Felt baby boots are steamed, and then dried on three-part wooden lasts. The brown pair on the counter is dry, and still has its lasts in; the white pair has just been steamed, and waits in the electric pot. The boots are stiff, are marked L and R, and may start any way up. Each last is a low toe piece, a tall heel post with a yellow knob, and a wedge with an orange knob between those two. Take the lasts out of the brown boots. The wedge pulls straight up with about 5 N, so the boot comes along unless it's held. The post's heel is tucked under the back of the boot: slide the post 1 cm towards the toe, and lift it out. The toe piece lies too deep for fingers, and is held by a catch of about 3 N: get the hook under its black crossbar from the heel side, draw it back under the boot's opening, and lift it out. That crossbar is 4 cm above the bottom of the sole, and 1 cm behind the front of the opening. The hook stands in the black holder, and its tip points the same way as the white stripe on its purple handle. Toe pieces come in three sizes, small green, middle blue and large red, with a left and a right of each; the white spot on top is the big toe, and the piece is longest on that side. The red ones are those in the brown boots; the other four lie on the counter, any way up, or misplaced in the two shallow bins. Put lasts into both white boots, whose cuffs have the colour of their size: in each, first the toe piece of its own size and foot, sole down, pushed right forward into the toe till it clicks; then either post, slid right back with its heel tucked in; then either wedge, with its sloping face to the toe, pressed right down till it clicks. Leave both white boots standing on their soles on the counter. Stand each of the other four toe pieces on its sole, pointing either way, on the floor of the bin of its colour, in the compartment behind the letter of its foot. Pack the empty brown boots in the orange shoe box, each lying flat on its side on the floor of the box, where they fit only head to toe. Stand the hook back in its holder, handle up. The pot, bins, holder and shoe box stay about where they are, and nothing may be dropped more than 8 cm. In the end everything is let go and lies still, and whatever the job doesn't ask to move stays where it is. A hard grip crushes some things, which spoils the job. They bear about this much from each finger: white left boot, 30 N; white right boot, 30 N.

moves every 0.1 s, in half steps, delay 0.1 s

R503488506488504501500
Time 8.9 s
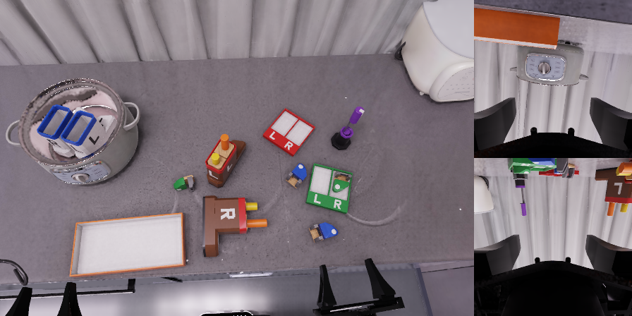C565 R553657269487506599401501487086 L408663257492511599401511491086

R508474514478506502500
R512458529469510503490
R515436540466512504490
R515434556464514503488
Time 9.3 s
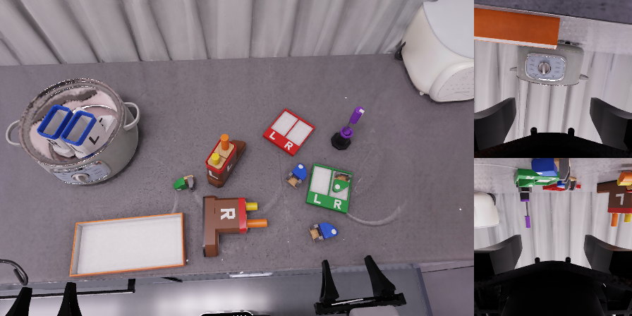C565 R554657271491521597400498491080 L408663257492511599401511491086

R515440565461514504493
R516452575461516504490
R517460582460518506493
R520472588461518504490
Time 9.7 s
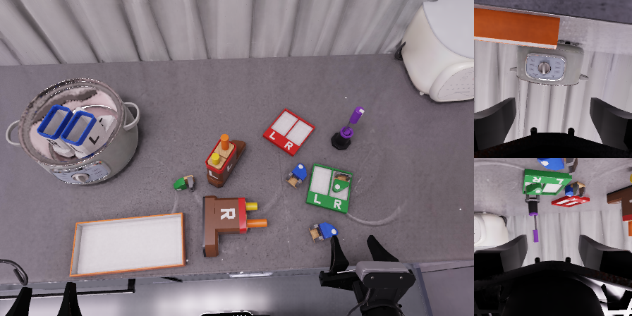C565 R557651283498548588400494501065 L408663257492511599401511491086

R524480595462518502493
R526492598463518501495
R528500599463520501500
R531516599463520501500
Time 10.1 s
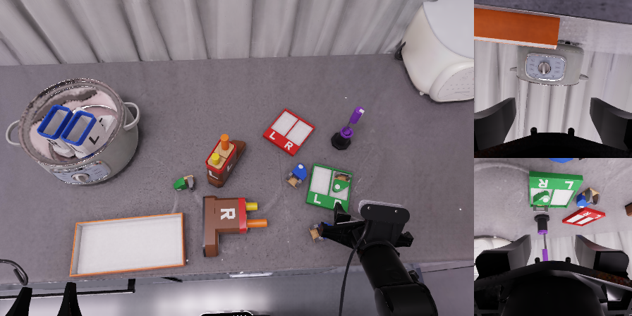C565 R560655300504570572401493513057 L408663257492511599401511491086

R533524598464522499500
R535532590467520498500
R534536580470518497500
R532522558480514496500
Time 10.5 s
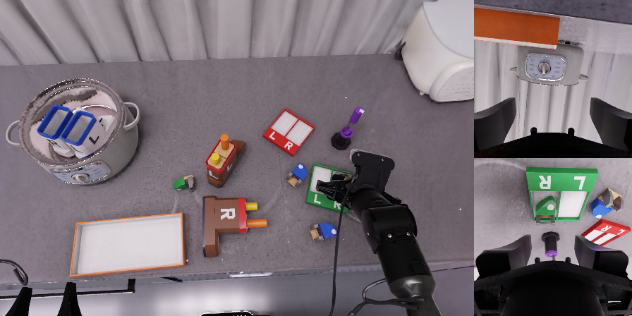C565 R563666316510584553403496524057 L408663257492511599401511491086

R527510542487510495500
R521486520496506495500
R516468504503504495500
R514456496506502494500
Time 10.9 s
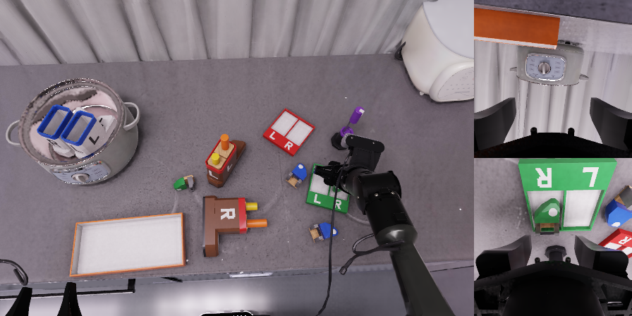C565 R565674322511589545404498528057 L408663257492511599401511491086

R513452493507502495500
R512452495507500495500
R512452495507500495500
R510458494506500497500
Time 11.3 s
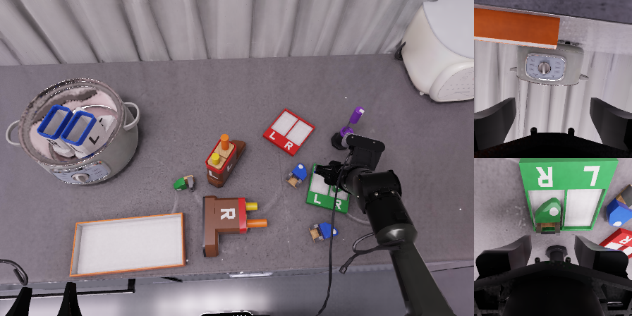C565 R566672322512588545404499528057 L408663257492511599401511491086

R507468495
R504484497
R503494499
R500500500
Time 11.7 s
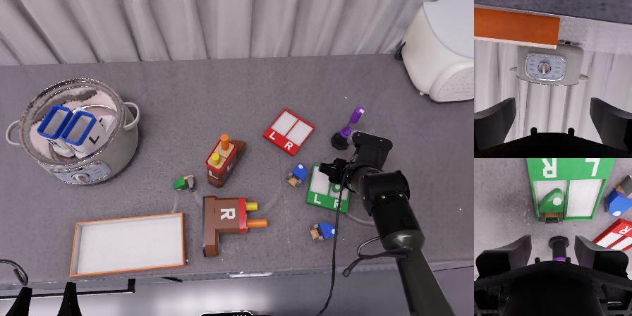C565 R567668321513587547404499529057 L408663257492511599401511491086

hold
hold
hold
R502518517503500499500
R503534531507500499500
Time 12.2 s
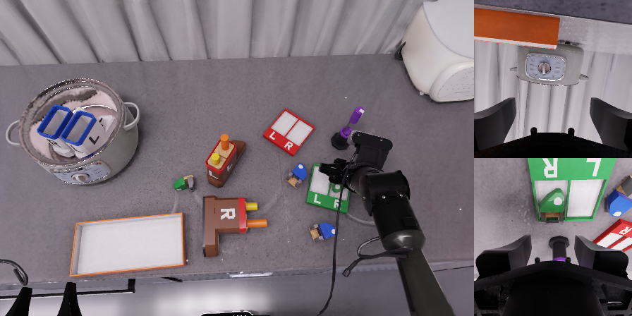C565 R567668321513587547404499528057 L408663257492511599401511491086

R507552538507502499500
R509568534
R510574524497504501500
R509572516495504502500
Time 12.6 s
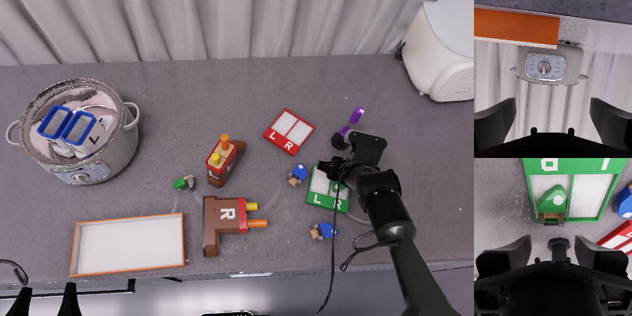C565 R568676326514586549404500528057 L408663257492511599401511491086

R506548510
R502528505
R501514503500502500492
R499510502502502501492
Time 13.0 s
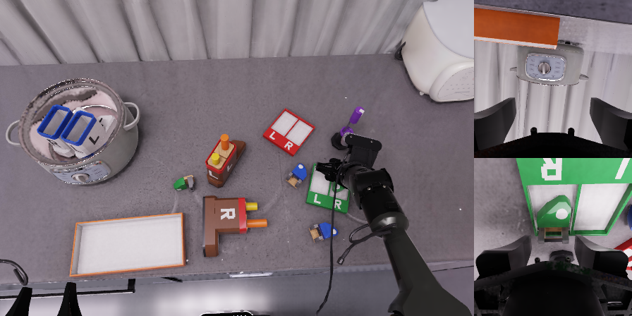C565 R569681327515587547404501529053 L408663257492511599401511491086

R500510500500502500485
R497510501499500502485
R498508499499500502485
R498506499499500502485
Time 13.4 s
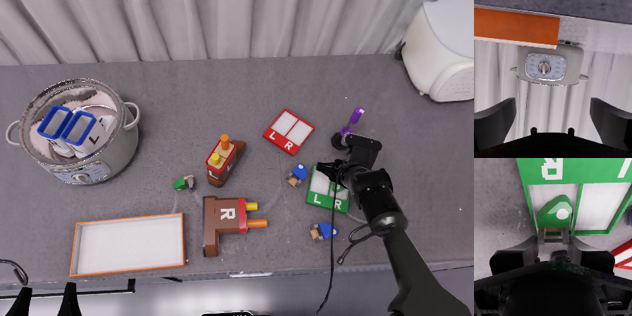C565 R569681328515587548404501530036 L408663257492511599401511491086

R498506499499500502485
R498504499499500502492
R498504499499500502492
R498504499499500502492
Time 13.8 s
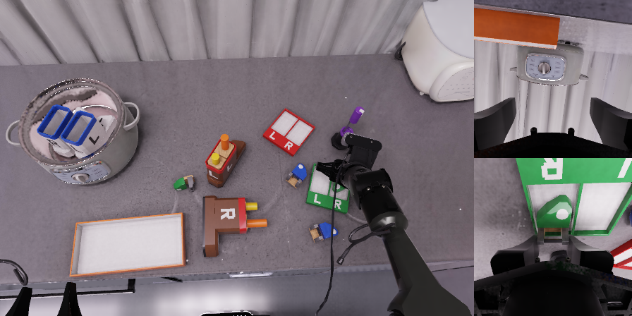C565 R569681328515587548404501530036 L408663257492511599401511491086

R498504499
R498504499
R498504499
hold
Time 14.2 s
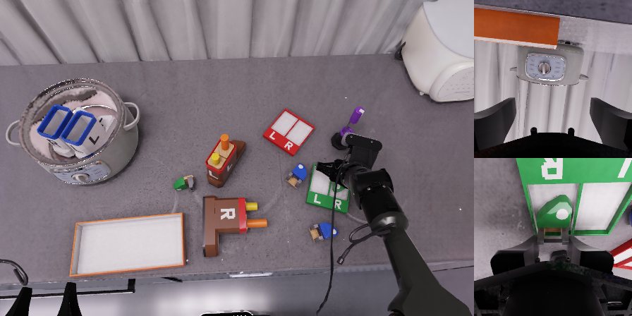C565 R569681328515587548404500530036 L408663257492511599401511491086

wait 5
R496474495498502499490
R490446493496504500490
R455434507500498500490
R418422526507490499490
R423450524510490499490
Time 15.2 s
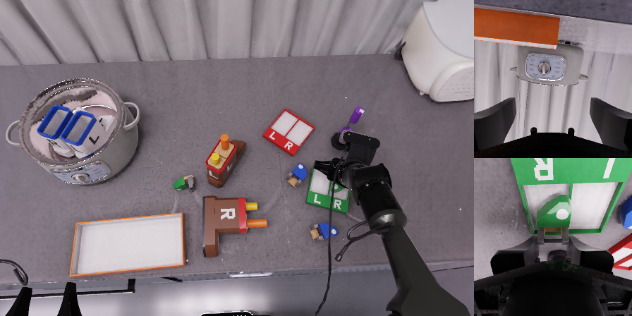C565 R563677328513588546404500528036 L408663257492511599401511491086

R449484511505494498490
R483496502
R503488504503500495490
R508478507506498494490
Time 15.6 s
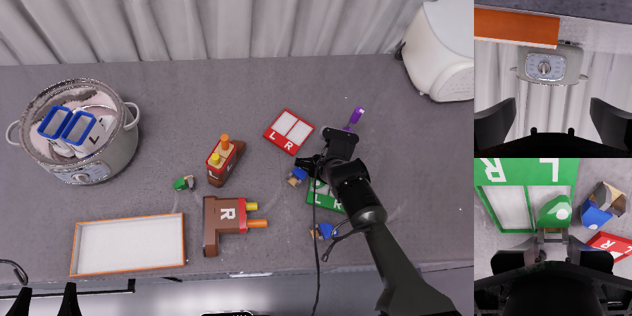C565 R555678329511589545404499526036 L408663257492511599401511491086

R508472507507498495490
R508472507507498495490
R508472507507498495490
R506474506507498495490
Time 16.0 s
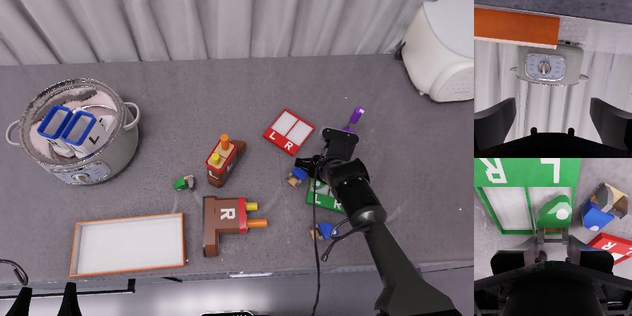C565 R556678329512588545403499526036 L408663257492511599401511491086

R503476506506500497490
R502482505
R501488503
R499494502
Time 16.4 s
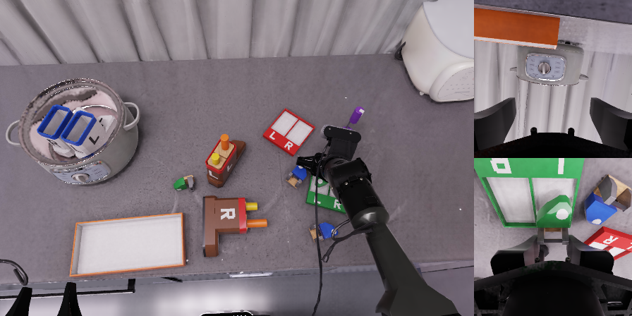C565 R557676330513587548403500526036 L408663257492511599401511491086

hold
hold
hold
hold
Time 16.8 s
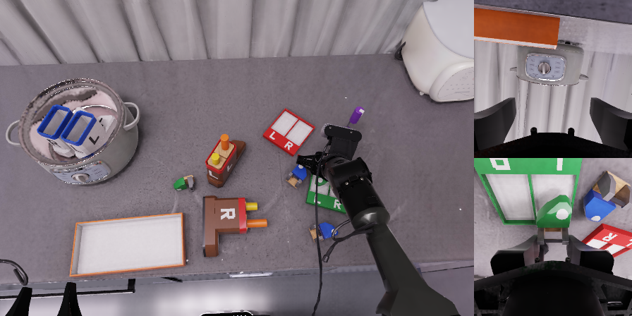C565 R556675330513587548403500526036 L408663257492511599401511491086

hold
R499514502
R498528504502498501490
R499540502500498500490
R499550497496498500490
R499540497
R501528498
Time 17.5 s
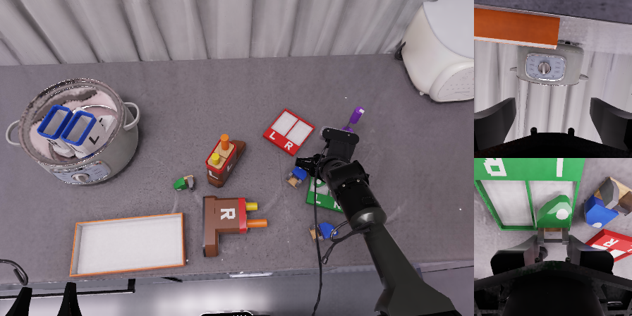C565 R556679330513587548403500525036 L408663257492511599401511491086

R500518500499500502521
R500514500499500502521
R499514497497500501514
R500516496
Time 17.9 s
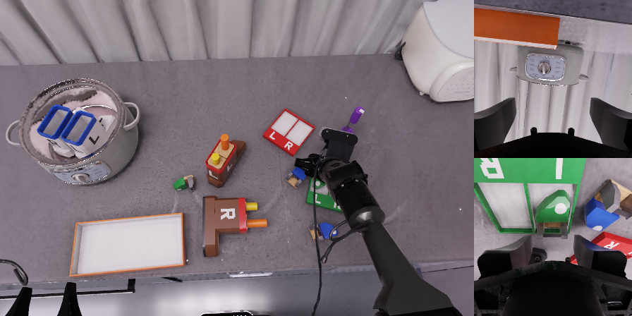C565 R556680330513586549403500525055 L408663257492511599401511491086

R500514496
R502512496
R501508498
hold
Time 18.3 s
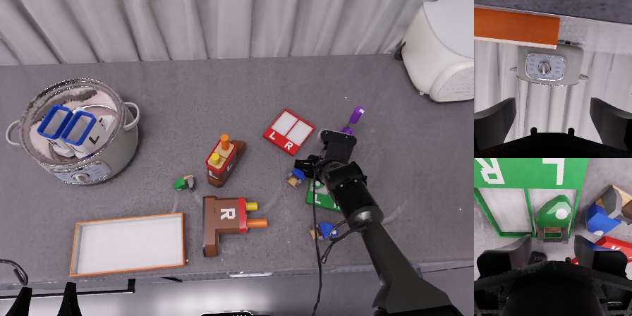C565 R556681330513587547403500525056 L408663257492511599401511491086

hold
hold
hold
R497476480 L511478506491506491490
R495452463496502500500 L521454511483510482490
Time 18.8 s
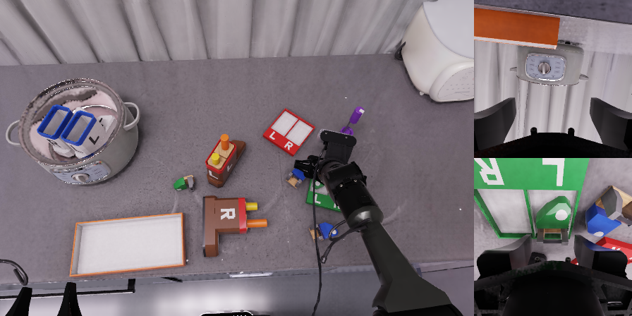C565 R556681330513587547403500525056 L408663257492513599401511491082

R497416451 L534430530473516474478
R500390445 L545416543468518471483
R501376448 L554420559464518469475
R502372446503498499500 L560428569462518470483
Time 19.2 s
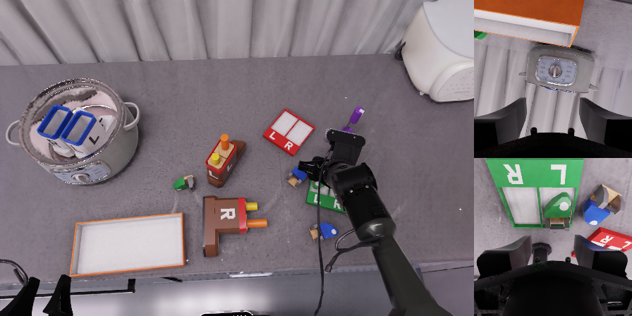C565 R556666323513588546404501527056 L413652263503531595402521497053

R502396454 L570442581461514472475
R500420462 L573452587459512475483
R499456477 L579466593459508480475
R498480487 L587476595459508483483
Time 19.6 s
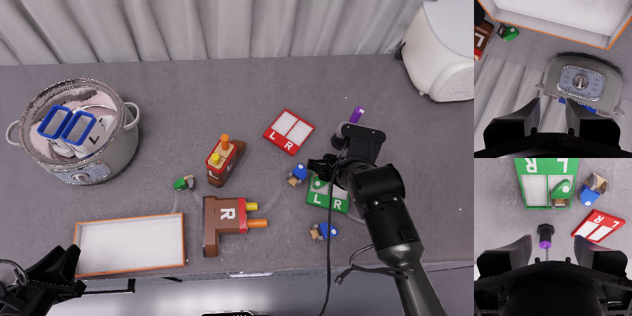C565 R557652317513587548404500526056 L424645277516551584406534497021

R497492494 L601492596458508484480
R497494496 L603502595459506487488
R496494498 L613520589459504491500
R498494499 L620530581461502492500
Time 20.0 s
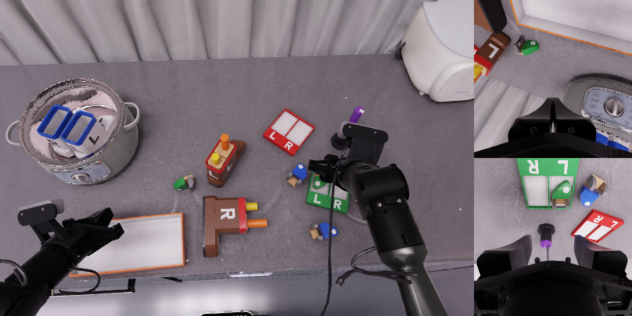C565 R557651316513587547403501526056 L439648293522568570408538492000

R498496499 L627546569462500495500
L627558560464500499500
L613558543470500502500
L598550528476500503500
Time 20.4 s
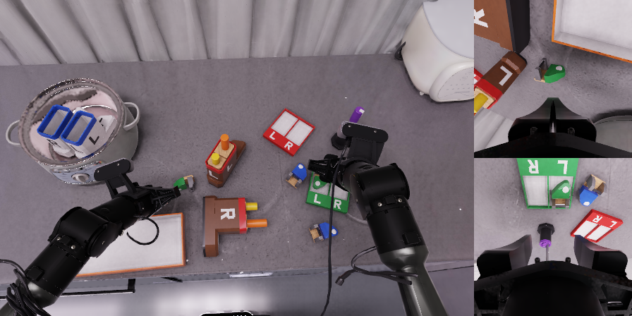C565 R556651316513587547403501526056 L463664308523584549408535483000

L569528512485500503500
L549508502490500501500
L523480495
L507460490
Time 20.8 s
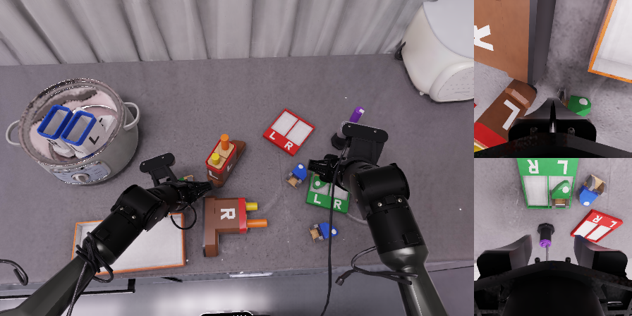C565 R556651316513587547403501526056 L474676312521589540407531481000

L498448487
L495446488
L496446486
L495450488
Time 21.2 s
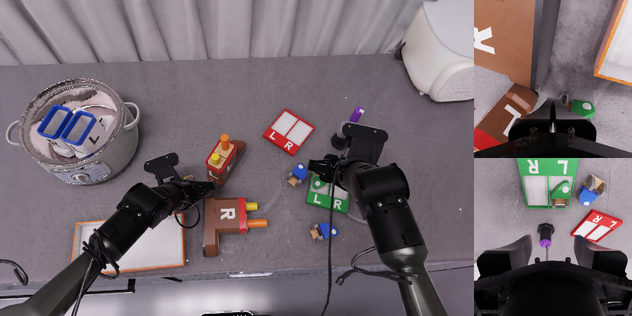C565 R556651316513587547403501526056 L474675311521589540407530480000

L498460492
L497478496
L498492499
hold
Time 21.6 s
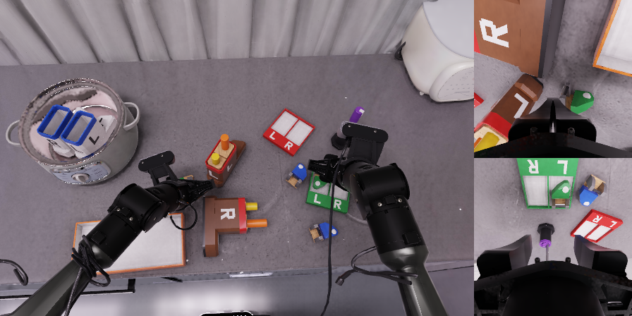C565 R556651316513587547403501526056 L473670310521588542407532480000

hold
hold
L503518504503500499500
L507536508506500497500
L507554508
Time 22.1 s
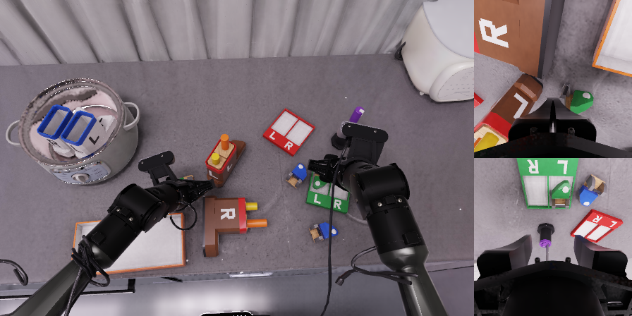C565 R556651316513587547403501526056 L473671311522588542407532481000

L506562506
L504564500499500502500
L502566496495500504500
L502550496494502503500
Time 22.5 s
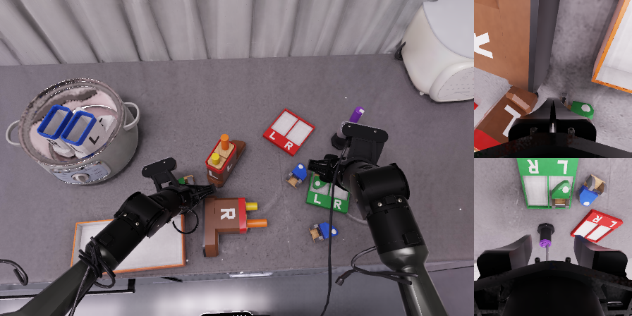C565 R556651316513587547403501526056 L474679311522587543407533481000

L502532496
L498516508
L494508519
L491500529
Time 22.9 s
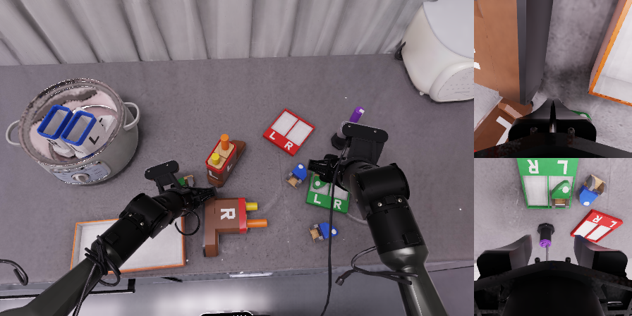C565 R556651316513587547403501526056 L474680311521588543407532482000

L488494535
L486492534
L488492535
L488492535
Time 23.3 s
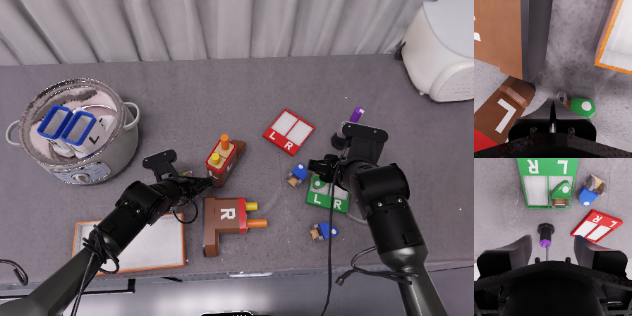C565 R556651316513587547403501526056 L472677316521588543407532482000

L491492534
L488496535
L488498535
L486502534
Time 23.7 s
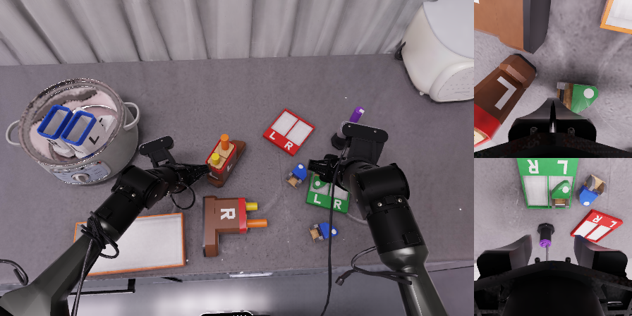C565 R556651316513587547403501526056 L470674323521588543407531482000

L486502531495500502500
L492484523497500501500
L499464515499500497500
L501470507
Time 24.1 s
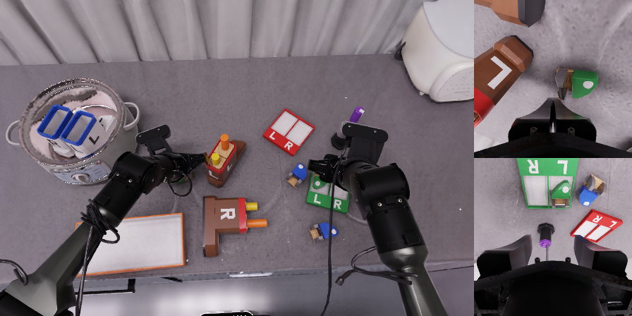C565 R556651316513587547403501526056 L469672328520588542407530481000

L501486503
hold
hold
hold
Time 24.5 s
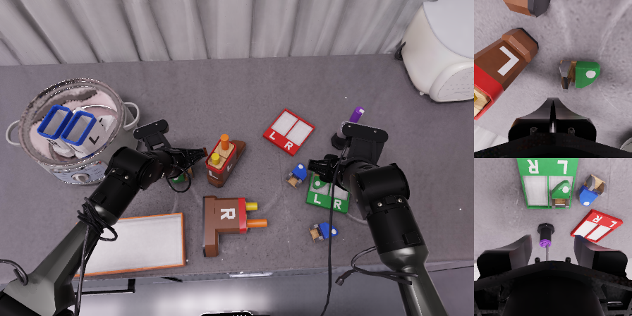C565 R556651316513587547403501526056 L469669328521588543407531481000

hold
hold
hold
hold
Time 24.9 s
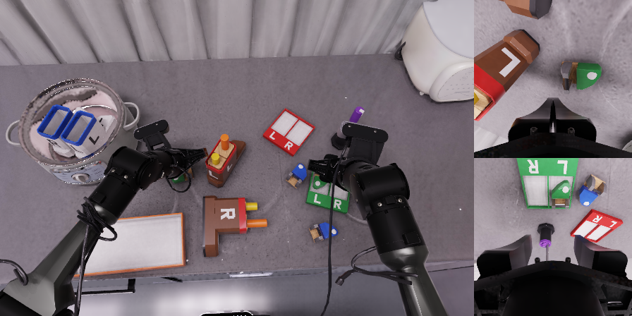C565 R556651316513587547403501526056 L469669328521588542407532481000

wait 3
L497504496500518504514
L496508491500536509509
L492510489501556512517
L491510488503566511511
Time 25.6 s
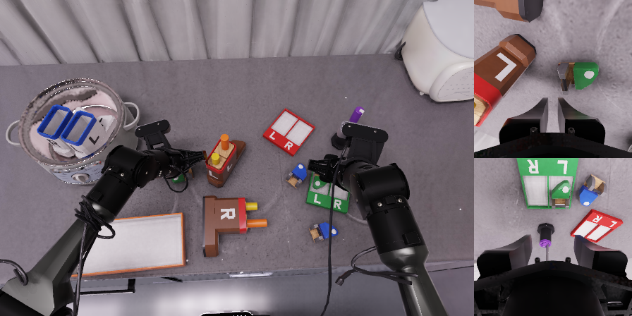C565 R556651316513587547403501526056 L468670328524589539405529492013

L494508485507574508519
L497504485511578506513
L500500484512578502519
L501498485514576499513
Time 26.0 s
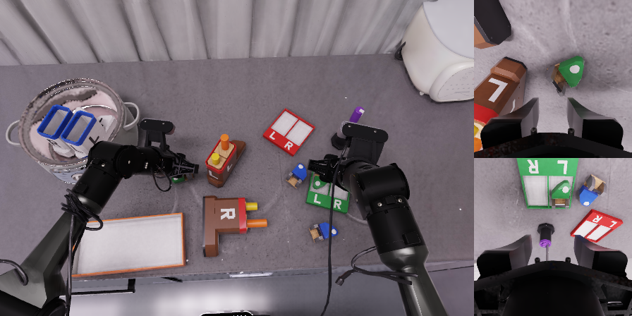C565 R556651316513587547403501526056 L466671327536588530410524537039

L502492488519572494518
L506486489523570492512
L507482492527566487506
L508482493530566487500
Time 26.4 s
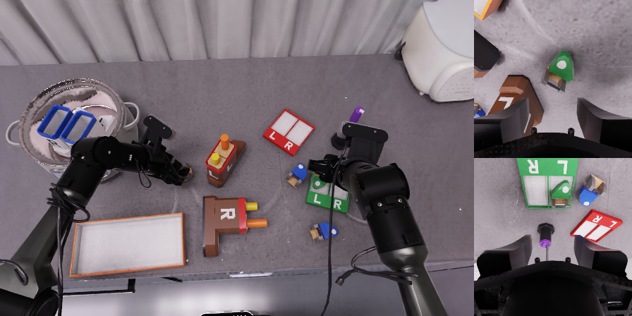C565 R556651316513587547403501526056 L464669327548584525432517571056

L508484498534560484500
L507490499535558485500
L506512497529548484500
L505532496525540484500
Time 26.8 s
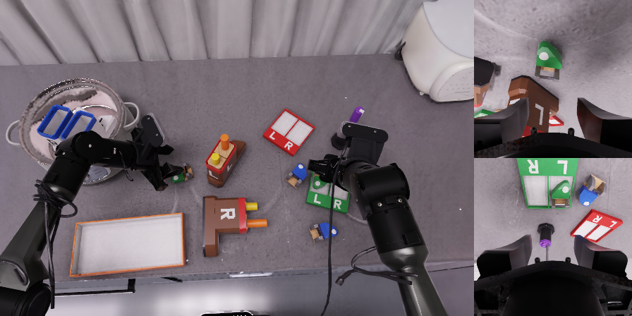C565 R556651316513587547403501526056 L463668329559576525460501592056

L507546490510524485500
L511550488502514488500
L514530487497504489500
L518512487495502488500
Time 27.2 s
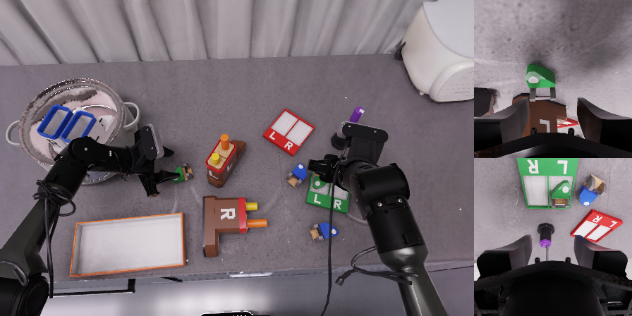C565 R556651316513587547403501526056 L461676329563574524470495595056

L518498487493500487500
L518494487492500489500
L517494486491500488500
L517494486491500488500
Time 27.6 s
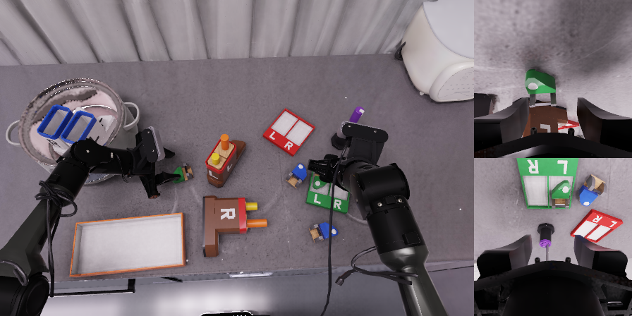C565 R556651316513587547403501526056 L461676329564573524470494595056

L517496486491500491500
L510500490494500494500
L507500490495502497500
L505500491
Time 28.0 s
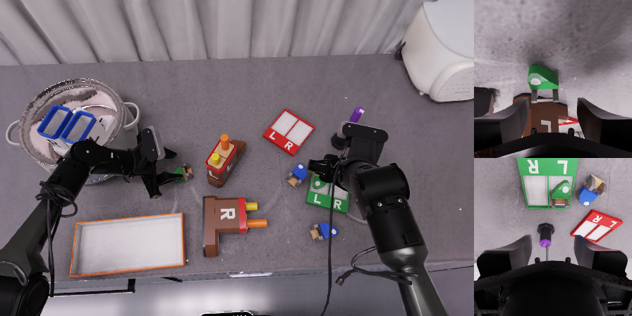C565 R556651316513587547403501526056 L463676329566571523469497595056

L503500495
hold
hold
hold
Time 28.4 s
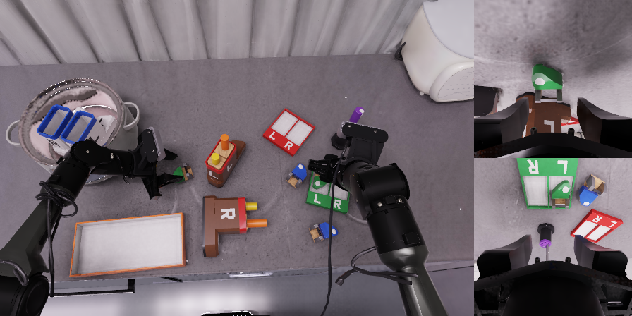C565 R556651316513587547403501526056 L463676328567571522470499595056

L514510508
L528522515503502499500
L538530514
L538532514503504499500
L523518512
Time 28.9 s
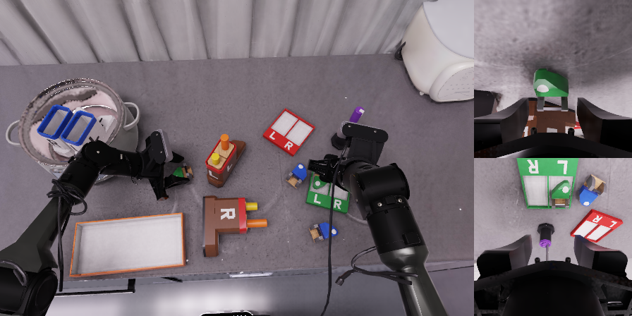C565 R556651316513587547403501526056 L467680328567571519471502596056

L509504512
L501494510506500501492
L499490511507500499492
L500490509506500501485
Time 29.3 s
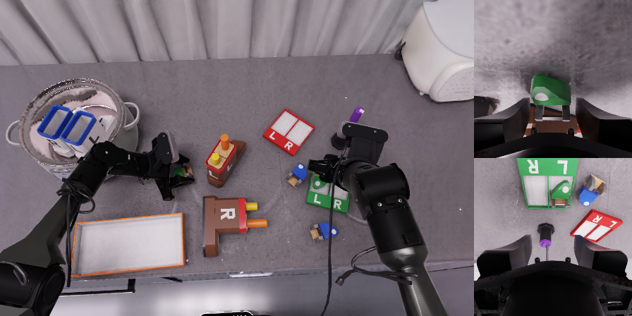C565 R556651316513587547403501526056 L469683328568571518472502596049

L500492509506500501485
L498494508506500501485
L498496504504500500485
L498496504502500501485
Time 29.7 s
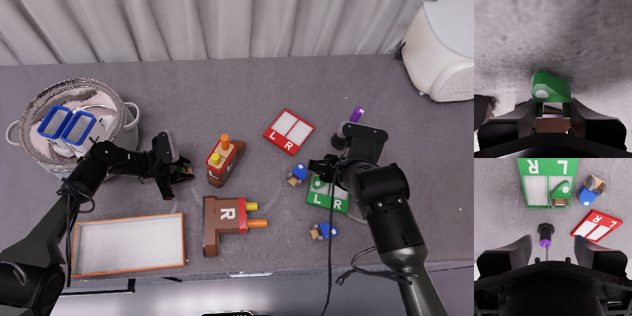C565 R556651316513587547403501526056 L469682329568571519473501596036

L498498504502500501492
L499498502502498501492
L500498500502500501492
hold
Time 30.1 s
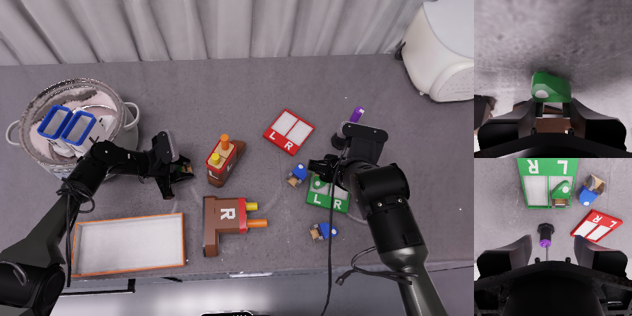C565 R556651316513587547403501526056 L469682330568571520472500596036

L500498496
hold
R526500494502508501500 L500466496498500499490
R552502487502516501500 L498432495496498498490
R592502473502528501500 L497380496502494496490
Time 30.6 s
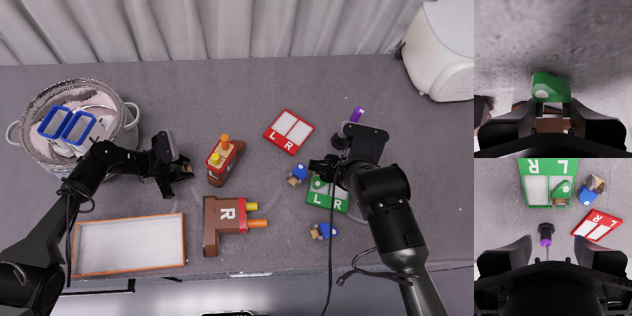C565 R558650316514587547404500527056 L469681330567571520472500596036

R620506463500536500500 L497342496509490496490
R635506453500540500500 L491322495515484494490
R636506446500542500500 L487318491516480495490
R620506442500540500500 L507336474507470499490
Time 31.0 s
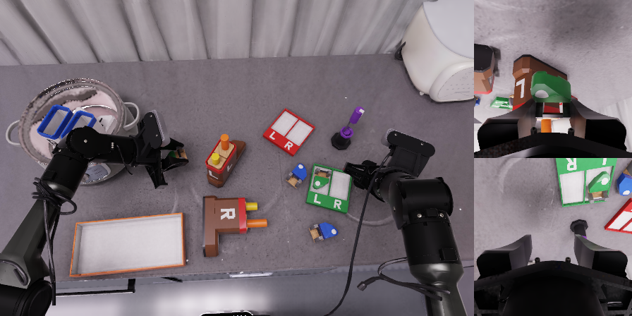C565 R580649308524587544412500548056 L468653329567568529466494594036

R603508444499536502500 L529354463498460504490
R576508452499528502500 L569412453485450508490
R559510462499522502500 L595462451478442511490
R533512477499512502500 L608498461482430508490
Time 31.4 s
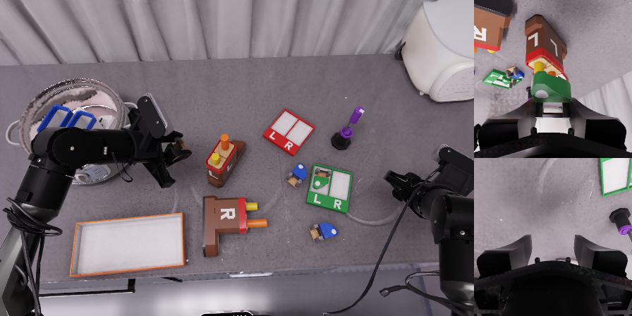C565 R593649301531586540421499562056 L476636322558572537450496587036

R516514488 L609508471490422506490
R505514498 L624500476506424494490
R504514502 L639488480520430484490
R504512502 L654512488527448476490
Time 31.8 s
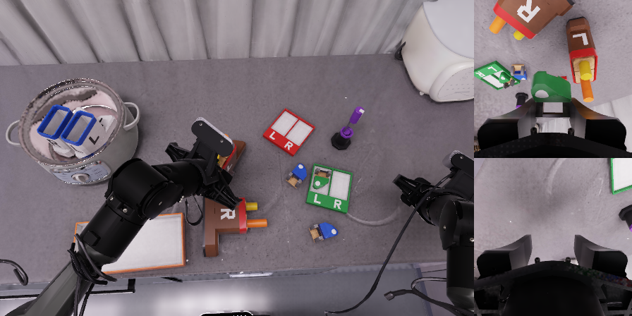C565 R596649299532586539424499565056 L497639310538580546423500564036

R504512502 L667538495530462473490
R504510502 L641580526528476481490
R501508503 L612612549525486488490
R501506503 L579616561521494495490
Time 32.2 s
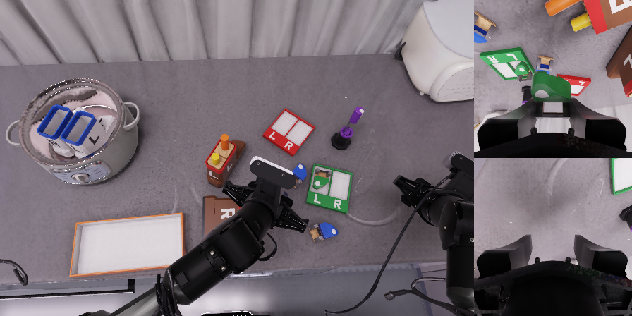C565 R596649298532586539424499565056 L524655303534574558412505547036

R501506503 L552610563521498500490
R501504503 L533578552520502502490
L524550545520504502490
L514508537519504499490
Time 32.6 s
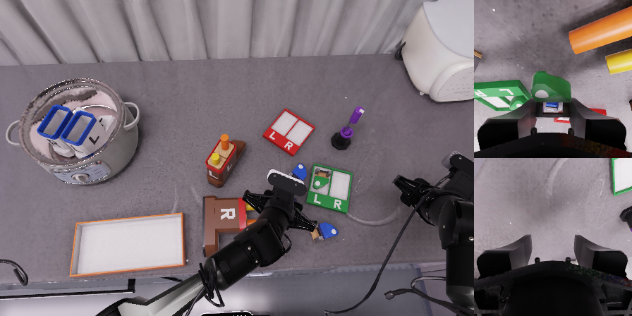C565 R596650299531587539424499565056 L530678308531576557410503544036

L510480533522504496490
L506464531522504496490
L506460531522504496490
L506458531522504496490
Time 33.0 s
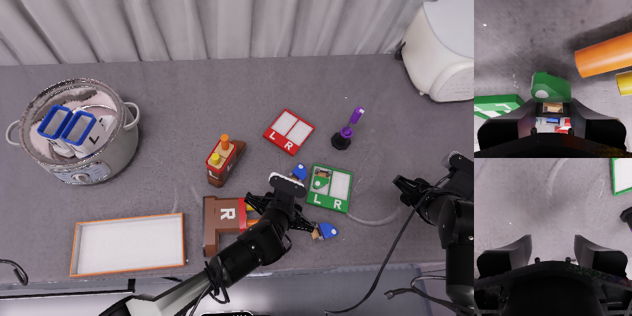C565 R596650299531587539424499565056 L530680308530577557410503544036

L506458531522504496490
L504462527520502497490
L501470519514502499490
L501476512509502500490
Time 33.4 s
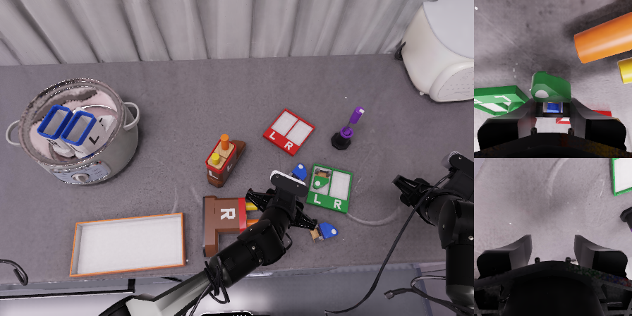C565 R596650299531587539424499565056 L531678311532572562411501546036

L501482507
L500486504
L497494501
hold
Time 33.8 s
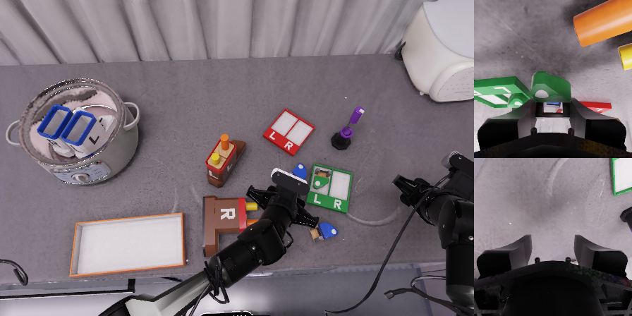C565 R596650299531587539424499565056 L532676312533570563411501546036

hold
L497502501
L497504501
L497504501
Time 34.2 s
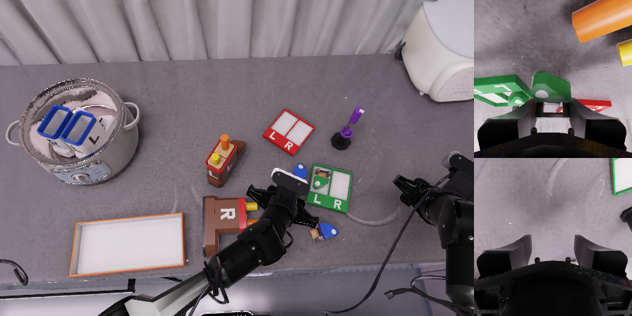C565 R596650299531587539424499565056 L532675312533570563412500547036

L497504501
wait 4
L503514499501500498490
L506528501502500496490
L504538502
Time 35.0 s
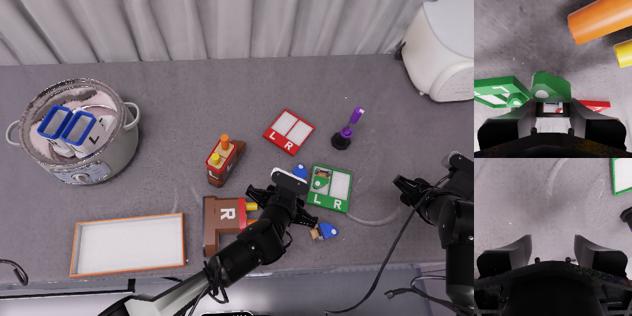C565 R596650299531587539424499565056 L531677312532570563411499546036

L502540501499500497490
L502528501
L502516501
L503512499500500500521
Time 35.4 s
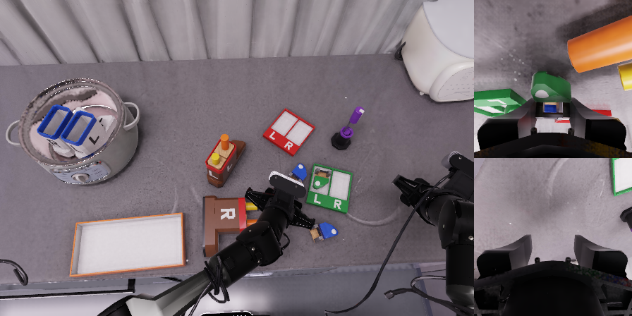C565 R596650299531587539424499565056 L531680312533570563411500546036

L503512499500500500521
L503512499500500500514
L504512497
L502512496
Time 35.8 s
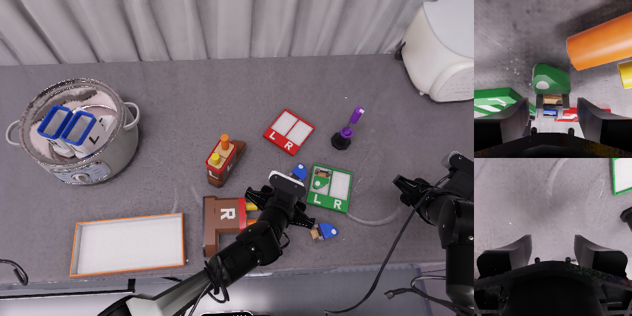C565 R596650299531587539424499565056 L531680312533570564411500546056

L502512496
L501512498
L500508500
L500506500
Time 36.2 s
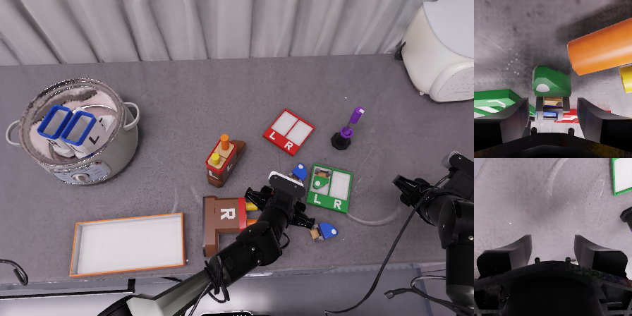C565 R596650299531587539424499565056 L531681312533570564411500546056

hold
hold
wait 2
L486482479499498502500
L472464460498498504500
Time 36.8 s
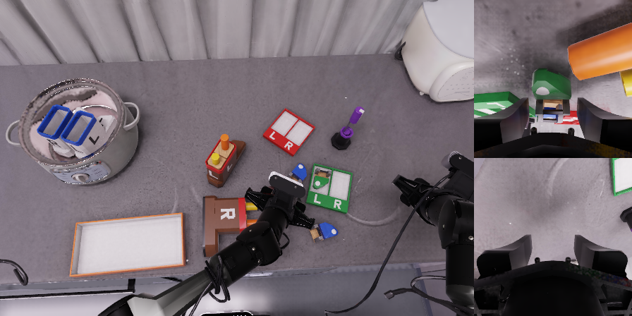C565 R596650299531587539424499565056 L530682312532571563411499546056

L460422451
L454382455
R501498498 L442352460
R501496498500504500500 L430342457499498502500
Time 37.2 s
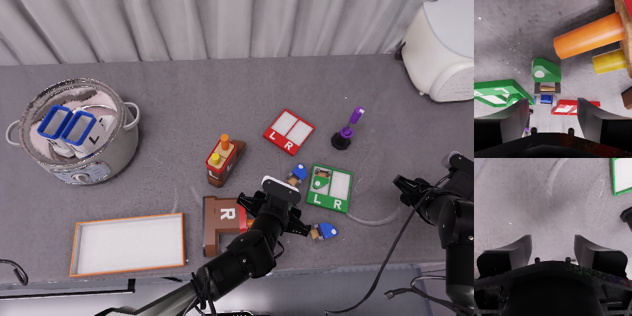C565 R596650299531587539424499565056 L524666306532570564411499545056

R476492519501500503500 L403358477497492501500
R450488537504498505500 L382374500498486499500
R410486561505490507500 L361416538498478499500
R383486573505486507500 L346456566497470501500
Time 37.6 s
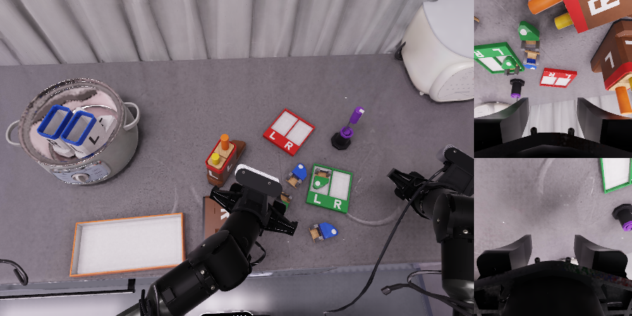C565 R589648305528587541423495563056 L508642304529568567408501539056

R361486572505484507500 L339490579495464502500
R351486565505484507500 L338506580495464502500
R345486550504486509500 L341506584496462500500
R344486540504486509500 L348502588498462499500
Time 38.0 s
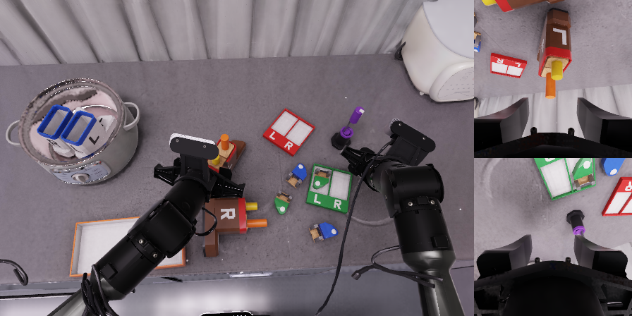C565 R564647317518587547417489554056 L480640318514569571402501519056

R341486525505486507500 L399518598498470499500
R339486515505486507500 L447536606496478498500
R338488501505488507500 L494552590496488500500
R341490491505488507500 L518564567492496502500
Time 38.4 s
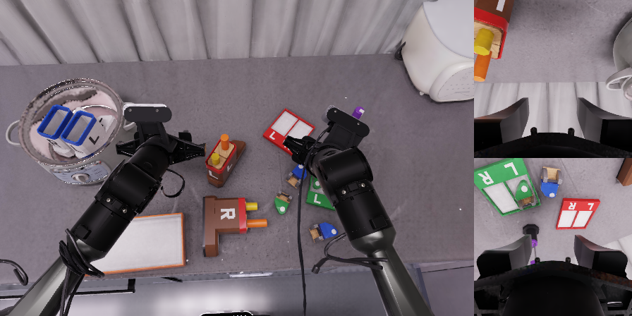C565 R535647322508586550413482545056 L466641335503568573400502502056

R347506472502488505500 L519548536492500502500
R352520458498488504500 L514526517
R395560441489494494500 L507512504
R438594430482502488500 L504506500
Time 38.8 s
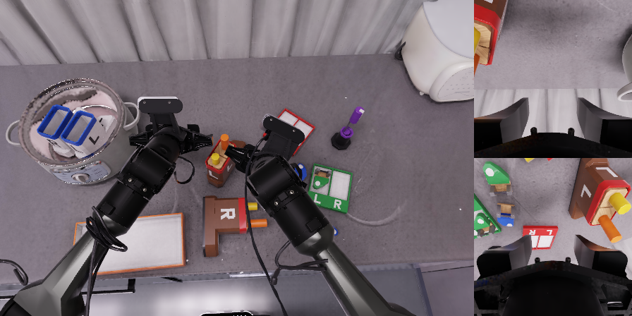C565 R508652317501588548410480538056 L468647339503569572400502502056

R497604430479508480500 L503508499
R535602439478512477500 L503508499
R547572455486510479500 L502508501
R546548466491508484500 L502506501
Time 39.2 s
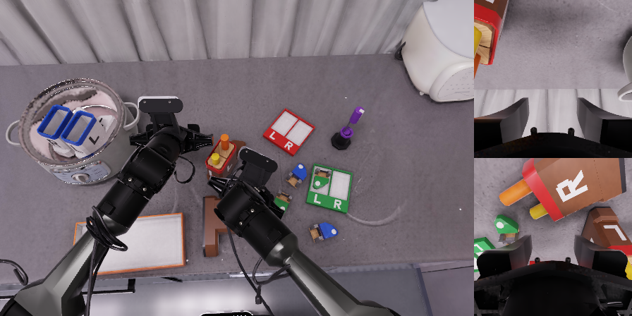C565 R508670306511593535410494544056 L469647339503570571400502502056

R535522478496506486500
R526504487500504491500
R521494491502502492500
R520492493502500492500
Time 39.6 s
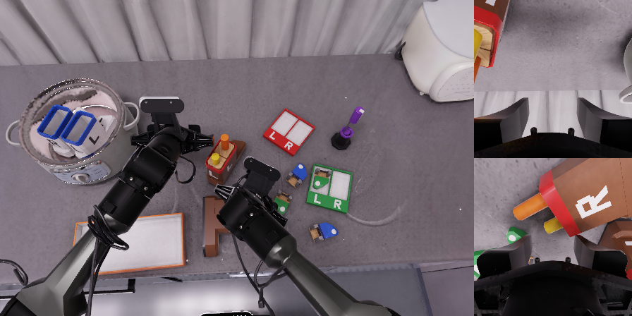C565 R510674305514594532411497546056 L469648339503571571400501502056

R520490493502500492500
R520490493502500492500
R515490492501502494500
R513492493
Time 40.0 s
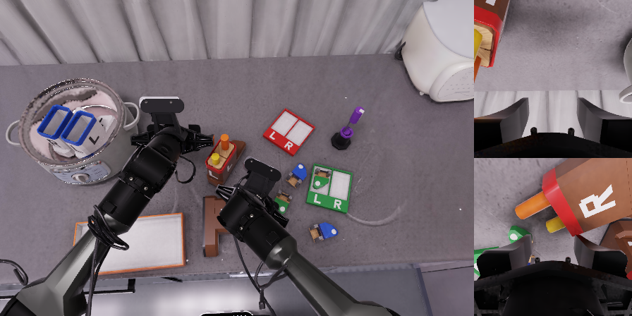C565 R511674305515593533411498545056 L469647339503571571400501502056

R508494493
R507498495
R504500497
hold
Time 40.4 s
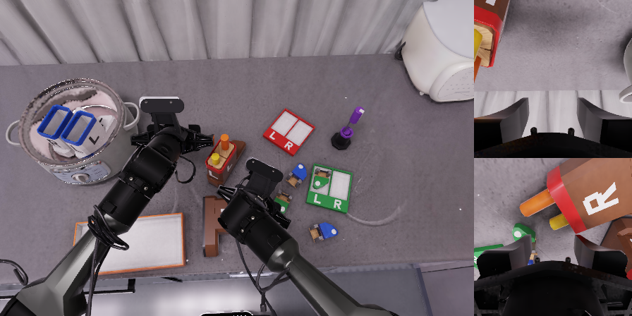C565 R512673304516593534411499546056 L469647339503570571400501502056

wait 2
R523508512
R548514524502498501500
R574518536
R584518546504500502500
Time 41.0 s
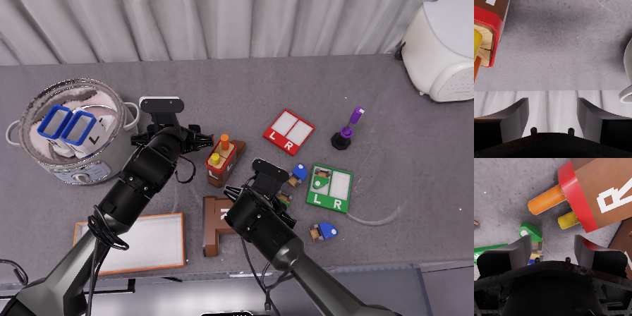C565 R519675305518593532412501547056 L469647339503570571400501502056

R564526546
R541536543506498506500
R521544532503498504500
R514552524500498500500
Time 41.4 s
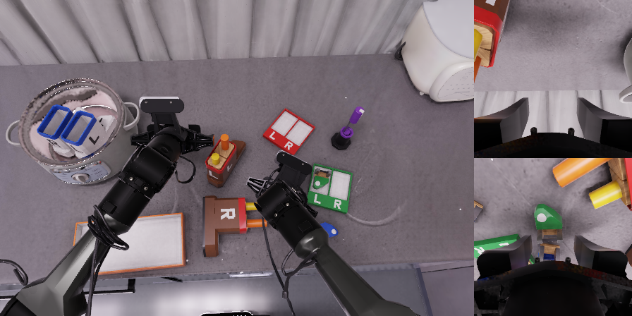C565 R529679311517593534412499548056 L469647339503570571400501502056

R508540518
R502524513
R499510511501498503492
R497506510501500503492
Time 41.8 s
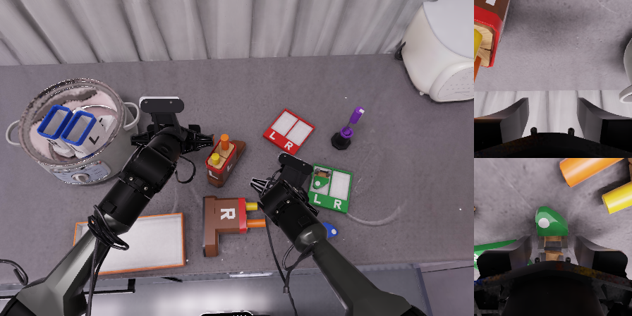C565 R530683312518593533412501548053 L469647339503570571400502502056

R498506508501500503485
R496506507501500503485
R496506507501500503485
R497504505501500503485
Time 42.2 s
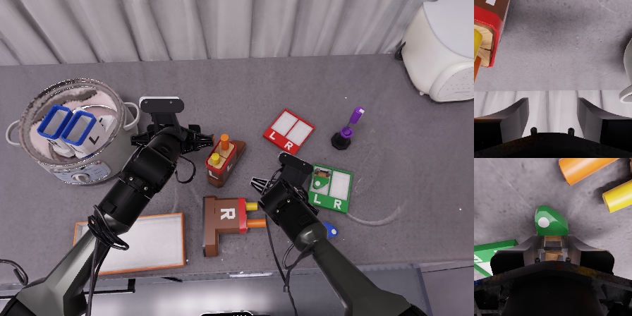C565 R530684312518593533412500548036 L469647339503570571400502502056

R497504505501500503492
R496504503501500503492
R496504503499500502492
R497504501
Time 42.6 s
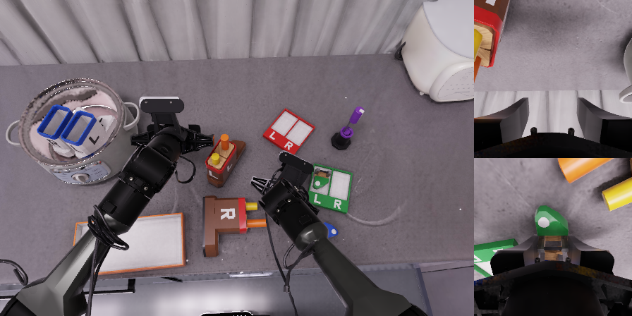C565 R530684313518593533412500548036 L469647339503570571400502502056

hold
hold
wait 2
R501466494496498498490
R504432488491496495490
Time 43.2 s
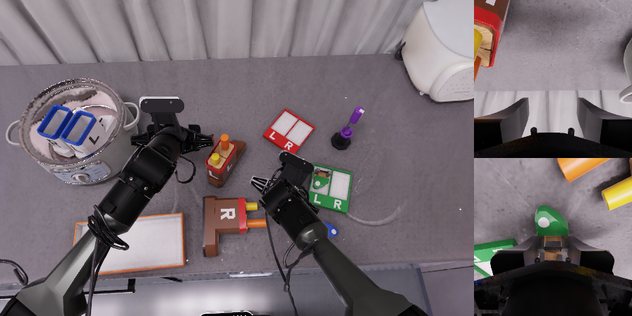C565 R530684313517593533412499548036 L469647339503571571400502502056

R509392505496486498490
R515364522504476502490
R571388545506472501490
R622418560507470499490
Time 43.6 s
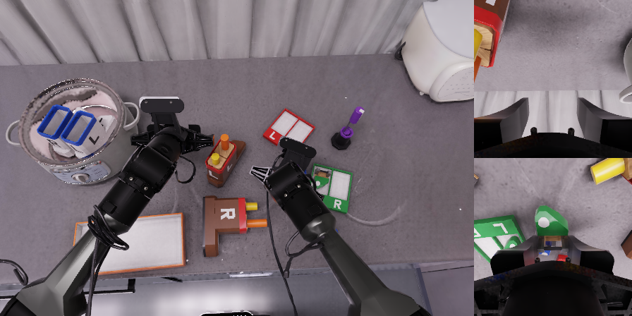C565 R532669318512593533408499538036 L469647339503571571400502502056

R650458550506476497490
R647476539507482495490
R599494522508486498490
R559510509505490498490
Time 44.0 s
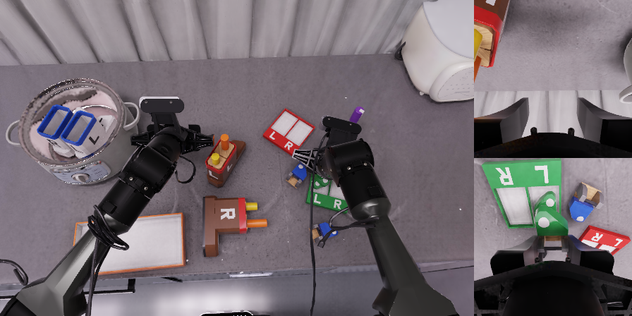C565 R557668326511593534405501530036 L469647339503571571400502502056

R521508500504494500490
R500496500506496501490
R493484501507496504490
R490478501507496504490
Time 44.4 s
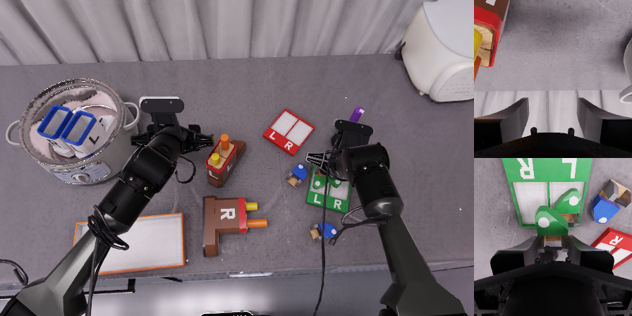C565 R560671326511593534404501528036 L469647339503571571400502502056

R493478501507498504490
R493478501506500501490
R496480500506500501490
R496482500
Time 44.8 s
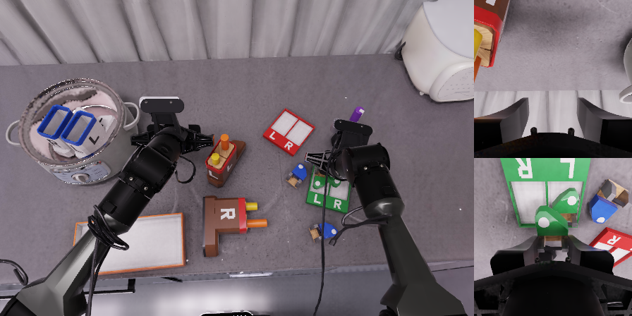C565 R560671326510593534404501527036 L469647339503571571400502502056

R497486501
R497494501
hold
hold
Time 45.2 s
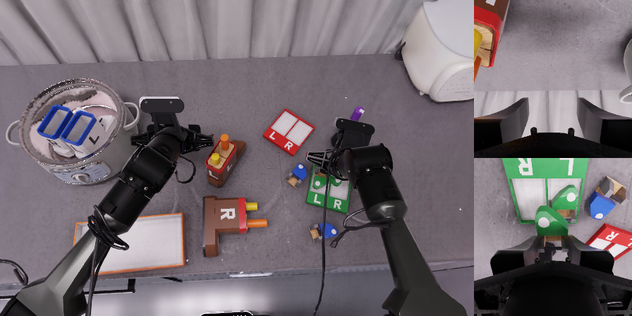C565 R560669326510593536404500527036 L469648339503571571400502502056

hold
R520508502
R541518500503498499490
R549524497
R553524495
R533516502503500499490
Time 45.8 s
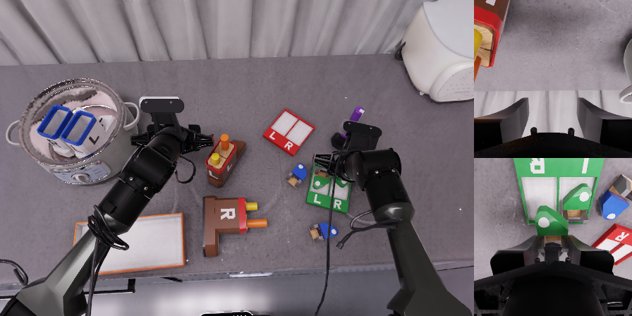C565 R566672325510592537404500527036 L469648339503571571400502502056

R516508509507500499490
R504526509
R503550504
R504564497497500501490
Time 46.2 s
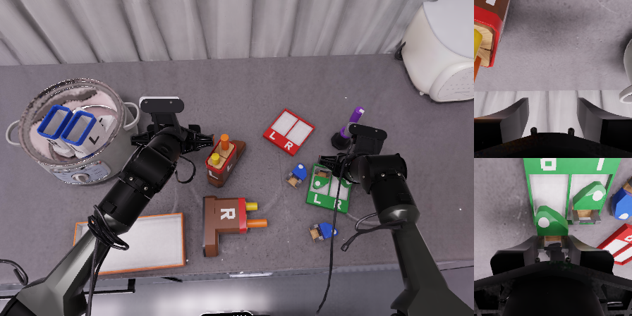C565 R567675326510591540404499526036 L469648339503571571400502502056

R504570493493500501490
R506550494494500499490
R506532497
R507516499496502498514
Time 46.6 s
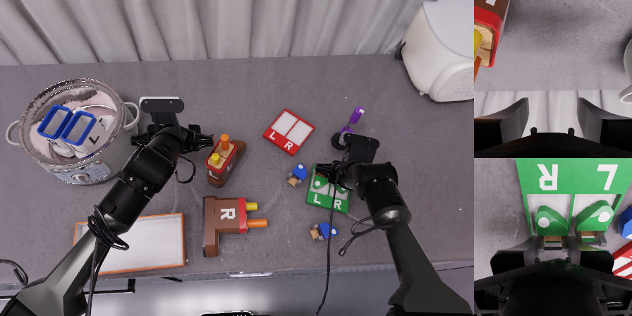C565 R567682325509592538403499526036 L469648339503571571400502502056

R506512501498502499507
R507512499
R505512498
R505512498
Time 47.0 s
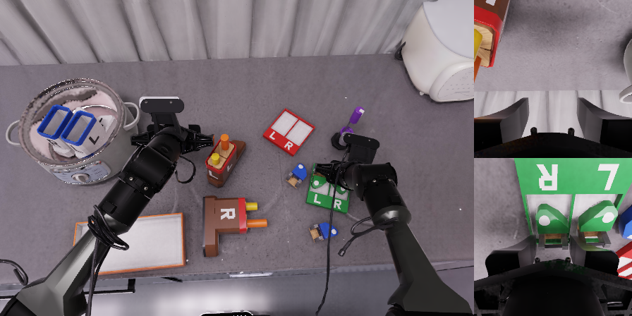C565 R567682325509592539404499527043 L469648339503571571400502502056

R504510497
R504506497
hold
hold
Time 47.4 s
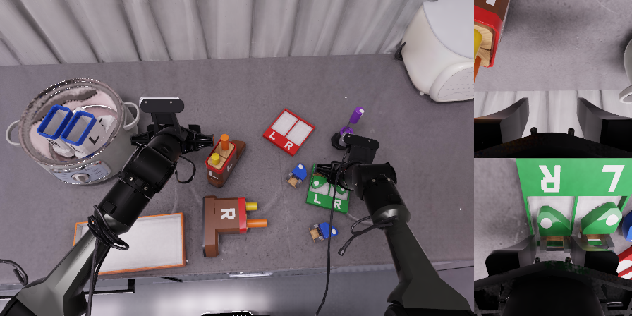C565 R568683325510592538404499527043 L469648339503571571400502502056

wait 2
R495474479493500501500
R492448459488500501500
R488414464494504503492
R481386481502506508492
R453410486502520526494
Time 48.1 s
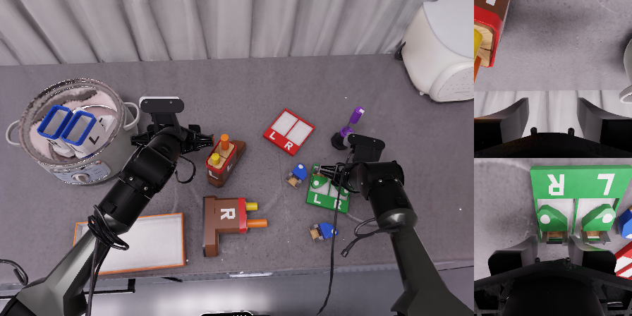C565 R568673321511593535404500529036 L469648339503571571400502502056

R425444480495534543500
R404480468488544552500
R396494466485546558500
R395498463481548556500
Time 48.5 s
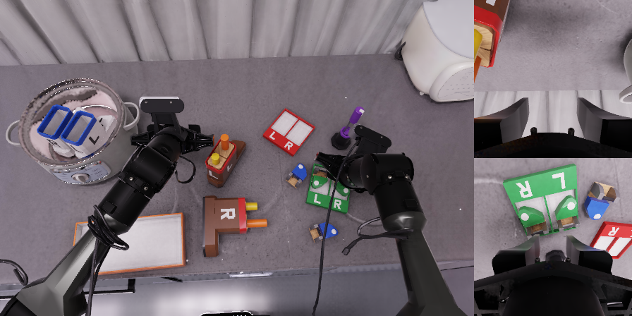C565 R557668319497595531415481549034 L469648339503571571400502502056

R394498461478548557500
R391498454471550557500
R389498449466552559500
R388494446462550557500
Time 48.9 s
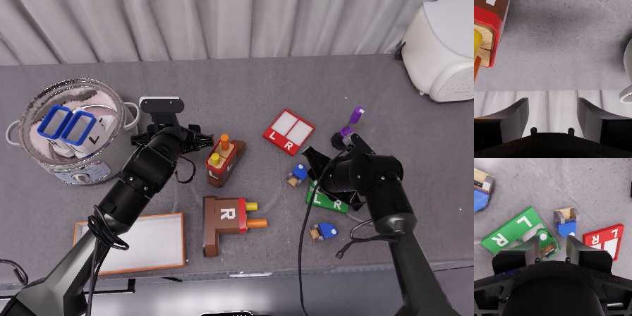C565 R543668315479595525441468574034 L469648339503571571400502502056

R389492444461546556500
R392488444460544553500
R393484442455542553500
R397488442454538550500
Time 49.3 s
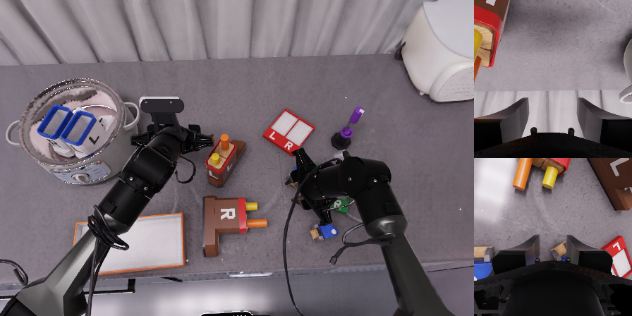C565 R529667309462591517473471592034 L469648339503571571400502502056

R400494441452534547500
R410520435453526540500
R419542431451520535500
R439552440461508526500
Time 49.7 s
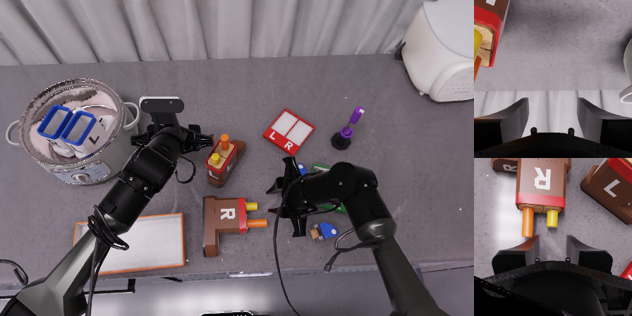C565 R518671301448585507494488599034 L469648339503571571400502502056

R458550452472502519500
R470528468481498515500
R474510477486496513500
R474498481489496512500
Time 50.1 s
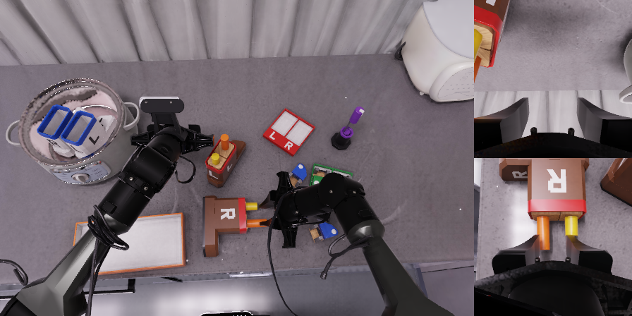C565 R516678298446584503497495600034 L469648339503571571400502502056

R475494479489496512500
R475494479489498512500
R475494479489498512500
R479496480490496510500
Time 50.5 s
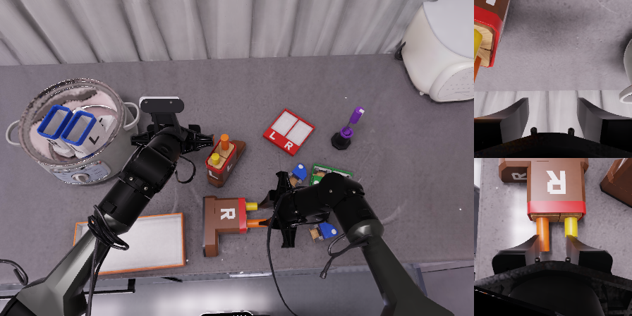C565 R515677298444583502498496600034 L469648339503571571400502502056

R484498482492496507500
R492498486494498503500
R498500492
hold
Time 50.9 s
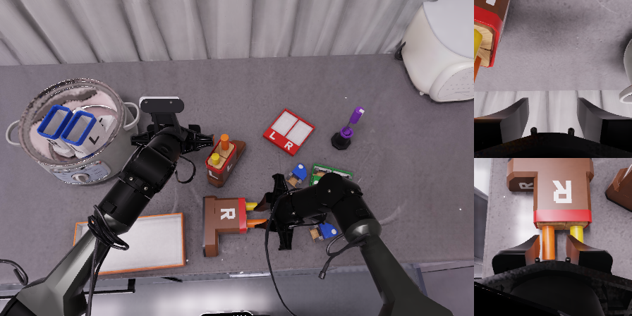C565 R513677296442581499496499600034 L469648339503571571400502502056

hold
hold
hold
R501518503
R498538504503500499500
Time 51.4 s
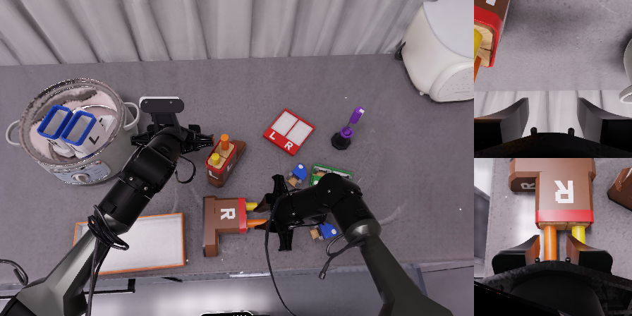C565 R513678295442581498496500600034 L469648339503571571400502502056

R499548502503500499500
R500550504503500499500
R499532506
R499516506
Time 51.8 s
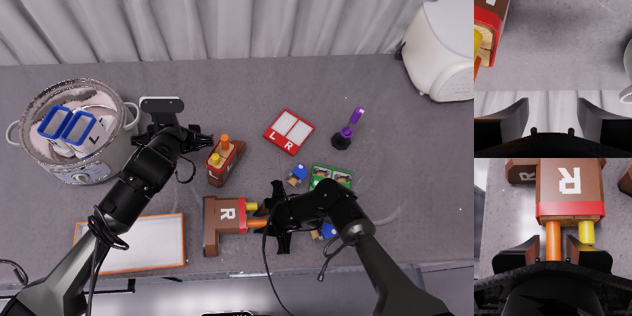C565 R513684295442581497496501600034 L469648339503571571400502502056

R501504507
R501502507
R502502505
R502502505
R500502504503498499466
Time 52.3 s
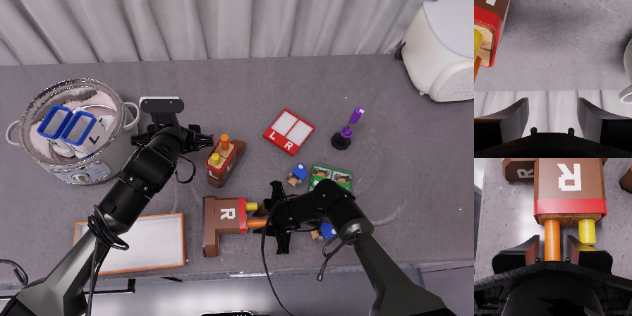C565 R513685295442581497496501600034 L469648339503571571400502502056

R501502503503498499466
R499500502503500499481
R499500502500500500482
R499500502500500500482
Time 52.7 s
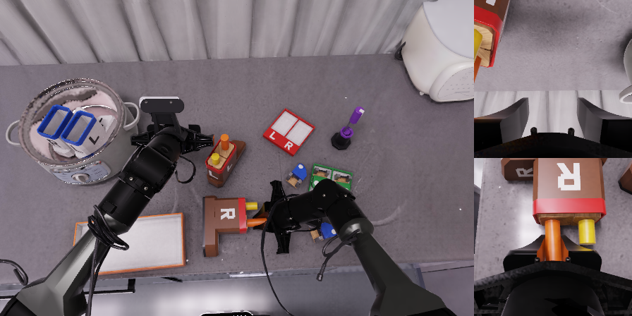C565 R513685295442581497496500600018 L469648339503571571400502502056

R499500502500500500482
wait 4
R500488496498498499490
R500474491496498500490
R500454491
R500438491
R500430496502498501490
R499422502505500503490
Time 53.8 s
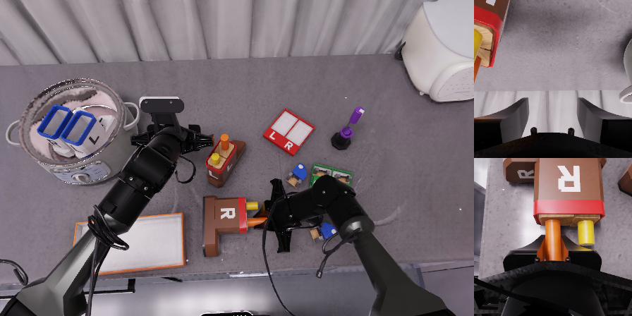C565 R513681295443582495495503600018 L469648339503571571400502502056

R497438501507500504490
R496454498504500505490
R497468496
R497472496
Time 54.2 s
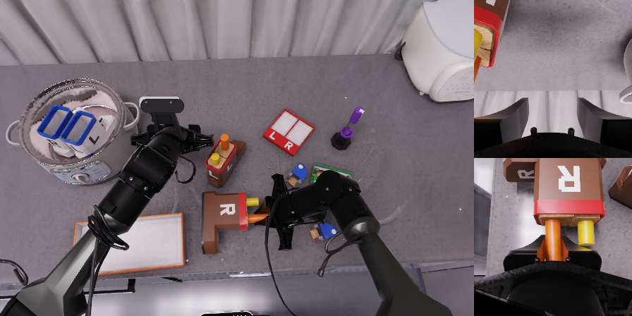C565 R513677296443582496495502600018 L469648339503571571400502502056

R499472497
R498472499
R498476499
R498484499
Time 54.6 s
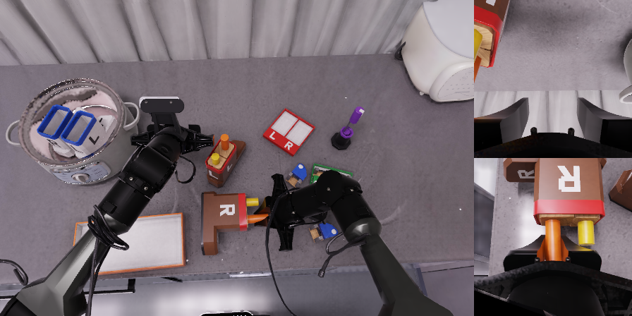C565 R513675295443582496495501600018 L469648339503571571400502502056

R498492499
R499496502
hold
hold
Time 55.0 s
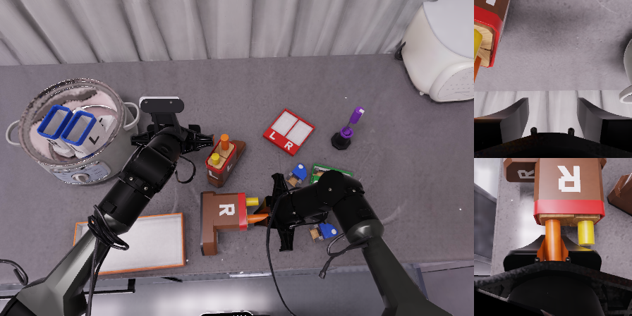C565 R513674295442582497495500600018 L469648339503571571400502502056

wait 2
R491490513516486500490 L468494508500494500500
R484480525530472500490 L438486514499488502500
R472470535544456499490 L391474521499478502500
R464468537549448497490 L358462523500472500500
R458470536553444495490 L337450519501468498500
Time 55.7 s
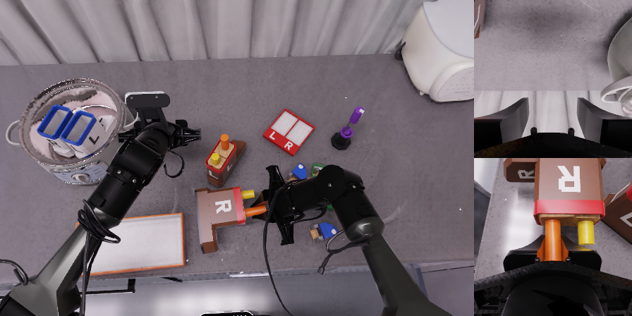C565 R509668300441581502477481596018 L455647342495572570400500493056

R459472537554444493490 L332444511502466496500
R459470537554444493490 L334444501501466498500
R458468539554444493490 L336448493501468498500
R455464537557446492490 L351452485501470498500
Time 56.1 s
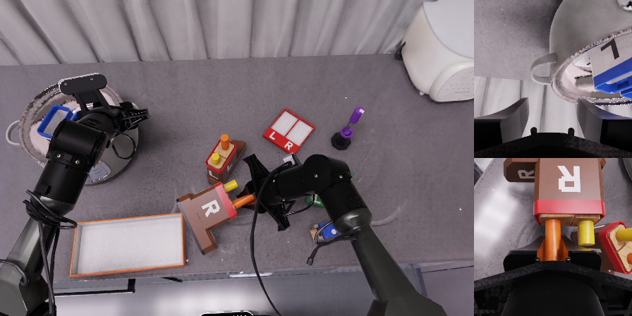C565 R502662305441581505449458575018 L427639344482572567404501473056

R454462534557446492490 L366458482503474499500
R453460532558448493490 L400466482503480499500
R451456532560448494490 L425472482503486499500
R451452532560450494490 L461482488501492498500
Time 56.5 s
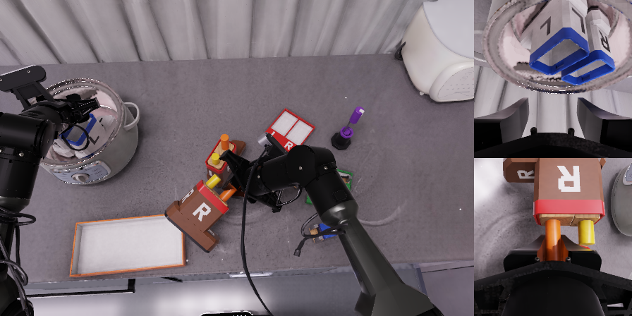C565 R494656308441580508429444542018 L407634342473571565408501460056

R448450533562450495490 L485488494
R447446530564452496490 L499492497
R446444528565452494490 L501494498
R446440528566452495490 L501496498
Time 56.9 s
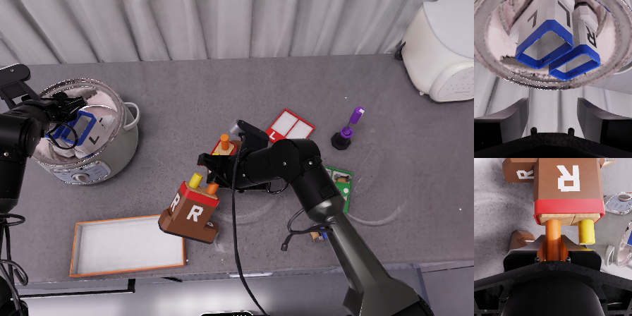C565 R485650310439579512421439501018 L405632341472571565409502458056

R445434527568454496490
R446432523568454496490
R445428522570456497490
R444426520572458498490
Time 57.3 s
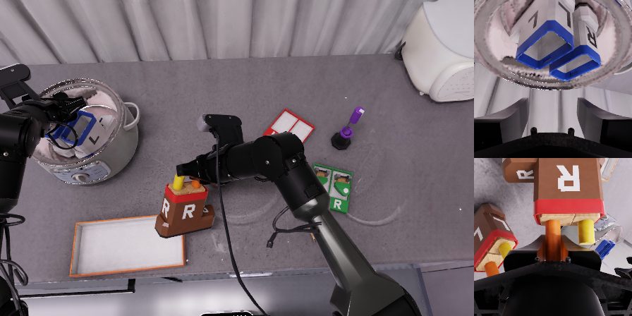C565 R477643311437576516426447460018 L405632341472571564409502459056

R443422517571458500490
R442416519574460502490
R440410518576462503490
R435414524579464506490
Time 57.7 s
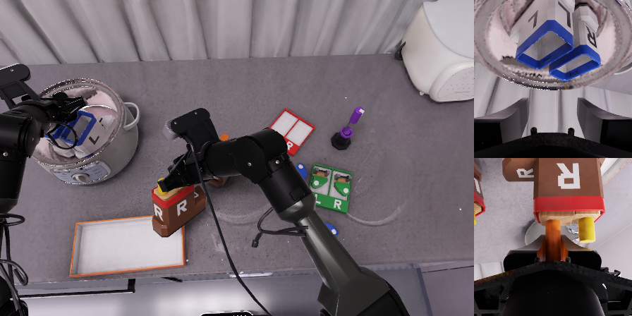C565 R468636310433572519441465427018 L405632341472571565409502459056

R427418529581466510490
R418464546574472511490
R409504560567476511490
R423540567548488512490
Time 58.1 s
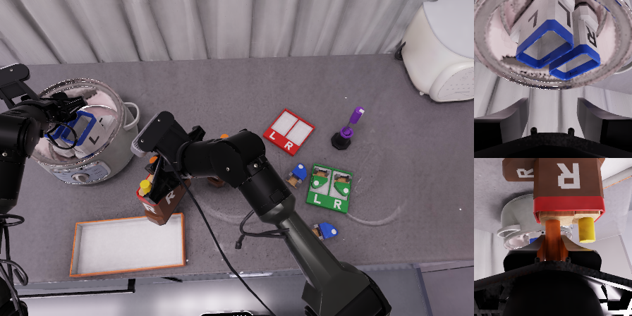C565 R456638312429567522462490408018 L405632341472571565409502459056

R439556570533500511490
R462540557522506510490
R476516548519510510490
R486498531519508508490
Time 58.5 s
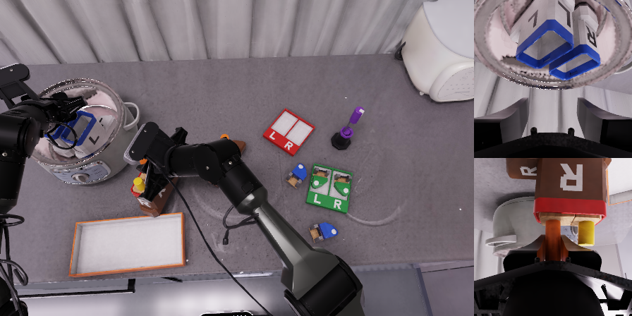C565 R449650318427564523466494406018 L405632341472571565409502459056

R489496528518508505490
R491496525516506504490
R492496523517506502490
R492496523517506502490
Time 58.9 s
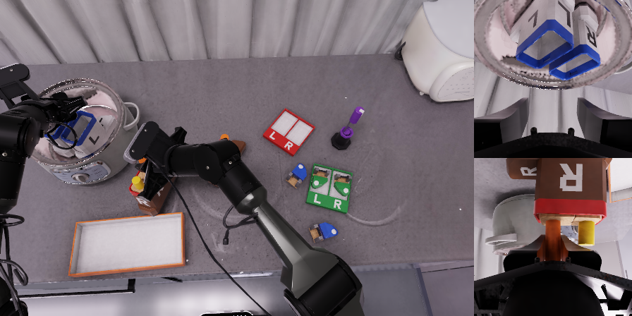C565 R449650318426563523466494406018 L405632341472571565409502459056

R493496526517506502490
R494494524517506502490
R496494520515504501490
R499494518511504501490
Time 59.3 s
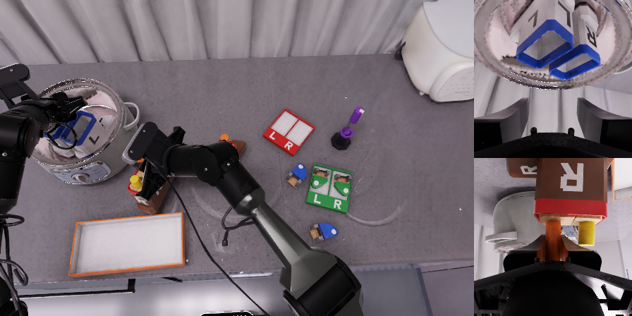C565 R448650319425561526465496406018 L405632341472571565409502459056

R503496515507504499490
R503468506503504506490
R504460505502504508490
R504462505502504508490
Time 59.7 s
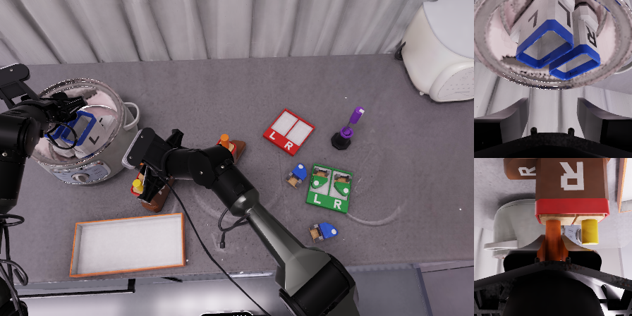C565 R447655320427563527466501406018 L405632341472571565409502459056

R504468505501504507490
R504472502502504505490
R502474501
R498478499
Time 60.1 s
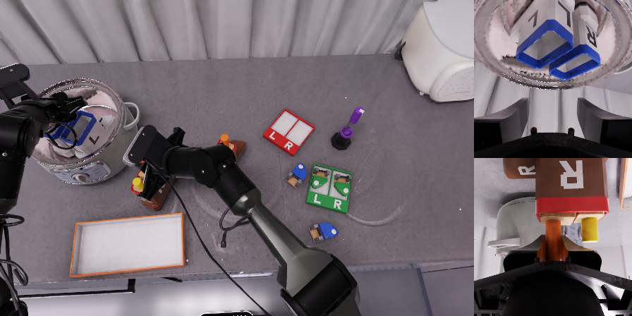C565 R447653320427562528464500407018 L405632341472571565409502459056

R498488499
hold
hold
hold
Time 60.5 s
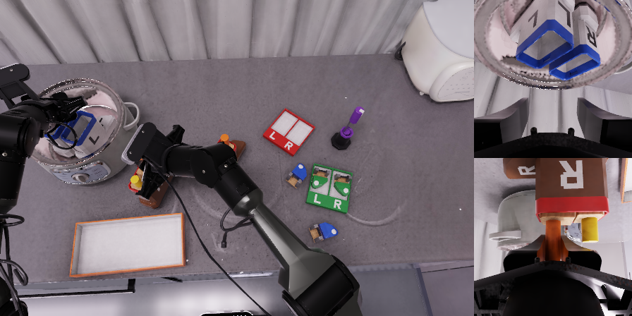C565 R447651321426561529464501407018 L405632341472571565409502459056

hold
hold
R499504497
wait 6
R500510504503500506490
R500522509505502512490
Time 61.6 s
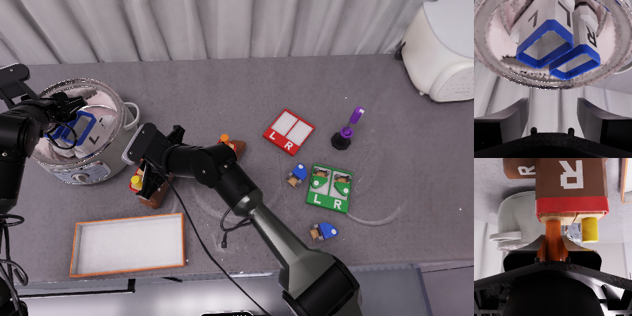C565 R448652321426561529464501407018 L405632341472571565409502459056

R500528504504502514490
R502528501501502512490
R504516500498500508490
R503510499
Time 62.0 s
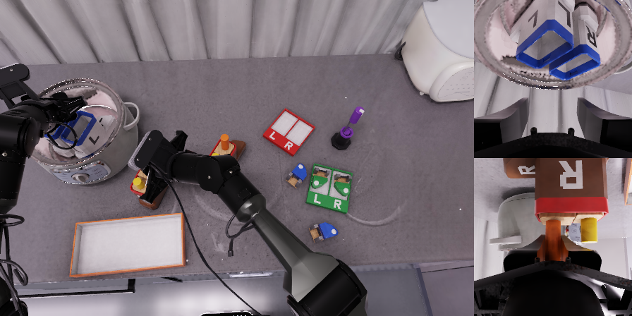C565 R447655321423555532462501407018 L405632341472571565409502459056

R503510499497498501517
R503510499496498500517
R501510498496498500513
R502524496493498496500
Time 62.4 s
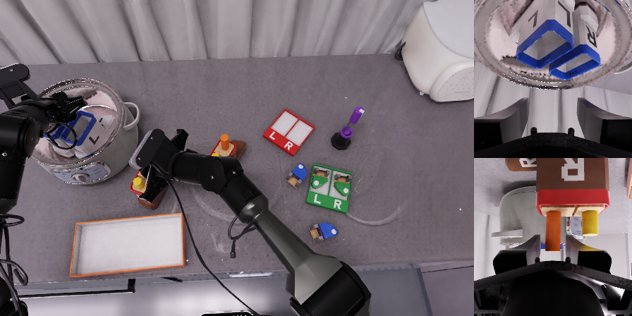C565 R448652321421552534461501408033 L405632341472571565409502459056

R500530496494496494500
R500528496494496494500
R500526496496498495500
R499520497
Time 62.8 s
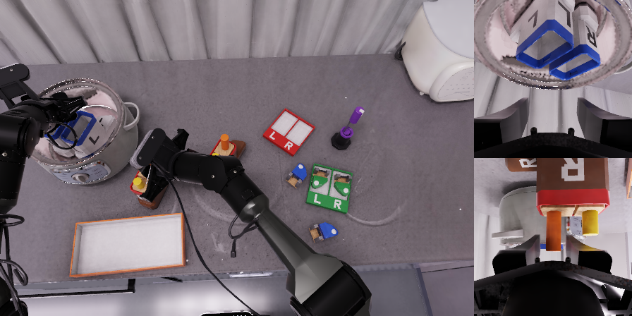C565 R448654321422553532462500407033 L405632341472571565409502459056

R499512497
R499508497
R499506497
R499504497
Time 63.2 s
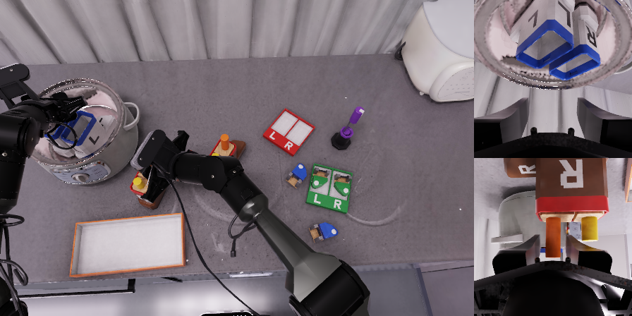C565 R448655321422554532462500407033 L405632341472571565409502459056

hold
hold
hold
hold
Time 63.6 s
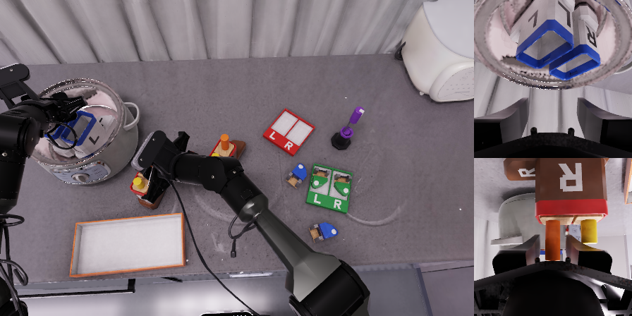C565 R448656321422554532462500407033 L405632341472571565409502459056

hold
R524486490498500499500 L500518496493520501500
R548476478496498498500 L498534492485540499500
R564452457 L487542486483560498500
R572428443498500499500 L479542484487570495500
R592426439493510496506 L480524487506578494505
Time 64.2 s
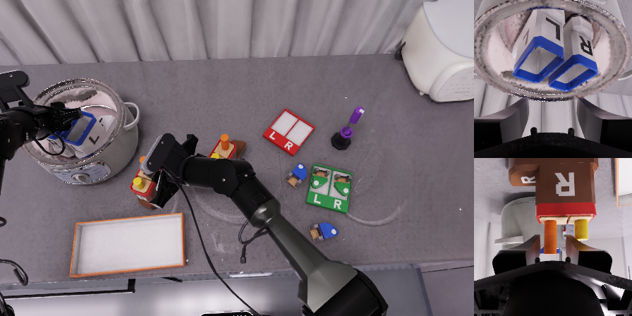C565 R456650315423556531463500407033 L402638338490578562401500483056

R617436440487520491506 L486508492520582493506
R641488479478538481500 L476492498536568492500
R655532516472552476500 L464486499545554493500
R660566541469564474500 L459502496542534493500
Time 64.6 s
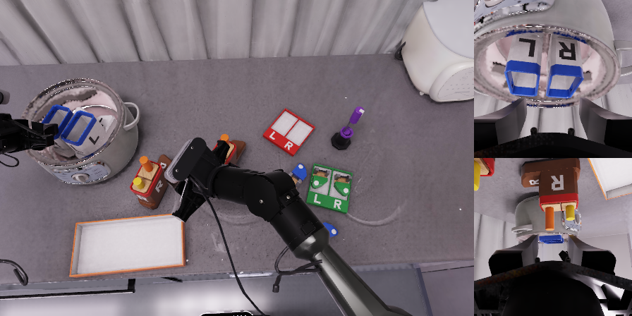C565 R476641309432563539448496415039 L394639335517571569403501523061

R663580552470568472500 L458518493538520493500
R667574549473570474500 L478536495524510490500
R668568546477570476500 L498544499514504487500
R672558539483572477500 L512528504508500486500
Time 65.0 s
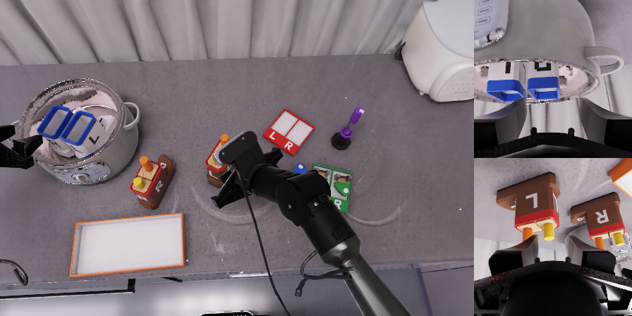C565 R502651316458577549420494441039 L386645332523561576406494533061

R675552534486574476500 L517510507506500485500
R678544524490574476500 L516496509505498482500
R683540520495574477500 L519494508503500481500
R683532511499574477500 L518496505502500483500
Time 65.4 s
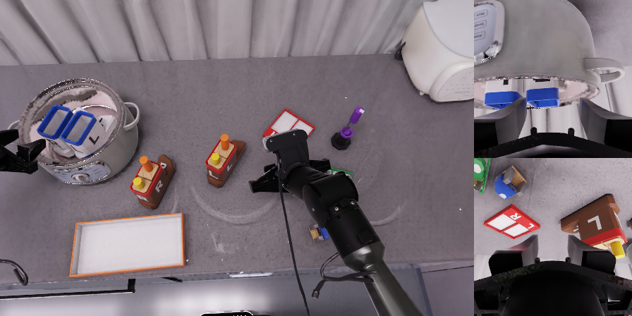C565 R525655319483582554404498473039 L386647333522560577406493533061

R683526506502574476500 L518496505502500483500
R688516497507576474500 L516498504501500485500
R692510490511578472500 L512500504502500488500
R689500482515576472500 L508502502499500493500
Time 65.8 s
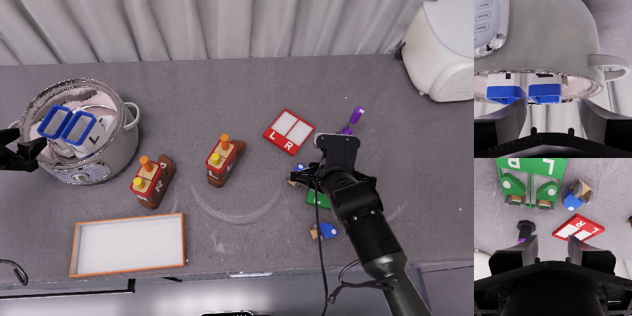C565 R556657318517581556402506521039 L388646333525558578405498532061

R685490478518572471500 L506504501
R680480470522568469500 L504506500
R677474464524566465500 L504504500
R669466457526564464500 L503504499
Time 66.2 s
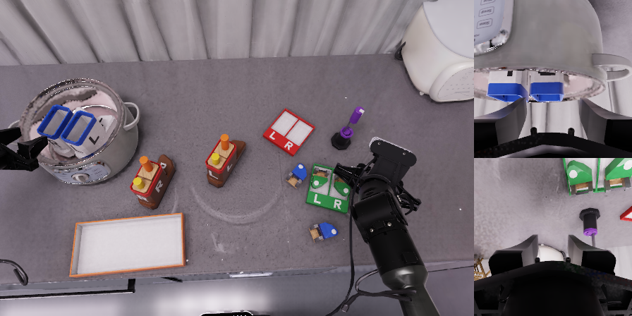C565 R581654313545571554419507558039 L388646333525557578405499532061

R664458453530562462500 L503504499
R650452450530554462500 L503504499
R638448447530548462500
R611454455522538464500
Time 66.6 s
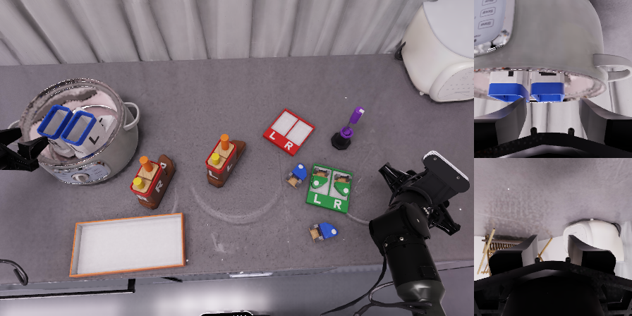C565 R603647305568555549442499582039 L388646333526557578405499532061

R588462464515528467500
R559476480504518472500
R541484492495510477500
R530490500489504478500
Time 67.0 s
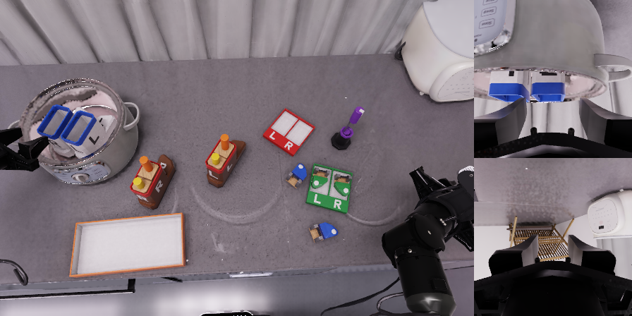C565 R610644301575547546452492587039 L388646333526557578405500532061

R527492501487504477500
R527492501489504478500
R525492500489504478500
R522492501488502480500
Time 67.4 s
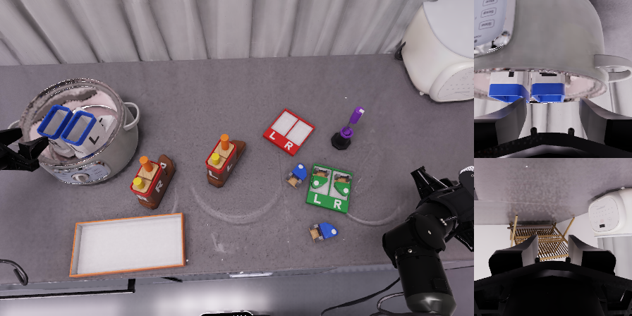C565 R611643301576546546452494587039 L388646333526558578405500532061

R518494501491502484500
R514492499493502487500
R510492499496500491500
R505494498
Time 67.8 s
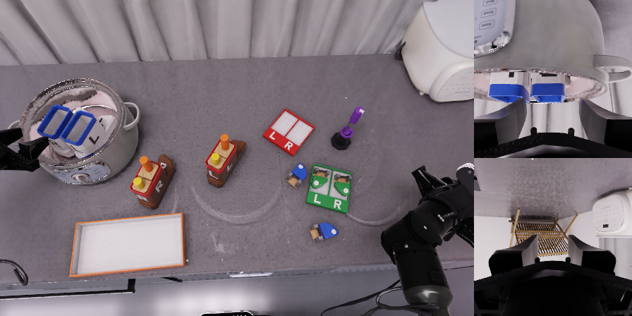C565 R613643301579543543452500588039 L388646333526558578405500532061

R503496499
hold
hold
hold
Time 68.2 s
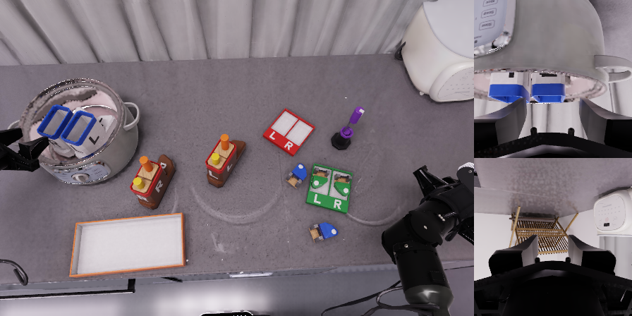C565 R614643301580542543452501588039 L388646333526558578405500532061

L499514502
L501526503
L497520505
L493504510506498501500
L497498519506496501500
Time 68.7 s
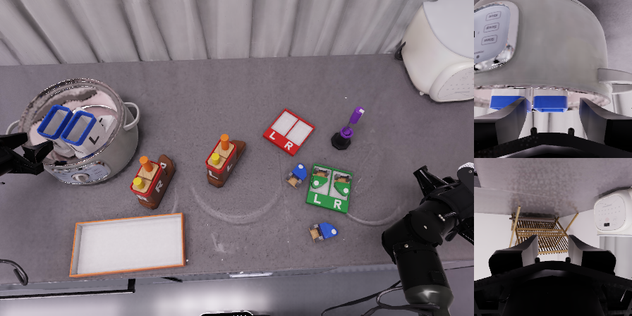C565 R614643301580542543452501588039 L389650333527559576405501533061

L499498527506496501500
L505504532
L505502537
L505498537506498501500
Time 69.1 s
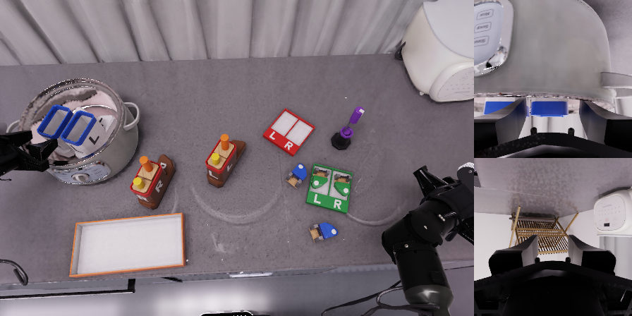C565 R614643301580542543452501588039 L390653336526559576405500533061

L505496537507498499500
L506498535
L507500533504498497500
L503496524
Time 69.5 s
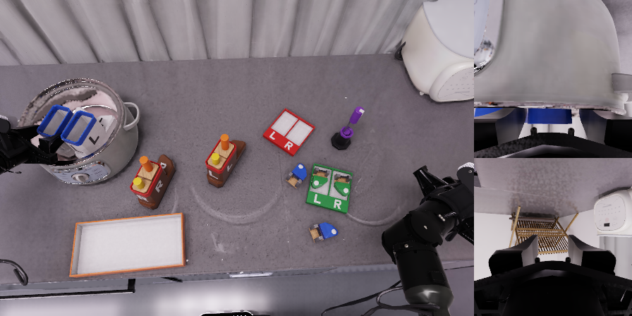C565 R614643301580542543452501588039 L392655341527558577406500533061

L500494513
L496492507
L497492505
L497492505
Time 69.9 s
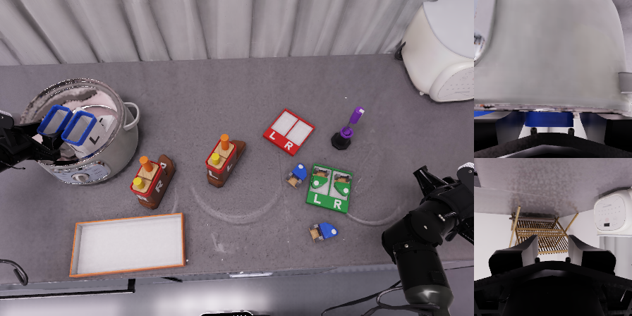C565 R614643301580542543452501588039 L392655343527558577406501533061

L497492505
L496492503
L496494503
L497494501504500502495
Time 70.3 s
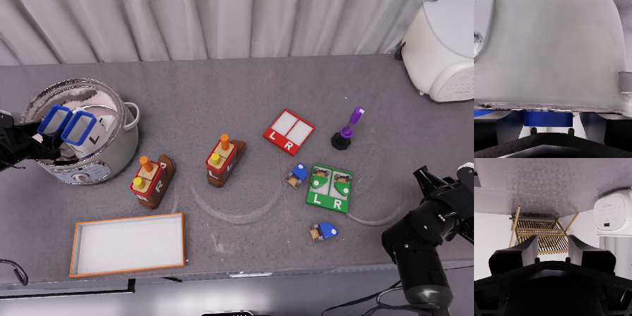C565 R614643301580542543452501588039 L392655343527558577405501532061

L497494501504500502495
L497494501502500501492
L500496500502500501492
L500496500502500501492
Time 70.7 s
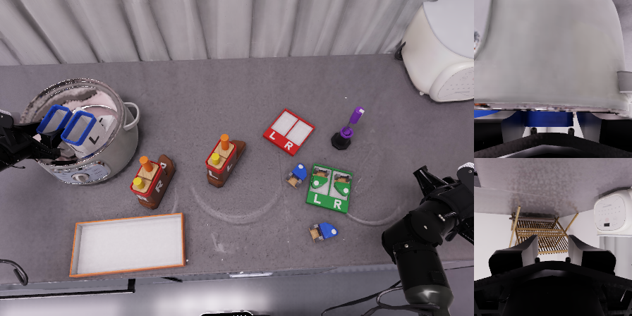C565 R614643301580542543452501588039 L392655343527558577405501532051

L500496500502500501492
L500496500502500501492
L500496500500500500492
L500496500500500500495
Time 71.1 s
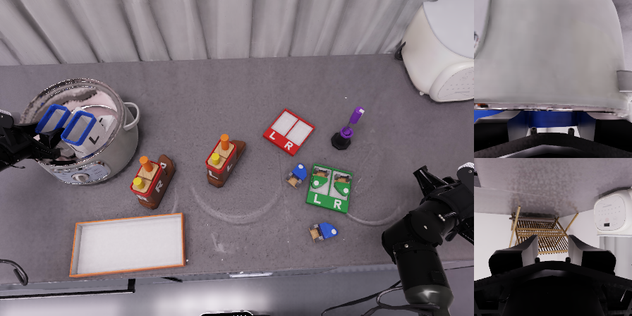C565 R614643301580542543452501588039 L392655343527558577405500532048

L500496500500500500495
L500496500500500500506
hold
hold
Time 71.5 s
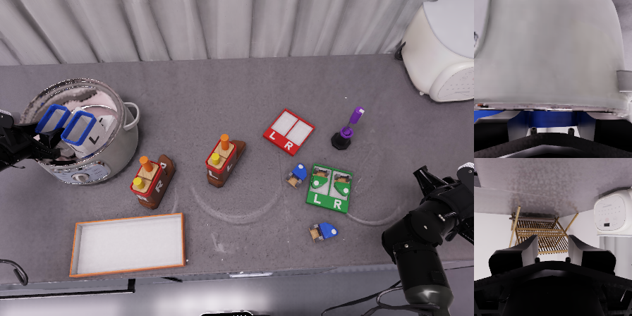C565 R614643301580542543452501588039 L392655343527558577405500532048

hold
L505464496498502499500
L510432490496504498500
L509404487495504497500
L509390484
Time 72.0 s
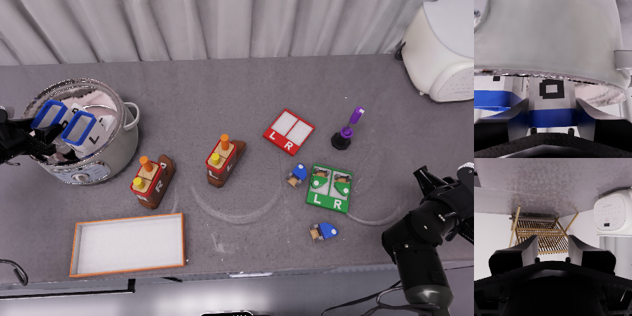C565 R614643301580542543452501588039 L392647343528558576406502533048

L504386488500500500500
L499392493504496502500
L504384475506494501500
L512374457509492500500
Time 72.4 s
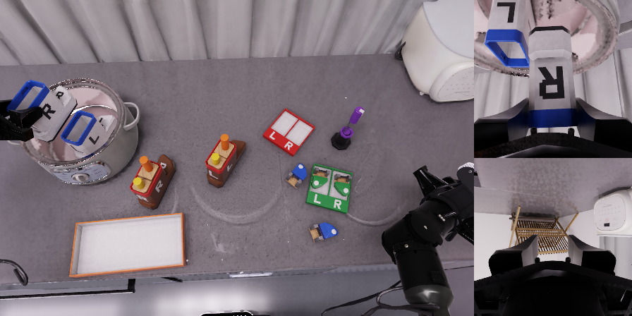C565 R614643301580542543452501588039 L393627342527557577406500533048

L532368440510490499500
L550354429513490500500
L593382441511496501500
L629418456504502500500
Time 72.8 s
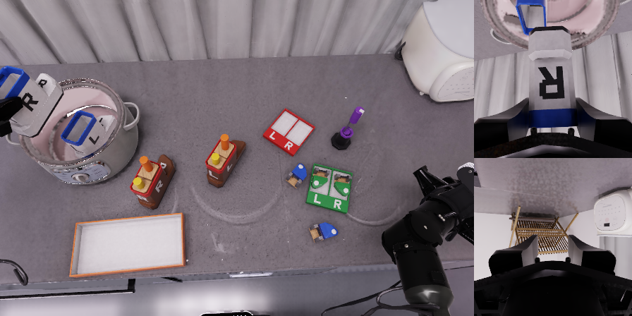C565 R614643301580542543452501588039 L401606331525555580405499530048

L654466477498508499500
L660494487494508499500
L657506487495508502500
L655506482496508503500
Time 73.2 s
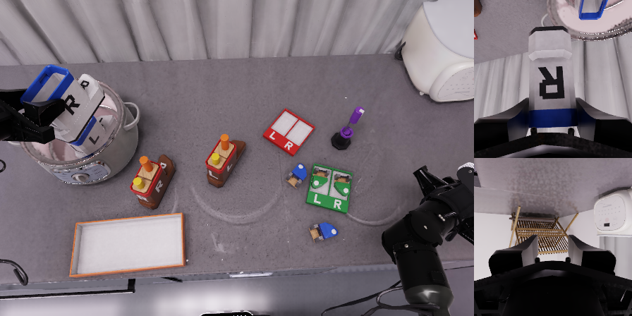C565 R614643301580542543452501588039 L430603326532559574408501539048

L652502471499508502500
L650498463501508503500
L645494451505506503500
L641490445508506502500
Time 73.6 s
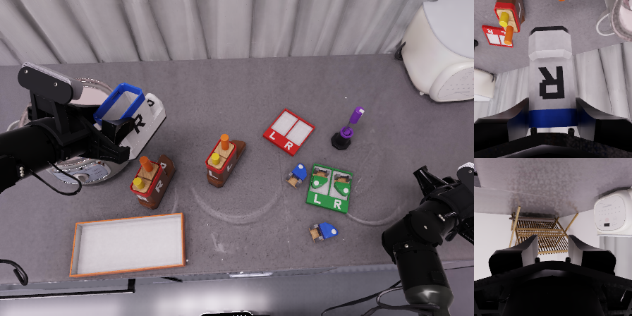C565 R614643301580542543452501588039 L459605317538563568412503547048

L634484438511504501500
L627480434512502499500
L622474430516502495500
L621468427521502491500
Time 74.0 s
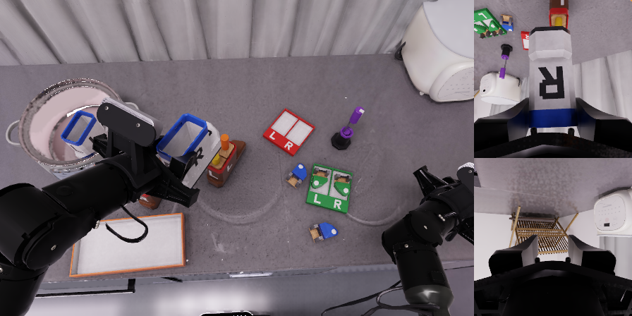C565 R614643301580542543452501588039 L483605301543563564415504553048

L630488432525500488500
L639502437528498486500
L628550474527494487500
L613588509527492492500
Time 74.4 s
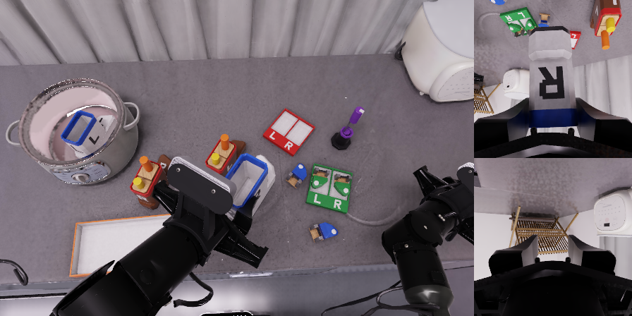C565 R614643301580542543452501588039 L503607287548559565417506556048

L584624539525492500500
L564642550522496505500
L550650538519504508500
L548650521517512507500
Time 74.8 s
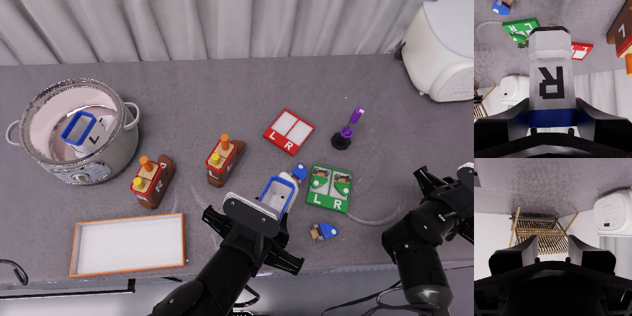C565 R614643301580542543452501588039 L516634289544557569414505550048

L539632503513518505500
L532618492511522506500
L522584489510522507500
L515562490510518507500
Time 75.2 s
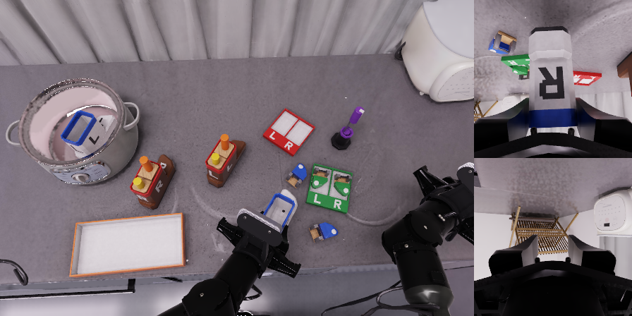C565 R614643301580542543452501588039 L519657287547559565416506555048

L511530497512514507500
L508512502512512507500
L506500506514510508500
L506498506514510508500
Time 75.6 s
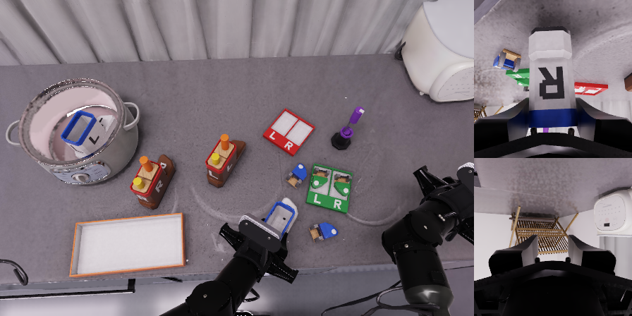C565 R614643301580542543452501588039 L520661286549560564418507556048

L505500507514510508500
L505498507514510508500
L503500506512508507500
L502500505511506506500
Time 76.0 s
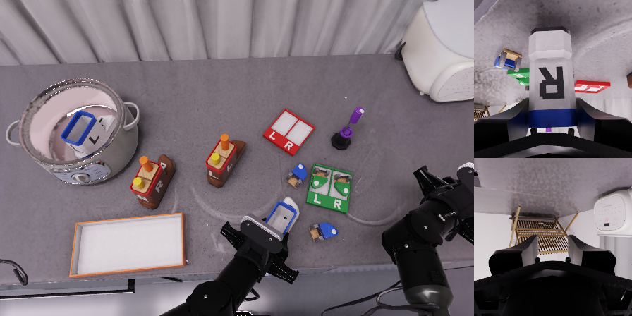C565 R614643301580542543452501588039 L520661286550558564419504559048

L500500504507504504500
hold
hold
hold
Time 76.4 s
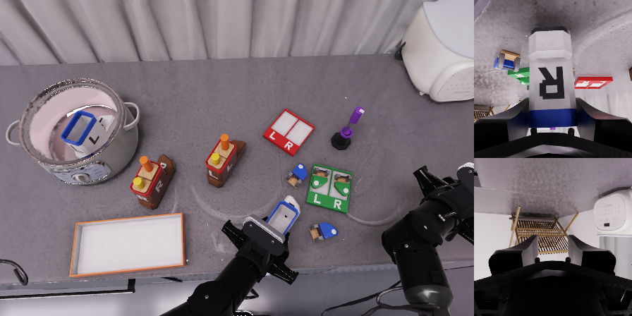C565 R614643301580542543452501588039 L521661287550557565421500561048

hold
L500514500
L503530499501502498500
L502540501500502500500
L499542502
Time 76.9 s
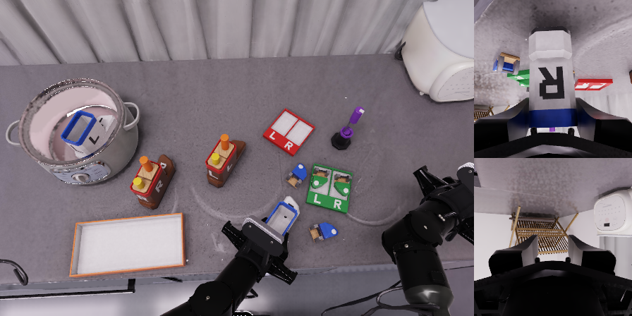C565 R614643301580542543452501588039 L521664286551557565421501562048

L497526501
L496512503
L494508503499496502514
L494508503498496504514
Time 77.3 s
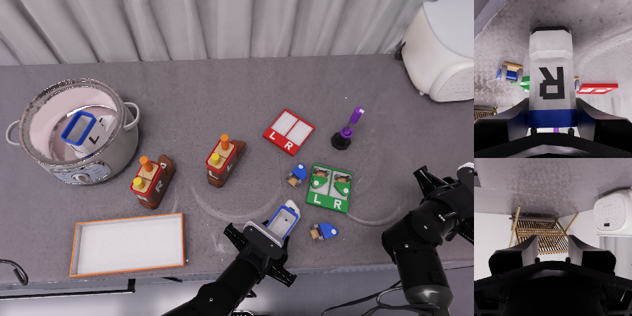C565 R614643301580542543452501588039 L522666286553556564422501563052

L493508505498496504509
L493508505
L493506505
L493504505
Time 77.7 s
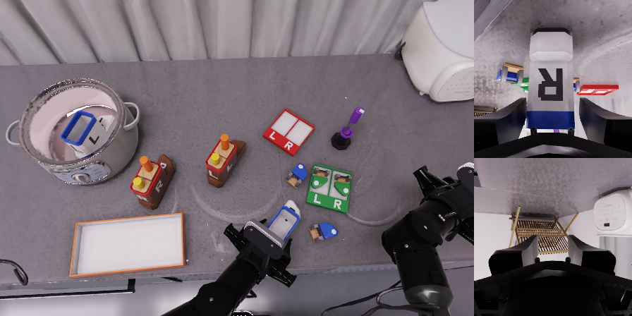C565 R614643301580542543452501588039 L522667286552557564422501563061

L494502503
L495500504
hold
hold
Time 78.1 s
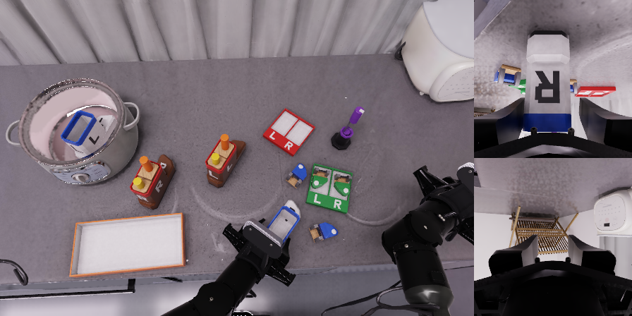C565 R614643301580542543452501588039 L521668286551557564421500562061

hold
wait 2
L481484481499498502500
L461470463500498504500
L441432461501494503500
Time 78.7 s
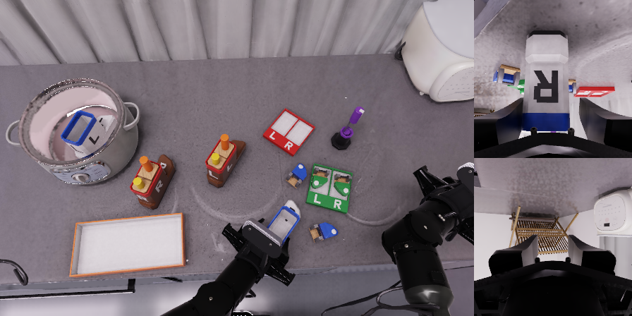C565 R614643301580542543452501588039 L519666285550558564421500561061

L437400466504494502500
L427374467
L420362463499500502500
L401380494493502505500
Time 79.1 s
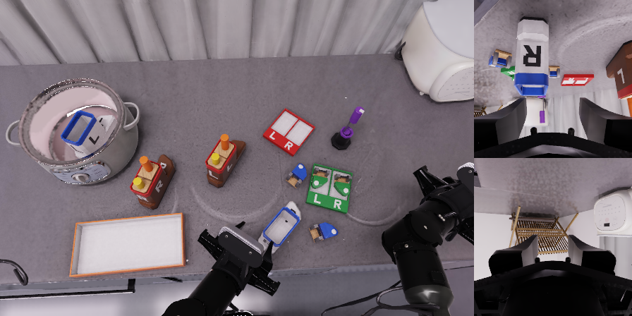C565 R614643301580542543452501588039 L507648280545558567418498557061

L384406528489500508500
L376456574487494511500
L380490599488492509500
L382506609490490506500
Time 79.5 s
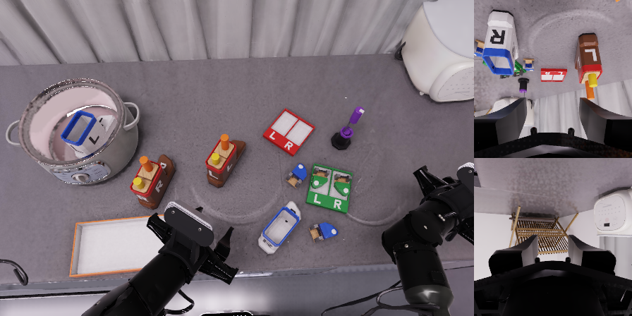C565 R614643301580542543452501588039 L484637289537567564415497552061

L383508612494490503500
L383504607496492498500
L383502603498496495500
L375496596503494490500
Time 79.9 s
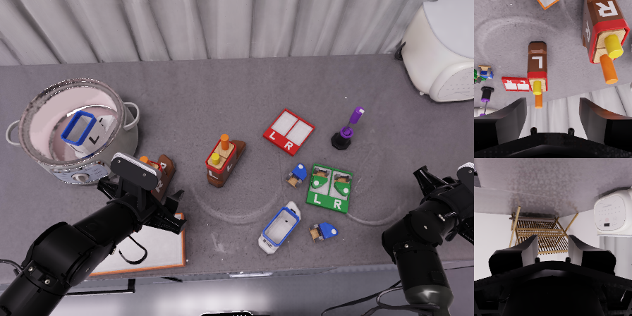C565 R614643301580542543452501588039 L460638305530572562411497546061

L368488592507494488500
L360476590515490485500
L352466588522488485500
L350472596526486487500
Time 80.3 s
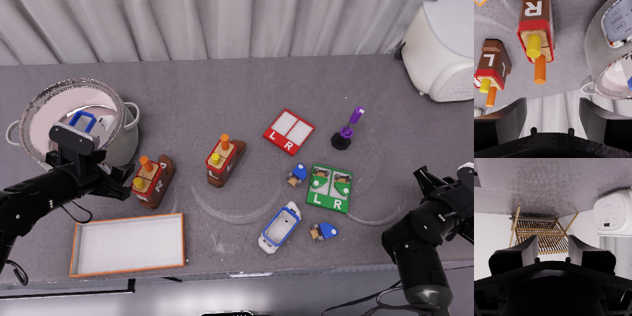C565 R614643301580542543452501588039 L438636316529571565410498543061

L349482607527482487500
L379512614520484488500
L408536616516486488500
L450544600510490490500
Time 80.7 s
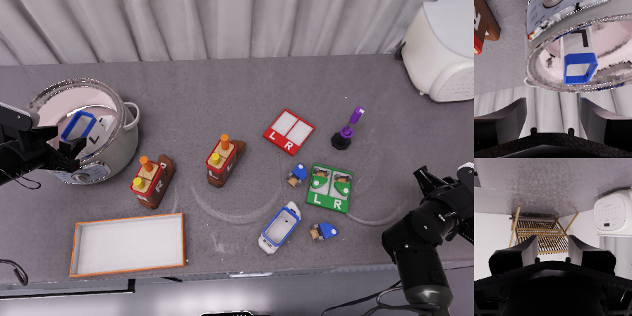C565 R614643301580542543452501588039 L411639332525565572407497536061

L476540582508492489500
L494514553508494489500
L500492534511494488500
L501478523513494489500
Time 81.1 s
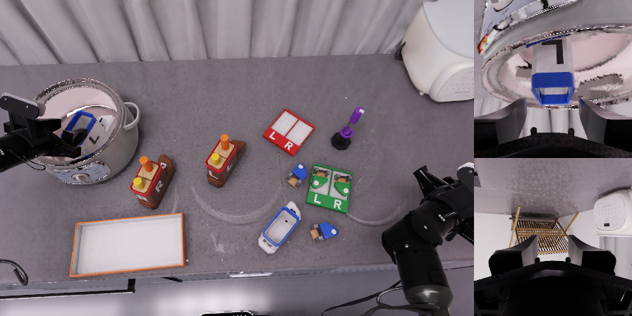C565 R614643301580542543452501588039 L408647340526566570407498536061

L503474520513492489500
L503476520513492489500
L503476520513492489500
L503480515509494491500
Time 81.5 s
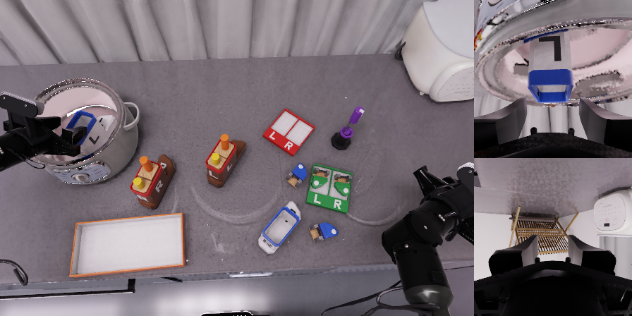C565 R614643301580542543452501588039 L408645341526563573406499535061

L504488509506496494500
L503494504
L504498502
hold
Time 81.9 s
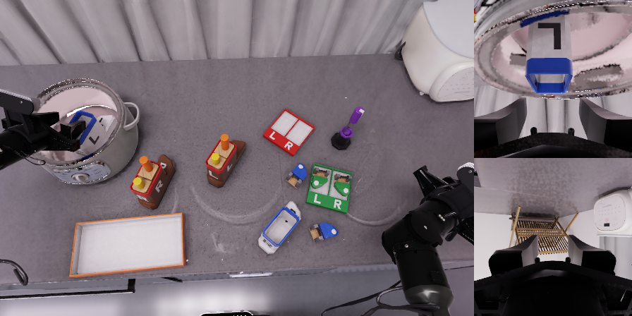C565 R614643301580542543452501588039 L408644342526561575406500533061

hold
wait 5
L500516509
L500530521502498501500
L504544527
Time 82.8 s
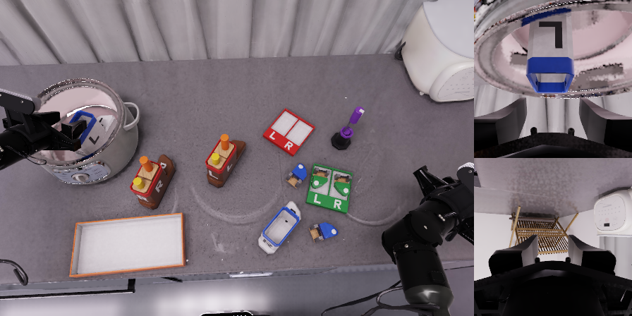C565 R614643301580542543452501588039 L408645343526560575405500532061

L505552528
L508550523
L511546517498502499500
L508528511
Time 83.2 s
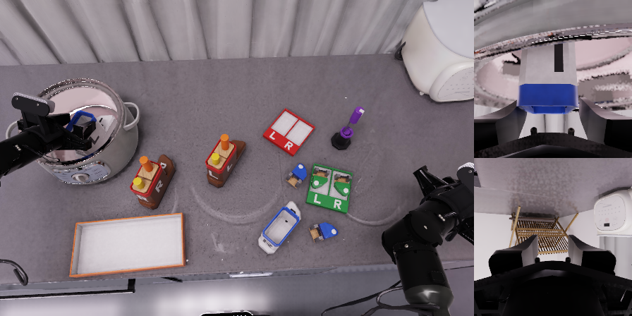C565 R614643301580542543452501588039 L410654347526560575405500532061

L504514505
hold
hold
hold
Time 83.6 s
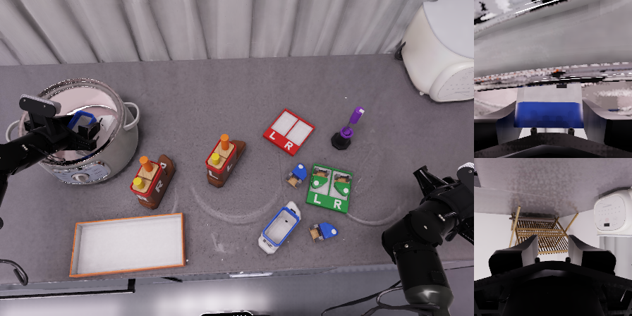C565 R614643301580542543452501588039 L410656348526561575405501532061

hold
L501500498499502502495
L501500498499502502495
L501500498500500500492
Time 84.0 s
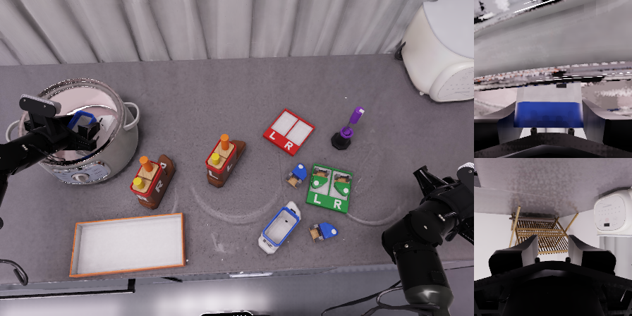C565 R614643301580542543452501588039 L410656348526561575405501532058

L501500498500500500492
L501500498499500502492
L501498498500500500492
L498498499500500500492
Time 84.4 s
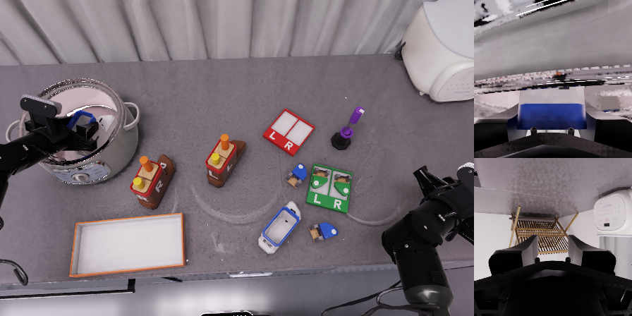C565 R614643301580542543452501588039 L410656348526561575406501533047

L498498499500500500492
L496498498500500500495
L498498499500500500495
L498498499500500500506
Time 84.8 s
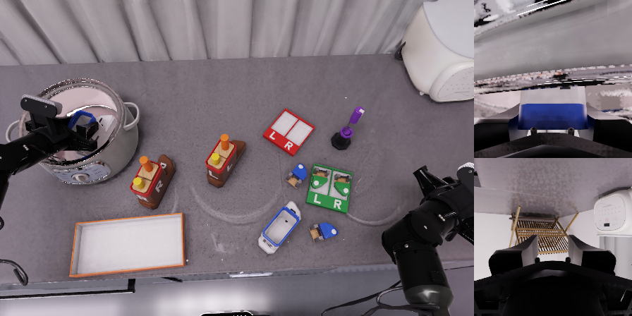C565 R614643301580542543452501588039 L410656348526561575406501533047

hold
hold
hold
L501466494497502501500
L507432488494504499500
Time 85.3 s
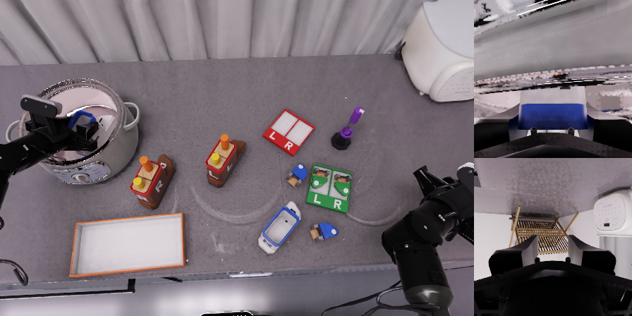C565 R614643301580542543452501588039 L411656347527561574406501533047

L507400488
L503382490
L500382487
L501386485504496500500
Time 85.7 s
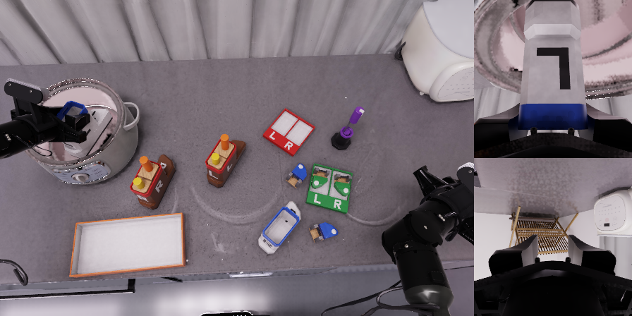C565 R614643301580542543452501588039 L411639346528564572406501535047

L510382453504494500500
L516372424505494498500
L568384421504498497500
L617400431505504498500
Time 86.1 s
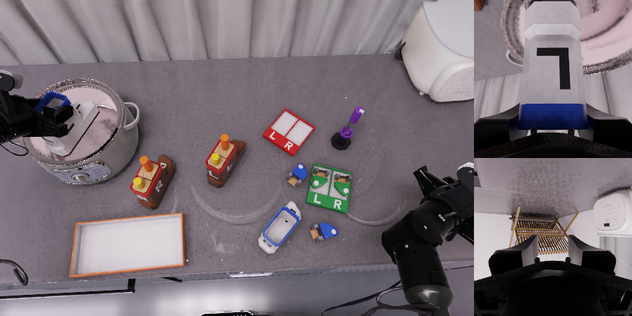C565 R614643301580542543452501588039 L413622336526564572406501533047

L655440457503506499500
L666470474500506500500
L668486480501504498500
L668490480503506499500
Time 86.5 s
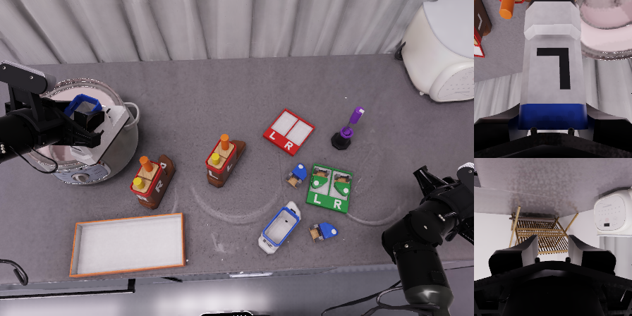C565 R614643301580542543452501588039 L441615328530566569408501540047

L669494473505506498500
L668492468508506498500
L666490463512506495500
L664482462518506492500
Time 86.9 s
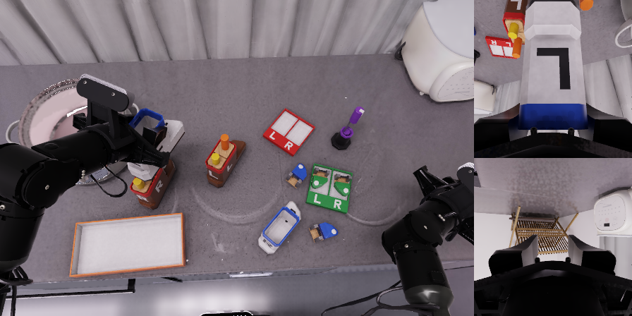C565 R614643301580542543452501588039 L470615319535567565411502546047

L668496466522506489500
L672514473525506488500
L652562501521502491500
L630604525519502494500
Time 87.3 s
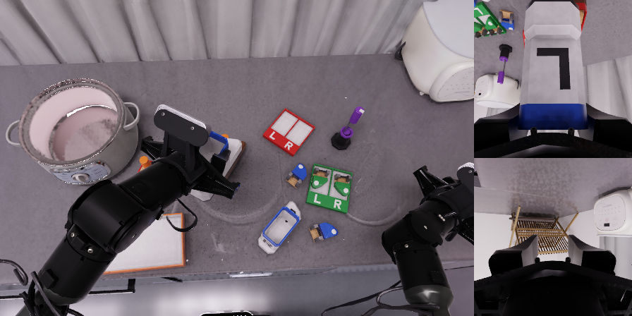C565 R614643301580542543452501588039 L494618311541562567414503550047

L593636542515500497500
L567646548514502499500
L548632537514506499500
L539614525513508498500
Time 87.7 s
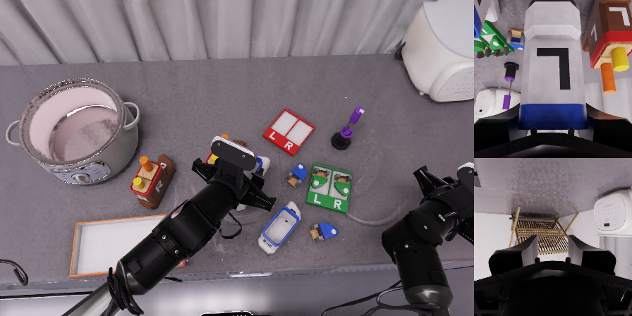C565 R614643301580542543452501588039 L508648315540563566413503549047

L530580512512510499500
L522554505510510499500
L518518505512508499500
L517492507513508498500
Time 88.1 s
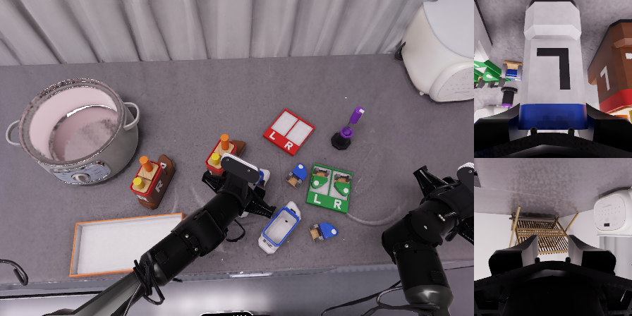C565 R614643301580542543452501588039 L509663315540565564414503551047

L515480506515506497500
L515478506515508497500
L515478506514506499500
L515474506514508499500
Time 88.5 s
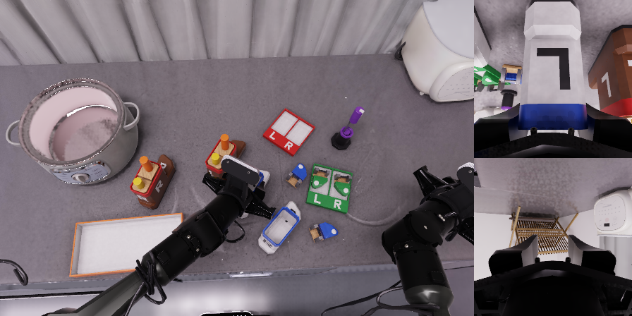C565 R614643301580542543452501588039 L509664315541564565414503551047

L513478505511506497500
L510482503508504498500
L506488501
L502492501
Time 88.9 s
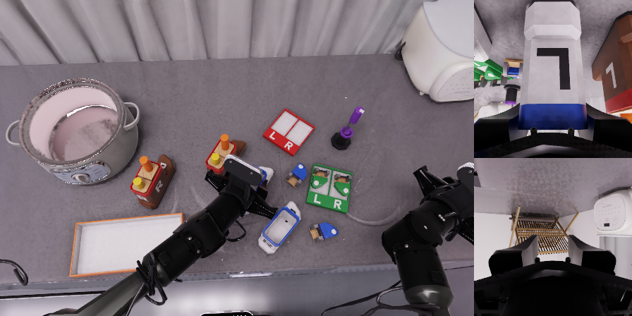C565 R614643301580542543452501588039 L511662316542561567416500554047

L500494500
L500494500
L500496500
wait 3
L502510501
L504524502501500498500
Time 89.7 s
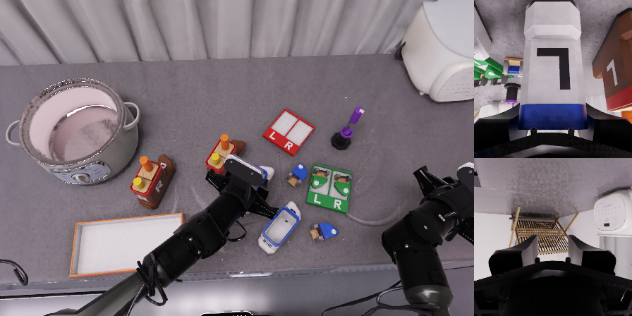C565 R614643301580542543452501588039 L511662316543561567415501553047

L501536503
L500552500498500504500
L498548499496500507500
L496538498496500507500
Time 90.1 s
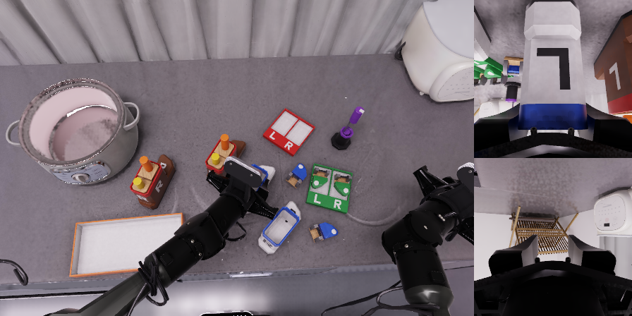C565 R614643301580542543452501588039 L512664316544559568415501553047

L496528498497500505519
L496524498495500504519
L496524498495500504511
L495526497495500504500
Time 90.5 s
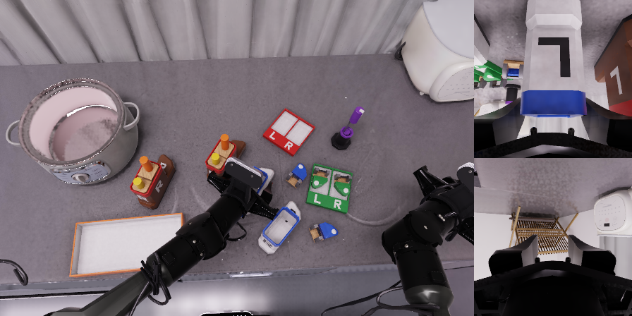C565 R614643301580542543452501588039 L512665316544559568416501554065

L495524497495498504500
L495522497
L496516500
L497510501
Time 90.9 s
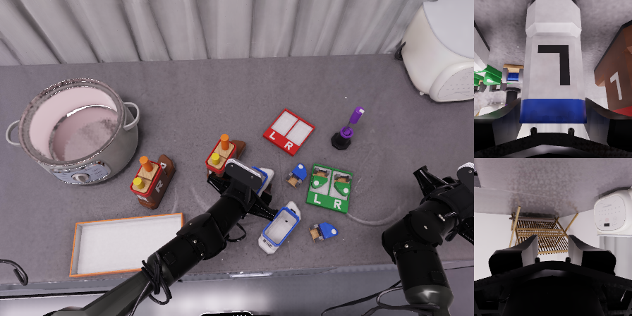C565 R614643301580542543452501588039 L512666316543560568416501554065

L497506501
L497504501
hold
hold
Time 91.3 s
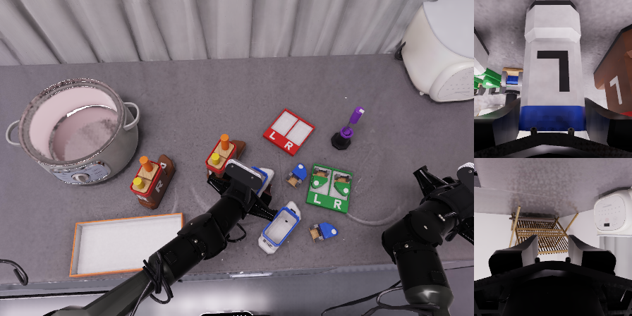C565 R614643301580542543452501588039 L511667316543560567415500553065

hold
hold
hold
R470498518500490500500 L484482480499500502500
R439496537500480500500 L468466458498500504500
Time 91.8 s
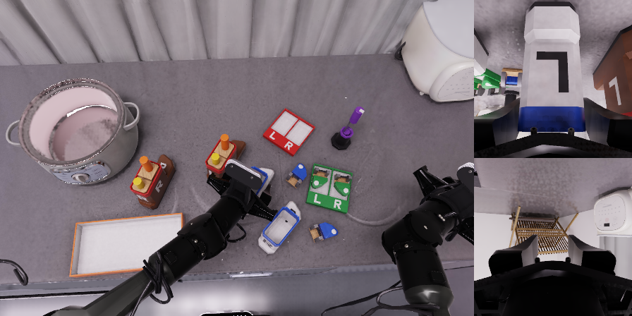C565 R614643301580542544452501588039 L511668316542561567415500553065

R391488562501464498500 L471428457
R360482574503456499500 L482392465504502497500
R347476592504456500500 L519380460506514489500
R349476602504460500500 L551380452508526481500
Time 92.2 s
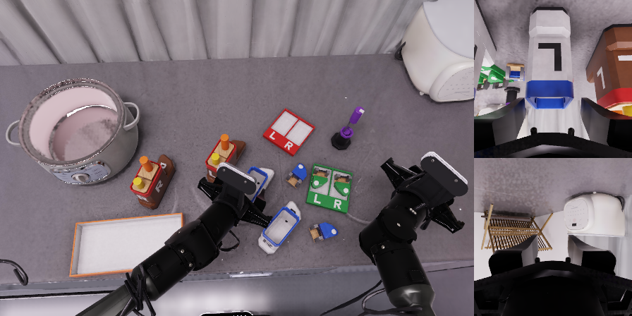C565 R593640313567541562432500574039 L507656310542562566415501553065

R370494623503470499500 L583408418511542472500
R387512637500478500500 L600436386515552465500
R419532636498488499500 L597448368519548456500
R442542628 L583446363526540448500
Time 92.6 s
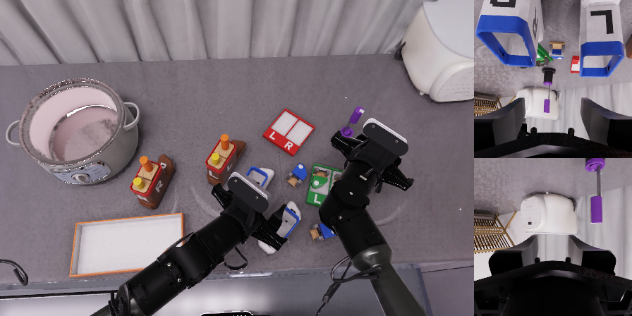C565 R573643334558541570422502563039 L521647294565552555432509572065

R461538597500498500500 L549444388528524449500
R476516557 L515446431526506460500
R483504541 L487448445528492461500
R489488524506498501500 L446474466532470470500
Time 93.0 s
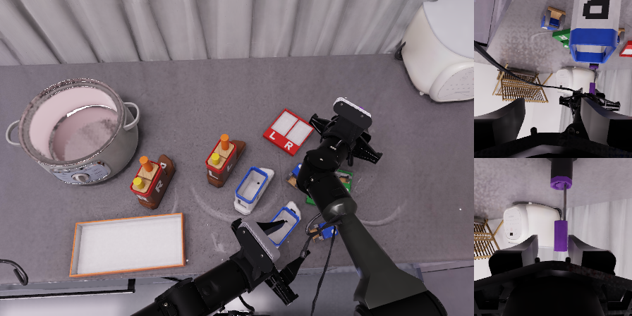C565 R569653347558544569422505563039 L526644276580532551443513581065

R492480514506498501500 L412498477534456475500
R493474505506498501500 L396538498533450489500
R495470502508500502500 L391566509530448496500
R495472502508500502500 L431606506521468503500
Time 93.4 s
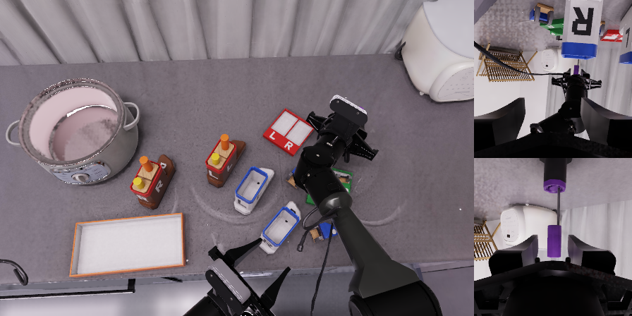C565 R569654348558544569422505563039 L515648271572518568431508572065

R496474500506500501500 L470636500515486506500
R496478500 L509640512505500507500
R498482499 L531624523501506507500
R501484498 L536568538504504502500
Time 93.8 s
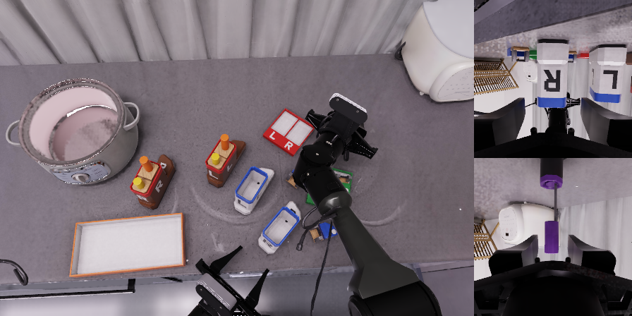C565 R568652349557543570422503562039 L510672271565520573425502566065

R502490496 L536522551508500498500
R502494496 L525492541510498494500
L513488526509498496500
L504494514506498497500
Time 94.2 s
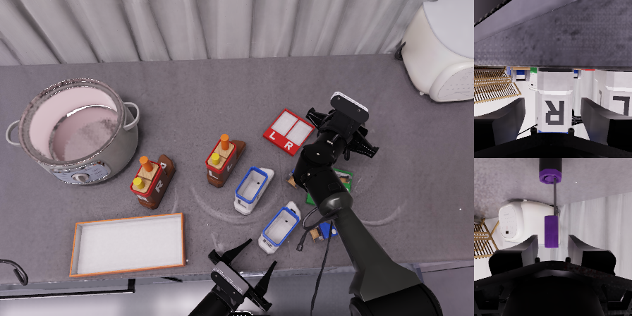C565 R568651349557542570422502563039 L515676276566520573426502567065

L501496510505498498500
L500496509505498498500
L500494509505498498500
L500494509505498498500
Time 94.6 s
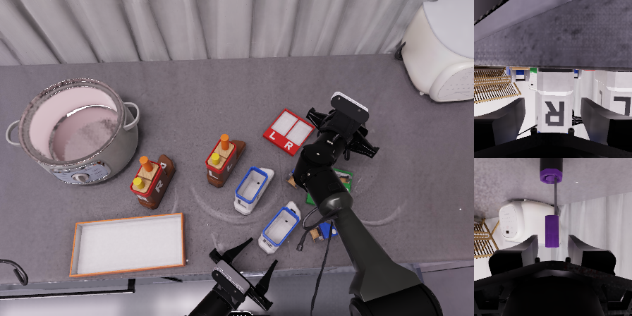C565 R568651349558542570422502563039 L515676277566520573425501567065

L499492506505498498500
L500492504
L499494502
hold
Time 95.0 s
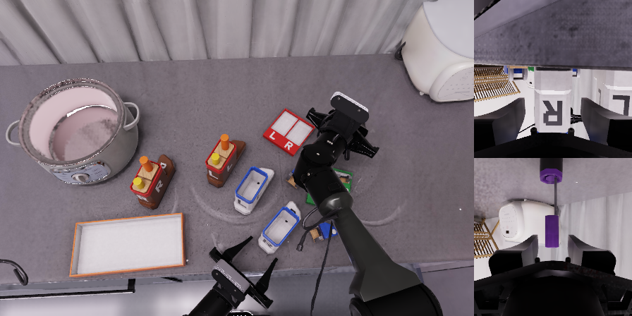C565 R568651349558542570422502563039 L515675278565518574425501566065

hold
hold
hold
R509504516502498501500
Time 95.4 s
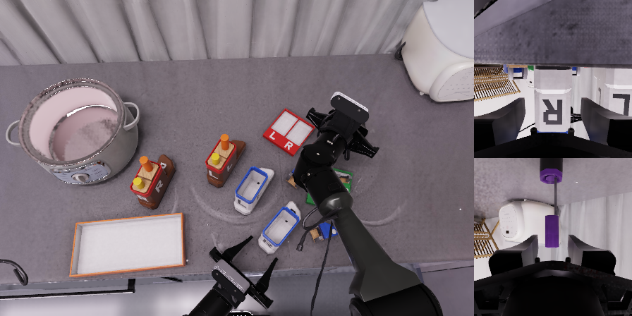C565 R568651349558542570422502563039 L515675278565518574425500566065

R516508534502496501500
R521514541502498501500
R528522540
R520520529
R510512519
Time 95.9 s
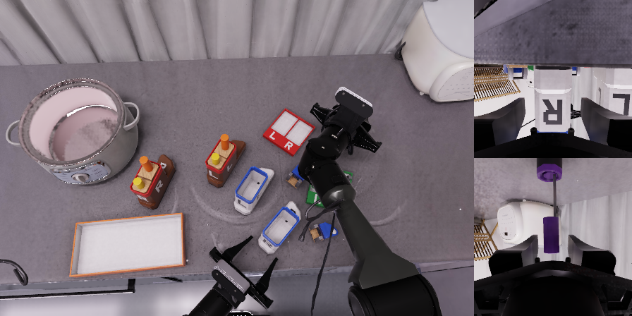C565 R572653353558542570423502563039 L515675278565518574425500566065

R502504513
R499502511
R500502509
R501502507
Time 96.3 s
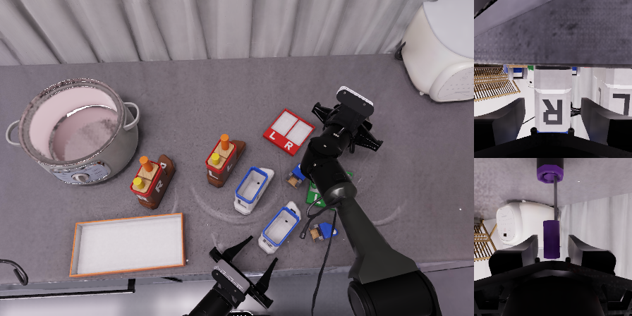C565 R572653355557542570422502562039 L515675278565518574425500566065

R500502504
hold
hold
hold
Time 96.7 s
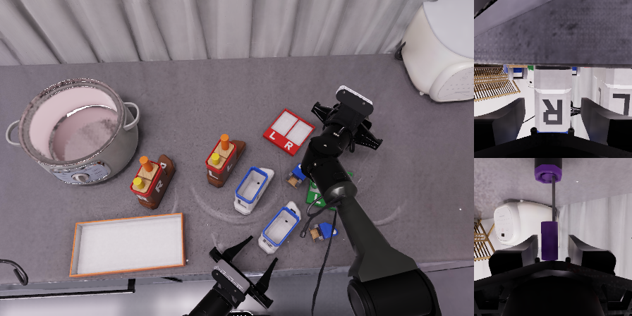C565 R572654355557542571421502562039 L515675278565518574425500566065

hold
R500500500500500500461
R500500500500500500461
R500500500500500500476
R498502499500500500480
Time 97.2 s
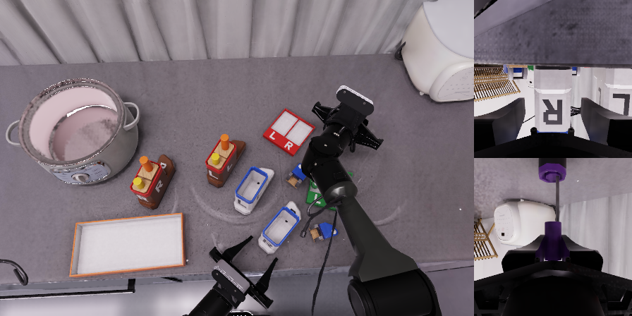C565 R572654355557542571421503562020 L515675278565518574425500566065

R498500499500500500481
R498500499500500500481
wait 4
R501486498
R502474496498502499490
R502458496
R504446493
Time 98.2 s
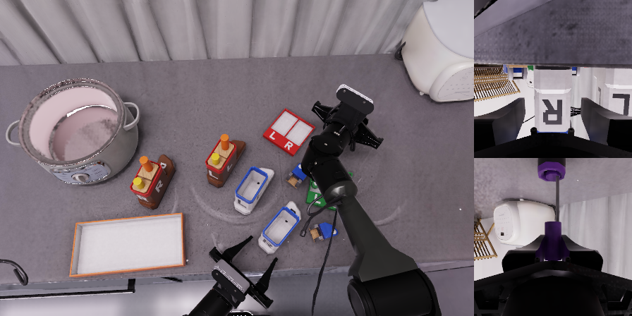C565 R572652356557542571421503562020 L515675278565518574425501566065

R505432491
R505420491
R502422492
R498430495502498501490
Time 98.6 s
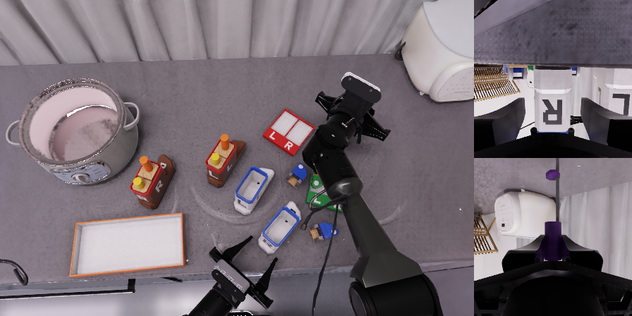C565 R573642356558542570422503563020 L515675278565518574425501566065

R497454496
R496474498
R496484498
R496488500
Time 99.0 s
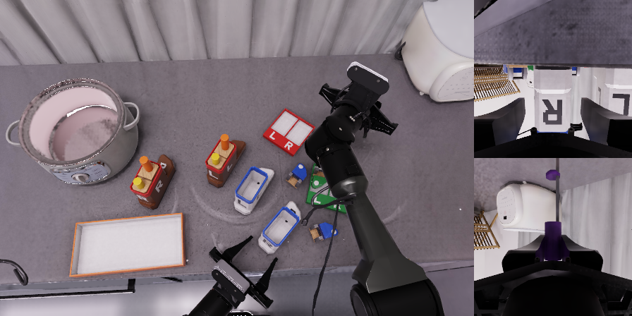C565 R573637355558542569422504563020 L515675278565518574425501566065

R496488500
R497486501
R497488501
R496490503
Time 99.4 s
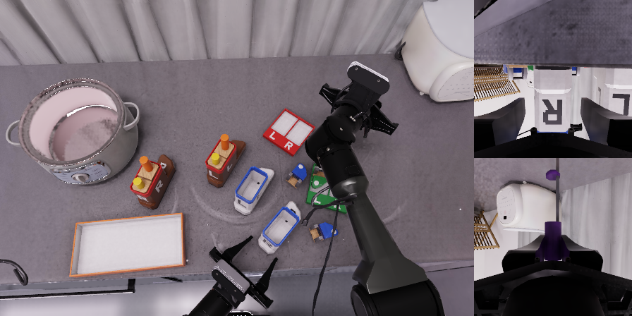C565 R573637355558542570422503563020 L515675278565518574425501566065

R496496503
R496498503
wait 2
R500474500497500501490 L501502503
R501448498493502501490 L500502504
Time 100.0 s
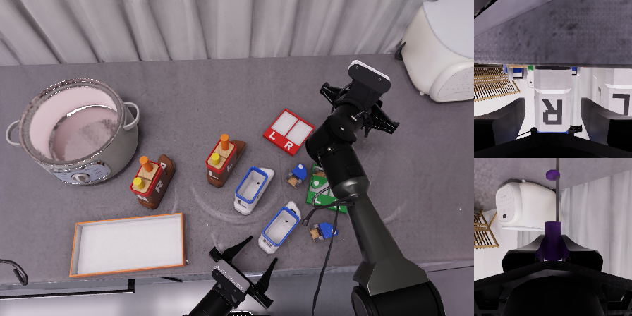C565 R572635355557542571422503562020 L515675278565518574425501566065

R498448487477490501490 L500502504
R494468478460480503490
R480518469446464507490
R470548463442452510490
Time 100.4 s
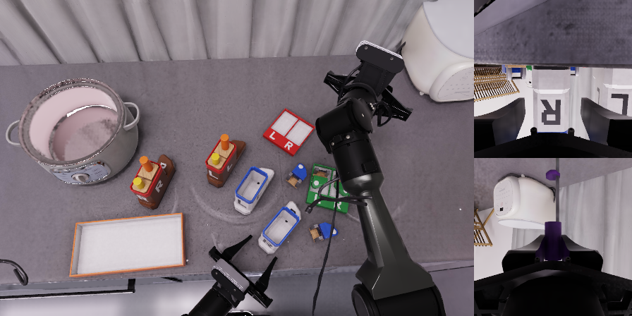C565 R571626353552551569418508556020 L515675278565518574425501566065

R457570458446442512490
R446572457451436514490
R434564453460432519490
R424556452467428523490
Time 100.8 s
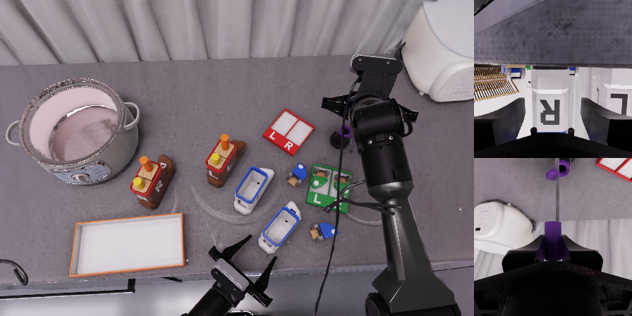C565 R565635343525575561403515520020 L514675278565518574425500566065

R413540451479426527490
R405526453487424532490
R393508453501422537490
R383492455510418540490
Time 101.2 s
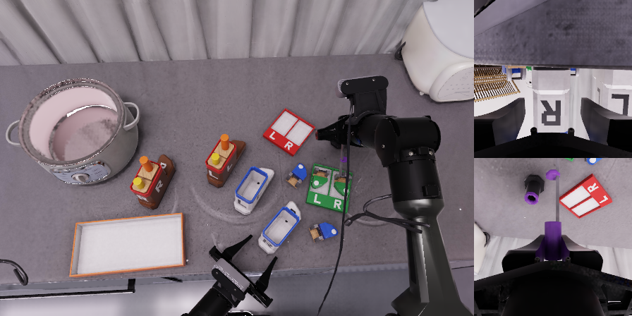C565 R554638333493583555402505479020 L515676278565518574425500566065

R386470459523422542490
R391452466532428545490
R405442474543438546490
R413438480549444547490
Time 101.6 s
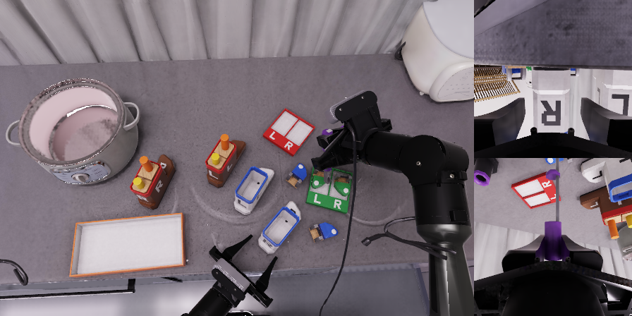C565 R541633324458572555420498441020 L515676278565518574425500566065

R431464488550458546490
R447486496546470545490
R466532504533484540490
R477566508521496537490
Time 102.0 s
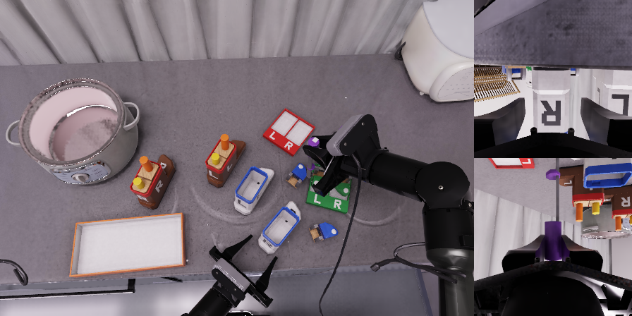C565 R534632319437552558436507423020 L515676278565518574425500566065

R484568512510502533490
R487558511502506530490
R488524514498508529490
R490502515495508529490
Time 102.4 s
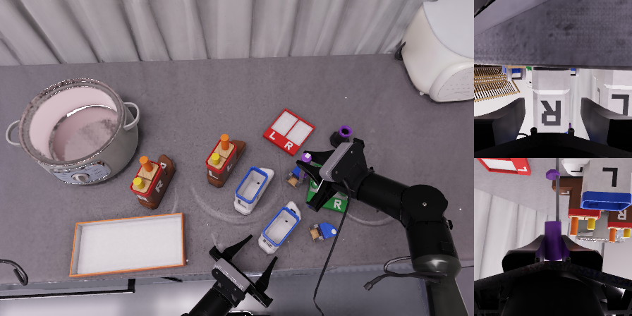C565 R534645318436548560437512423020 L515676278565518574425500566065

R487490516494506531490
R483486514494504531490
R483486514494504531490
R483488514494504531490
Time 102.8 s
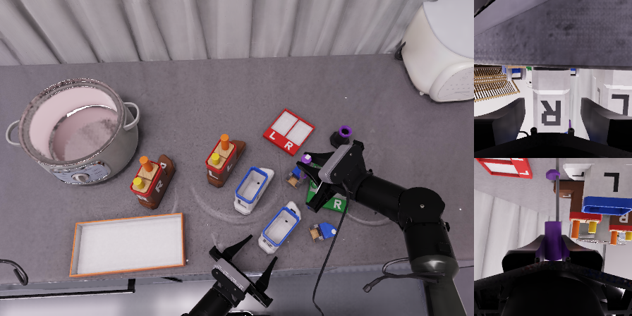C565 R534645318436548561436512424020 L515676278565518574425500566065

R484488512494504528490
R486488508496504525490
R490484506498502520490
R491484504500502516490
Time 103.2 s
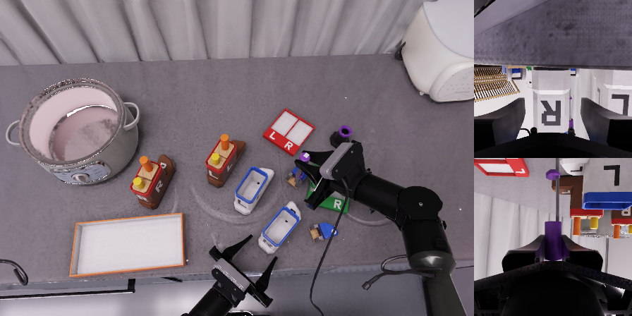C565 R533645319434544560434504425020 L515676278565518574425500566065

R494486503501502510490
R496490503
R497496501
hold
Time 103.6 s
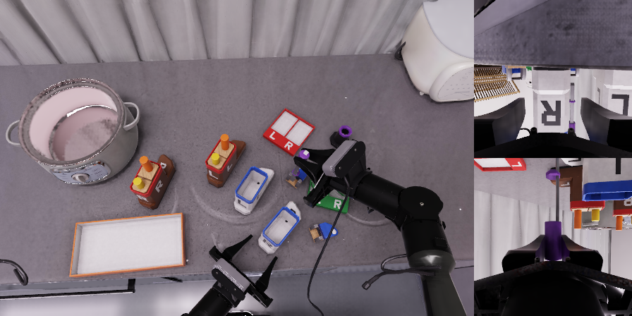C565 R533644320433541561433502426020 L515676278565518574425500566065

hold
hold
R501520498 L514502512
R501540498 L530504525
R501552498 L531506535
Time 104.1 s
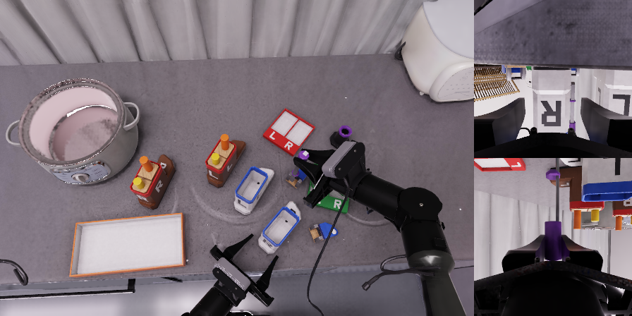C565 R532645319432541561434502425020 L516675280565517574425501566065

R502556501498500499490 L528510536
R501536503500498500490 L515508522
R499516502 L509506509
R505502507
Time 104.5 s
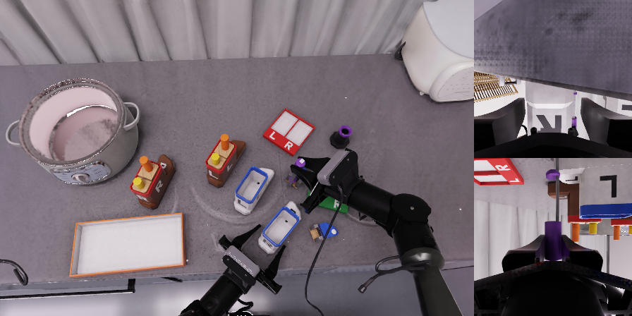C565 R532653319432541560434501425020 L520677285565517574425501566065

R511498513
R516498518
R517494518
R513494514 L501496498500500500495
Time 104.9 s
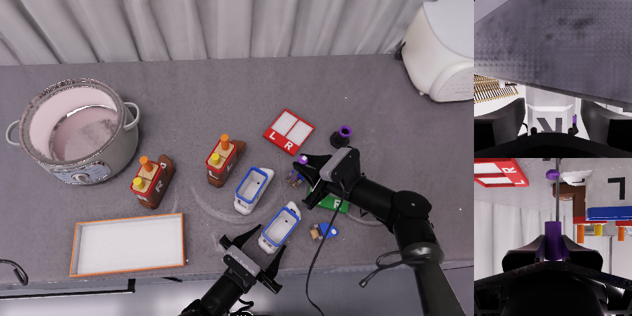C565 R534653322433541561433501426020 L520677285565518574425501566065

R510494510 L500496500502500501495
R506488506 L500496500503500499492
R505482503 L500496500501500498492
R504474500499496497490 L500496500501500498492
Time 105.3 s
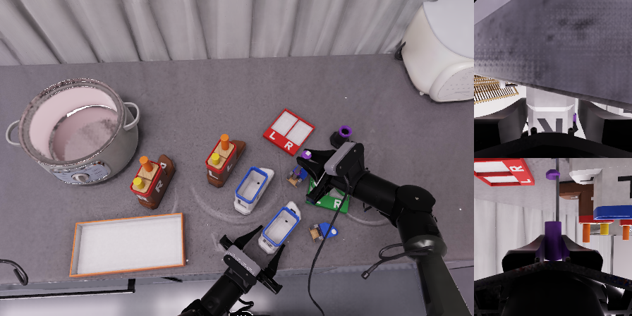C565 R536653324432540561433501426020 L520678285565518574425501566056

R502468496 L500496500501500498492
R500458496 L500496500502500501492
R499446493 L500498500500500500492
R499440493 L499498502500500500492
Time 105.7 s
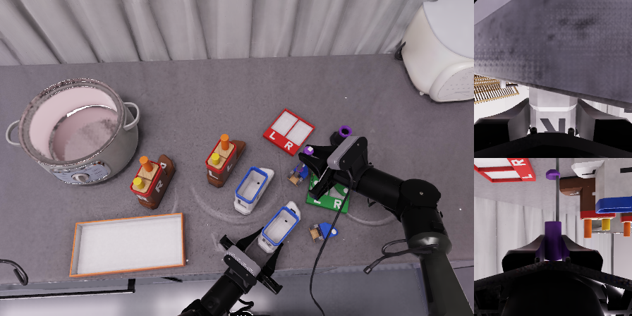C565 R537649325432542560433500425020 L520677285565518574425501566047

R500436491 L499498502501500498495
R499450493 L500498500500500500495
R501466494 L500498500500500500506
R503478495
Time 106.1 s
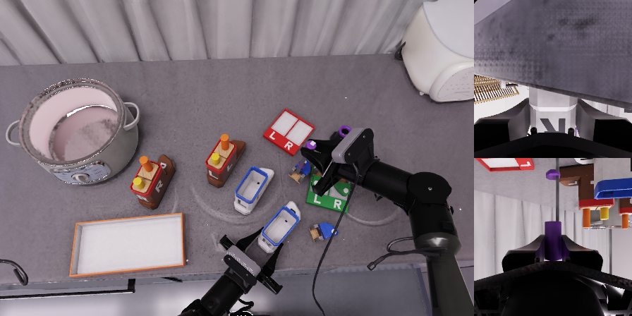C565 R536643325431542559434499425020 L520677285565518574425500566047

R502482496
R504482497
R504482497
R501484498
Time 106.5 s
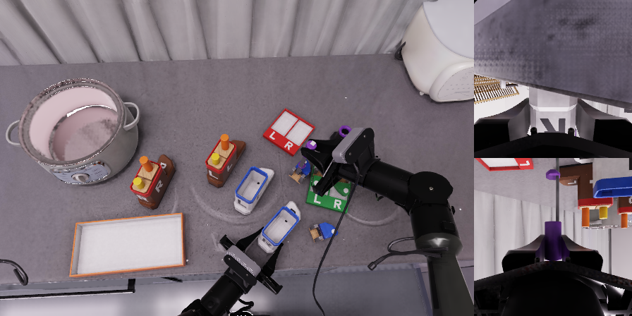C565 R537642324431542559434500424020 L520677285565518574425500566047

R501490498
R500494500
hold
hold
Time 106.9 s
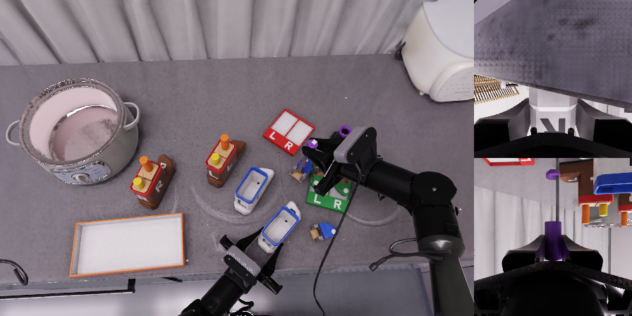C565 R537640324432542560434501424020 L520677285565518574425500566047

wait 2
R498462495
R494422490496498503490
R494388490
R494378490499500502490
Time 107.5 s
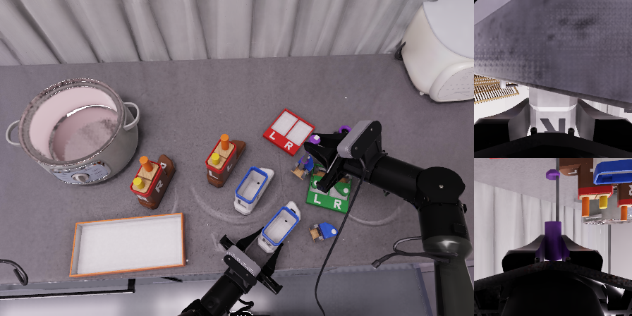C565 R536630324431541559435500424020 L520677285565518574425500566047

R486390467500504500490
R478404445500508500490
R466440416499510502490
R455468398499508502490
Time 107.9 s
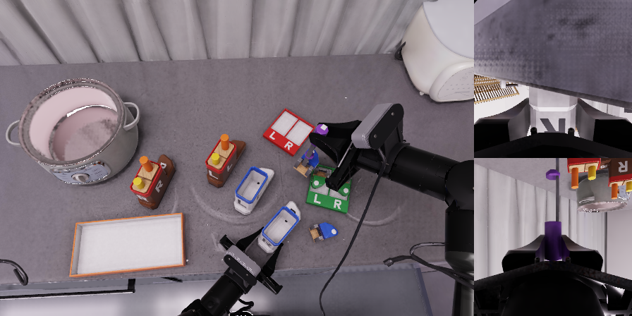C565 R532613314431542559435501424020 L520677285565518574425501566047

R448494394499508502490
R446512398499510502490
R454536416501510503490
R466554432503510504490
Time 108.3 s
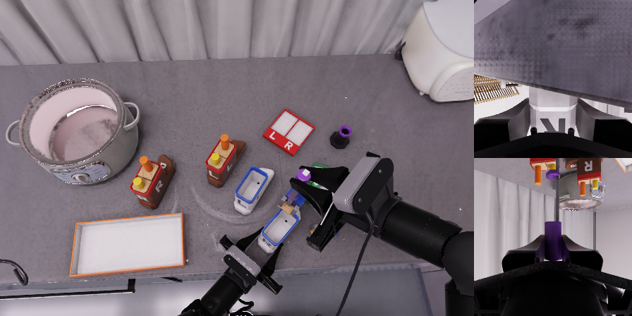C565 R521611290430542557437501422020 L520677285565518574425501566047

R485566474501512503490
R501568507501512503490
R511548531502514501490
R513528539502512501490
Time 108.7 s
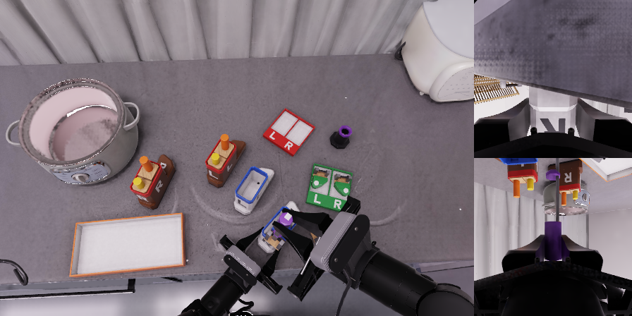C565 R517621281429543556438500421020 L520677285565518574425501566047

R512510541502512501490
R510506540502512501490
R510504540501512503490
R510504540501512503490
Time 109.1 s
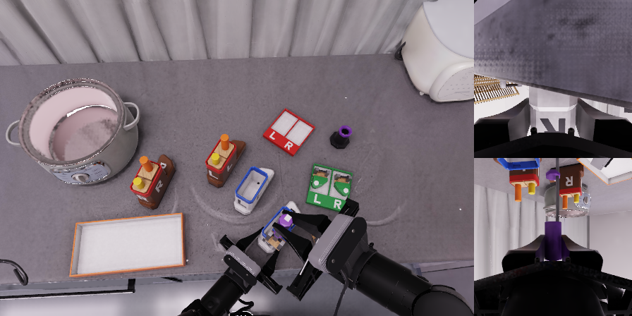C565 R518621281430542557437501422020 L520677285565518574425501566047

R510506535501510503490
R508506527502508501490
R504504514
R502502505
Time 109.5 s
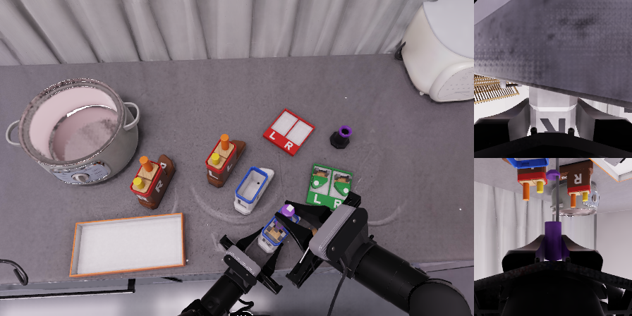C565 R519622285432541560434501425020 L520677285565518574425501566047

hold
hold
hold
R500508500500502500490
R501512503500506500490
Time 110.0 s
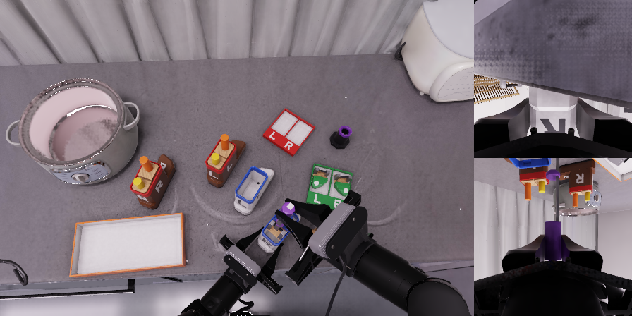C565 R519622286432541561433501425020 L520677285565518574425501566047

R503516504
R504514502
R503514499
R500512496
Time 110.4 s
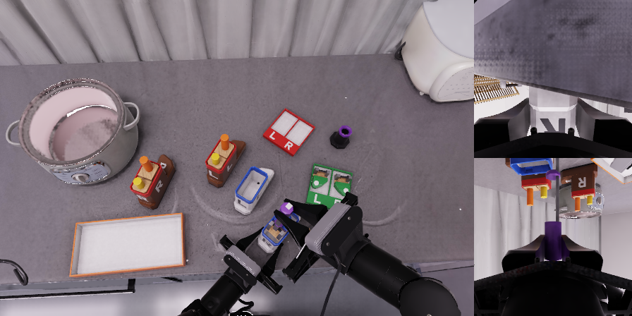C565 R519626287434542562432500427020 L520677285565518574425501566047

R498504495
R501496494
R501492494
R501490494
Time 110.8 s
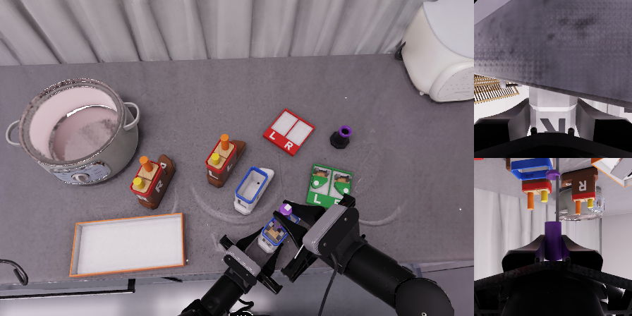C565 R519628287434542562432500427020 L520677285565518574425501566047

R499492493
R499492493
R500492496
R501496498
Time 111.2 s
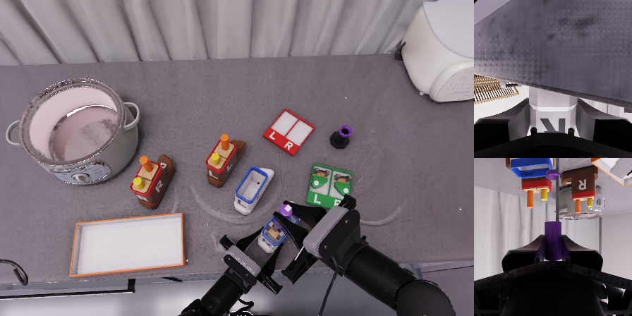C565 R519627286434541562432501427020 L520677285565518574425501566047

hold
hold
R500514500
R500528500
R501540503
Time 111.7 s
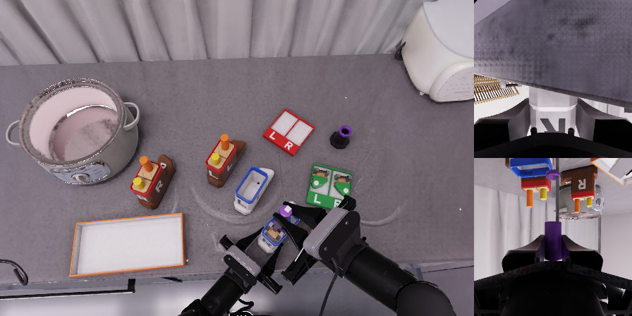C565 R518629286433541562432501426020 L520677285565518574425501566047

R503542504
R503552504
R501564503
R501572503
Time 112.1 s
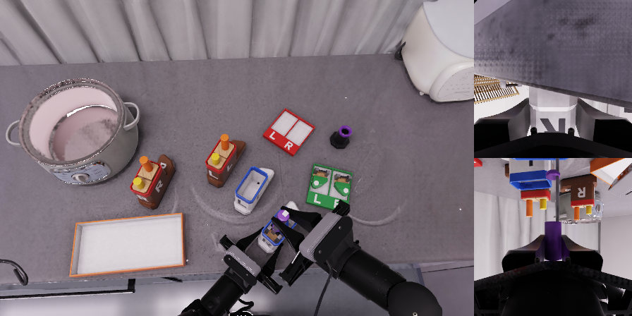C565 R519637286434541562432501427020 L520677285565518574425501566047

R499574502
R496568498
R495566497497496501490
R493546496497494501490
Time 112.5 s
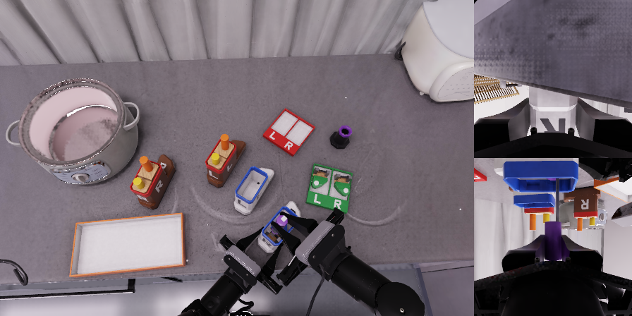C565 R520647287435540565430502429020 L520677285565518574425501566047

R491526495497492501490
R489514492497492501490
R490512490496492500490
R490514490494492499490
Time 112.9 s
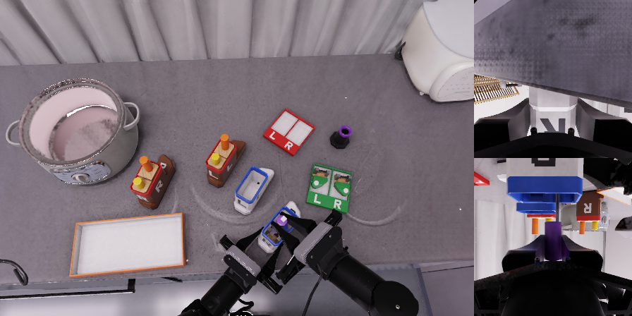C565 R520649288436539566429503430020 L520677285565518574425501566047

R490512490494490499490
R490512490496492500490
R491508488496492500490
R493504492497494501490
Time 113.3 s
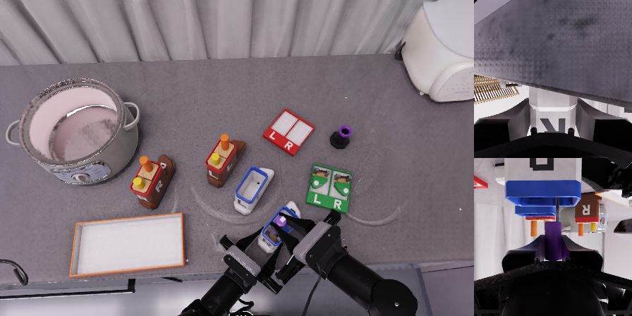C565 R519650287435540564430501428020 L520677285565518574425501566047

R495504493
R497502496
hold
hold
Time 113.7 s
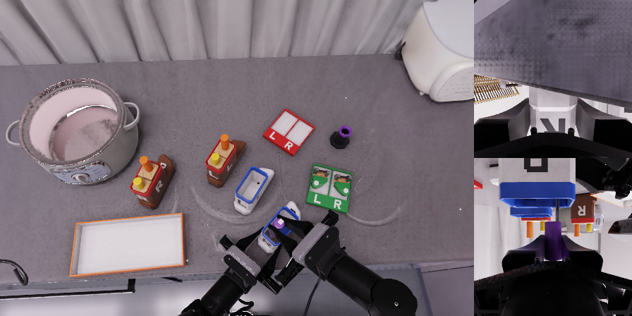C565 R519651286433541562432501427020 L520677285565518574425501566047

hold
R507498508502496501490 L500502500
R515494515504490500490 L499504502
R524494527504492500490 L500504500
R531490535504496500490 L500504500
R529490534 L500504500
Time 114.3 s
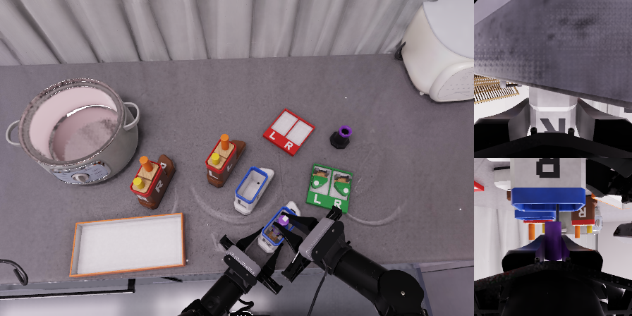C565 R522652289431541560434500425020 L520677285565518574425501566047

R524490531
R521494528504502500490 L499504502
R523494529
R520494522504504497490
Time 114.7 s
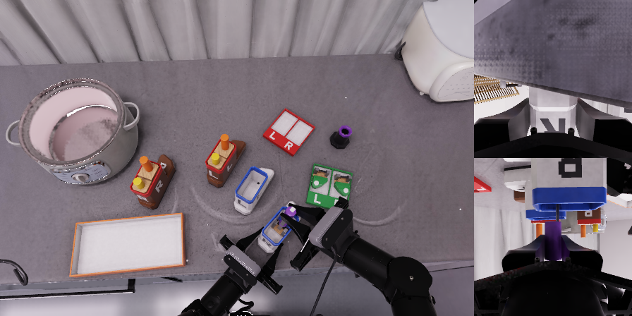C565 R526652293431541560434499425020 L520678285565518574425501566047

R516494518504504497490
R507494508
R507494508
R507494508
R507494508
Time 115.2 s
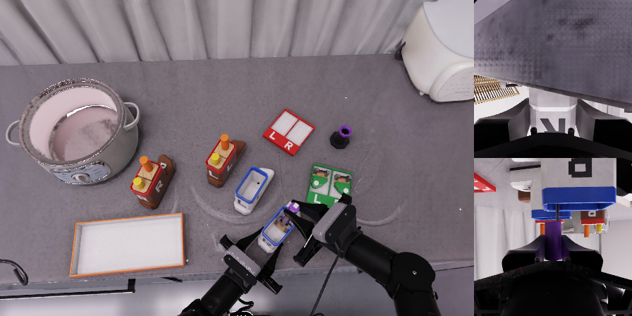C565 R527652294431541560434499425020 L520678285565518574425500566047

R505494507
R505494507
R506496506
R504496505
R504496505
R504496505
R504496505
R504498505
R503498504
R503500504
R504500502
hold
R496502495
R492504489501504498490
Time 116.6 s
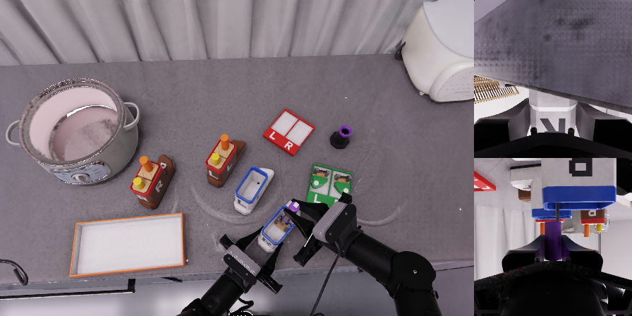C565 R527651295431541560434499425020 L520677285565517574425500566047

R482504479
R475506471
R468506462
R462506457493500508490
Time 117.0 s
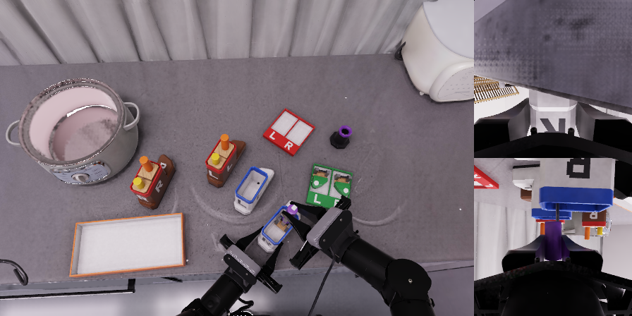C565 R526651293435541564432506427020 L520677285565517574425500566047

R454504450490496510490
R448504445489492512490 L498502499
R457506454486492513490 L498500499
R467510464483492511490 L498496499
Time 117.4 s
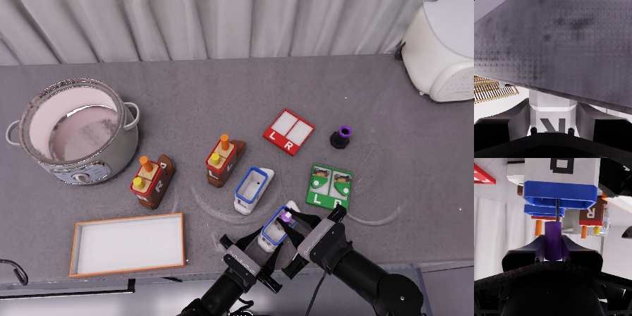C565 R522650289436540565432508427020 L520677285565517574425500566047

R473488470483492511490
R476464469484492509490
R476432469487490507490
R475414466487490507490
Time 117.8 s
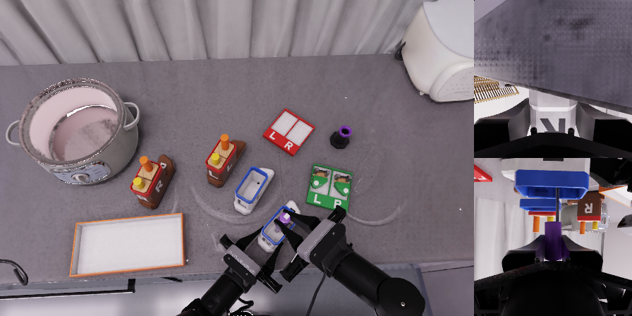C565 R521643288435540565431505428020 L520677285565517574425500566047

R480406471488492505490
R484402475488494505490
R489420483488498505490
R492436489488500505490
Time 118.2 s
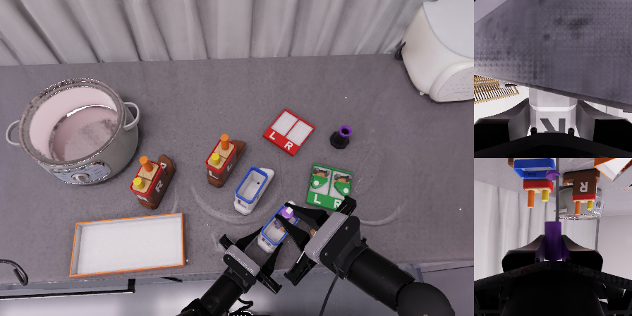C565 R519625286433539563434506425020 L520677285565518574425501566047

R494472494488502505490
R493496496487502507490
R494512499487502507490
R495514502487502507490
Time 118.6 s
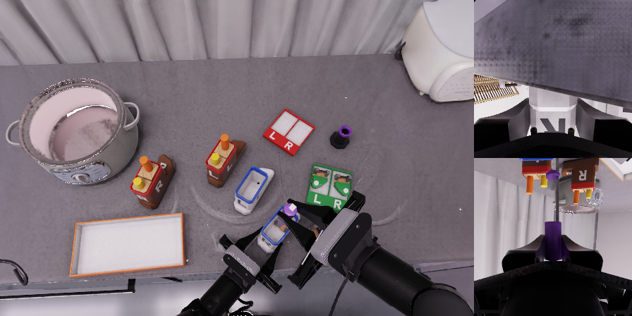C565 R519620285432539563434507425020 L520677285565518574425501566047

R495514502488502505490
R495514502488502505490
R496512500490502506490
R497508501494502503490
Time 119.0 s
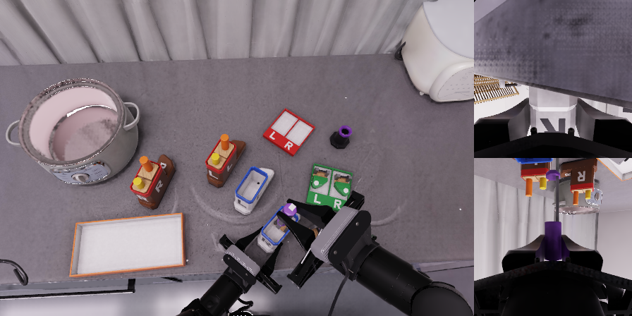C565 R519620285432540562434503425020 L520677285565518574425501566047

R497506501
R499506502
R501504503
R502502501
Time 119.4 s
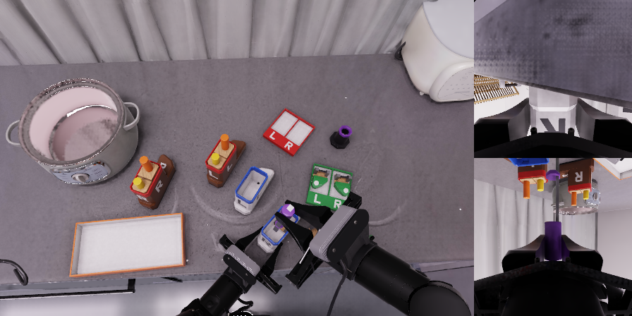C565 R519621285432541561434501425020 L520677285565518574425501566047

R502500501
hold
hold
hold
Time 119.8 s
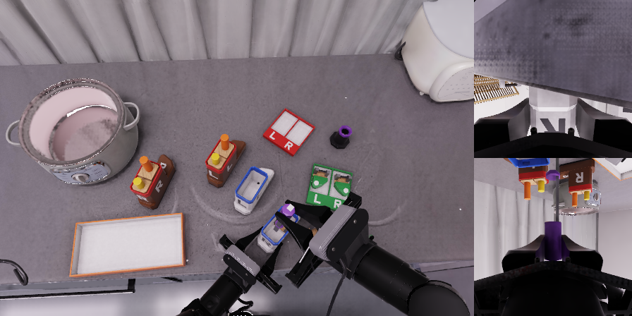C565 R519621285432541561433501426020 L520677285565518574425501566047

hold
R527494508500508500490 L500500500500500500518
R555490516500518500490 L500498500501500498518
R596490525500532500490 L480496478500500500511
R620486526503540499490 L460494456
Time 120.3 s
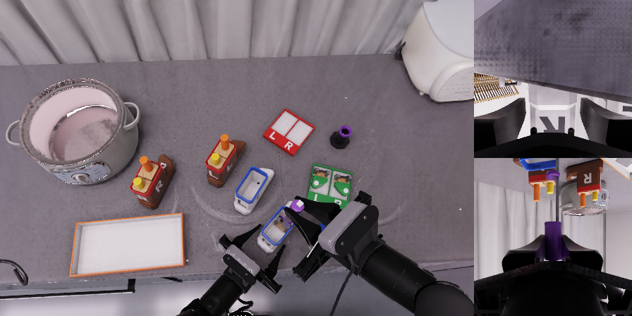C565 R527622289439542567426500433020 L519677284565518574425501566064

R628512520504544500490 L431476472505494498500
R625538513506542501490 L413462501507490495500
R585572503504530502490 L394438540512482491500
R549592494502518501490 L381424568515478485500
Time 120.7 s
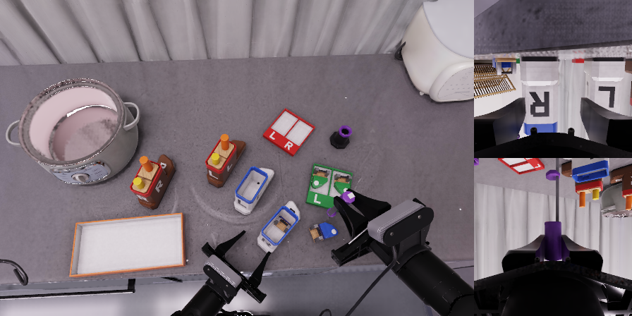C565 R547626292457542580412501453020 L508672282562515577422500563064

R516578491502506501490 L426452585513480489500
R500558491 L476488594510484494500
R494526494 L522522573504492500500
R491506495 L542544552
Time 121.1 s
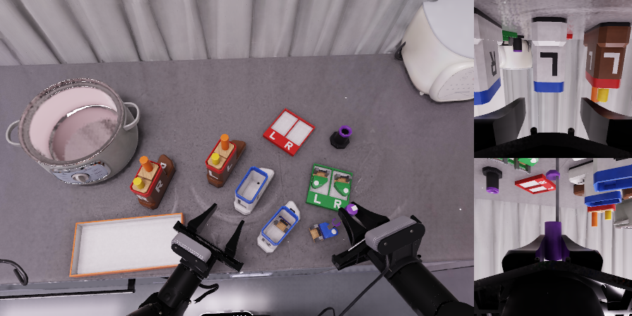C565 R551640291463543582409501459020 L496662296552505585415502552064

R490494497503496504490 L534540525
R490492497503496504490 L521528511
R488492496503496504490 L512516502
R488492496503496504490 L509512500
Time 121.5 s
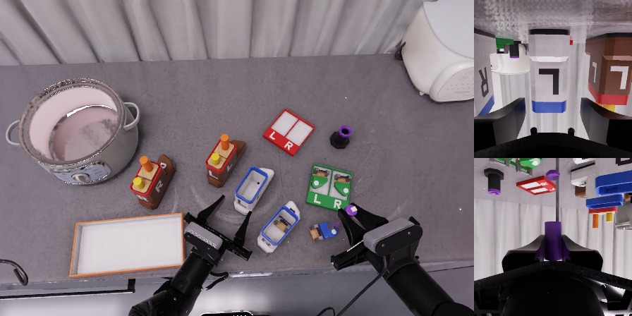C565 R552641291464542583409502459020 L500666300552506585414501552064

R489494494503496504490 L509512500
R491496495 L509512500
R495500497 L506510501
R495500497 L504506500
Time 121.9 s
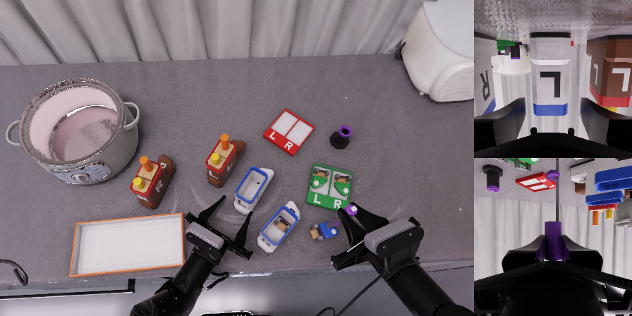C565 R551640291463540584409501459020 L501668300552506585415500553064

hold
hold
hold
hold
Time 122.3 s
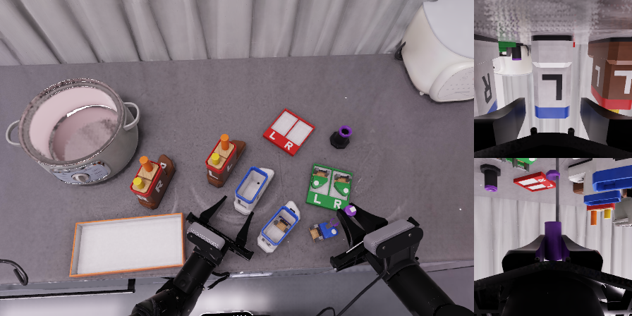C565 R551640291462540583409501458020 L501668300553506585415500553064

hold
R490512497500502500490 L512500516497502501500
R478522495500504500490 L524500531
R462528491 L527504542
R459526491500502500490 L523510542498500504500
R473534495 L513510526
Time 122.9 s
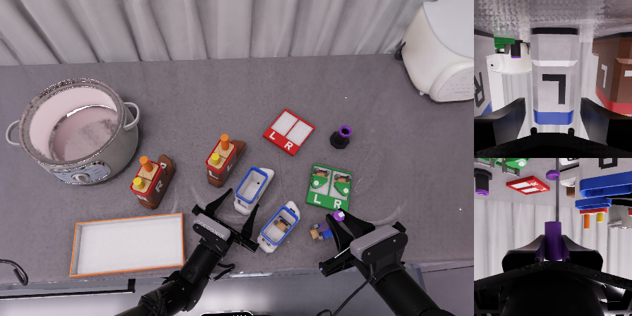C565 R544644288461540583410500457020 L505667306553505585415501553064

R489544499 L505508512
R502548501 L501504503
R507544504502502496490
R499526502502496496490
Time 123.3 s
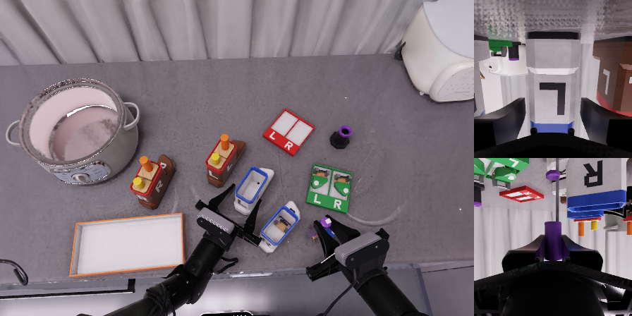C565 R542651287460540583410499457020 L506668307553505585415501553064

R489512499502492496490
R503504504500494496490 L500502500499500502495
R514504508 L500500500500500500495
R520504509499498497490 L500498500500500500492
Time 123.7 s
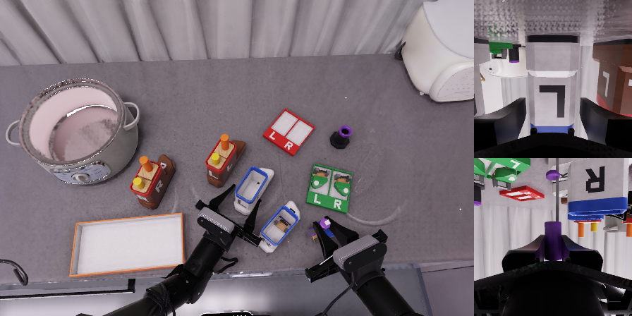C565 R543652288461539583410501457020 L506669307553507585415501553060

R522502510 L500498500500500500492
R518498510 L500498500500500500492
R516496509498496499490 L498498499500500500492
R511488508 L500498500500500500492
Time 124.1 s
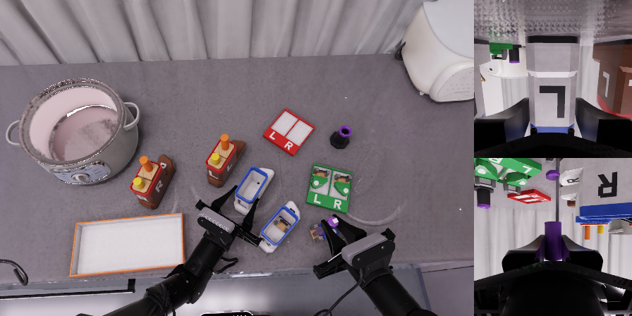C565 R547653289462540584409501458020 L506669307553507584415501553050

R508482507498496499490 L500498500500500500492
R503478504 L498496499500500500492
R500476500 L498498499500500500495
R498466499 L500498500500500500495
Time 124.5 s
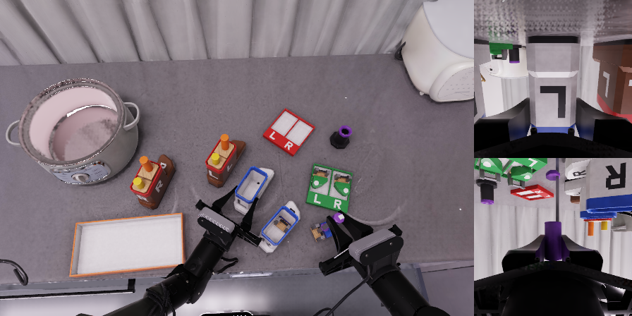C565 R548649290462539584409501458020 L506669307553507584415500553047

R498456499 L500498500500500500506
R497452501
R498450499499498497490
R498466499
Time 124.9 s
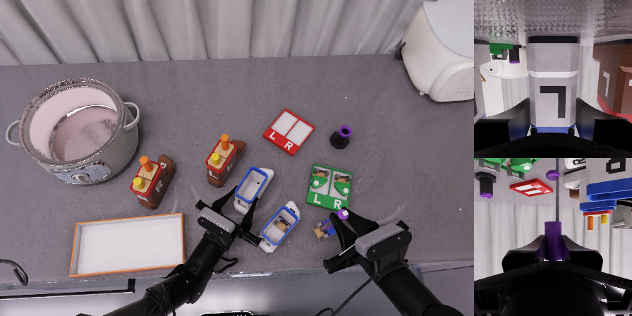C565 R549644290461540583410500457020 L506669307553507584415500553047

R500480500
R500490500
R500492500
R499490502
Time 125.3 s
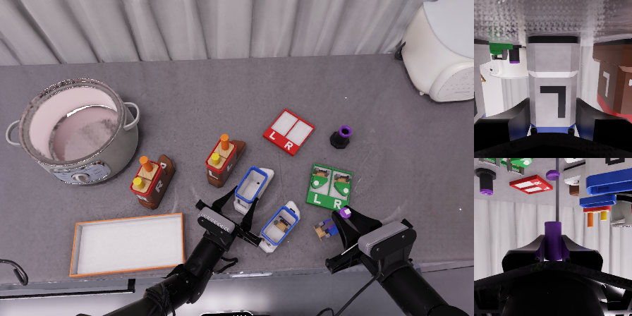C565 R549642290461541582410500457020 L506669307553507584415500553047

R499490502
R502492501
R502496501
hold
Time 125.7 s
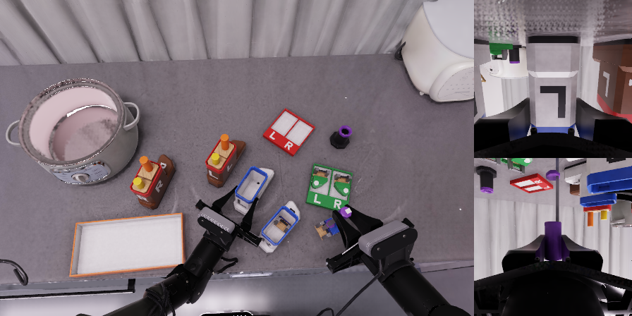C565 R549641290461541583410501457020 L506669307553507584415500553047

hold
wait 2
R496464495499500502490
R490428493498498504490
R495392497499498502490
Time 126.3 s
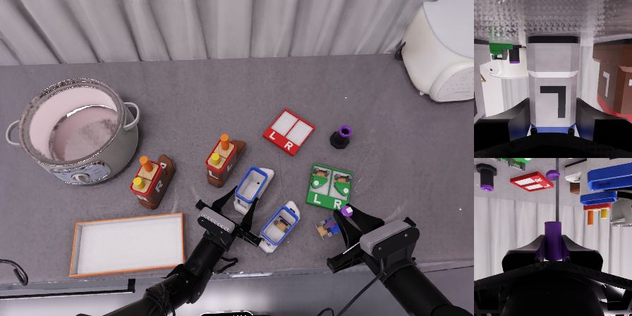C565 R549636290461541583410501457020 L506669307553507584415500553047

R498376504502500501490
R485380519503496499490
R473390538504492500490
R436426547502480501490
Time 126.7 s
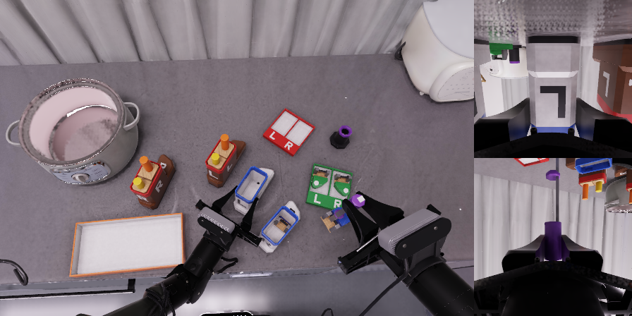C565 R544614290457539581413504451020 L506669307553507584415500553047

R404452550501470503490
R386476554501462503490
R384484558505460503490
R389492570508464502490
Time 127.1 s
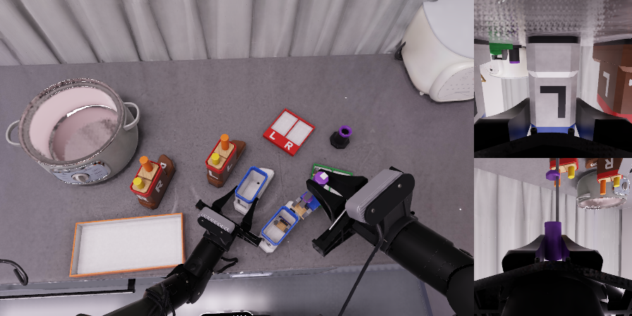C565 R525611296437543565428500430020 L506669307553507584415500553047

R390496577510466503490
R402516567509472505490
R413536555507476504490
R448542533507488504490
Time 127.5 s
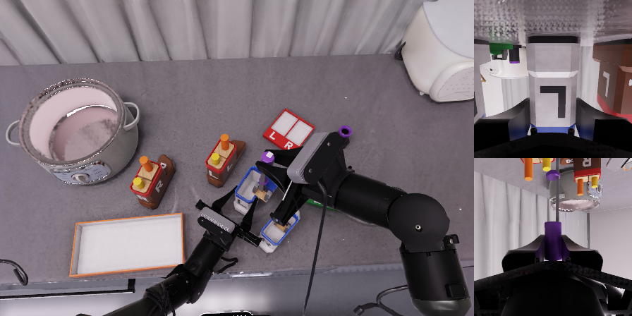C565 R507617306424544548446499416020 L506669307553507584415500553047

R476536519507498504490
R495514509509504505490
R502496505509506505490
R504486505510506503490
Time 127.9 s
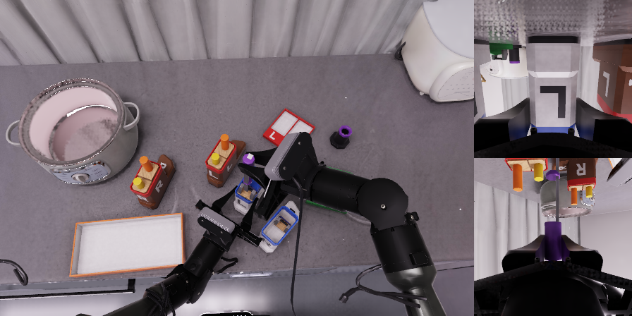C565 R504624308422543546449499414020 L506669307553507584415500553047

R505482503507506504490
R505484503507506504490
R504484502507506504490
R504484500505506503490
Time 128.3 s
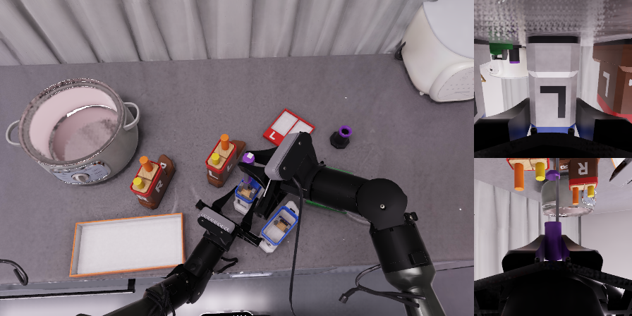C565 R504624308423542547448499415020 L506669307553507584415500553047

R504486497506504501490
R500490496
R499494497
hold
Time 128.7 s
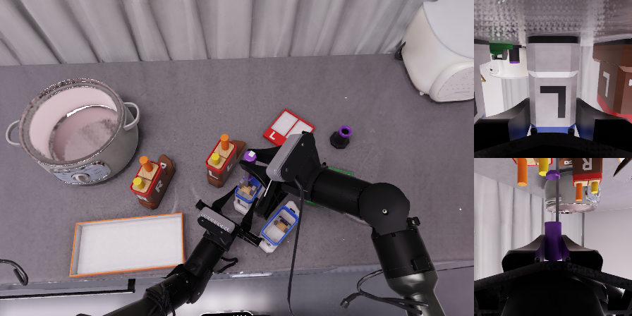C565 R504622308423541549446501416020 L506669307553507584415500553047

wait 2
R502506501500498500490
R504510502
R502516501
R502522501
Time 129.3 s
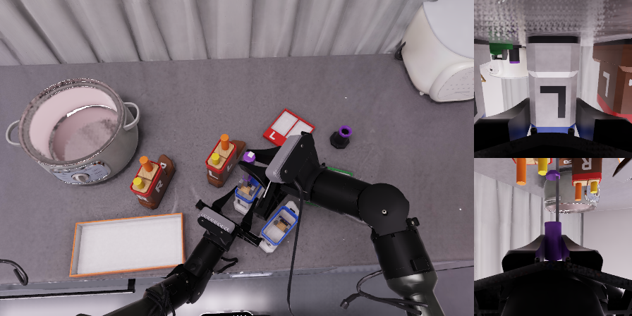C565 R504623308422540549447502415020 L506669307553507584415500553047

R502524501
R504522502498498499490
R504514502
R504508502
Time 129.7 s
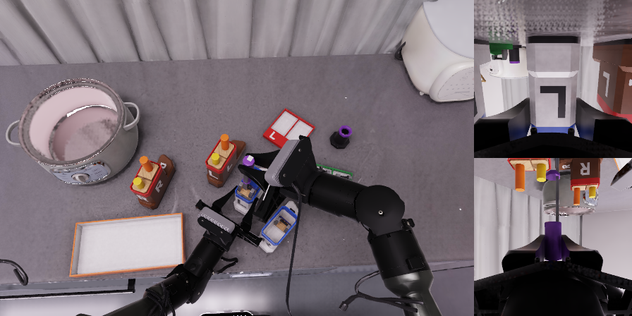C565 R504625308422540548448502415020 L506669307553507584415500553047

R502506501
R502508501
R502508501
R502508501
R502506501
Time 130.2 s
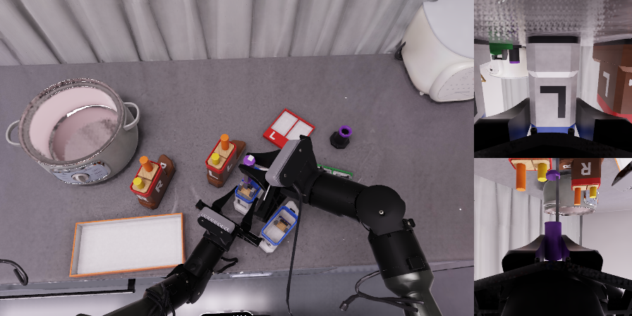C565 R504625308422540549448502415020 L506669307553507584415500553047

R500506500
R498506499
R496504498
hold
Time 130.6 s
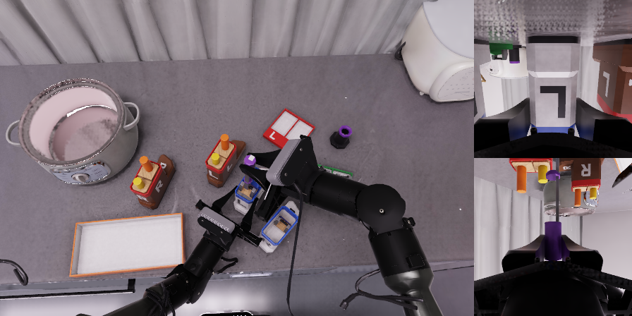C565 R504626308422541548448501415020 L506669307553507584415500553047

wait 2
R500514500
R500528500
R501538503
R502542505502502501490
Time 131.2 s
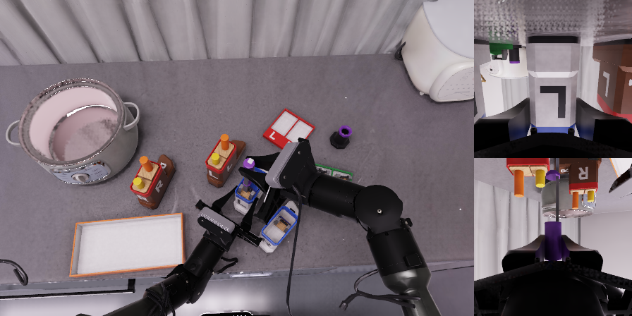C565 R504630307421541546449501414020 L506669307553507584415500553047

R502552508
R502562508
R502568505
R500570504
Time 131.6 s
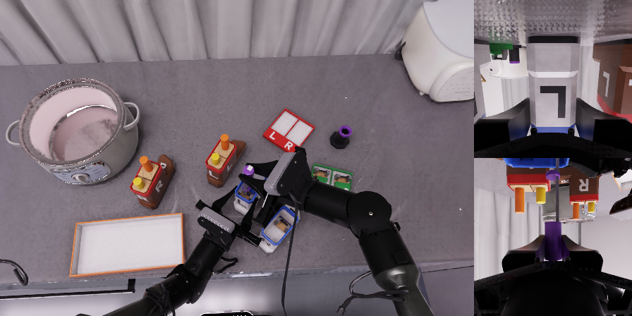C565 R504640308422541548448501415020 L506669307553507584415500553047

R499566502
R495560497
R494536494
R493514492
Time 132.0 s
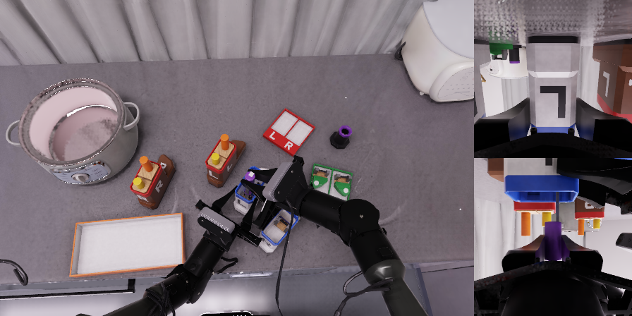C565 R505650310424540551445501416020 L506669307553507584415500553047

R492504489500494500490
R493502487498492499490
R493504487498492499490
R492504486498492499490
R492502486498492499490
R492502489498492499490
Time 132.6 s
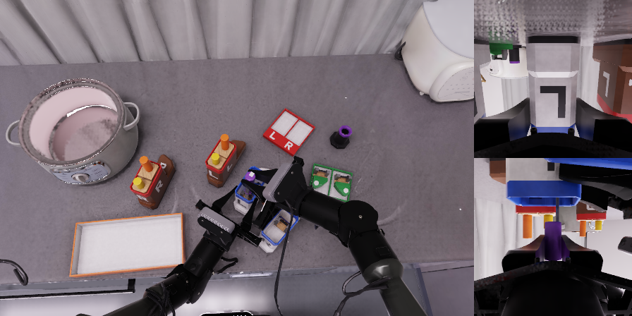C565 R505650310424540551445502416020 L506669307553507584415500553047

R494502490
R496500495
hold
hold
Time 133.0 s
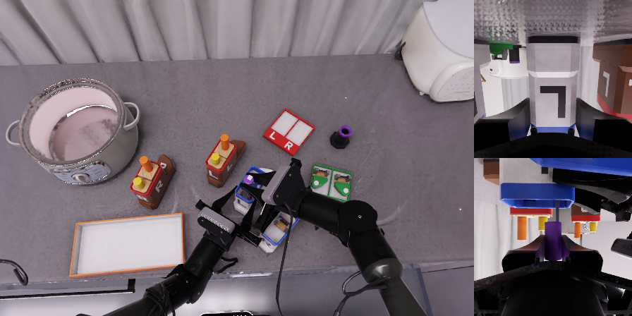C565 R504651308422541548448501415020 L506669307553507584415500553047

hold
hold
R508496515 L500502500
R515494526502500501490 L500504500
R523496537 L500504500
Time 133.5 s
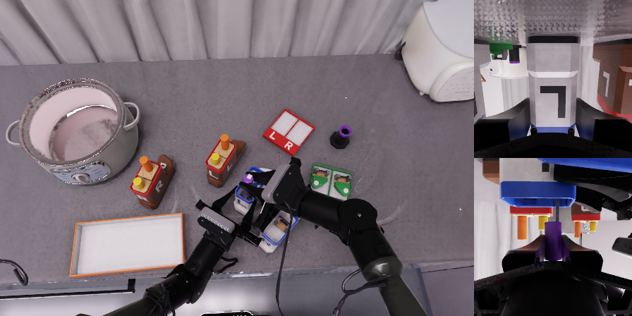C565 R504650309422541548448501414020 L506669307553507584415500553047

R530500541 L500504500
R527502538 L500504500
R526500532 L500504500
R522500530503504499490
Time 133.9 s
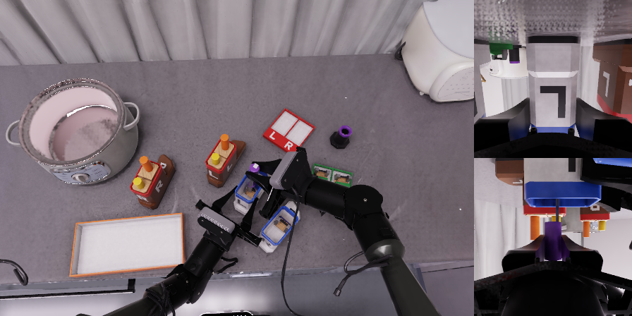C565 R508651316421540547449499414020 L506669307553507584415500553047

R524500531504504497490
R522500526504506497490
R521498520505506496490
R520498518506508497490
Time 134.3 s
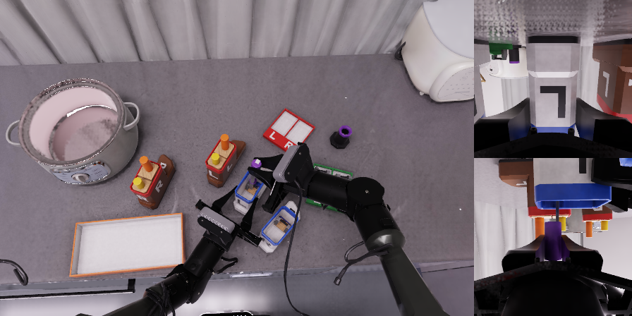C565 R509651318421540546449498414020 L506669307553507584415500553047

R514496512506506497490
R511496508505506498490
R511496508504506497490
R510496507503506499490
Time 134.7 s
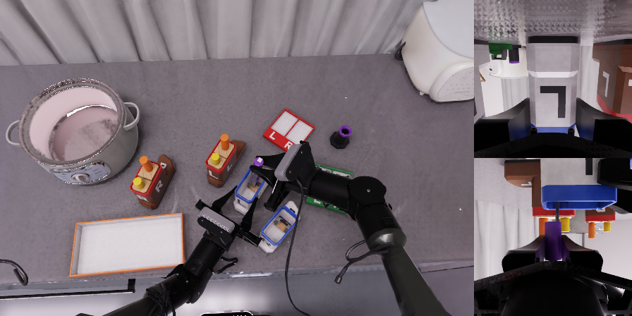C565 R510651318421541547449499414020 L506669308553507585415500553047

R510498507
R510498507
R508498507
R508498507
R506498506
R506498506
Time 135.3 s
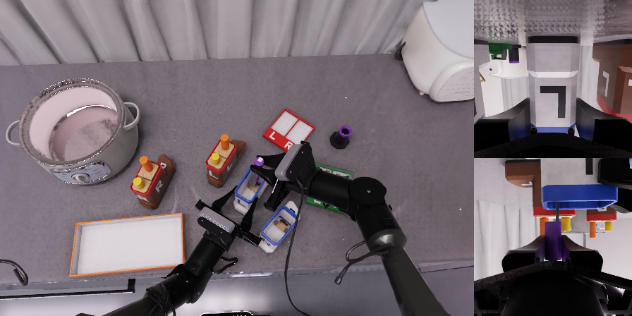C565 R510651318422540548448499415020 L506669308553507585415500553047

R505498503
R505500503
R504500502
R503500504
R503500504
R504500502
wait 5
R498502495
R493506487
R486506476
R477506467
R468504458
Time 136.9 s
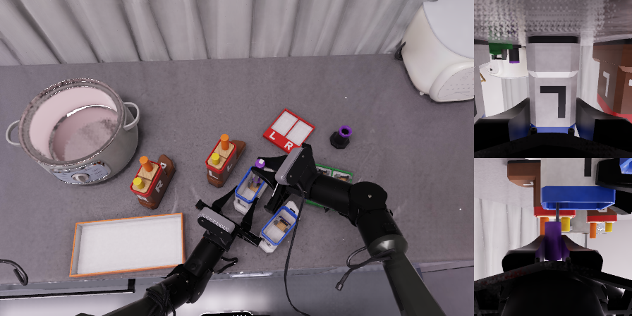C565 R511651317423540550446502416020 L506669308553507584415500553047

R460504451494496503490
R453500445493494505490
R445500438491490509490
R448500445487486511490 L498500499
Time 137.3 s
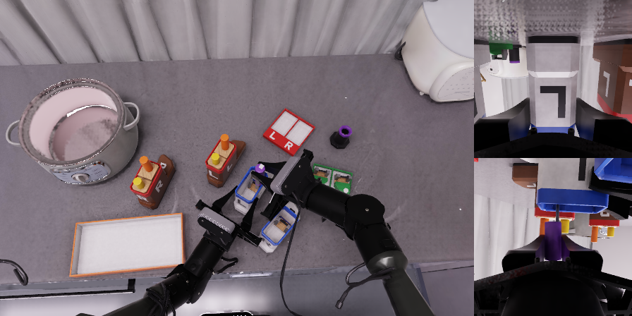C565 R510651314428541556442508419020 L506669307553507584415500553047

R455502453484486509490 L498496499
R458478459484486509490
R458456459484484509490
R460426460484484509490
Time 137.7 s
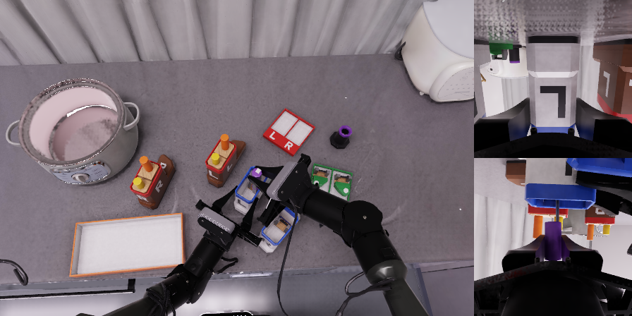C565 R509649312428541556442507419020 L506669307553507584415500553047

R461408458485482508490
R464398458485484508490
R467396460485486506490
R472416469485490506490
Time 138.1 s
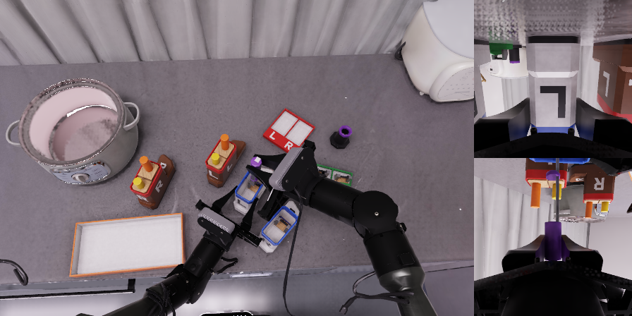C565 R507629311425539554444507417020 L506669307553507584415500553047

R475436475486492504490
R476470480486494504490
R479494484486496504490
R478508486485496506490
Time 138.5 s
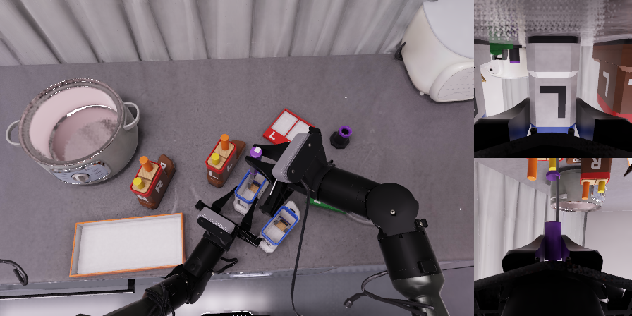C565 R507620310424539552446508416020 L506669307553507584415500553047

R478510486485496506490
R478510486485496506490
R478510486485496506490
R482508488488496505490
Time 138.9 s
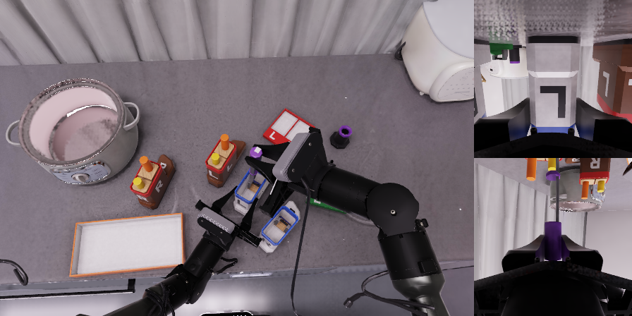C565 R506620309424539551446505416020 L506669307553507584415500553047

R486508492492496502490
R493506496
R496506500
R499504502
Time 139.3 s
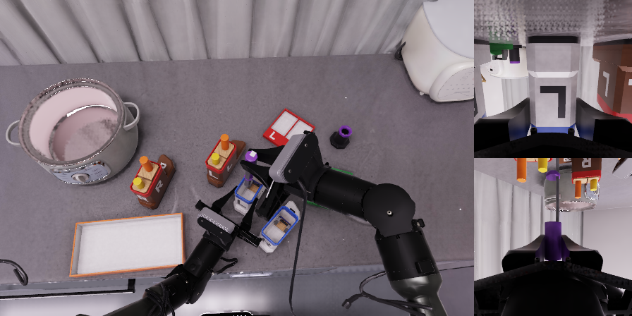C565 R504621307422540549447501415020 L506669307553507584415500553047

R499504502
hold
hold
hold
R516488525501504498490 L502498501501500498518
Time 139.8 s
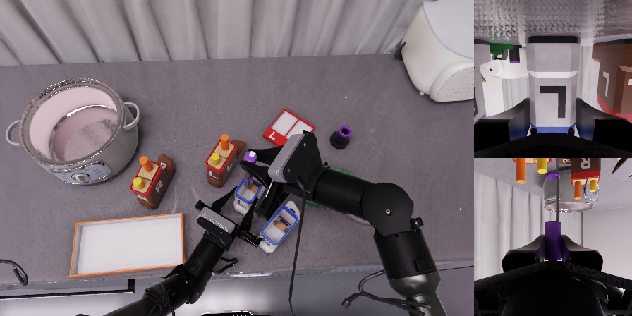C565 R504621308422540549447501415020 L506669307553507584415500553047

R532476547503508499490 L502500501501500498518
R563472582502514501490 L486504476499500502511
R590476606502522501490 L468510453496500503500
R613482614502526501490 L457478445
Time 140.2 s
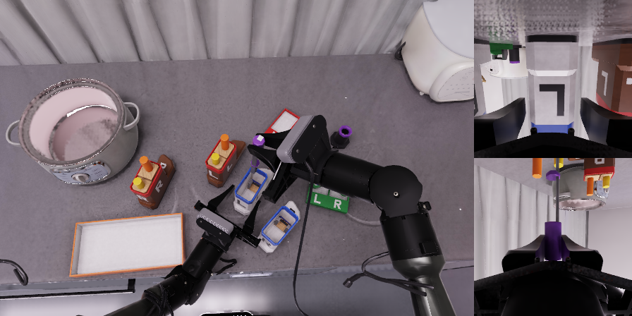C565 R512618319425540553442502418020 L503669305553508584415500553064

R623486612502528501490 L456448447498498504500
R633488602502526501490 L459416455500500500500
R638488593502526501490 L460408460
R648492583503526499490 L468428467498502504500
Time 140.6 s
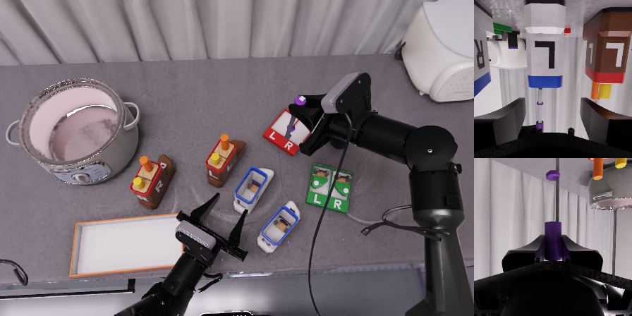C565 R533618339434540564431501428020 L496653297552505585414502552064

R652494576503528499490 L476452473500504504500
R654510563504528500490 L491490484499504506500
R655524554504528500490 L501516489495504509500
R621544534504520500490 L506530497495502509500
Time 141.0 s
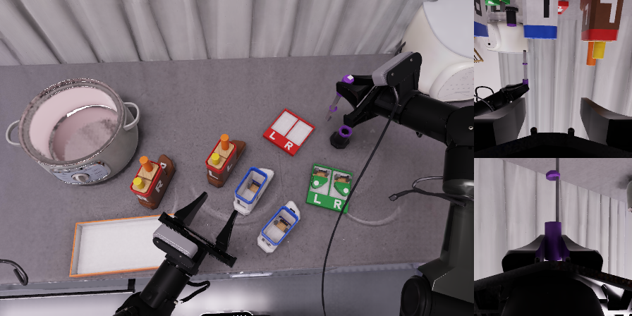C565 R559625352445542572420500440020 L492643294552502585415503552064

R588552518507514499490 L508532498495502509500
R544538503509508500490 L508530498495502509500
R516526495509506500490 L510530499495504509500
R502500492509504500490 L510528499496504507500
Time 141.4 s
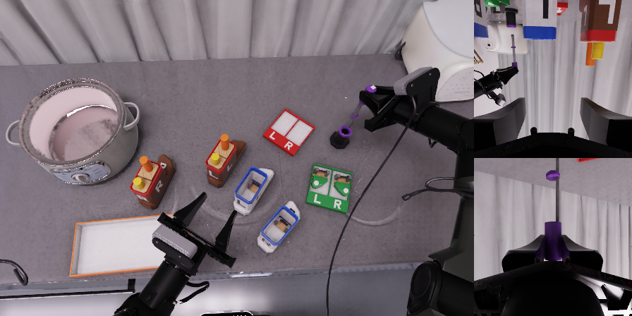C565 R570638354450543575417499444020 L492644294552504585415502552064

R499478490509502500490 L507524499497502505500
R497464489509500500490 L505516498
R495460488509500500490 L505508498
R492460489509500500490
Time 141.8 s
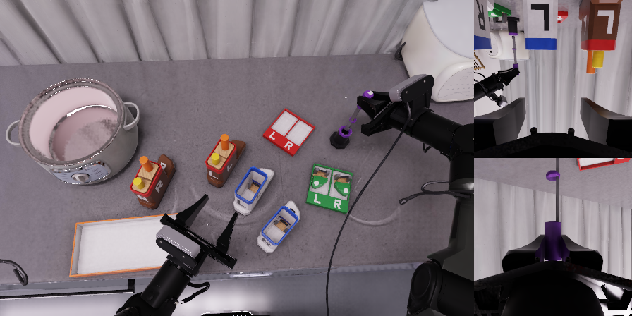C565 R570641355450544575416499445020 L492647294553506585415501553064

R492460489509500500490
R494466490506500501490
R497476494
R499490497
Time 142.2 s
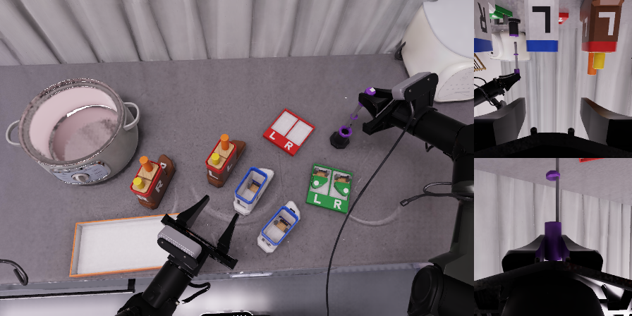C565 R570636354450541577416501445020 L493647294553507585415501553064

hold
hold
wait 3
R503518499504500502490
R507538499505500503490
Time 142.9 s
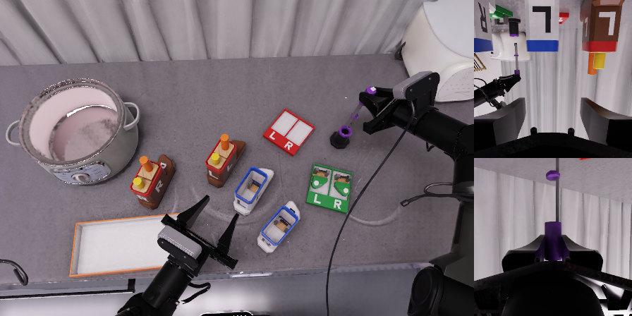C565 R570636354450541577416501445020 L493647294553506585415501553064

R505554498
R508560502
R507560504
R504562502
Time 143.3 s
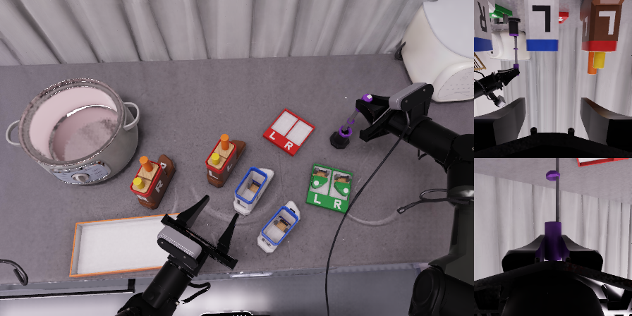C565 R570643353450538578416501446020 L493647294553506585415501553064

R502566501
R501570503
R499552502
R498534499
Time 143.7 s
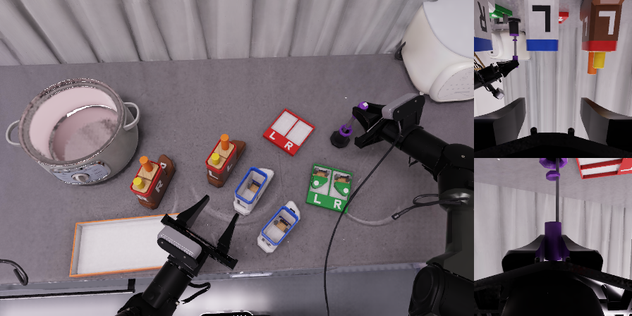C565 R571651354451537579415501447020 L493647294553506585415501553064

R496520498498496499519
R496516498498496499519
R495516497497496501515
R495516497
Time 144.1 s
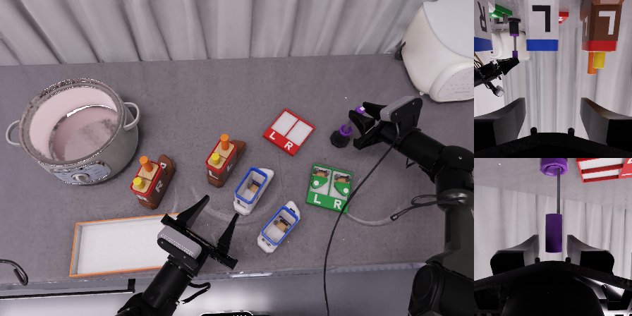C565 R571651354451537579415502447037 L493647294553506585415501553064

R495514497
R496512495
R496508495
R496504495
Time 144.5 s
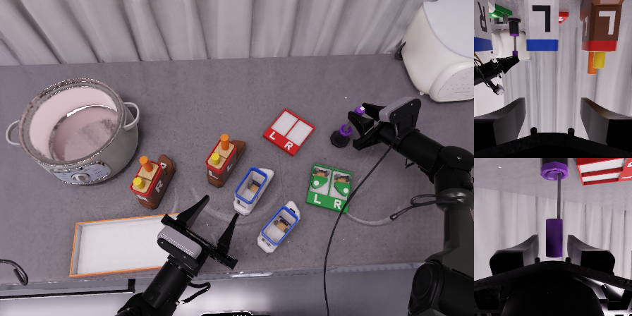C565 R571653354451538578416502446037 L493647294553506585415501553064

R495502497
R496500498
hold
hold
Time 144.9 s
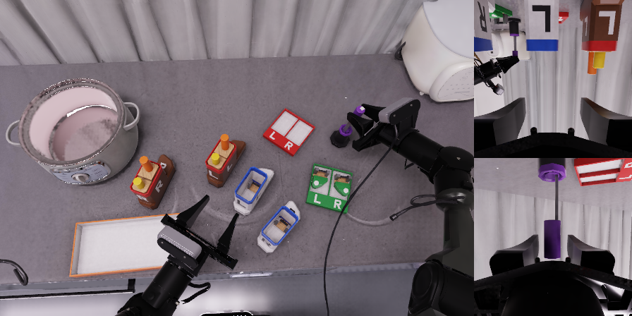C565 R570653353450538578416501445037 L493647294553506585415501553064

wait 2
R514494474 L478474486
R528488449497500501500 L457450470503502499500
R514468419 L443462508505496498500
R492448402500502496500 L440490556507488499500
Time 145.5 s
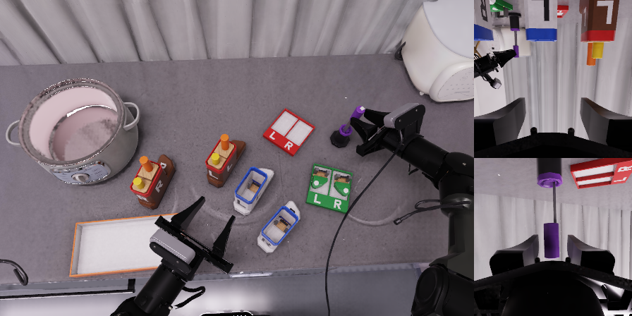C565 R573653349450538577416498446037 L490642292553504584415500553064

R430452414499492493500 L464558599498490504500
R384464437498484492500 L492608616493494505500
R346490473494474494500 L505630608486498504500
R329508501490468493500 L504630593486500501500
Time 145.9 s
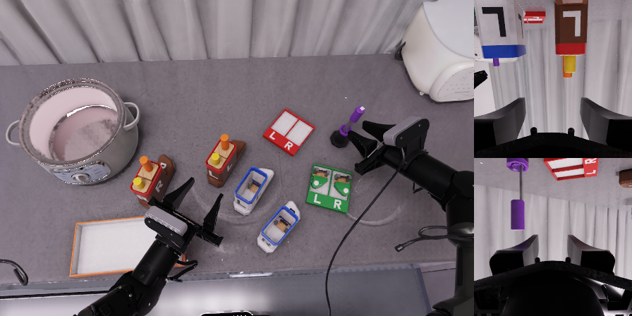C565 R558644335445540573421501439037 L485656309549508587413497549064

R329520514490468493500 L495598568489500499500
R331522518491470491500 L488572551491498495500
R333526510493470492500 L488530530497498494500
R334526503493472492500 L489500517499496493500
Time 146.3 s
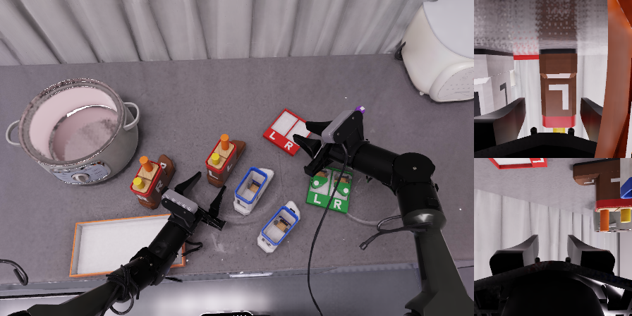C565 R528646335431545558436500423037 L485673317550516585414498550064

R348522495496474491500 L491482509502496492500
R363520489498478492500 L491478509502496492500
R398516490499484493500 L491478509502496492500
R423512495501490494500 L492478507501496494500
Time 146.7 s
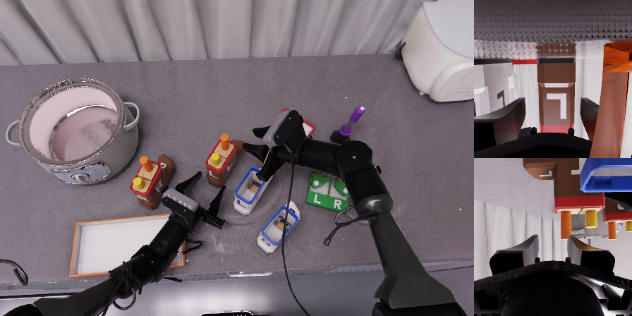C565 R505649331424548544449499414037 L485674317550516585414499551064

R461506504503498495500 L491482504503496495500
R486502513505504496500 L494484503
R501500519505506496500 L494486503
R506500519505506496500 L495490502
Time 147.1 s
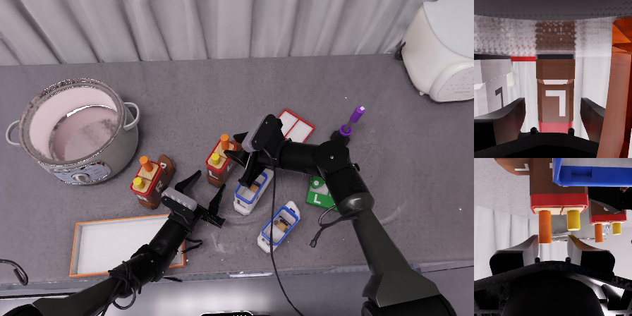C565 R497650329422549539454498411037 L485672318550514586414500550064

R506500519505506496500 L495492502
R505500516505506496500 L497496501
R504500514504506497500
R503500511
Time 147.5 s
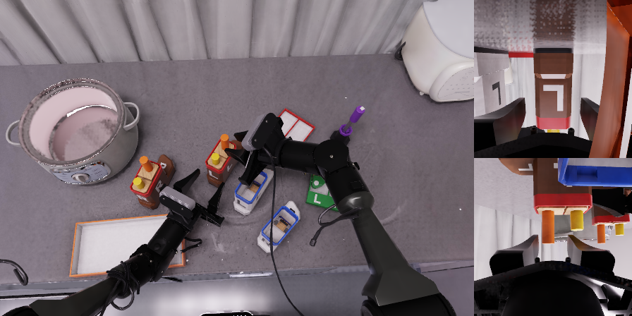C565 R498650330424550541452500412037 L484671318549513586413500550064

R502500505
hold
hold
hold
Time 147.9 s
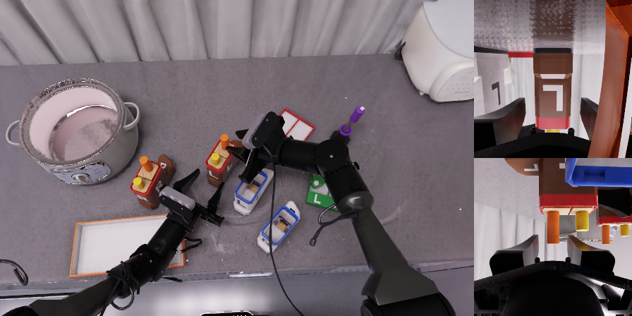C565 R498650331424550542451500413037 L484671318549513586413500549064

R485506510 L509502516
R472512521502502501500 L520502534
R463520521 L525508543
R462524516500498500500 L524522540
R475514509 L514526524494500503500
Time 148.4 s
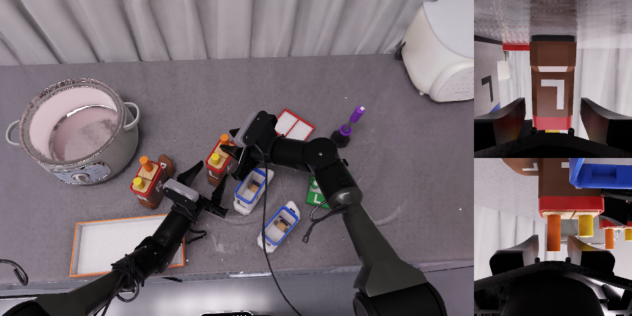C565 R494654334425550542451501413037 L487669323549510587413501549064

R488500505 L508522511495500504500
R496492503 L505518503495500504500
R499488502 L504516502
R499490502 L504514502
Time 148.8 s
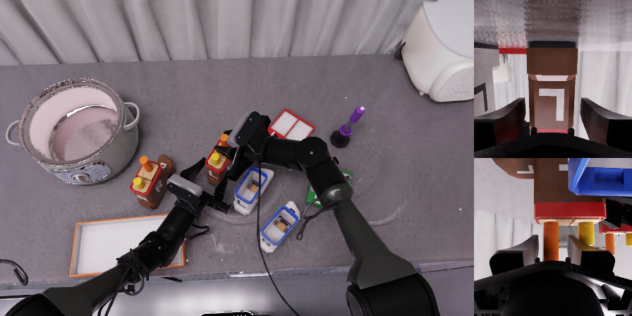C565 R491656334424551541452500412037 L488670325548511587413501548064

R500492500 L502514501
R500492500501500503492 L502512501498502504492
R500494500501500503492 L503508499498502504492
R498496499500500500483 L503504499499502502483
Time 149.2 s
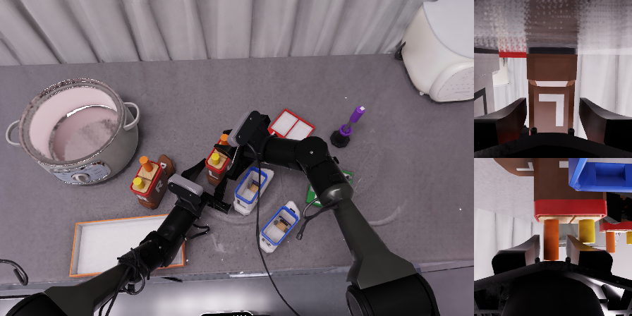C565 R491655334424550541452500412030 L488672325548513587413501548057

R500498500500500500483 L503500499500500500483
R500498500500500500485 L501498498502500501483
R501500498500500500488 L500498500502500501483
R500500500500500500492 L500498500502500501492
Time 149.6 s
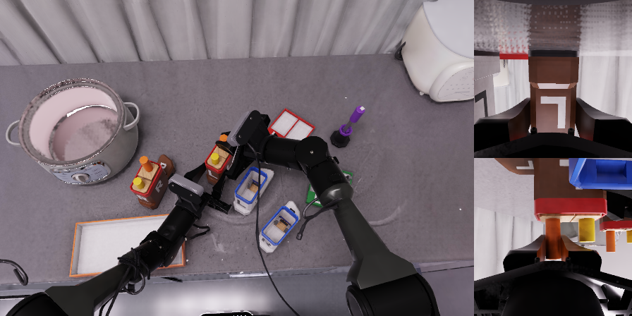C565 R491655335424550542452500412018 L488672325548514586413501549047

R500500500500500500492 L500498500500500500492
R501500498500500500492 L500498500500500500492
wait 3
R501484498 L500506500
R500470496498500499490 L500514500
R499456493 L500514500
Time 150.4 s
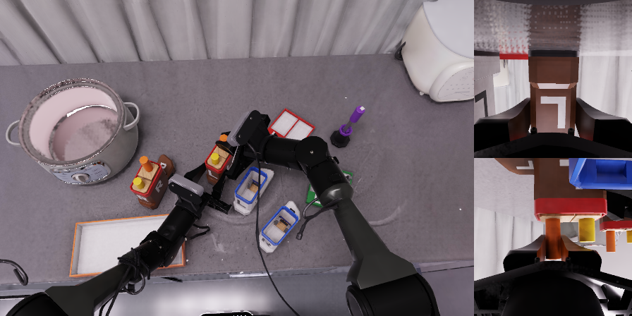C565 R491655335424550542452500412018 L488672325548514586413501549047

R499446490498498499490 L500514500
R498418487 L498506499
R497390485501496503490 L495498502
R497368485502498505490 L493508501
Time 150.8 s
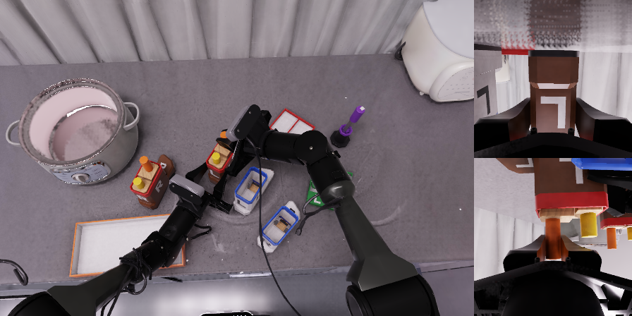C565 R491648335425552540452499412018 L489672325549513586413502549047

R502366488 L496500500
R503398495503502504490 L496500500
R503424499 L496500500
R503458504
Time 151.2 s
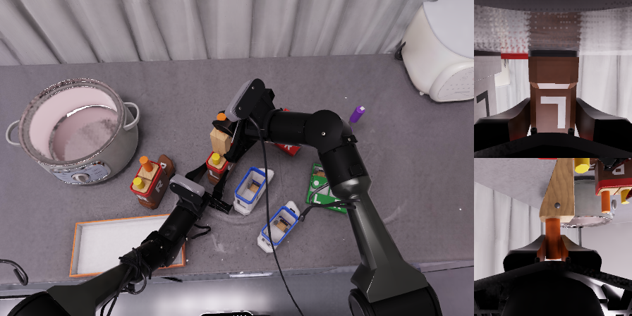C565 R491630333423550540454500411018 L489672325549513586413501549047

R504482509
R504498514
R503502515502506501490
R503498515503506499490
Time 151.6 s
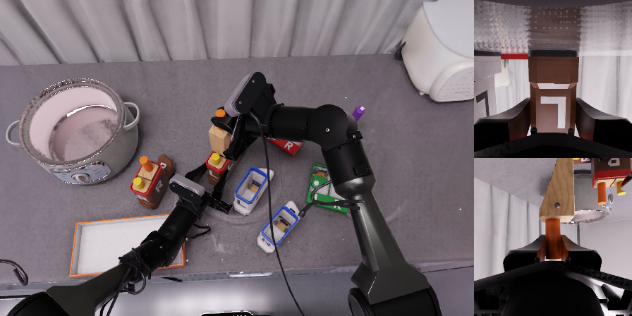C565 R491626332423550539455499411018 L489672325549514586413501549047

R503498515504506500490
R504496514504506502490
R503496511
R501498507
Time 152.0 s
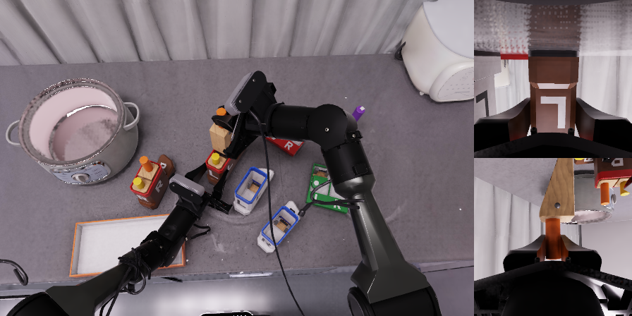C565 R491626334424550541453500412018 L488672325548514586413501549047

hold
hold
hold
hold
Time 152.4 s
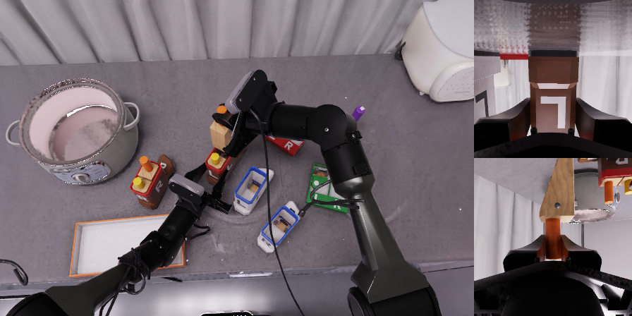C565 R491626334424550542452500412018 L488672325548514586413501549047

hold
hold
hold
R530486503498506499490 L500500500500500500518
R561474506498512499490 L500500500500500500518
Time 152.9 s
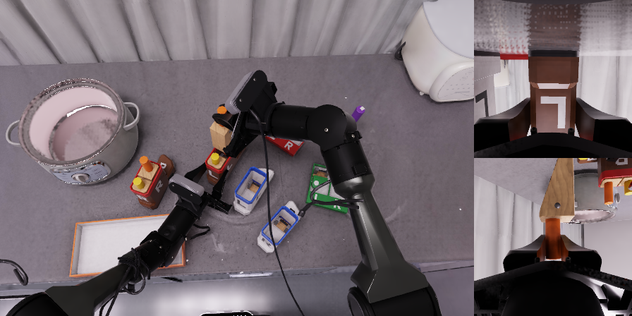C565 R491627335424550542452500412018 L488672325548514586413501549052

R603460508500522500490 L489504474497502501512
R632450504501528498490 L482508445494504503500
R620456497501526498490 L496490441484510505493
R597470493501522498490 L516466450475516505493
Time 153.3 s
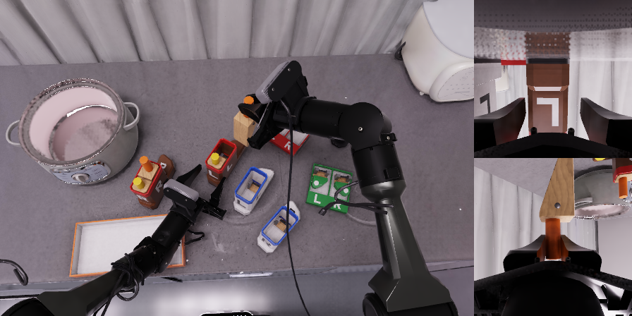C565 R507620337429548551441500419018 L484674321548518586412501548062

R554490493499512497490 L529448459468518508486
R525502495497504496490 L529448463464518512489
R511506497 L510442465465510518485
R508508498 L491438466466504520490
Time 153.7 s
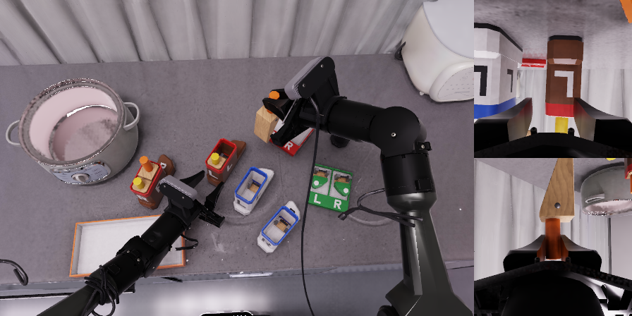C565 R515617336433548556436501423018 L486663314553536577417505555043

R507506499 L471432473469496524495
R507506499 L460428481471490525500
R505504498 L480448516480486521500
R504502500 L501470548485486515500
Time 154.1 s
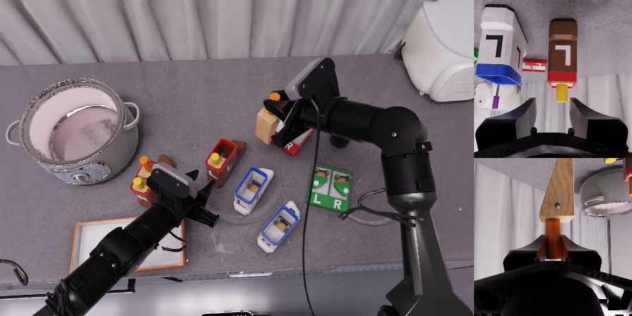C565 R516618336433549556436500423018 L482649312545551573414502552038

L521508557490490510500
L530544553488494509500
L521550532489498508500
L512538516493498505500
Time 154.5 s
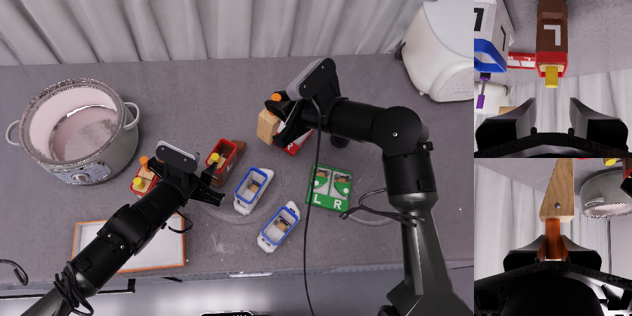C565 R516618336433550556436501423018 L484648319541554573412501548038

L507522504
L508514502
L507514504
L505514503
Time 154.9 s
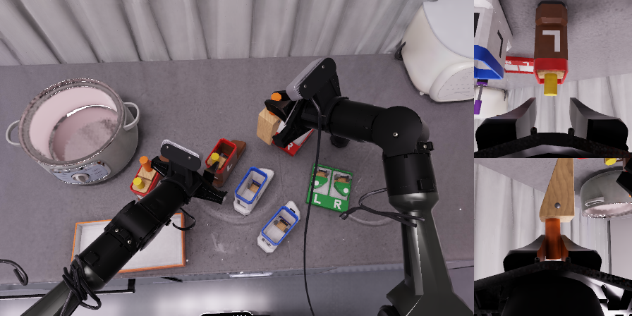C565 R516617336433549556436501423018 L485650321540556573412501547038

L504512502
L503508499
L503504499
hold
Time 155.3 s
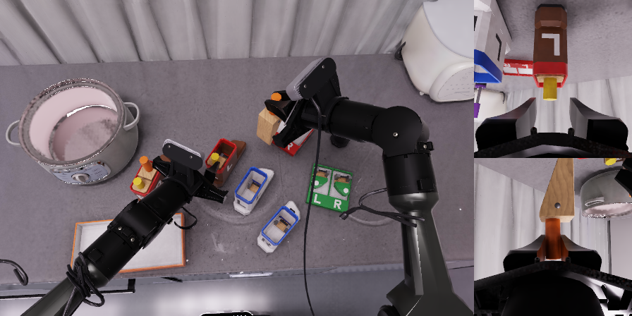C565 R516617336433549556436501423018 L485652321539557572412501547038

hold
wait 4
L510506515501504498500
L520512529
L521524537
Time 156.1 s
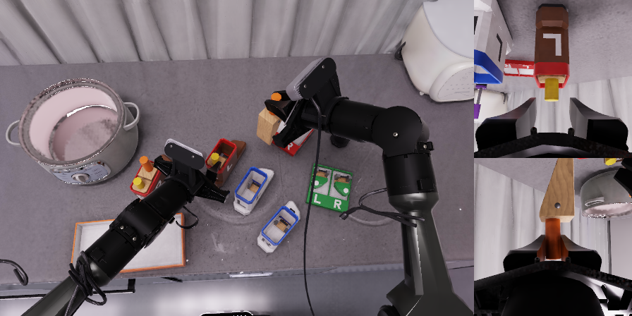C565 R516617336433549556436501423018 L487653322540557572413500549038

L518528535500504500500
L509516525
L503500515
L500488509505500496500
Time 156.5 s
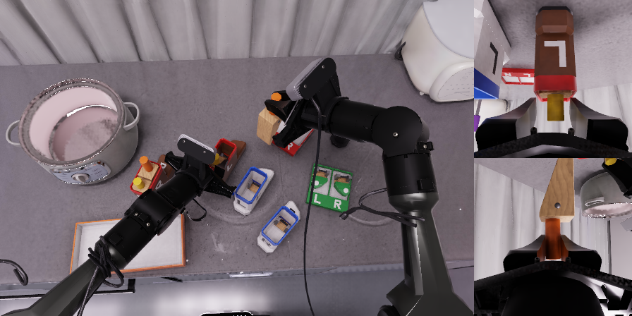C565 R516617336433549556436501423018 L489659326540560570414499551038

L499484506505500496500
L497486505503498495500
L498488504
L499490502502500496492
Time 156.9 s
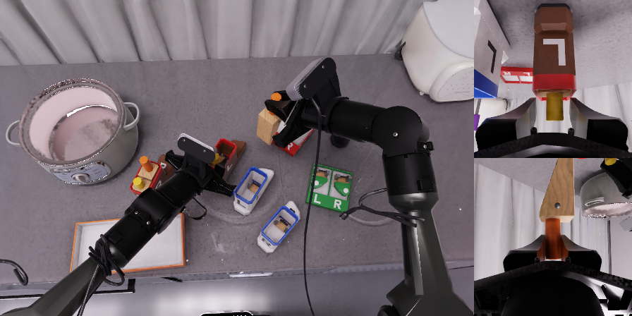C565 R516617336433549556436501423018 L489658327541559570414500550038

L499490502502500496492
L500492500501500498485
L498494499503500499485
L499496497502500501485
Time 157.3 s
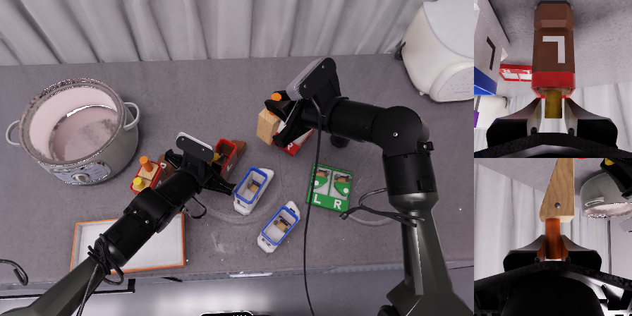C565 R516617336433549556436501423018 L489657327541558570413501550019

L499496497502500501488
L499498497500500500489
L498498499500500500493
L498498499500500500493
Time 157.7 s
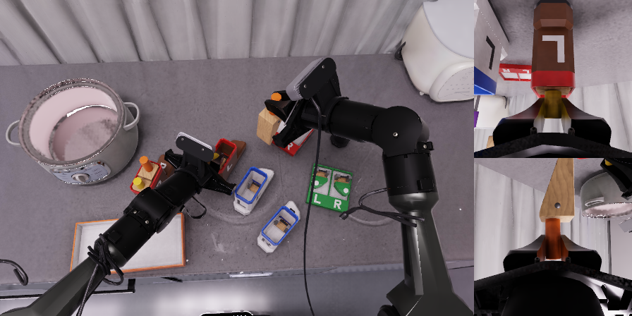C565 R516617336433549556436501423018 L489657327541558571413501550018

L500498500500500500493
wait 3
L503498506
L507494513
L510496519
L514498524
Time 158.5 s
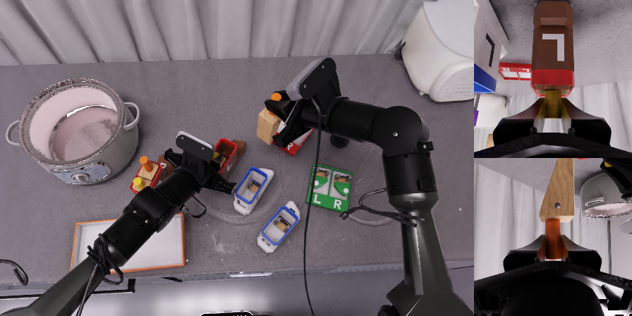C565 R516617336433549556436501423018 L489656328541558571413500550018

L511502517
L506504510
L503490504
L501476503
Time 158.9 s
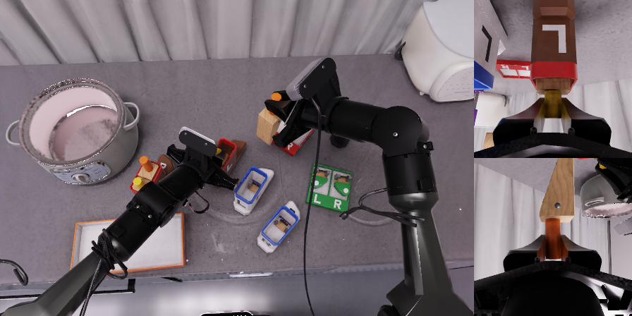C565 R516617336433549556436501423018 L490656329541557571413500550018

L501466503
L502460501
L500470500
L500482500
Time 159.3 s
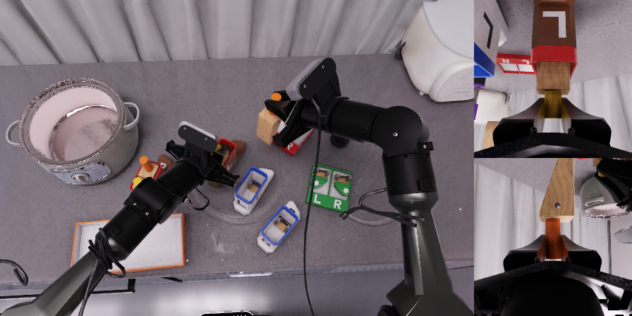C565 R516617336433549556436501423018 L491651330541558571413500550018

L500492500
L502496501
L502496501
L502496501
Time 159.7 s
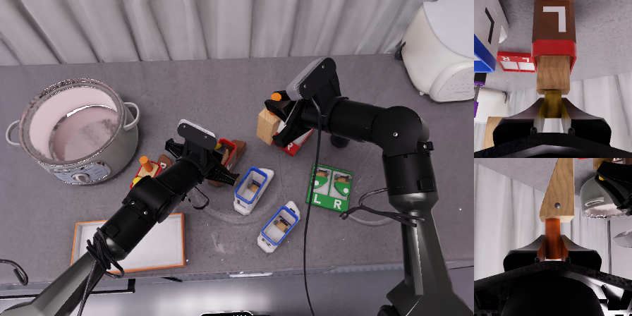C565 R516617336433549556436501423018 L491650330541558571413500550018

hold
hold
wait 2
R530500498500508500490 L496472495496500503490
R564502496499516502490 L491442491495500504490
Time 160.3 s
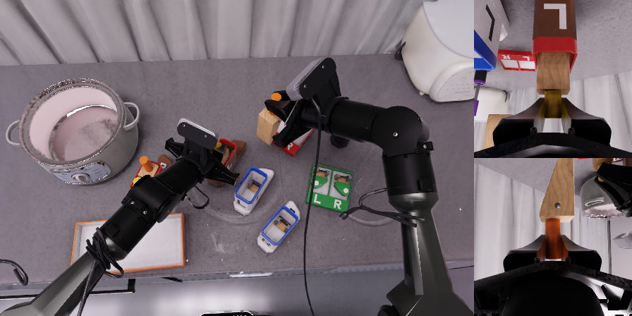C565 R516617336434549556436501423018 L491649330541558571413501550018

R597500489500524500490 L491414491
R612494481502530501490 L491400491
R595488481504526502490 L499402497499500497490
R576488482504522502490 L507418504501500494490
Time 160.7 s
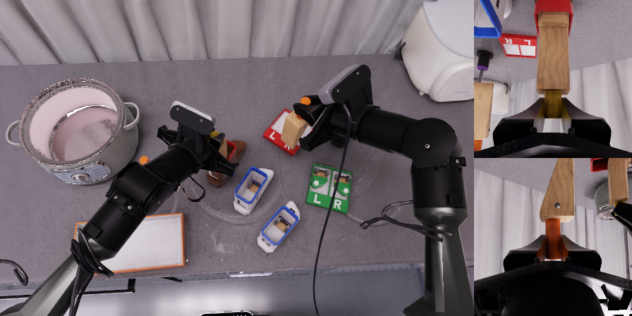C565 R534618334443551565425500434018 L490630329541557571413501550018

R540492490504512502490 L544456469492504482490
R518498496504506502490 L577484433482508470490
R503500499 L588514418477508467490
L583522413480508466490
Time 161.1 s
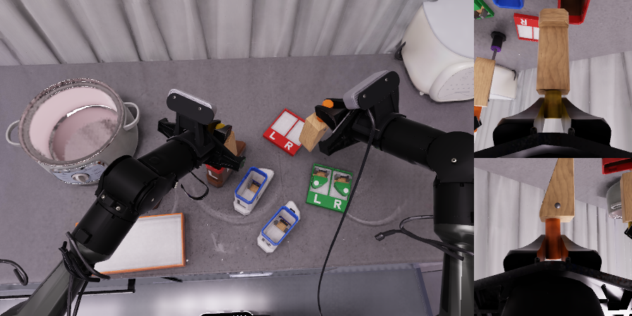C565 R539617332446550568422500438018 L498625322549556566415513551018

L552526442486506476490
L524528468492502486490
L509518487497500494490
L505508496
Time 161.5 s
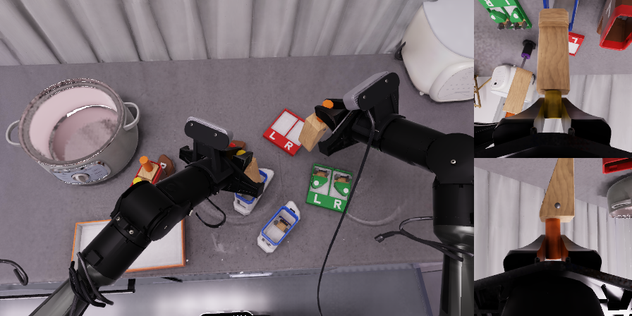C565 R539617332446549568422500438018 L504629314555556562418523552018

L505500498
L505498498
L505500498
L505500498
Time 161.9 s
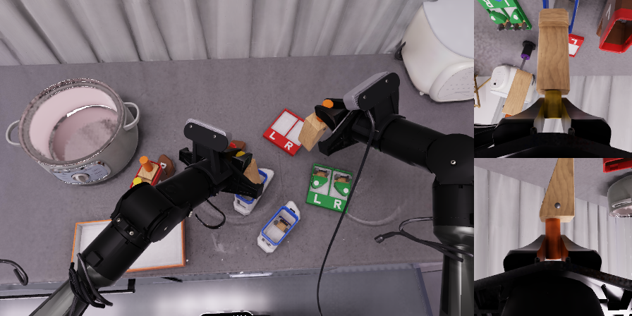C565 R539617332446549569421500438018 L504629314555556562418524552018

L505500498
hold
hold
hold
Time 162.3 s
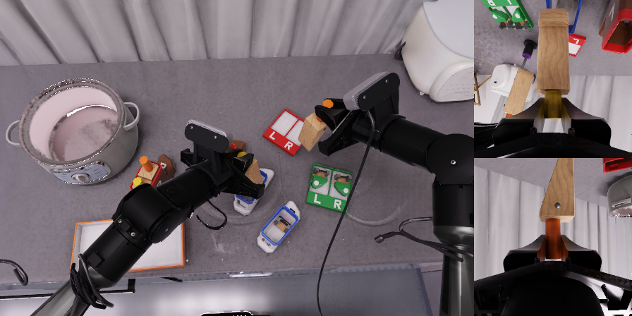C565 R539617332446549569421500438018 L504629314556555562418525552018

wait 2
L498508504
L496516507501502498490
L495522509
L494524511
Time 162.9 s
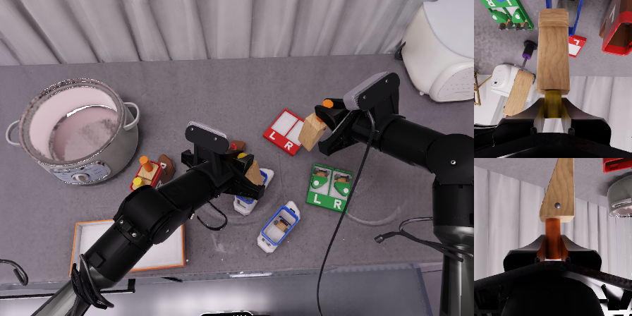C565 R539617332446549569421500438018 L505632314556555562419525552018

L483522518500500500490
L472520521
L478518515499498502490
L487518507500498504490
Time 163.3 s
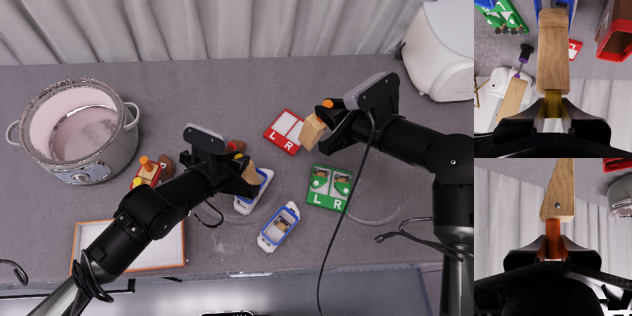C565 R539617332446549569421500438018 L502635316556555562418525552018

L504514497503498511490
L515512490506500515490
L521510486509500516490
L526508487509500516490
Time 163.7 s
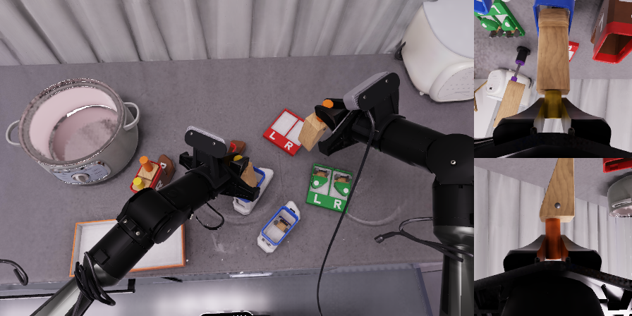C565 R539617332446549569421500438018 L504636314553556564417519553018

L515510494505500512490
L505512503501500510490
L500514504499498506490
L500516504
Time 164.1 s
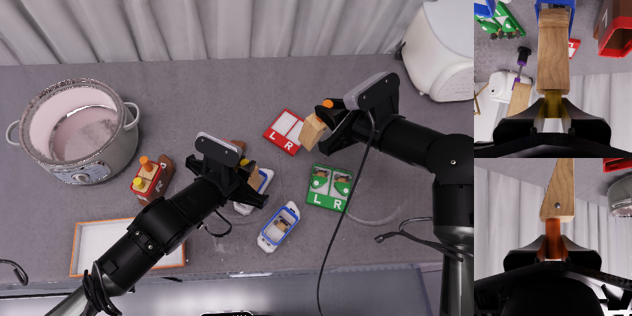C565 R539617332446549569421500438018 L505635313552555565417515554018

L500516504
L500516504
L500514504
L498512504
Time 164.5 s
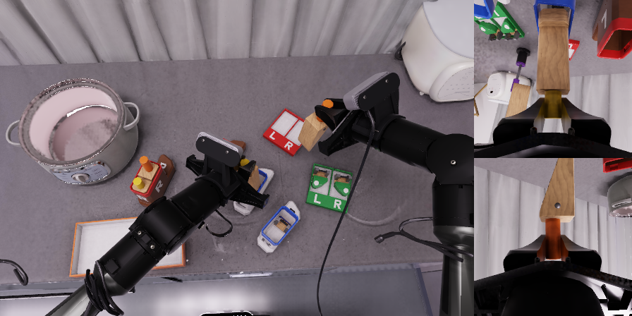C565 R539617332446549569421500438018 L506637314551556565416514553018

L499504502
hold
hold
L505510498505500507490
L514520496513498514490
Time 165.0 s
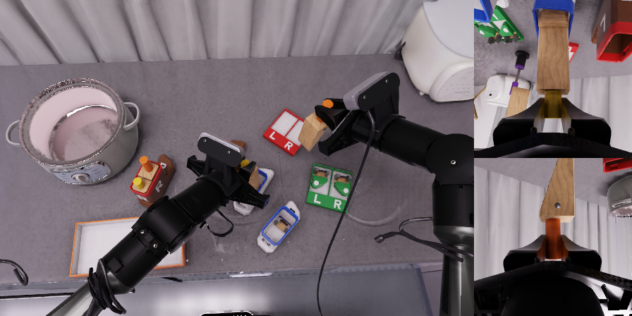C565 R539617332446549569421500438018 L506637314550557565416513553018

L522536494514500517490
L525548491511502513490
L515562494507502508490
L507570495
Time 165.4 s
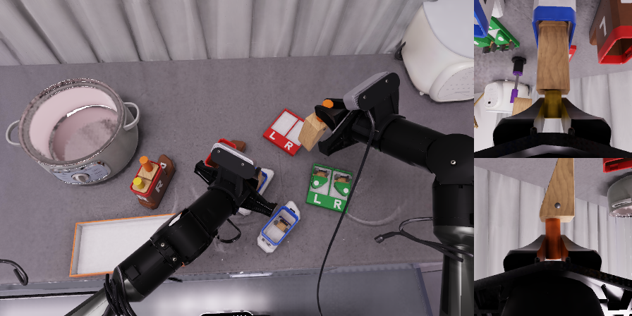C565 R539617332446549569421500438018 L509644312545557569416502553018

L503564495
L502556496500502500490
L500548496499502502490
L497544496
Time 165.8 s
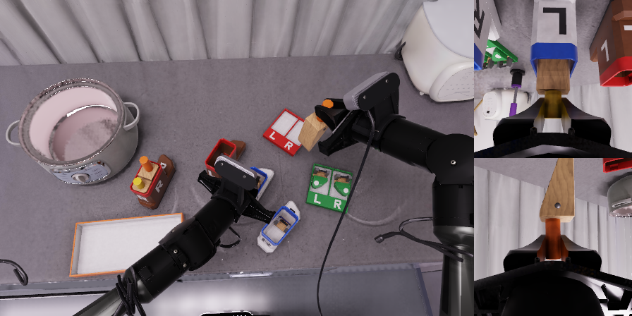C565 R539617332446549569421500438018 L509653312545557569416502554018

L497532496
L497520496
L499508497
L498506499
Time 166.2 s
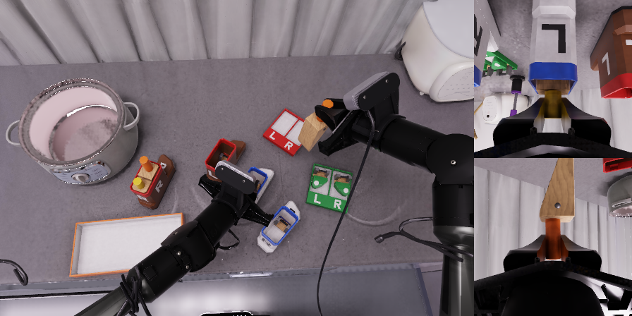C565 R539617332446549569421500438018 L508656311545557569416502554018

L496506498
L497506496
L496504498
hold
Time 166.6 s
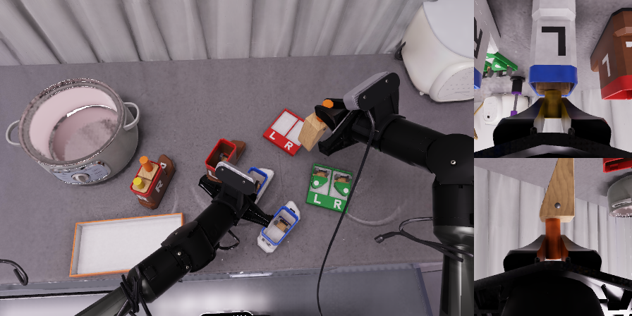C565 R539617332446549569421500438018 L508657311545557569416502554018

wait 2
L495500493499500502490
L491502488
L489502483
L488500480
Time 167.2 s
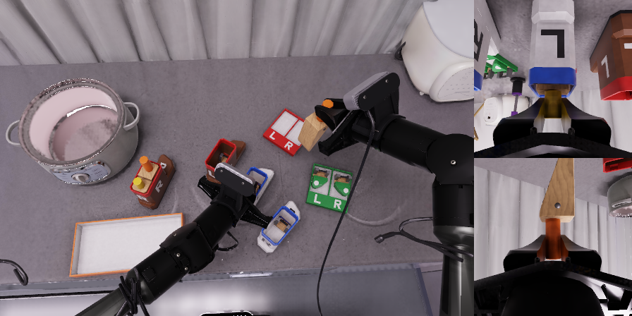C565 R539617332446549569421500438018 L507657310545557568416501554018

L492500486
L495500493
L497500496
L497500496
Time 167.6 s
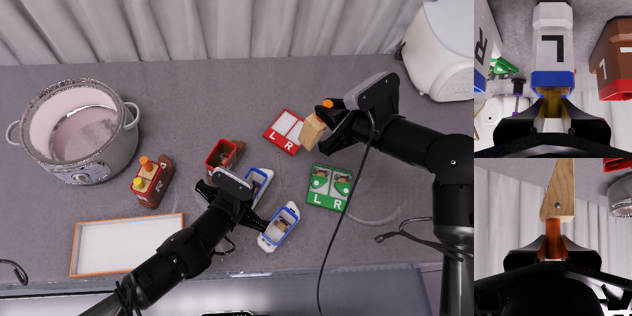C565 R539617332446549569421500438018 L507657309545557568416501554018

L497500496
hold
hold
hold
R470502484503486504490 L498500499500498500517
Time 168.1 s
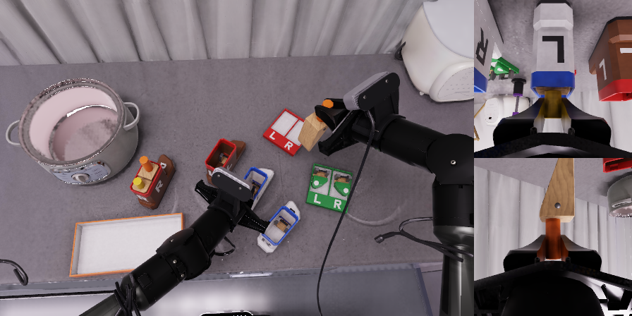C565 R539617332446549569421500438018 L507657308545558568416501554018

R439506469507472508490 L498500499500498500517
R404510446514458517490 L482486479499498502513
R378512427520448522490 L466476459
R388526426520452522490 L427468476498490504500
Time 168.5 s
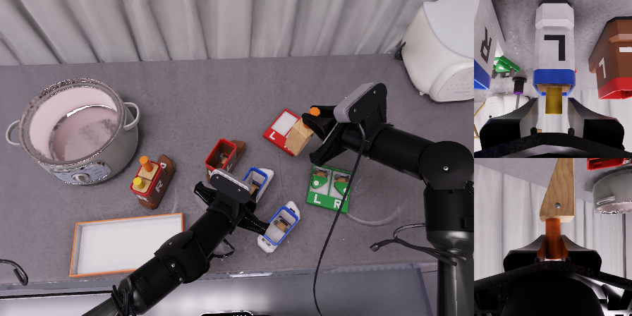C565 R528619326432541561433499426018 L505655305545557569416501554034

R408534434518460521490 L400468505497482501500
R442542455512474516490 L376478531497476501500
R467544473505484512490 L364490545496472503500
R482526483501490507490 L384498537496476503500
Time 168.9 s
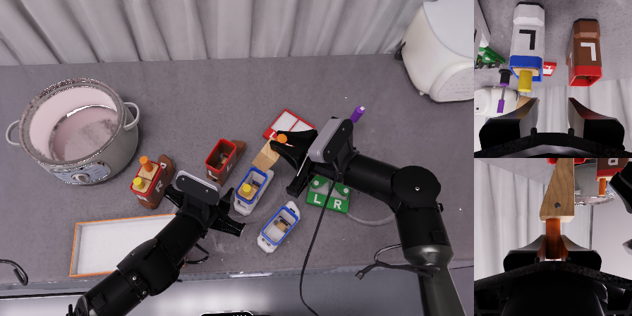C565 R517626318421530554444502417018 L487647307538556574410502544034

R484510487499492506490 L411504527496480503500
R484500484499490506490 L450510516496488503500
R484498484497488505490 L478516511496494503500
R484498484497488505490 L493518508
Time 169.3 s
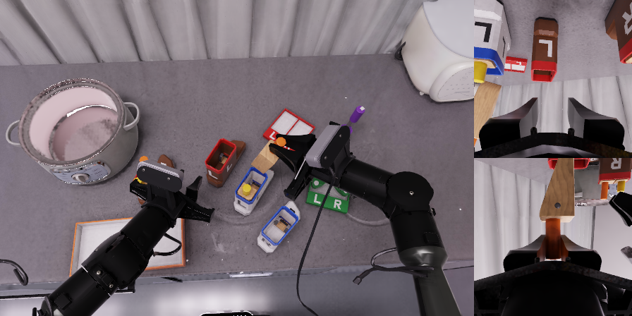C565 R518627319422530555443502418018 L476645309531556577407503536034

R484498484497488505490 L496520507
R485500485497490505490 L496518507
R488500489498492504490 L496518507
R492502493 L499518506
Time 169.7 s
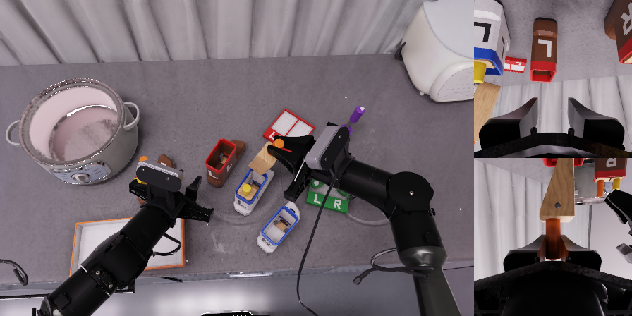C565 R516626317420528553445501416018 L476645309531556577407503536034

R496504498 L500516504
R498504499 L501516503
L501512503
L499506502
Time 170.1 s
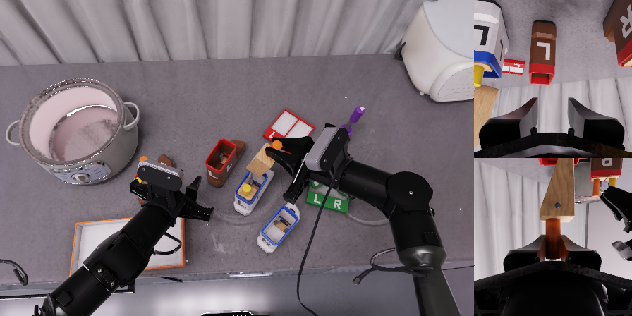C565 R516626317419528552446501416018 L476647310530557576407502536034

hold
hold
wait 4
R504508497
R507516492502498501490
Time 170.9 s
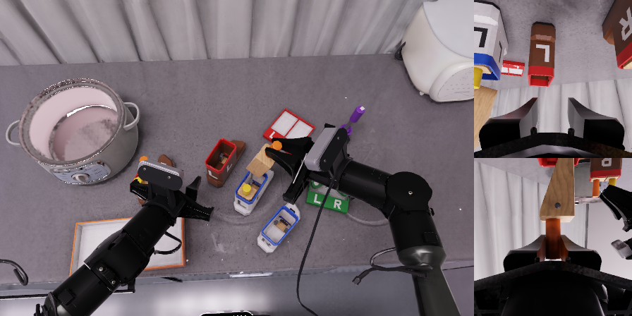C565 R516627317419528551446500416018 L476647310530558576407502536034

R508522489
R508520486502496501490
R518518487
R526516487502500501490
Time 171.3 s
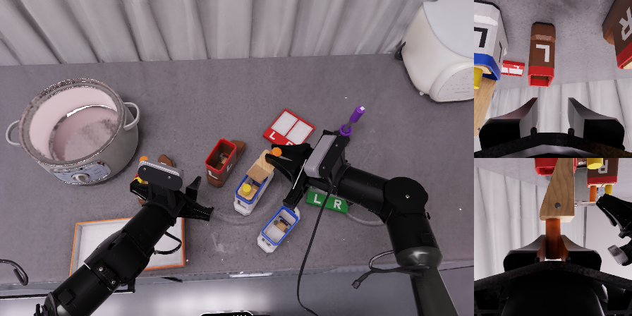C565 R517632315418528550448500415018 L476647310530558576407502536034

R520516493501502498490
R508514498499502497490
R494506503498500492490
R484504509493500487490
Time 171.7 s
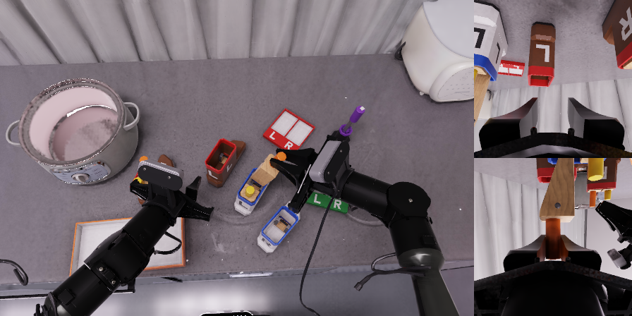C565 R518634315419529551447499415018 L476647310530558576407502536034

R477502513491500484490
R475504512491498484490
R485504508493500487490
R494504506496502491490
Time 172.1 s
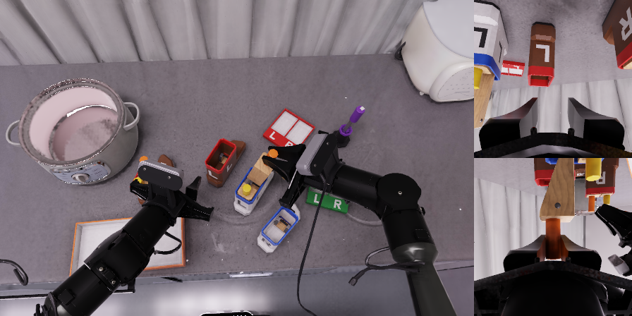C565 R514635316420536548449499414018 L476647310530558576407502536034

R503500506498502495490
R507498508
R507498508
R506498506
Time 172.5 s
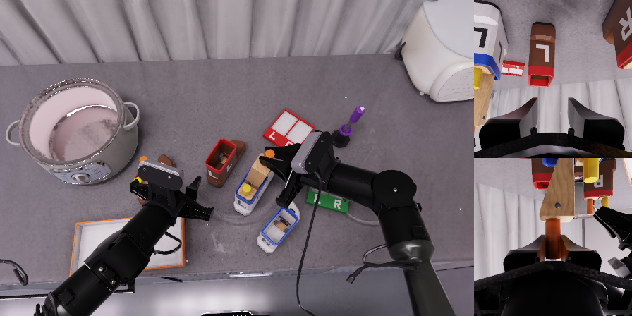C565 R514635316420538547449498414018 L476647310530558576407502536034

R505498503
R504498502
R503498504
hold
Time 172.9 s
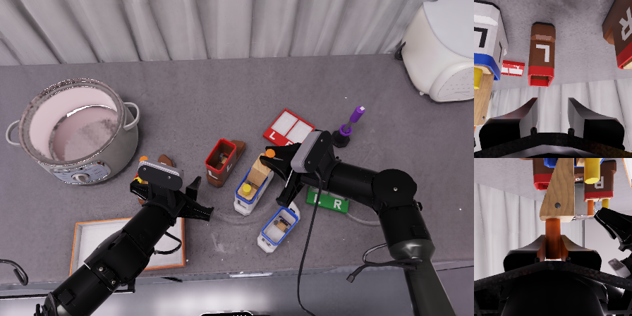C565 R514635316421539547449499414018 L476647310530558576407502536034

hold
hold
hold
R493514510496502491490
R484528516492504482490
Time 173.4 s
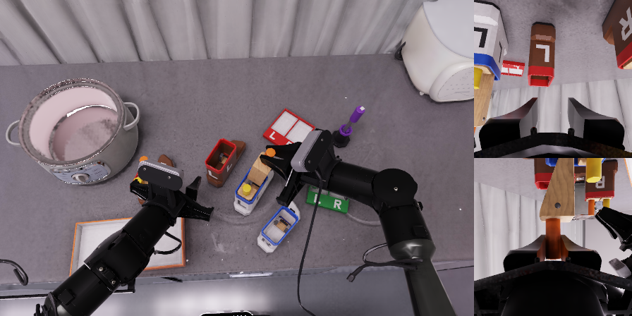C565 R514635317422539548448500415018 L476647310530558576407502536034

R478544511490504481490
R478554504492502485490
R484558496496500491490
R489562492
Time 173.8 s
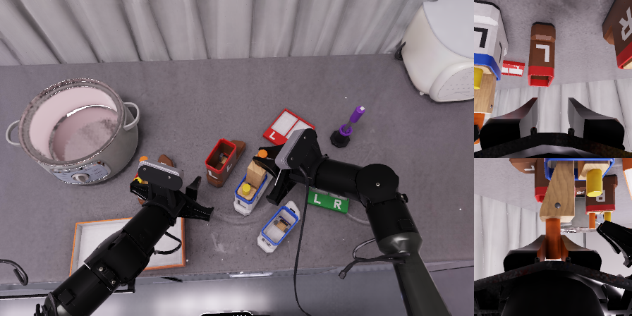C565 R510642318426548546448500415018 L476647310530558576407502536034

R493560492
R494552494
R497542496
R498538495
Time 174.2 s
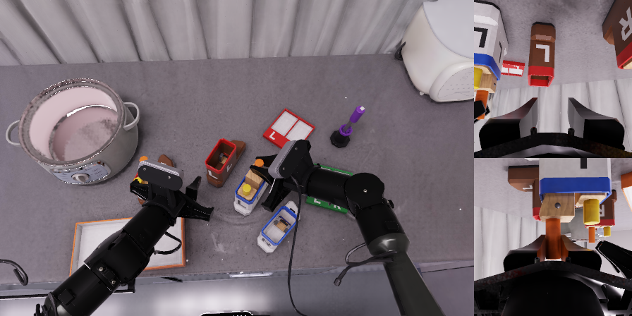C565 R510651317427550546447500415018 L476647310530558576407502536034

R498536492
R499538493498498499490
R500532496
R501530494
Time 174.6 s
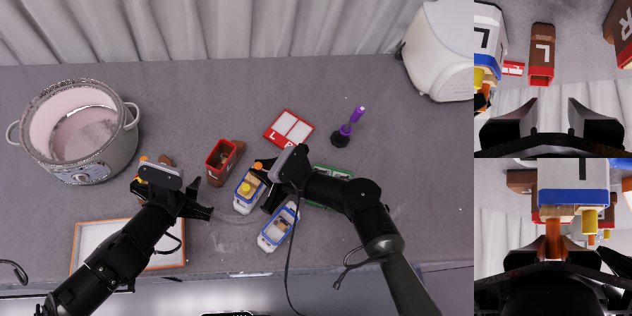C565 R509652317426548547447501415018 L476647310530558576407502536034

R501530494
R501530494
R501530494
R501530494
R501528494
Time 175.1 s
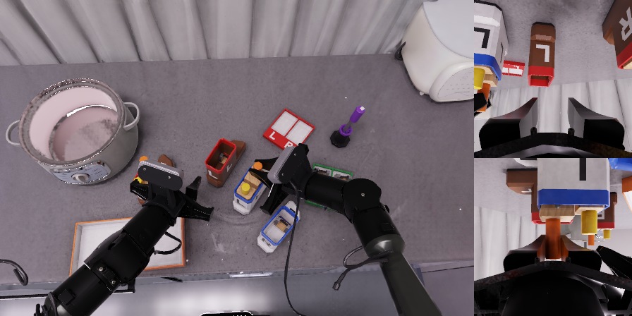C565 R509652317426547547447502415018 L476647310530558576407502536034

R501526494
R501526494
R501526494495500497490
R501526494495500497490
R501526494495498497490
R501524494495498497490
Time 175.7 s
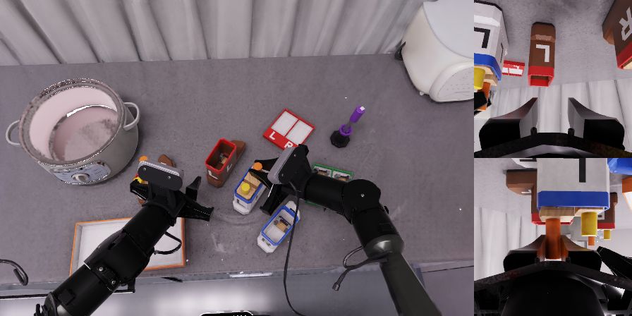C565 R509655316426548547447500415018 L476647310530558576407502536034

R500508496
R500506496
R500506496
R500506496
R500506496
R500506496
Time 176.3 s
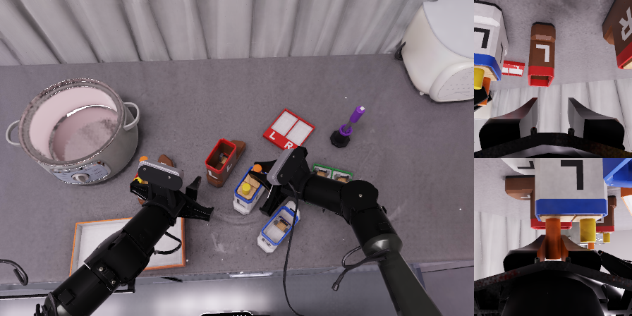C565 R509655316426548547447500415018 L476647310530558576407502536034

R499504497
R499504497
R501504498
R501504498
R499504497
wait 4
R501496498 L476498489506504497508
R501490498 L452494479513508493508
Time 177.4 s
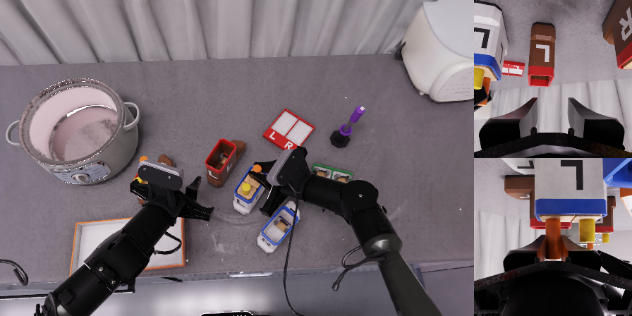C565 R509655316426548546447501415018 L475648309531558576407502536038

R501492498498500499517 L421486462520508488517
R500492500500500500517 L401476451528506486513
R518478483499500502511 L399474443536506483517
R537442474503500506500 L408478439543506480511
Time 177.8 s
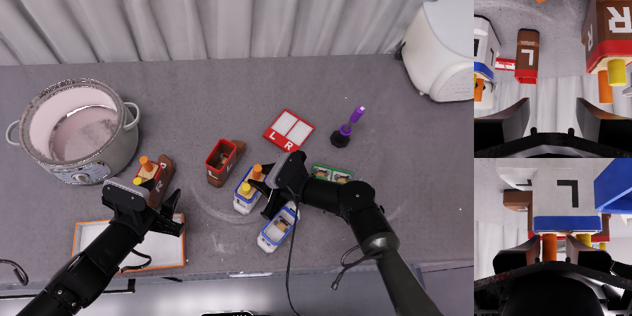C565 R510659314427553543449499414033 L459647302536546581408503539059

R544420453505506507500 L424494452544504481506
R539404437511510506500 L436508467545500484500
R479386446518506510500 L451538503534494487500
R429382459523498512500 L464560528525490488500
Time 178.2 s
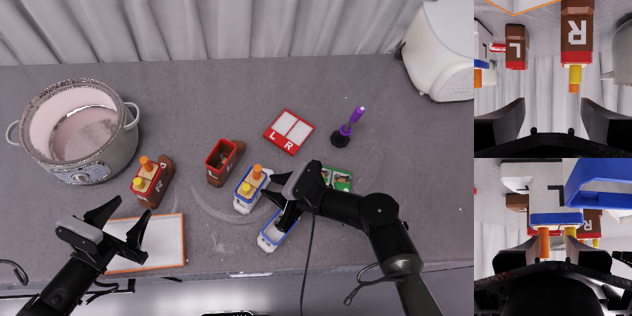C565 R517652305428554544447499415033 L447650294540525588409500542064

R375400496521490516500 L480582549511488492500
R350414528520488518500 L487600557502488496500
R335426545516490520500 L489592549498488499500
R329434546514492521500 L489578537496490500500
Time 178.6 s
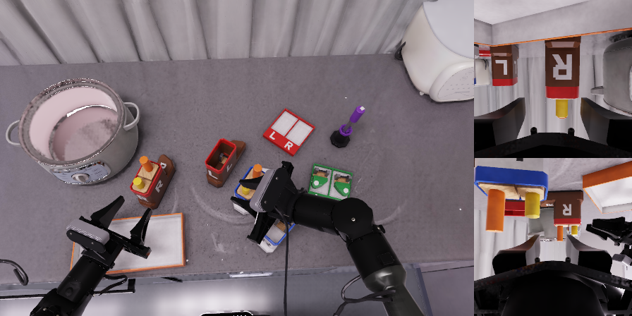C565 R494647303421550536459502409033 L445665300537523590408500539064

R330444544511494522500 L489544521498492499500
R330450544509494521500 L491520513499494497500
R357462554507498520500 L493504510502494496500
R382468563507500517500 L493500508502496496500
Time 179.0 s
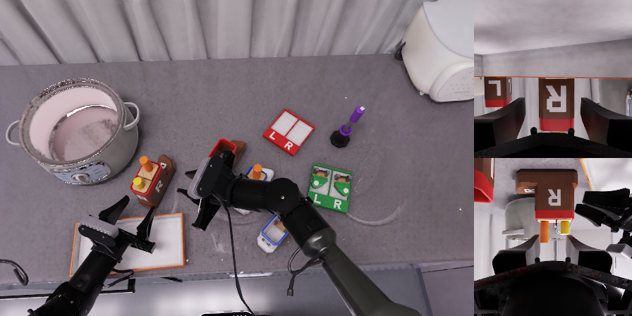C565 R469651307418549529467500406033 L444671302536526590407500537064

R420466564508504515500 L495500509502496496500
R449456561509508516500 L496500507502496496500
R473436542512510516500 L497498505
R486416526514508517500 L497496505
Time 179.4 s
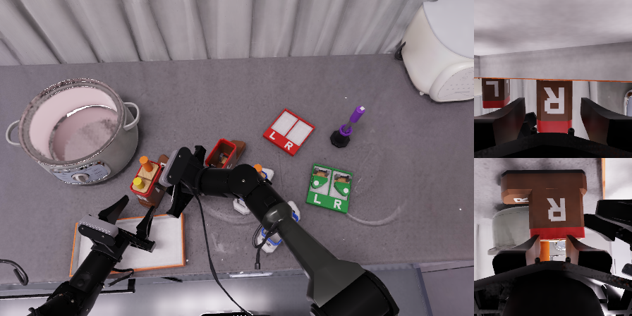C565 R456663315417551525469496405033 L444671303534525591406500535064

R490402518515508519500 L498498504
R492396514515508519500
R493398512516508518500
R493400512516508518500
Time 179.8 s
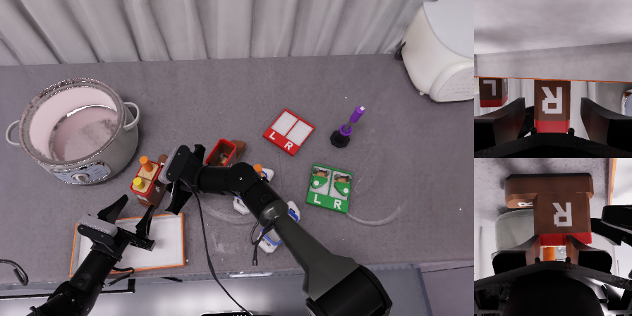C565 R456662316417550526469497405033 L443671303534525591406501535064

R496412512514506517500
R497436505509506512500
R499468502504502505500
R499492502
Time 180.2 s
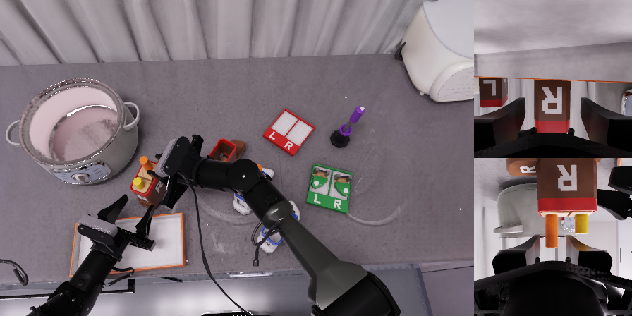C565 R455651318415542531466500406033 L443671303534525591406501535064

hold
R500506500
R501508498
R503506499
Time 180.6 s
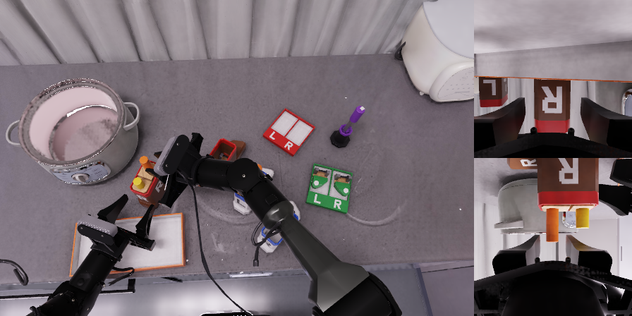C565 R455650318415542531466500406033 L443671303534524591406501535064

R500506500
R500504500
hold
hold
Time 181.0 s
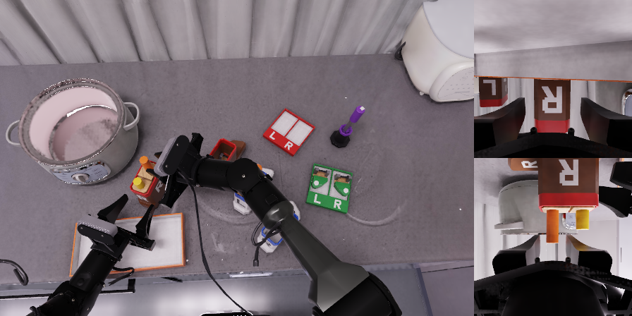C565 R455651318415542531466500406033 L443671303534524591406501535064

R484506509502502501500 L507500517
R468508517 L512500536503500499500
R457516516 L516508543
R457524513499500502500 L515514540
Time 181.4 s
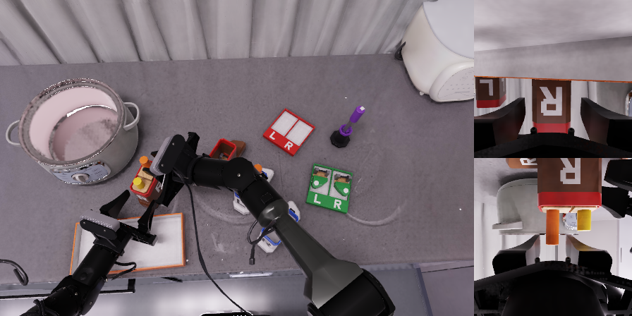C565 R452651319415542531466501406033 L444671307534524591406500535064

R473518508 L510510524
R486508504 L508502511
R496496503 L506496501
R498490504 L505494498
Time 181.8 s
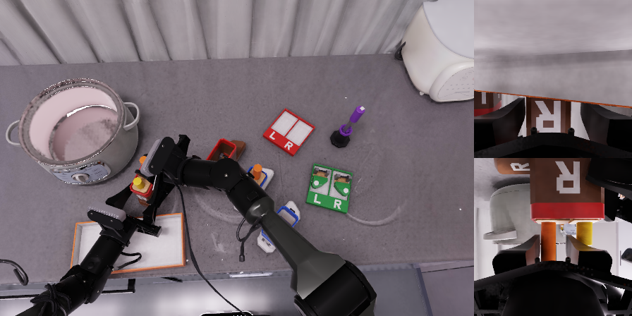C565 R447656319415543529467500405033 L445674311533524591406500534064

R500490504 L505494498
R500490504 L504494500
R499492502502502501492 L503494499500500500492
R499494502500500500492 L503496499500500500492
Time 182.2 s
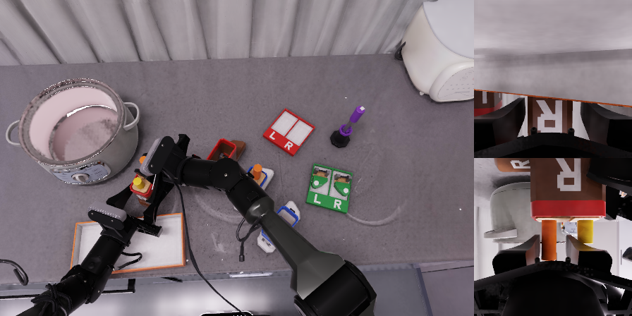C565 R447655320415542530467500406030 L446673311534524591406500535061

R500496500500500500483 L501496498500500500483
R500498500500500500483 L501498498500500500483
R501502498500500500487 L498498499500500500483
R501502498500500500488 L497498501498500499483
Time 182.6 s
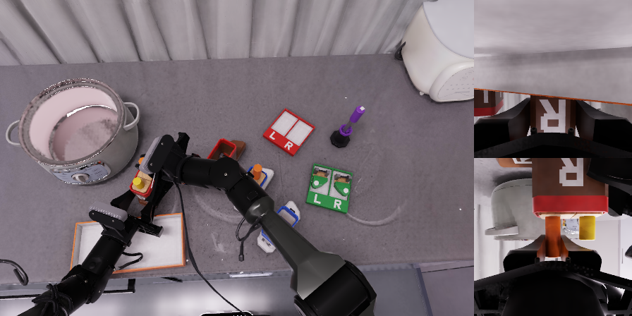C565 R447654320414542531466500406018 L446673311534524591406500535047

R501504498499500497492 L497498501498500499492
R501504498498500499492 L498498499500500500492
R501502498500500500492 L498498499500500500492
hold
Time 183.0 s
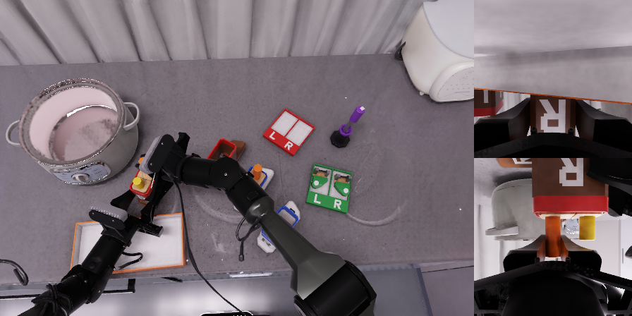C565 R447654320414542531466500406018 L446673311534524591406500535047

hold
hold
hold
hold
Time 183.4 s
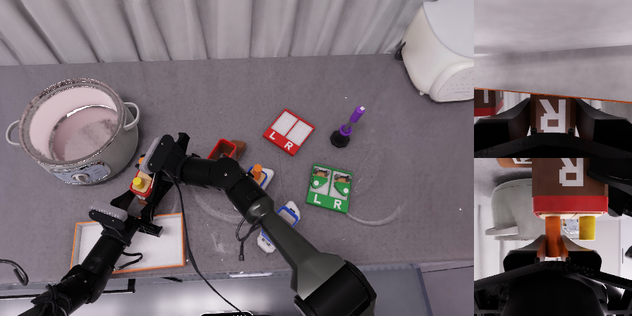C565 R447654320414542531466500406018 L446673311534524591406500535047

R501490498 L500506500
R502478496498498499490 L500514500
R500466496 L500512500
R500454496 L500512500
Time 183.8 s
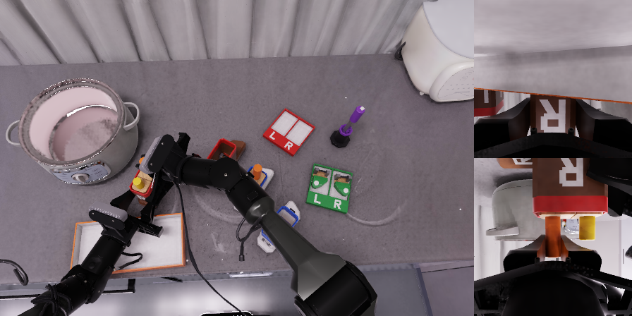C565 R448654320415542531466500406018 L446673311534524591406500535047

R499438493500496500490 L500512500
R500424491 L497516501497498501490
R501396489 L496510500
R504372488499498506490 L493506501495498504490
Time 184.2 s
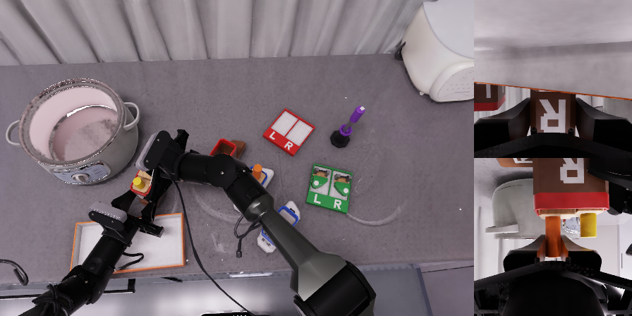C565 R448651320417547529467501405018 L447671311536521591407503536047

R503354490500502509490 L493512501496498507490
R505346491502504513490 L491524500493498510490
R502358492501506519490 L490540497487498511490
R503362495501508523490 L488552496484498512490
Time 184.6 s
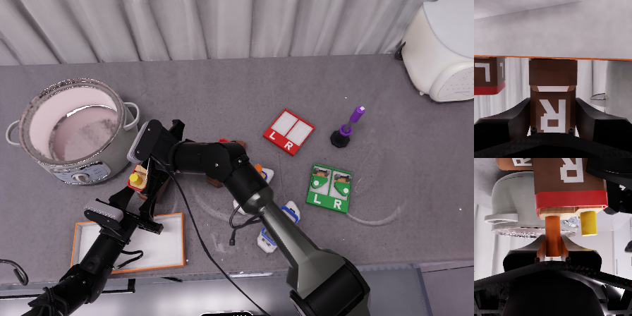C565 R448644320419553526471503404018 L448665312536514592407503536047

R502370496502510526490 L487560495482498513490
R502376496503510529490 L488562493482498513490
R503382495505510528490 L489560494483498511490
R502424501506508519490 L500514500
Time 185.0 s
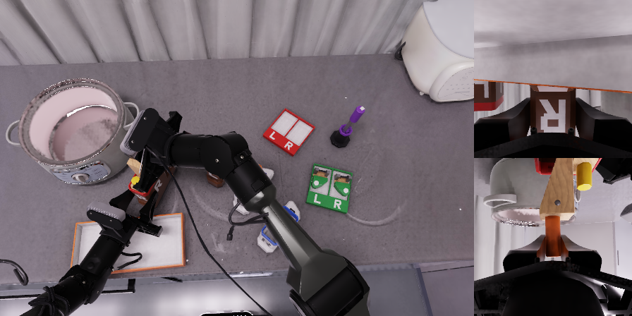C565 R448631318416547527470500405018 L446673310534525590406501535047

R500458509505508512490 L503494504
R500466513503506511490 L503494504
R501468512504506509490 L503494504
R501474512505506507490 L503494504
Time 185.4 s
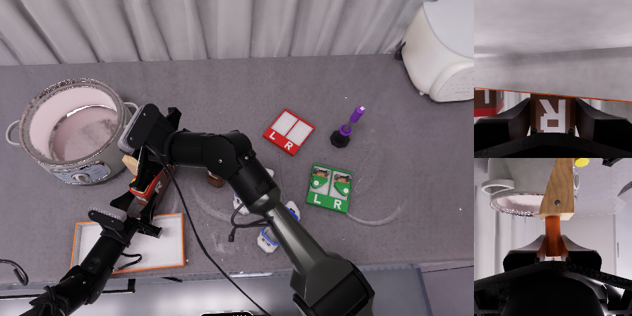C565 R447628318415544528468500405018 L446673310534525591406500535047

R501490510503504504490 L501494503
R502496505 L501496503
L501496503
L501496503
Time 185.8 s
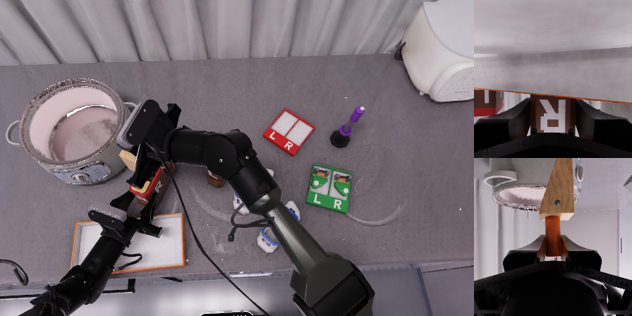C565 R447627320415543530467500406018 L446673310534524591406501535047

L499496502
L499496502
L499496502
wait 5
R518490510500504500490 L502498501500500500519
R535482519498508499490 L502498501500500500519
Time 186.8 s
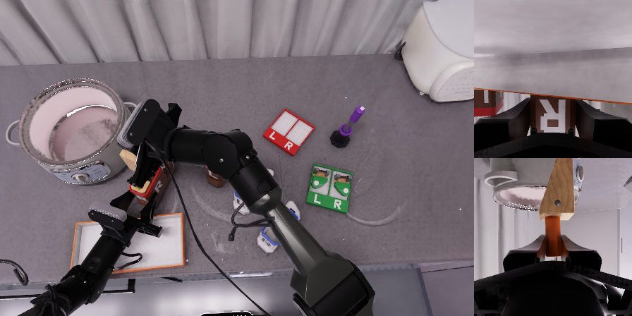C565 R448626320415543531466500406018 L446673311534524591406501535052

R572472535500516500490 L491500470496500503513
R603466545500522500490 L477506437491500504500
R611472542499522497490 L476482419489502503492
R606480539499522497490 L481460417490504501492
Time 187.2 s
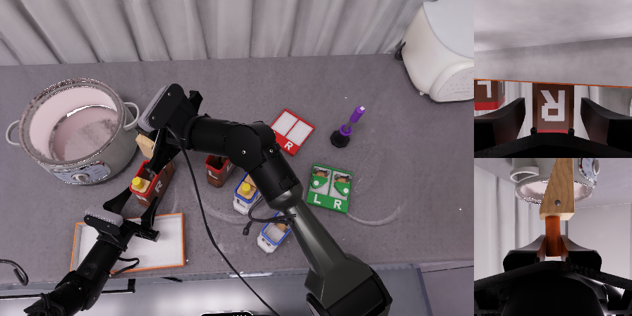C565 R462619327418540541456501410018 L444670305533524591406501534061

R581494528497516496490 L482438424489502503483
R561504517496512495490 L477430429490500506483
R532512508494506494490 L472446460479494514487
R514518503494502494490 L468458492470488518495
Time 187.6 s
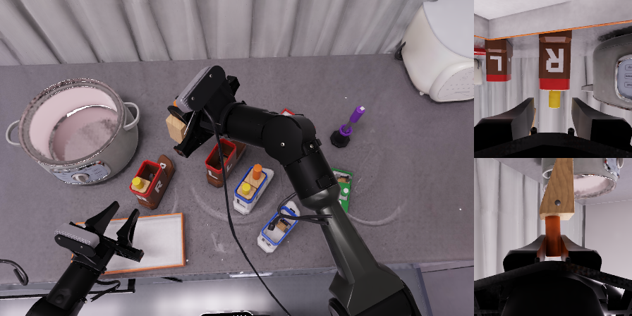C565 R474614331421539548448501415018 L440655295533526591406502534040

R503524499494500494490 L482480524458488523500
R500522500496498495490 L495496538449490522500
R500522500496498495490 L514514542447500519500
R500522500496498495490 L531534540445508518500
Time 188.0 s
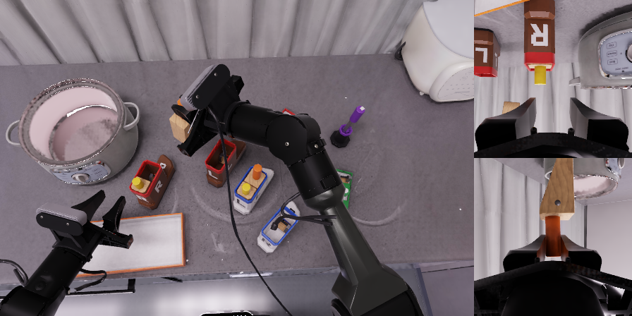C565 R474614331422539548448501415018 L438647300524542588404499527039

R500520500496500495490 L539542528454514514500
R499516502 L535540519463512509500
R499510502 L522536505476510507500
R497508501 L515530497483508507500
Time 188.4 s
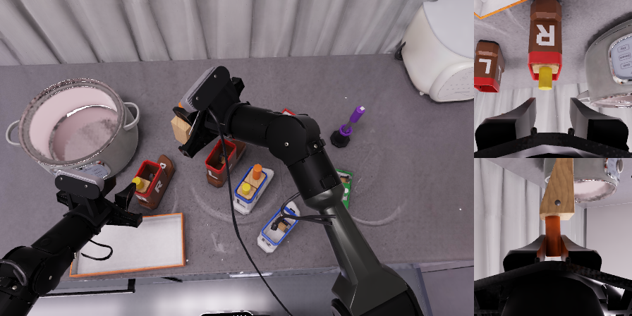C565 R475616331422541548448501415018 L443648307525560576405501531039

R497506501 L509528491488506505500
R497504501 L506526489490504506500
R497504501 L506526489490504506500
R497504501 L505526491490504506500
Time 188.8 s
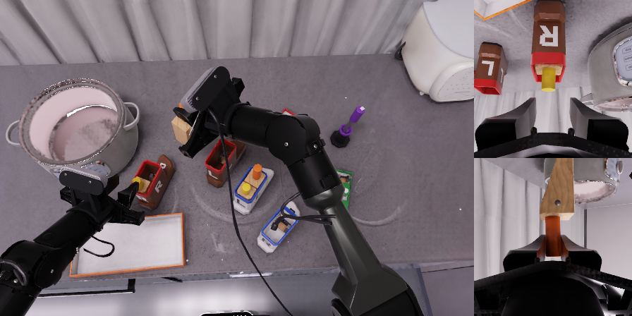C565 R475616331422541548448501415018 L443649307526561575405501532039

L502522492493504505500
L501514494495502504500
L500508496
L499508497
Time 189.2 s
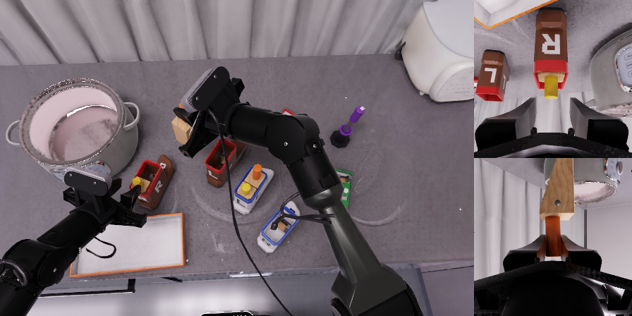C565 R474617331422542547448500415018 L444651306526564573406501533039

L498506499
L498504499
hold
hold
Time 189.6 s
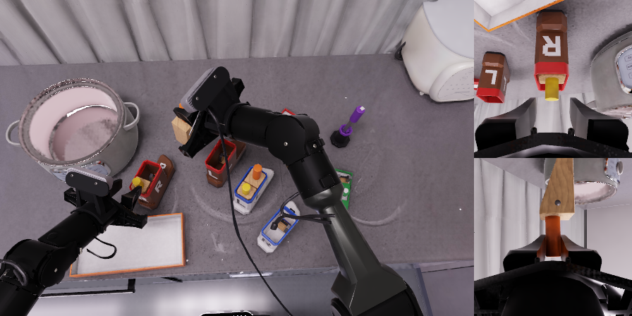C565 R474617331422542547448500415018 L444651306526564572406500533039

hold
hold
hold
L507508517503502499500
L511516533505502498500
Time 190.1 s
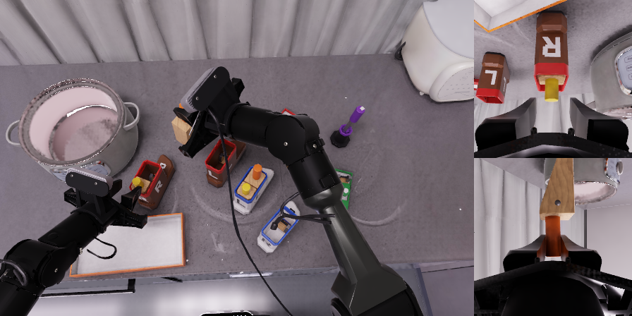C565 R474617331422542547448500415018 L444652306525564572406501533039

L515524540504502500500
L513526539503502499500
L508510527
L507494517
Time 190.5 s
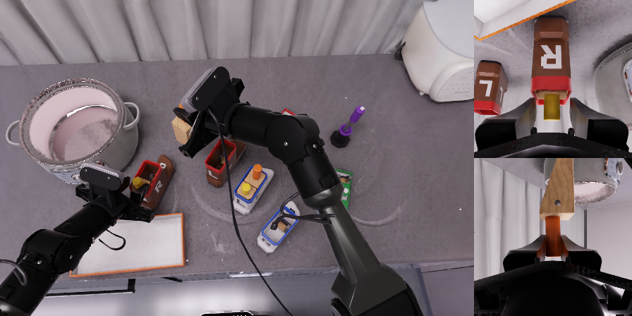C565 R474617331422542547448500415018 L446658310526566570406500534039

L502482513506500497500
L500482509506498497500
L500482509506498497500
L500482509506498497500
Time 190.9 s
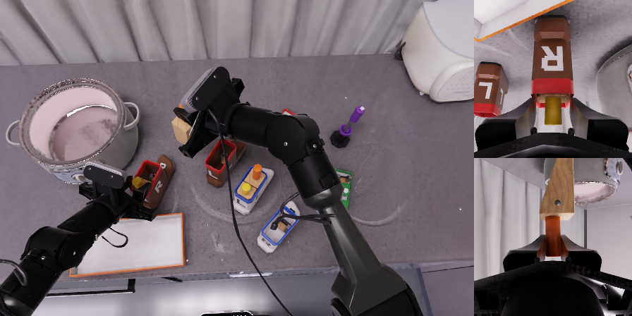C565 R474617331422542547448500415018 L446659311526566570406500535039

L501484507505500498492
L500488504504500497492
L499492502503500499485
L500494500501500498485
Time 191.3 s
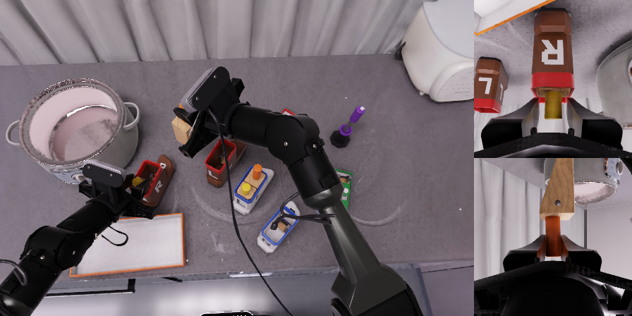C565 R474617331422542547448500415018 L447658312527565571406500535026

L500496500500500500485
L500496500500500500488
L500496500500500500489
L498498499500500500493
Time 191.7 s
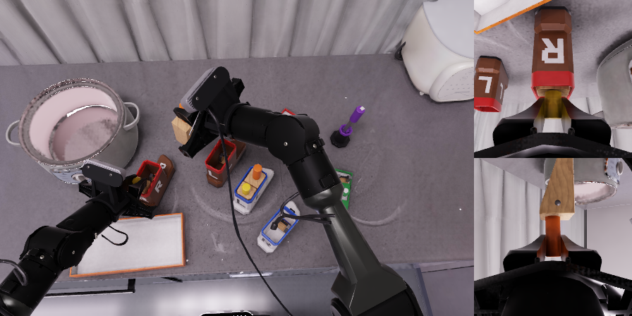C565 R474617331422542547448500415018 L447657312527564572406501535018

L498498499500500500493
L498500499500500500493
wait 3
L503496506
L506494515
L507496520
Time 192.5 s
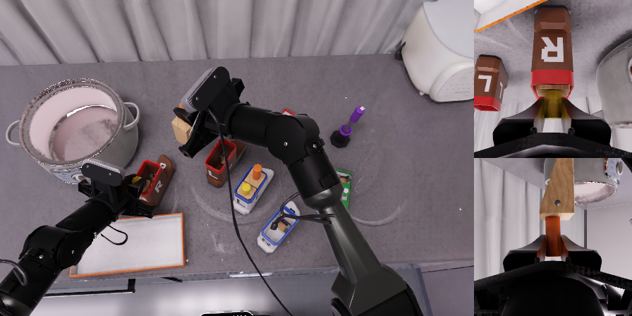C565 R474617331422542547448500415018 L447657312527565571406501535018

L510500524
L507500517
L503500511502500501490
L500486504
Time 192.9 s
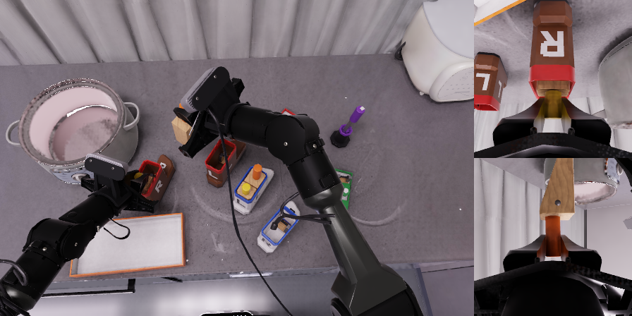C565 R474617331422542547448500415018 L447657315527565571406501535018

L500472504
L499460502
L499456502
L498468499
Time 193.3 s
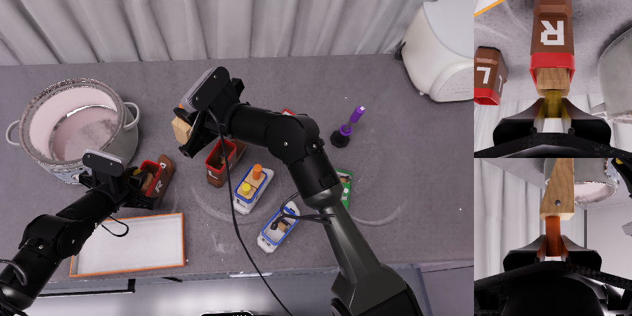C565 R474617331422542547448500415018 L448653315527565571406501535018

L498480499
L498488499
L498490499
L498490499
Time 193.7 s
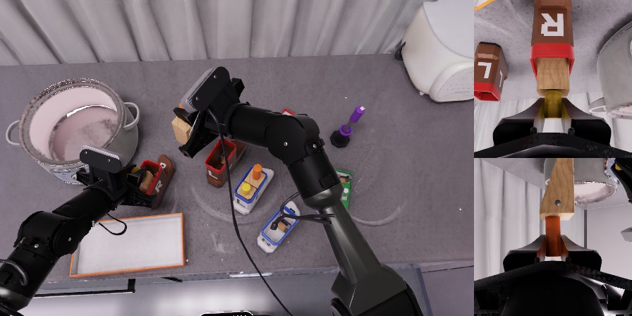C565 R474617331422542547448500415018 L448651315527566571406501535018

L498490499
L498492499
L500492500
L500496500
hold
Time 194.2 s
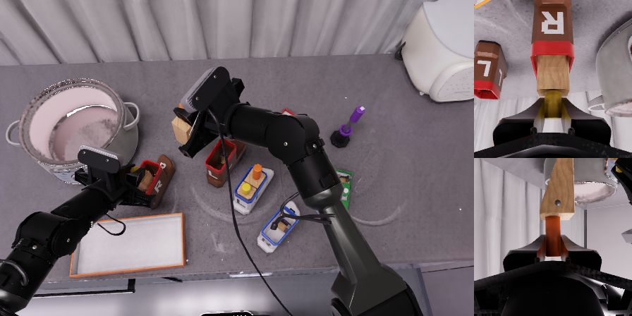C565 R474617331422542547448500415018 L447650315526565571406501534018

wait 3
R528498511500506500490 L500470496
R558498523500512500490 L499438493497500501490
R604494536500522500490 L500410491
R640480544504530502490 L499400490
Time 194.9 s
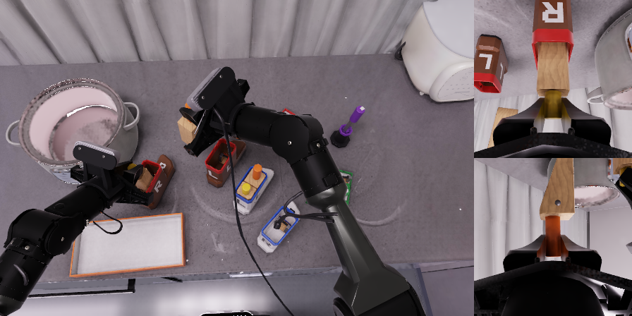C565 R479619334425544549445499417018 L447644315526565571406500534018

R661472539505536503490 L493406467
R667472532504536505490 L485412444
R668478518503536504490 L510414419497506494490
R667484511503536504490 L538412405498510487490
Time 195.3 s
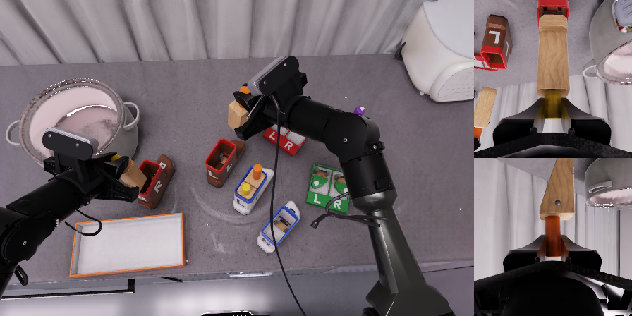C565 R509616341438543566427501431018 L446624308527564572406500535018

R668488500501538503490 L599438422496520482490
R668492493501538503490 L642466443493526480490
R665494480501540503490 L668494459488530480490
R665498473503540504490 L676512466484530482490
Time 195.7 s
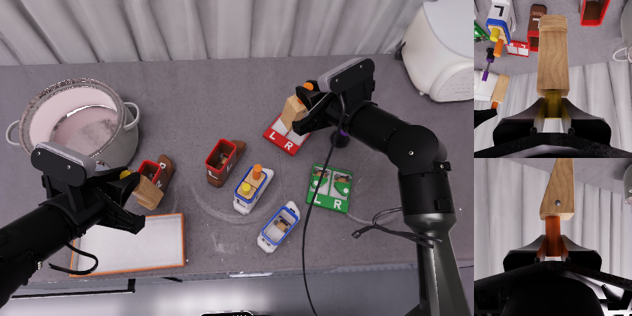C565 R538615341455542579414501450018 L465612296543559568412510547018

R647500468503536504490 L678522462484530484490
R630504466501532503490 L679520456485528485490
R598506471500524504490 L680528461487526486490
R572506476498518504490 L680538470490524485490
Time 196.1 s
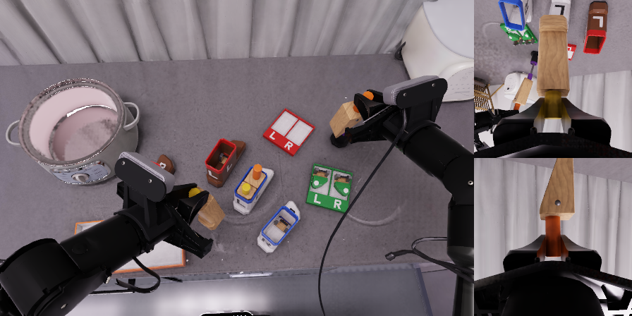C565 R561614335472540587405502468018 L493614289558560555423520560018

R539508487498510504490 L656560498491518491490
R515508497 L632574517491512495490
R504510502 L595570526492506498490
R502510505 L565558526494502499490
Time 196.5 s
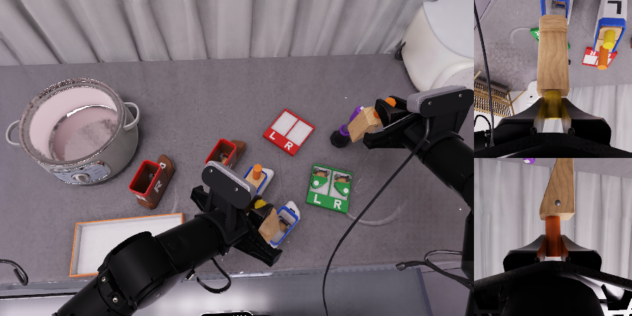C565 R566613333476540589404502473018 L513624289563561548428523565018

R502510505 L537530516
R502510505 L519506506
R500510504 L510490499
R500510504 L506486497
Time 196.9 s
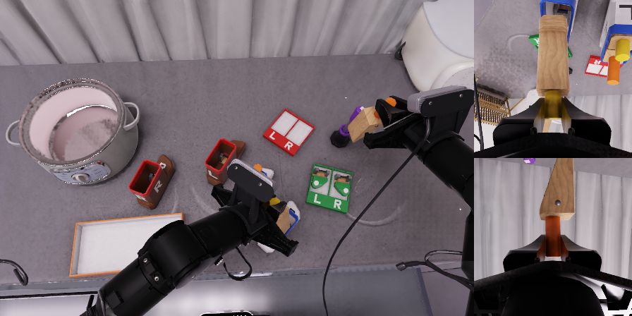C565 R566613333476539589404501473018 L519631292562563546428523565018

R500510504 L506488497
R501508503 L506492497
R499506502 L504494497
L501496498
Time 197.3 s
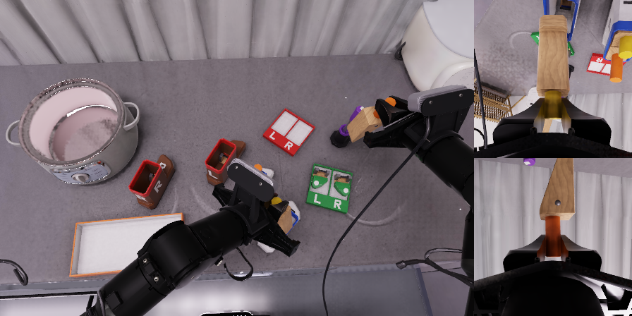C565 R566614333476540588404500473018 L519630292563562546428524565018

hold
hold
hold
L498506504
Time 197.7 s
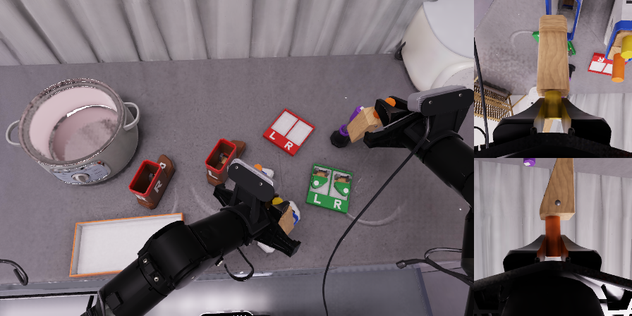C565 R566614333475540588404500473018 L520630292564562546428525565018

L499512506
L497522510
L494528511
L484528516
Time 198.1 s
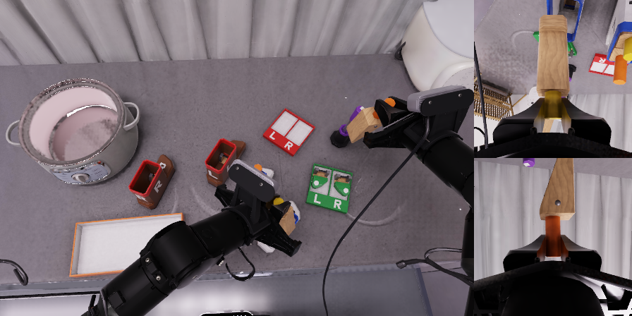C565 R566614333475540588404500473018 L520632292564561546429526565018

L474526522
L477522517503500504490
L485518508503500506490
L498512495508500511490
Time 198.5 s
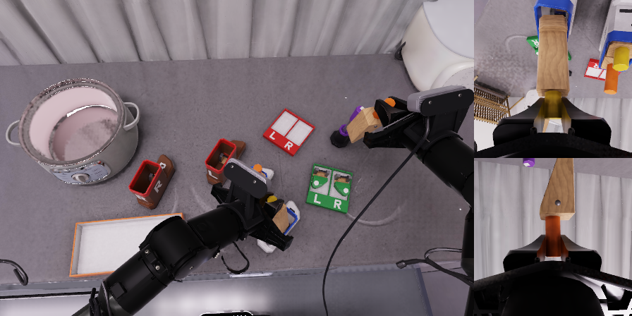C565 R566614333475540588404500473018 L518636295564562546428526565018

L507508488510500515490
L514508483514500517490
L517508482514500517490
L507512490508498514490
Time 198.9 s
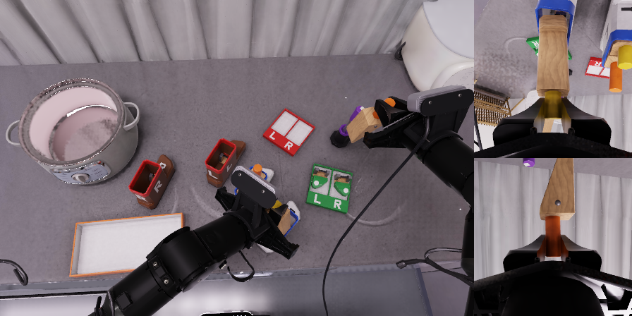C565 R566614333475540588404500473018 L520636292562562549428519567018

L501516498503498511490
L496518503500498509490
L495516504500500509490
L495516504500500509490
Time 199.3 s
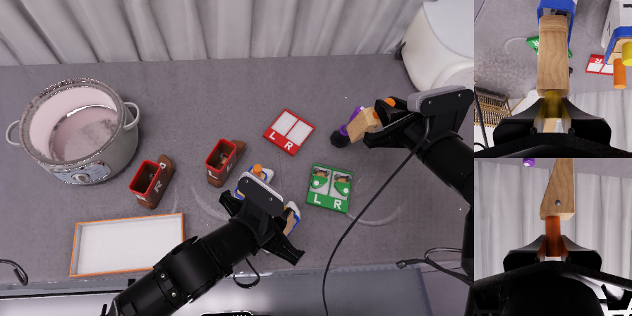C565 R566614333475540588404500473018 L521635291560562550427516567018

L495518504500500509490
L495516504501500507490
L496514503501500507490
L497510501
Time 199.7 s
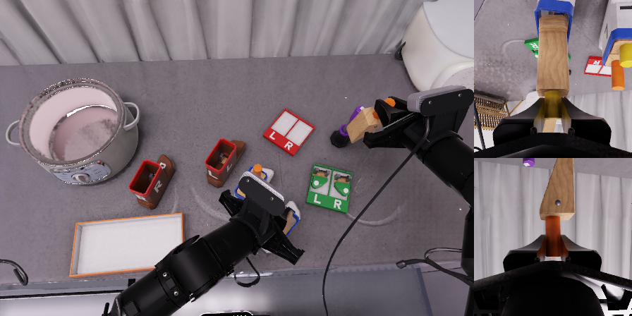C565 R566614333475540588404500473018 L521637291559563550427515567018

hold
hold
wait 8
L508506498509498505490
L515518494517498511490
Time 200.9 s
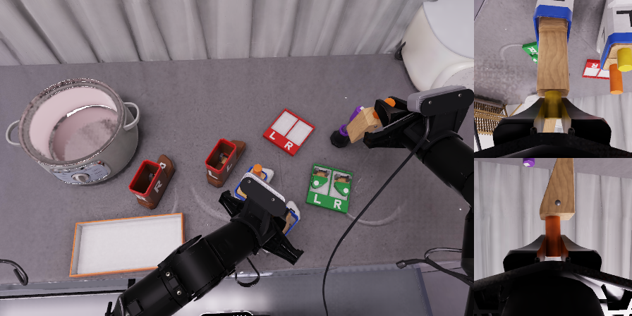C565 R566614333475540588404500473018 L521638291557565551427513567018

L521532491518498510490
L523546492514500508490
L516560495507500504490
L508568498
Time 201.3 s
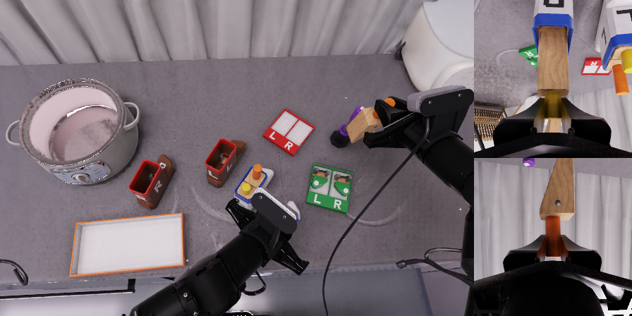C565 R566614333475540588404500473018 L524644289554563556427502568018

L503566499497498501490
L503558499
L501548498
L499546497497498501490
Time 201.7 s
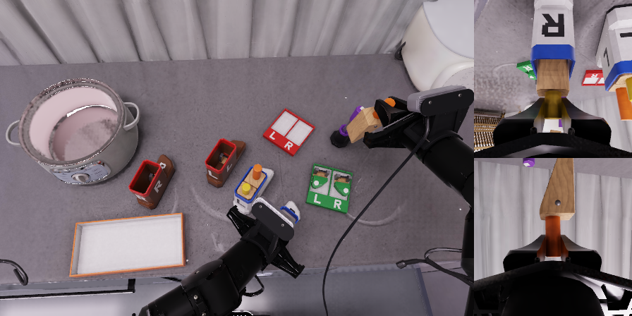C565 R566614333475540588404500473018 L523653288553564556426502568018

L500534500
L500518500
L501510503
L501508503
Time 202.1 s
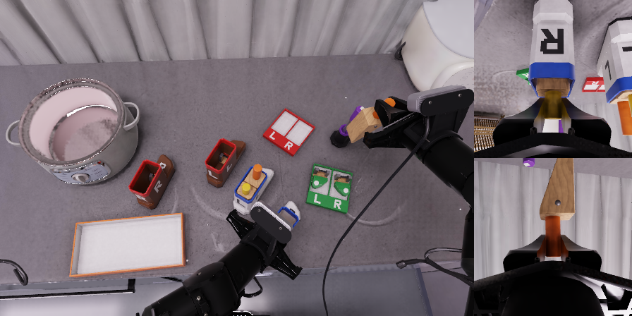C565 R566614333475540588404500473018 L523656288553564556426502567018

L501508503
L501508503
L501506503
hold
hold
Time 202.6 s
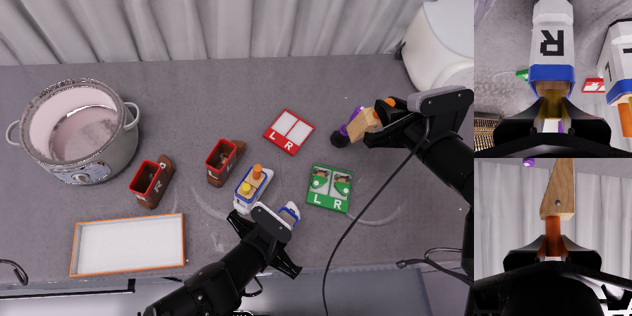C565 R566614333475540588404500473018 L523657288552564556426502567018

hold
hold
L494500494
L490502490
L485500485
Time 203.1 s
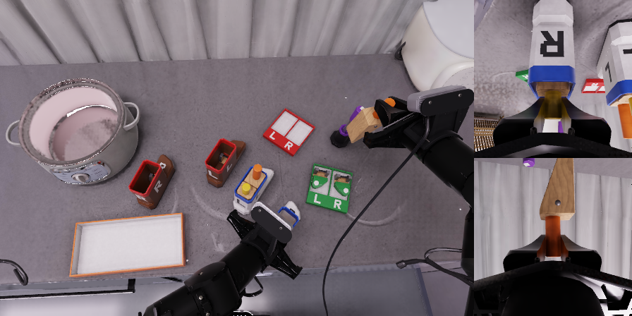C565 R566614333475540588404500473018 L523657288553564556426502567018

L483500482
L485500485
L490500490
L492500493
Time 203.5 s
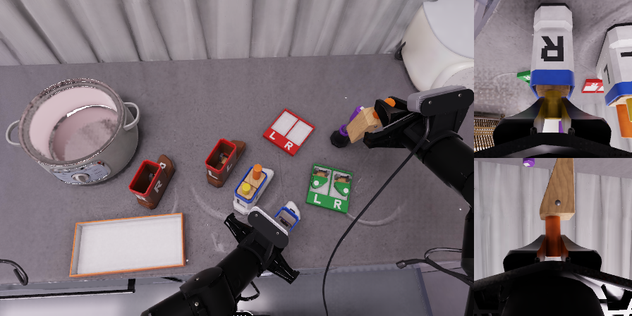C565 R566614333475540588404500473018 L522657286553564556426502567018

L491500495
L491500495
L493500496
L495500497
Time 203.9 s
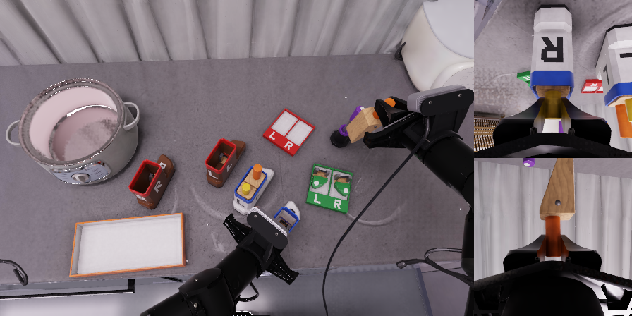C565 R566614333475540588404500473018 L521657286553564556426502567018

L496500498
hold
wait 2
R473506479497488501490 L498500499499500502517
R446512457496478503490 L498500499499500502517
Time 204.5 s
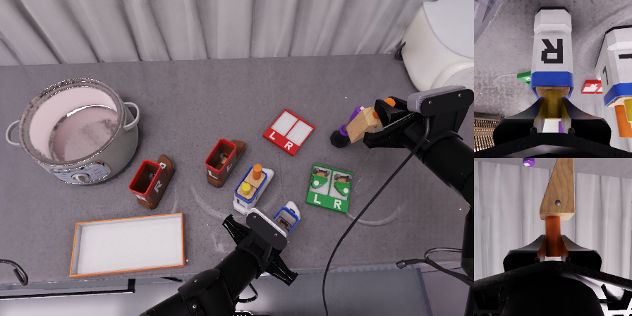C565 R565614333474540588404500472018 L521657285552564556426502567021

R412512427496464503490 L480484482499500502513
R392506405498456504490 L466466466
R378502389503450504490 L433460489501492503500
R375504382503446506490 L406466522501484503500
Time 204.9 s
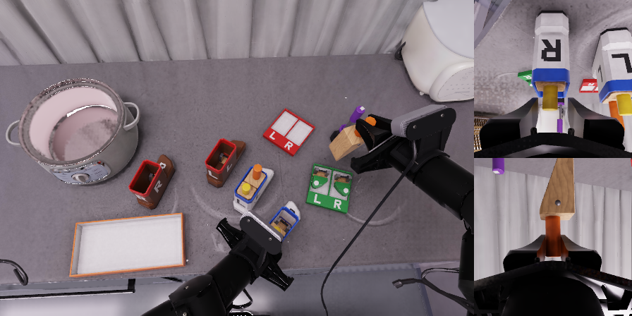C565 R551615319457541581412500453018 L516652282552564556425502566034

R382514381508448507490 L388480551499476502500
R390522384507448508490 L378490566498472504500
R412542407507458508490 L399498557498476504500
R431560426504466509490 L420504543498482504500
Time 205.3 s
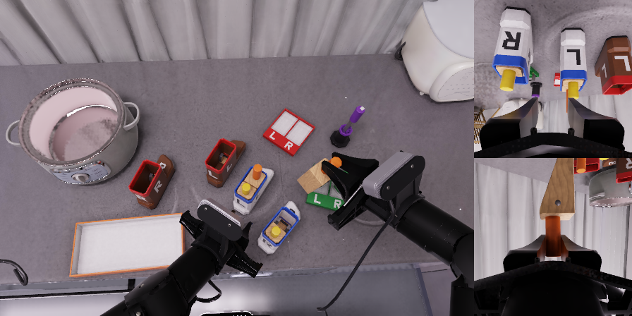C565 R537616303440536571424502435018 L500647289545563563417503556034

R456566456500478509490 L454510525500490504500
R472562476497486510490 L482514513
R482540488495490509490 L496516507
R487522495495492509490 L498518508
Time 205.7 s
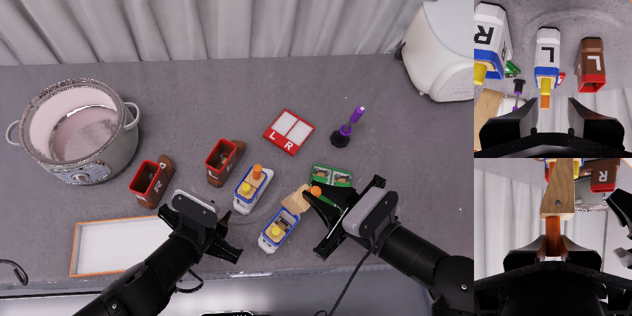C565 R531626295433534566431505427018 L492645292541563565414503551034

R488510498495494509490 L498518508
R488508498493494510490 L498518508
R488508498493494510490 L501514507
R488508496493494510490 L502512505
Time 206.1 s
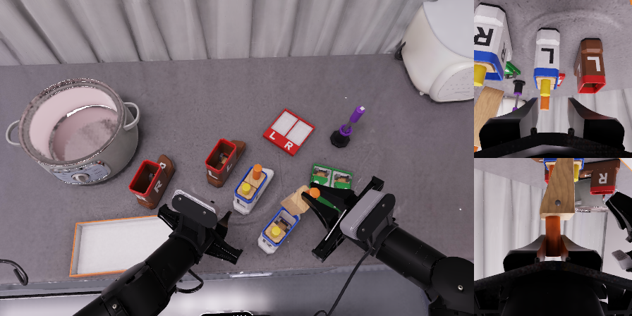C565 R531626295433534566431505427018 L492646292541564565414503551034

R490508497493494510490 L502512505
R492508498494496506490 L503508504
R494508499495496504490 L501504503
R496504498
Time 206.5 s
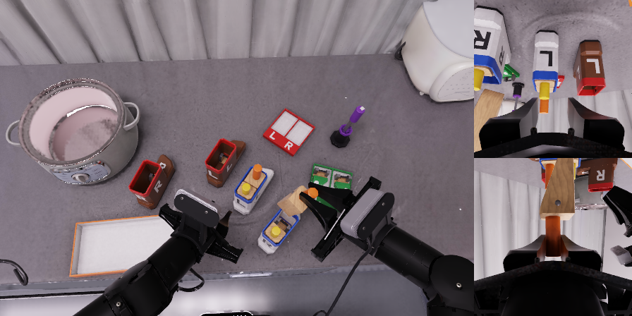C565 R530626295431533565432502427018 L492647293540564565414502551034

hold
hold
hold
hold
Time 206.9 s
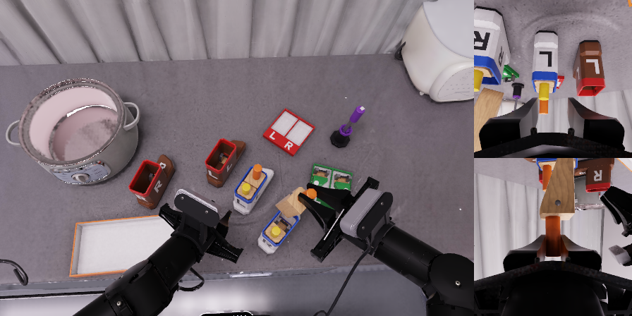C565 R529627295430533564433501426018 L492647293540564565414502551034

hold
R501508494500498500490
R504516488498496499490
R506524485
R509524484499496497490
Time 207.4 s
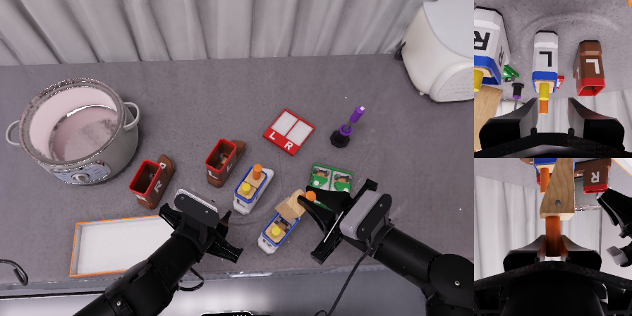C565 R529628294429533562434499425018 L492647293540564565414502551034

R512520486
R514514487504500497490
R511512492
R509512496503502499490
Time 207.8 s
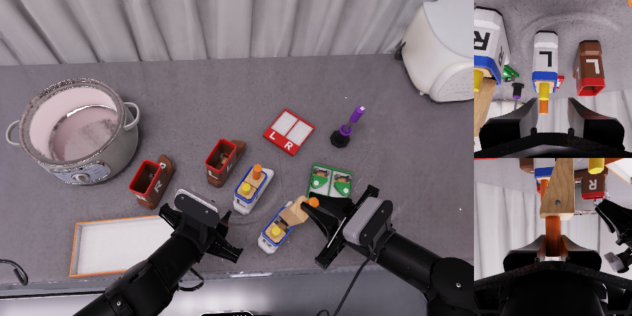C565 R532633292429534562434500425018 L492647293540564565414502551034

R497510501497502496490
R490508506495500493490
R485508508494500490490
R485508510494500490490
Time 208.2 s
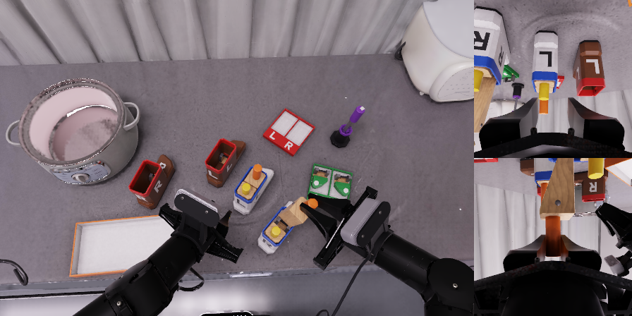C565 R530634292430536561434500425018 L492647293540564565414502551034

R491506509495500493490
R498502508498502495490
R502500505
R504498505
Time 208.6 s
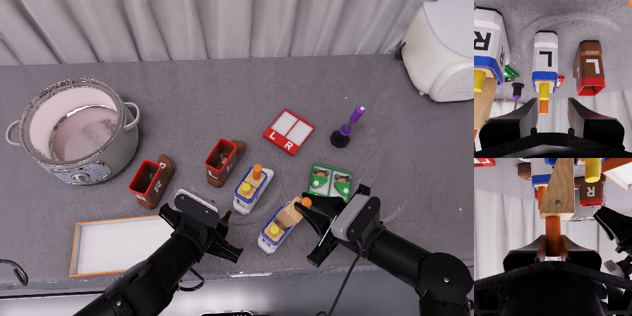C565 R529635293430539560435499424018 L492647293540564565414502551034

R504498505
R504498505
R504500505
R504500502
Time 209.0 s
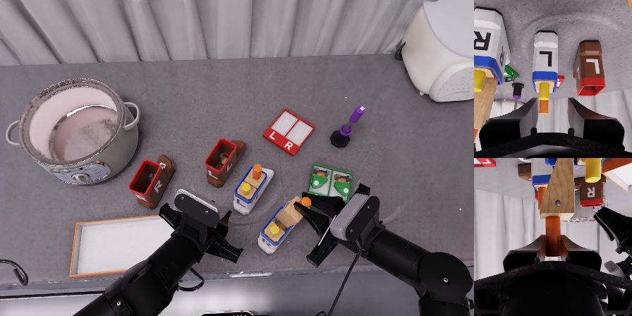C565 R529635293430540560435500424018 L492647293540564565414502551034

hold
hold
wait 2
R496514507496500495490
R491530516492502489490
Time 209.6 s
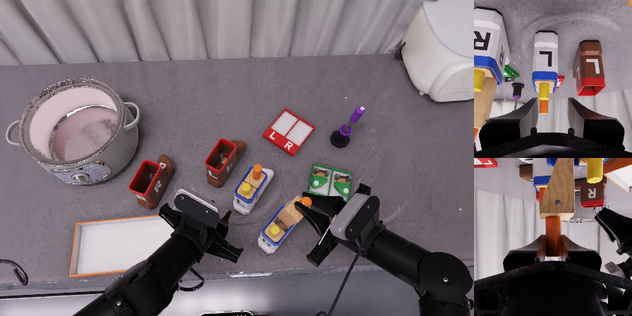C565 R529635293431540560435501424018 L492647293540564565414502551034

R487548511491502491490
R486564504490502493490
R490580497489500494490
R493596492489500494490
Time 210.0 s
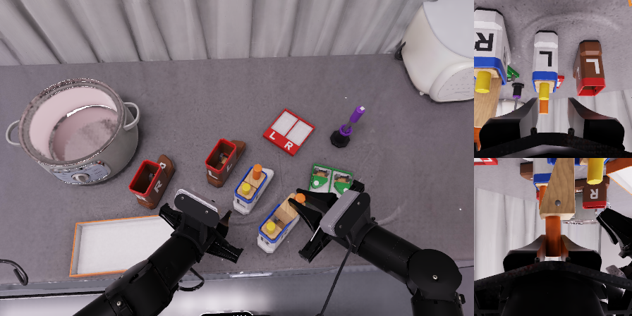C565 R526635295432539562433503426018 L492647293540564565414502551034

R496608486488498493490
R498616483484496491490
R501624482479494489490
R502632480475494487490
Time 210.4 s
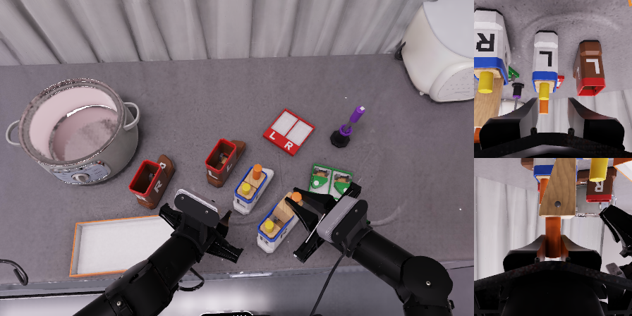C565 R525635295432533566432506427018 L492647293540564565414502551034

R503640477474494486490
R504650475470494484490
R506646476468494483490
R508644477467494482490
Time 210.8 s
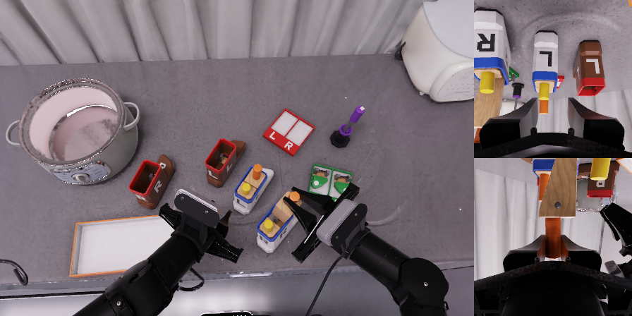C565 R524634296431528567432507427018 L492647293540564565414502551034

R509644475465494481490
R509644475465494481490
R509644475466494479490
R509644475464494478490
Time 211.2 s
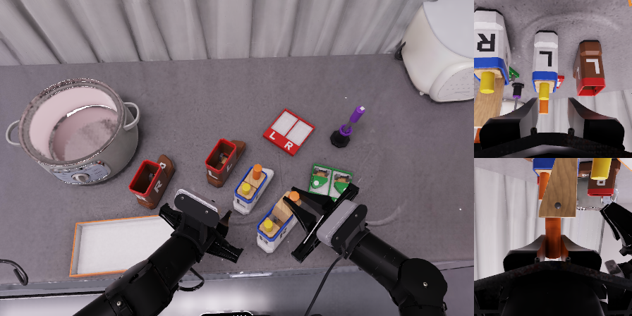C565 R524634296431527567432507427018 L492647293540564565414502551034

R509644475464494478490
R509644475463494480490
R509644475463494480490
R509644475464494478490
R509644475464494478490
R509644475463494480490
R509644475463494480490
R500500500500500500490
hold
R501522498495500497490
R502530501493498496490
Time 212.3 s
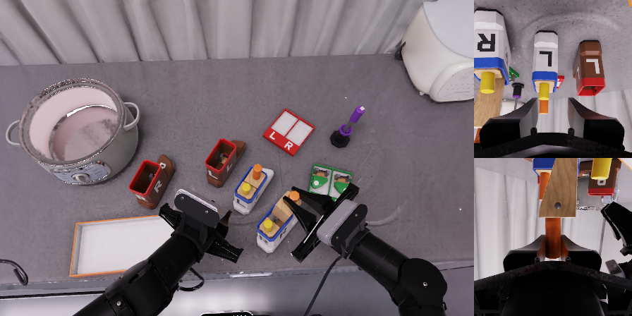C565 R524634296431526567432507427018 L492647293540564565414502551034

R502530501494498494490
R502526496491496495490
R501522489488492498490
R504518488485490499490
R507518488485488499490
R512518491486490497490
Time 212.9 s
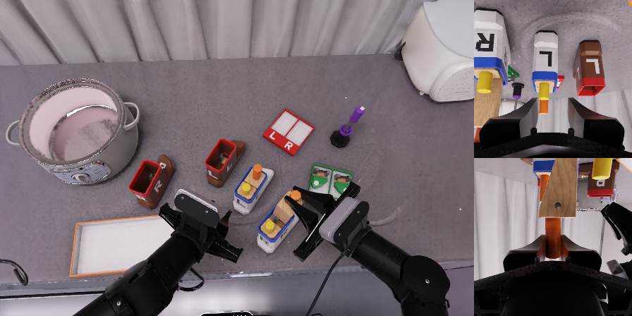C565 R526637296431531565433504426018 L492647293540564565414502551034

R513502493490494501490
R506492494494494503490
R499490493498494504490
R496490491499494502490
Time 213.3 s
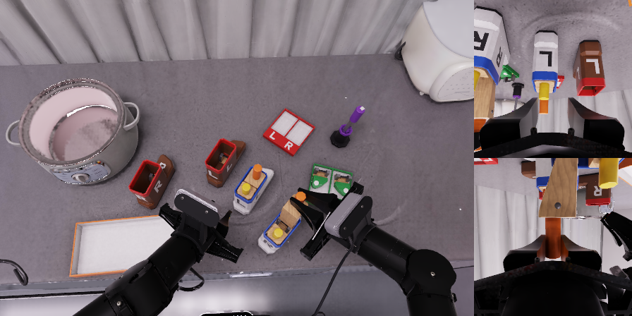C565 R528638296430535563433500426018 L492647293540564565414502551034

R494490490
R494490490
R494492490
R496492491
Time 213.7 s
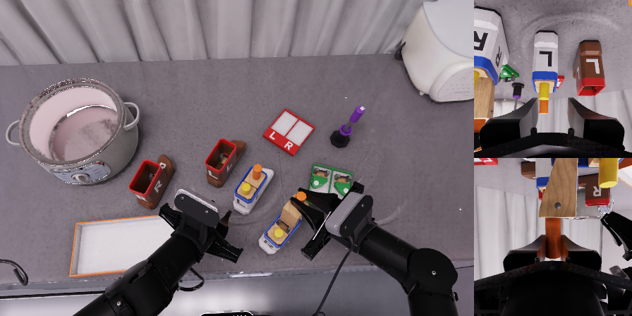C565 R528638296430535562434500425018 L492647293540564565414502551034

R495494493
R496496495
hold
hold
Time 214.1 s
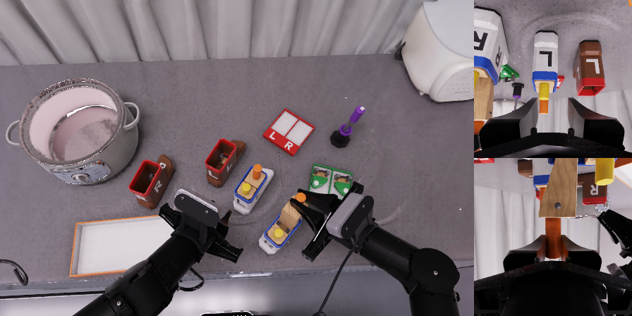C565 R528637295429534561435500424018 L492647293540564565414502551034

R496496498504502505490
R497494496509506509490
R497496496509504509490
R499500502506504506490
R502512505504504502490
R503520504
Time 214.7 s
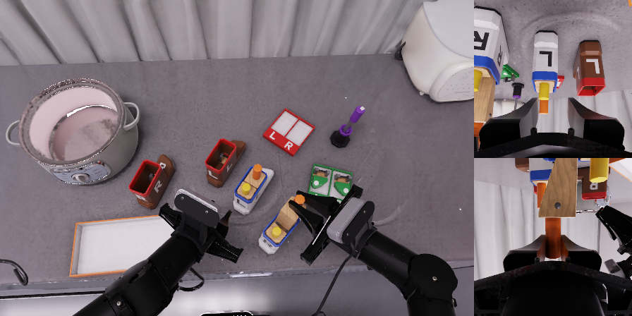C565 R527637294428530563434500425018 L492647293540564565414502551034

R503528504
R501532503
R497536501
R496538500
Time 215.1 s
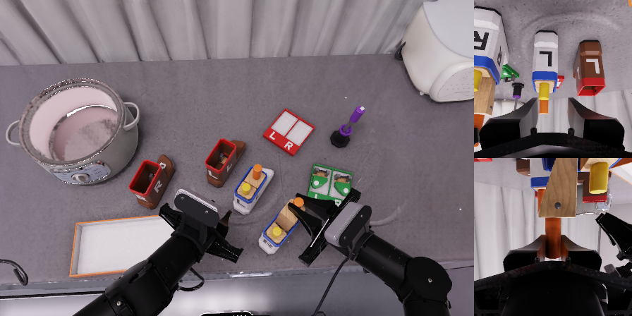C565 R527640294429530564434501425018 L492647293540564565414502551034

R496540500
R496540503
R496540503497502501490
R495542504
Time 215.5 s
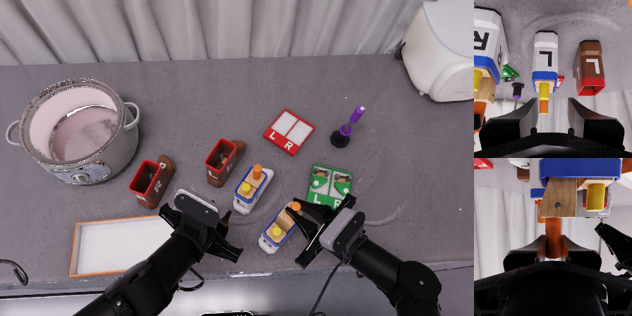C565 R526646294429529565433501426018 L492647293540564565414502551034

R496530503
R495520502
R496512500
R496512500
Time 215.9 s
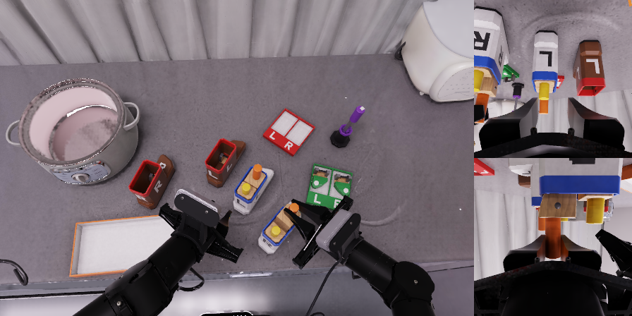C565 R526649294430530565432501427018 L492647293540564565414502551034

R498512499
R496512498
R498510499
R498508499
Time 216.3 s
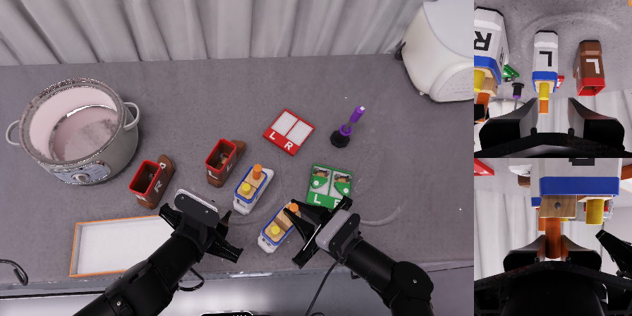C565 R526649294430530565432500426018 L492647293540564565414502551034

R498504499
hold
hold
hold
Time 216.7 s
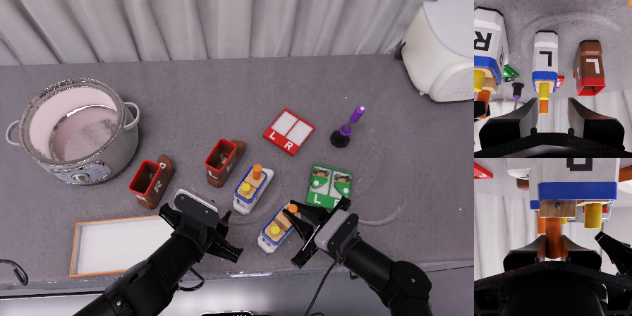C565 R526650294430530564432500426018 L492647293540564565414502551034

hold
hold
R500498500500500500514
R500498500500500500510
R500498500500500500506
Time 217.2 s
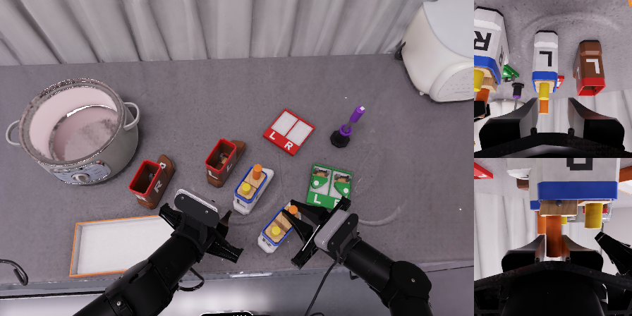C565 R526650294430530564432500426028 L492647293540564565414502551034

hold
hold
hold
R501506498493500492500
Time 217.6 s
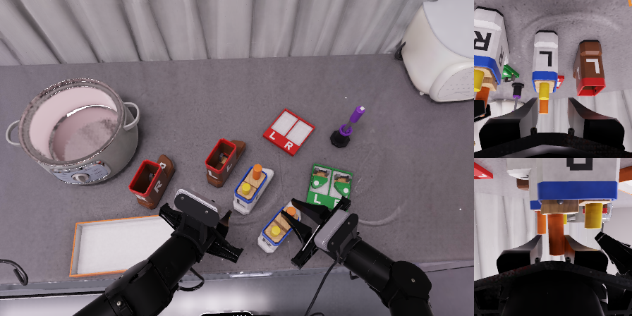C565 R526650294430530564432500426028 L492647293540564565414502551034

R502510496486500483500
R502510496484500482500
R501508494487498482500
R500504496493498487500
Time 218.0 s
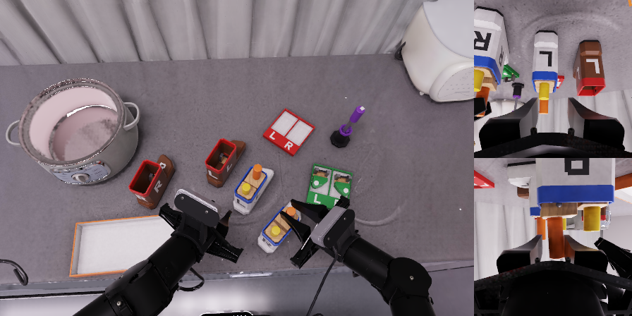C565 R526652294431538562433499426028 L492647293540564565414502551034

R501502498498500492500
R504500500502502496492
R505498503502504496492
R505498503502504496485
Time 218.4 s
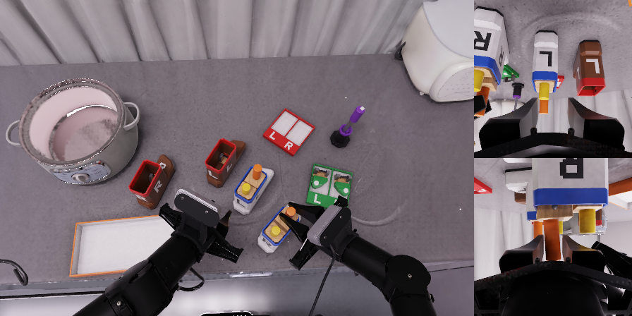C565 R525652293431542559434499425022 L492647293540564565414502551034

R505498503502504496486
R504498502501502498488
R504498502501500498492
R504500502501500498492
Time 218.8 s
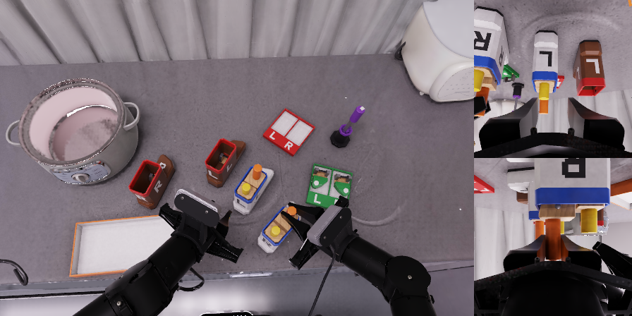C565 R525652293432542560433500426018 L492647293540564565414502551034

R502498501501500498492
hold
hold
hold
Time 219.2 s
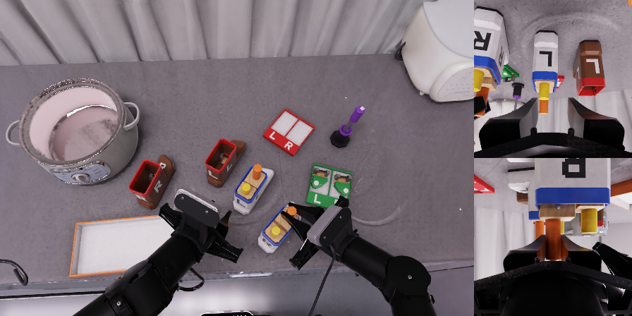C565 R525652293432542560433500425018 L492647293540564565414502551034

hold
R500508500
R501518498
R501526498
R502534496
R502532496
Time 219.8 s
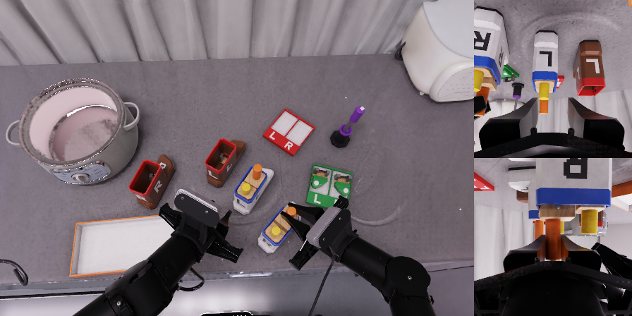C565 R525652293432541561434503425018 L492647293540564565414502551034

R504532497495502502490
R504532497493502501490
R502530496493502501490
R502530496493502501490
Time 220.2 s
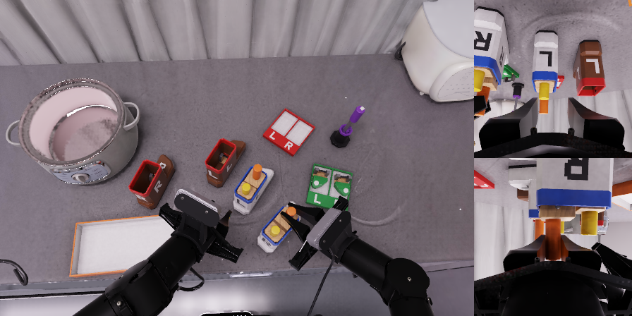C565 R525652293432540562434503425018 L492647293540564565414502551034

R502530496493502501490
R502524496493500501490
R500510500
R501510498
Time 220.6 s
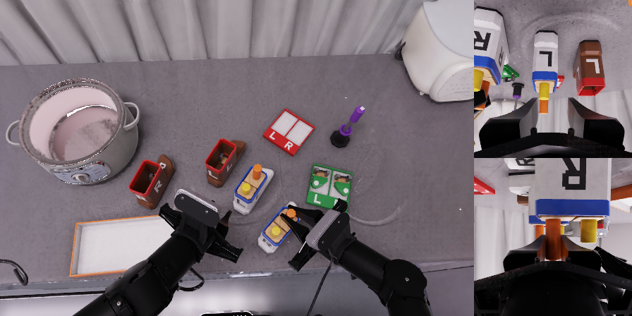C565 R525655293432541562433502426018 L492647293540564565414502551034

R501508498
R501508498
R501506498
R501506498
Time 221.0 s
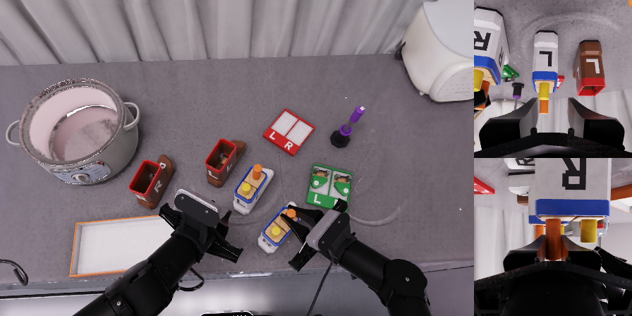C565 R525655293432541561433502425018 L492647293540564565414502551034

R501504498
R501504498
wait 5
R500496500
R500490500
R500492500498500499517
R500494500498500499517
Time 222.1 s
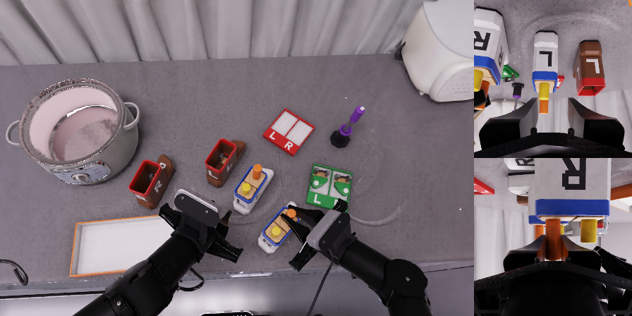C565 R526655293432541561433500425022 L492647293540564565414502551034

R499494502501500498512
R496478503506500501500
R495470504508500502500
R493470505510498503500
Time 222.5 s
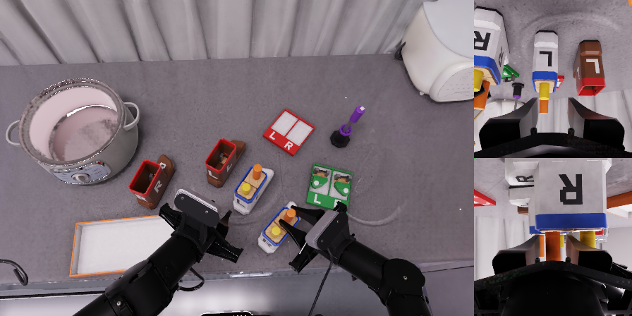C565 R526658292433545559433498426034 L492647293540564565414502551034

R508458489510496503500
R523446469508494502500
R555440496509506500500
R576442528508518498500
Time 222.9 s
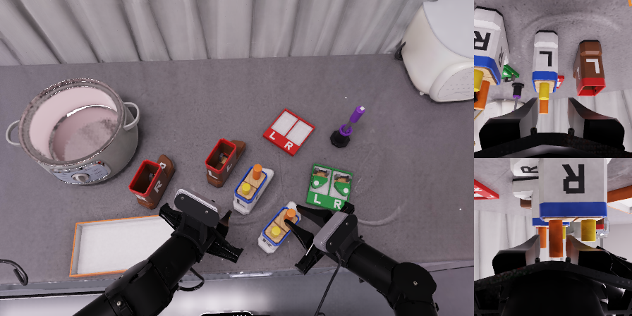C565 R531653290433542561432500426034 L492647293540564565414502551034

R592446573508530498505
R599446599509534500505
R602454614506534501500
R607456622506534501500
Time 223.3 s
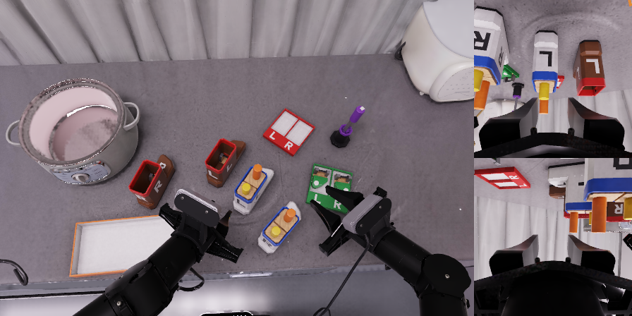C565 R545645304444541572422504437038 L492647293540564565414502551034

R604460627507528504500
R602464631507524504500
R593480635507516504500
R586492635505512503500
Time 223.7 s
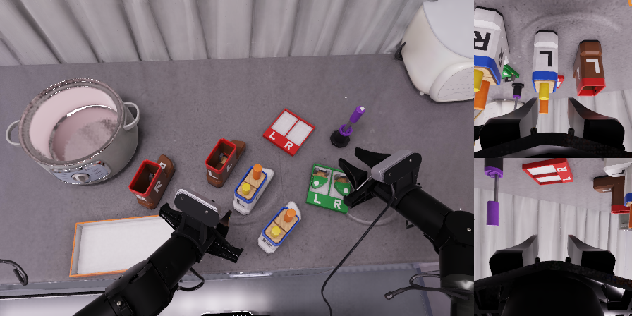C565 R561643325453541578415504447038 L492647293540564565414502551034

R571504621505510503500
R561508606506508501500
R545504577506506501500
R535494558507504499500
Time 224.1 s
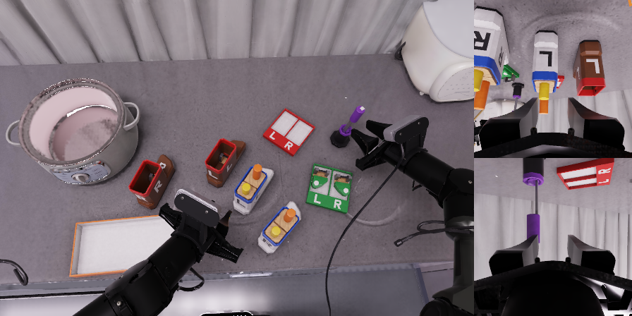C565 R571652343453542578414500449038 L492647293540564565414502551034

R520476531508504498500
R510460515510504499500
R505454503511504497500
R503452499511504497500
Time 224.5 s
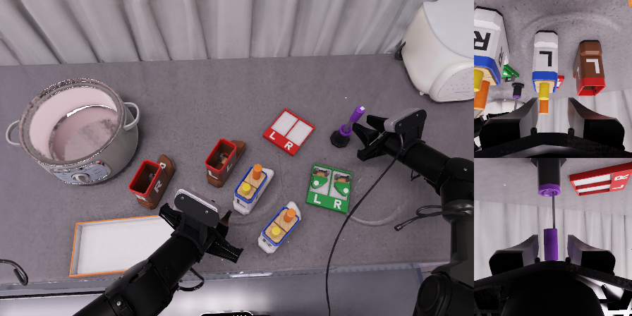C565 R574655347453543577414498449038 L492647293540564565414502551034

R503452499511504497500
R503452499511504497500
R503456499511504497500
R501464498508502498500
R500478500
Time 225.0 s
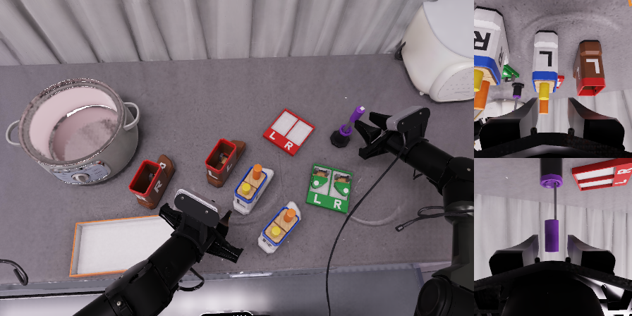C565 R574651347455540580413501450038 L492647293540564565414502551034

R502492501
hold
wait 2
R495506518500502500500
R491512534503504499500
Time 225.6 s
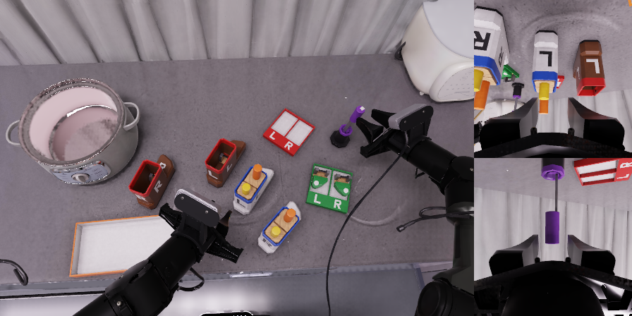C565 R574649348455540580413502450038 L492647293540564565414502551034

R483518541500502500500
R472530539499498502500
R477526526
R486516513
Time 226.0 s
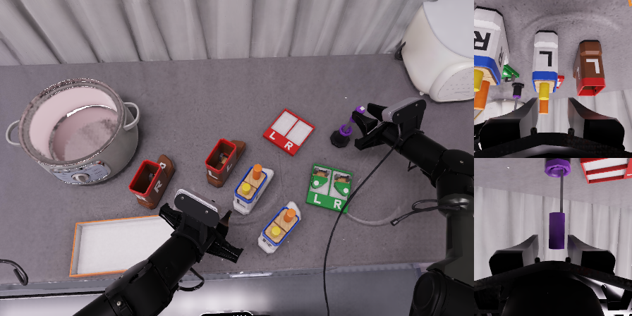C565 R572652353456539581412501452038 L492647293540564565414502551034

R493508505
R495504504
R494504503
R495506502
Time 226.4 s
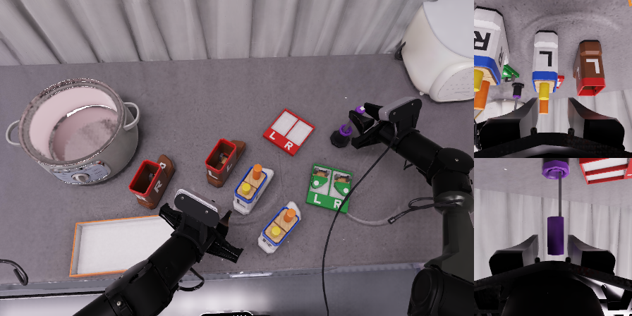C565 R572652354456539581412501452038 L492647293540564565414502551034

R495506502
R497506501
R497504501
hold
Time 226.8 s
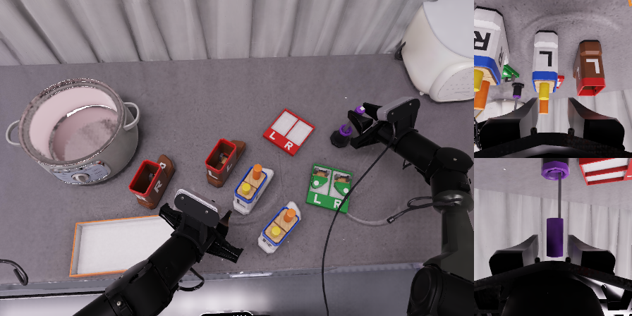C565 R571653354456539581413502451038 L492647293540564565414502551034

hold
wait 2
R500500500498500499462
R500500500498500499462
R500500500500500500477
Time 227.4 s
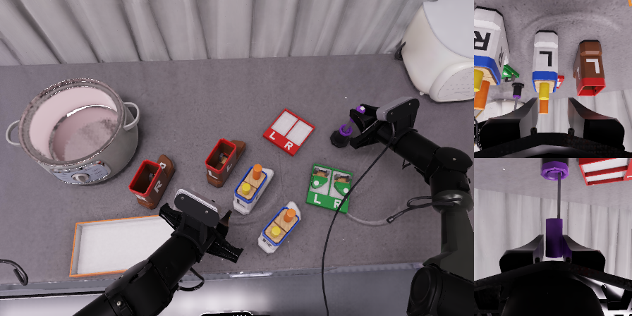C565 R571653354455539581413502451020 L492647293540564565414502551034

R501500498500500500480
R501500498500500500480
R501500498500500500480
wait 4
R498488499
R497474496497500501490
R497458496
R496444495497498501490
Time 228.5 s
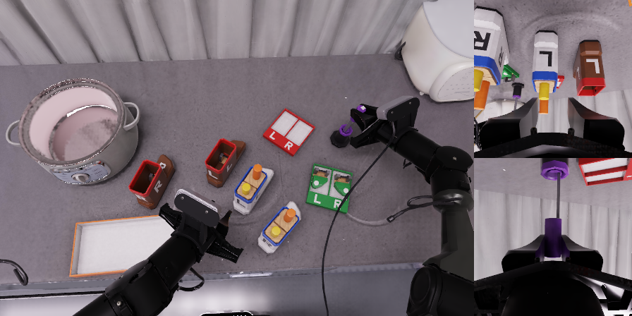C565 R571652355456540580412501452020 L492647293540564565414502551034

R494428494
R493418492503496499490
R497422494
R500428496505502498490
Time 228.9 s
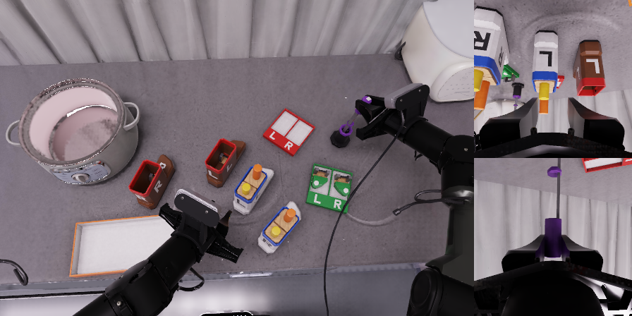C565 R571641354454540579414501450020 L492647293540564565414502551034

R501452498
R501470498
R502482501
R504486502
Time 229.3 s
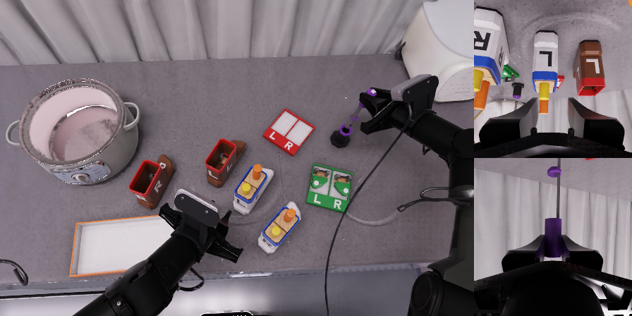C565 R571637354455540580413501450020 L492647293540564565414502551034

R504486502
R504484502
R504486502
R504490500
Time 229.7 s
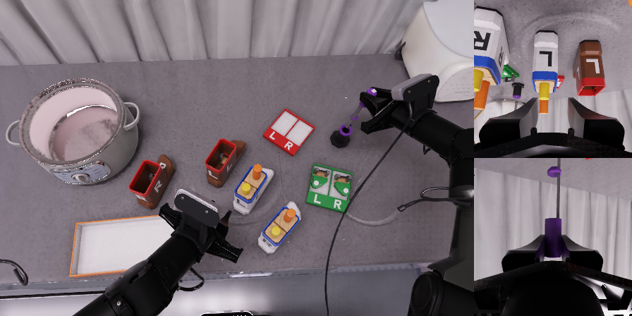C565 R571636354455540580413502450020 L492647293540564565414502551034

R502494501
hold
hold
hold
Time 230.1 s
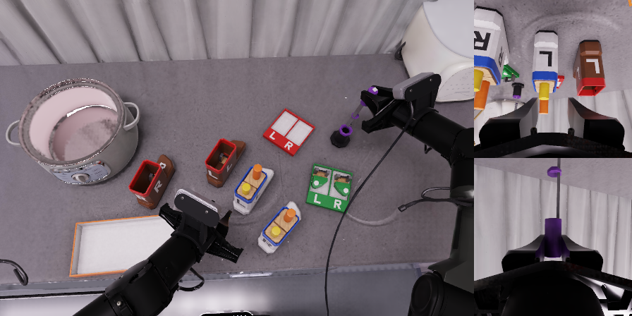C565 R571635354455539580413502451020 L492647293540564565414502551034

hold
R496468500497496501490 L477498508506500494506
R491436500496494503490 L452494517512500491506
R478412502496494503490 L408488523519496485513
R470412504495496502490 L376480524526492485510
R429432514495494502490 L361478509533492481516
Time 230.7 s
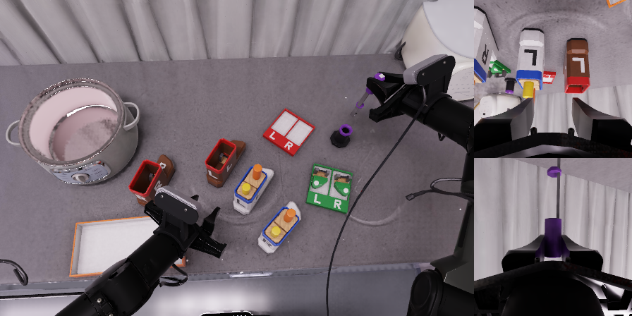C565 R568620354453539579415503448020 L479647296542557571413503549049

R392450519495490502490 L360480497538492480512
R354480517495484502490 L373486483541494479511
R336500513495480502490 L383492477543494480505
R332512504497478501490 L408510484539494483500
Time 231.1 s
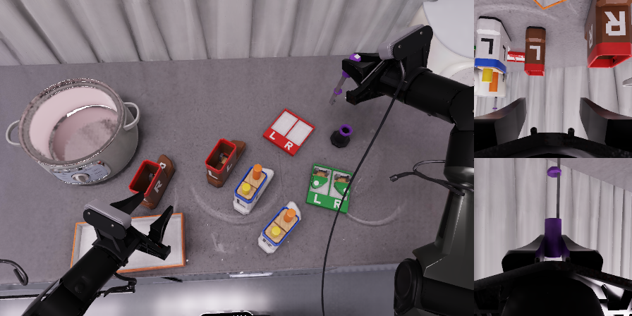C565 R546613355445541572421501439020 L455645295542536583410503544064

R334512501498480499490 L428528495536494483500
R337508491500482500490 L453556520524492486500
R339506486502484501490 L466574541516490488500
R342502476504484502490 L478592554505488491500
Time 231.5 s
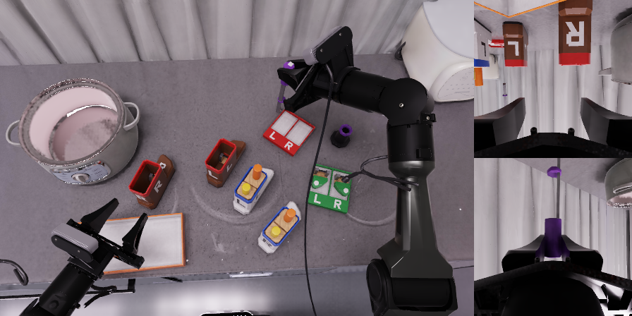C565 R515615350434544560433499426020 L446653295542521588410500543064

R344502470505484503490 L480600558500486496500
R347500460505482503490 L481588544496486498500
R349502452505484503490 L480576532495486502500
R353502443505484503490 L483544518496488500500
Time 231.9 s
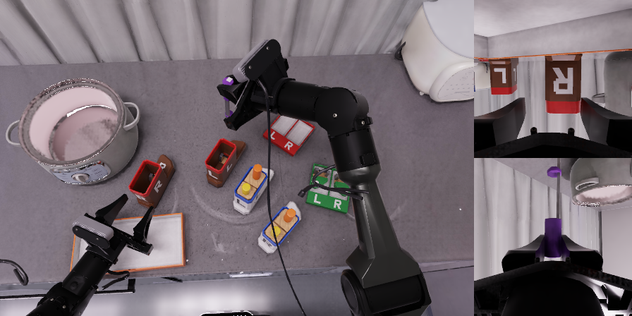C565 R488616340425544549445498416020 L445668302538524589408499540064

R354498437508484502490 L485522510499492497500
R358500430507484504490 L488506505500494496500
R361500425509484505490 L491502504503494495500
R375510437509486505490 L492504502502496496500
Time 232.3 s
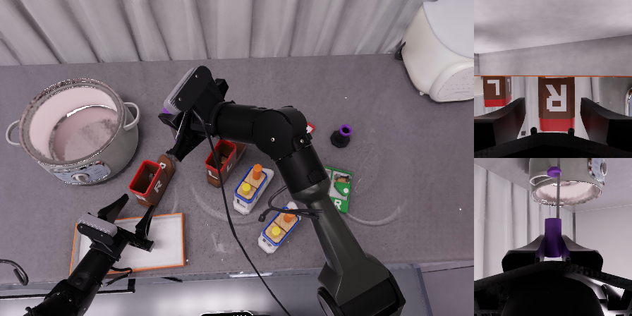C565 R462616324418544537459499409020 L444671303537525590408499538064

R388524446509488505490 L493504501502496496500
R423540479505494503490 L493502501
R453550506504502500490 L495502502
R480532524506506501490
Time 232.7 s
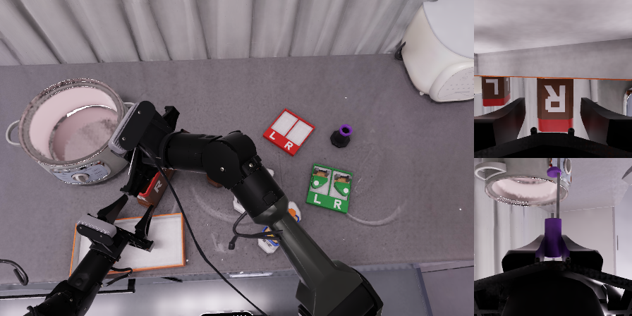C565 R448621313415544528468498405020 L443671303536524590407500537064

R493512526507508504490
R497496523508508507490
R497488521508508507490
R500488521509508505490
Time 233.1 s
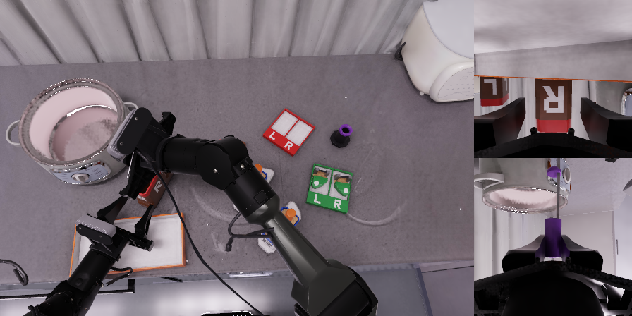C565 R446625314415545528468498405020 L443671303535524590407500536064

R500488521509508505490
R499490518507506504490
R501496512504504502490
R502500505
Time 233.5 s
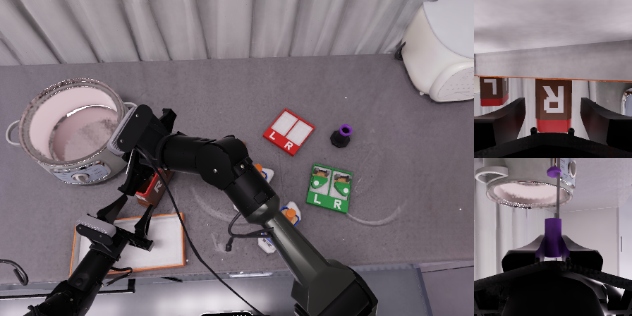C565 R446624316415543531465499406020 L443671303535524590407500536064

hold
hold
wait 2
L507500517
L512500536
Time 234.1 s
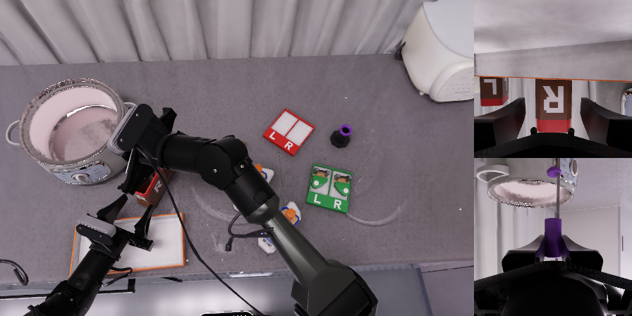C565 R446624316415542532465500406020 L443672303535524590407500536064

L516504545
L515506547
L512506529
L510496515
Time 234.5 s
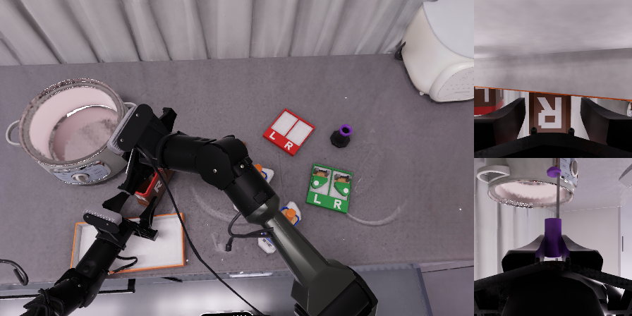C565 R446624316415543532465500406020 L444674310534525590407500536064

L508488507
L507486504
L507486504
L507486504
L505488503504502497460
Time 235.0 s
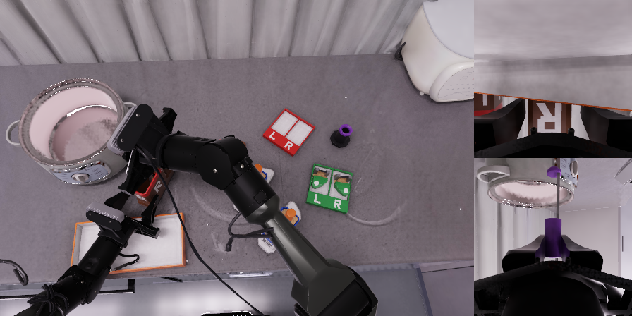C565 R446624316415543532465500406020 L445674310535525590407500536064

L504490502503502499460
L502492501501502498460
L502494501500502500460
L502494501500502500460
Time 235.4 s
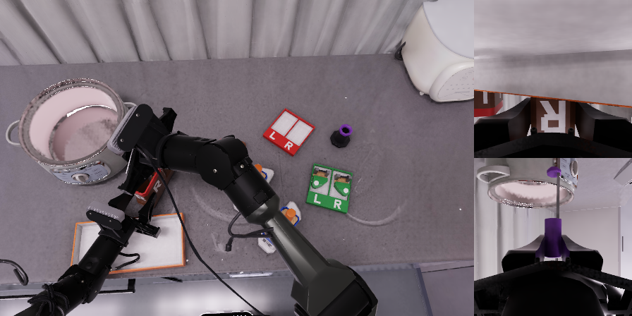C565 R446624316415543532465500406020 L445674311535525590407500536047

L500496500501500498460
L500496500
L500496500
L500496500
hold
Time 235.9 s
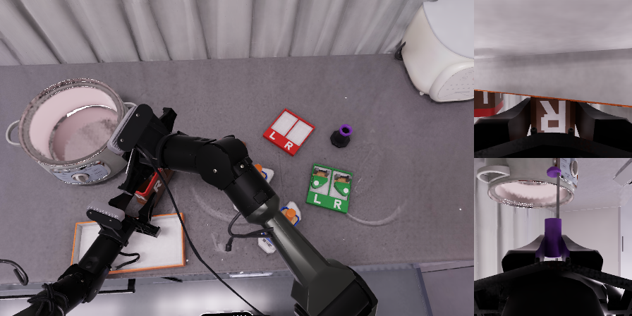C565 R446624316415543532465500406020 L445674311535525590407500536047

hold
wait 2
R500522509502504501490
R499546518502510501490
R500568516502508501490
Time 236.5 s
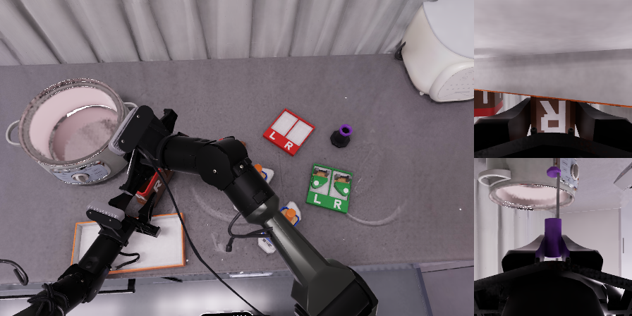C565 R446629318417544533463500407020 L445674311535525590407501536047

R498570508503504504490
R497566501503502506490
R496564498503500506490
R496552495
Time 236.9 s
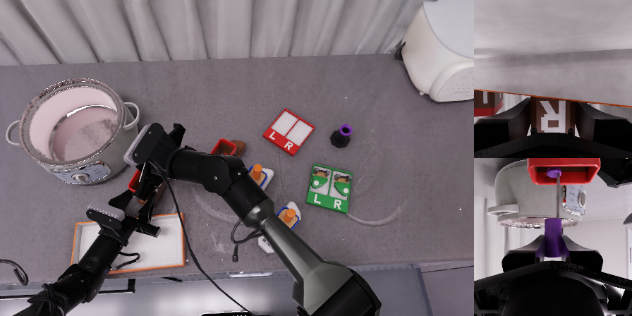C565 R447645319418545535460500408020 L445674311535525590407501536047

R496542491501498503490
R493518487
R491502484499492502490
R495494493499492502490
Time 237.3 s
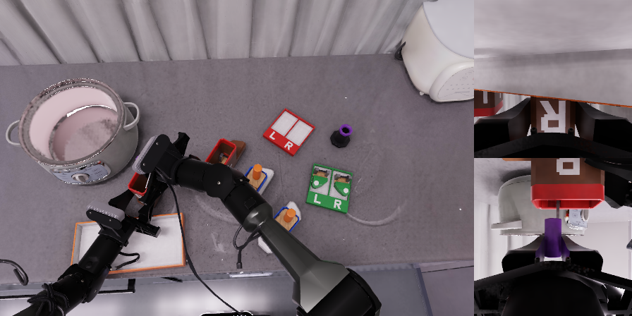C565 R447651320418544537459501409020 L445674311535525590407501536047

R499494502499492502490
R502494508498492504490
R508494515496494503490
R505494507496494503490
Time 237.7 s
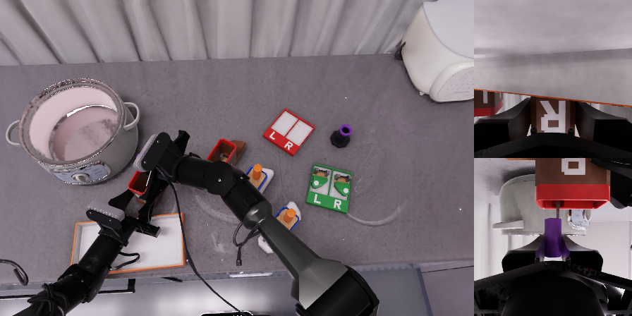C565 R448651322418543538459502409020 L445674311535525590407501536047

R499494497496492500490
R498486492498492499490
R499478490498494499490
R500472491
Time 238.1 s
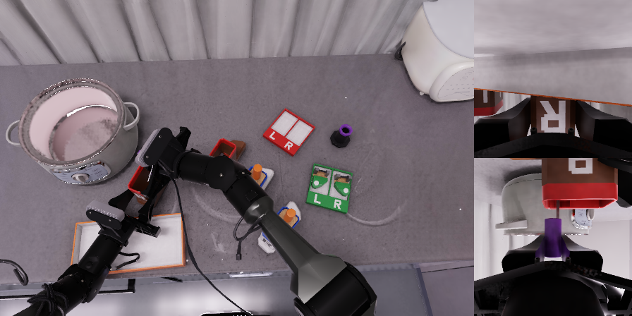C565 R448650323418543537460500409020 L445673311535524590407501536047

R500466491499494502490
R499470488501494503490
R501478489
R501482489
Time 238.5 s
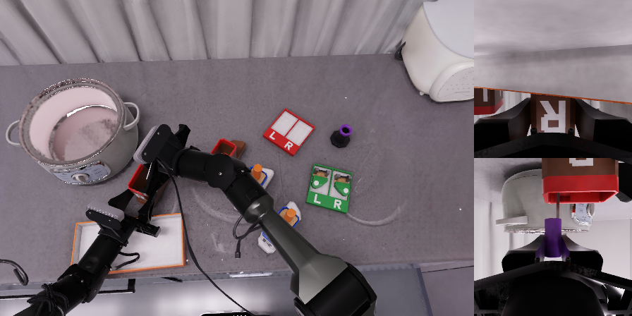C565 R448648323418543536460500409020 L445673311535524590407501536047

R501484489
R501484489
R501482489
R500484491
R498486492
R498492495
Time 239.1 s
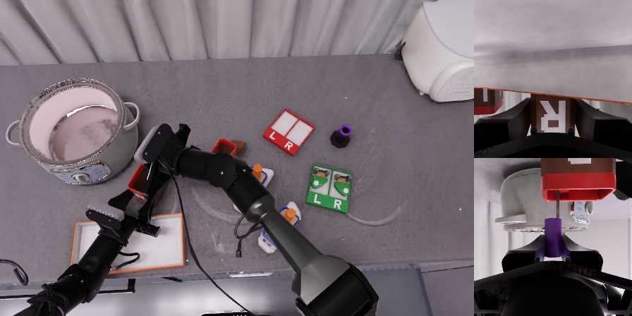C565 R448647323417543535461500408020 L445673311535524590407501536047

R497496496
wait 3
R495500493 L500504500
R493502487 L500508500
R492502482 L500508500
R491504479 L500506500
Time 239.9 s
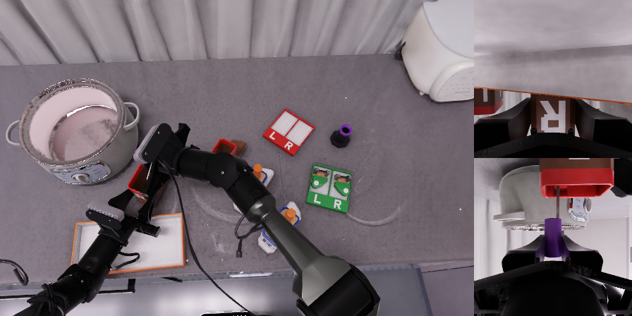C565 R448646322417543535462501408020 L445673311535524590407501536047

R487504474 L500506500
R483504468 L500506500
R479504459 L500506500
R476504453 L499506502
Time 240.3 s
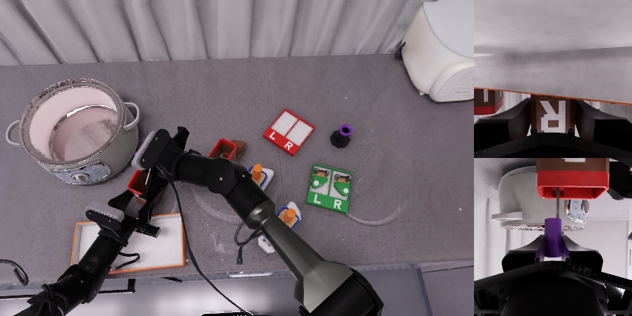C565 R448647319418543537461503408020 L445673311535524590407501536047

R472504446495500502490 L499504502
R477504451
R487502473497504501490
R496502491
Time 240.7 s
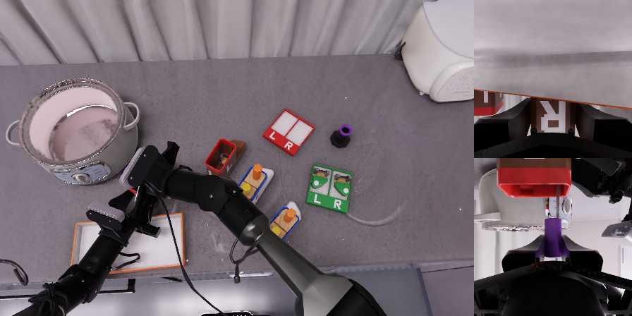C565 R443646311416543534463501407020 L445674311536524590407501536047

R499494497496502498490
R501484498 L500502500
R501470498 L500498500
R499460497 L500494500
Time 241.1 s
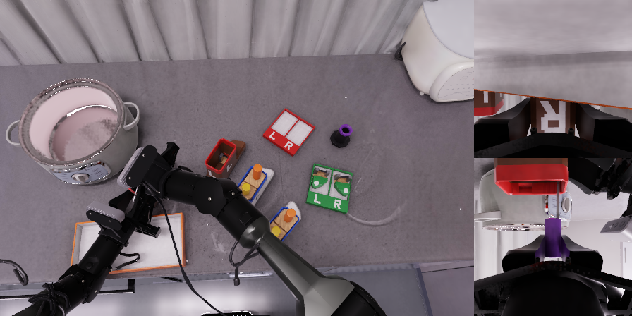C565 R443644310417544534462499407020 L445674311536524590407501536047

R502444496 L500496500
R504434497 L500496500
R504426497 L500496500
R504422500 L500496500
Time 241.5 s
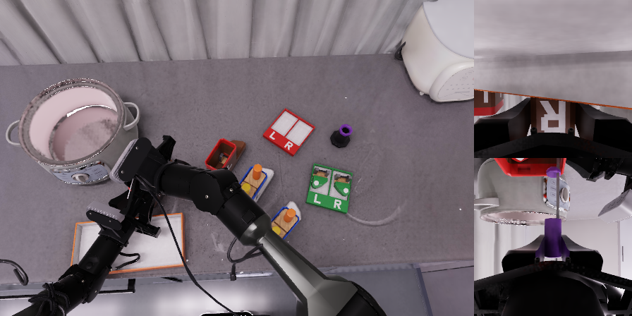C565 R443635310417545533463500407020 L445674311536524590407501536047

R504424502 L500496500
R502428505501504503490
R499446511500506504490
R498462520503506504490 L498496499
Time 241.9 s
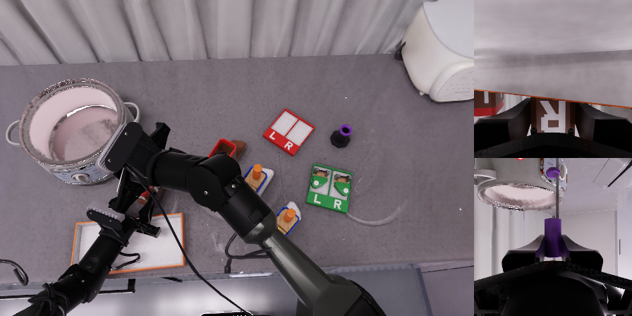C565 R444622308416544531465500406020 L445674311536524590407501537047

R497484523503508504490 L500496500
R497496526504508502490
R497502526505508503490
R498502524504508505490
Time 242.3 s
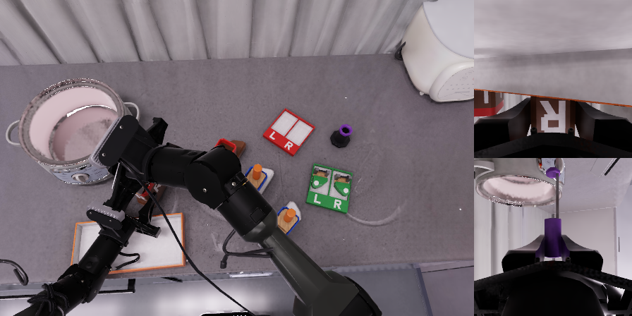C565 R444620308416545531465499406020 L445674311536525590407501536047

R498498524504508505490
R498498524504508505490
R497498521504508505490
R499496518505506503490
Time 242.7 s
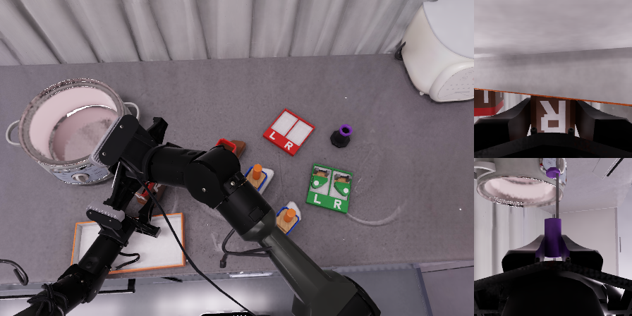C565 R443620309416544532464499407020 L445673311535525590407501536047

R501498512
R500500504
hold
hold
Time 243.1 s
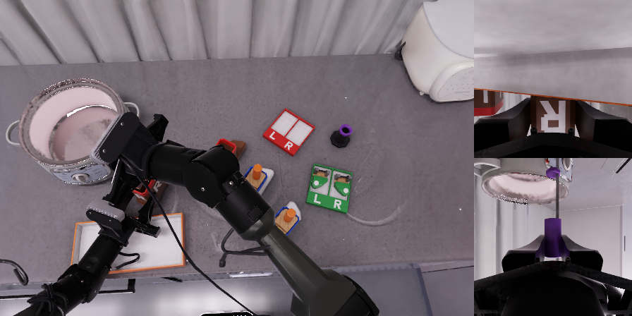C565 R443620311417543535462501408020 L445673311535525590407501536047

hold
hold
R522480526501514503490
R544462553503528506490
R569440574506540510490
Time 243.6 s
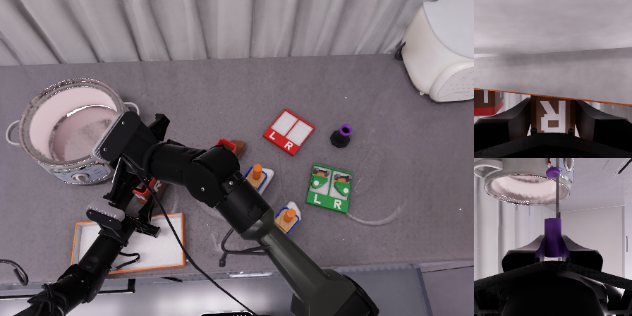C565 R445620314419544539457500410020 L445673311535525590407501536047

R582424583510544515490
R594422578510540515490
R602426571513536514490
R613446568512532511490
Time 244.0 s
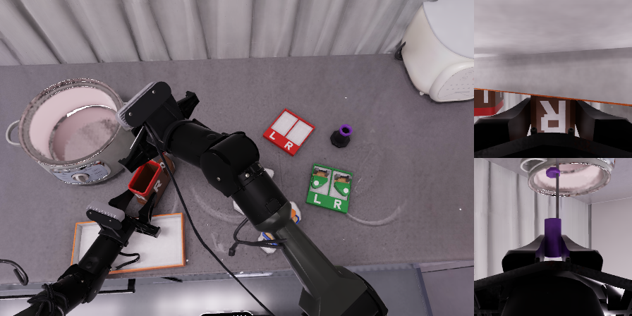C565 R458612328428538557438499422020 L445673311535525590407501536047

R620468568512530507490
R627494564508526502490
R626512557506524501490
R626520548504522500490
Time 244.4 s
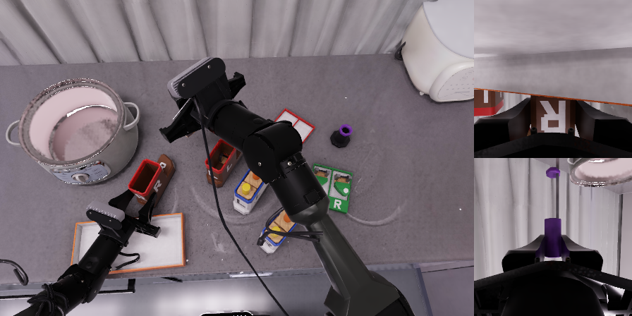C565 R479611339437535569426499433020 L445673311535524590407501536047

R626520541506522501490
R627522535506524501490
R630524529506526501490
R626530520503524499490
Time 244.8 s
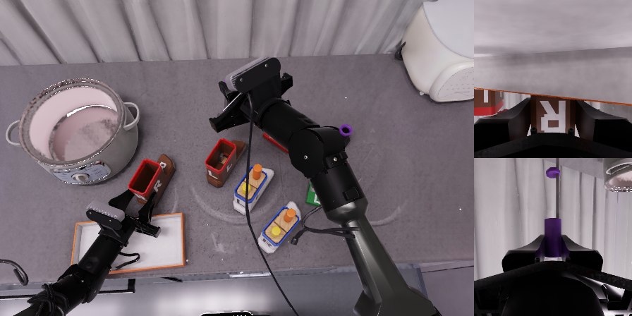C565 R501616345447534578417500444020 L445673311535524590407501536047

R623536512499522497490
R610550512493510492490
R599562515488500489490
R575576518484472484490
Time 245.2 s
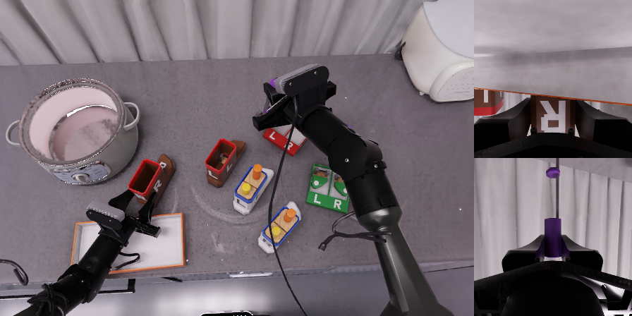C565 R522621348457536583412502453020 L445673311535524590407501536047

R552592517479448484490
R541594517482438488490
R540584515487438495490
R535558507494452503490
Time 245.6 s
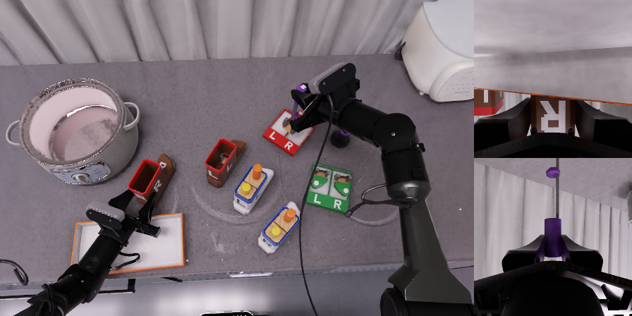C565 R534633353446546570422504437020 L445673311535524590407501536047

R527538501498462508490
R503516490499472511490
R483500482499478511490
R469492477497482510490
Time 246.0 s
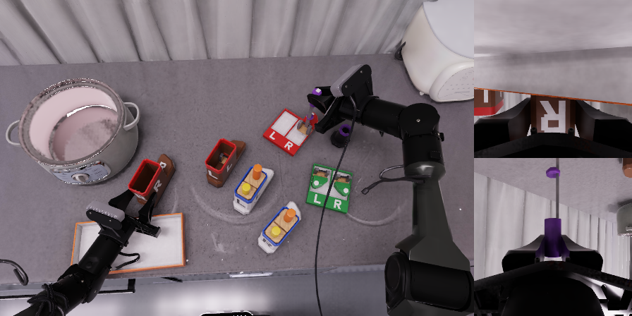C565 R543641357439547563430505428020 L445673311535524590407501536047

R466490475496482512490
R463490475496482512490
R464492474496482512490
R471494478495486509490
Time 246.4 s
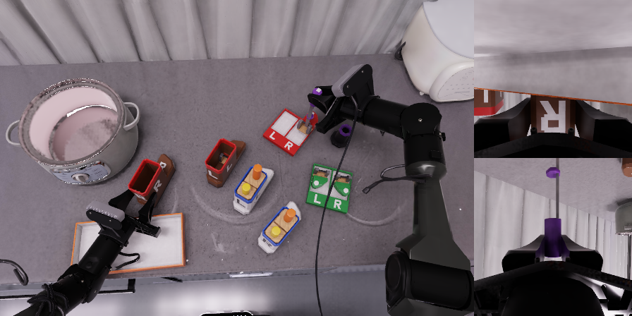C565 R542640356436546562432504427020 L445673311535524590407501536047

R479498484496490507490
R488500489495494504490
R492502493
R495502497
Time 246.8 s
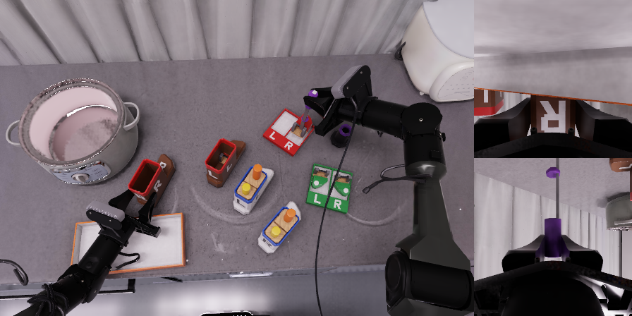C565 R540640354433545559435502424020 L445673311535524590407501536047

hold
hold
hold
hold
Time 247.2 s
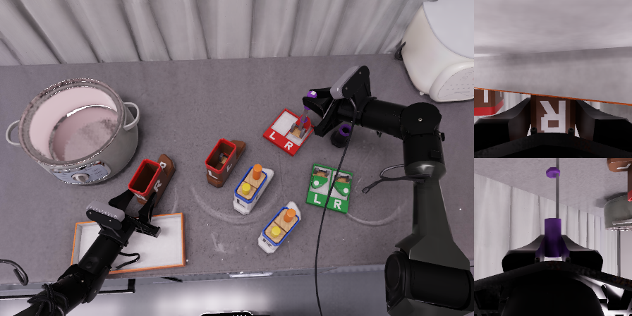C565 R539640354432545558435501424020 L445673311535524590407501536047

hold
R499520502
R496540503
R498538504
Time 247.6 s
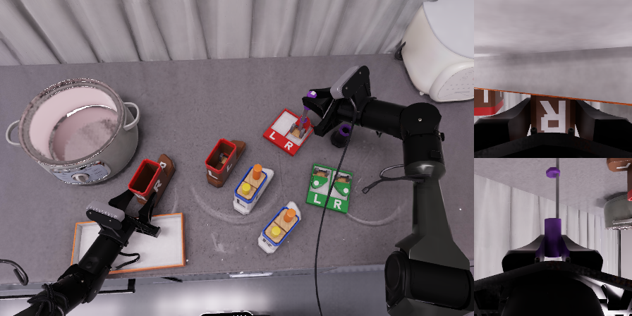C565 R539641354431545557436500423020 L445673311535524590407501536047

R502526505501504498490
R504520505
R503522504
R502518501
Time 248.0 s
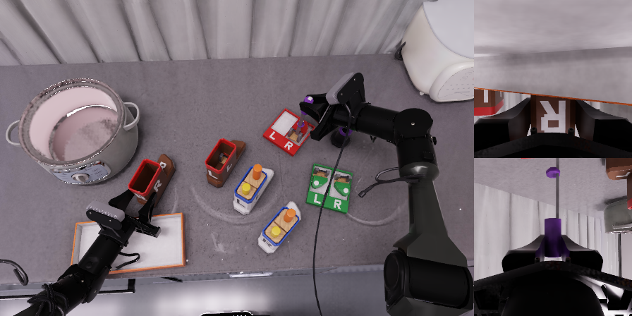C565 R539646354432545558435499424020 L445673311535524590407501536047

R502508501
hold
hold
hold
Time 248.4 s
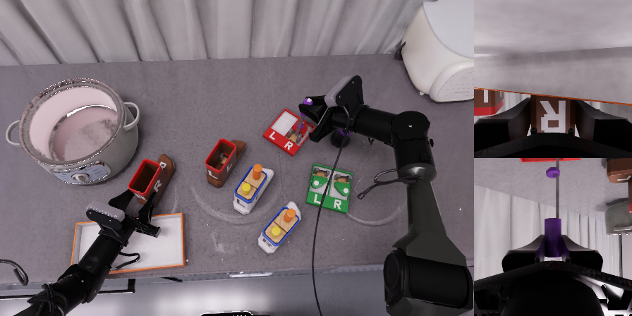C565 R539647354432545558435500424020 L445673311535524590407501536047

R498502495
R496502491
R495506493
R497510494
R499516497
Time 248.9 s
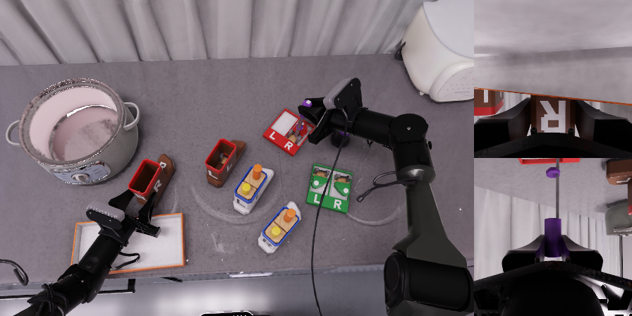C565 R538648354433545559434500425020 L445673311535524590407501536047

R501524498
R501520498
R501514498
R501510498
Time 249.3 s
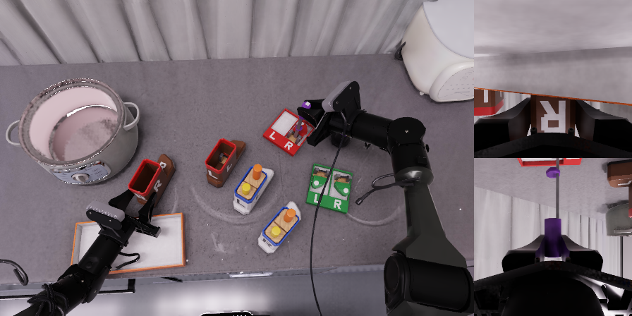C565 R538649354433544560434501425020 L445673311535524590407501536047

R501510498
R501510498
R501510498
R501510498
R501508498
R501508498
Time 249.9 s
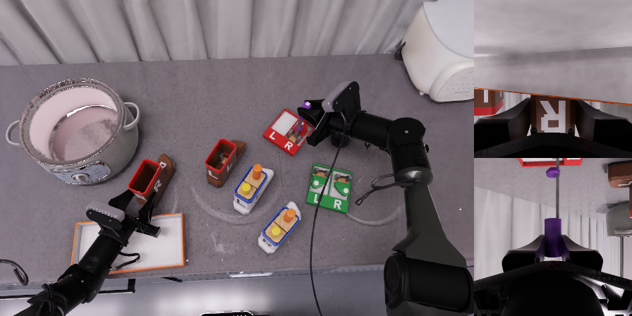C565 R538650354433544560434501425020 L445673311535524590407501536047

R501506498
R500504500
hold
hold
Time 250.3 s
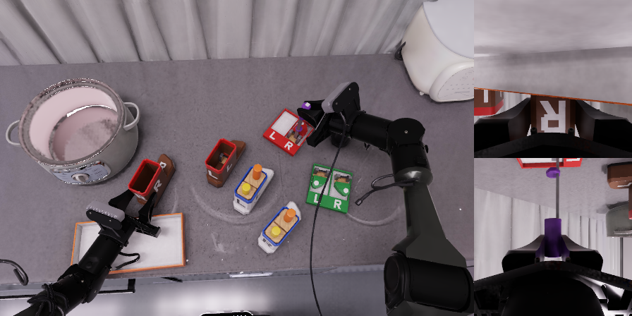C565 R538650354433545559434501425020 L445673311535524590407501536047

hold
R495502493
R490504485
R484502480
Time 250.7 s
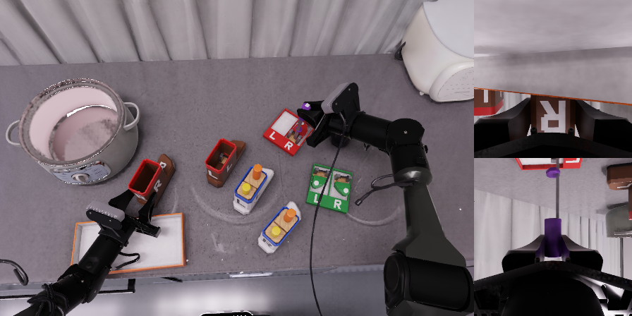C565 R538652353433545559434500425020 L445673311535524590407501536047

R481492476
R483492482500498500490
R489490487
R491478491498498504490
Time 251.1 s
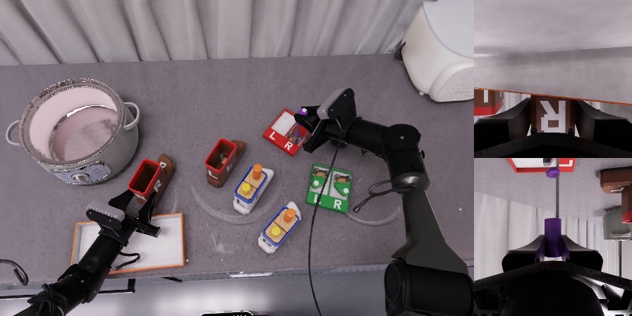C565 R536652351434546559434502425020 L445673311535524590407501536047

R491464491
R493450492
R493438492
R495438493
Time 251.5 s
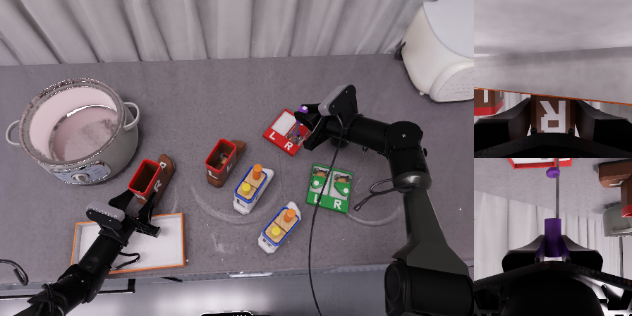C565 R536647351433546559434500425020 L445673311535524590407501536047

R498442495503498499490
R498460495
R499474497
R499484497
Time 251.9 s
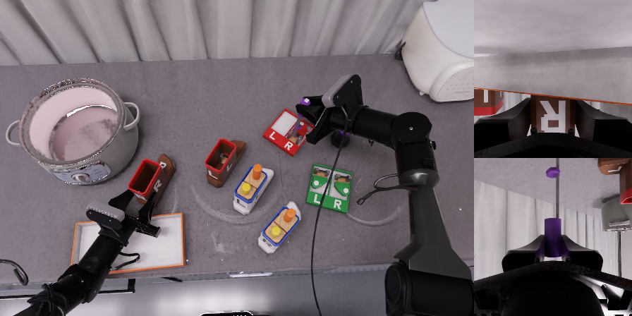C565 R536642350433546558435500424020 L445673311535524590407501536047

R499486497
R499488497
R499488497
R499488497
R500490500
R500494500
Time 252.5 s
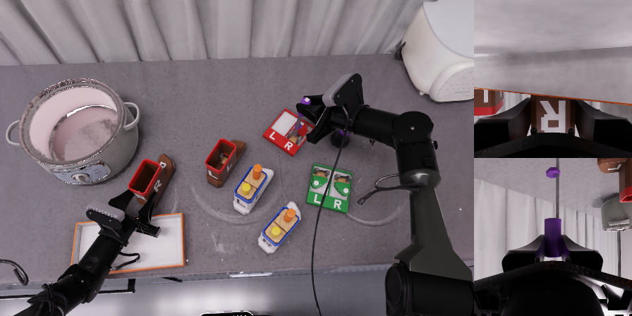C565 R536640350433545558435501424020 L445673311535524590407501536047

hold
hold
hold
R498462499 L500500500500500500519
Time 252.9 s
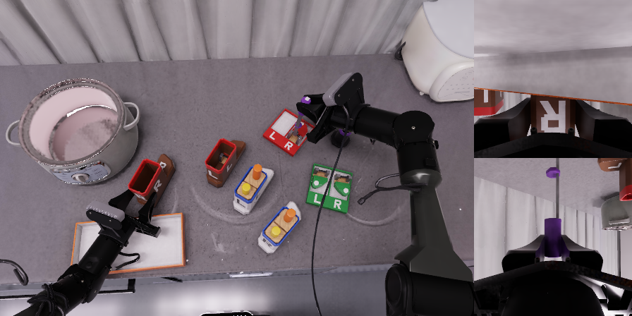C565 R536640350433545559435501424020 L445673311535524590407501536047

R496422500 L500500500500500500519
R482390499501502503490 L486496476499498502516
R469384503501504503490 L469496452496496503500
R420414500501500503490 L472484446501486503500
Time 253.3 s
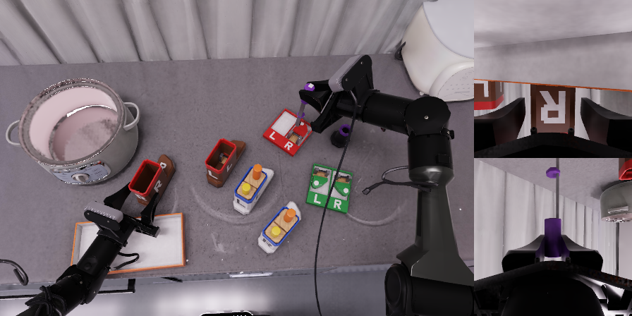C565 R534625350432544559435503424020 L445670309536521591407501536064

R381442497501494503490 L480474453505478503500
R347482488499486502490 L506472460505478503500
R334506483499482502490 L526476460504482502500
R348526486499484502490 L534492455496484500500
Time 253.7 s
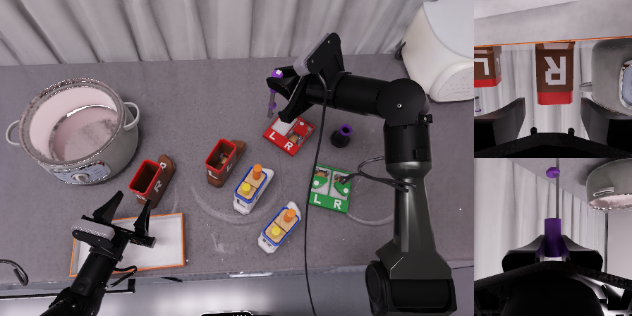C565 R509615344426545551444502417020 L445660302526513596404499526064

R366534495502488501490 L531502451490484501500
R412542516502496501490 L557500449489494499500
R452550533502502501490 L588494450489504499500
R486538538502508501490 L624492494498520499500
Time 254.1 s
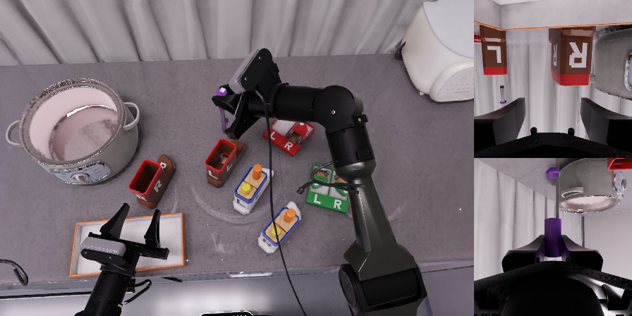C565 R490621340421546541454500411020 L454657294521514597402504520064

R502522535504510502490 L640496540508530502500
R504506527505508503490 L636526581510538507500
R505498525508508502490 L629552597506544510500
R504498522508508502490 L602576594501542512500
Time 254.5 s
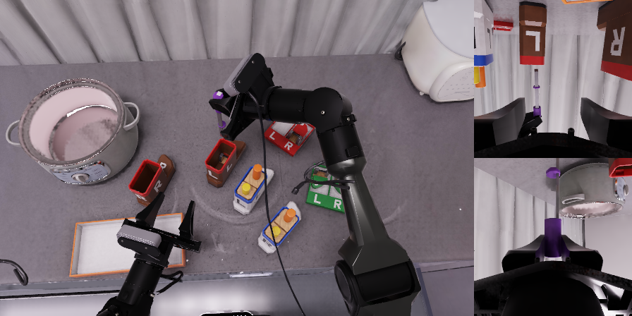C565 R489625342422547541453499412020 L474655304534507594406503534064

R504498522505508503490 L580588582494538511500
R503498520505506503490 L553588561490528510500
R502498513 L532578545491522509500
R501498507 L517554523492514507500
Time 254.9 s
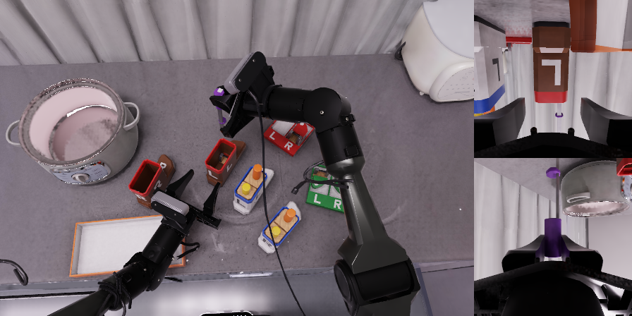C565 R490625344423546544451501413020 L482665316546509588412501547064

L510532507493508505500
L504516500496504503500
L503512499
L502512496496504503500
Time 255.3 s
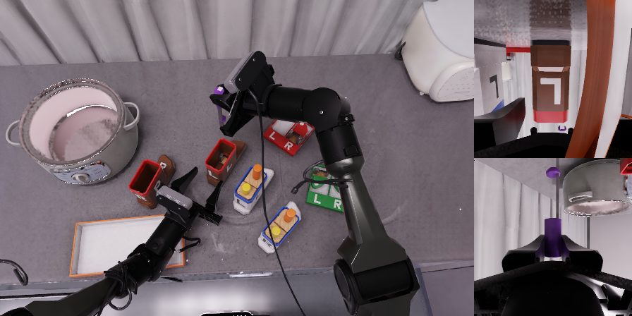C565 R490625345423545545450501413020 L483669319549511586413501549064

L502512496
L502510496
L499510497
L498510499
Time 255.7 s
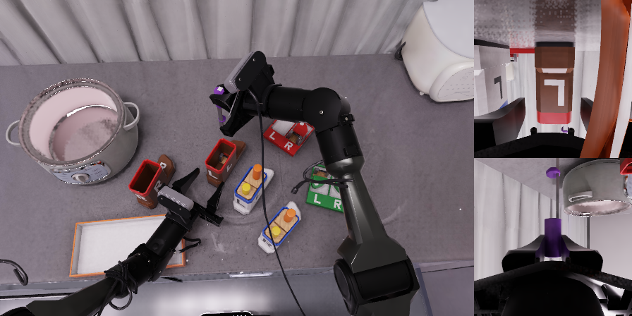C565 R490625345423545545450501413020 L484670318551512585414501551064

L497508501
L497506501
L498504499
hold
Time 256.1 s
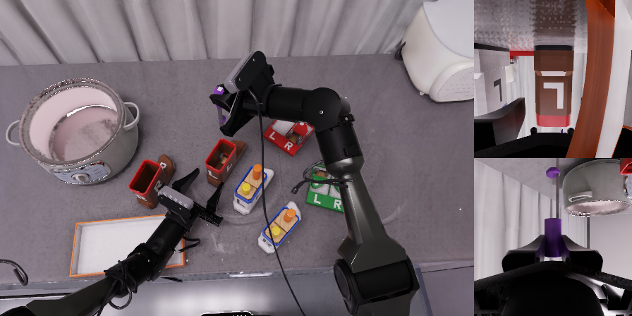C565 R490625345423545545450501413020 L484670318551513585414501551064

hold
L510502515
L521502532
L527502542
L525498543
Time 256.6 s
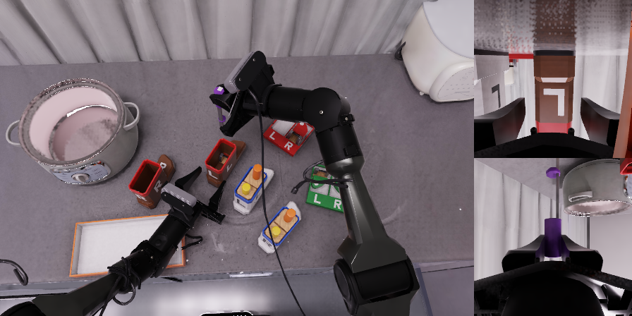C565 R490625345423545545450501413020 L486672321551514585414501551064

L514496528
L508492515
L503488506
L503484504
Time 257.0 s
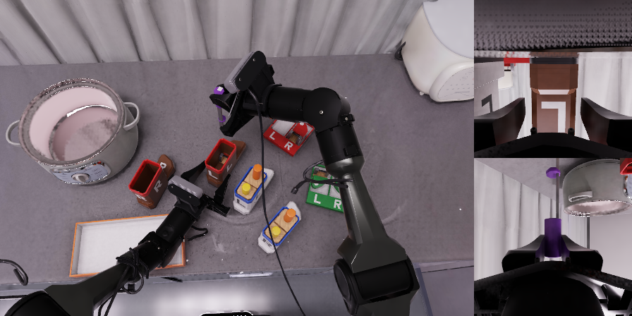C565 R490625345423545545450501413020 L488674325550515585414501551064

L503484504
L503484504
L503486504503498499460
L501488503503498499460
L499492502502498501460
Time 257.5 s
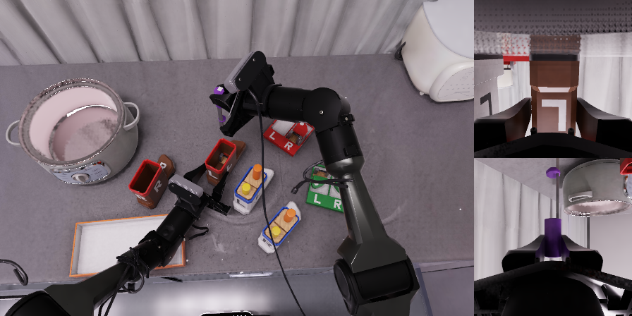C565 R490625345423545545450501413020 L488673325551514585414501551047

L499494502500498500460
L497494501500498500460
L497494501501500498460
L498492524
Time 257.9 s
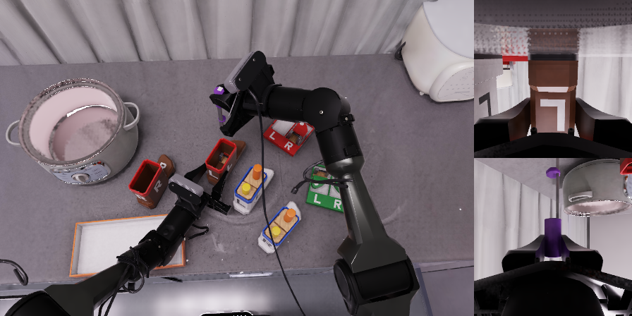C565 R490625345423545545450501413020 L488673325550514585414501551047

L498488545500502500490
L502488560
L502490563
L510494553504502497490
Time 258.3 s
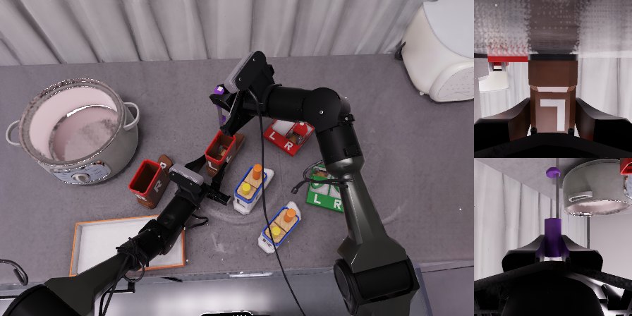C565 R490625345423545545450501413020 L488672333550516585414500550047

L514496546
L513496527
L508494514
L505494503
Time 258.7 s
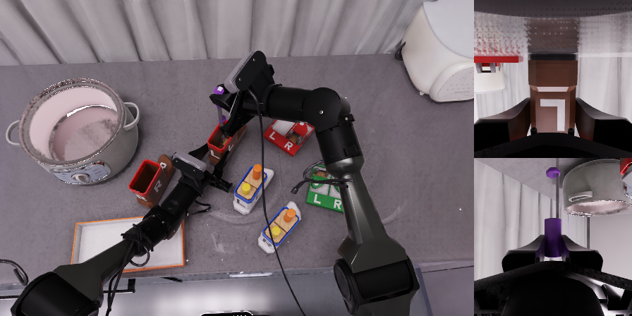C565 R490625345423545545450501413020 L489673339550515585414500550047

L504494502
L504494500
L504494500
L504494500
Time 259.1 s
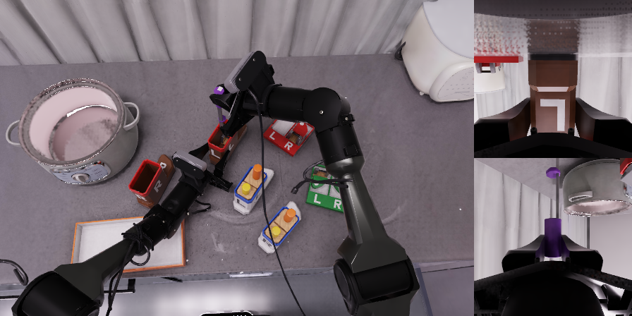C565 R490625345423545545450501413020 L489673339550515585414500550047

L502494501
L502494501
L500494500
L500494500
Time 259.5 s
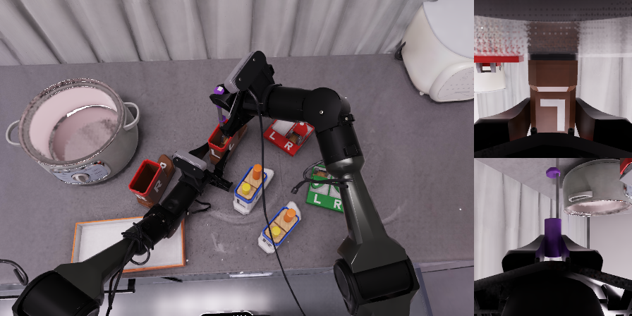C565 R490625345423545545450501413020 L489673339550515585414501551047

L500496500
L500496500
L500496500
L500496500
L500496500
L500496500
L500496500
R504522509 L500496500
R507544520502498501490 L500496500
R507572520
R506590515
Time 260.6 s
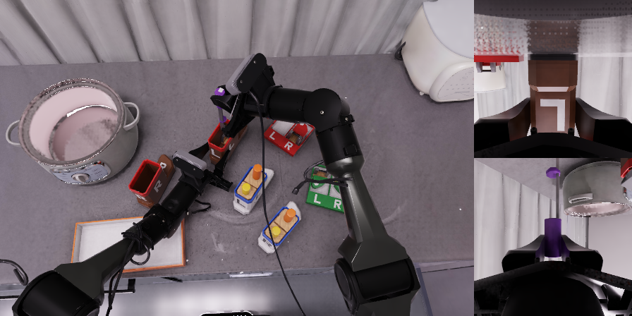C565 R490629346422544544452502412020 L489673339550514585414501551047

R501598507
R499592502
R497570496
R496554491500498500490
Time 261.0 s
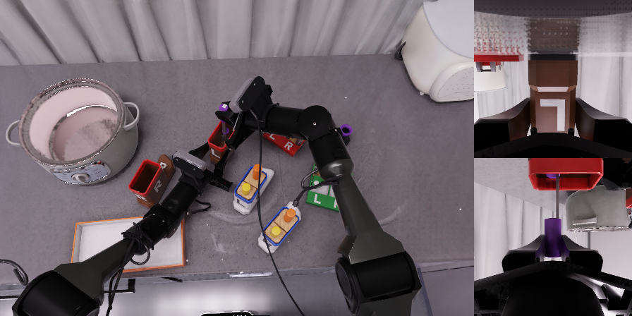C565 R491647348423545545450501413020 L489673339550514585414501551047

R494526485
R492506482499494502490
R494498490499492502490
R500496500499492502490
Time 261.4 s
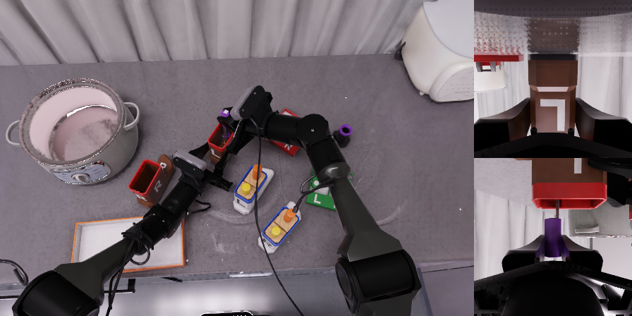C565 R492650348423544546449502414020 L489673339550514585414501551047

R507498508497494501490
R510504510496494500490
R506506501496494500490
R503506495496494498490
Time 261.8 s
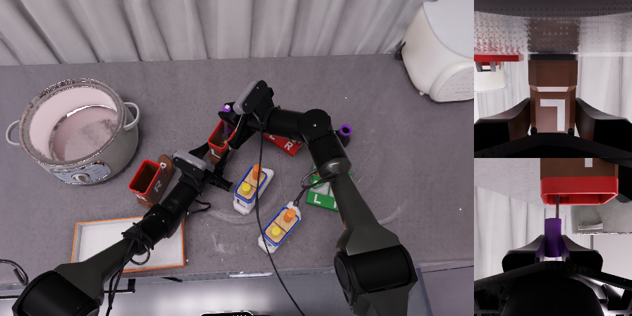C565 R492649351422543546449500414020 L489673339550514585414501551047

R505496491497494496490
R503486490497496496490
R503480490
R503476490502496496490
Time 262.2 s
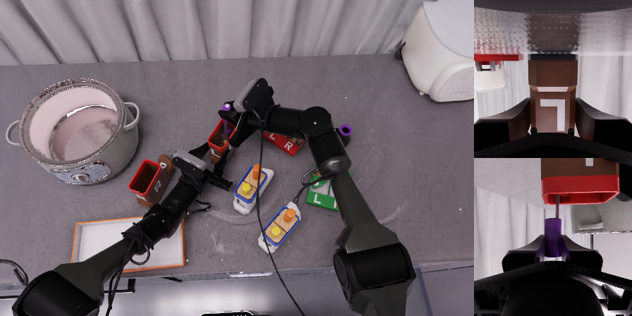C565 R492648352422544545449499414020 L489672339550514585414501551047

R503482490502496496490
R503488490
R503490490
R503490490
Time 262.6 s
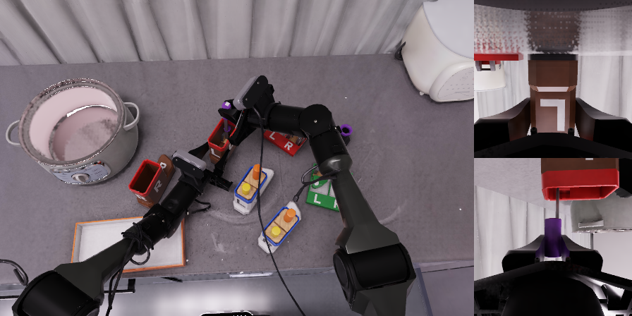C565 R492647351422544545450499414020 L489672339550514585414501551047

R503490490
R503490490
R503492490
R502492492
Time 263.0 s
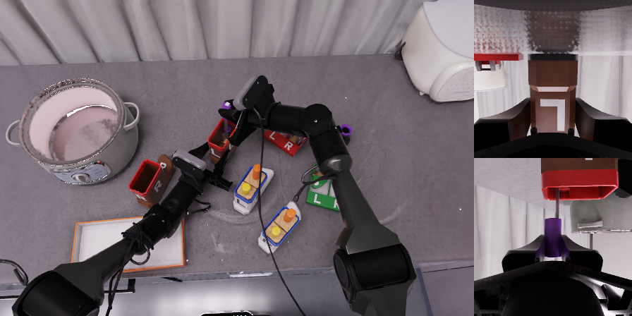C565 R493647351422544545450500413020 L489672339550514585414501551047

R500496496
hold
hold
hold
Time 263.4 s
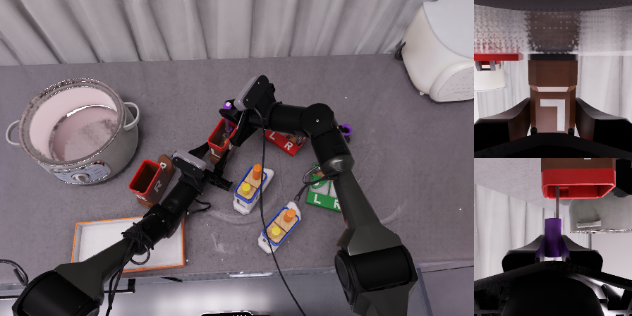C565 R493646350422545544451501413020 L489672339550514585414501551047

R495500493 L500504500
R493502487 L500508500
R490504481 L500506500
R485506481 L500506500
R480506478 L500506500
R476506473 L499506502
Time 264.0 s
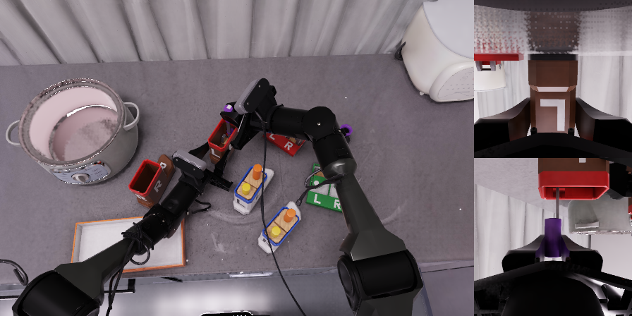C565 R494646348423545545451503413020 L489672339551514585414501551047

R471508466 L499506502
R466508459493500505490 L497506501
R459508450492496507490 L497506501
R454506446490494506490 L499504502
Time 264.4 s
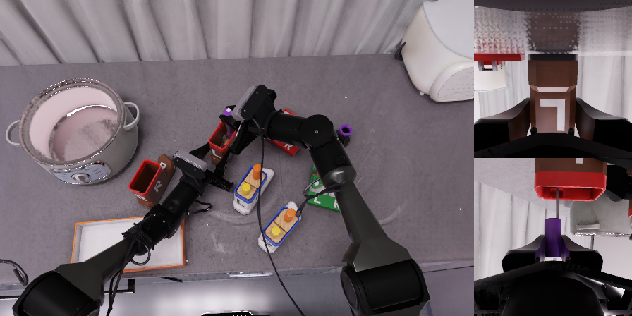C565 R493646346425545549448506415020 L490672339551514585414500551047

R457504454490492506490 L497504501
R471504470491494504490 L497504501
R482494483494496503490
R490484490494498503490
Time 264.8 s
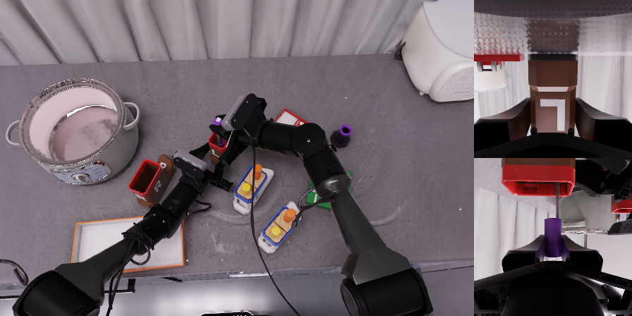C565 R488646340423545545451503413020 L490673339551514585414500551047

R490470490495496502490 L500500500
R491460491495496502490 L500494500
R493446492 L500496500
R495440493
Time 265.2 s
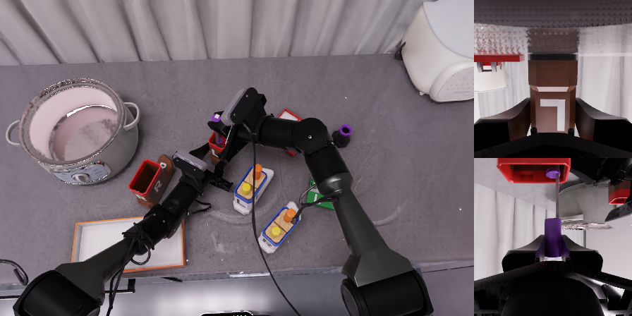C565 R487639339422545543452501412020 L489673339551514585414500551047

R497436494 L501496498
R497436494 L501496498
R496440498497500501490 L500496500
R496446503 L500496500
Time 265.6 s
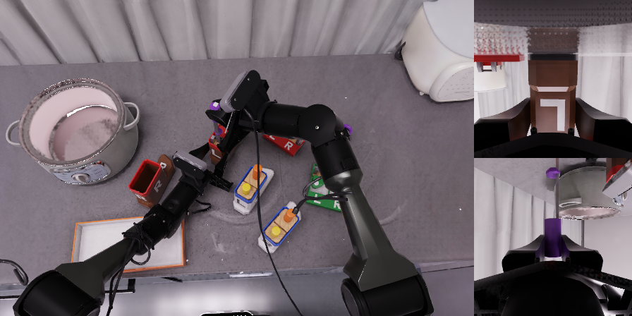C565 R488625338421544543453502412020 L489673339551514585414500551047

R497466510497504501490
R498480517496506503490
R498496520496506503490
R497506519496506503490
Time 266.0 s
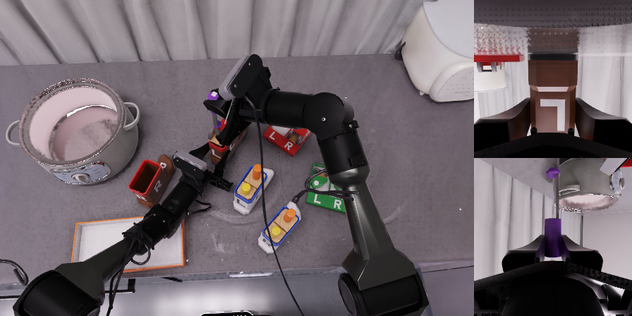C565 R488619337421545543453502412020 L489673339551514585414500551047

R497512519
R497510519
R497510519
R497510519
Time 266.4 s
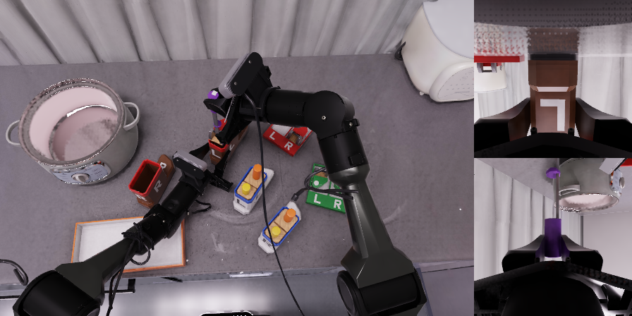C565 R488619338421545542453501412020 L489673339551514585414500551047

R496506516
R498502512
R498496508
R499496502
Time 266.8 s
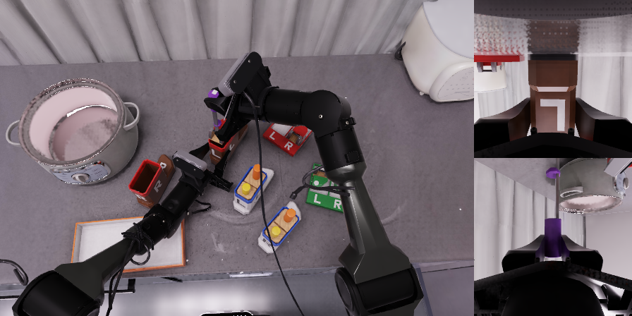C565 R488620340422545544451500413020 L489673339551514585414500551047

hold
hold
hold
hold
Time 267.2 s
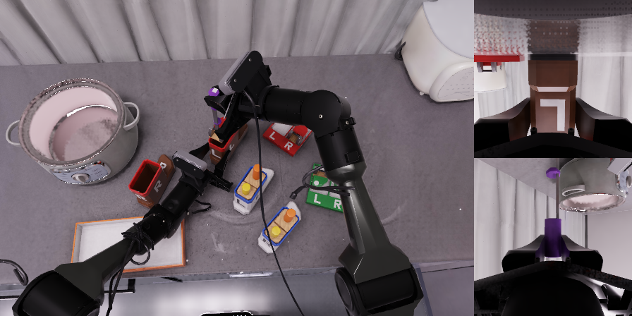C565 R488620340422545544451500413020 L489673339551514585414500551047

R513488475
R527476451498496499490
R557468445501498498490 L500498500501500498518
R588462452505502498490 L500498500501500498518
R600496495504506500490 L489484483499500502516
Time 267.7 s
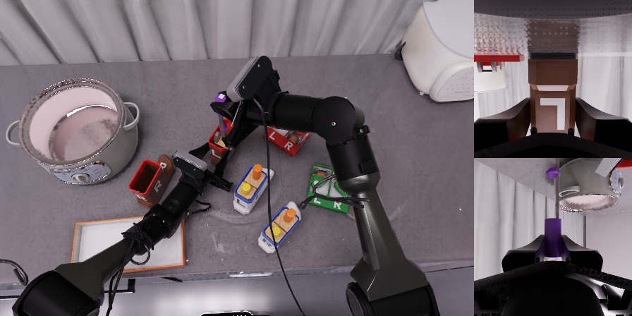C565 R493617334423545545450501413020 L489672339551514585414500551055

R596530536503508499490 L479474463495500504500
R585562566498506499490 L469448449493500505500
R578578579496506500490 L465434442491500504500
R573586583493506501490 L455412437491498504500
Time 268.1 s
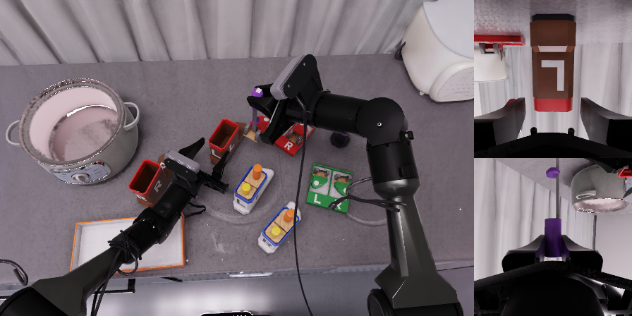C565 R511620341427544552444505417020 L486659333551512585414500551064

R571582584495506502490 L445400429493498505500
R568572580496506503490 L408420443494488503500
R565564574496506503490 L373446461492480502500
R551550557 L344494486491470504500
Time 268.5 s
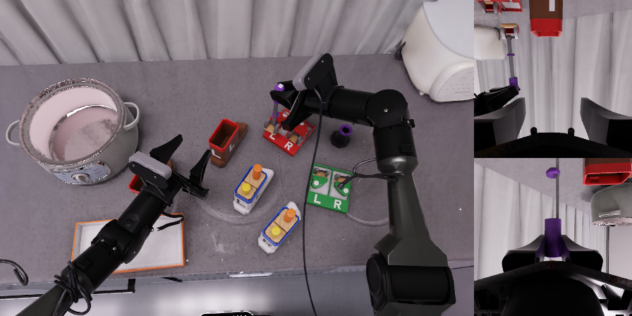C565 R522633354430546554440503420020 L475638324548508587412500548064

R539540542496502503490 L331528501488464505500
R517520518 L328552507486462504500
L328562507485460503500
R495492493501494503490 L327564495485460503500
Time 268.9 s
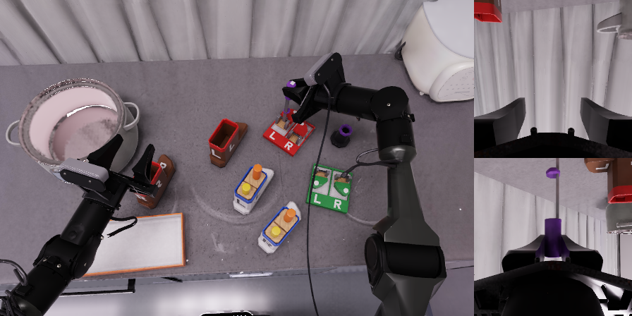C565 R529642362432548556437501422020 L443633322526508596403501526064

R494488490501494503490 L330564487487460502500
R494488490501494503490 L333564473487458502500
R494492490500494504490 L337564464487458502500
R496496491 L352564458487462502500
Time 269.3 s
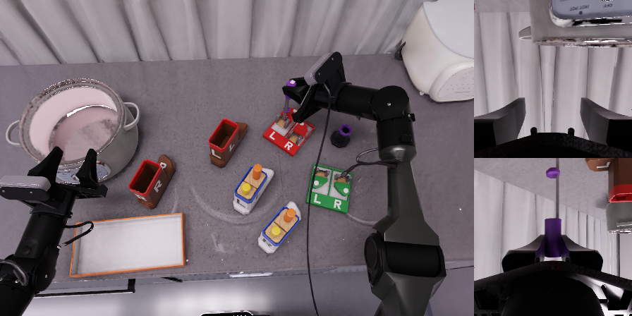C565 R529640362431547556438502422020 L414636316502508600400502502064

R497498494 L368564458488466501500
R498500495 L401562464488474501500
L427560472487480500500
L463556489488490498500
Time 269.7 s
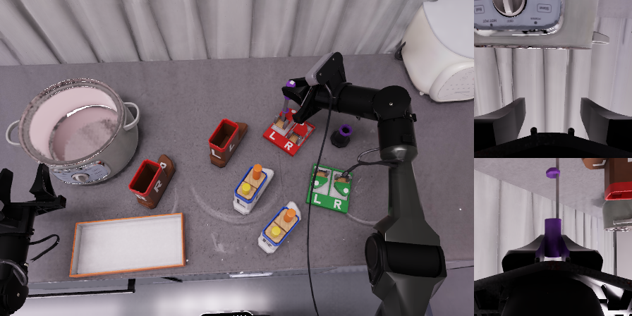C565 R528640361430546555439501421020 L395637308483508598402502483064

L485554503486496497500
L497552510485500499500
L501552512485500499500
L501552512485502499500
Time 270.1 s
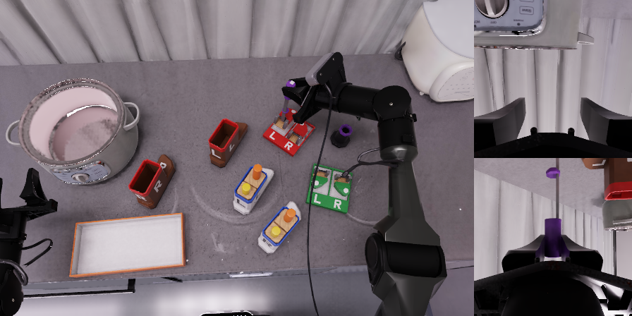C565 R528640361430546555439501421020 L393637307481507598402502481064

L501554512485502499500
L501552512485502499500
L502540508489500499500
L500522504494500499500
L499510502
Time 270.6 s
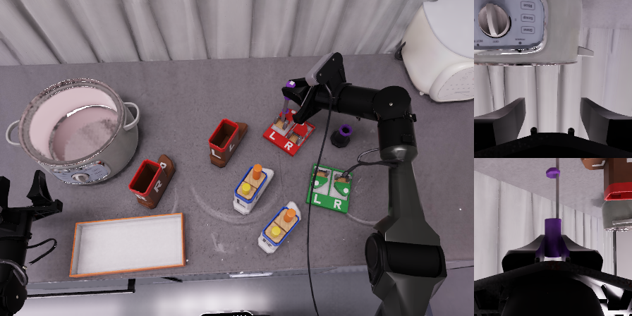C565 R528640361430546554439501421020 L393643308481513597402501481064

hold
hold
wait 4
R503518504
R504538505500502500490
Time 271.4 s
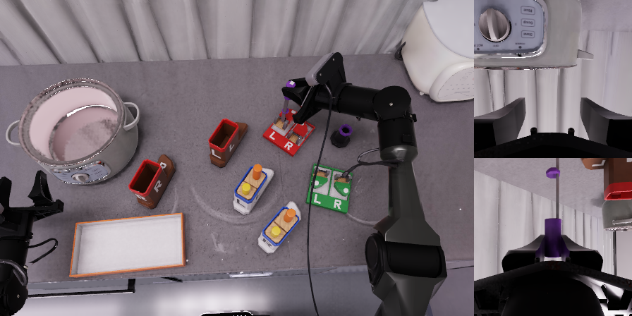C565 R528641361430546554439501421020 L393644308481513597402501481064

R505534507
R506520510
R504512509
R503518506
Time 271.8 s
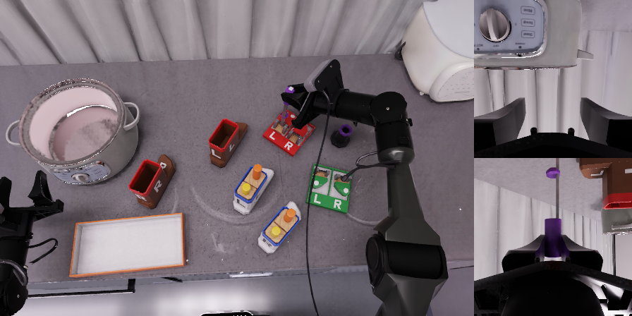C565 R529645361430546554439500421020 L393644308481513597402501481064

R502518505
R502510505
R503502504
hold
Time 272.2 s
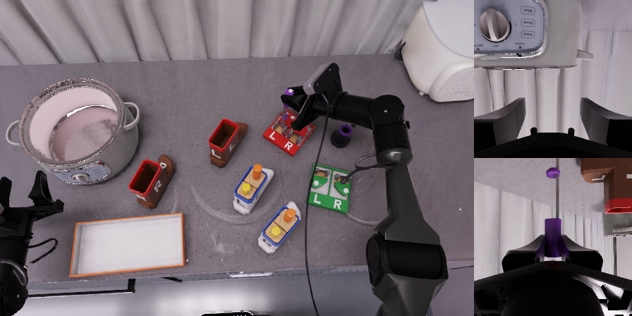C565 R529647361430546554439500421020 L393644308481513597402501481064

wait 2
R498502499
R496502495
R494508494
R493512496
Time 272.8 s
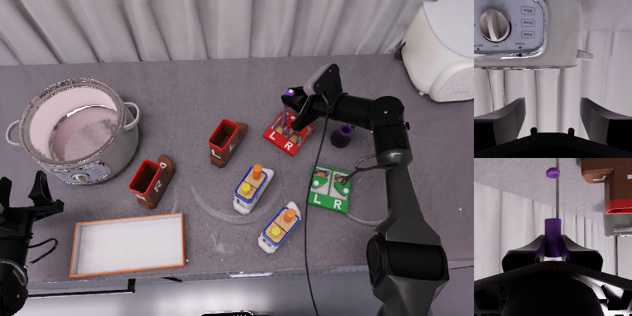C565 R529648361430546555438500421020 L393644308481513597402501481064

R494518499
R495524502
R495522502
R496518500
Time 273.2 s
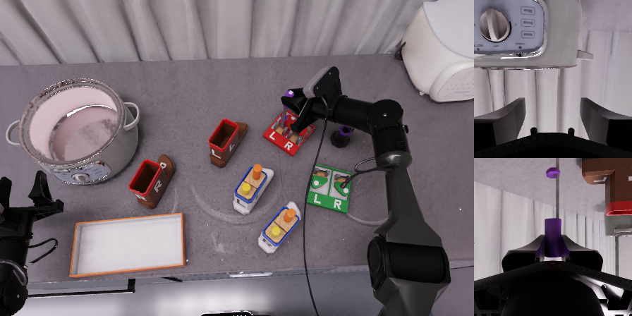C565 R529649361431545556438501422020 L393644308481513597402501481064

R494516499
R494516499
R494516499
R496514500
R496514500
R498512499
R498512499
R498508499
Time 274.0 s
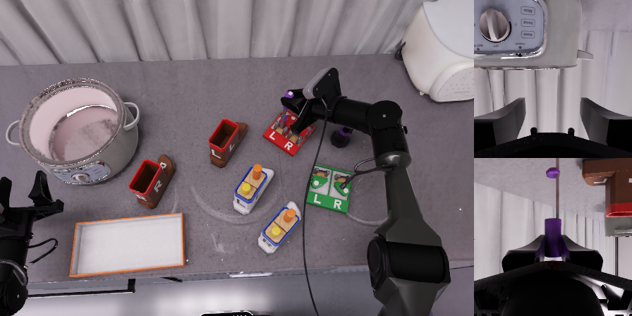C565 R529650361430545556438501422020 L393644308481513597402501481064

R498506499
hold
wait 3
R495502493
R490504485
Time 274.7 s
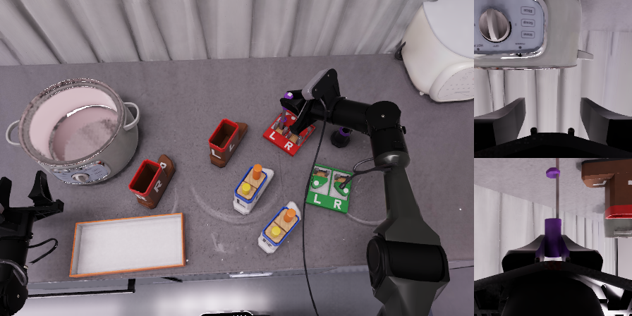C565 R529651361430545556438501422020 L393644308481513597402501481064

R485500481
R483492477
R485490481499500502490
R489490487
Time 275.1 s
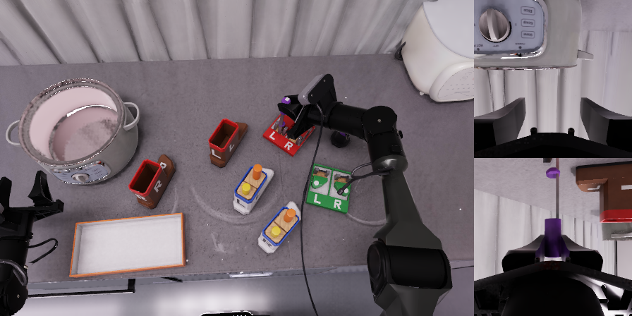C565 R527652358432547556438502422020 L393644308481513597402501481064

R491476491
R491462491496498503490
R493448492
R496436491
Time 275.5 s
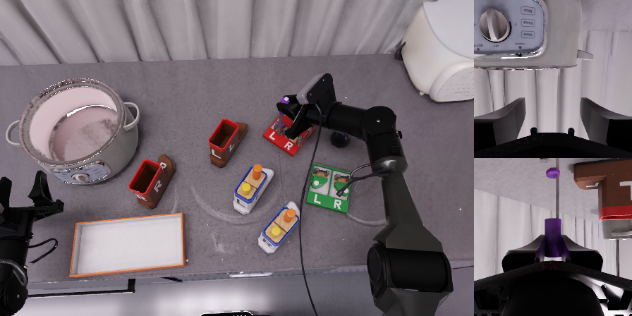C565 R527650358432547556437500422020 L393644308481513597402501481064

R498442495502498501490
R501446498504500500490
R503462499
R503476499
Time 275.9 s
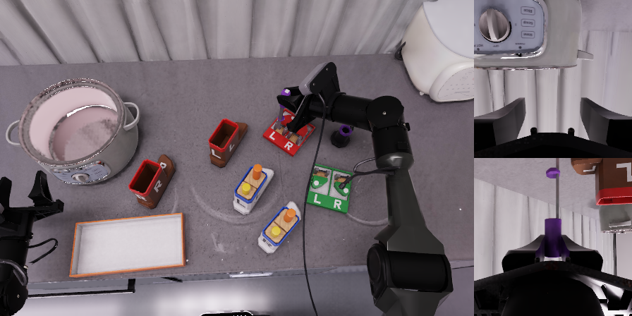C565 R526642357431546555438500422020 L393644308481513597402501481064

R503484499
R501486498
R501486498
R501486498
R503486499
R501488498
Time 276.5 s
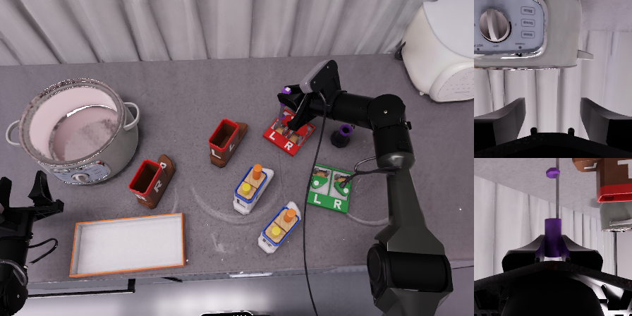C565 R526641357431546555438500422020 L393644308481513597402501481064

R501492498
hold
hold
hold
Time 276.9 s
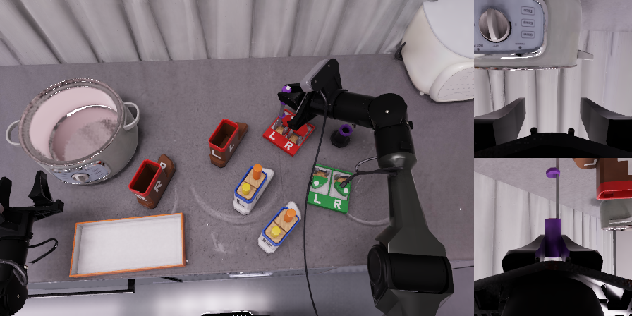C565 R526640357431546556438501422020 L393644308481513597402501481064

hold
R509476500
R515452501497502501490
R571444504497514501490
R627454510497528501490
R672482509497538501490
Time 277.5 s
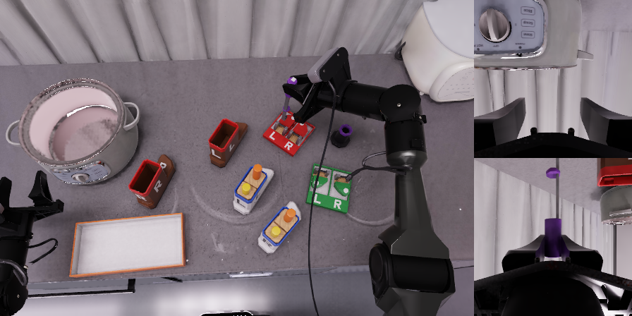C565 R533631357433546558435501424020 L393644308481513597402501481064

R691494504500542500490
R673508491502538501490
R654520488502534501490
R605530491502524501490
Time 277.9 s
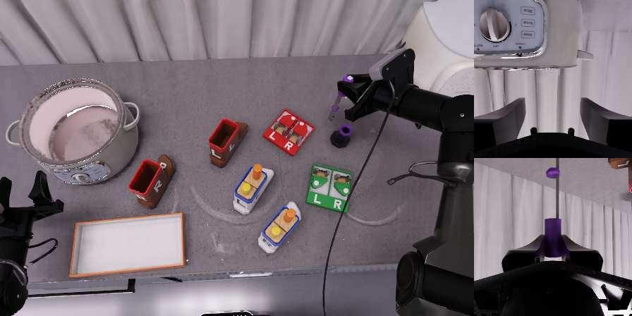C565 R562630355447547570421501439020 L393644308481513597402501481064

R565536497502516501490
R533526502504510502490
R512516507504506502490
R507506508
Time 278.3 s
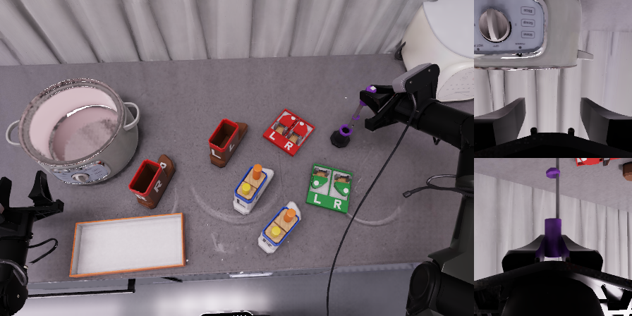C565 R569635354451547573417501444020 L393644308481513597402501481064

R505502507
R505504507
R505504507
R503506506
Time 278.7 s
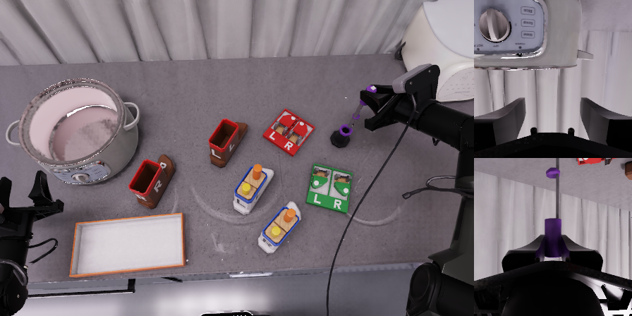C565 R570634354451546574417502445020 L393644308481513597402501481064

R503506504
R503506504
R502504501
hold
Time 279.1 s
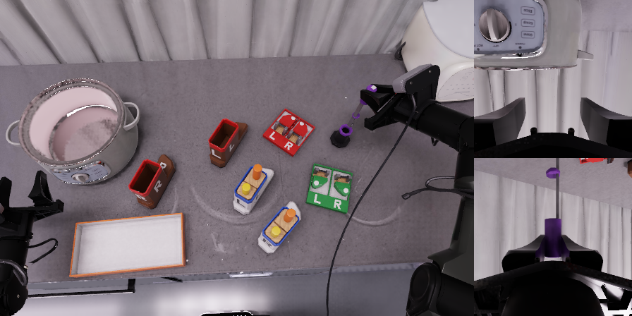C565 R570634354452546575416501445020 L393644308481513597402501481064

hold
R501522503
R504540505
R504554505
R504558502
R504558502
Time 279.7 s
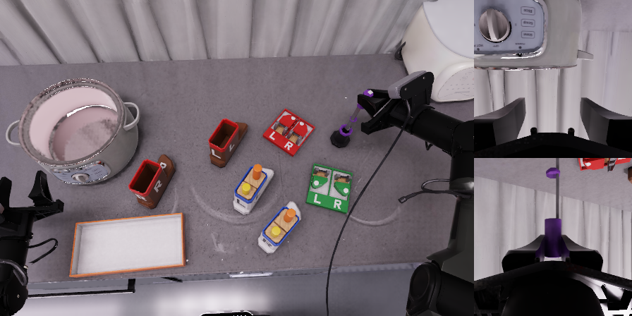C565 R570641355452546575416501446020 L393644308481513597402501481064

R502556501
R500554500
R501554498499498502490
R499536497
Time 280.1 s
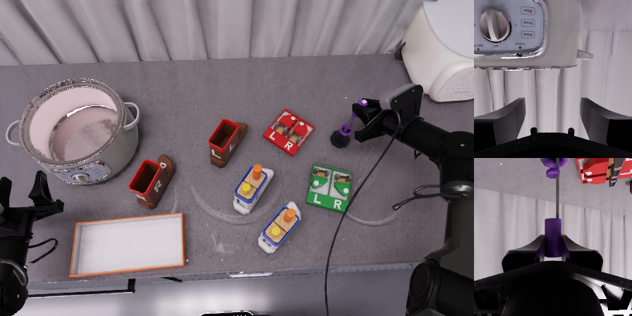C565 R570650355453545576416501446020 L393644308481513597402501481064

R497520496
R498506495500496500519
R497502494500496500519
R495502493499494502515
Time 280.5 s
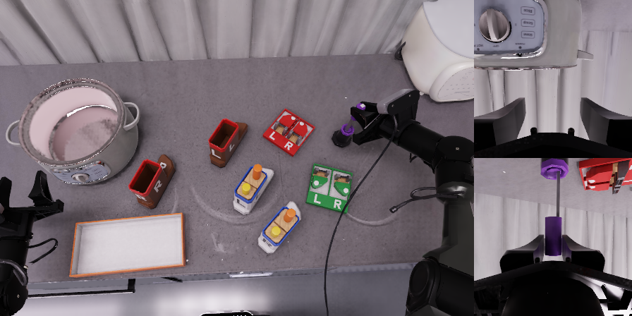C565 R571652356454545576415502447030 L393644308481513597402501481064

R493504492
R493504492
R492504493
R493504496
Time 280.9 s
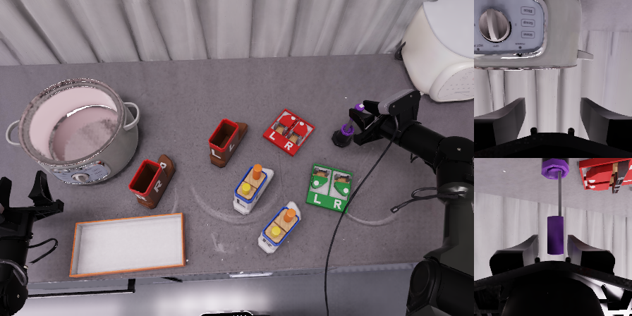C565 R571652355453544576416501446037 L393644308481513597402501481064

R495504497
hold
hold
hold
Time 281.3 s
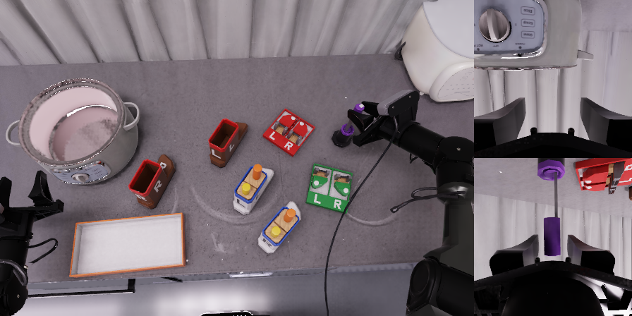C565 R571652355451545575416501445038 L393644308481513597402501481064

R509484475497498501500
R519468449496496503500
R523430449496498500538
R523396462496500498538
R477390488496494495534
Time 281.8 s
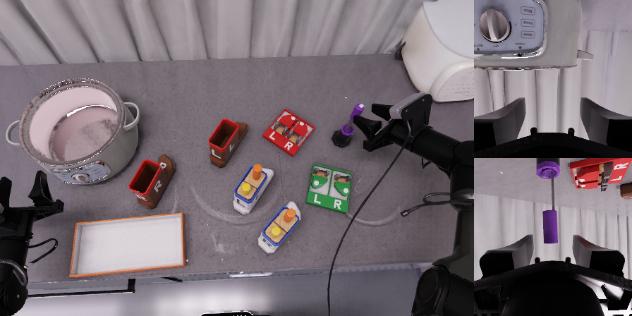C565 R574645349450546573417499444070 L393644308481513597402501481064

R432398504495490493515
R381438510491482491506
R346474512488476489500
R331500509486474488500
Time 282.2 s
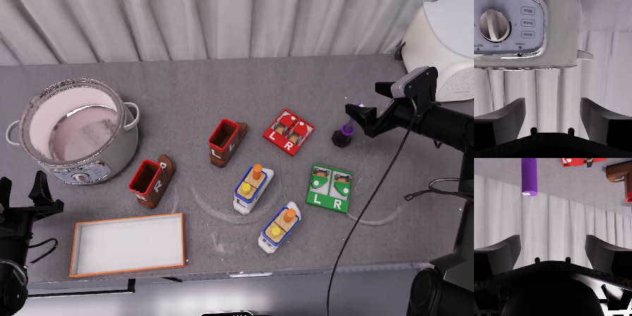C565 R558631348443551565424500434085 L393644308481513597402501481064

R332512507484478487500
R336514500487480486500
R337510494490482485500
R340508488497484485500
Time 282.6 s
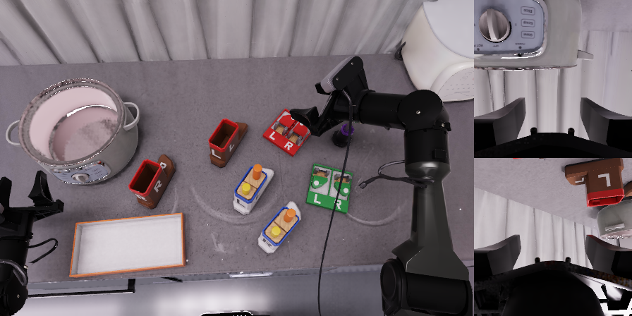C565 R533634347438560550436497424085 L393644308481513597402501481064

R341504487501486485500
R345524491505488487500
R347540497506488489500
R385568515507492492500
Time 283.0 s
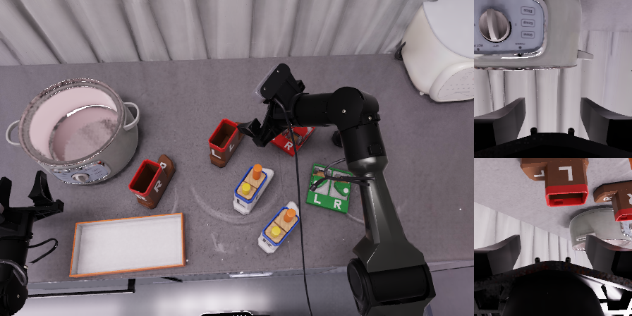C565 R501640340436568536449498414085 L393644308481513597402501481064

R418584529507496492500
R462576536507502495500
R488562539507506495500
R500530534511508497500
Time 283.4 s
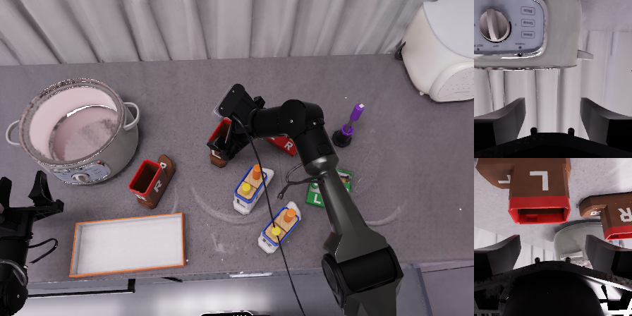C565 R490656340437572529454495411085 L393644308481513597402501481064

R501502528513508500500
R501486523513506500500
R500480521513506500500
R498476520513506500500
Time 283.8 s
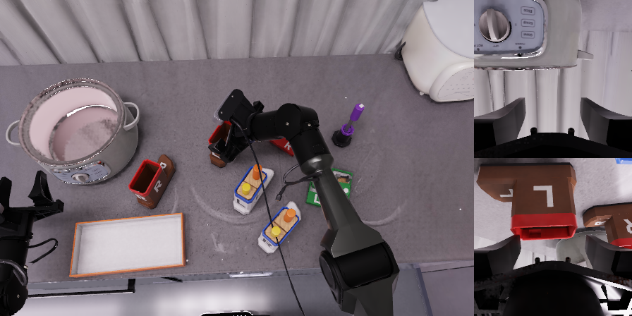C565 R491659341438573529453495412085 L393644308481513597402501481064

R498478520513506500500
R501478519513506500500
R501482514511504501500
R502486508507502499500
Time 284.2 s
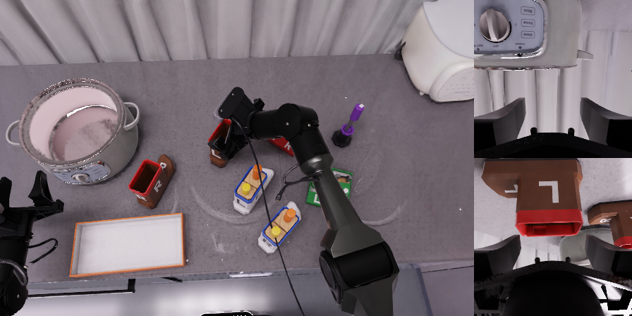C565 R491658344438571533451498413085 L393644308481513597402501481064

R502490501
R500494500
R500496500
hold
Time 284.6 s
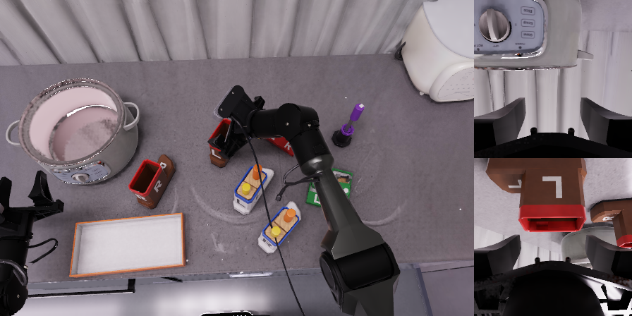C565 R491657344438571534451500413085 L393644308481513597402501481064

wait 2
R501512503
R500524504
R501536503
R500544500
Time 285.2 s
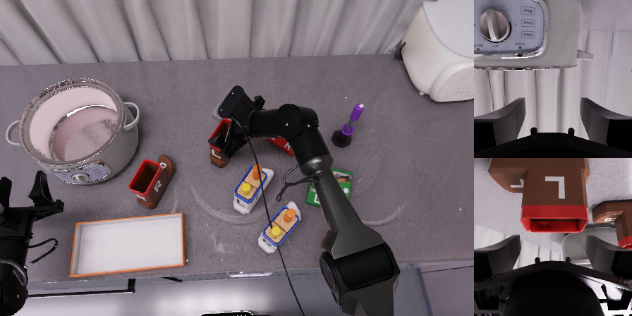C565 R491659345439571536451502413085 L393644308481513597402501481064

R498544499
R496546498
R499556497
R499568497494500499500
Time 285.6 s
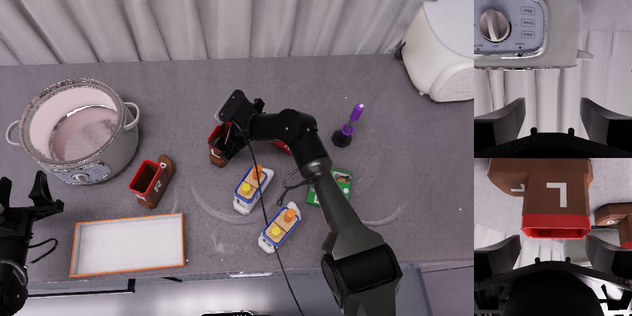C565 R490660345437568538450503413085 L393644308481513597402501481064

R502580496493500496500
R504590497491500495500
R506602494489498492500
R506614489483494489500
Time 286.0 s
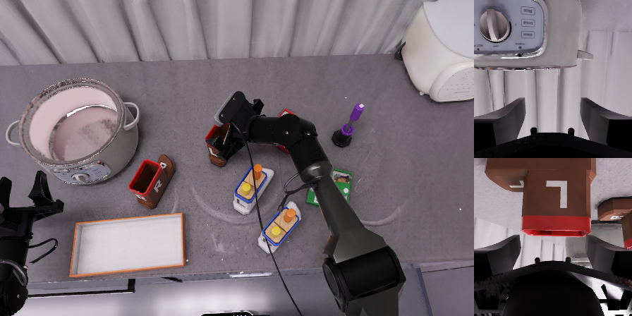C565 R489659346435563542448504415085 L393644308481513597402501481064

R508612486482494488500
R510612485481494485500
R510612485481494485500
R511612483481492485500
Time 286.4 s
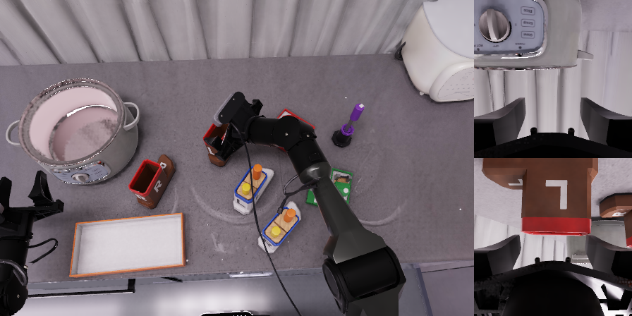C565 R488659346434562543448504415085 L393644308481513597402501481064

R511610483481492485500
R514612483480492482500
R514612483480492482500
R514612483480492482500
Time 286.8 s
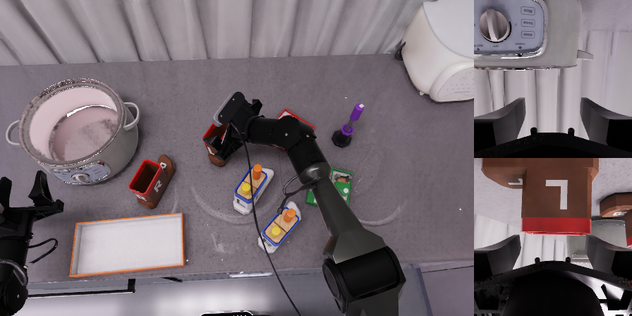C565 R488659346434561543448504415085 L393644308481513597402501481064

R514612483479492484460
R514612483479492484460
R517610486480494482460
R521606491482496483460
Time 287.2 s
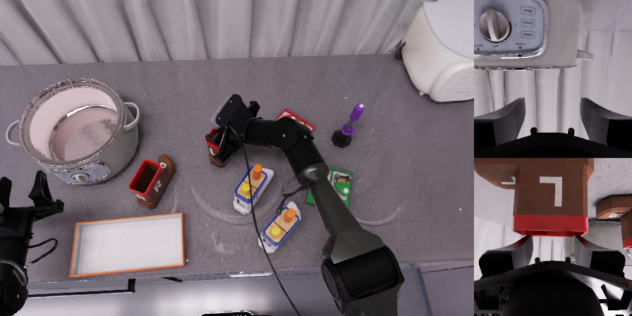C565 R488664345435564541450504414040 L393644308481513597402501481064

R515582490483496489460
R515576492485498490477
R515576492485498490500
R515568492486498492500
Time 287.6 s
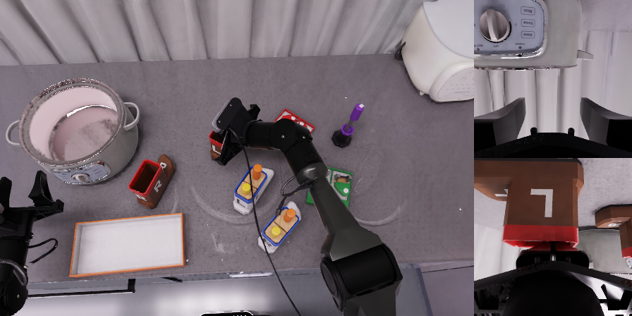C565 R488664345435564540450504413000 L393644308481513597402501481064

R515568492486498492500
R514570492486498492500
R515570492484500491500
R515570492485500490500
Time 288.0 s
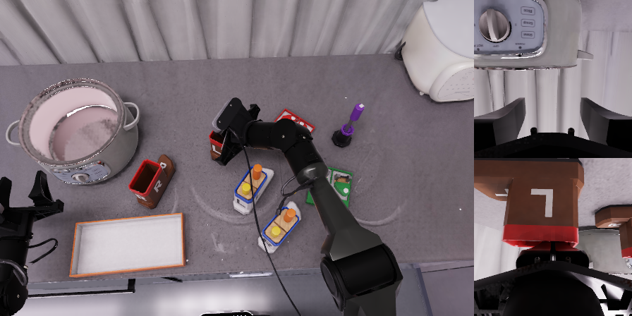C565 R488664345435564540451504413000 L393644308481513597402501481064

R514568492484500491500
R514568492484500491500
R514568492484500491500
R514568492484500491500
R514568492484500491500
R515568494484500491500
R515568492484500491500
R514568492484500491500
R514568492484500491500
R514568492484500491500
R514568492484500491500
R500500500500500500500
hold
R502508501
R503510499
R503510499498500499540
R503510499498500499540
R500512496496498498540
R494514490495496497540
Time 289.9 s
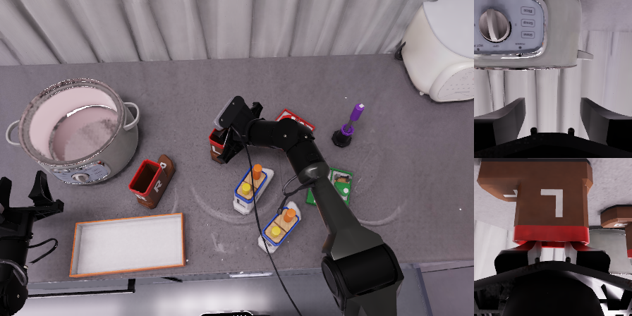C565 R490664347436563543448506415044 L393644308481513597402501481064

R492514486494496499540
R492516486495494497532
R492518485495494497532
R492516486495496497532
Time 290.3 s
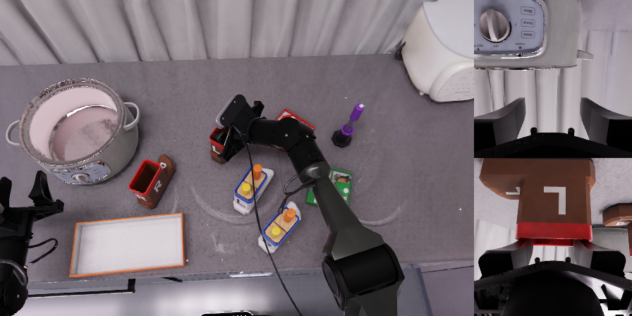C565 R490663347436563544448506415053 L393644308481513597402501481064

R492514489495496497532
R492514489495496497532
R492514489496496500532
R492514489496496500532
R494514490496496498532
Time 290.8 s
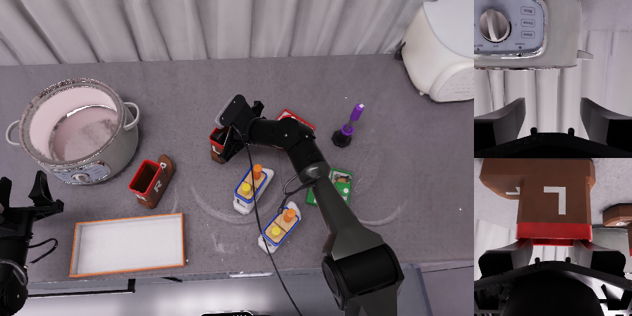C565 R490663347436563544448506415053 L393644308481513597402501481064

R495514488495496497532
R493514487496496498532
R494514490496496500532
R492514489496496500532
R495516488495496497532
R495514488495496497532
R492514489496496500532
R492514489496496500532
R494498485494496499532
R494480481492494498532
R493466480492494498532
R493450480494494499532
R496440486496498500532
R495430493499500502531
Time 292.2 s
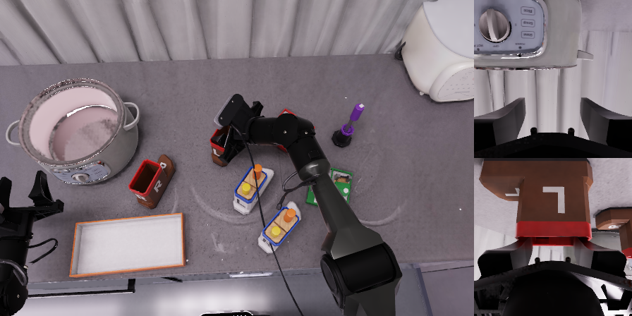C565 R490663344438570536452503412054 L393644308481513597402501481064

R499444497499502502531
R504456500497504501531
R504454502502506505531
R500454504503506506530
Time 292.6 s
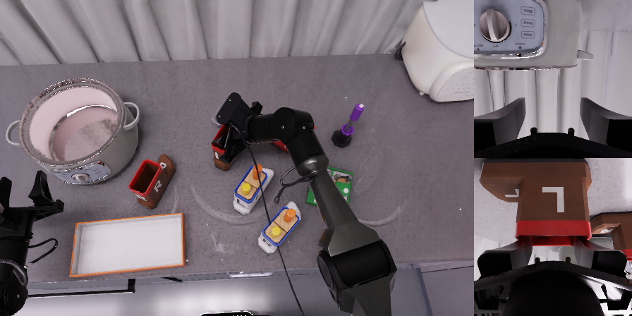C565 R491663343440574531453500411055 L393644308481513597402501481064

R498454504504506509530
R498452504506506510530
R497452505506504510530
R497454505507504508530
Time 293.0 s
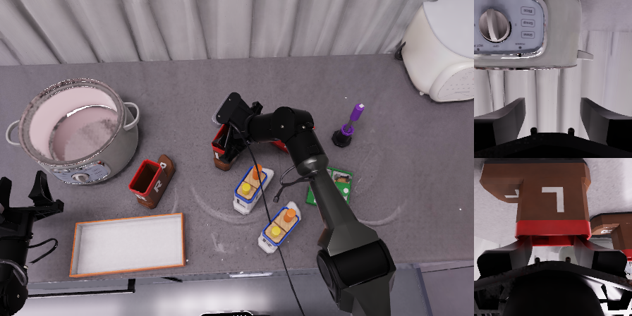C565 R491663343441574531453500412055 L393644308481513597402501481064

R498456504505504507530
R497458505507504508530
R499462506508502507530
R499468506509502505530
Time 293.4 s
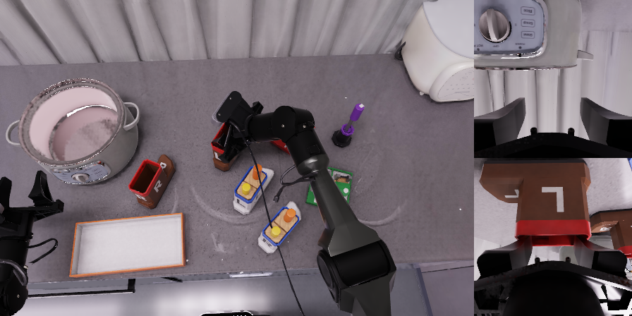C565 R491661343440574531452498412055 L393644308481513597402501481064

R497476505507502504530
R497486505505500503530
R497494505504500502530
R498498504502500501530
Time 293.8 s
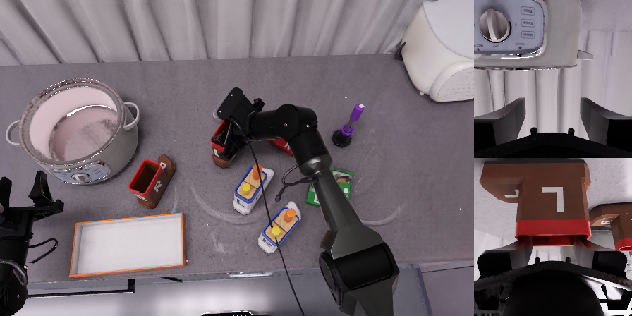C565 R491658343439572533452499412055 L393644308481513597402501481064

R500500504502500501530
R499502502500500500530
R499502502500500500530
R500502500500500500530
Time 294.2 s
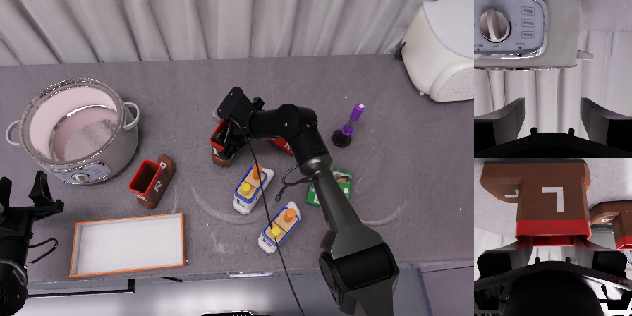C565 R490658343439571534451500413055 L393644308481513597402501481064

R500504500500500500530
R500504500500500500530
R500504500498500499530
R501504498498500499530
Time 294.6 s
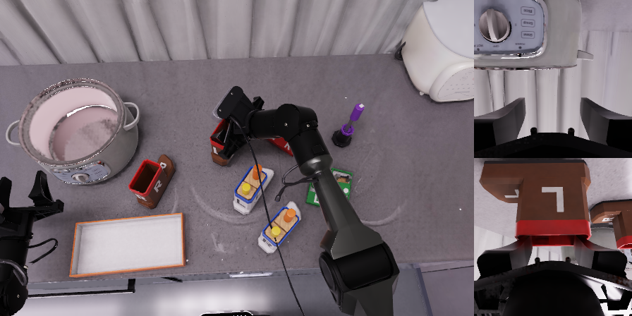C565 R490657344439571534451500413055 L393644308481513597402501481064

R501504498498500499530
R498504508498520499530
R498504517499538502530
R497502523499554502530
R492494523502560501530
R490490518502560501530
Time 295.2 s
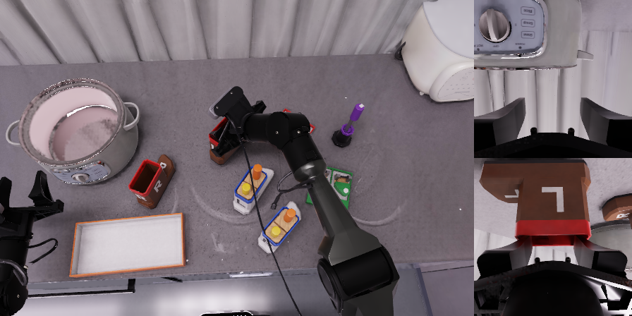C565 R490659346446572544435498424055 L393644308481513597402501481064

R492490514503558499530
R494488511504556497530
R496486512505556496530
R496480516508556498530
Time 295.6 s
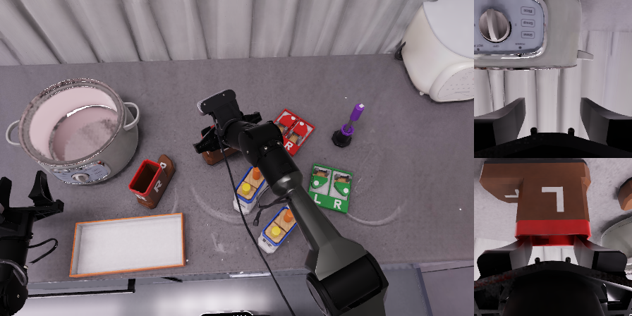C565 R487661346466575556412495452055 L393644308481513597402501481064

R497476521509556496530
R497480523510552494530
R495484522511550492530
R489490524514540492530
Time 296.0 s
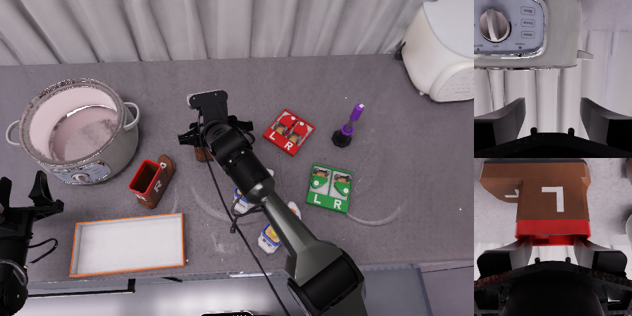C565 R483660348483576563402494480055 L393644308481513597402501481064

R487492527515532492530
R497498526516520491530
R508502523515512490530
R519506519514508487530
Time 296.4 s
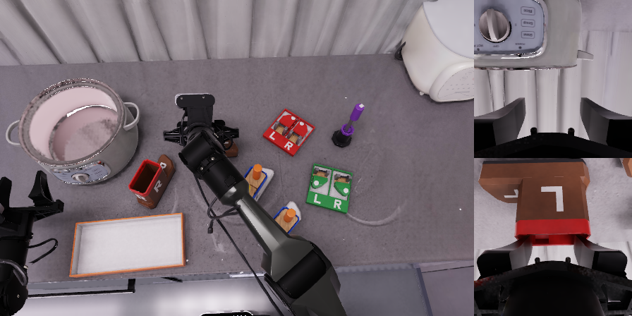C565 R478662349490575566401493492055 L393644308481513597402501481064

R520514518512506486530
R520514518512504486530
R522512519510504485530
R521512520509504487529
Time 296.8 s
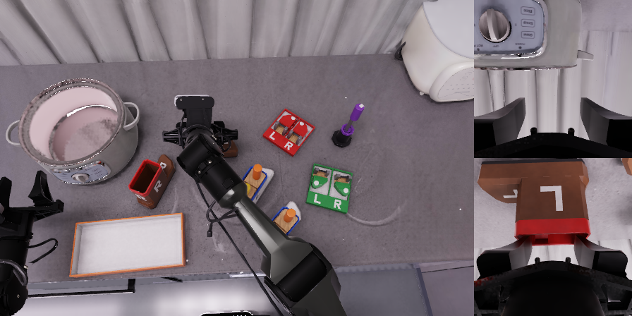C565 R478662348490574567401493493056 L393644308481513597402501481064

R522512519509504484529
R524512520509504484529
R522512519509504484529
R522510519508502486529
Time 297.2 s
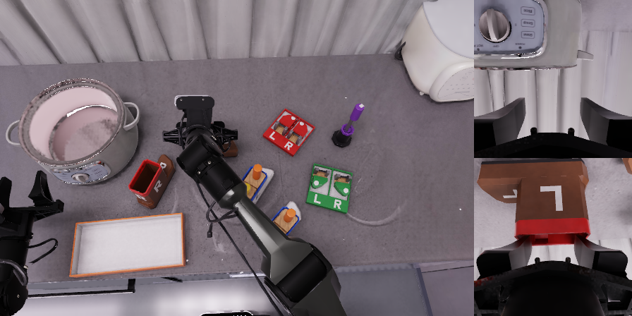C565 R478662349491573568400494493056 L393644308481513597402501481064

R519508515507502488529
R517508511503502490529
R514506508501502494529
R510504503500502496529
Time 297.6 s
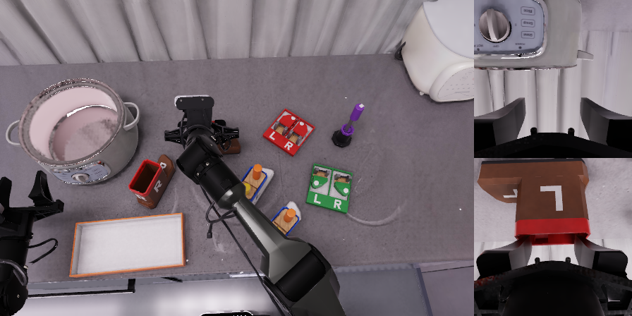C565 R479663350493571570400497493056 L393644308481513597402501481064

R510504503500502496529
R508504502500500496529
R506504501499500497529
R504504500499500497529
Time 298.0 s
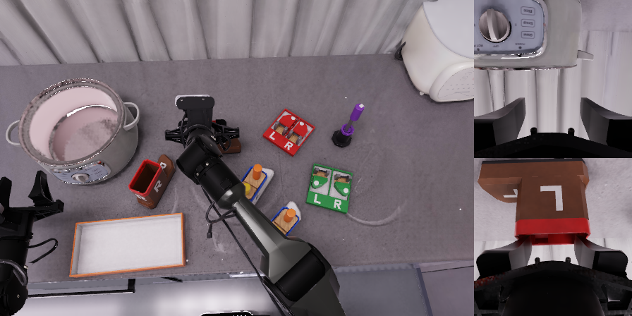C565 R479663351494571571400497494056 L393644308481513597402501481064

R504504500499500497529
R504504500499500497529
R504502500499500497529
R504504500499500497529
R504504500498500499529
R503502499498500499529
R503502499498500499529
R503502499498500499529
R503502499498500499529
R503502499498500499529
R503502499498500499529
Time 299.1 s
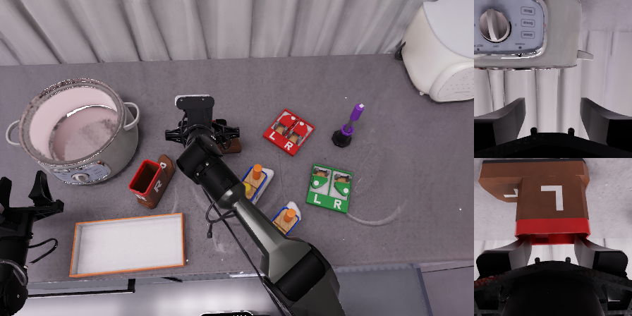C565 R480663351494570571400498493056 L393644308481513597402501481064

R503502499498502499529
R501502498498502499529
R501502498499502502529
R499502497499500502529
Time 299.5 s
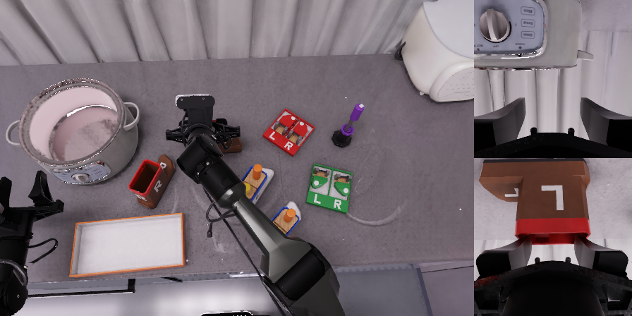C565 R480663351495571571400499493056 L393644308481513597402501481064

R499504497499500502529
R499502497499500502481
R499502497499500502481
R498502499499502502485
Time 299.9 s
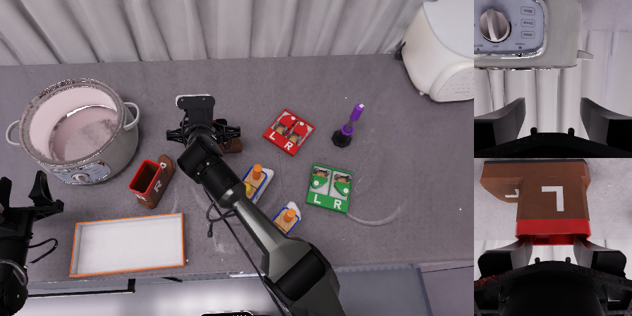C565 R482664351496572570400501494040 L393644308481513597402501481064

R489490499
R488490498
R489490499
R489490499
R491474484503498504500
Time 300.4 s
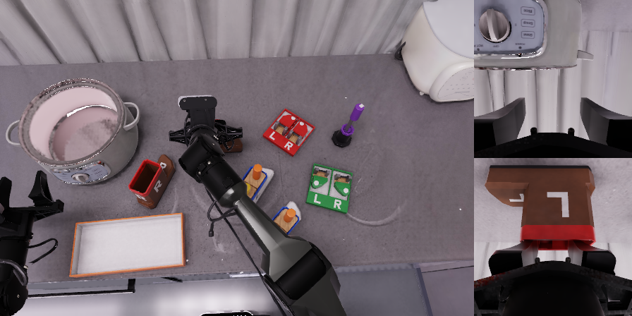C565 R482664351497572569400501495039 L393644308481513597402501481064

R492458468502496501500
R485448456502488501500
R480436448502480501500
R470434443504460500520
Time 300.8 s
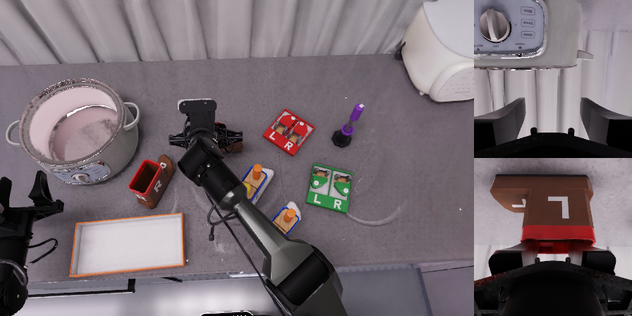C565 R482664346496574567400502493039 L393644308481513597402501481064

R458438439504442500520
R448446436504428500522
R444452435504422502513
R445458438504422502508
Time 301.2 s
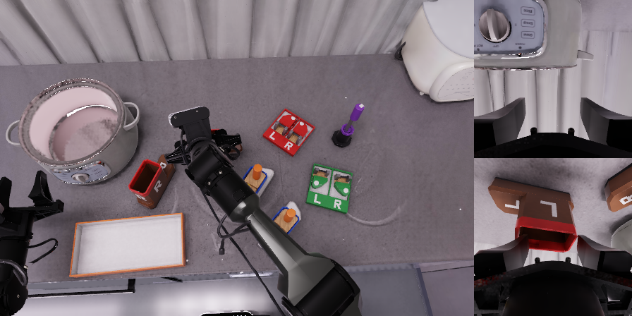C565 R477661335478579558408503461069 L393644308481513597402501481064

R446464441504422505500
R446476441505424507512
R445488438505424507511
R446494444504430509509
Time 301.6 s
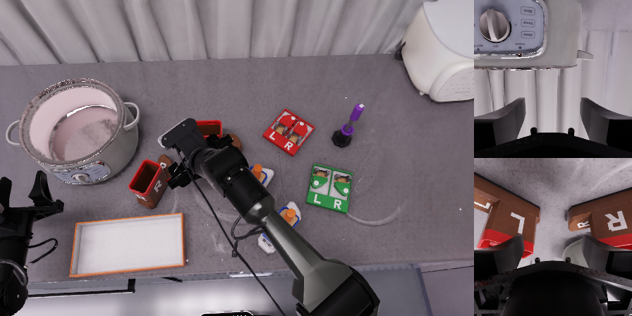C565 R472663324459582540432503426081 L393644308481513597402501481064

R448496449503436511500
R455492457501450512500
R461494467501462512500
R469490478499478511500
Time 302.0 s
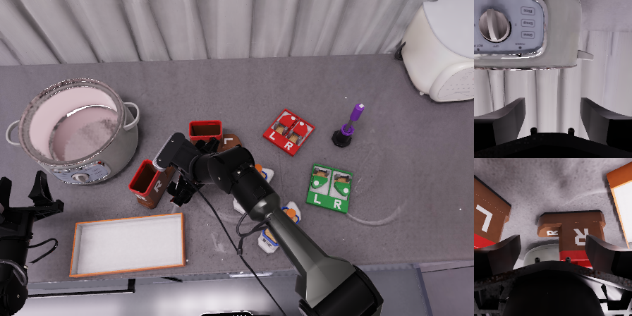C565 R468665318449582526458502409085 L393644308481513597402501481064

R474482488501490512500
R477476492500496513500
R477472492500498513500
R479472493500498513500
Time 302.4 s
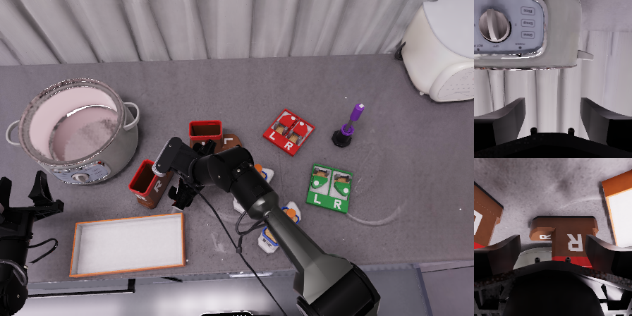C565 R468667317449583524461502408085 L393644308481513597402501481064

R479472493500498513500
R481474494500498513500
R486478497501500510500
R491482500502500505500
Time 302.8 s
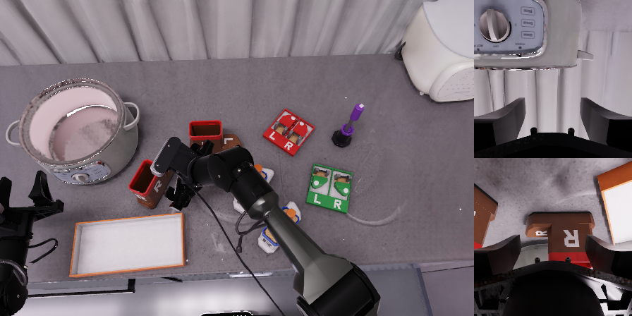C565 R466666316446581522462499408085 L393644308481513597402501481064

R496486503
R496490503
R498496499
hold
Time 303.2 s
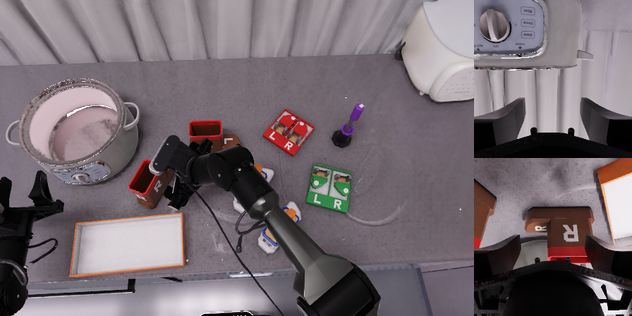C565 R465664316444580523462500408085 L393644308481513597402501481064

hold
hold
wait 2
R481516490501502503500
R461532479503504504500
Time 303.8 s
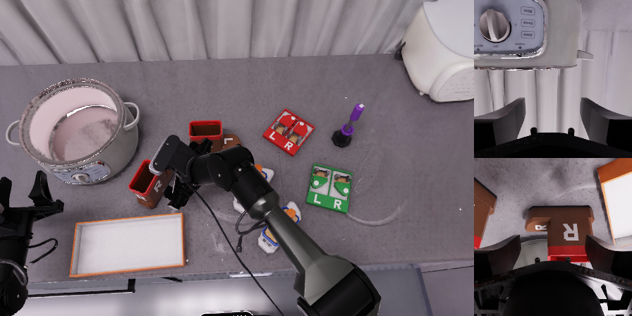C565 R465664316444579524461500408085 L393644308481513597402501481064

R452540472
R453542470498498499500
R462534486
R470534502
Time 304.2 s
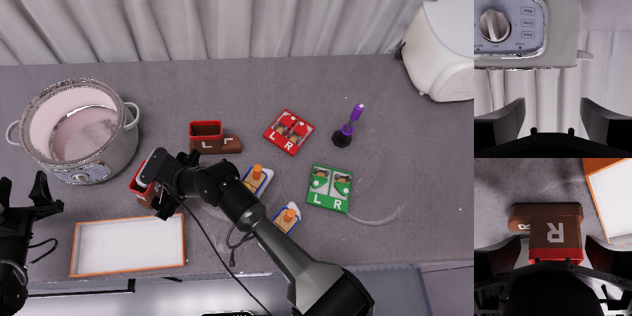C565 R457667311442578524462500408085 L393644308481513597402501481064

R474532515
R474528518
R474530518
R474532515
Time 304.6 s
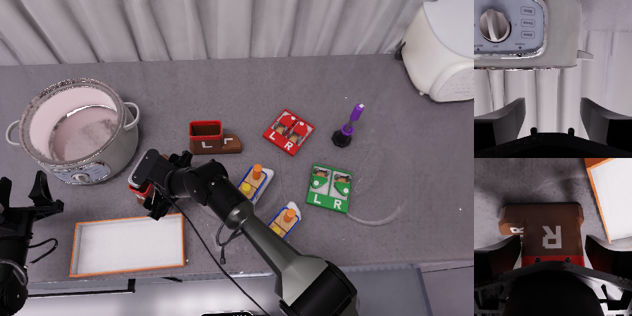C565 R452672313442578523461499408085 L393644308481513597402501481064

R484526509
R493518505
R500508504
R502504505
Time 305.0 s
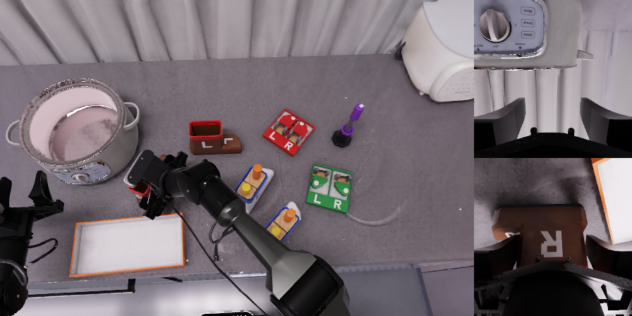C565 R449675314443579523461499408085 L393644308481513597402501481064

R502504505
R503506504
R501504503
hold
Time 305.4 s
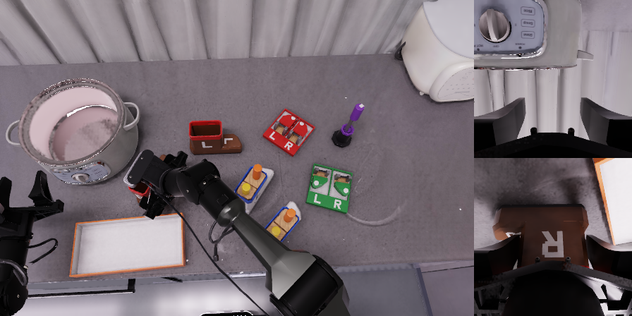C565 R450675314444579523462500408085 L393644308481513597402501481064

hold
hold
hold
R500500500500500500460
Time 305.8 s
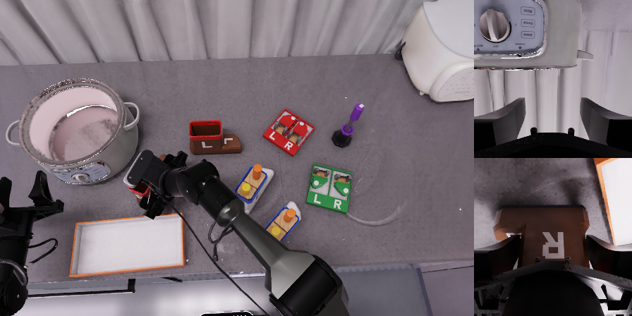C565 R450675314444579523462500408085 L393644308481513597402501481064

R500500500499500502460
R500500500500500500460
R500500500500500500460
R500500500499500502460
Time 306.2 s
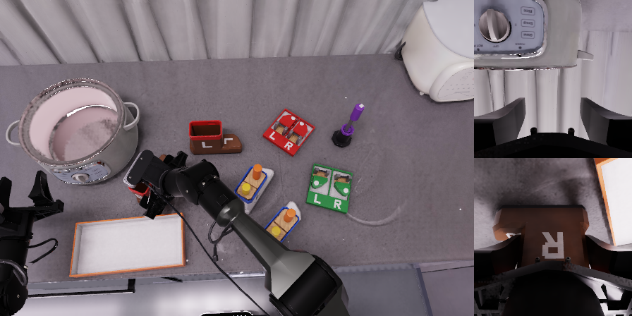C565 R450675314444579523461500408081 L393644308481513597402501481064

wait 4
R501472494498500499490
R506446489496500498490
R526414473497498496490
R546390457
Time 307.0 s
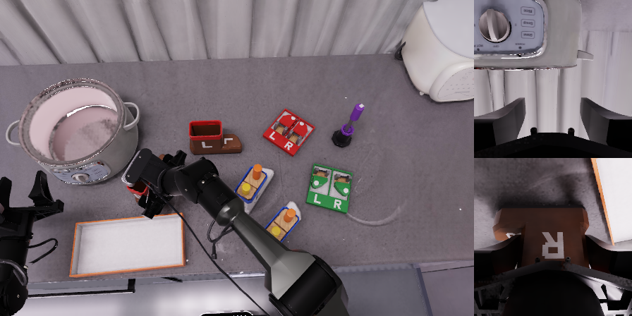C565 R450671313444580521462498408081 L393644308481513597402501481064

R566384433511490488490
R578386419521482482490
R567436423532470467490
R551480432537460457490
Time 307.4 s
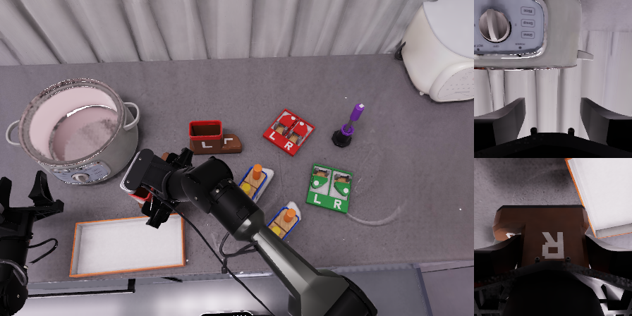C565 R460651302447581525469509405081 L393644308481513597402501481064

R535518448539454449490
R530534462540452447490
R530534471540452447490
R530528478542452448490
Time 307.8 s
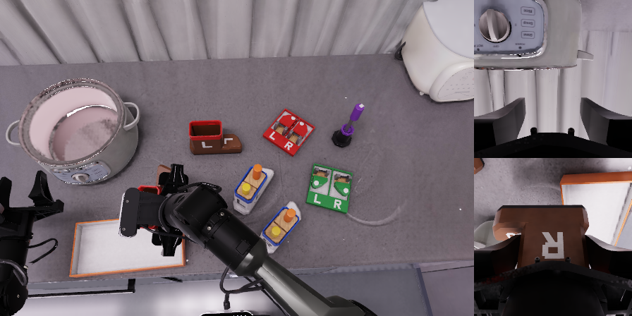C565 R463654293460587529502532405081 L393644308481513597402501481064

R531522480543452446490
R532518483543452446490
R533512489544452444490
R534510491544452444490
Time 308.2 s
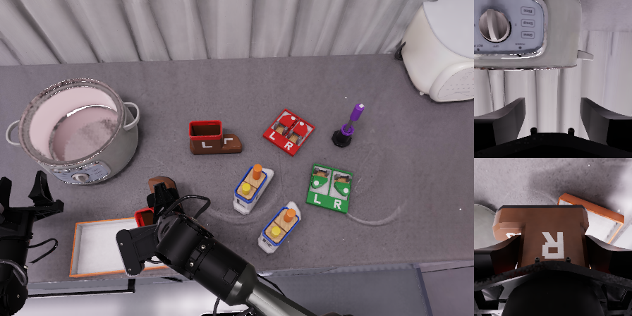C565 R465657287471588537537546419081 L393644308481513597402501481064

R538504498546452441490
R539500503550450438490
R538494505550452438490
R536488506550454438490
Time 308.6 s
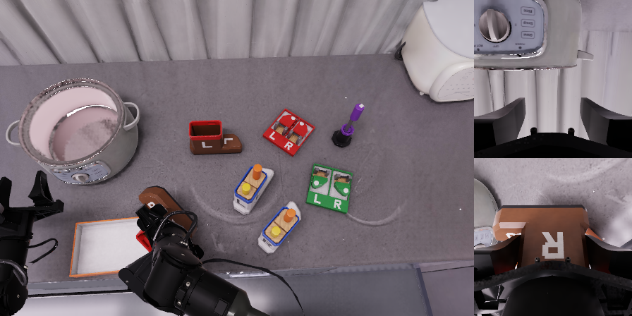C565 R468657284480585549570547446081 L393644308481513597402501481064

R530482507550456438490
R527476508551456439490
R522470510553458440490
R518466512557460442490
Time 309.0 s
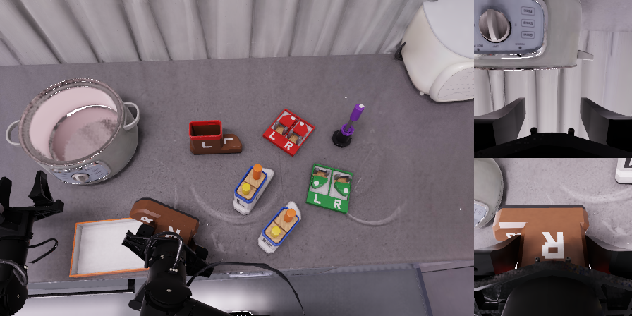C565 R469654281483578561591536479081 L393644308481513597402501481064

R497482514556464444490
R476500514556466444490
R456542522546478450490
R444582529536488454490
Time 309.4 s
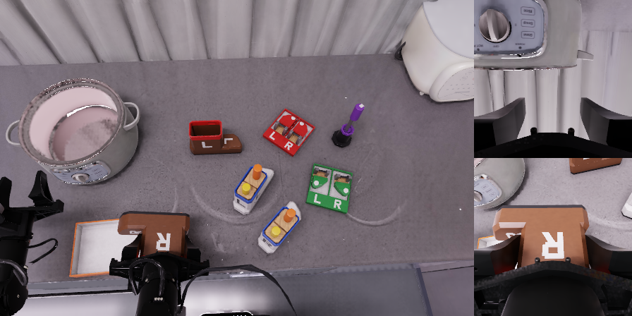C565 R465653279483569571598520504081 L393644308481513597402501481064

R454584534528498465490
R469564536525502475490
R493522535522504485490
R507492533523504487490
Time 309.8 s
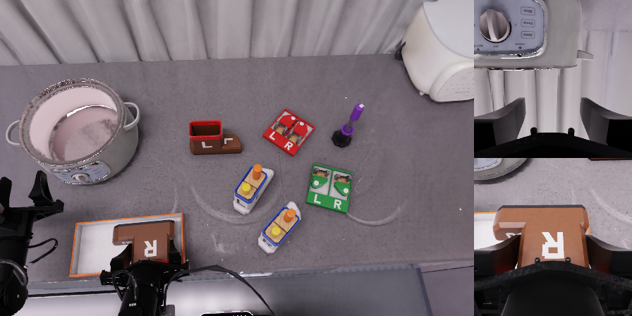C565 R455671279488568573599506511081 L393644308481513597402501481064

R514476533522506489490
R517472532522506489490
R517474532523506487490
R520476531523506487490
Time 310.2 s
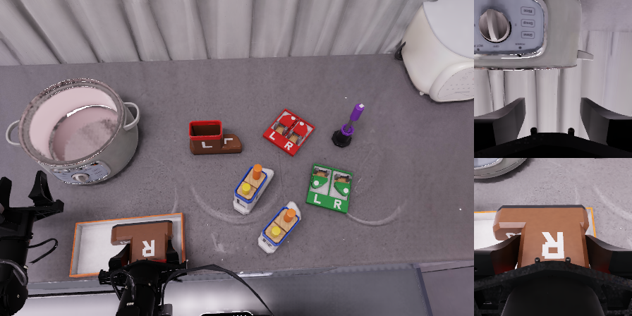C565 R454671279488567573599506511081 L393644308481513597402501481064

R519478528520504488490
R517480523516504491490
R510484515513502493490
R506490510509500496490
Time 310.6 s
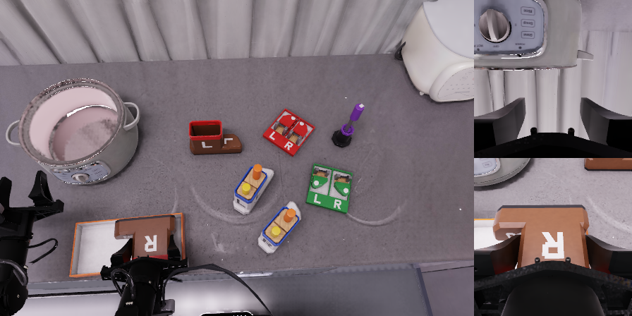C565 R456669282492562578600501509081 L393644308481513597402501481064

R503494506
hold
hold
hold
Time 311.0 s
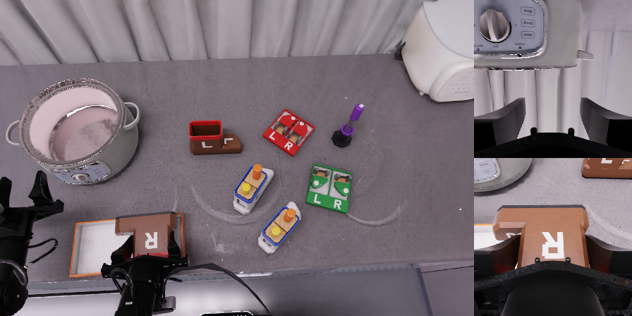C565 R456668283492561579600500510081 L393644308481513597402501481064

hold
hold
hold
hold
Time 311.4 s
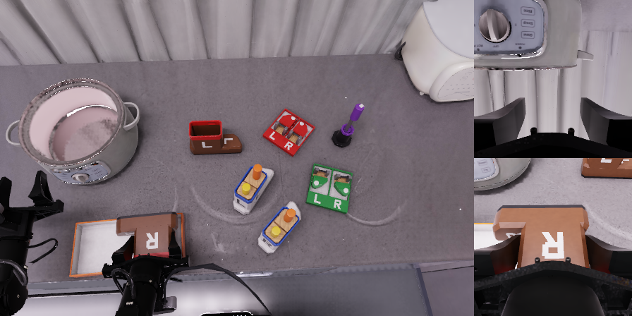C565 R457669283492561579600500510081 L393644308481513597402501481064

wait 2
R495512502505500503490
R489524503511500506490
R489538503509500505490
R490550501
R494556499
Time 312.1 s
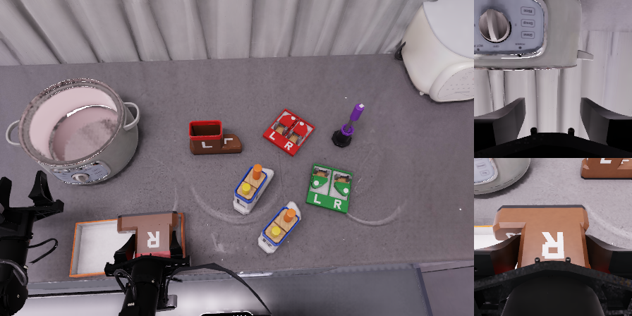C565 R456673284491557582600502509081 L393644308481513597402501481064

R496556498499500497490
R498538499
R498522499
R501510498501502498514
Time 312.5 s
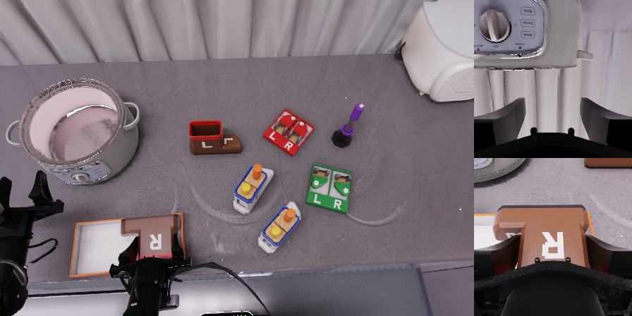C565 R456678284491557582600502509081 L393644308481513597402501481064

R501510498501502498505
R503510499499502497505
R504512497
R504510497
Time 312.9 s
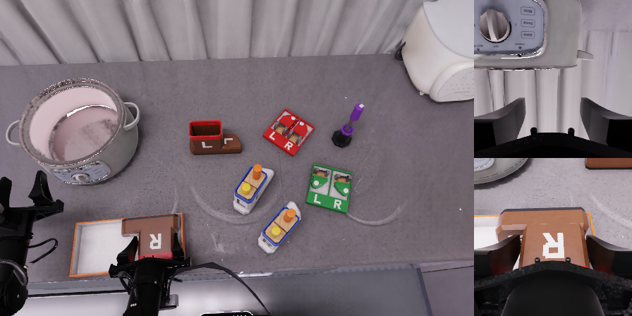C565 R456678284491556582600502509085 L393644308481513597402501481064

R504508497
R503504499
hold
hold
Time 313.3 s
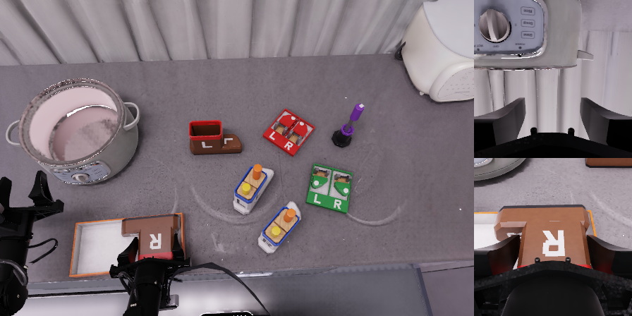C565 R456679284492556582600501510085 L393644308481513597402501481064

hold
hold
hold
hold
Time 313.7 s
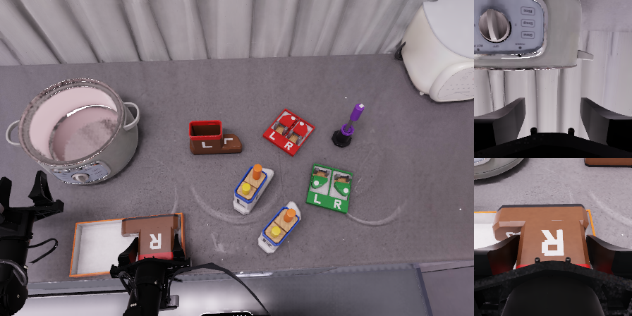C565 R456679284492557582600501509085 L393644308481513597402501481064

hold
R503484499
R506470501501500498500
R504458500
R503448499
R496438500501498503500
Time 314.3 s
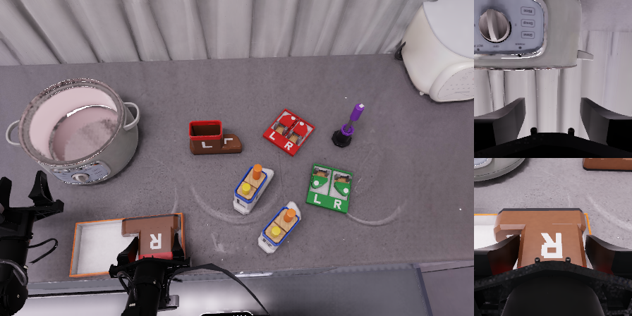C565 R456675284493557582600499509085 L393644308481513597402501481064

R488432501500496504500
R470408500501490507500
R456386497501484510500
R459360505502482517500
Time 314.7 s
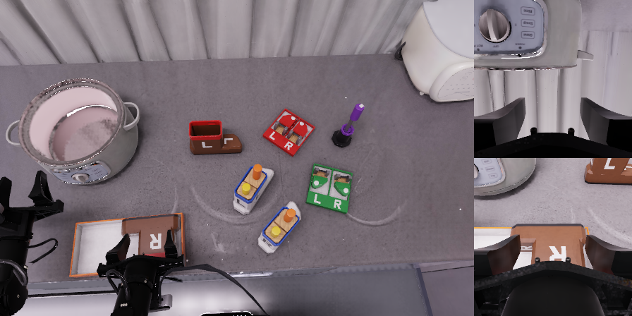C565 R452664284489557582599501512085 L393644308481513597402501481064

R468344512503480524500
R518354542500492530500 L497492501503498499500
R564368571497504530500 L495484502506496501500
R607400588494516533500 L514466521513500500500
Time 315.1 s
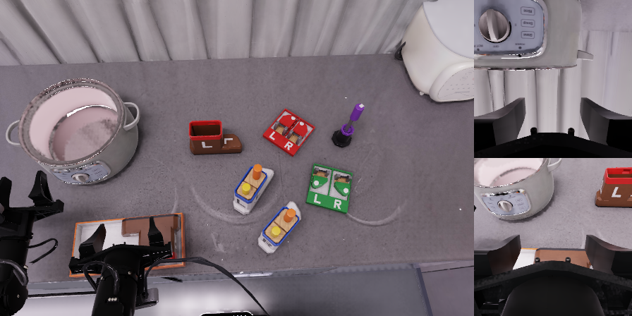C565 R451645287481556580598511516085 L393644308481513597402501481064

R628424592493524535500 L534448541519502499500
R639446580492526536500 L576438566523508499510
R639458571493526537500 L604438577523510499510
R642466557494528540500 L631450578520508497512
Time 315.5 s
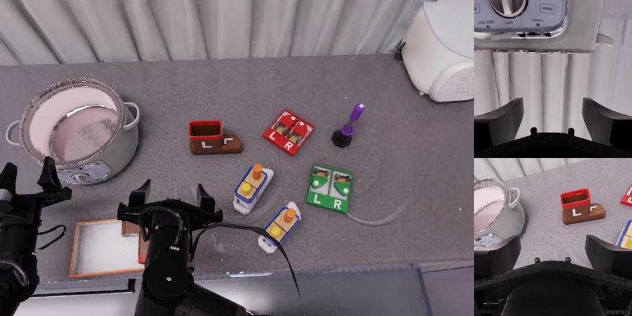C565 R480632302490559580596526493085 L403637317485504599401503485073

R643470546497528544500 L643458571516506495507
R647478532500530546500 L655474554511504497510
R645482522502530547500 L661486539505504498507
R645490506504532548500 L668502521500506500500
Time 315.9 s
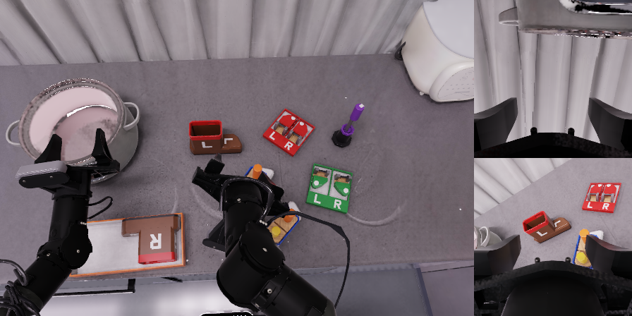C565 R511628307497560580585543470085 L428634329489498599401506489085

R642496495506532549500 L673510508496506500500
R638504481508536552500 L674526499493508501500
R633510472512538554500 L674538494492510502500
R625518459516540554500 L662564504493510505500
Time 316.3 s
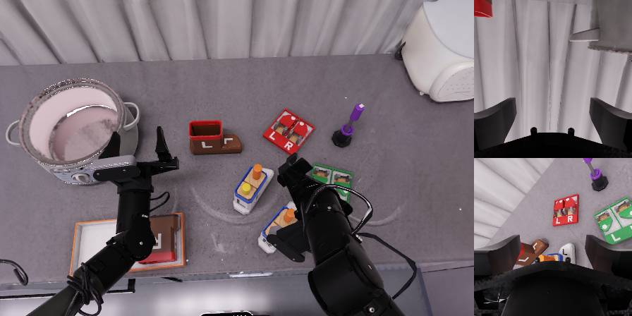C565 R541628301506560580563560451085 L456640330491504600401506491085

R618526450520542556500 L652582514494512506500
R608534440524544556500 L621592525497512505500
R599540435529546556500 L595590531500510504500
R579544438533546552500 L565564526502510501500
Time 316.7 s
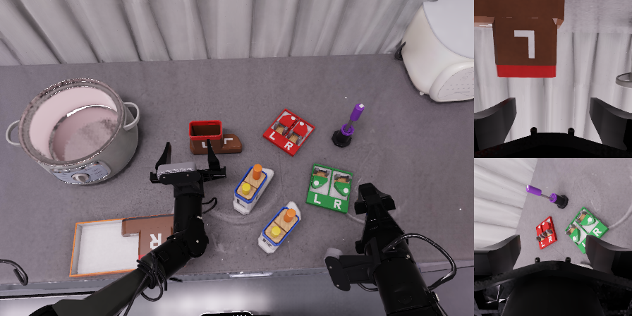C565 R566634285517555581529576442085 L476661335493510599400501492085

R567544443535544549500 L549538520504510500500
R542534464533534540500 L536498508508510498500
R526522482530526532500 L529468502511510497500
R503502511524510522500 L524452497511510497500
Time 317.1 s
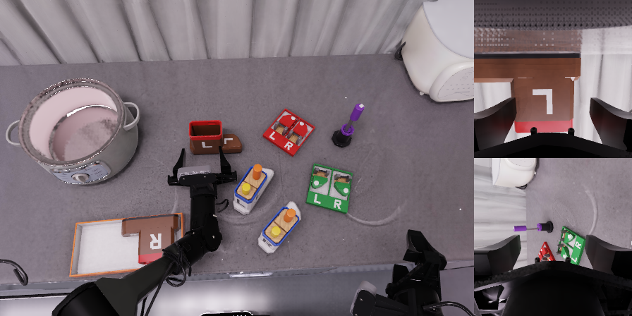C565 R578643270530549582499586449085 L479673337492513599400499492085

R493490530519502515500 L522448496511510497500
R486482542517496511500 L521448495511510497500
R485480544516494509500 L521450495509510496500
R485480544516494509500 L518454496508508498500
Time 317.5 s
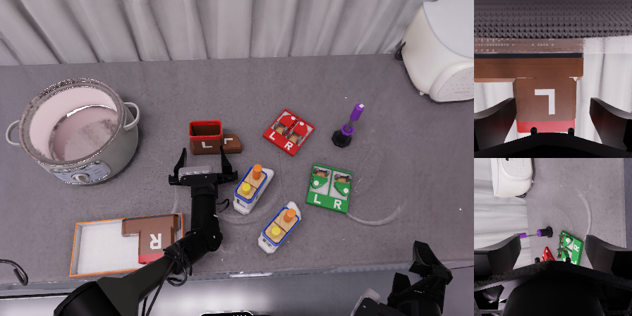C565 R578644268532549581495587450085 L480671337494511599400499494085

R485482544516494509500 L512466495506506497500
R487482541514494508500 L508480498
R489482533513494505500 L503494499
R492482523512496502500
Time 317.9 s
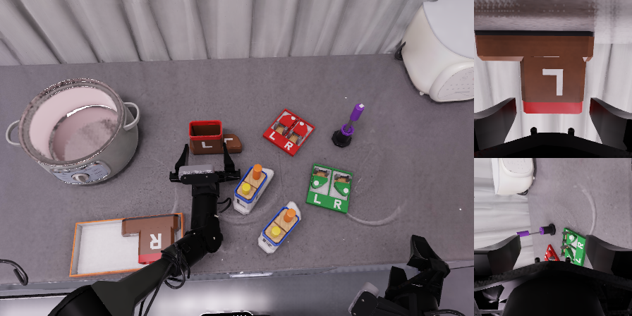C565 R577644272528548583492588452085 L482666337497507600400501497085

R497482514510498499500 L500504500
R498488508505498498500 L500504500
R500492504
R502494501
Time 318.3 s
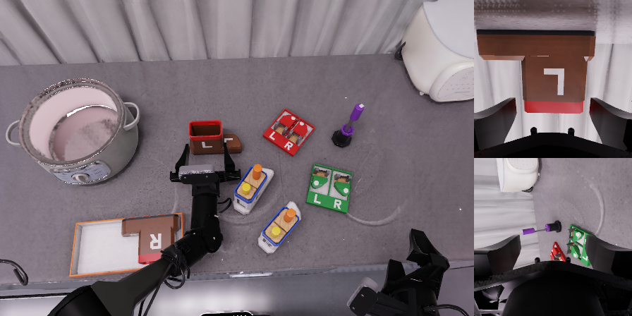C565 R577642273528545585492589455085 L482666337497508600400501497085

R500496500
hold
hold
hold
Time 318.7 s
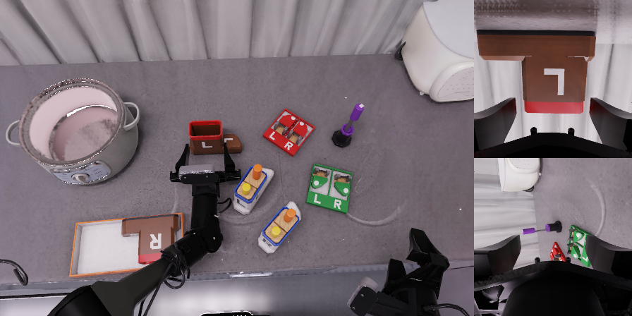C565 R577642274528545585493589455085 L482666337497508600400501497085

L501516507
L503528515
L503534524
L503534529
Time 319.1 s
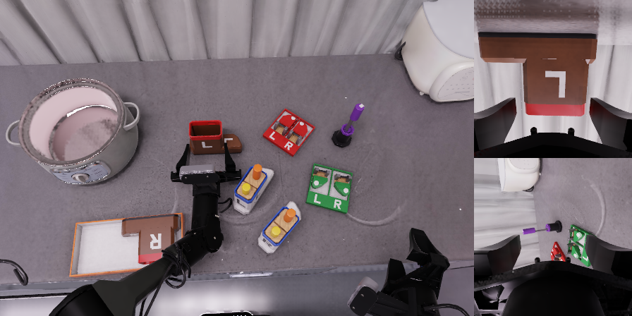C565 R577642274527545585493589456085 L483669338498508600400501497085

L498524533
L497516535
L495512534
L494510533
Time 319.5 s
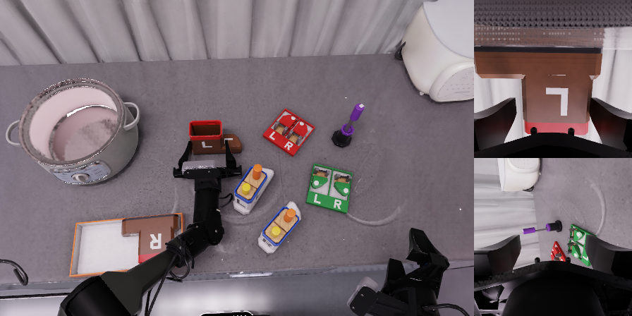C565 R576642274527545585493589456085 L482671342497508600400502497086

L497510523
L499510515
L500508509
L501504507
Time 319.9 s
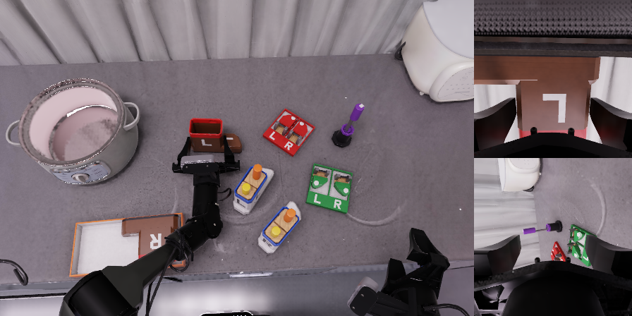C565 R577642274528544585493589456085 L481672345497509600400502497086

L502502505
L502502505
L501502503
L499502502
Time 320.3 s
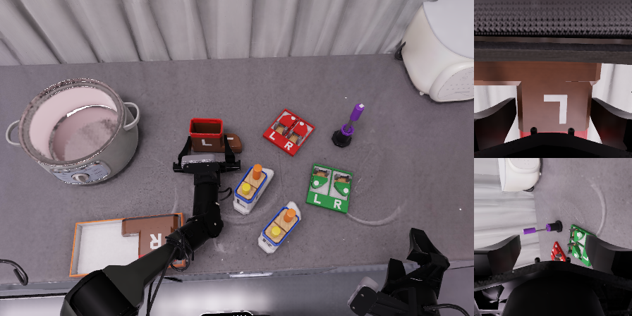C565 R577642274528544585493589456085 L482672346497508600400502497086

hold
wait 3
L496500503
L495500504
L496500507
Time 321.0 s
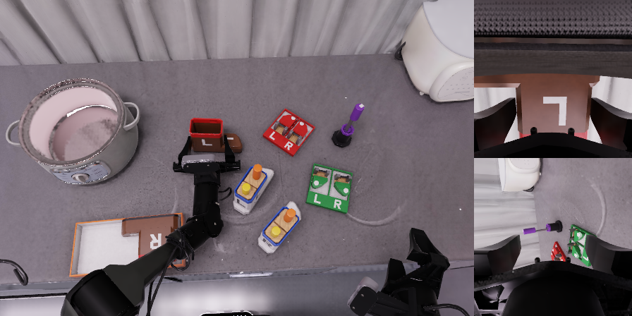C565 R577642274528544585493589456085 L481673346497508600400501497086

L498500504
hold
L502500501500500500460
L502500501500500500460
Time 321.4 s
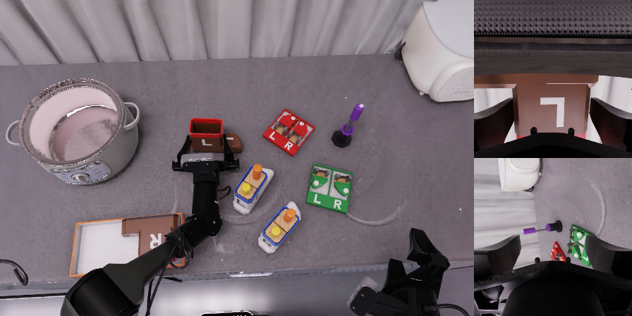C565 R577642274528545585493589456085 L481673346497508600400501497082

L502500501500500500460
L501500498500500500460
L501500498500500500460
hold
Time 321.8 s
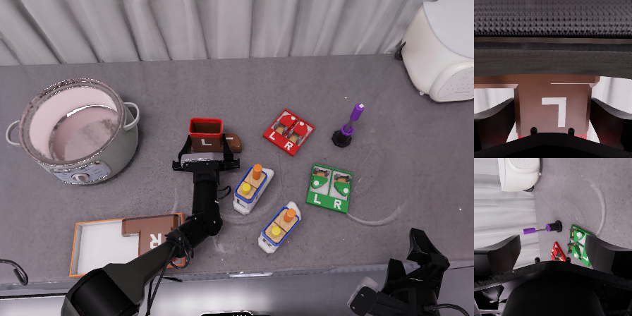C565 R577642274528545585493589456085 L481673347497508600400501497082

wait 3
L507476499496504500490
L514452499494508499490
L527424501490524490490
L534398505489538478490
L529382497484550471490
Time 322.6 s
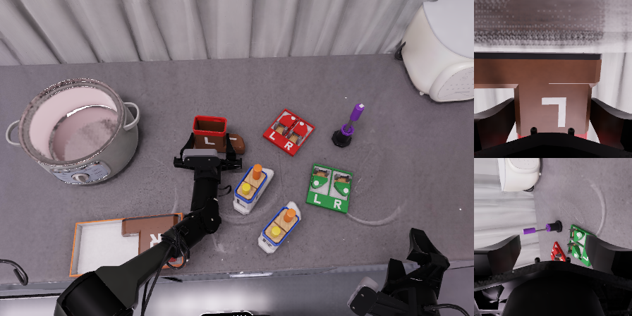C565 R577642274528545585493589456085 L485667347508516598400503508082

L517378489480554471490
L498396467470552479490
L480414448462546486490
L451438428454536496490
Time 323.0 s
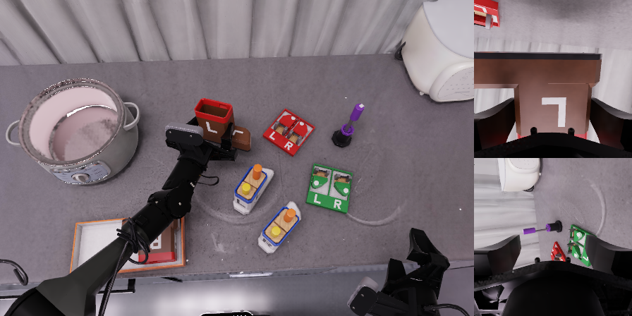C565 R577642274528545585493589456085 L486652345535525590407516532082

L428454418449526502490
L396470407443508508490
L374482400440496513490
L360492397442482514490
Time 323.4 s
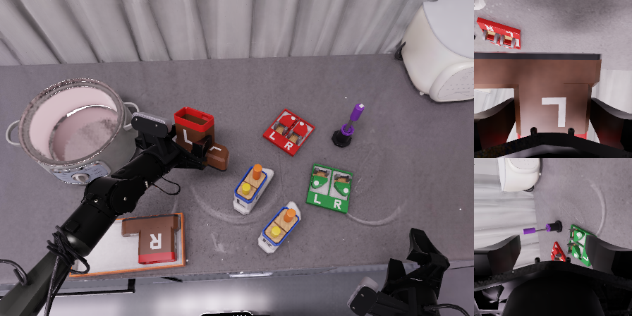C565 R577642274528545585493589456085 L470644331543554572410519539082

L359498396445476513490
L359504394449468514490
L362510393449462514490
L371526389449460514490
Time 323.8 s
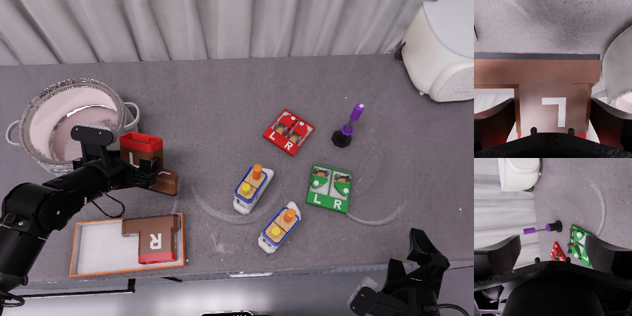C565 R577642274528545585493589456085 L444641314523576561403514520082

L379542387449458514490
L404576384446464512490
L424602384444468511490
L454618396444478506490
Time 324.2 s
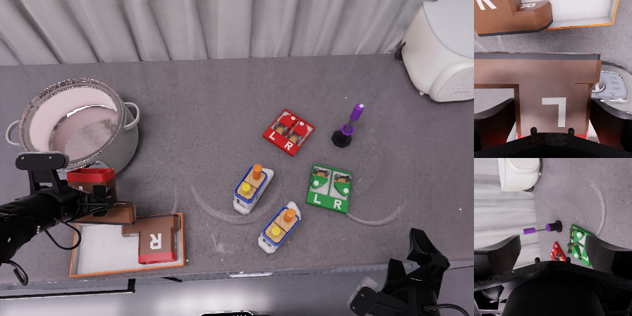C565 R577642274528545585493589456085 L425646296503589545400505498082

L474624406448484504490
L491606425454490500490
L499588438462492500490
L504560459471494498490
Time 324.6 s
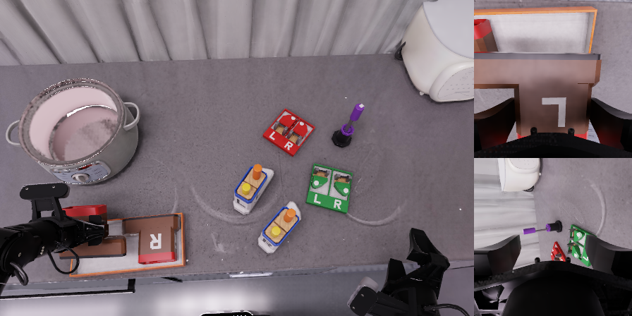C565 R577642274528545585493589456085 L420659284498596529400500493082

L507542470477494497490
L508532477480494496490
L509530480482494495490
L509530480482494495490
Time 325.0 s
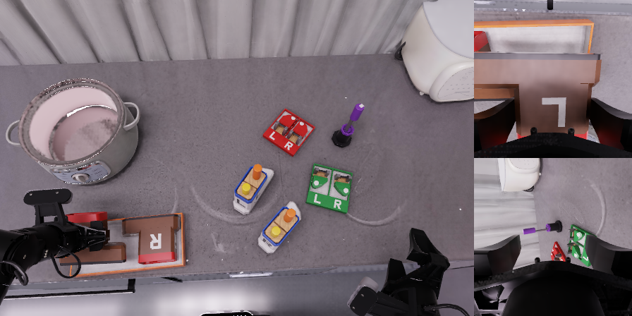C565 R577642274528545585493589456085 L420661283497596527400499492082

L509532480482494495490
L510528482482496495490
L508522489486498497490
L507516492490498497490
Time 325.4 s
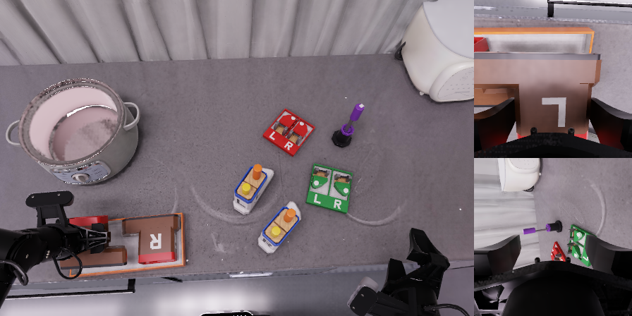C565 R577642274528545585493589456085 L420663281497598522400500491082

L505508496
L501504498
hold
hold
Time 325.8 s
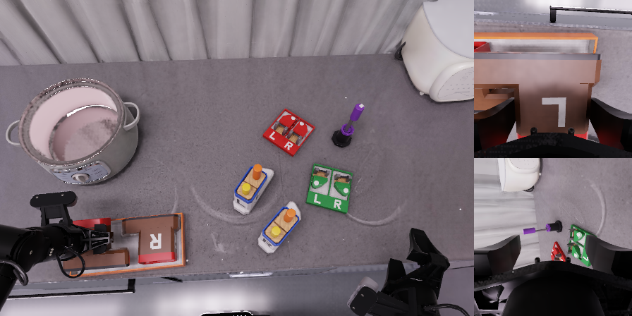C565 R577642274528545585493589456085 L421664281498598520401500490082

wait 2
L497510501495502502490
L495518504488502501490
L494526506486502501490
L496528507487502500490
L499526506487502500490
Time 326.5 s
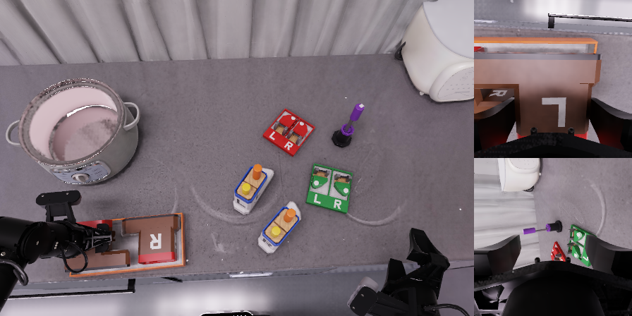C565 R577642274528545585493589456085 L420669281498599512401499490082

L500526504488502498490
L501524503489502499490
L501524503489502499490
L502522501491502500490
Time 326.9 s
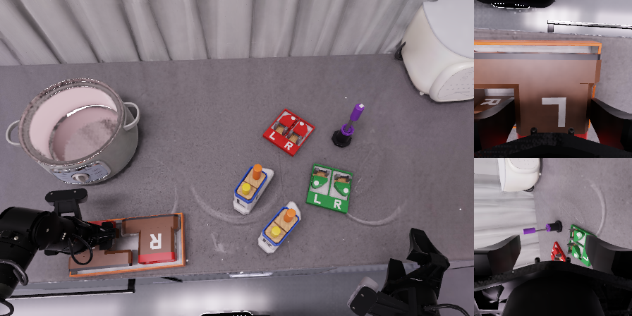C565 R577642274528545585493589456085 L420674282498600505401499489082

L502522501492502498490
L500520500492502498490
L500524500492502498490
L501522498494502499490
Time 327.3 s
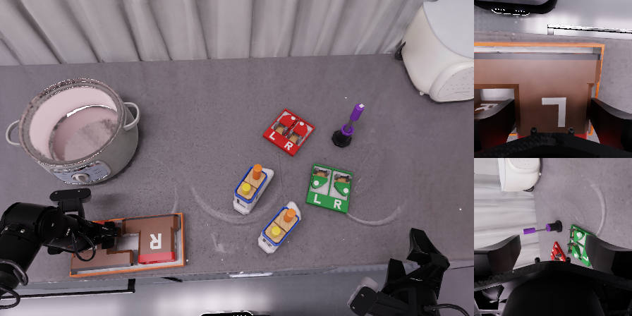C565 R577642274528545585493589456085 L420676282499600501401499489082

L501520498
L502518496
L502518496
L502518496
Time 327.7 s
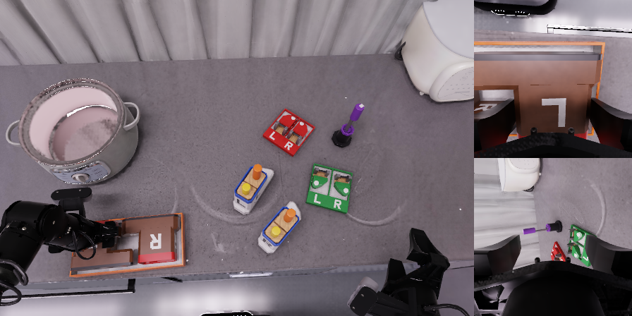C565 R577642274528545585493589456085 L420677283499600501400499490082

L502516496
L503516495
L503516495
L501516494
L501516494
L503514495
L503514495
L501514494
L501514494
L501512494
L501512494
L501512494
L501512494
L501512494
L502512492
L501506494
L500502496
L500502496496500500514
L502502496496500500505
L502502496496500500505
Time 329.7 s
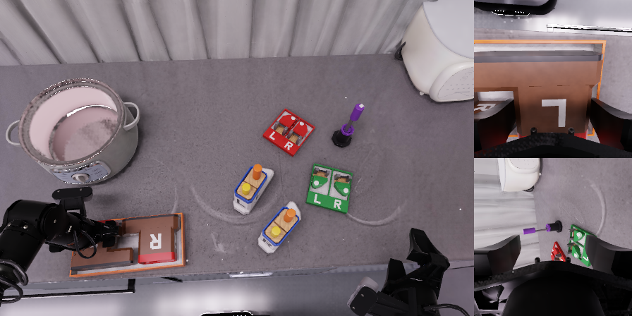C565 R577642274528545585493589456085 L420679283499600499400499490085

L500496496
L499490497
L499490497
L498474499507500499500
L498460499511500501500
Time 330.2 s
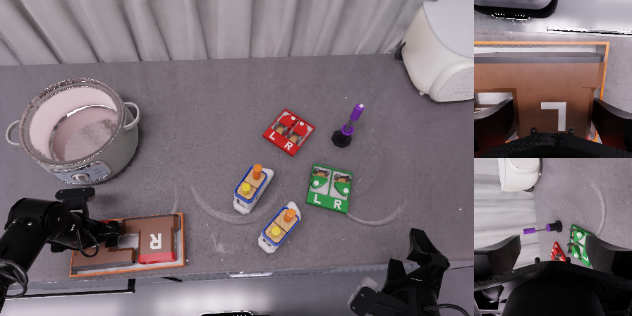C565 R577642274528545585493589456085 L420679283499600499400499490085

L499450502515500501500
L498446504520500502500
L491442509527498501500
L483440511531496501500
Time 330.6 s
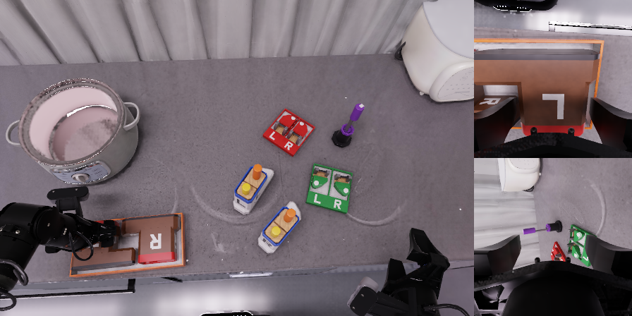C565 R577642274528545585493589456085 L420672283500600507401501489085

L459428517546492500500
L438418521560486498500
L423406515571484504500
L420398509574484506500
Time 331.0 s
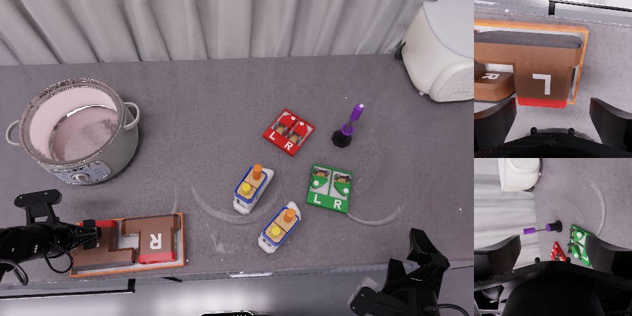C565 R577642274528545585493589456085 L412661283500595532402506482085

L420394497573482512500
L420390493574482515500
L426394485567482518500
L434398480564482521500
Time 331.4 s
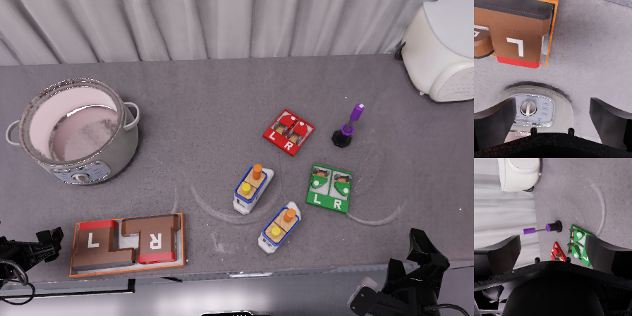C565 R577642274528545585493589456085 L400647277489578562404509473085

L450416484551486519500
L462430491542490516500
L475448505529494514500
L484460516522498510500
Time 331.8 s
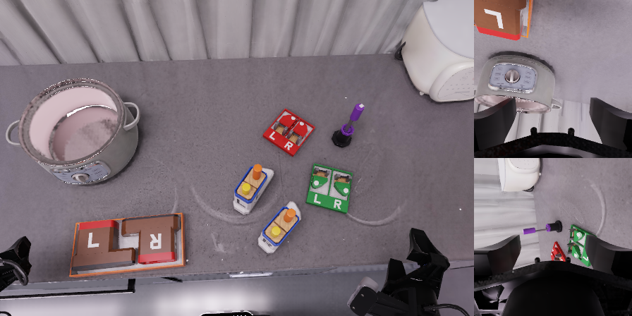C565 R577642274528545585493589456085 L394640271480565573406508467085

L489466524517500507500
L491468525517500507500
L491468525517502507500
L491470525517502507500
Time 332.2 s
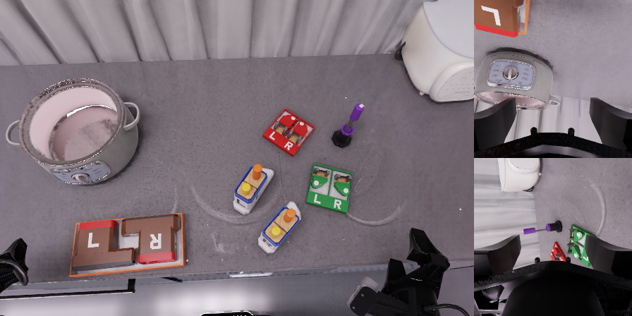C565 R577642274528545585493589456085 L394639271480564574406508467085

L493472521512500507500
L495480518509500505500
L498486512506500501500
L496490507
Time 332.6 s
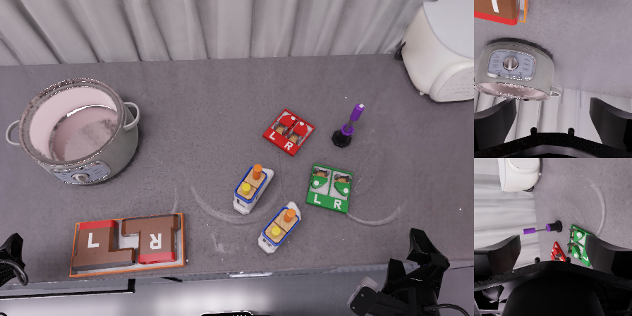C565 R577642274528545585493589456085 L393636273478559578406508468085

L498492504
L499496502
hold
hold
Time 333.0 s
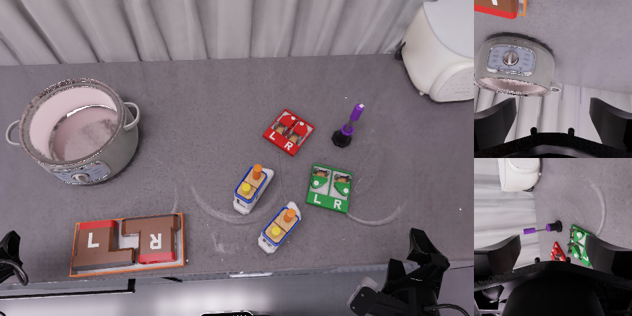C565 R577642274528545585493589456085 L393635273478558578406508468085

hold
hold
hold
hold
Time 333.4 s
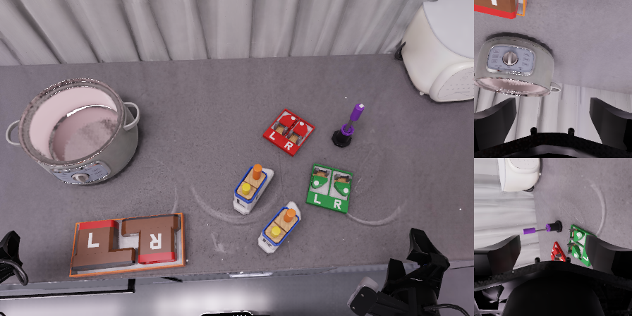C565 R577642274528545585493589456085 L393635273478558578406508468085

hold
hold
hold
hold
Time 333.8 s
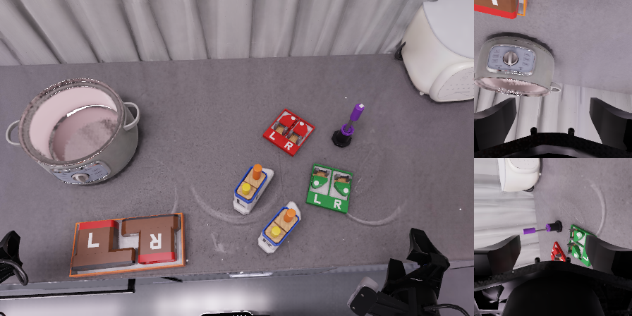C565 R577642274528545585493589456085 L393635273478558578406508468085

hold
hold
hold
hold
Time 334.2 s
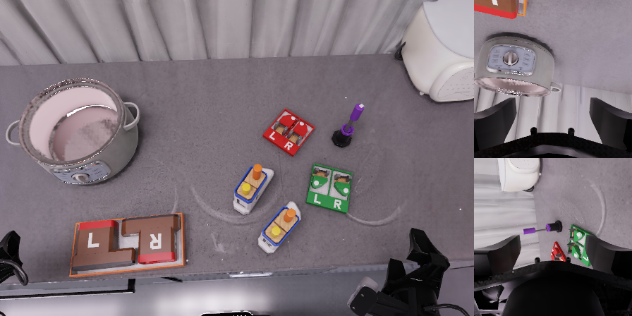C565 R577642274528545585493589456085 L393635273478558578406508468085

done
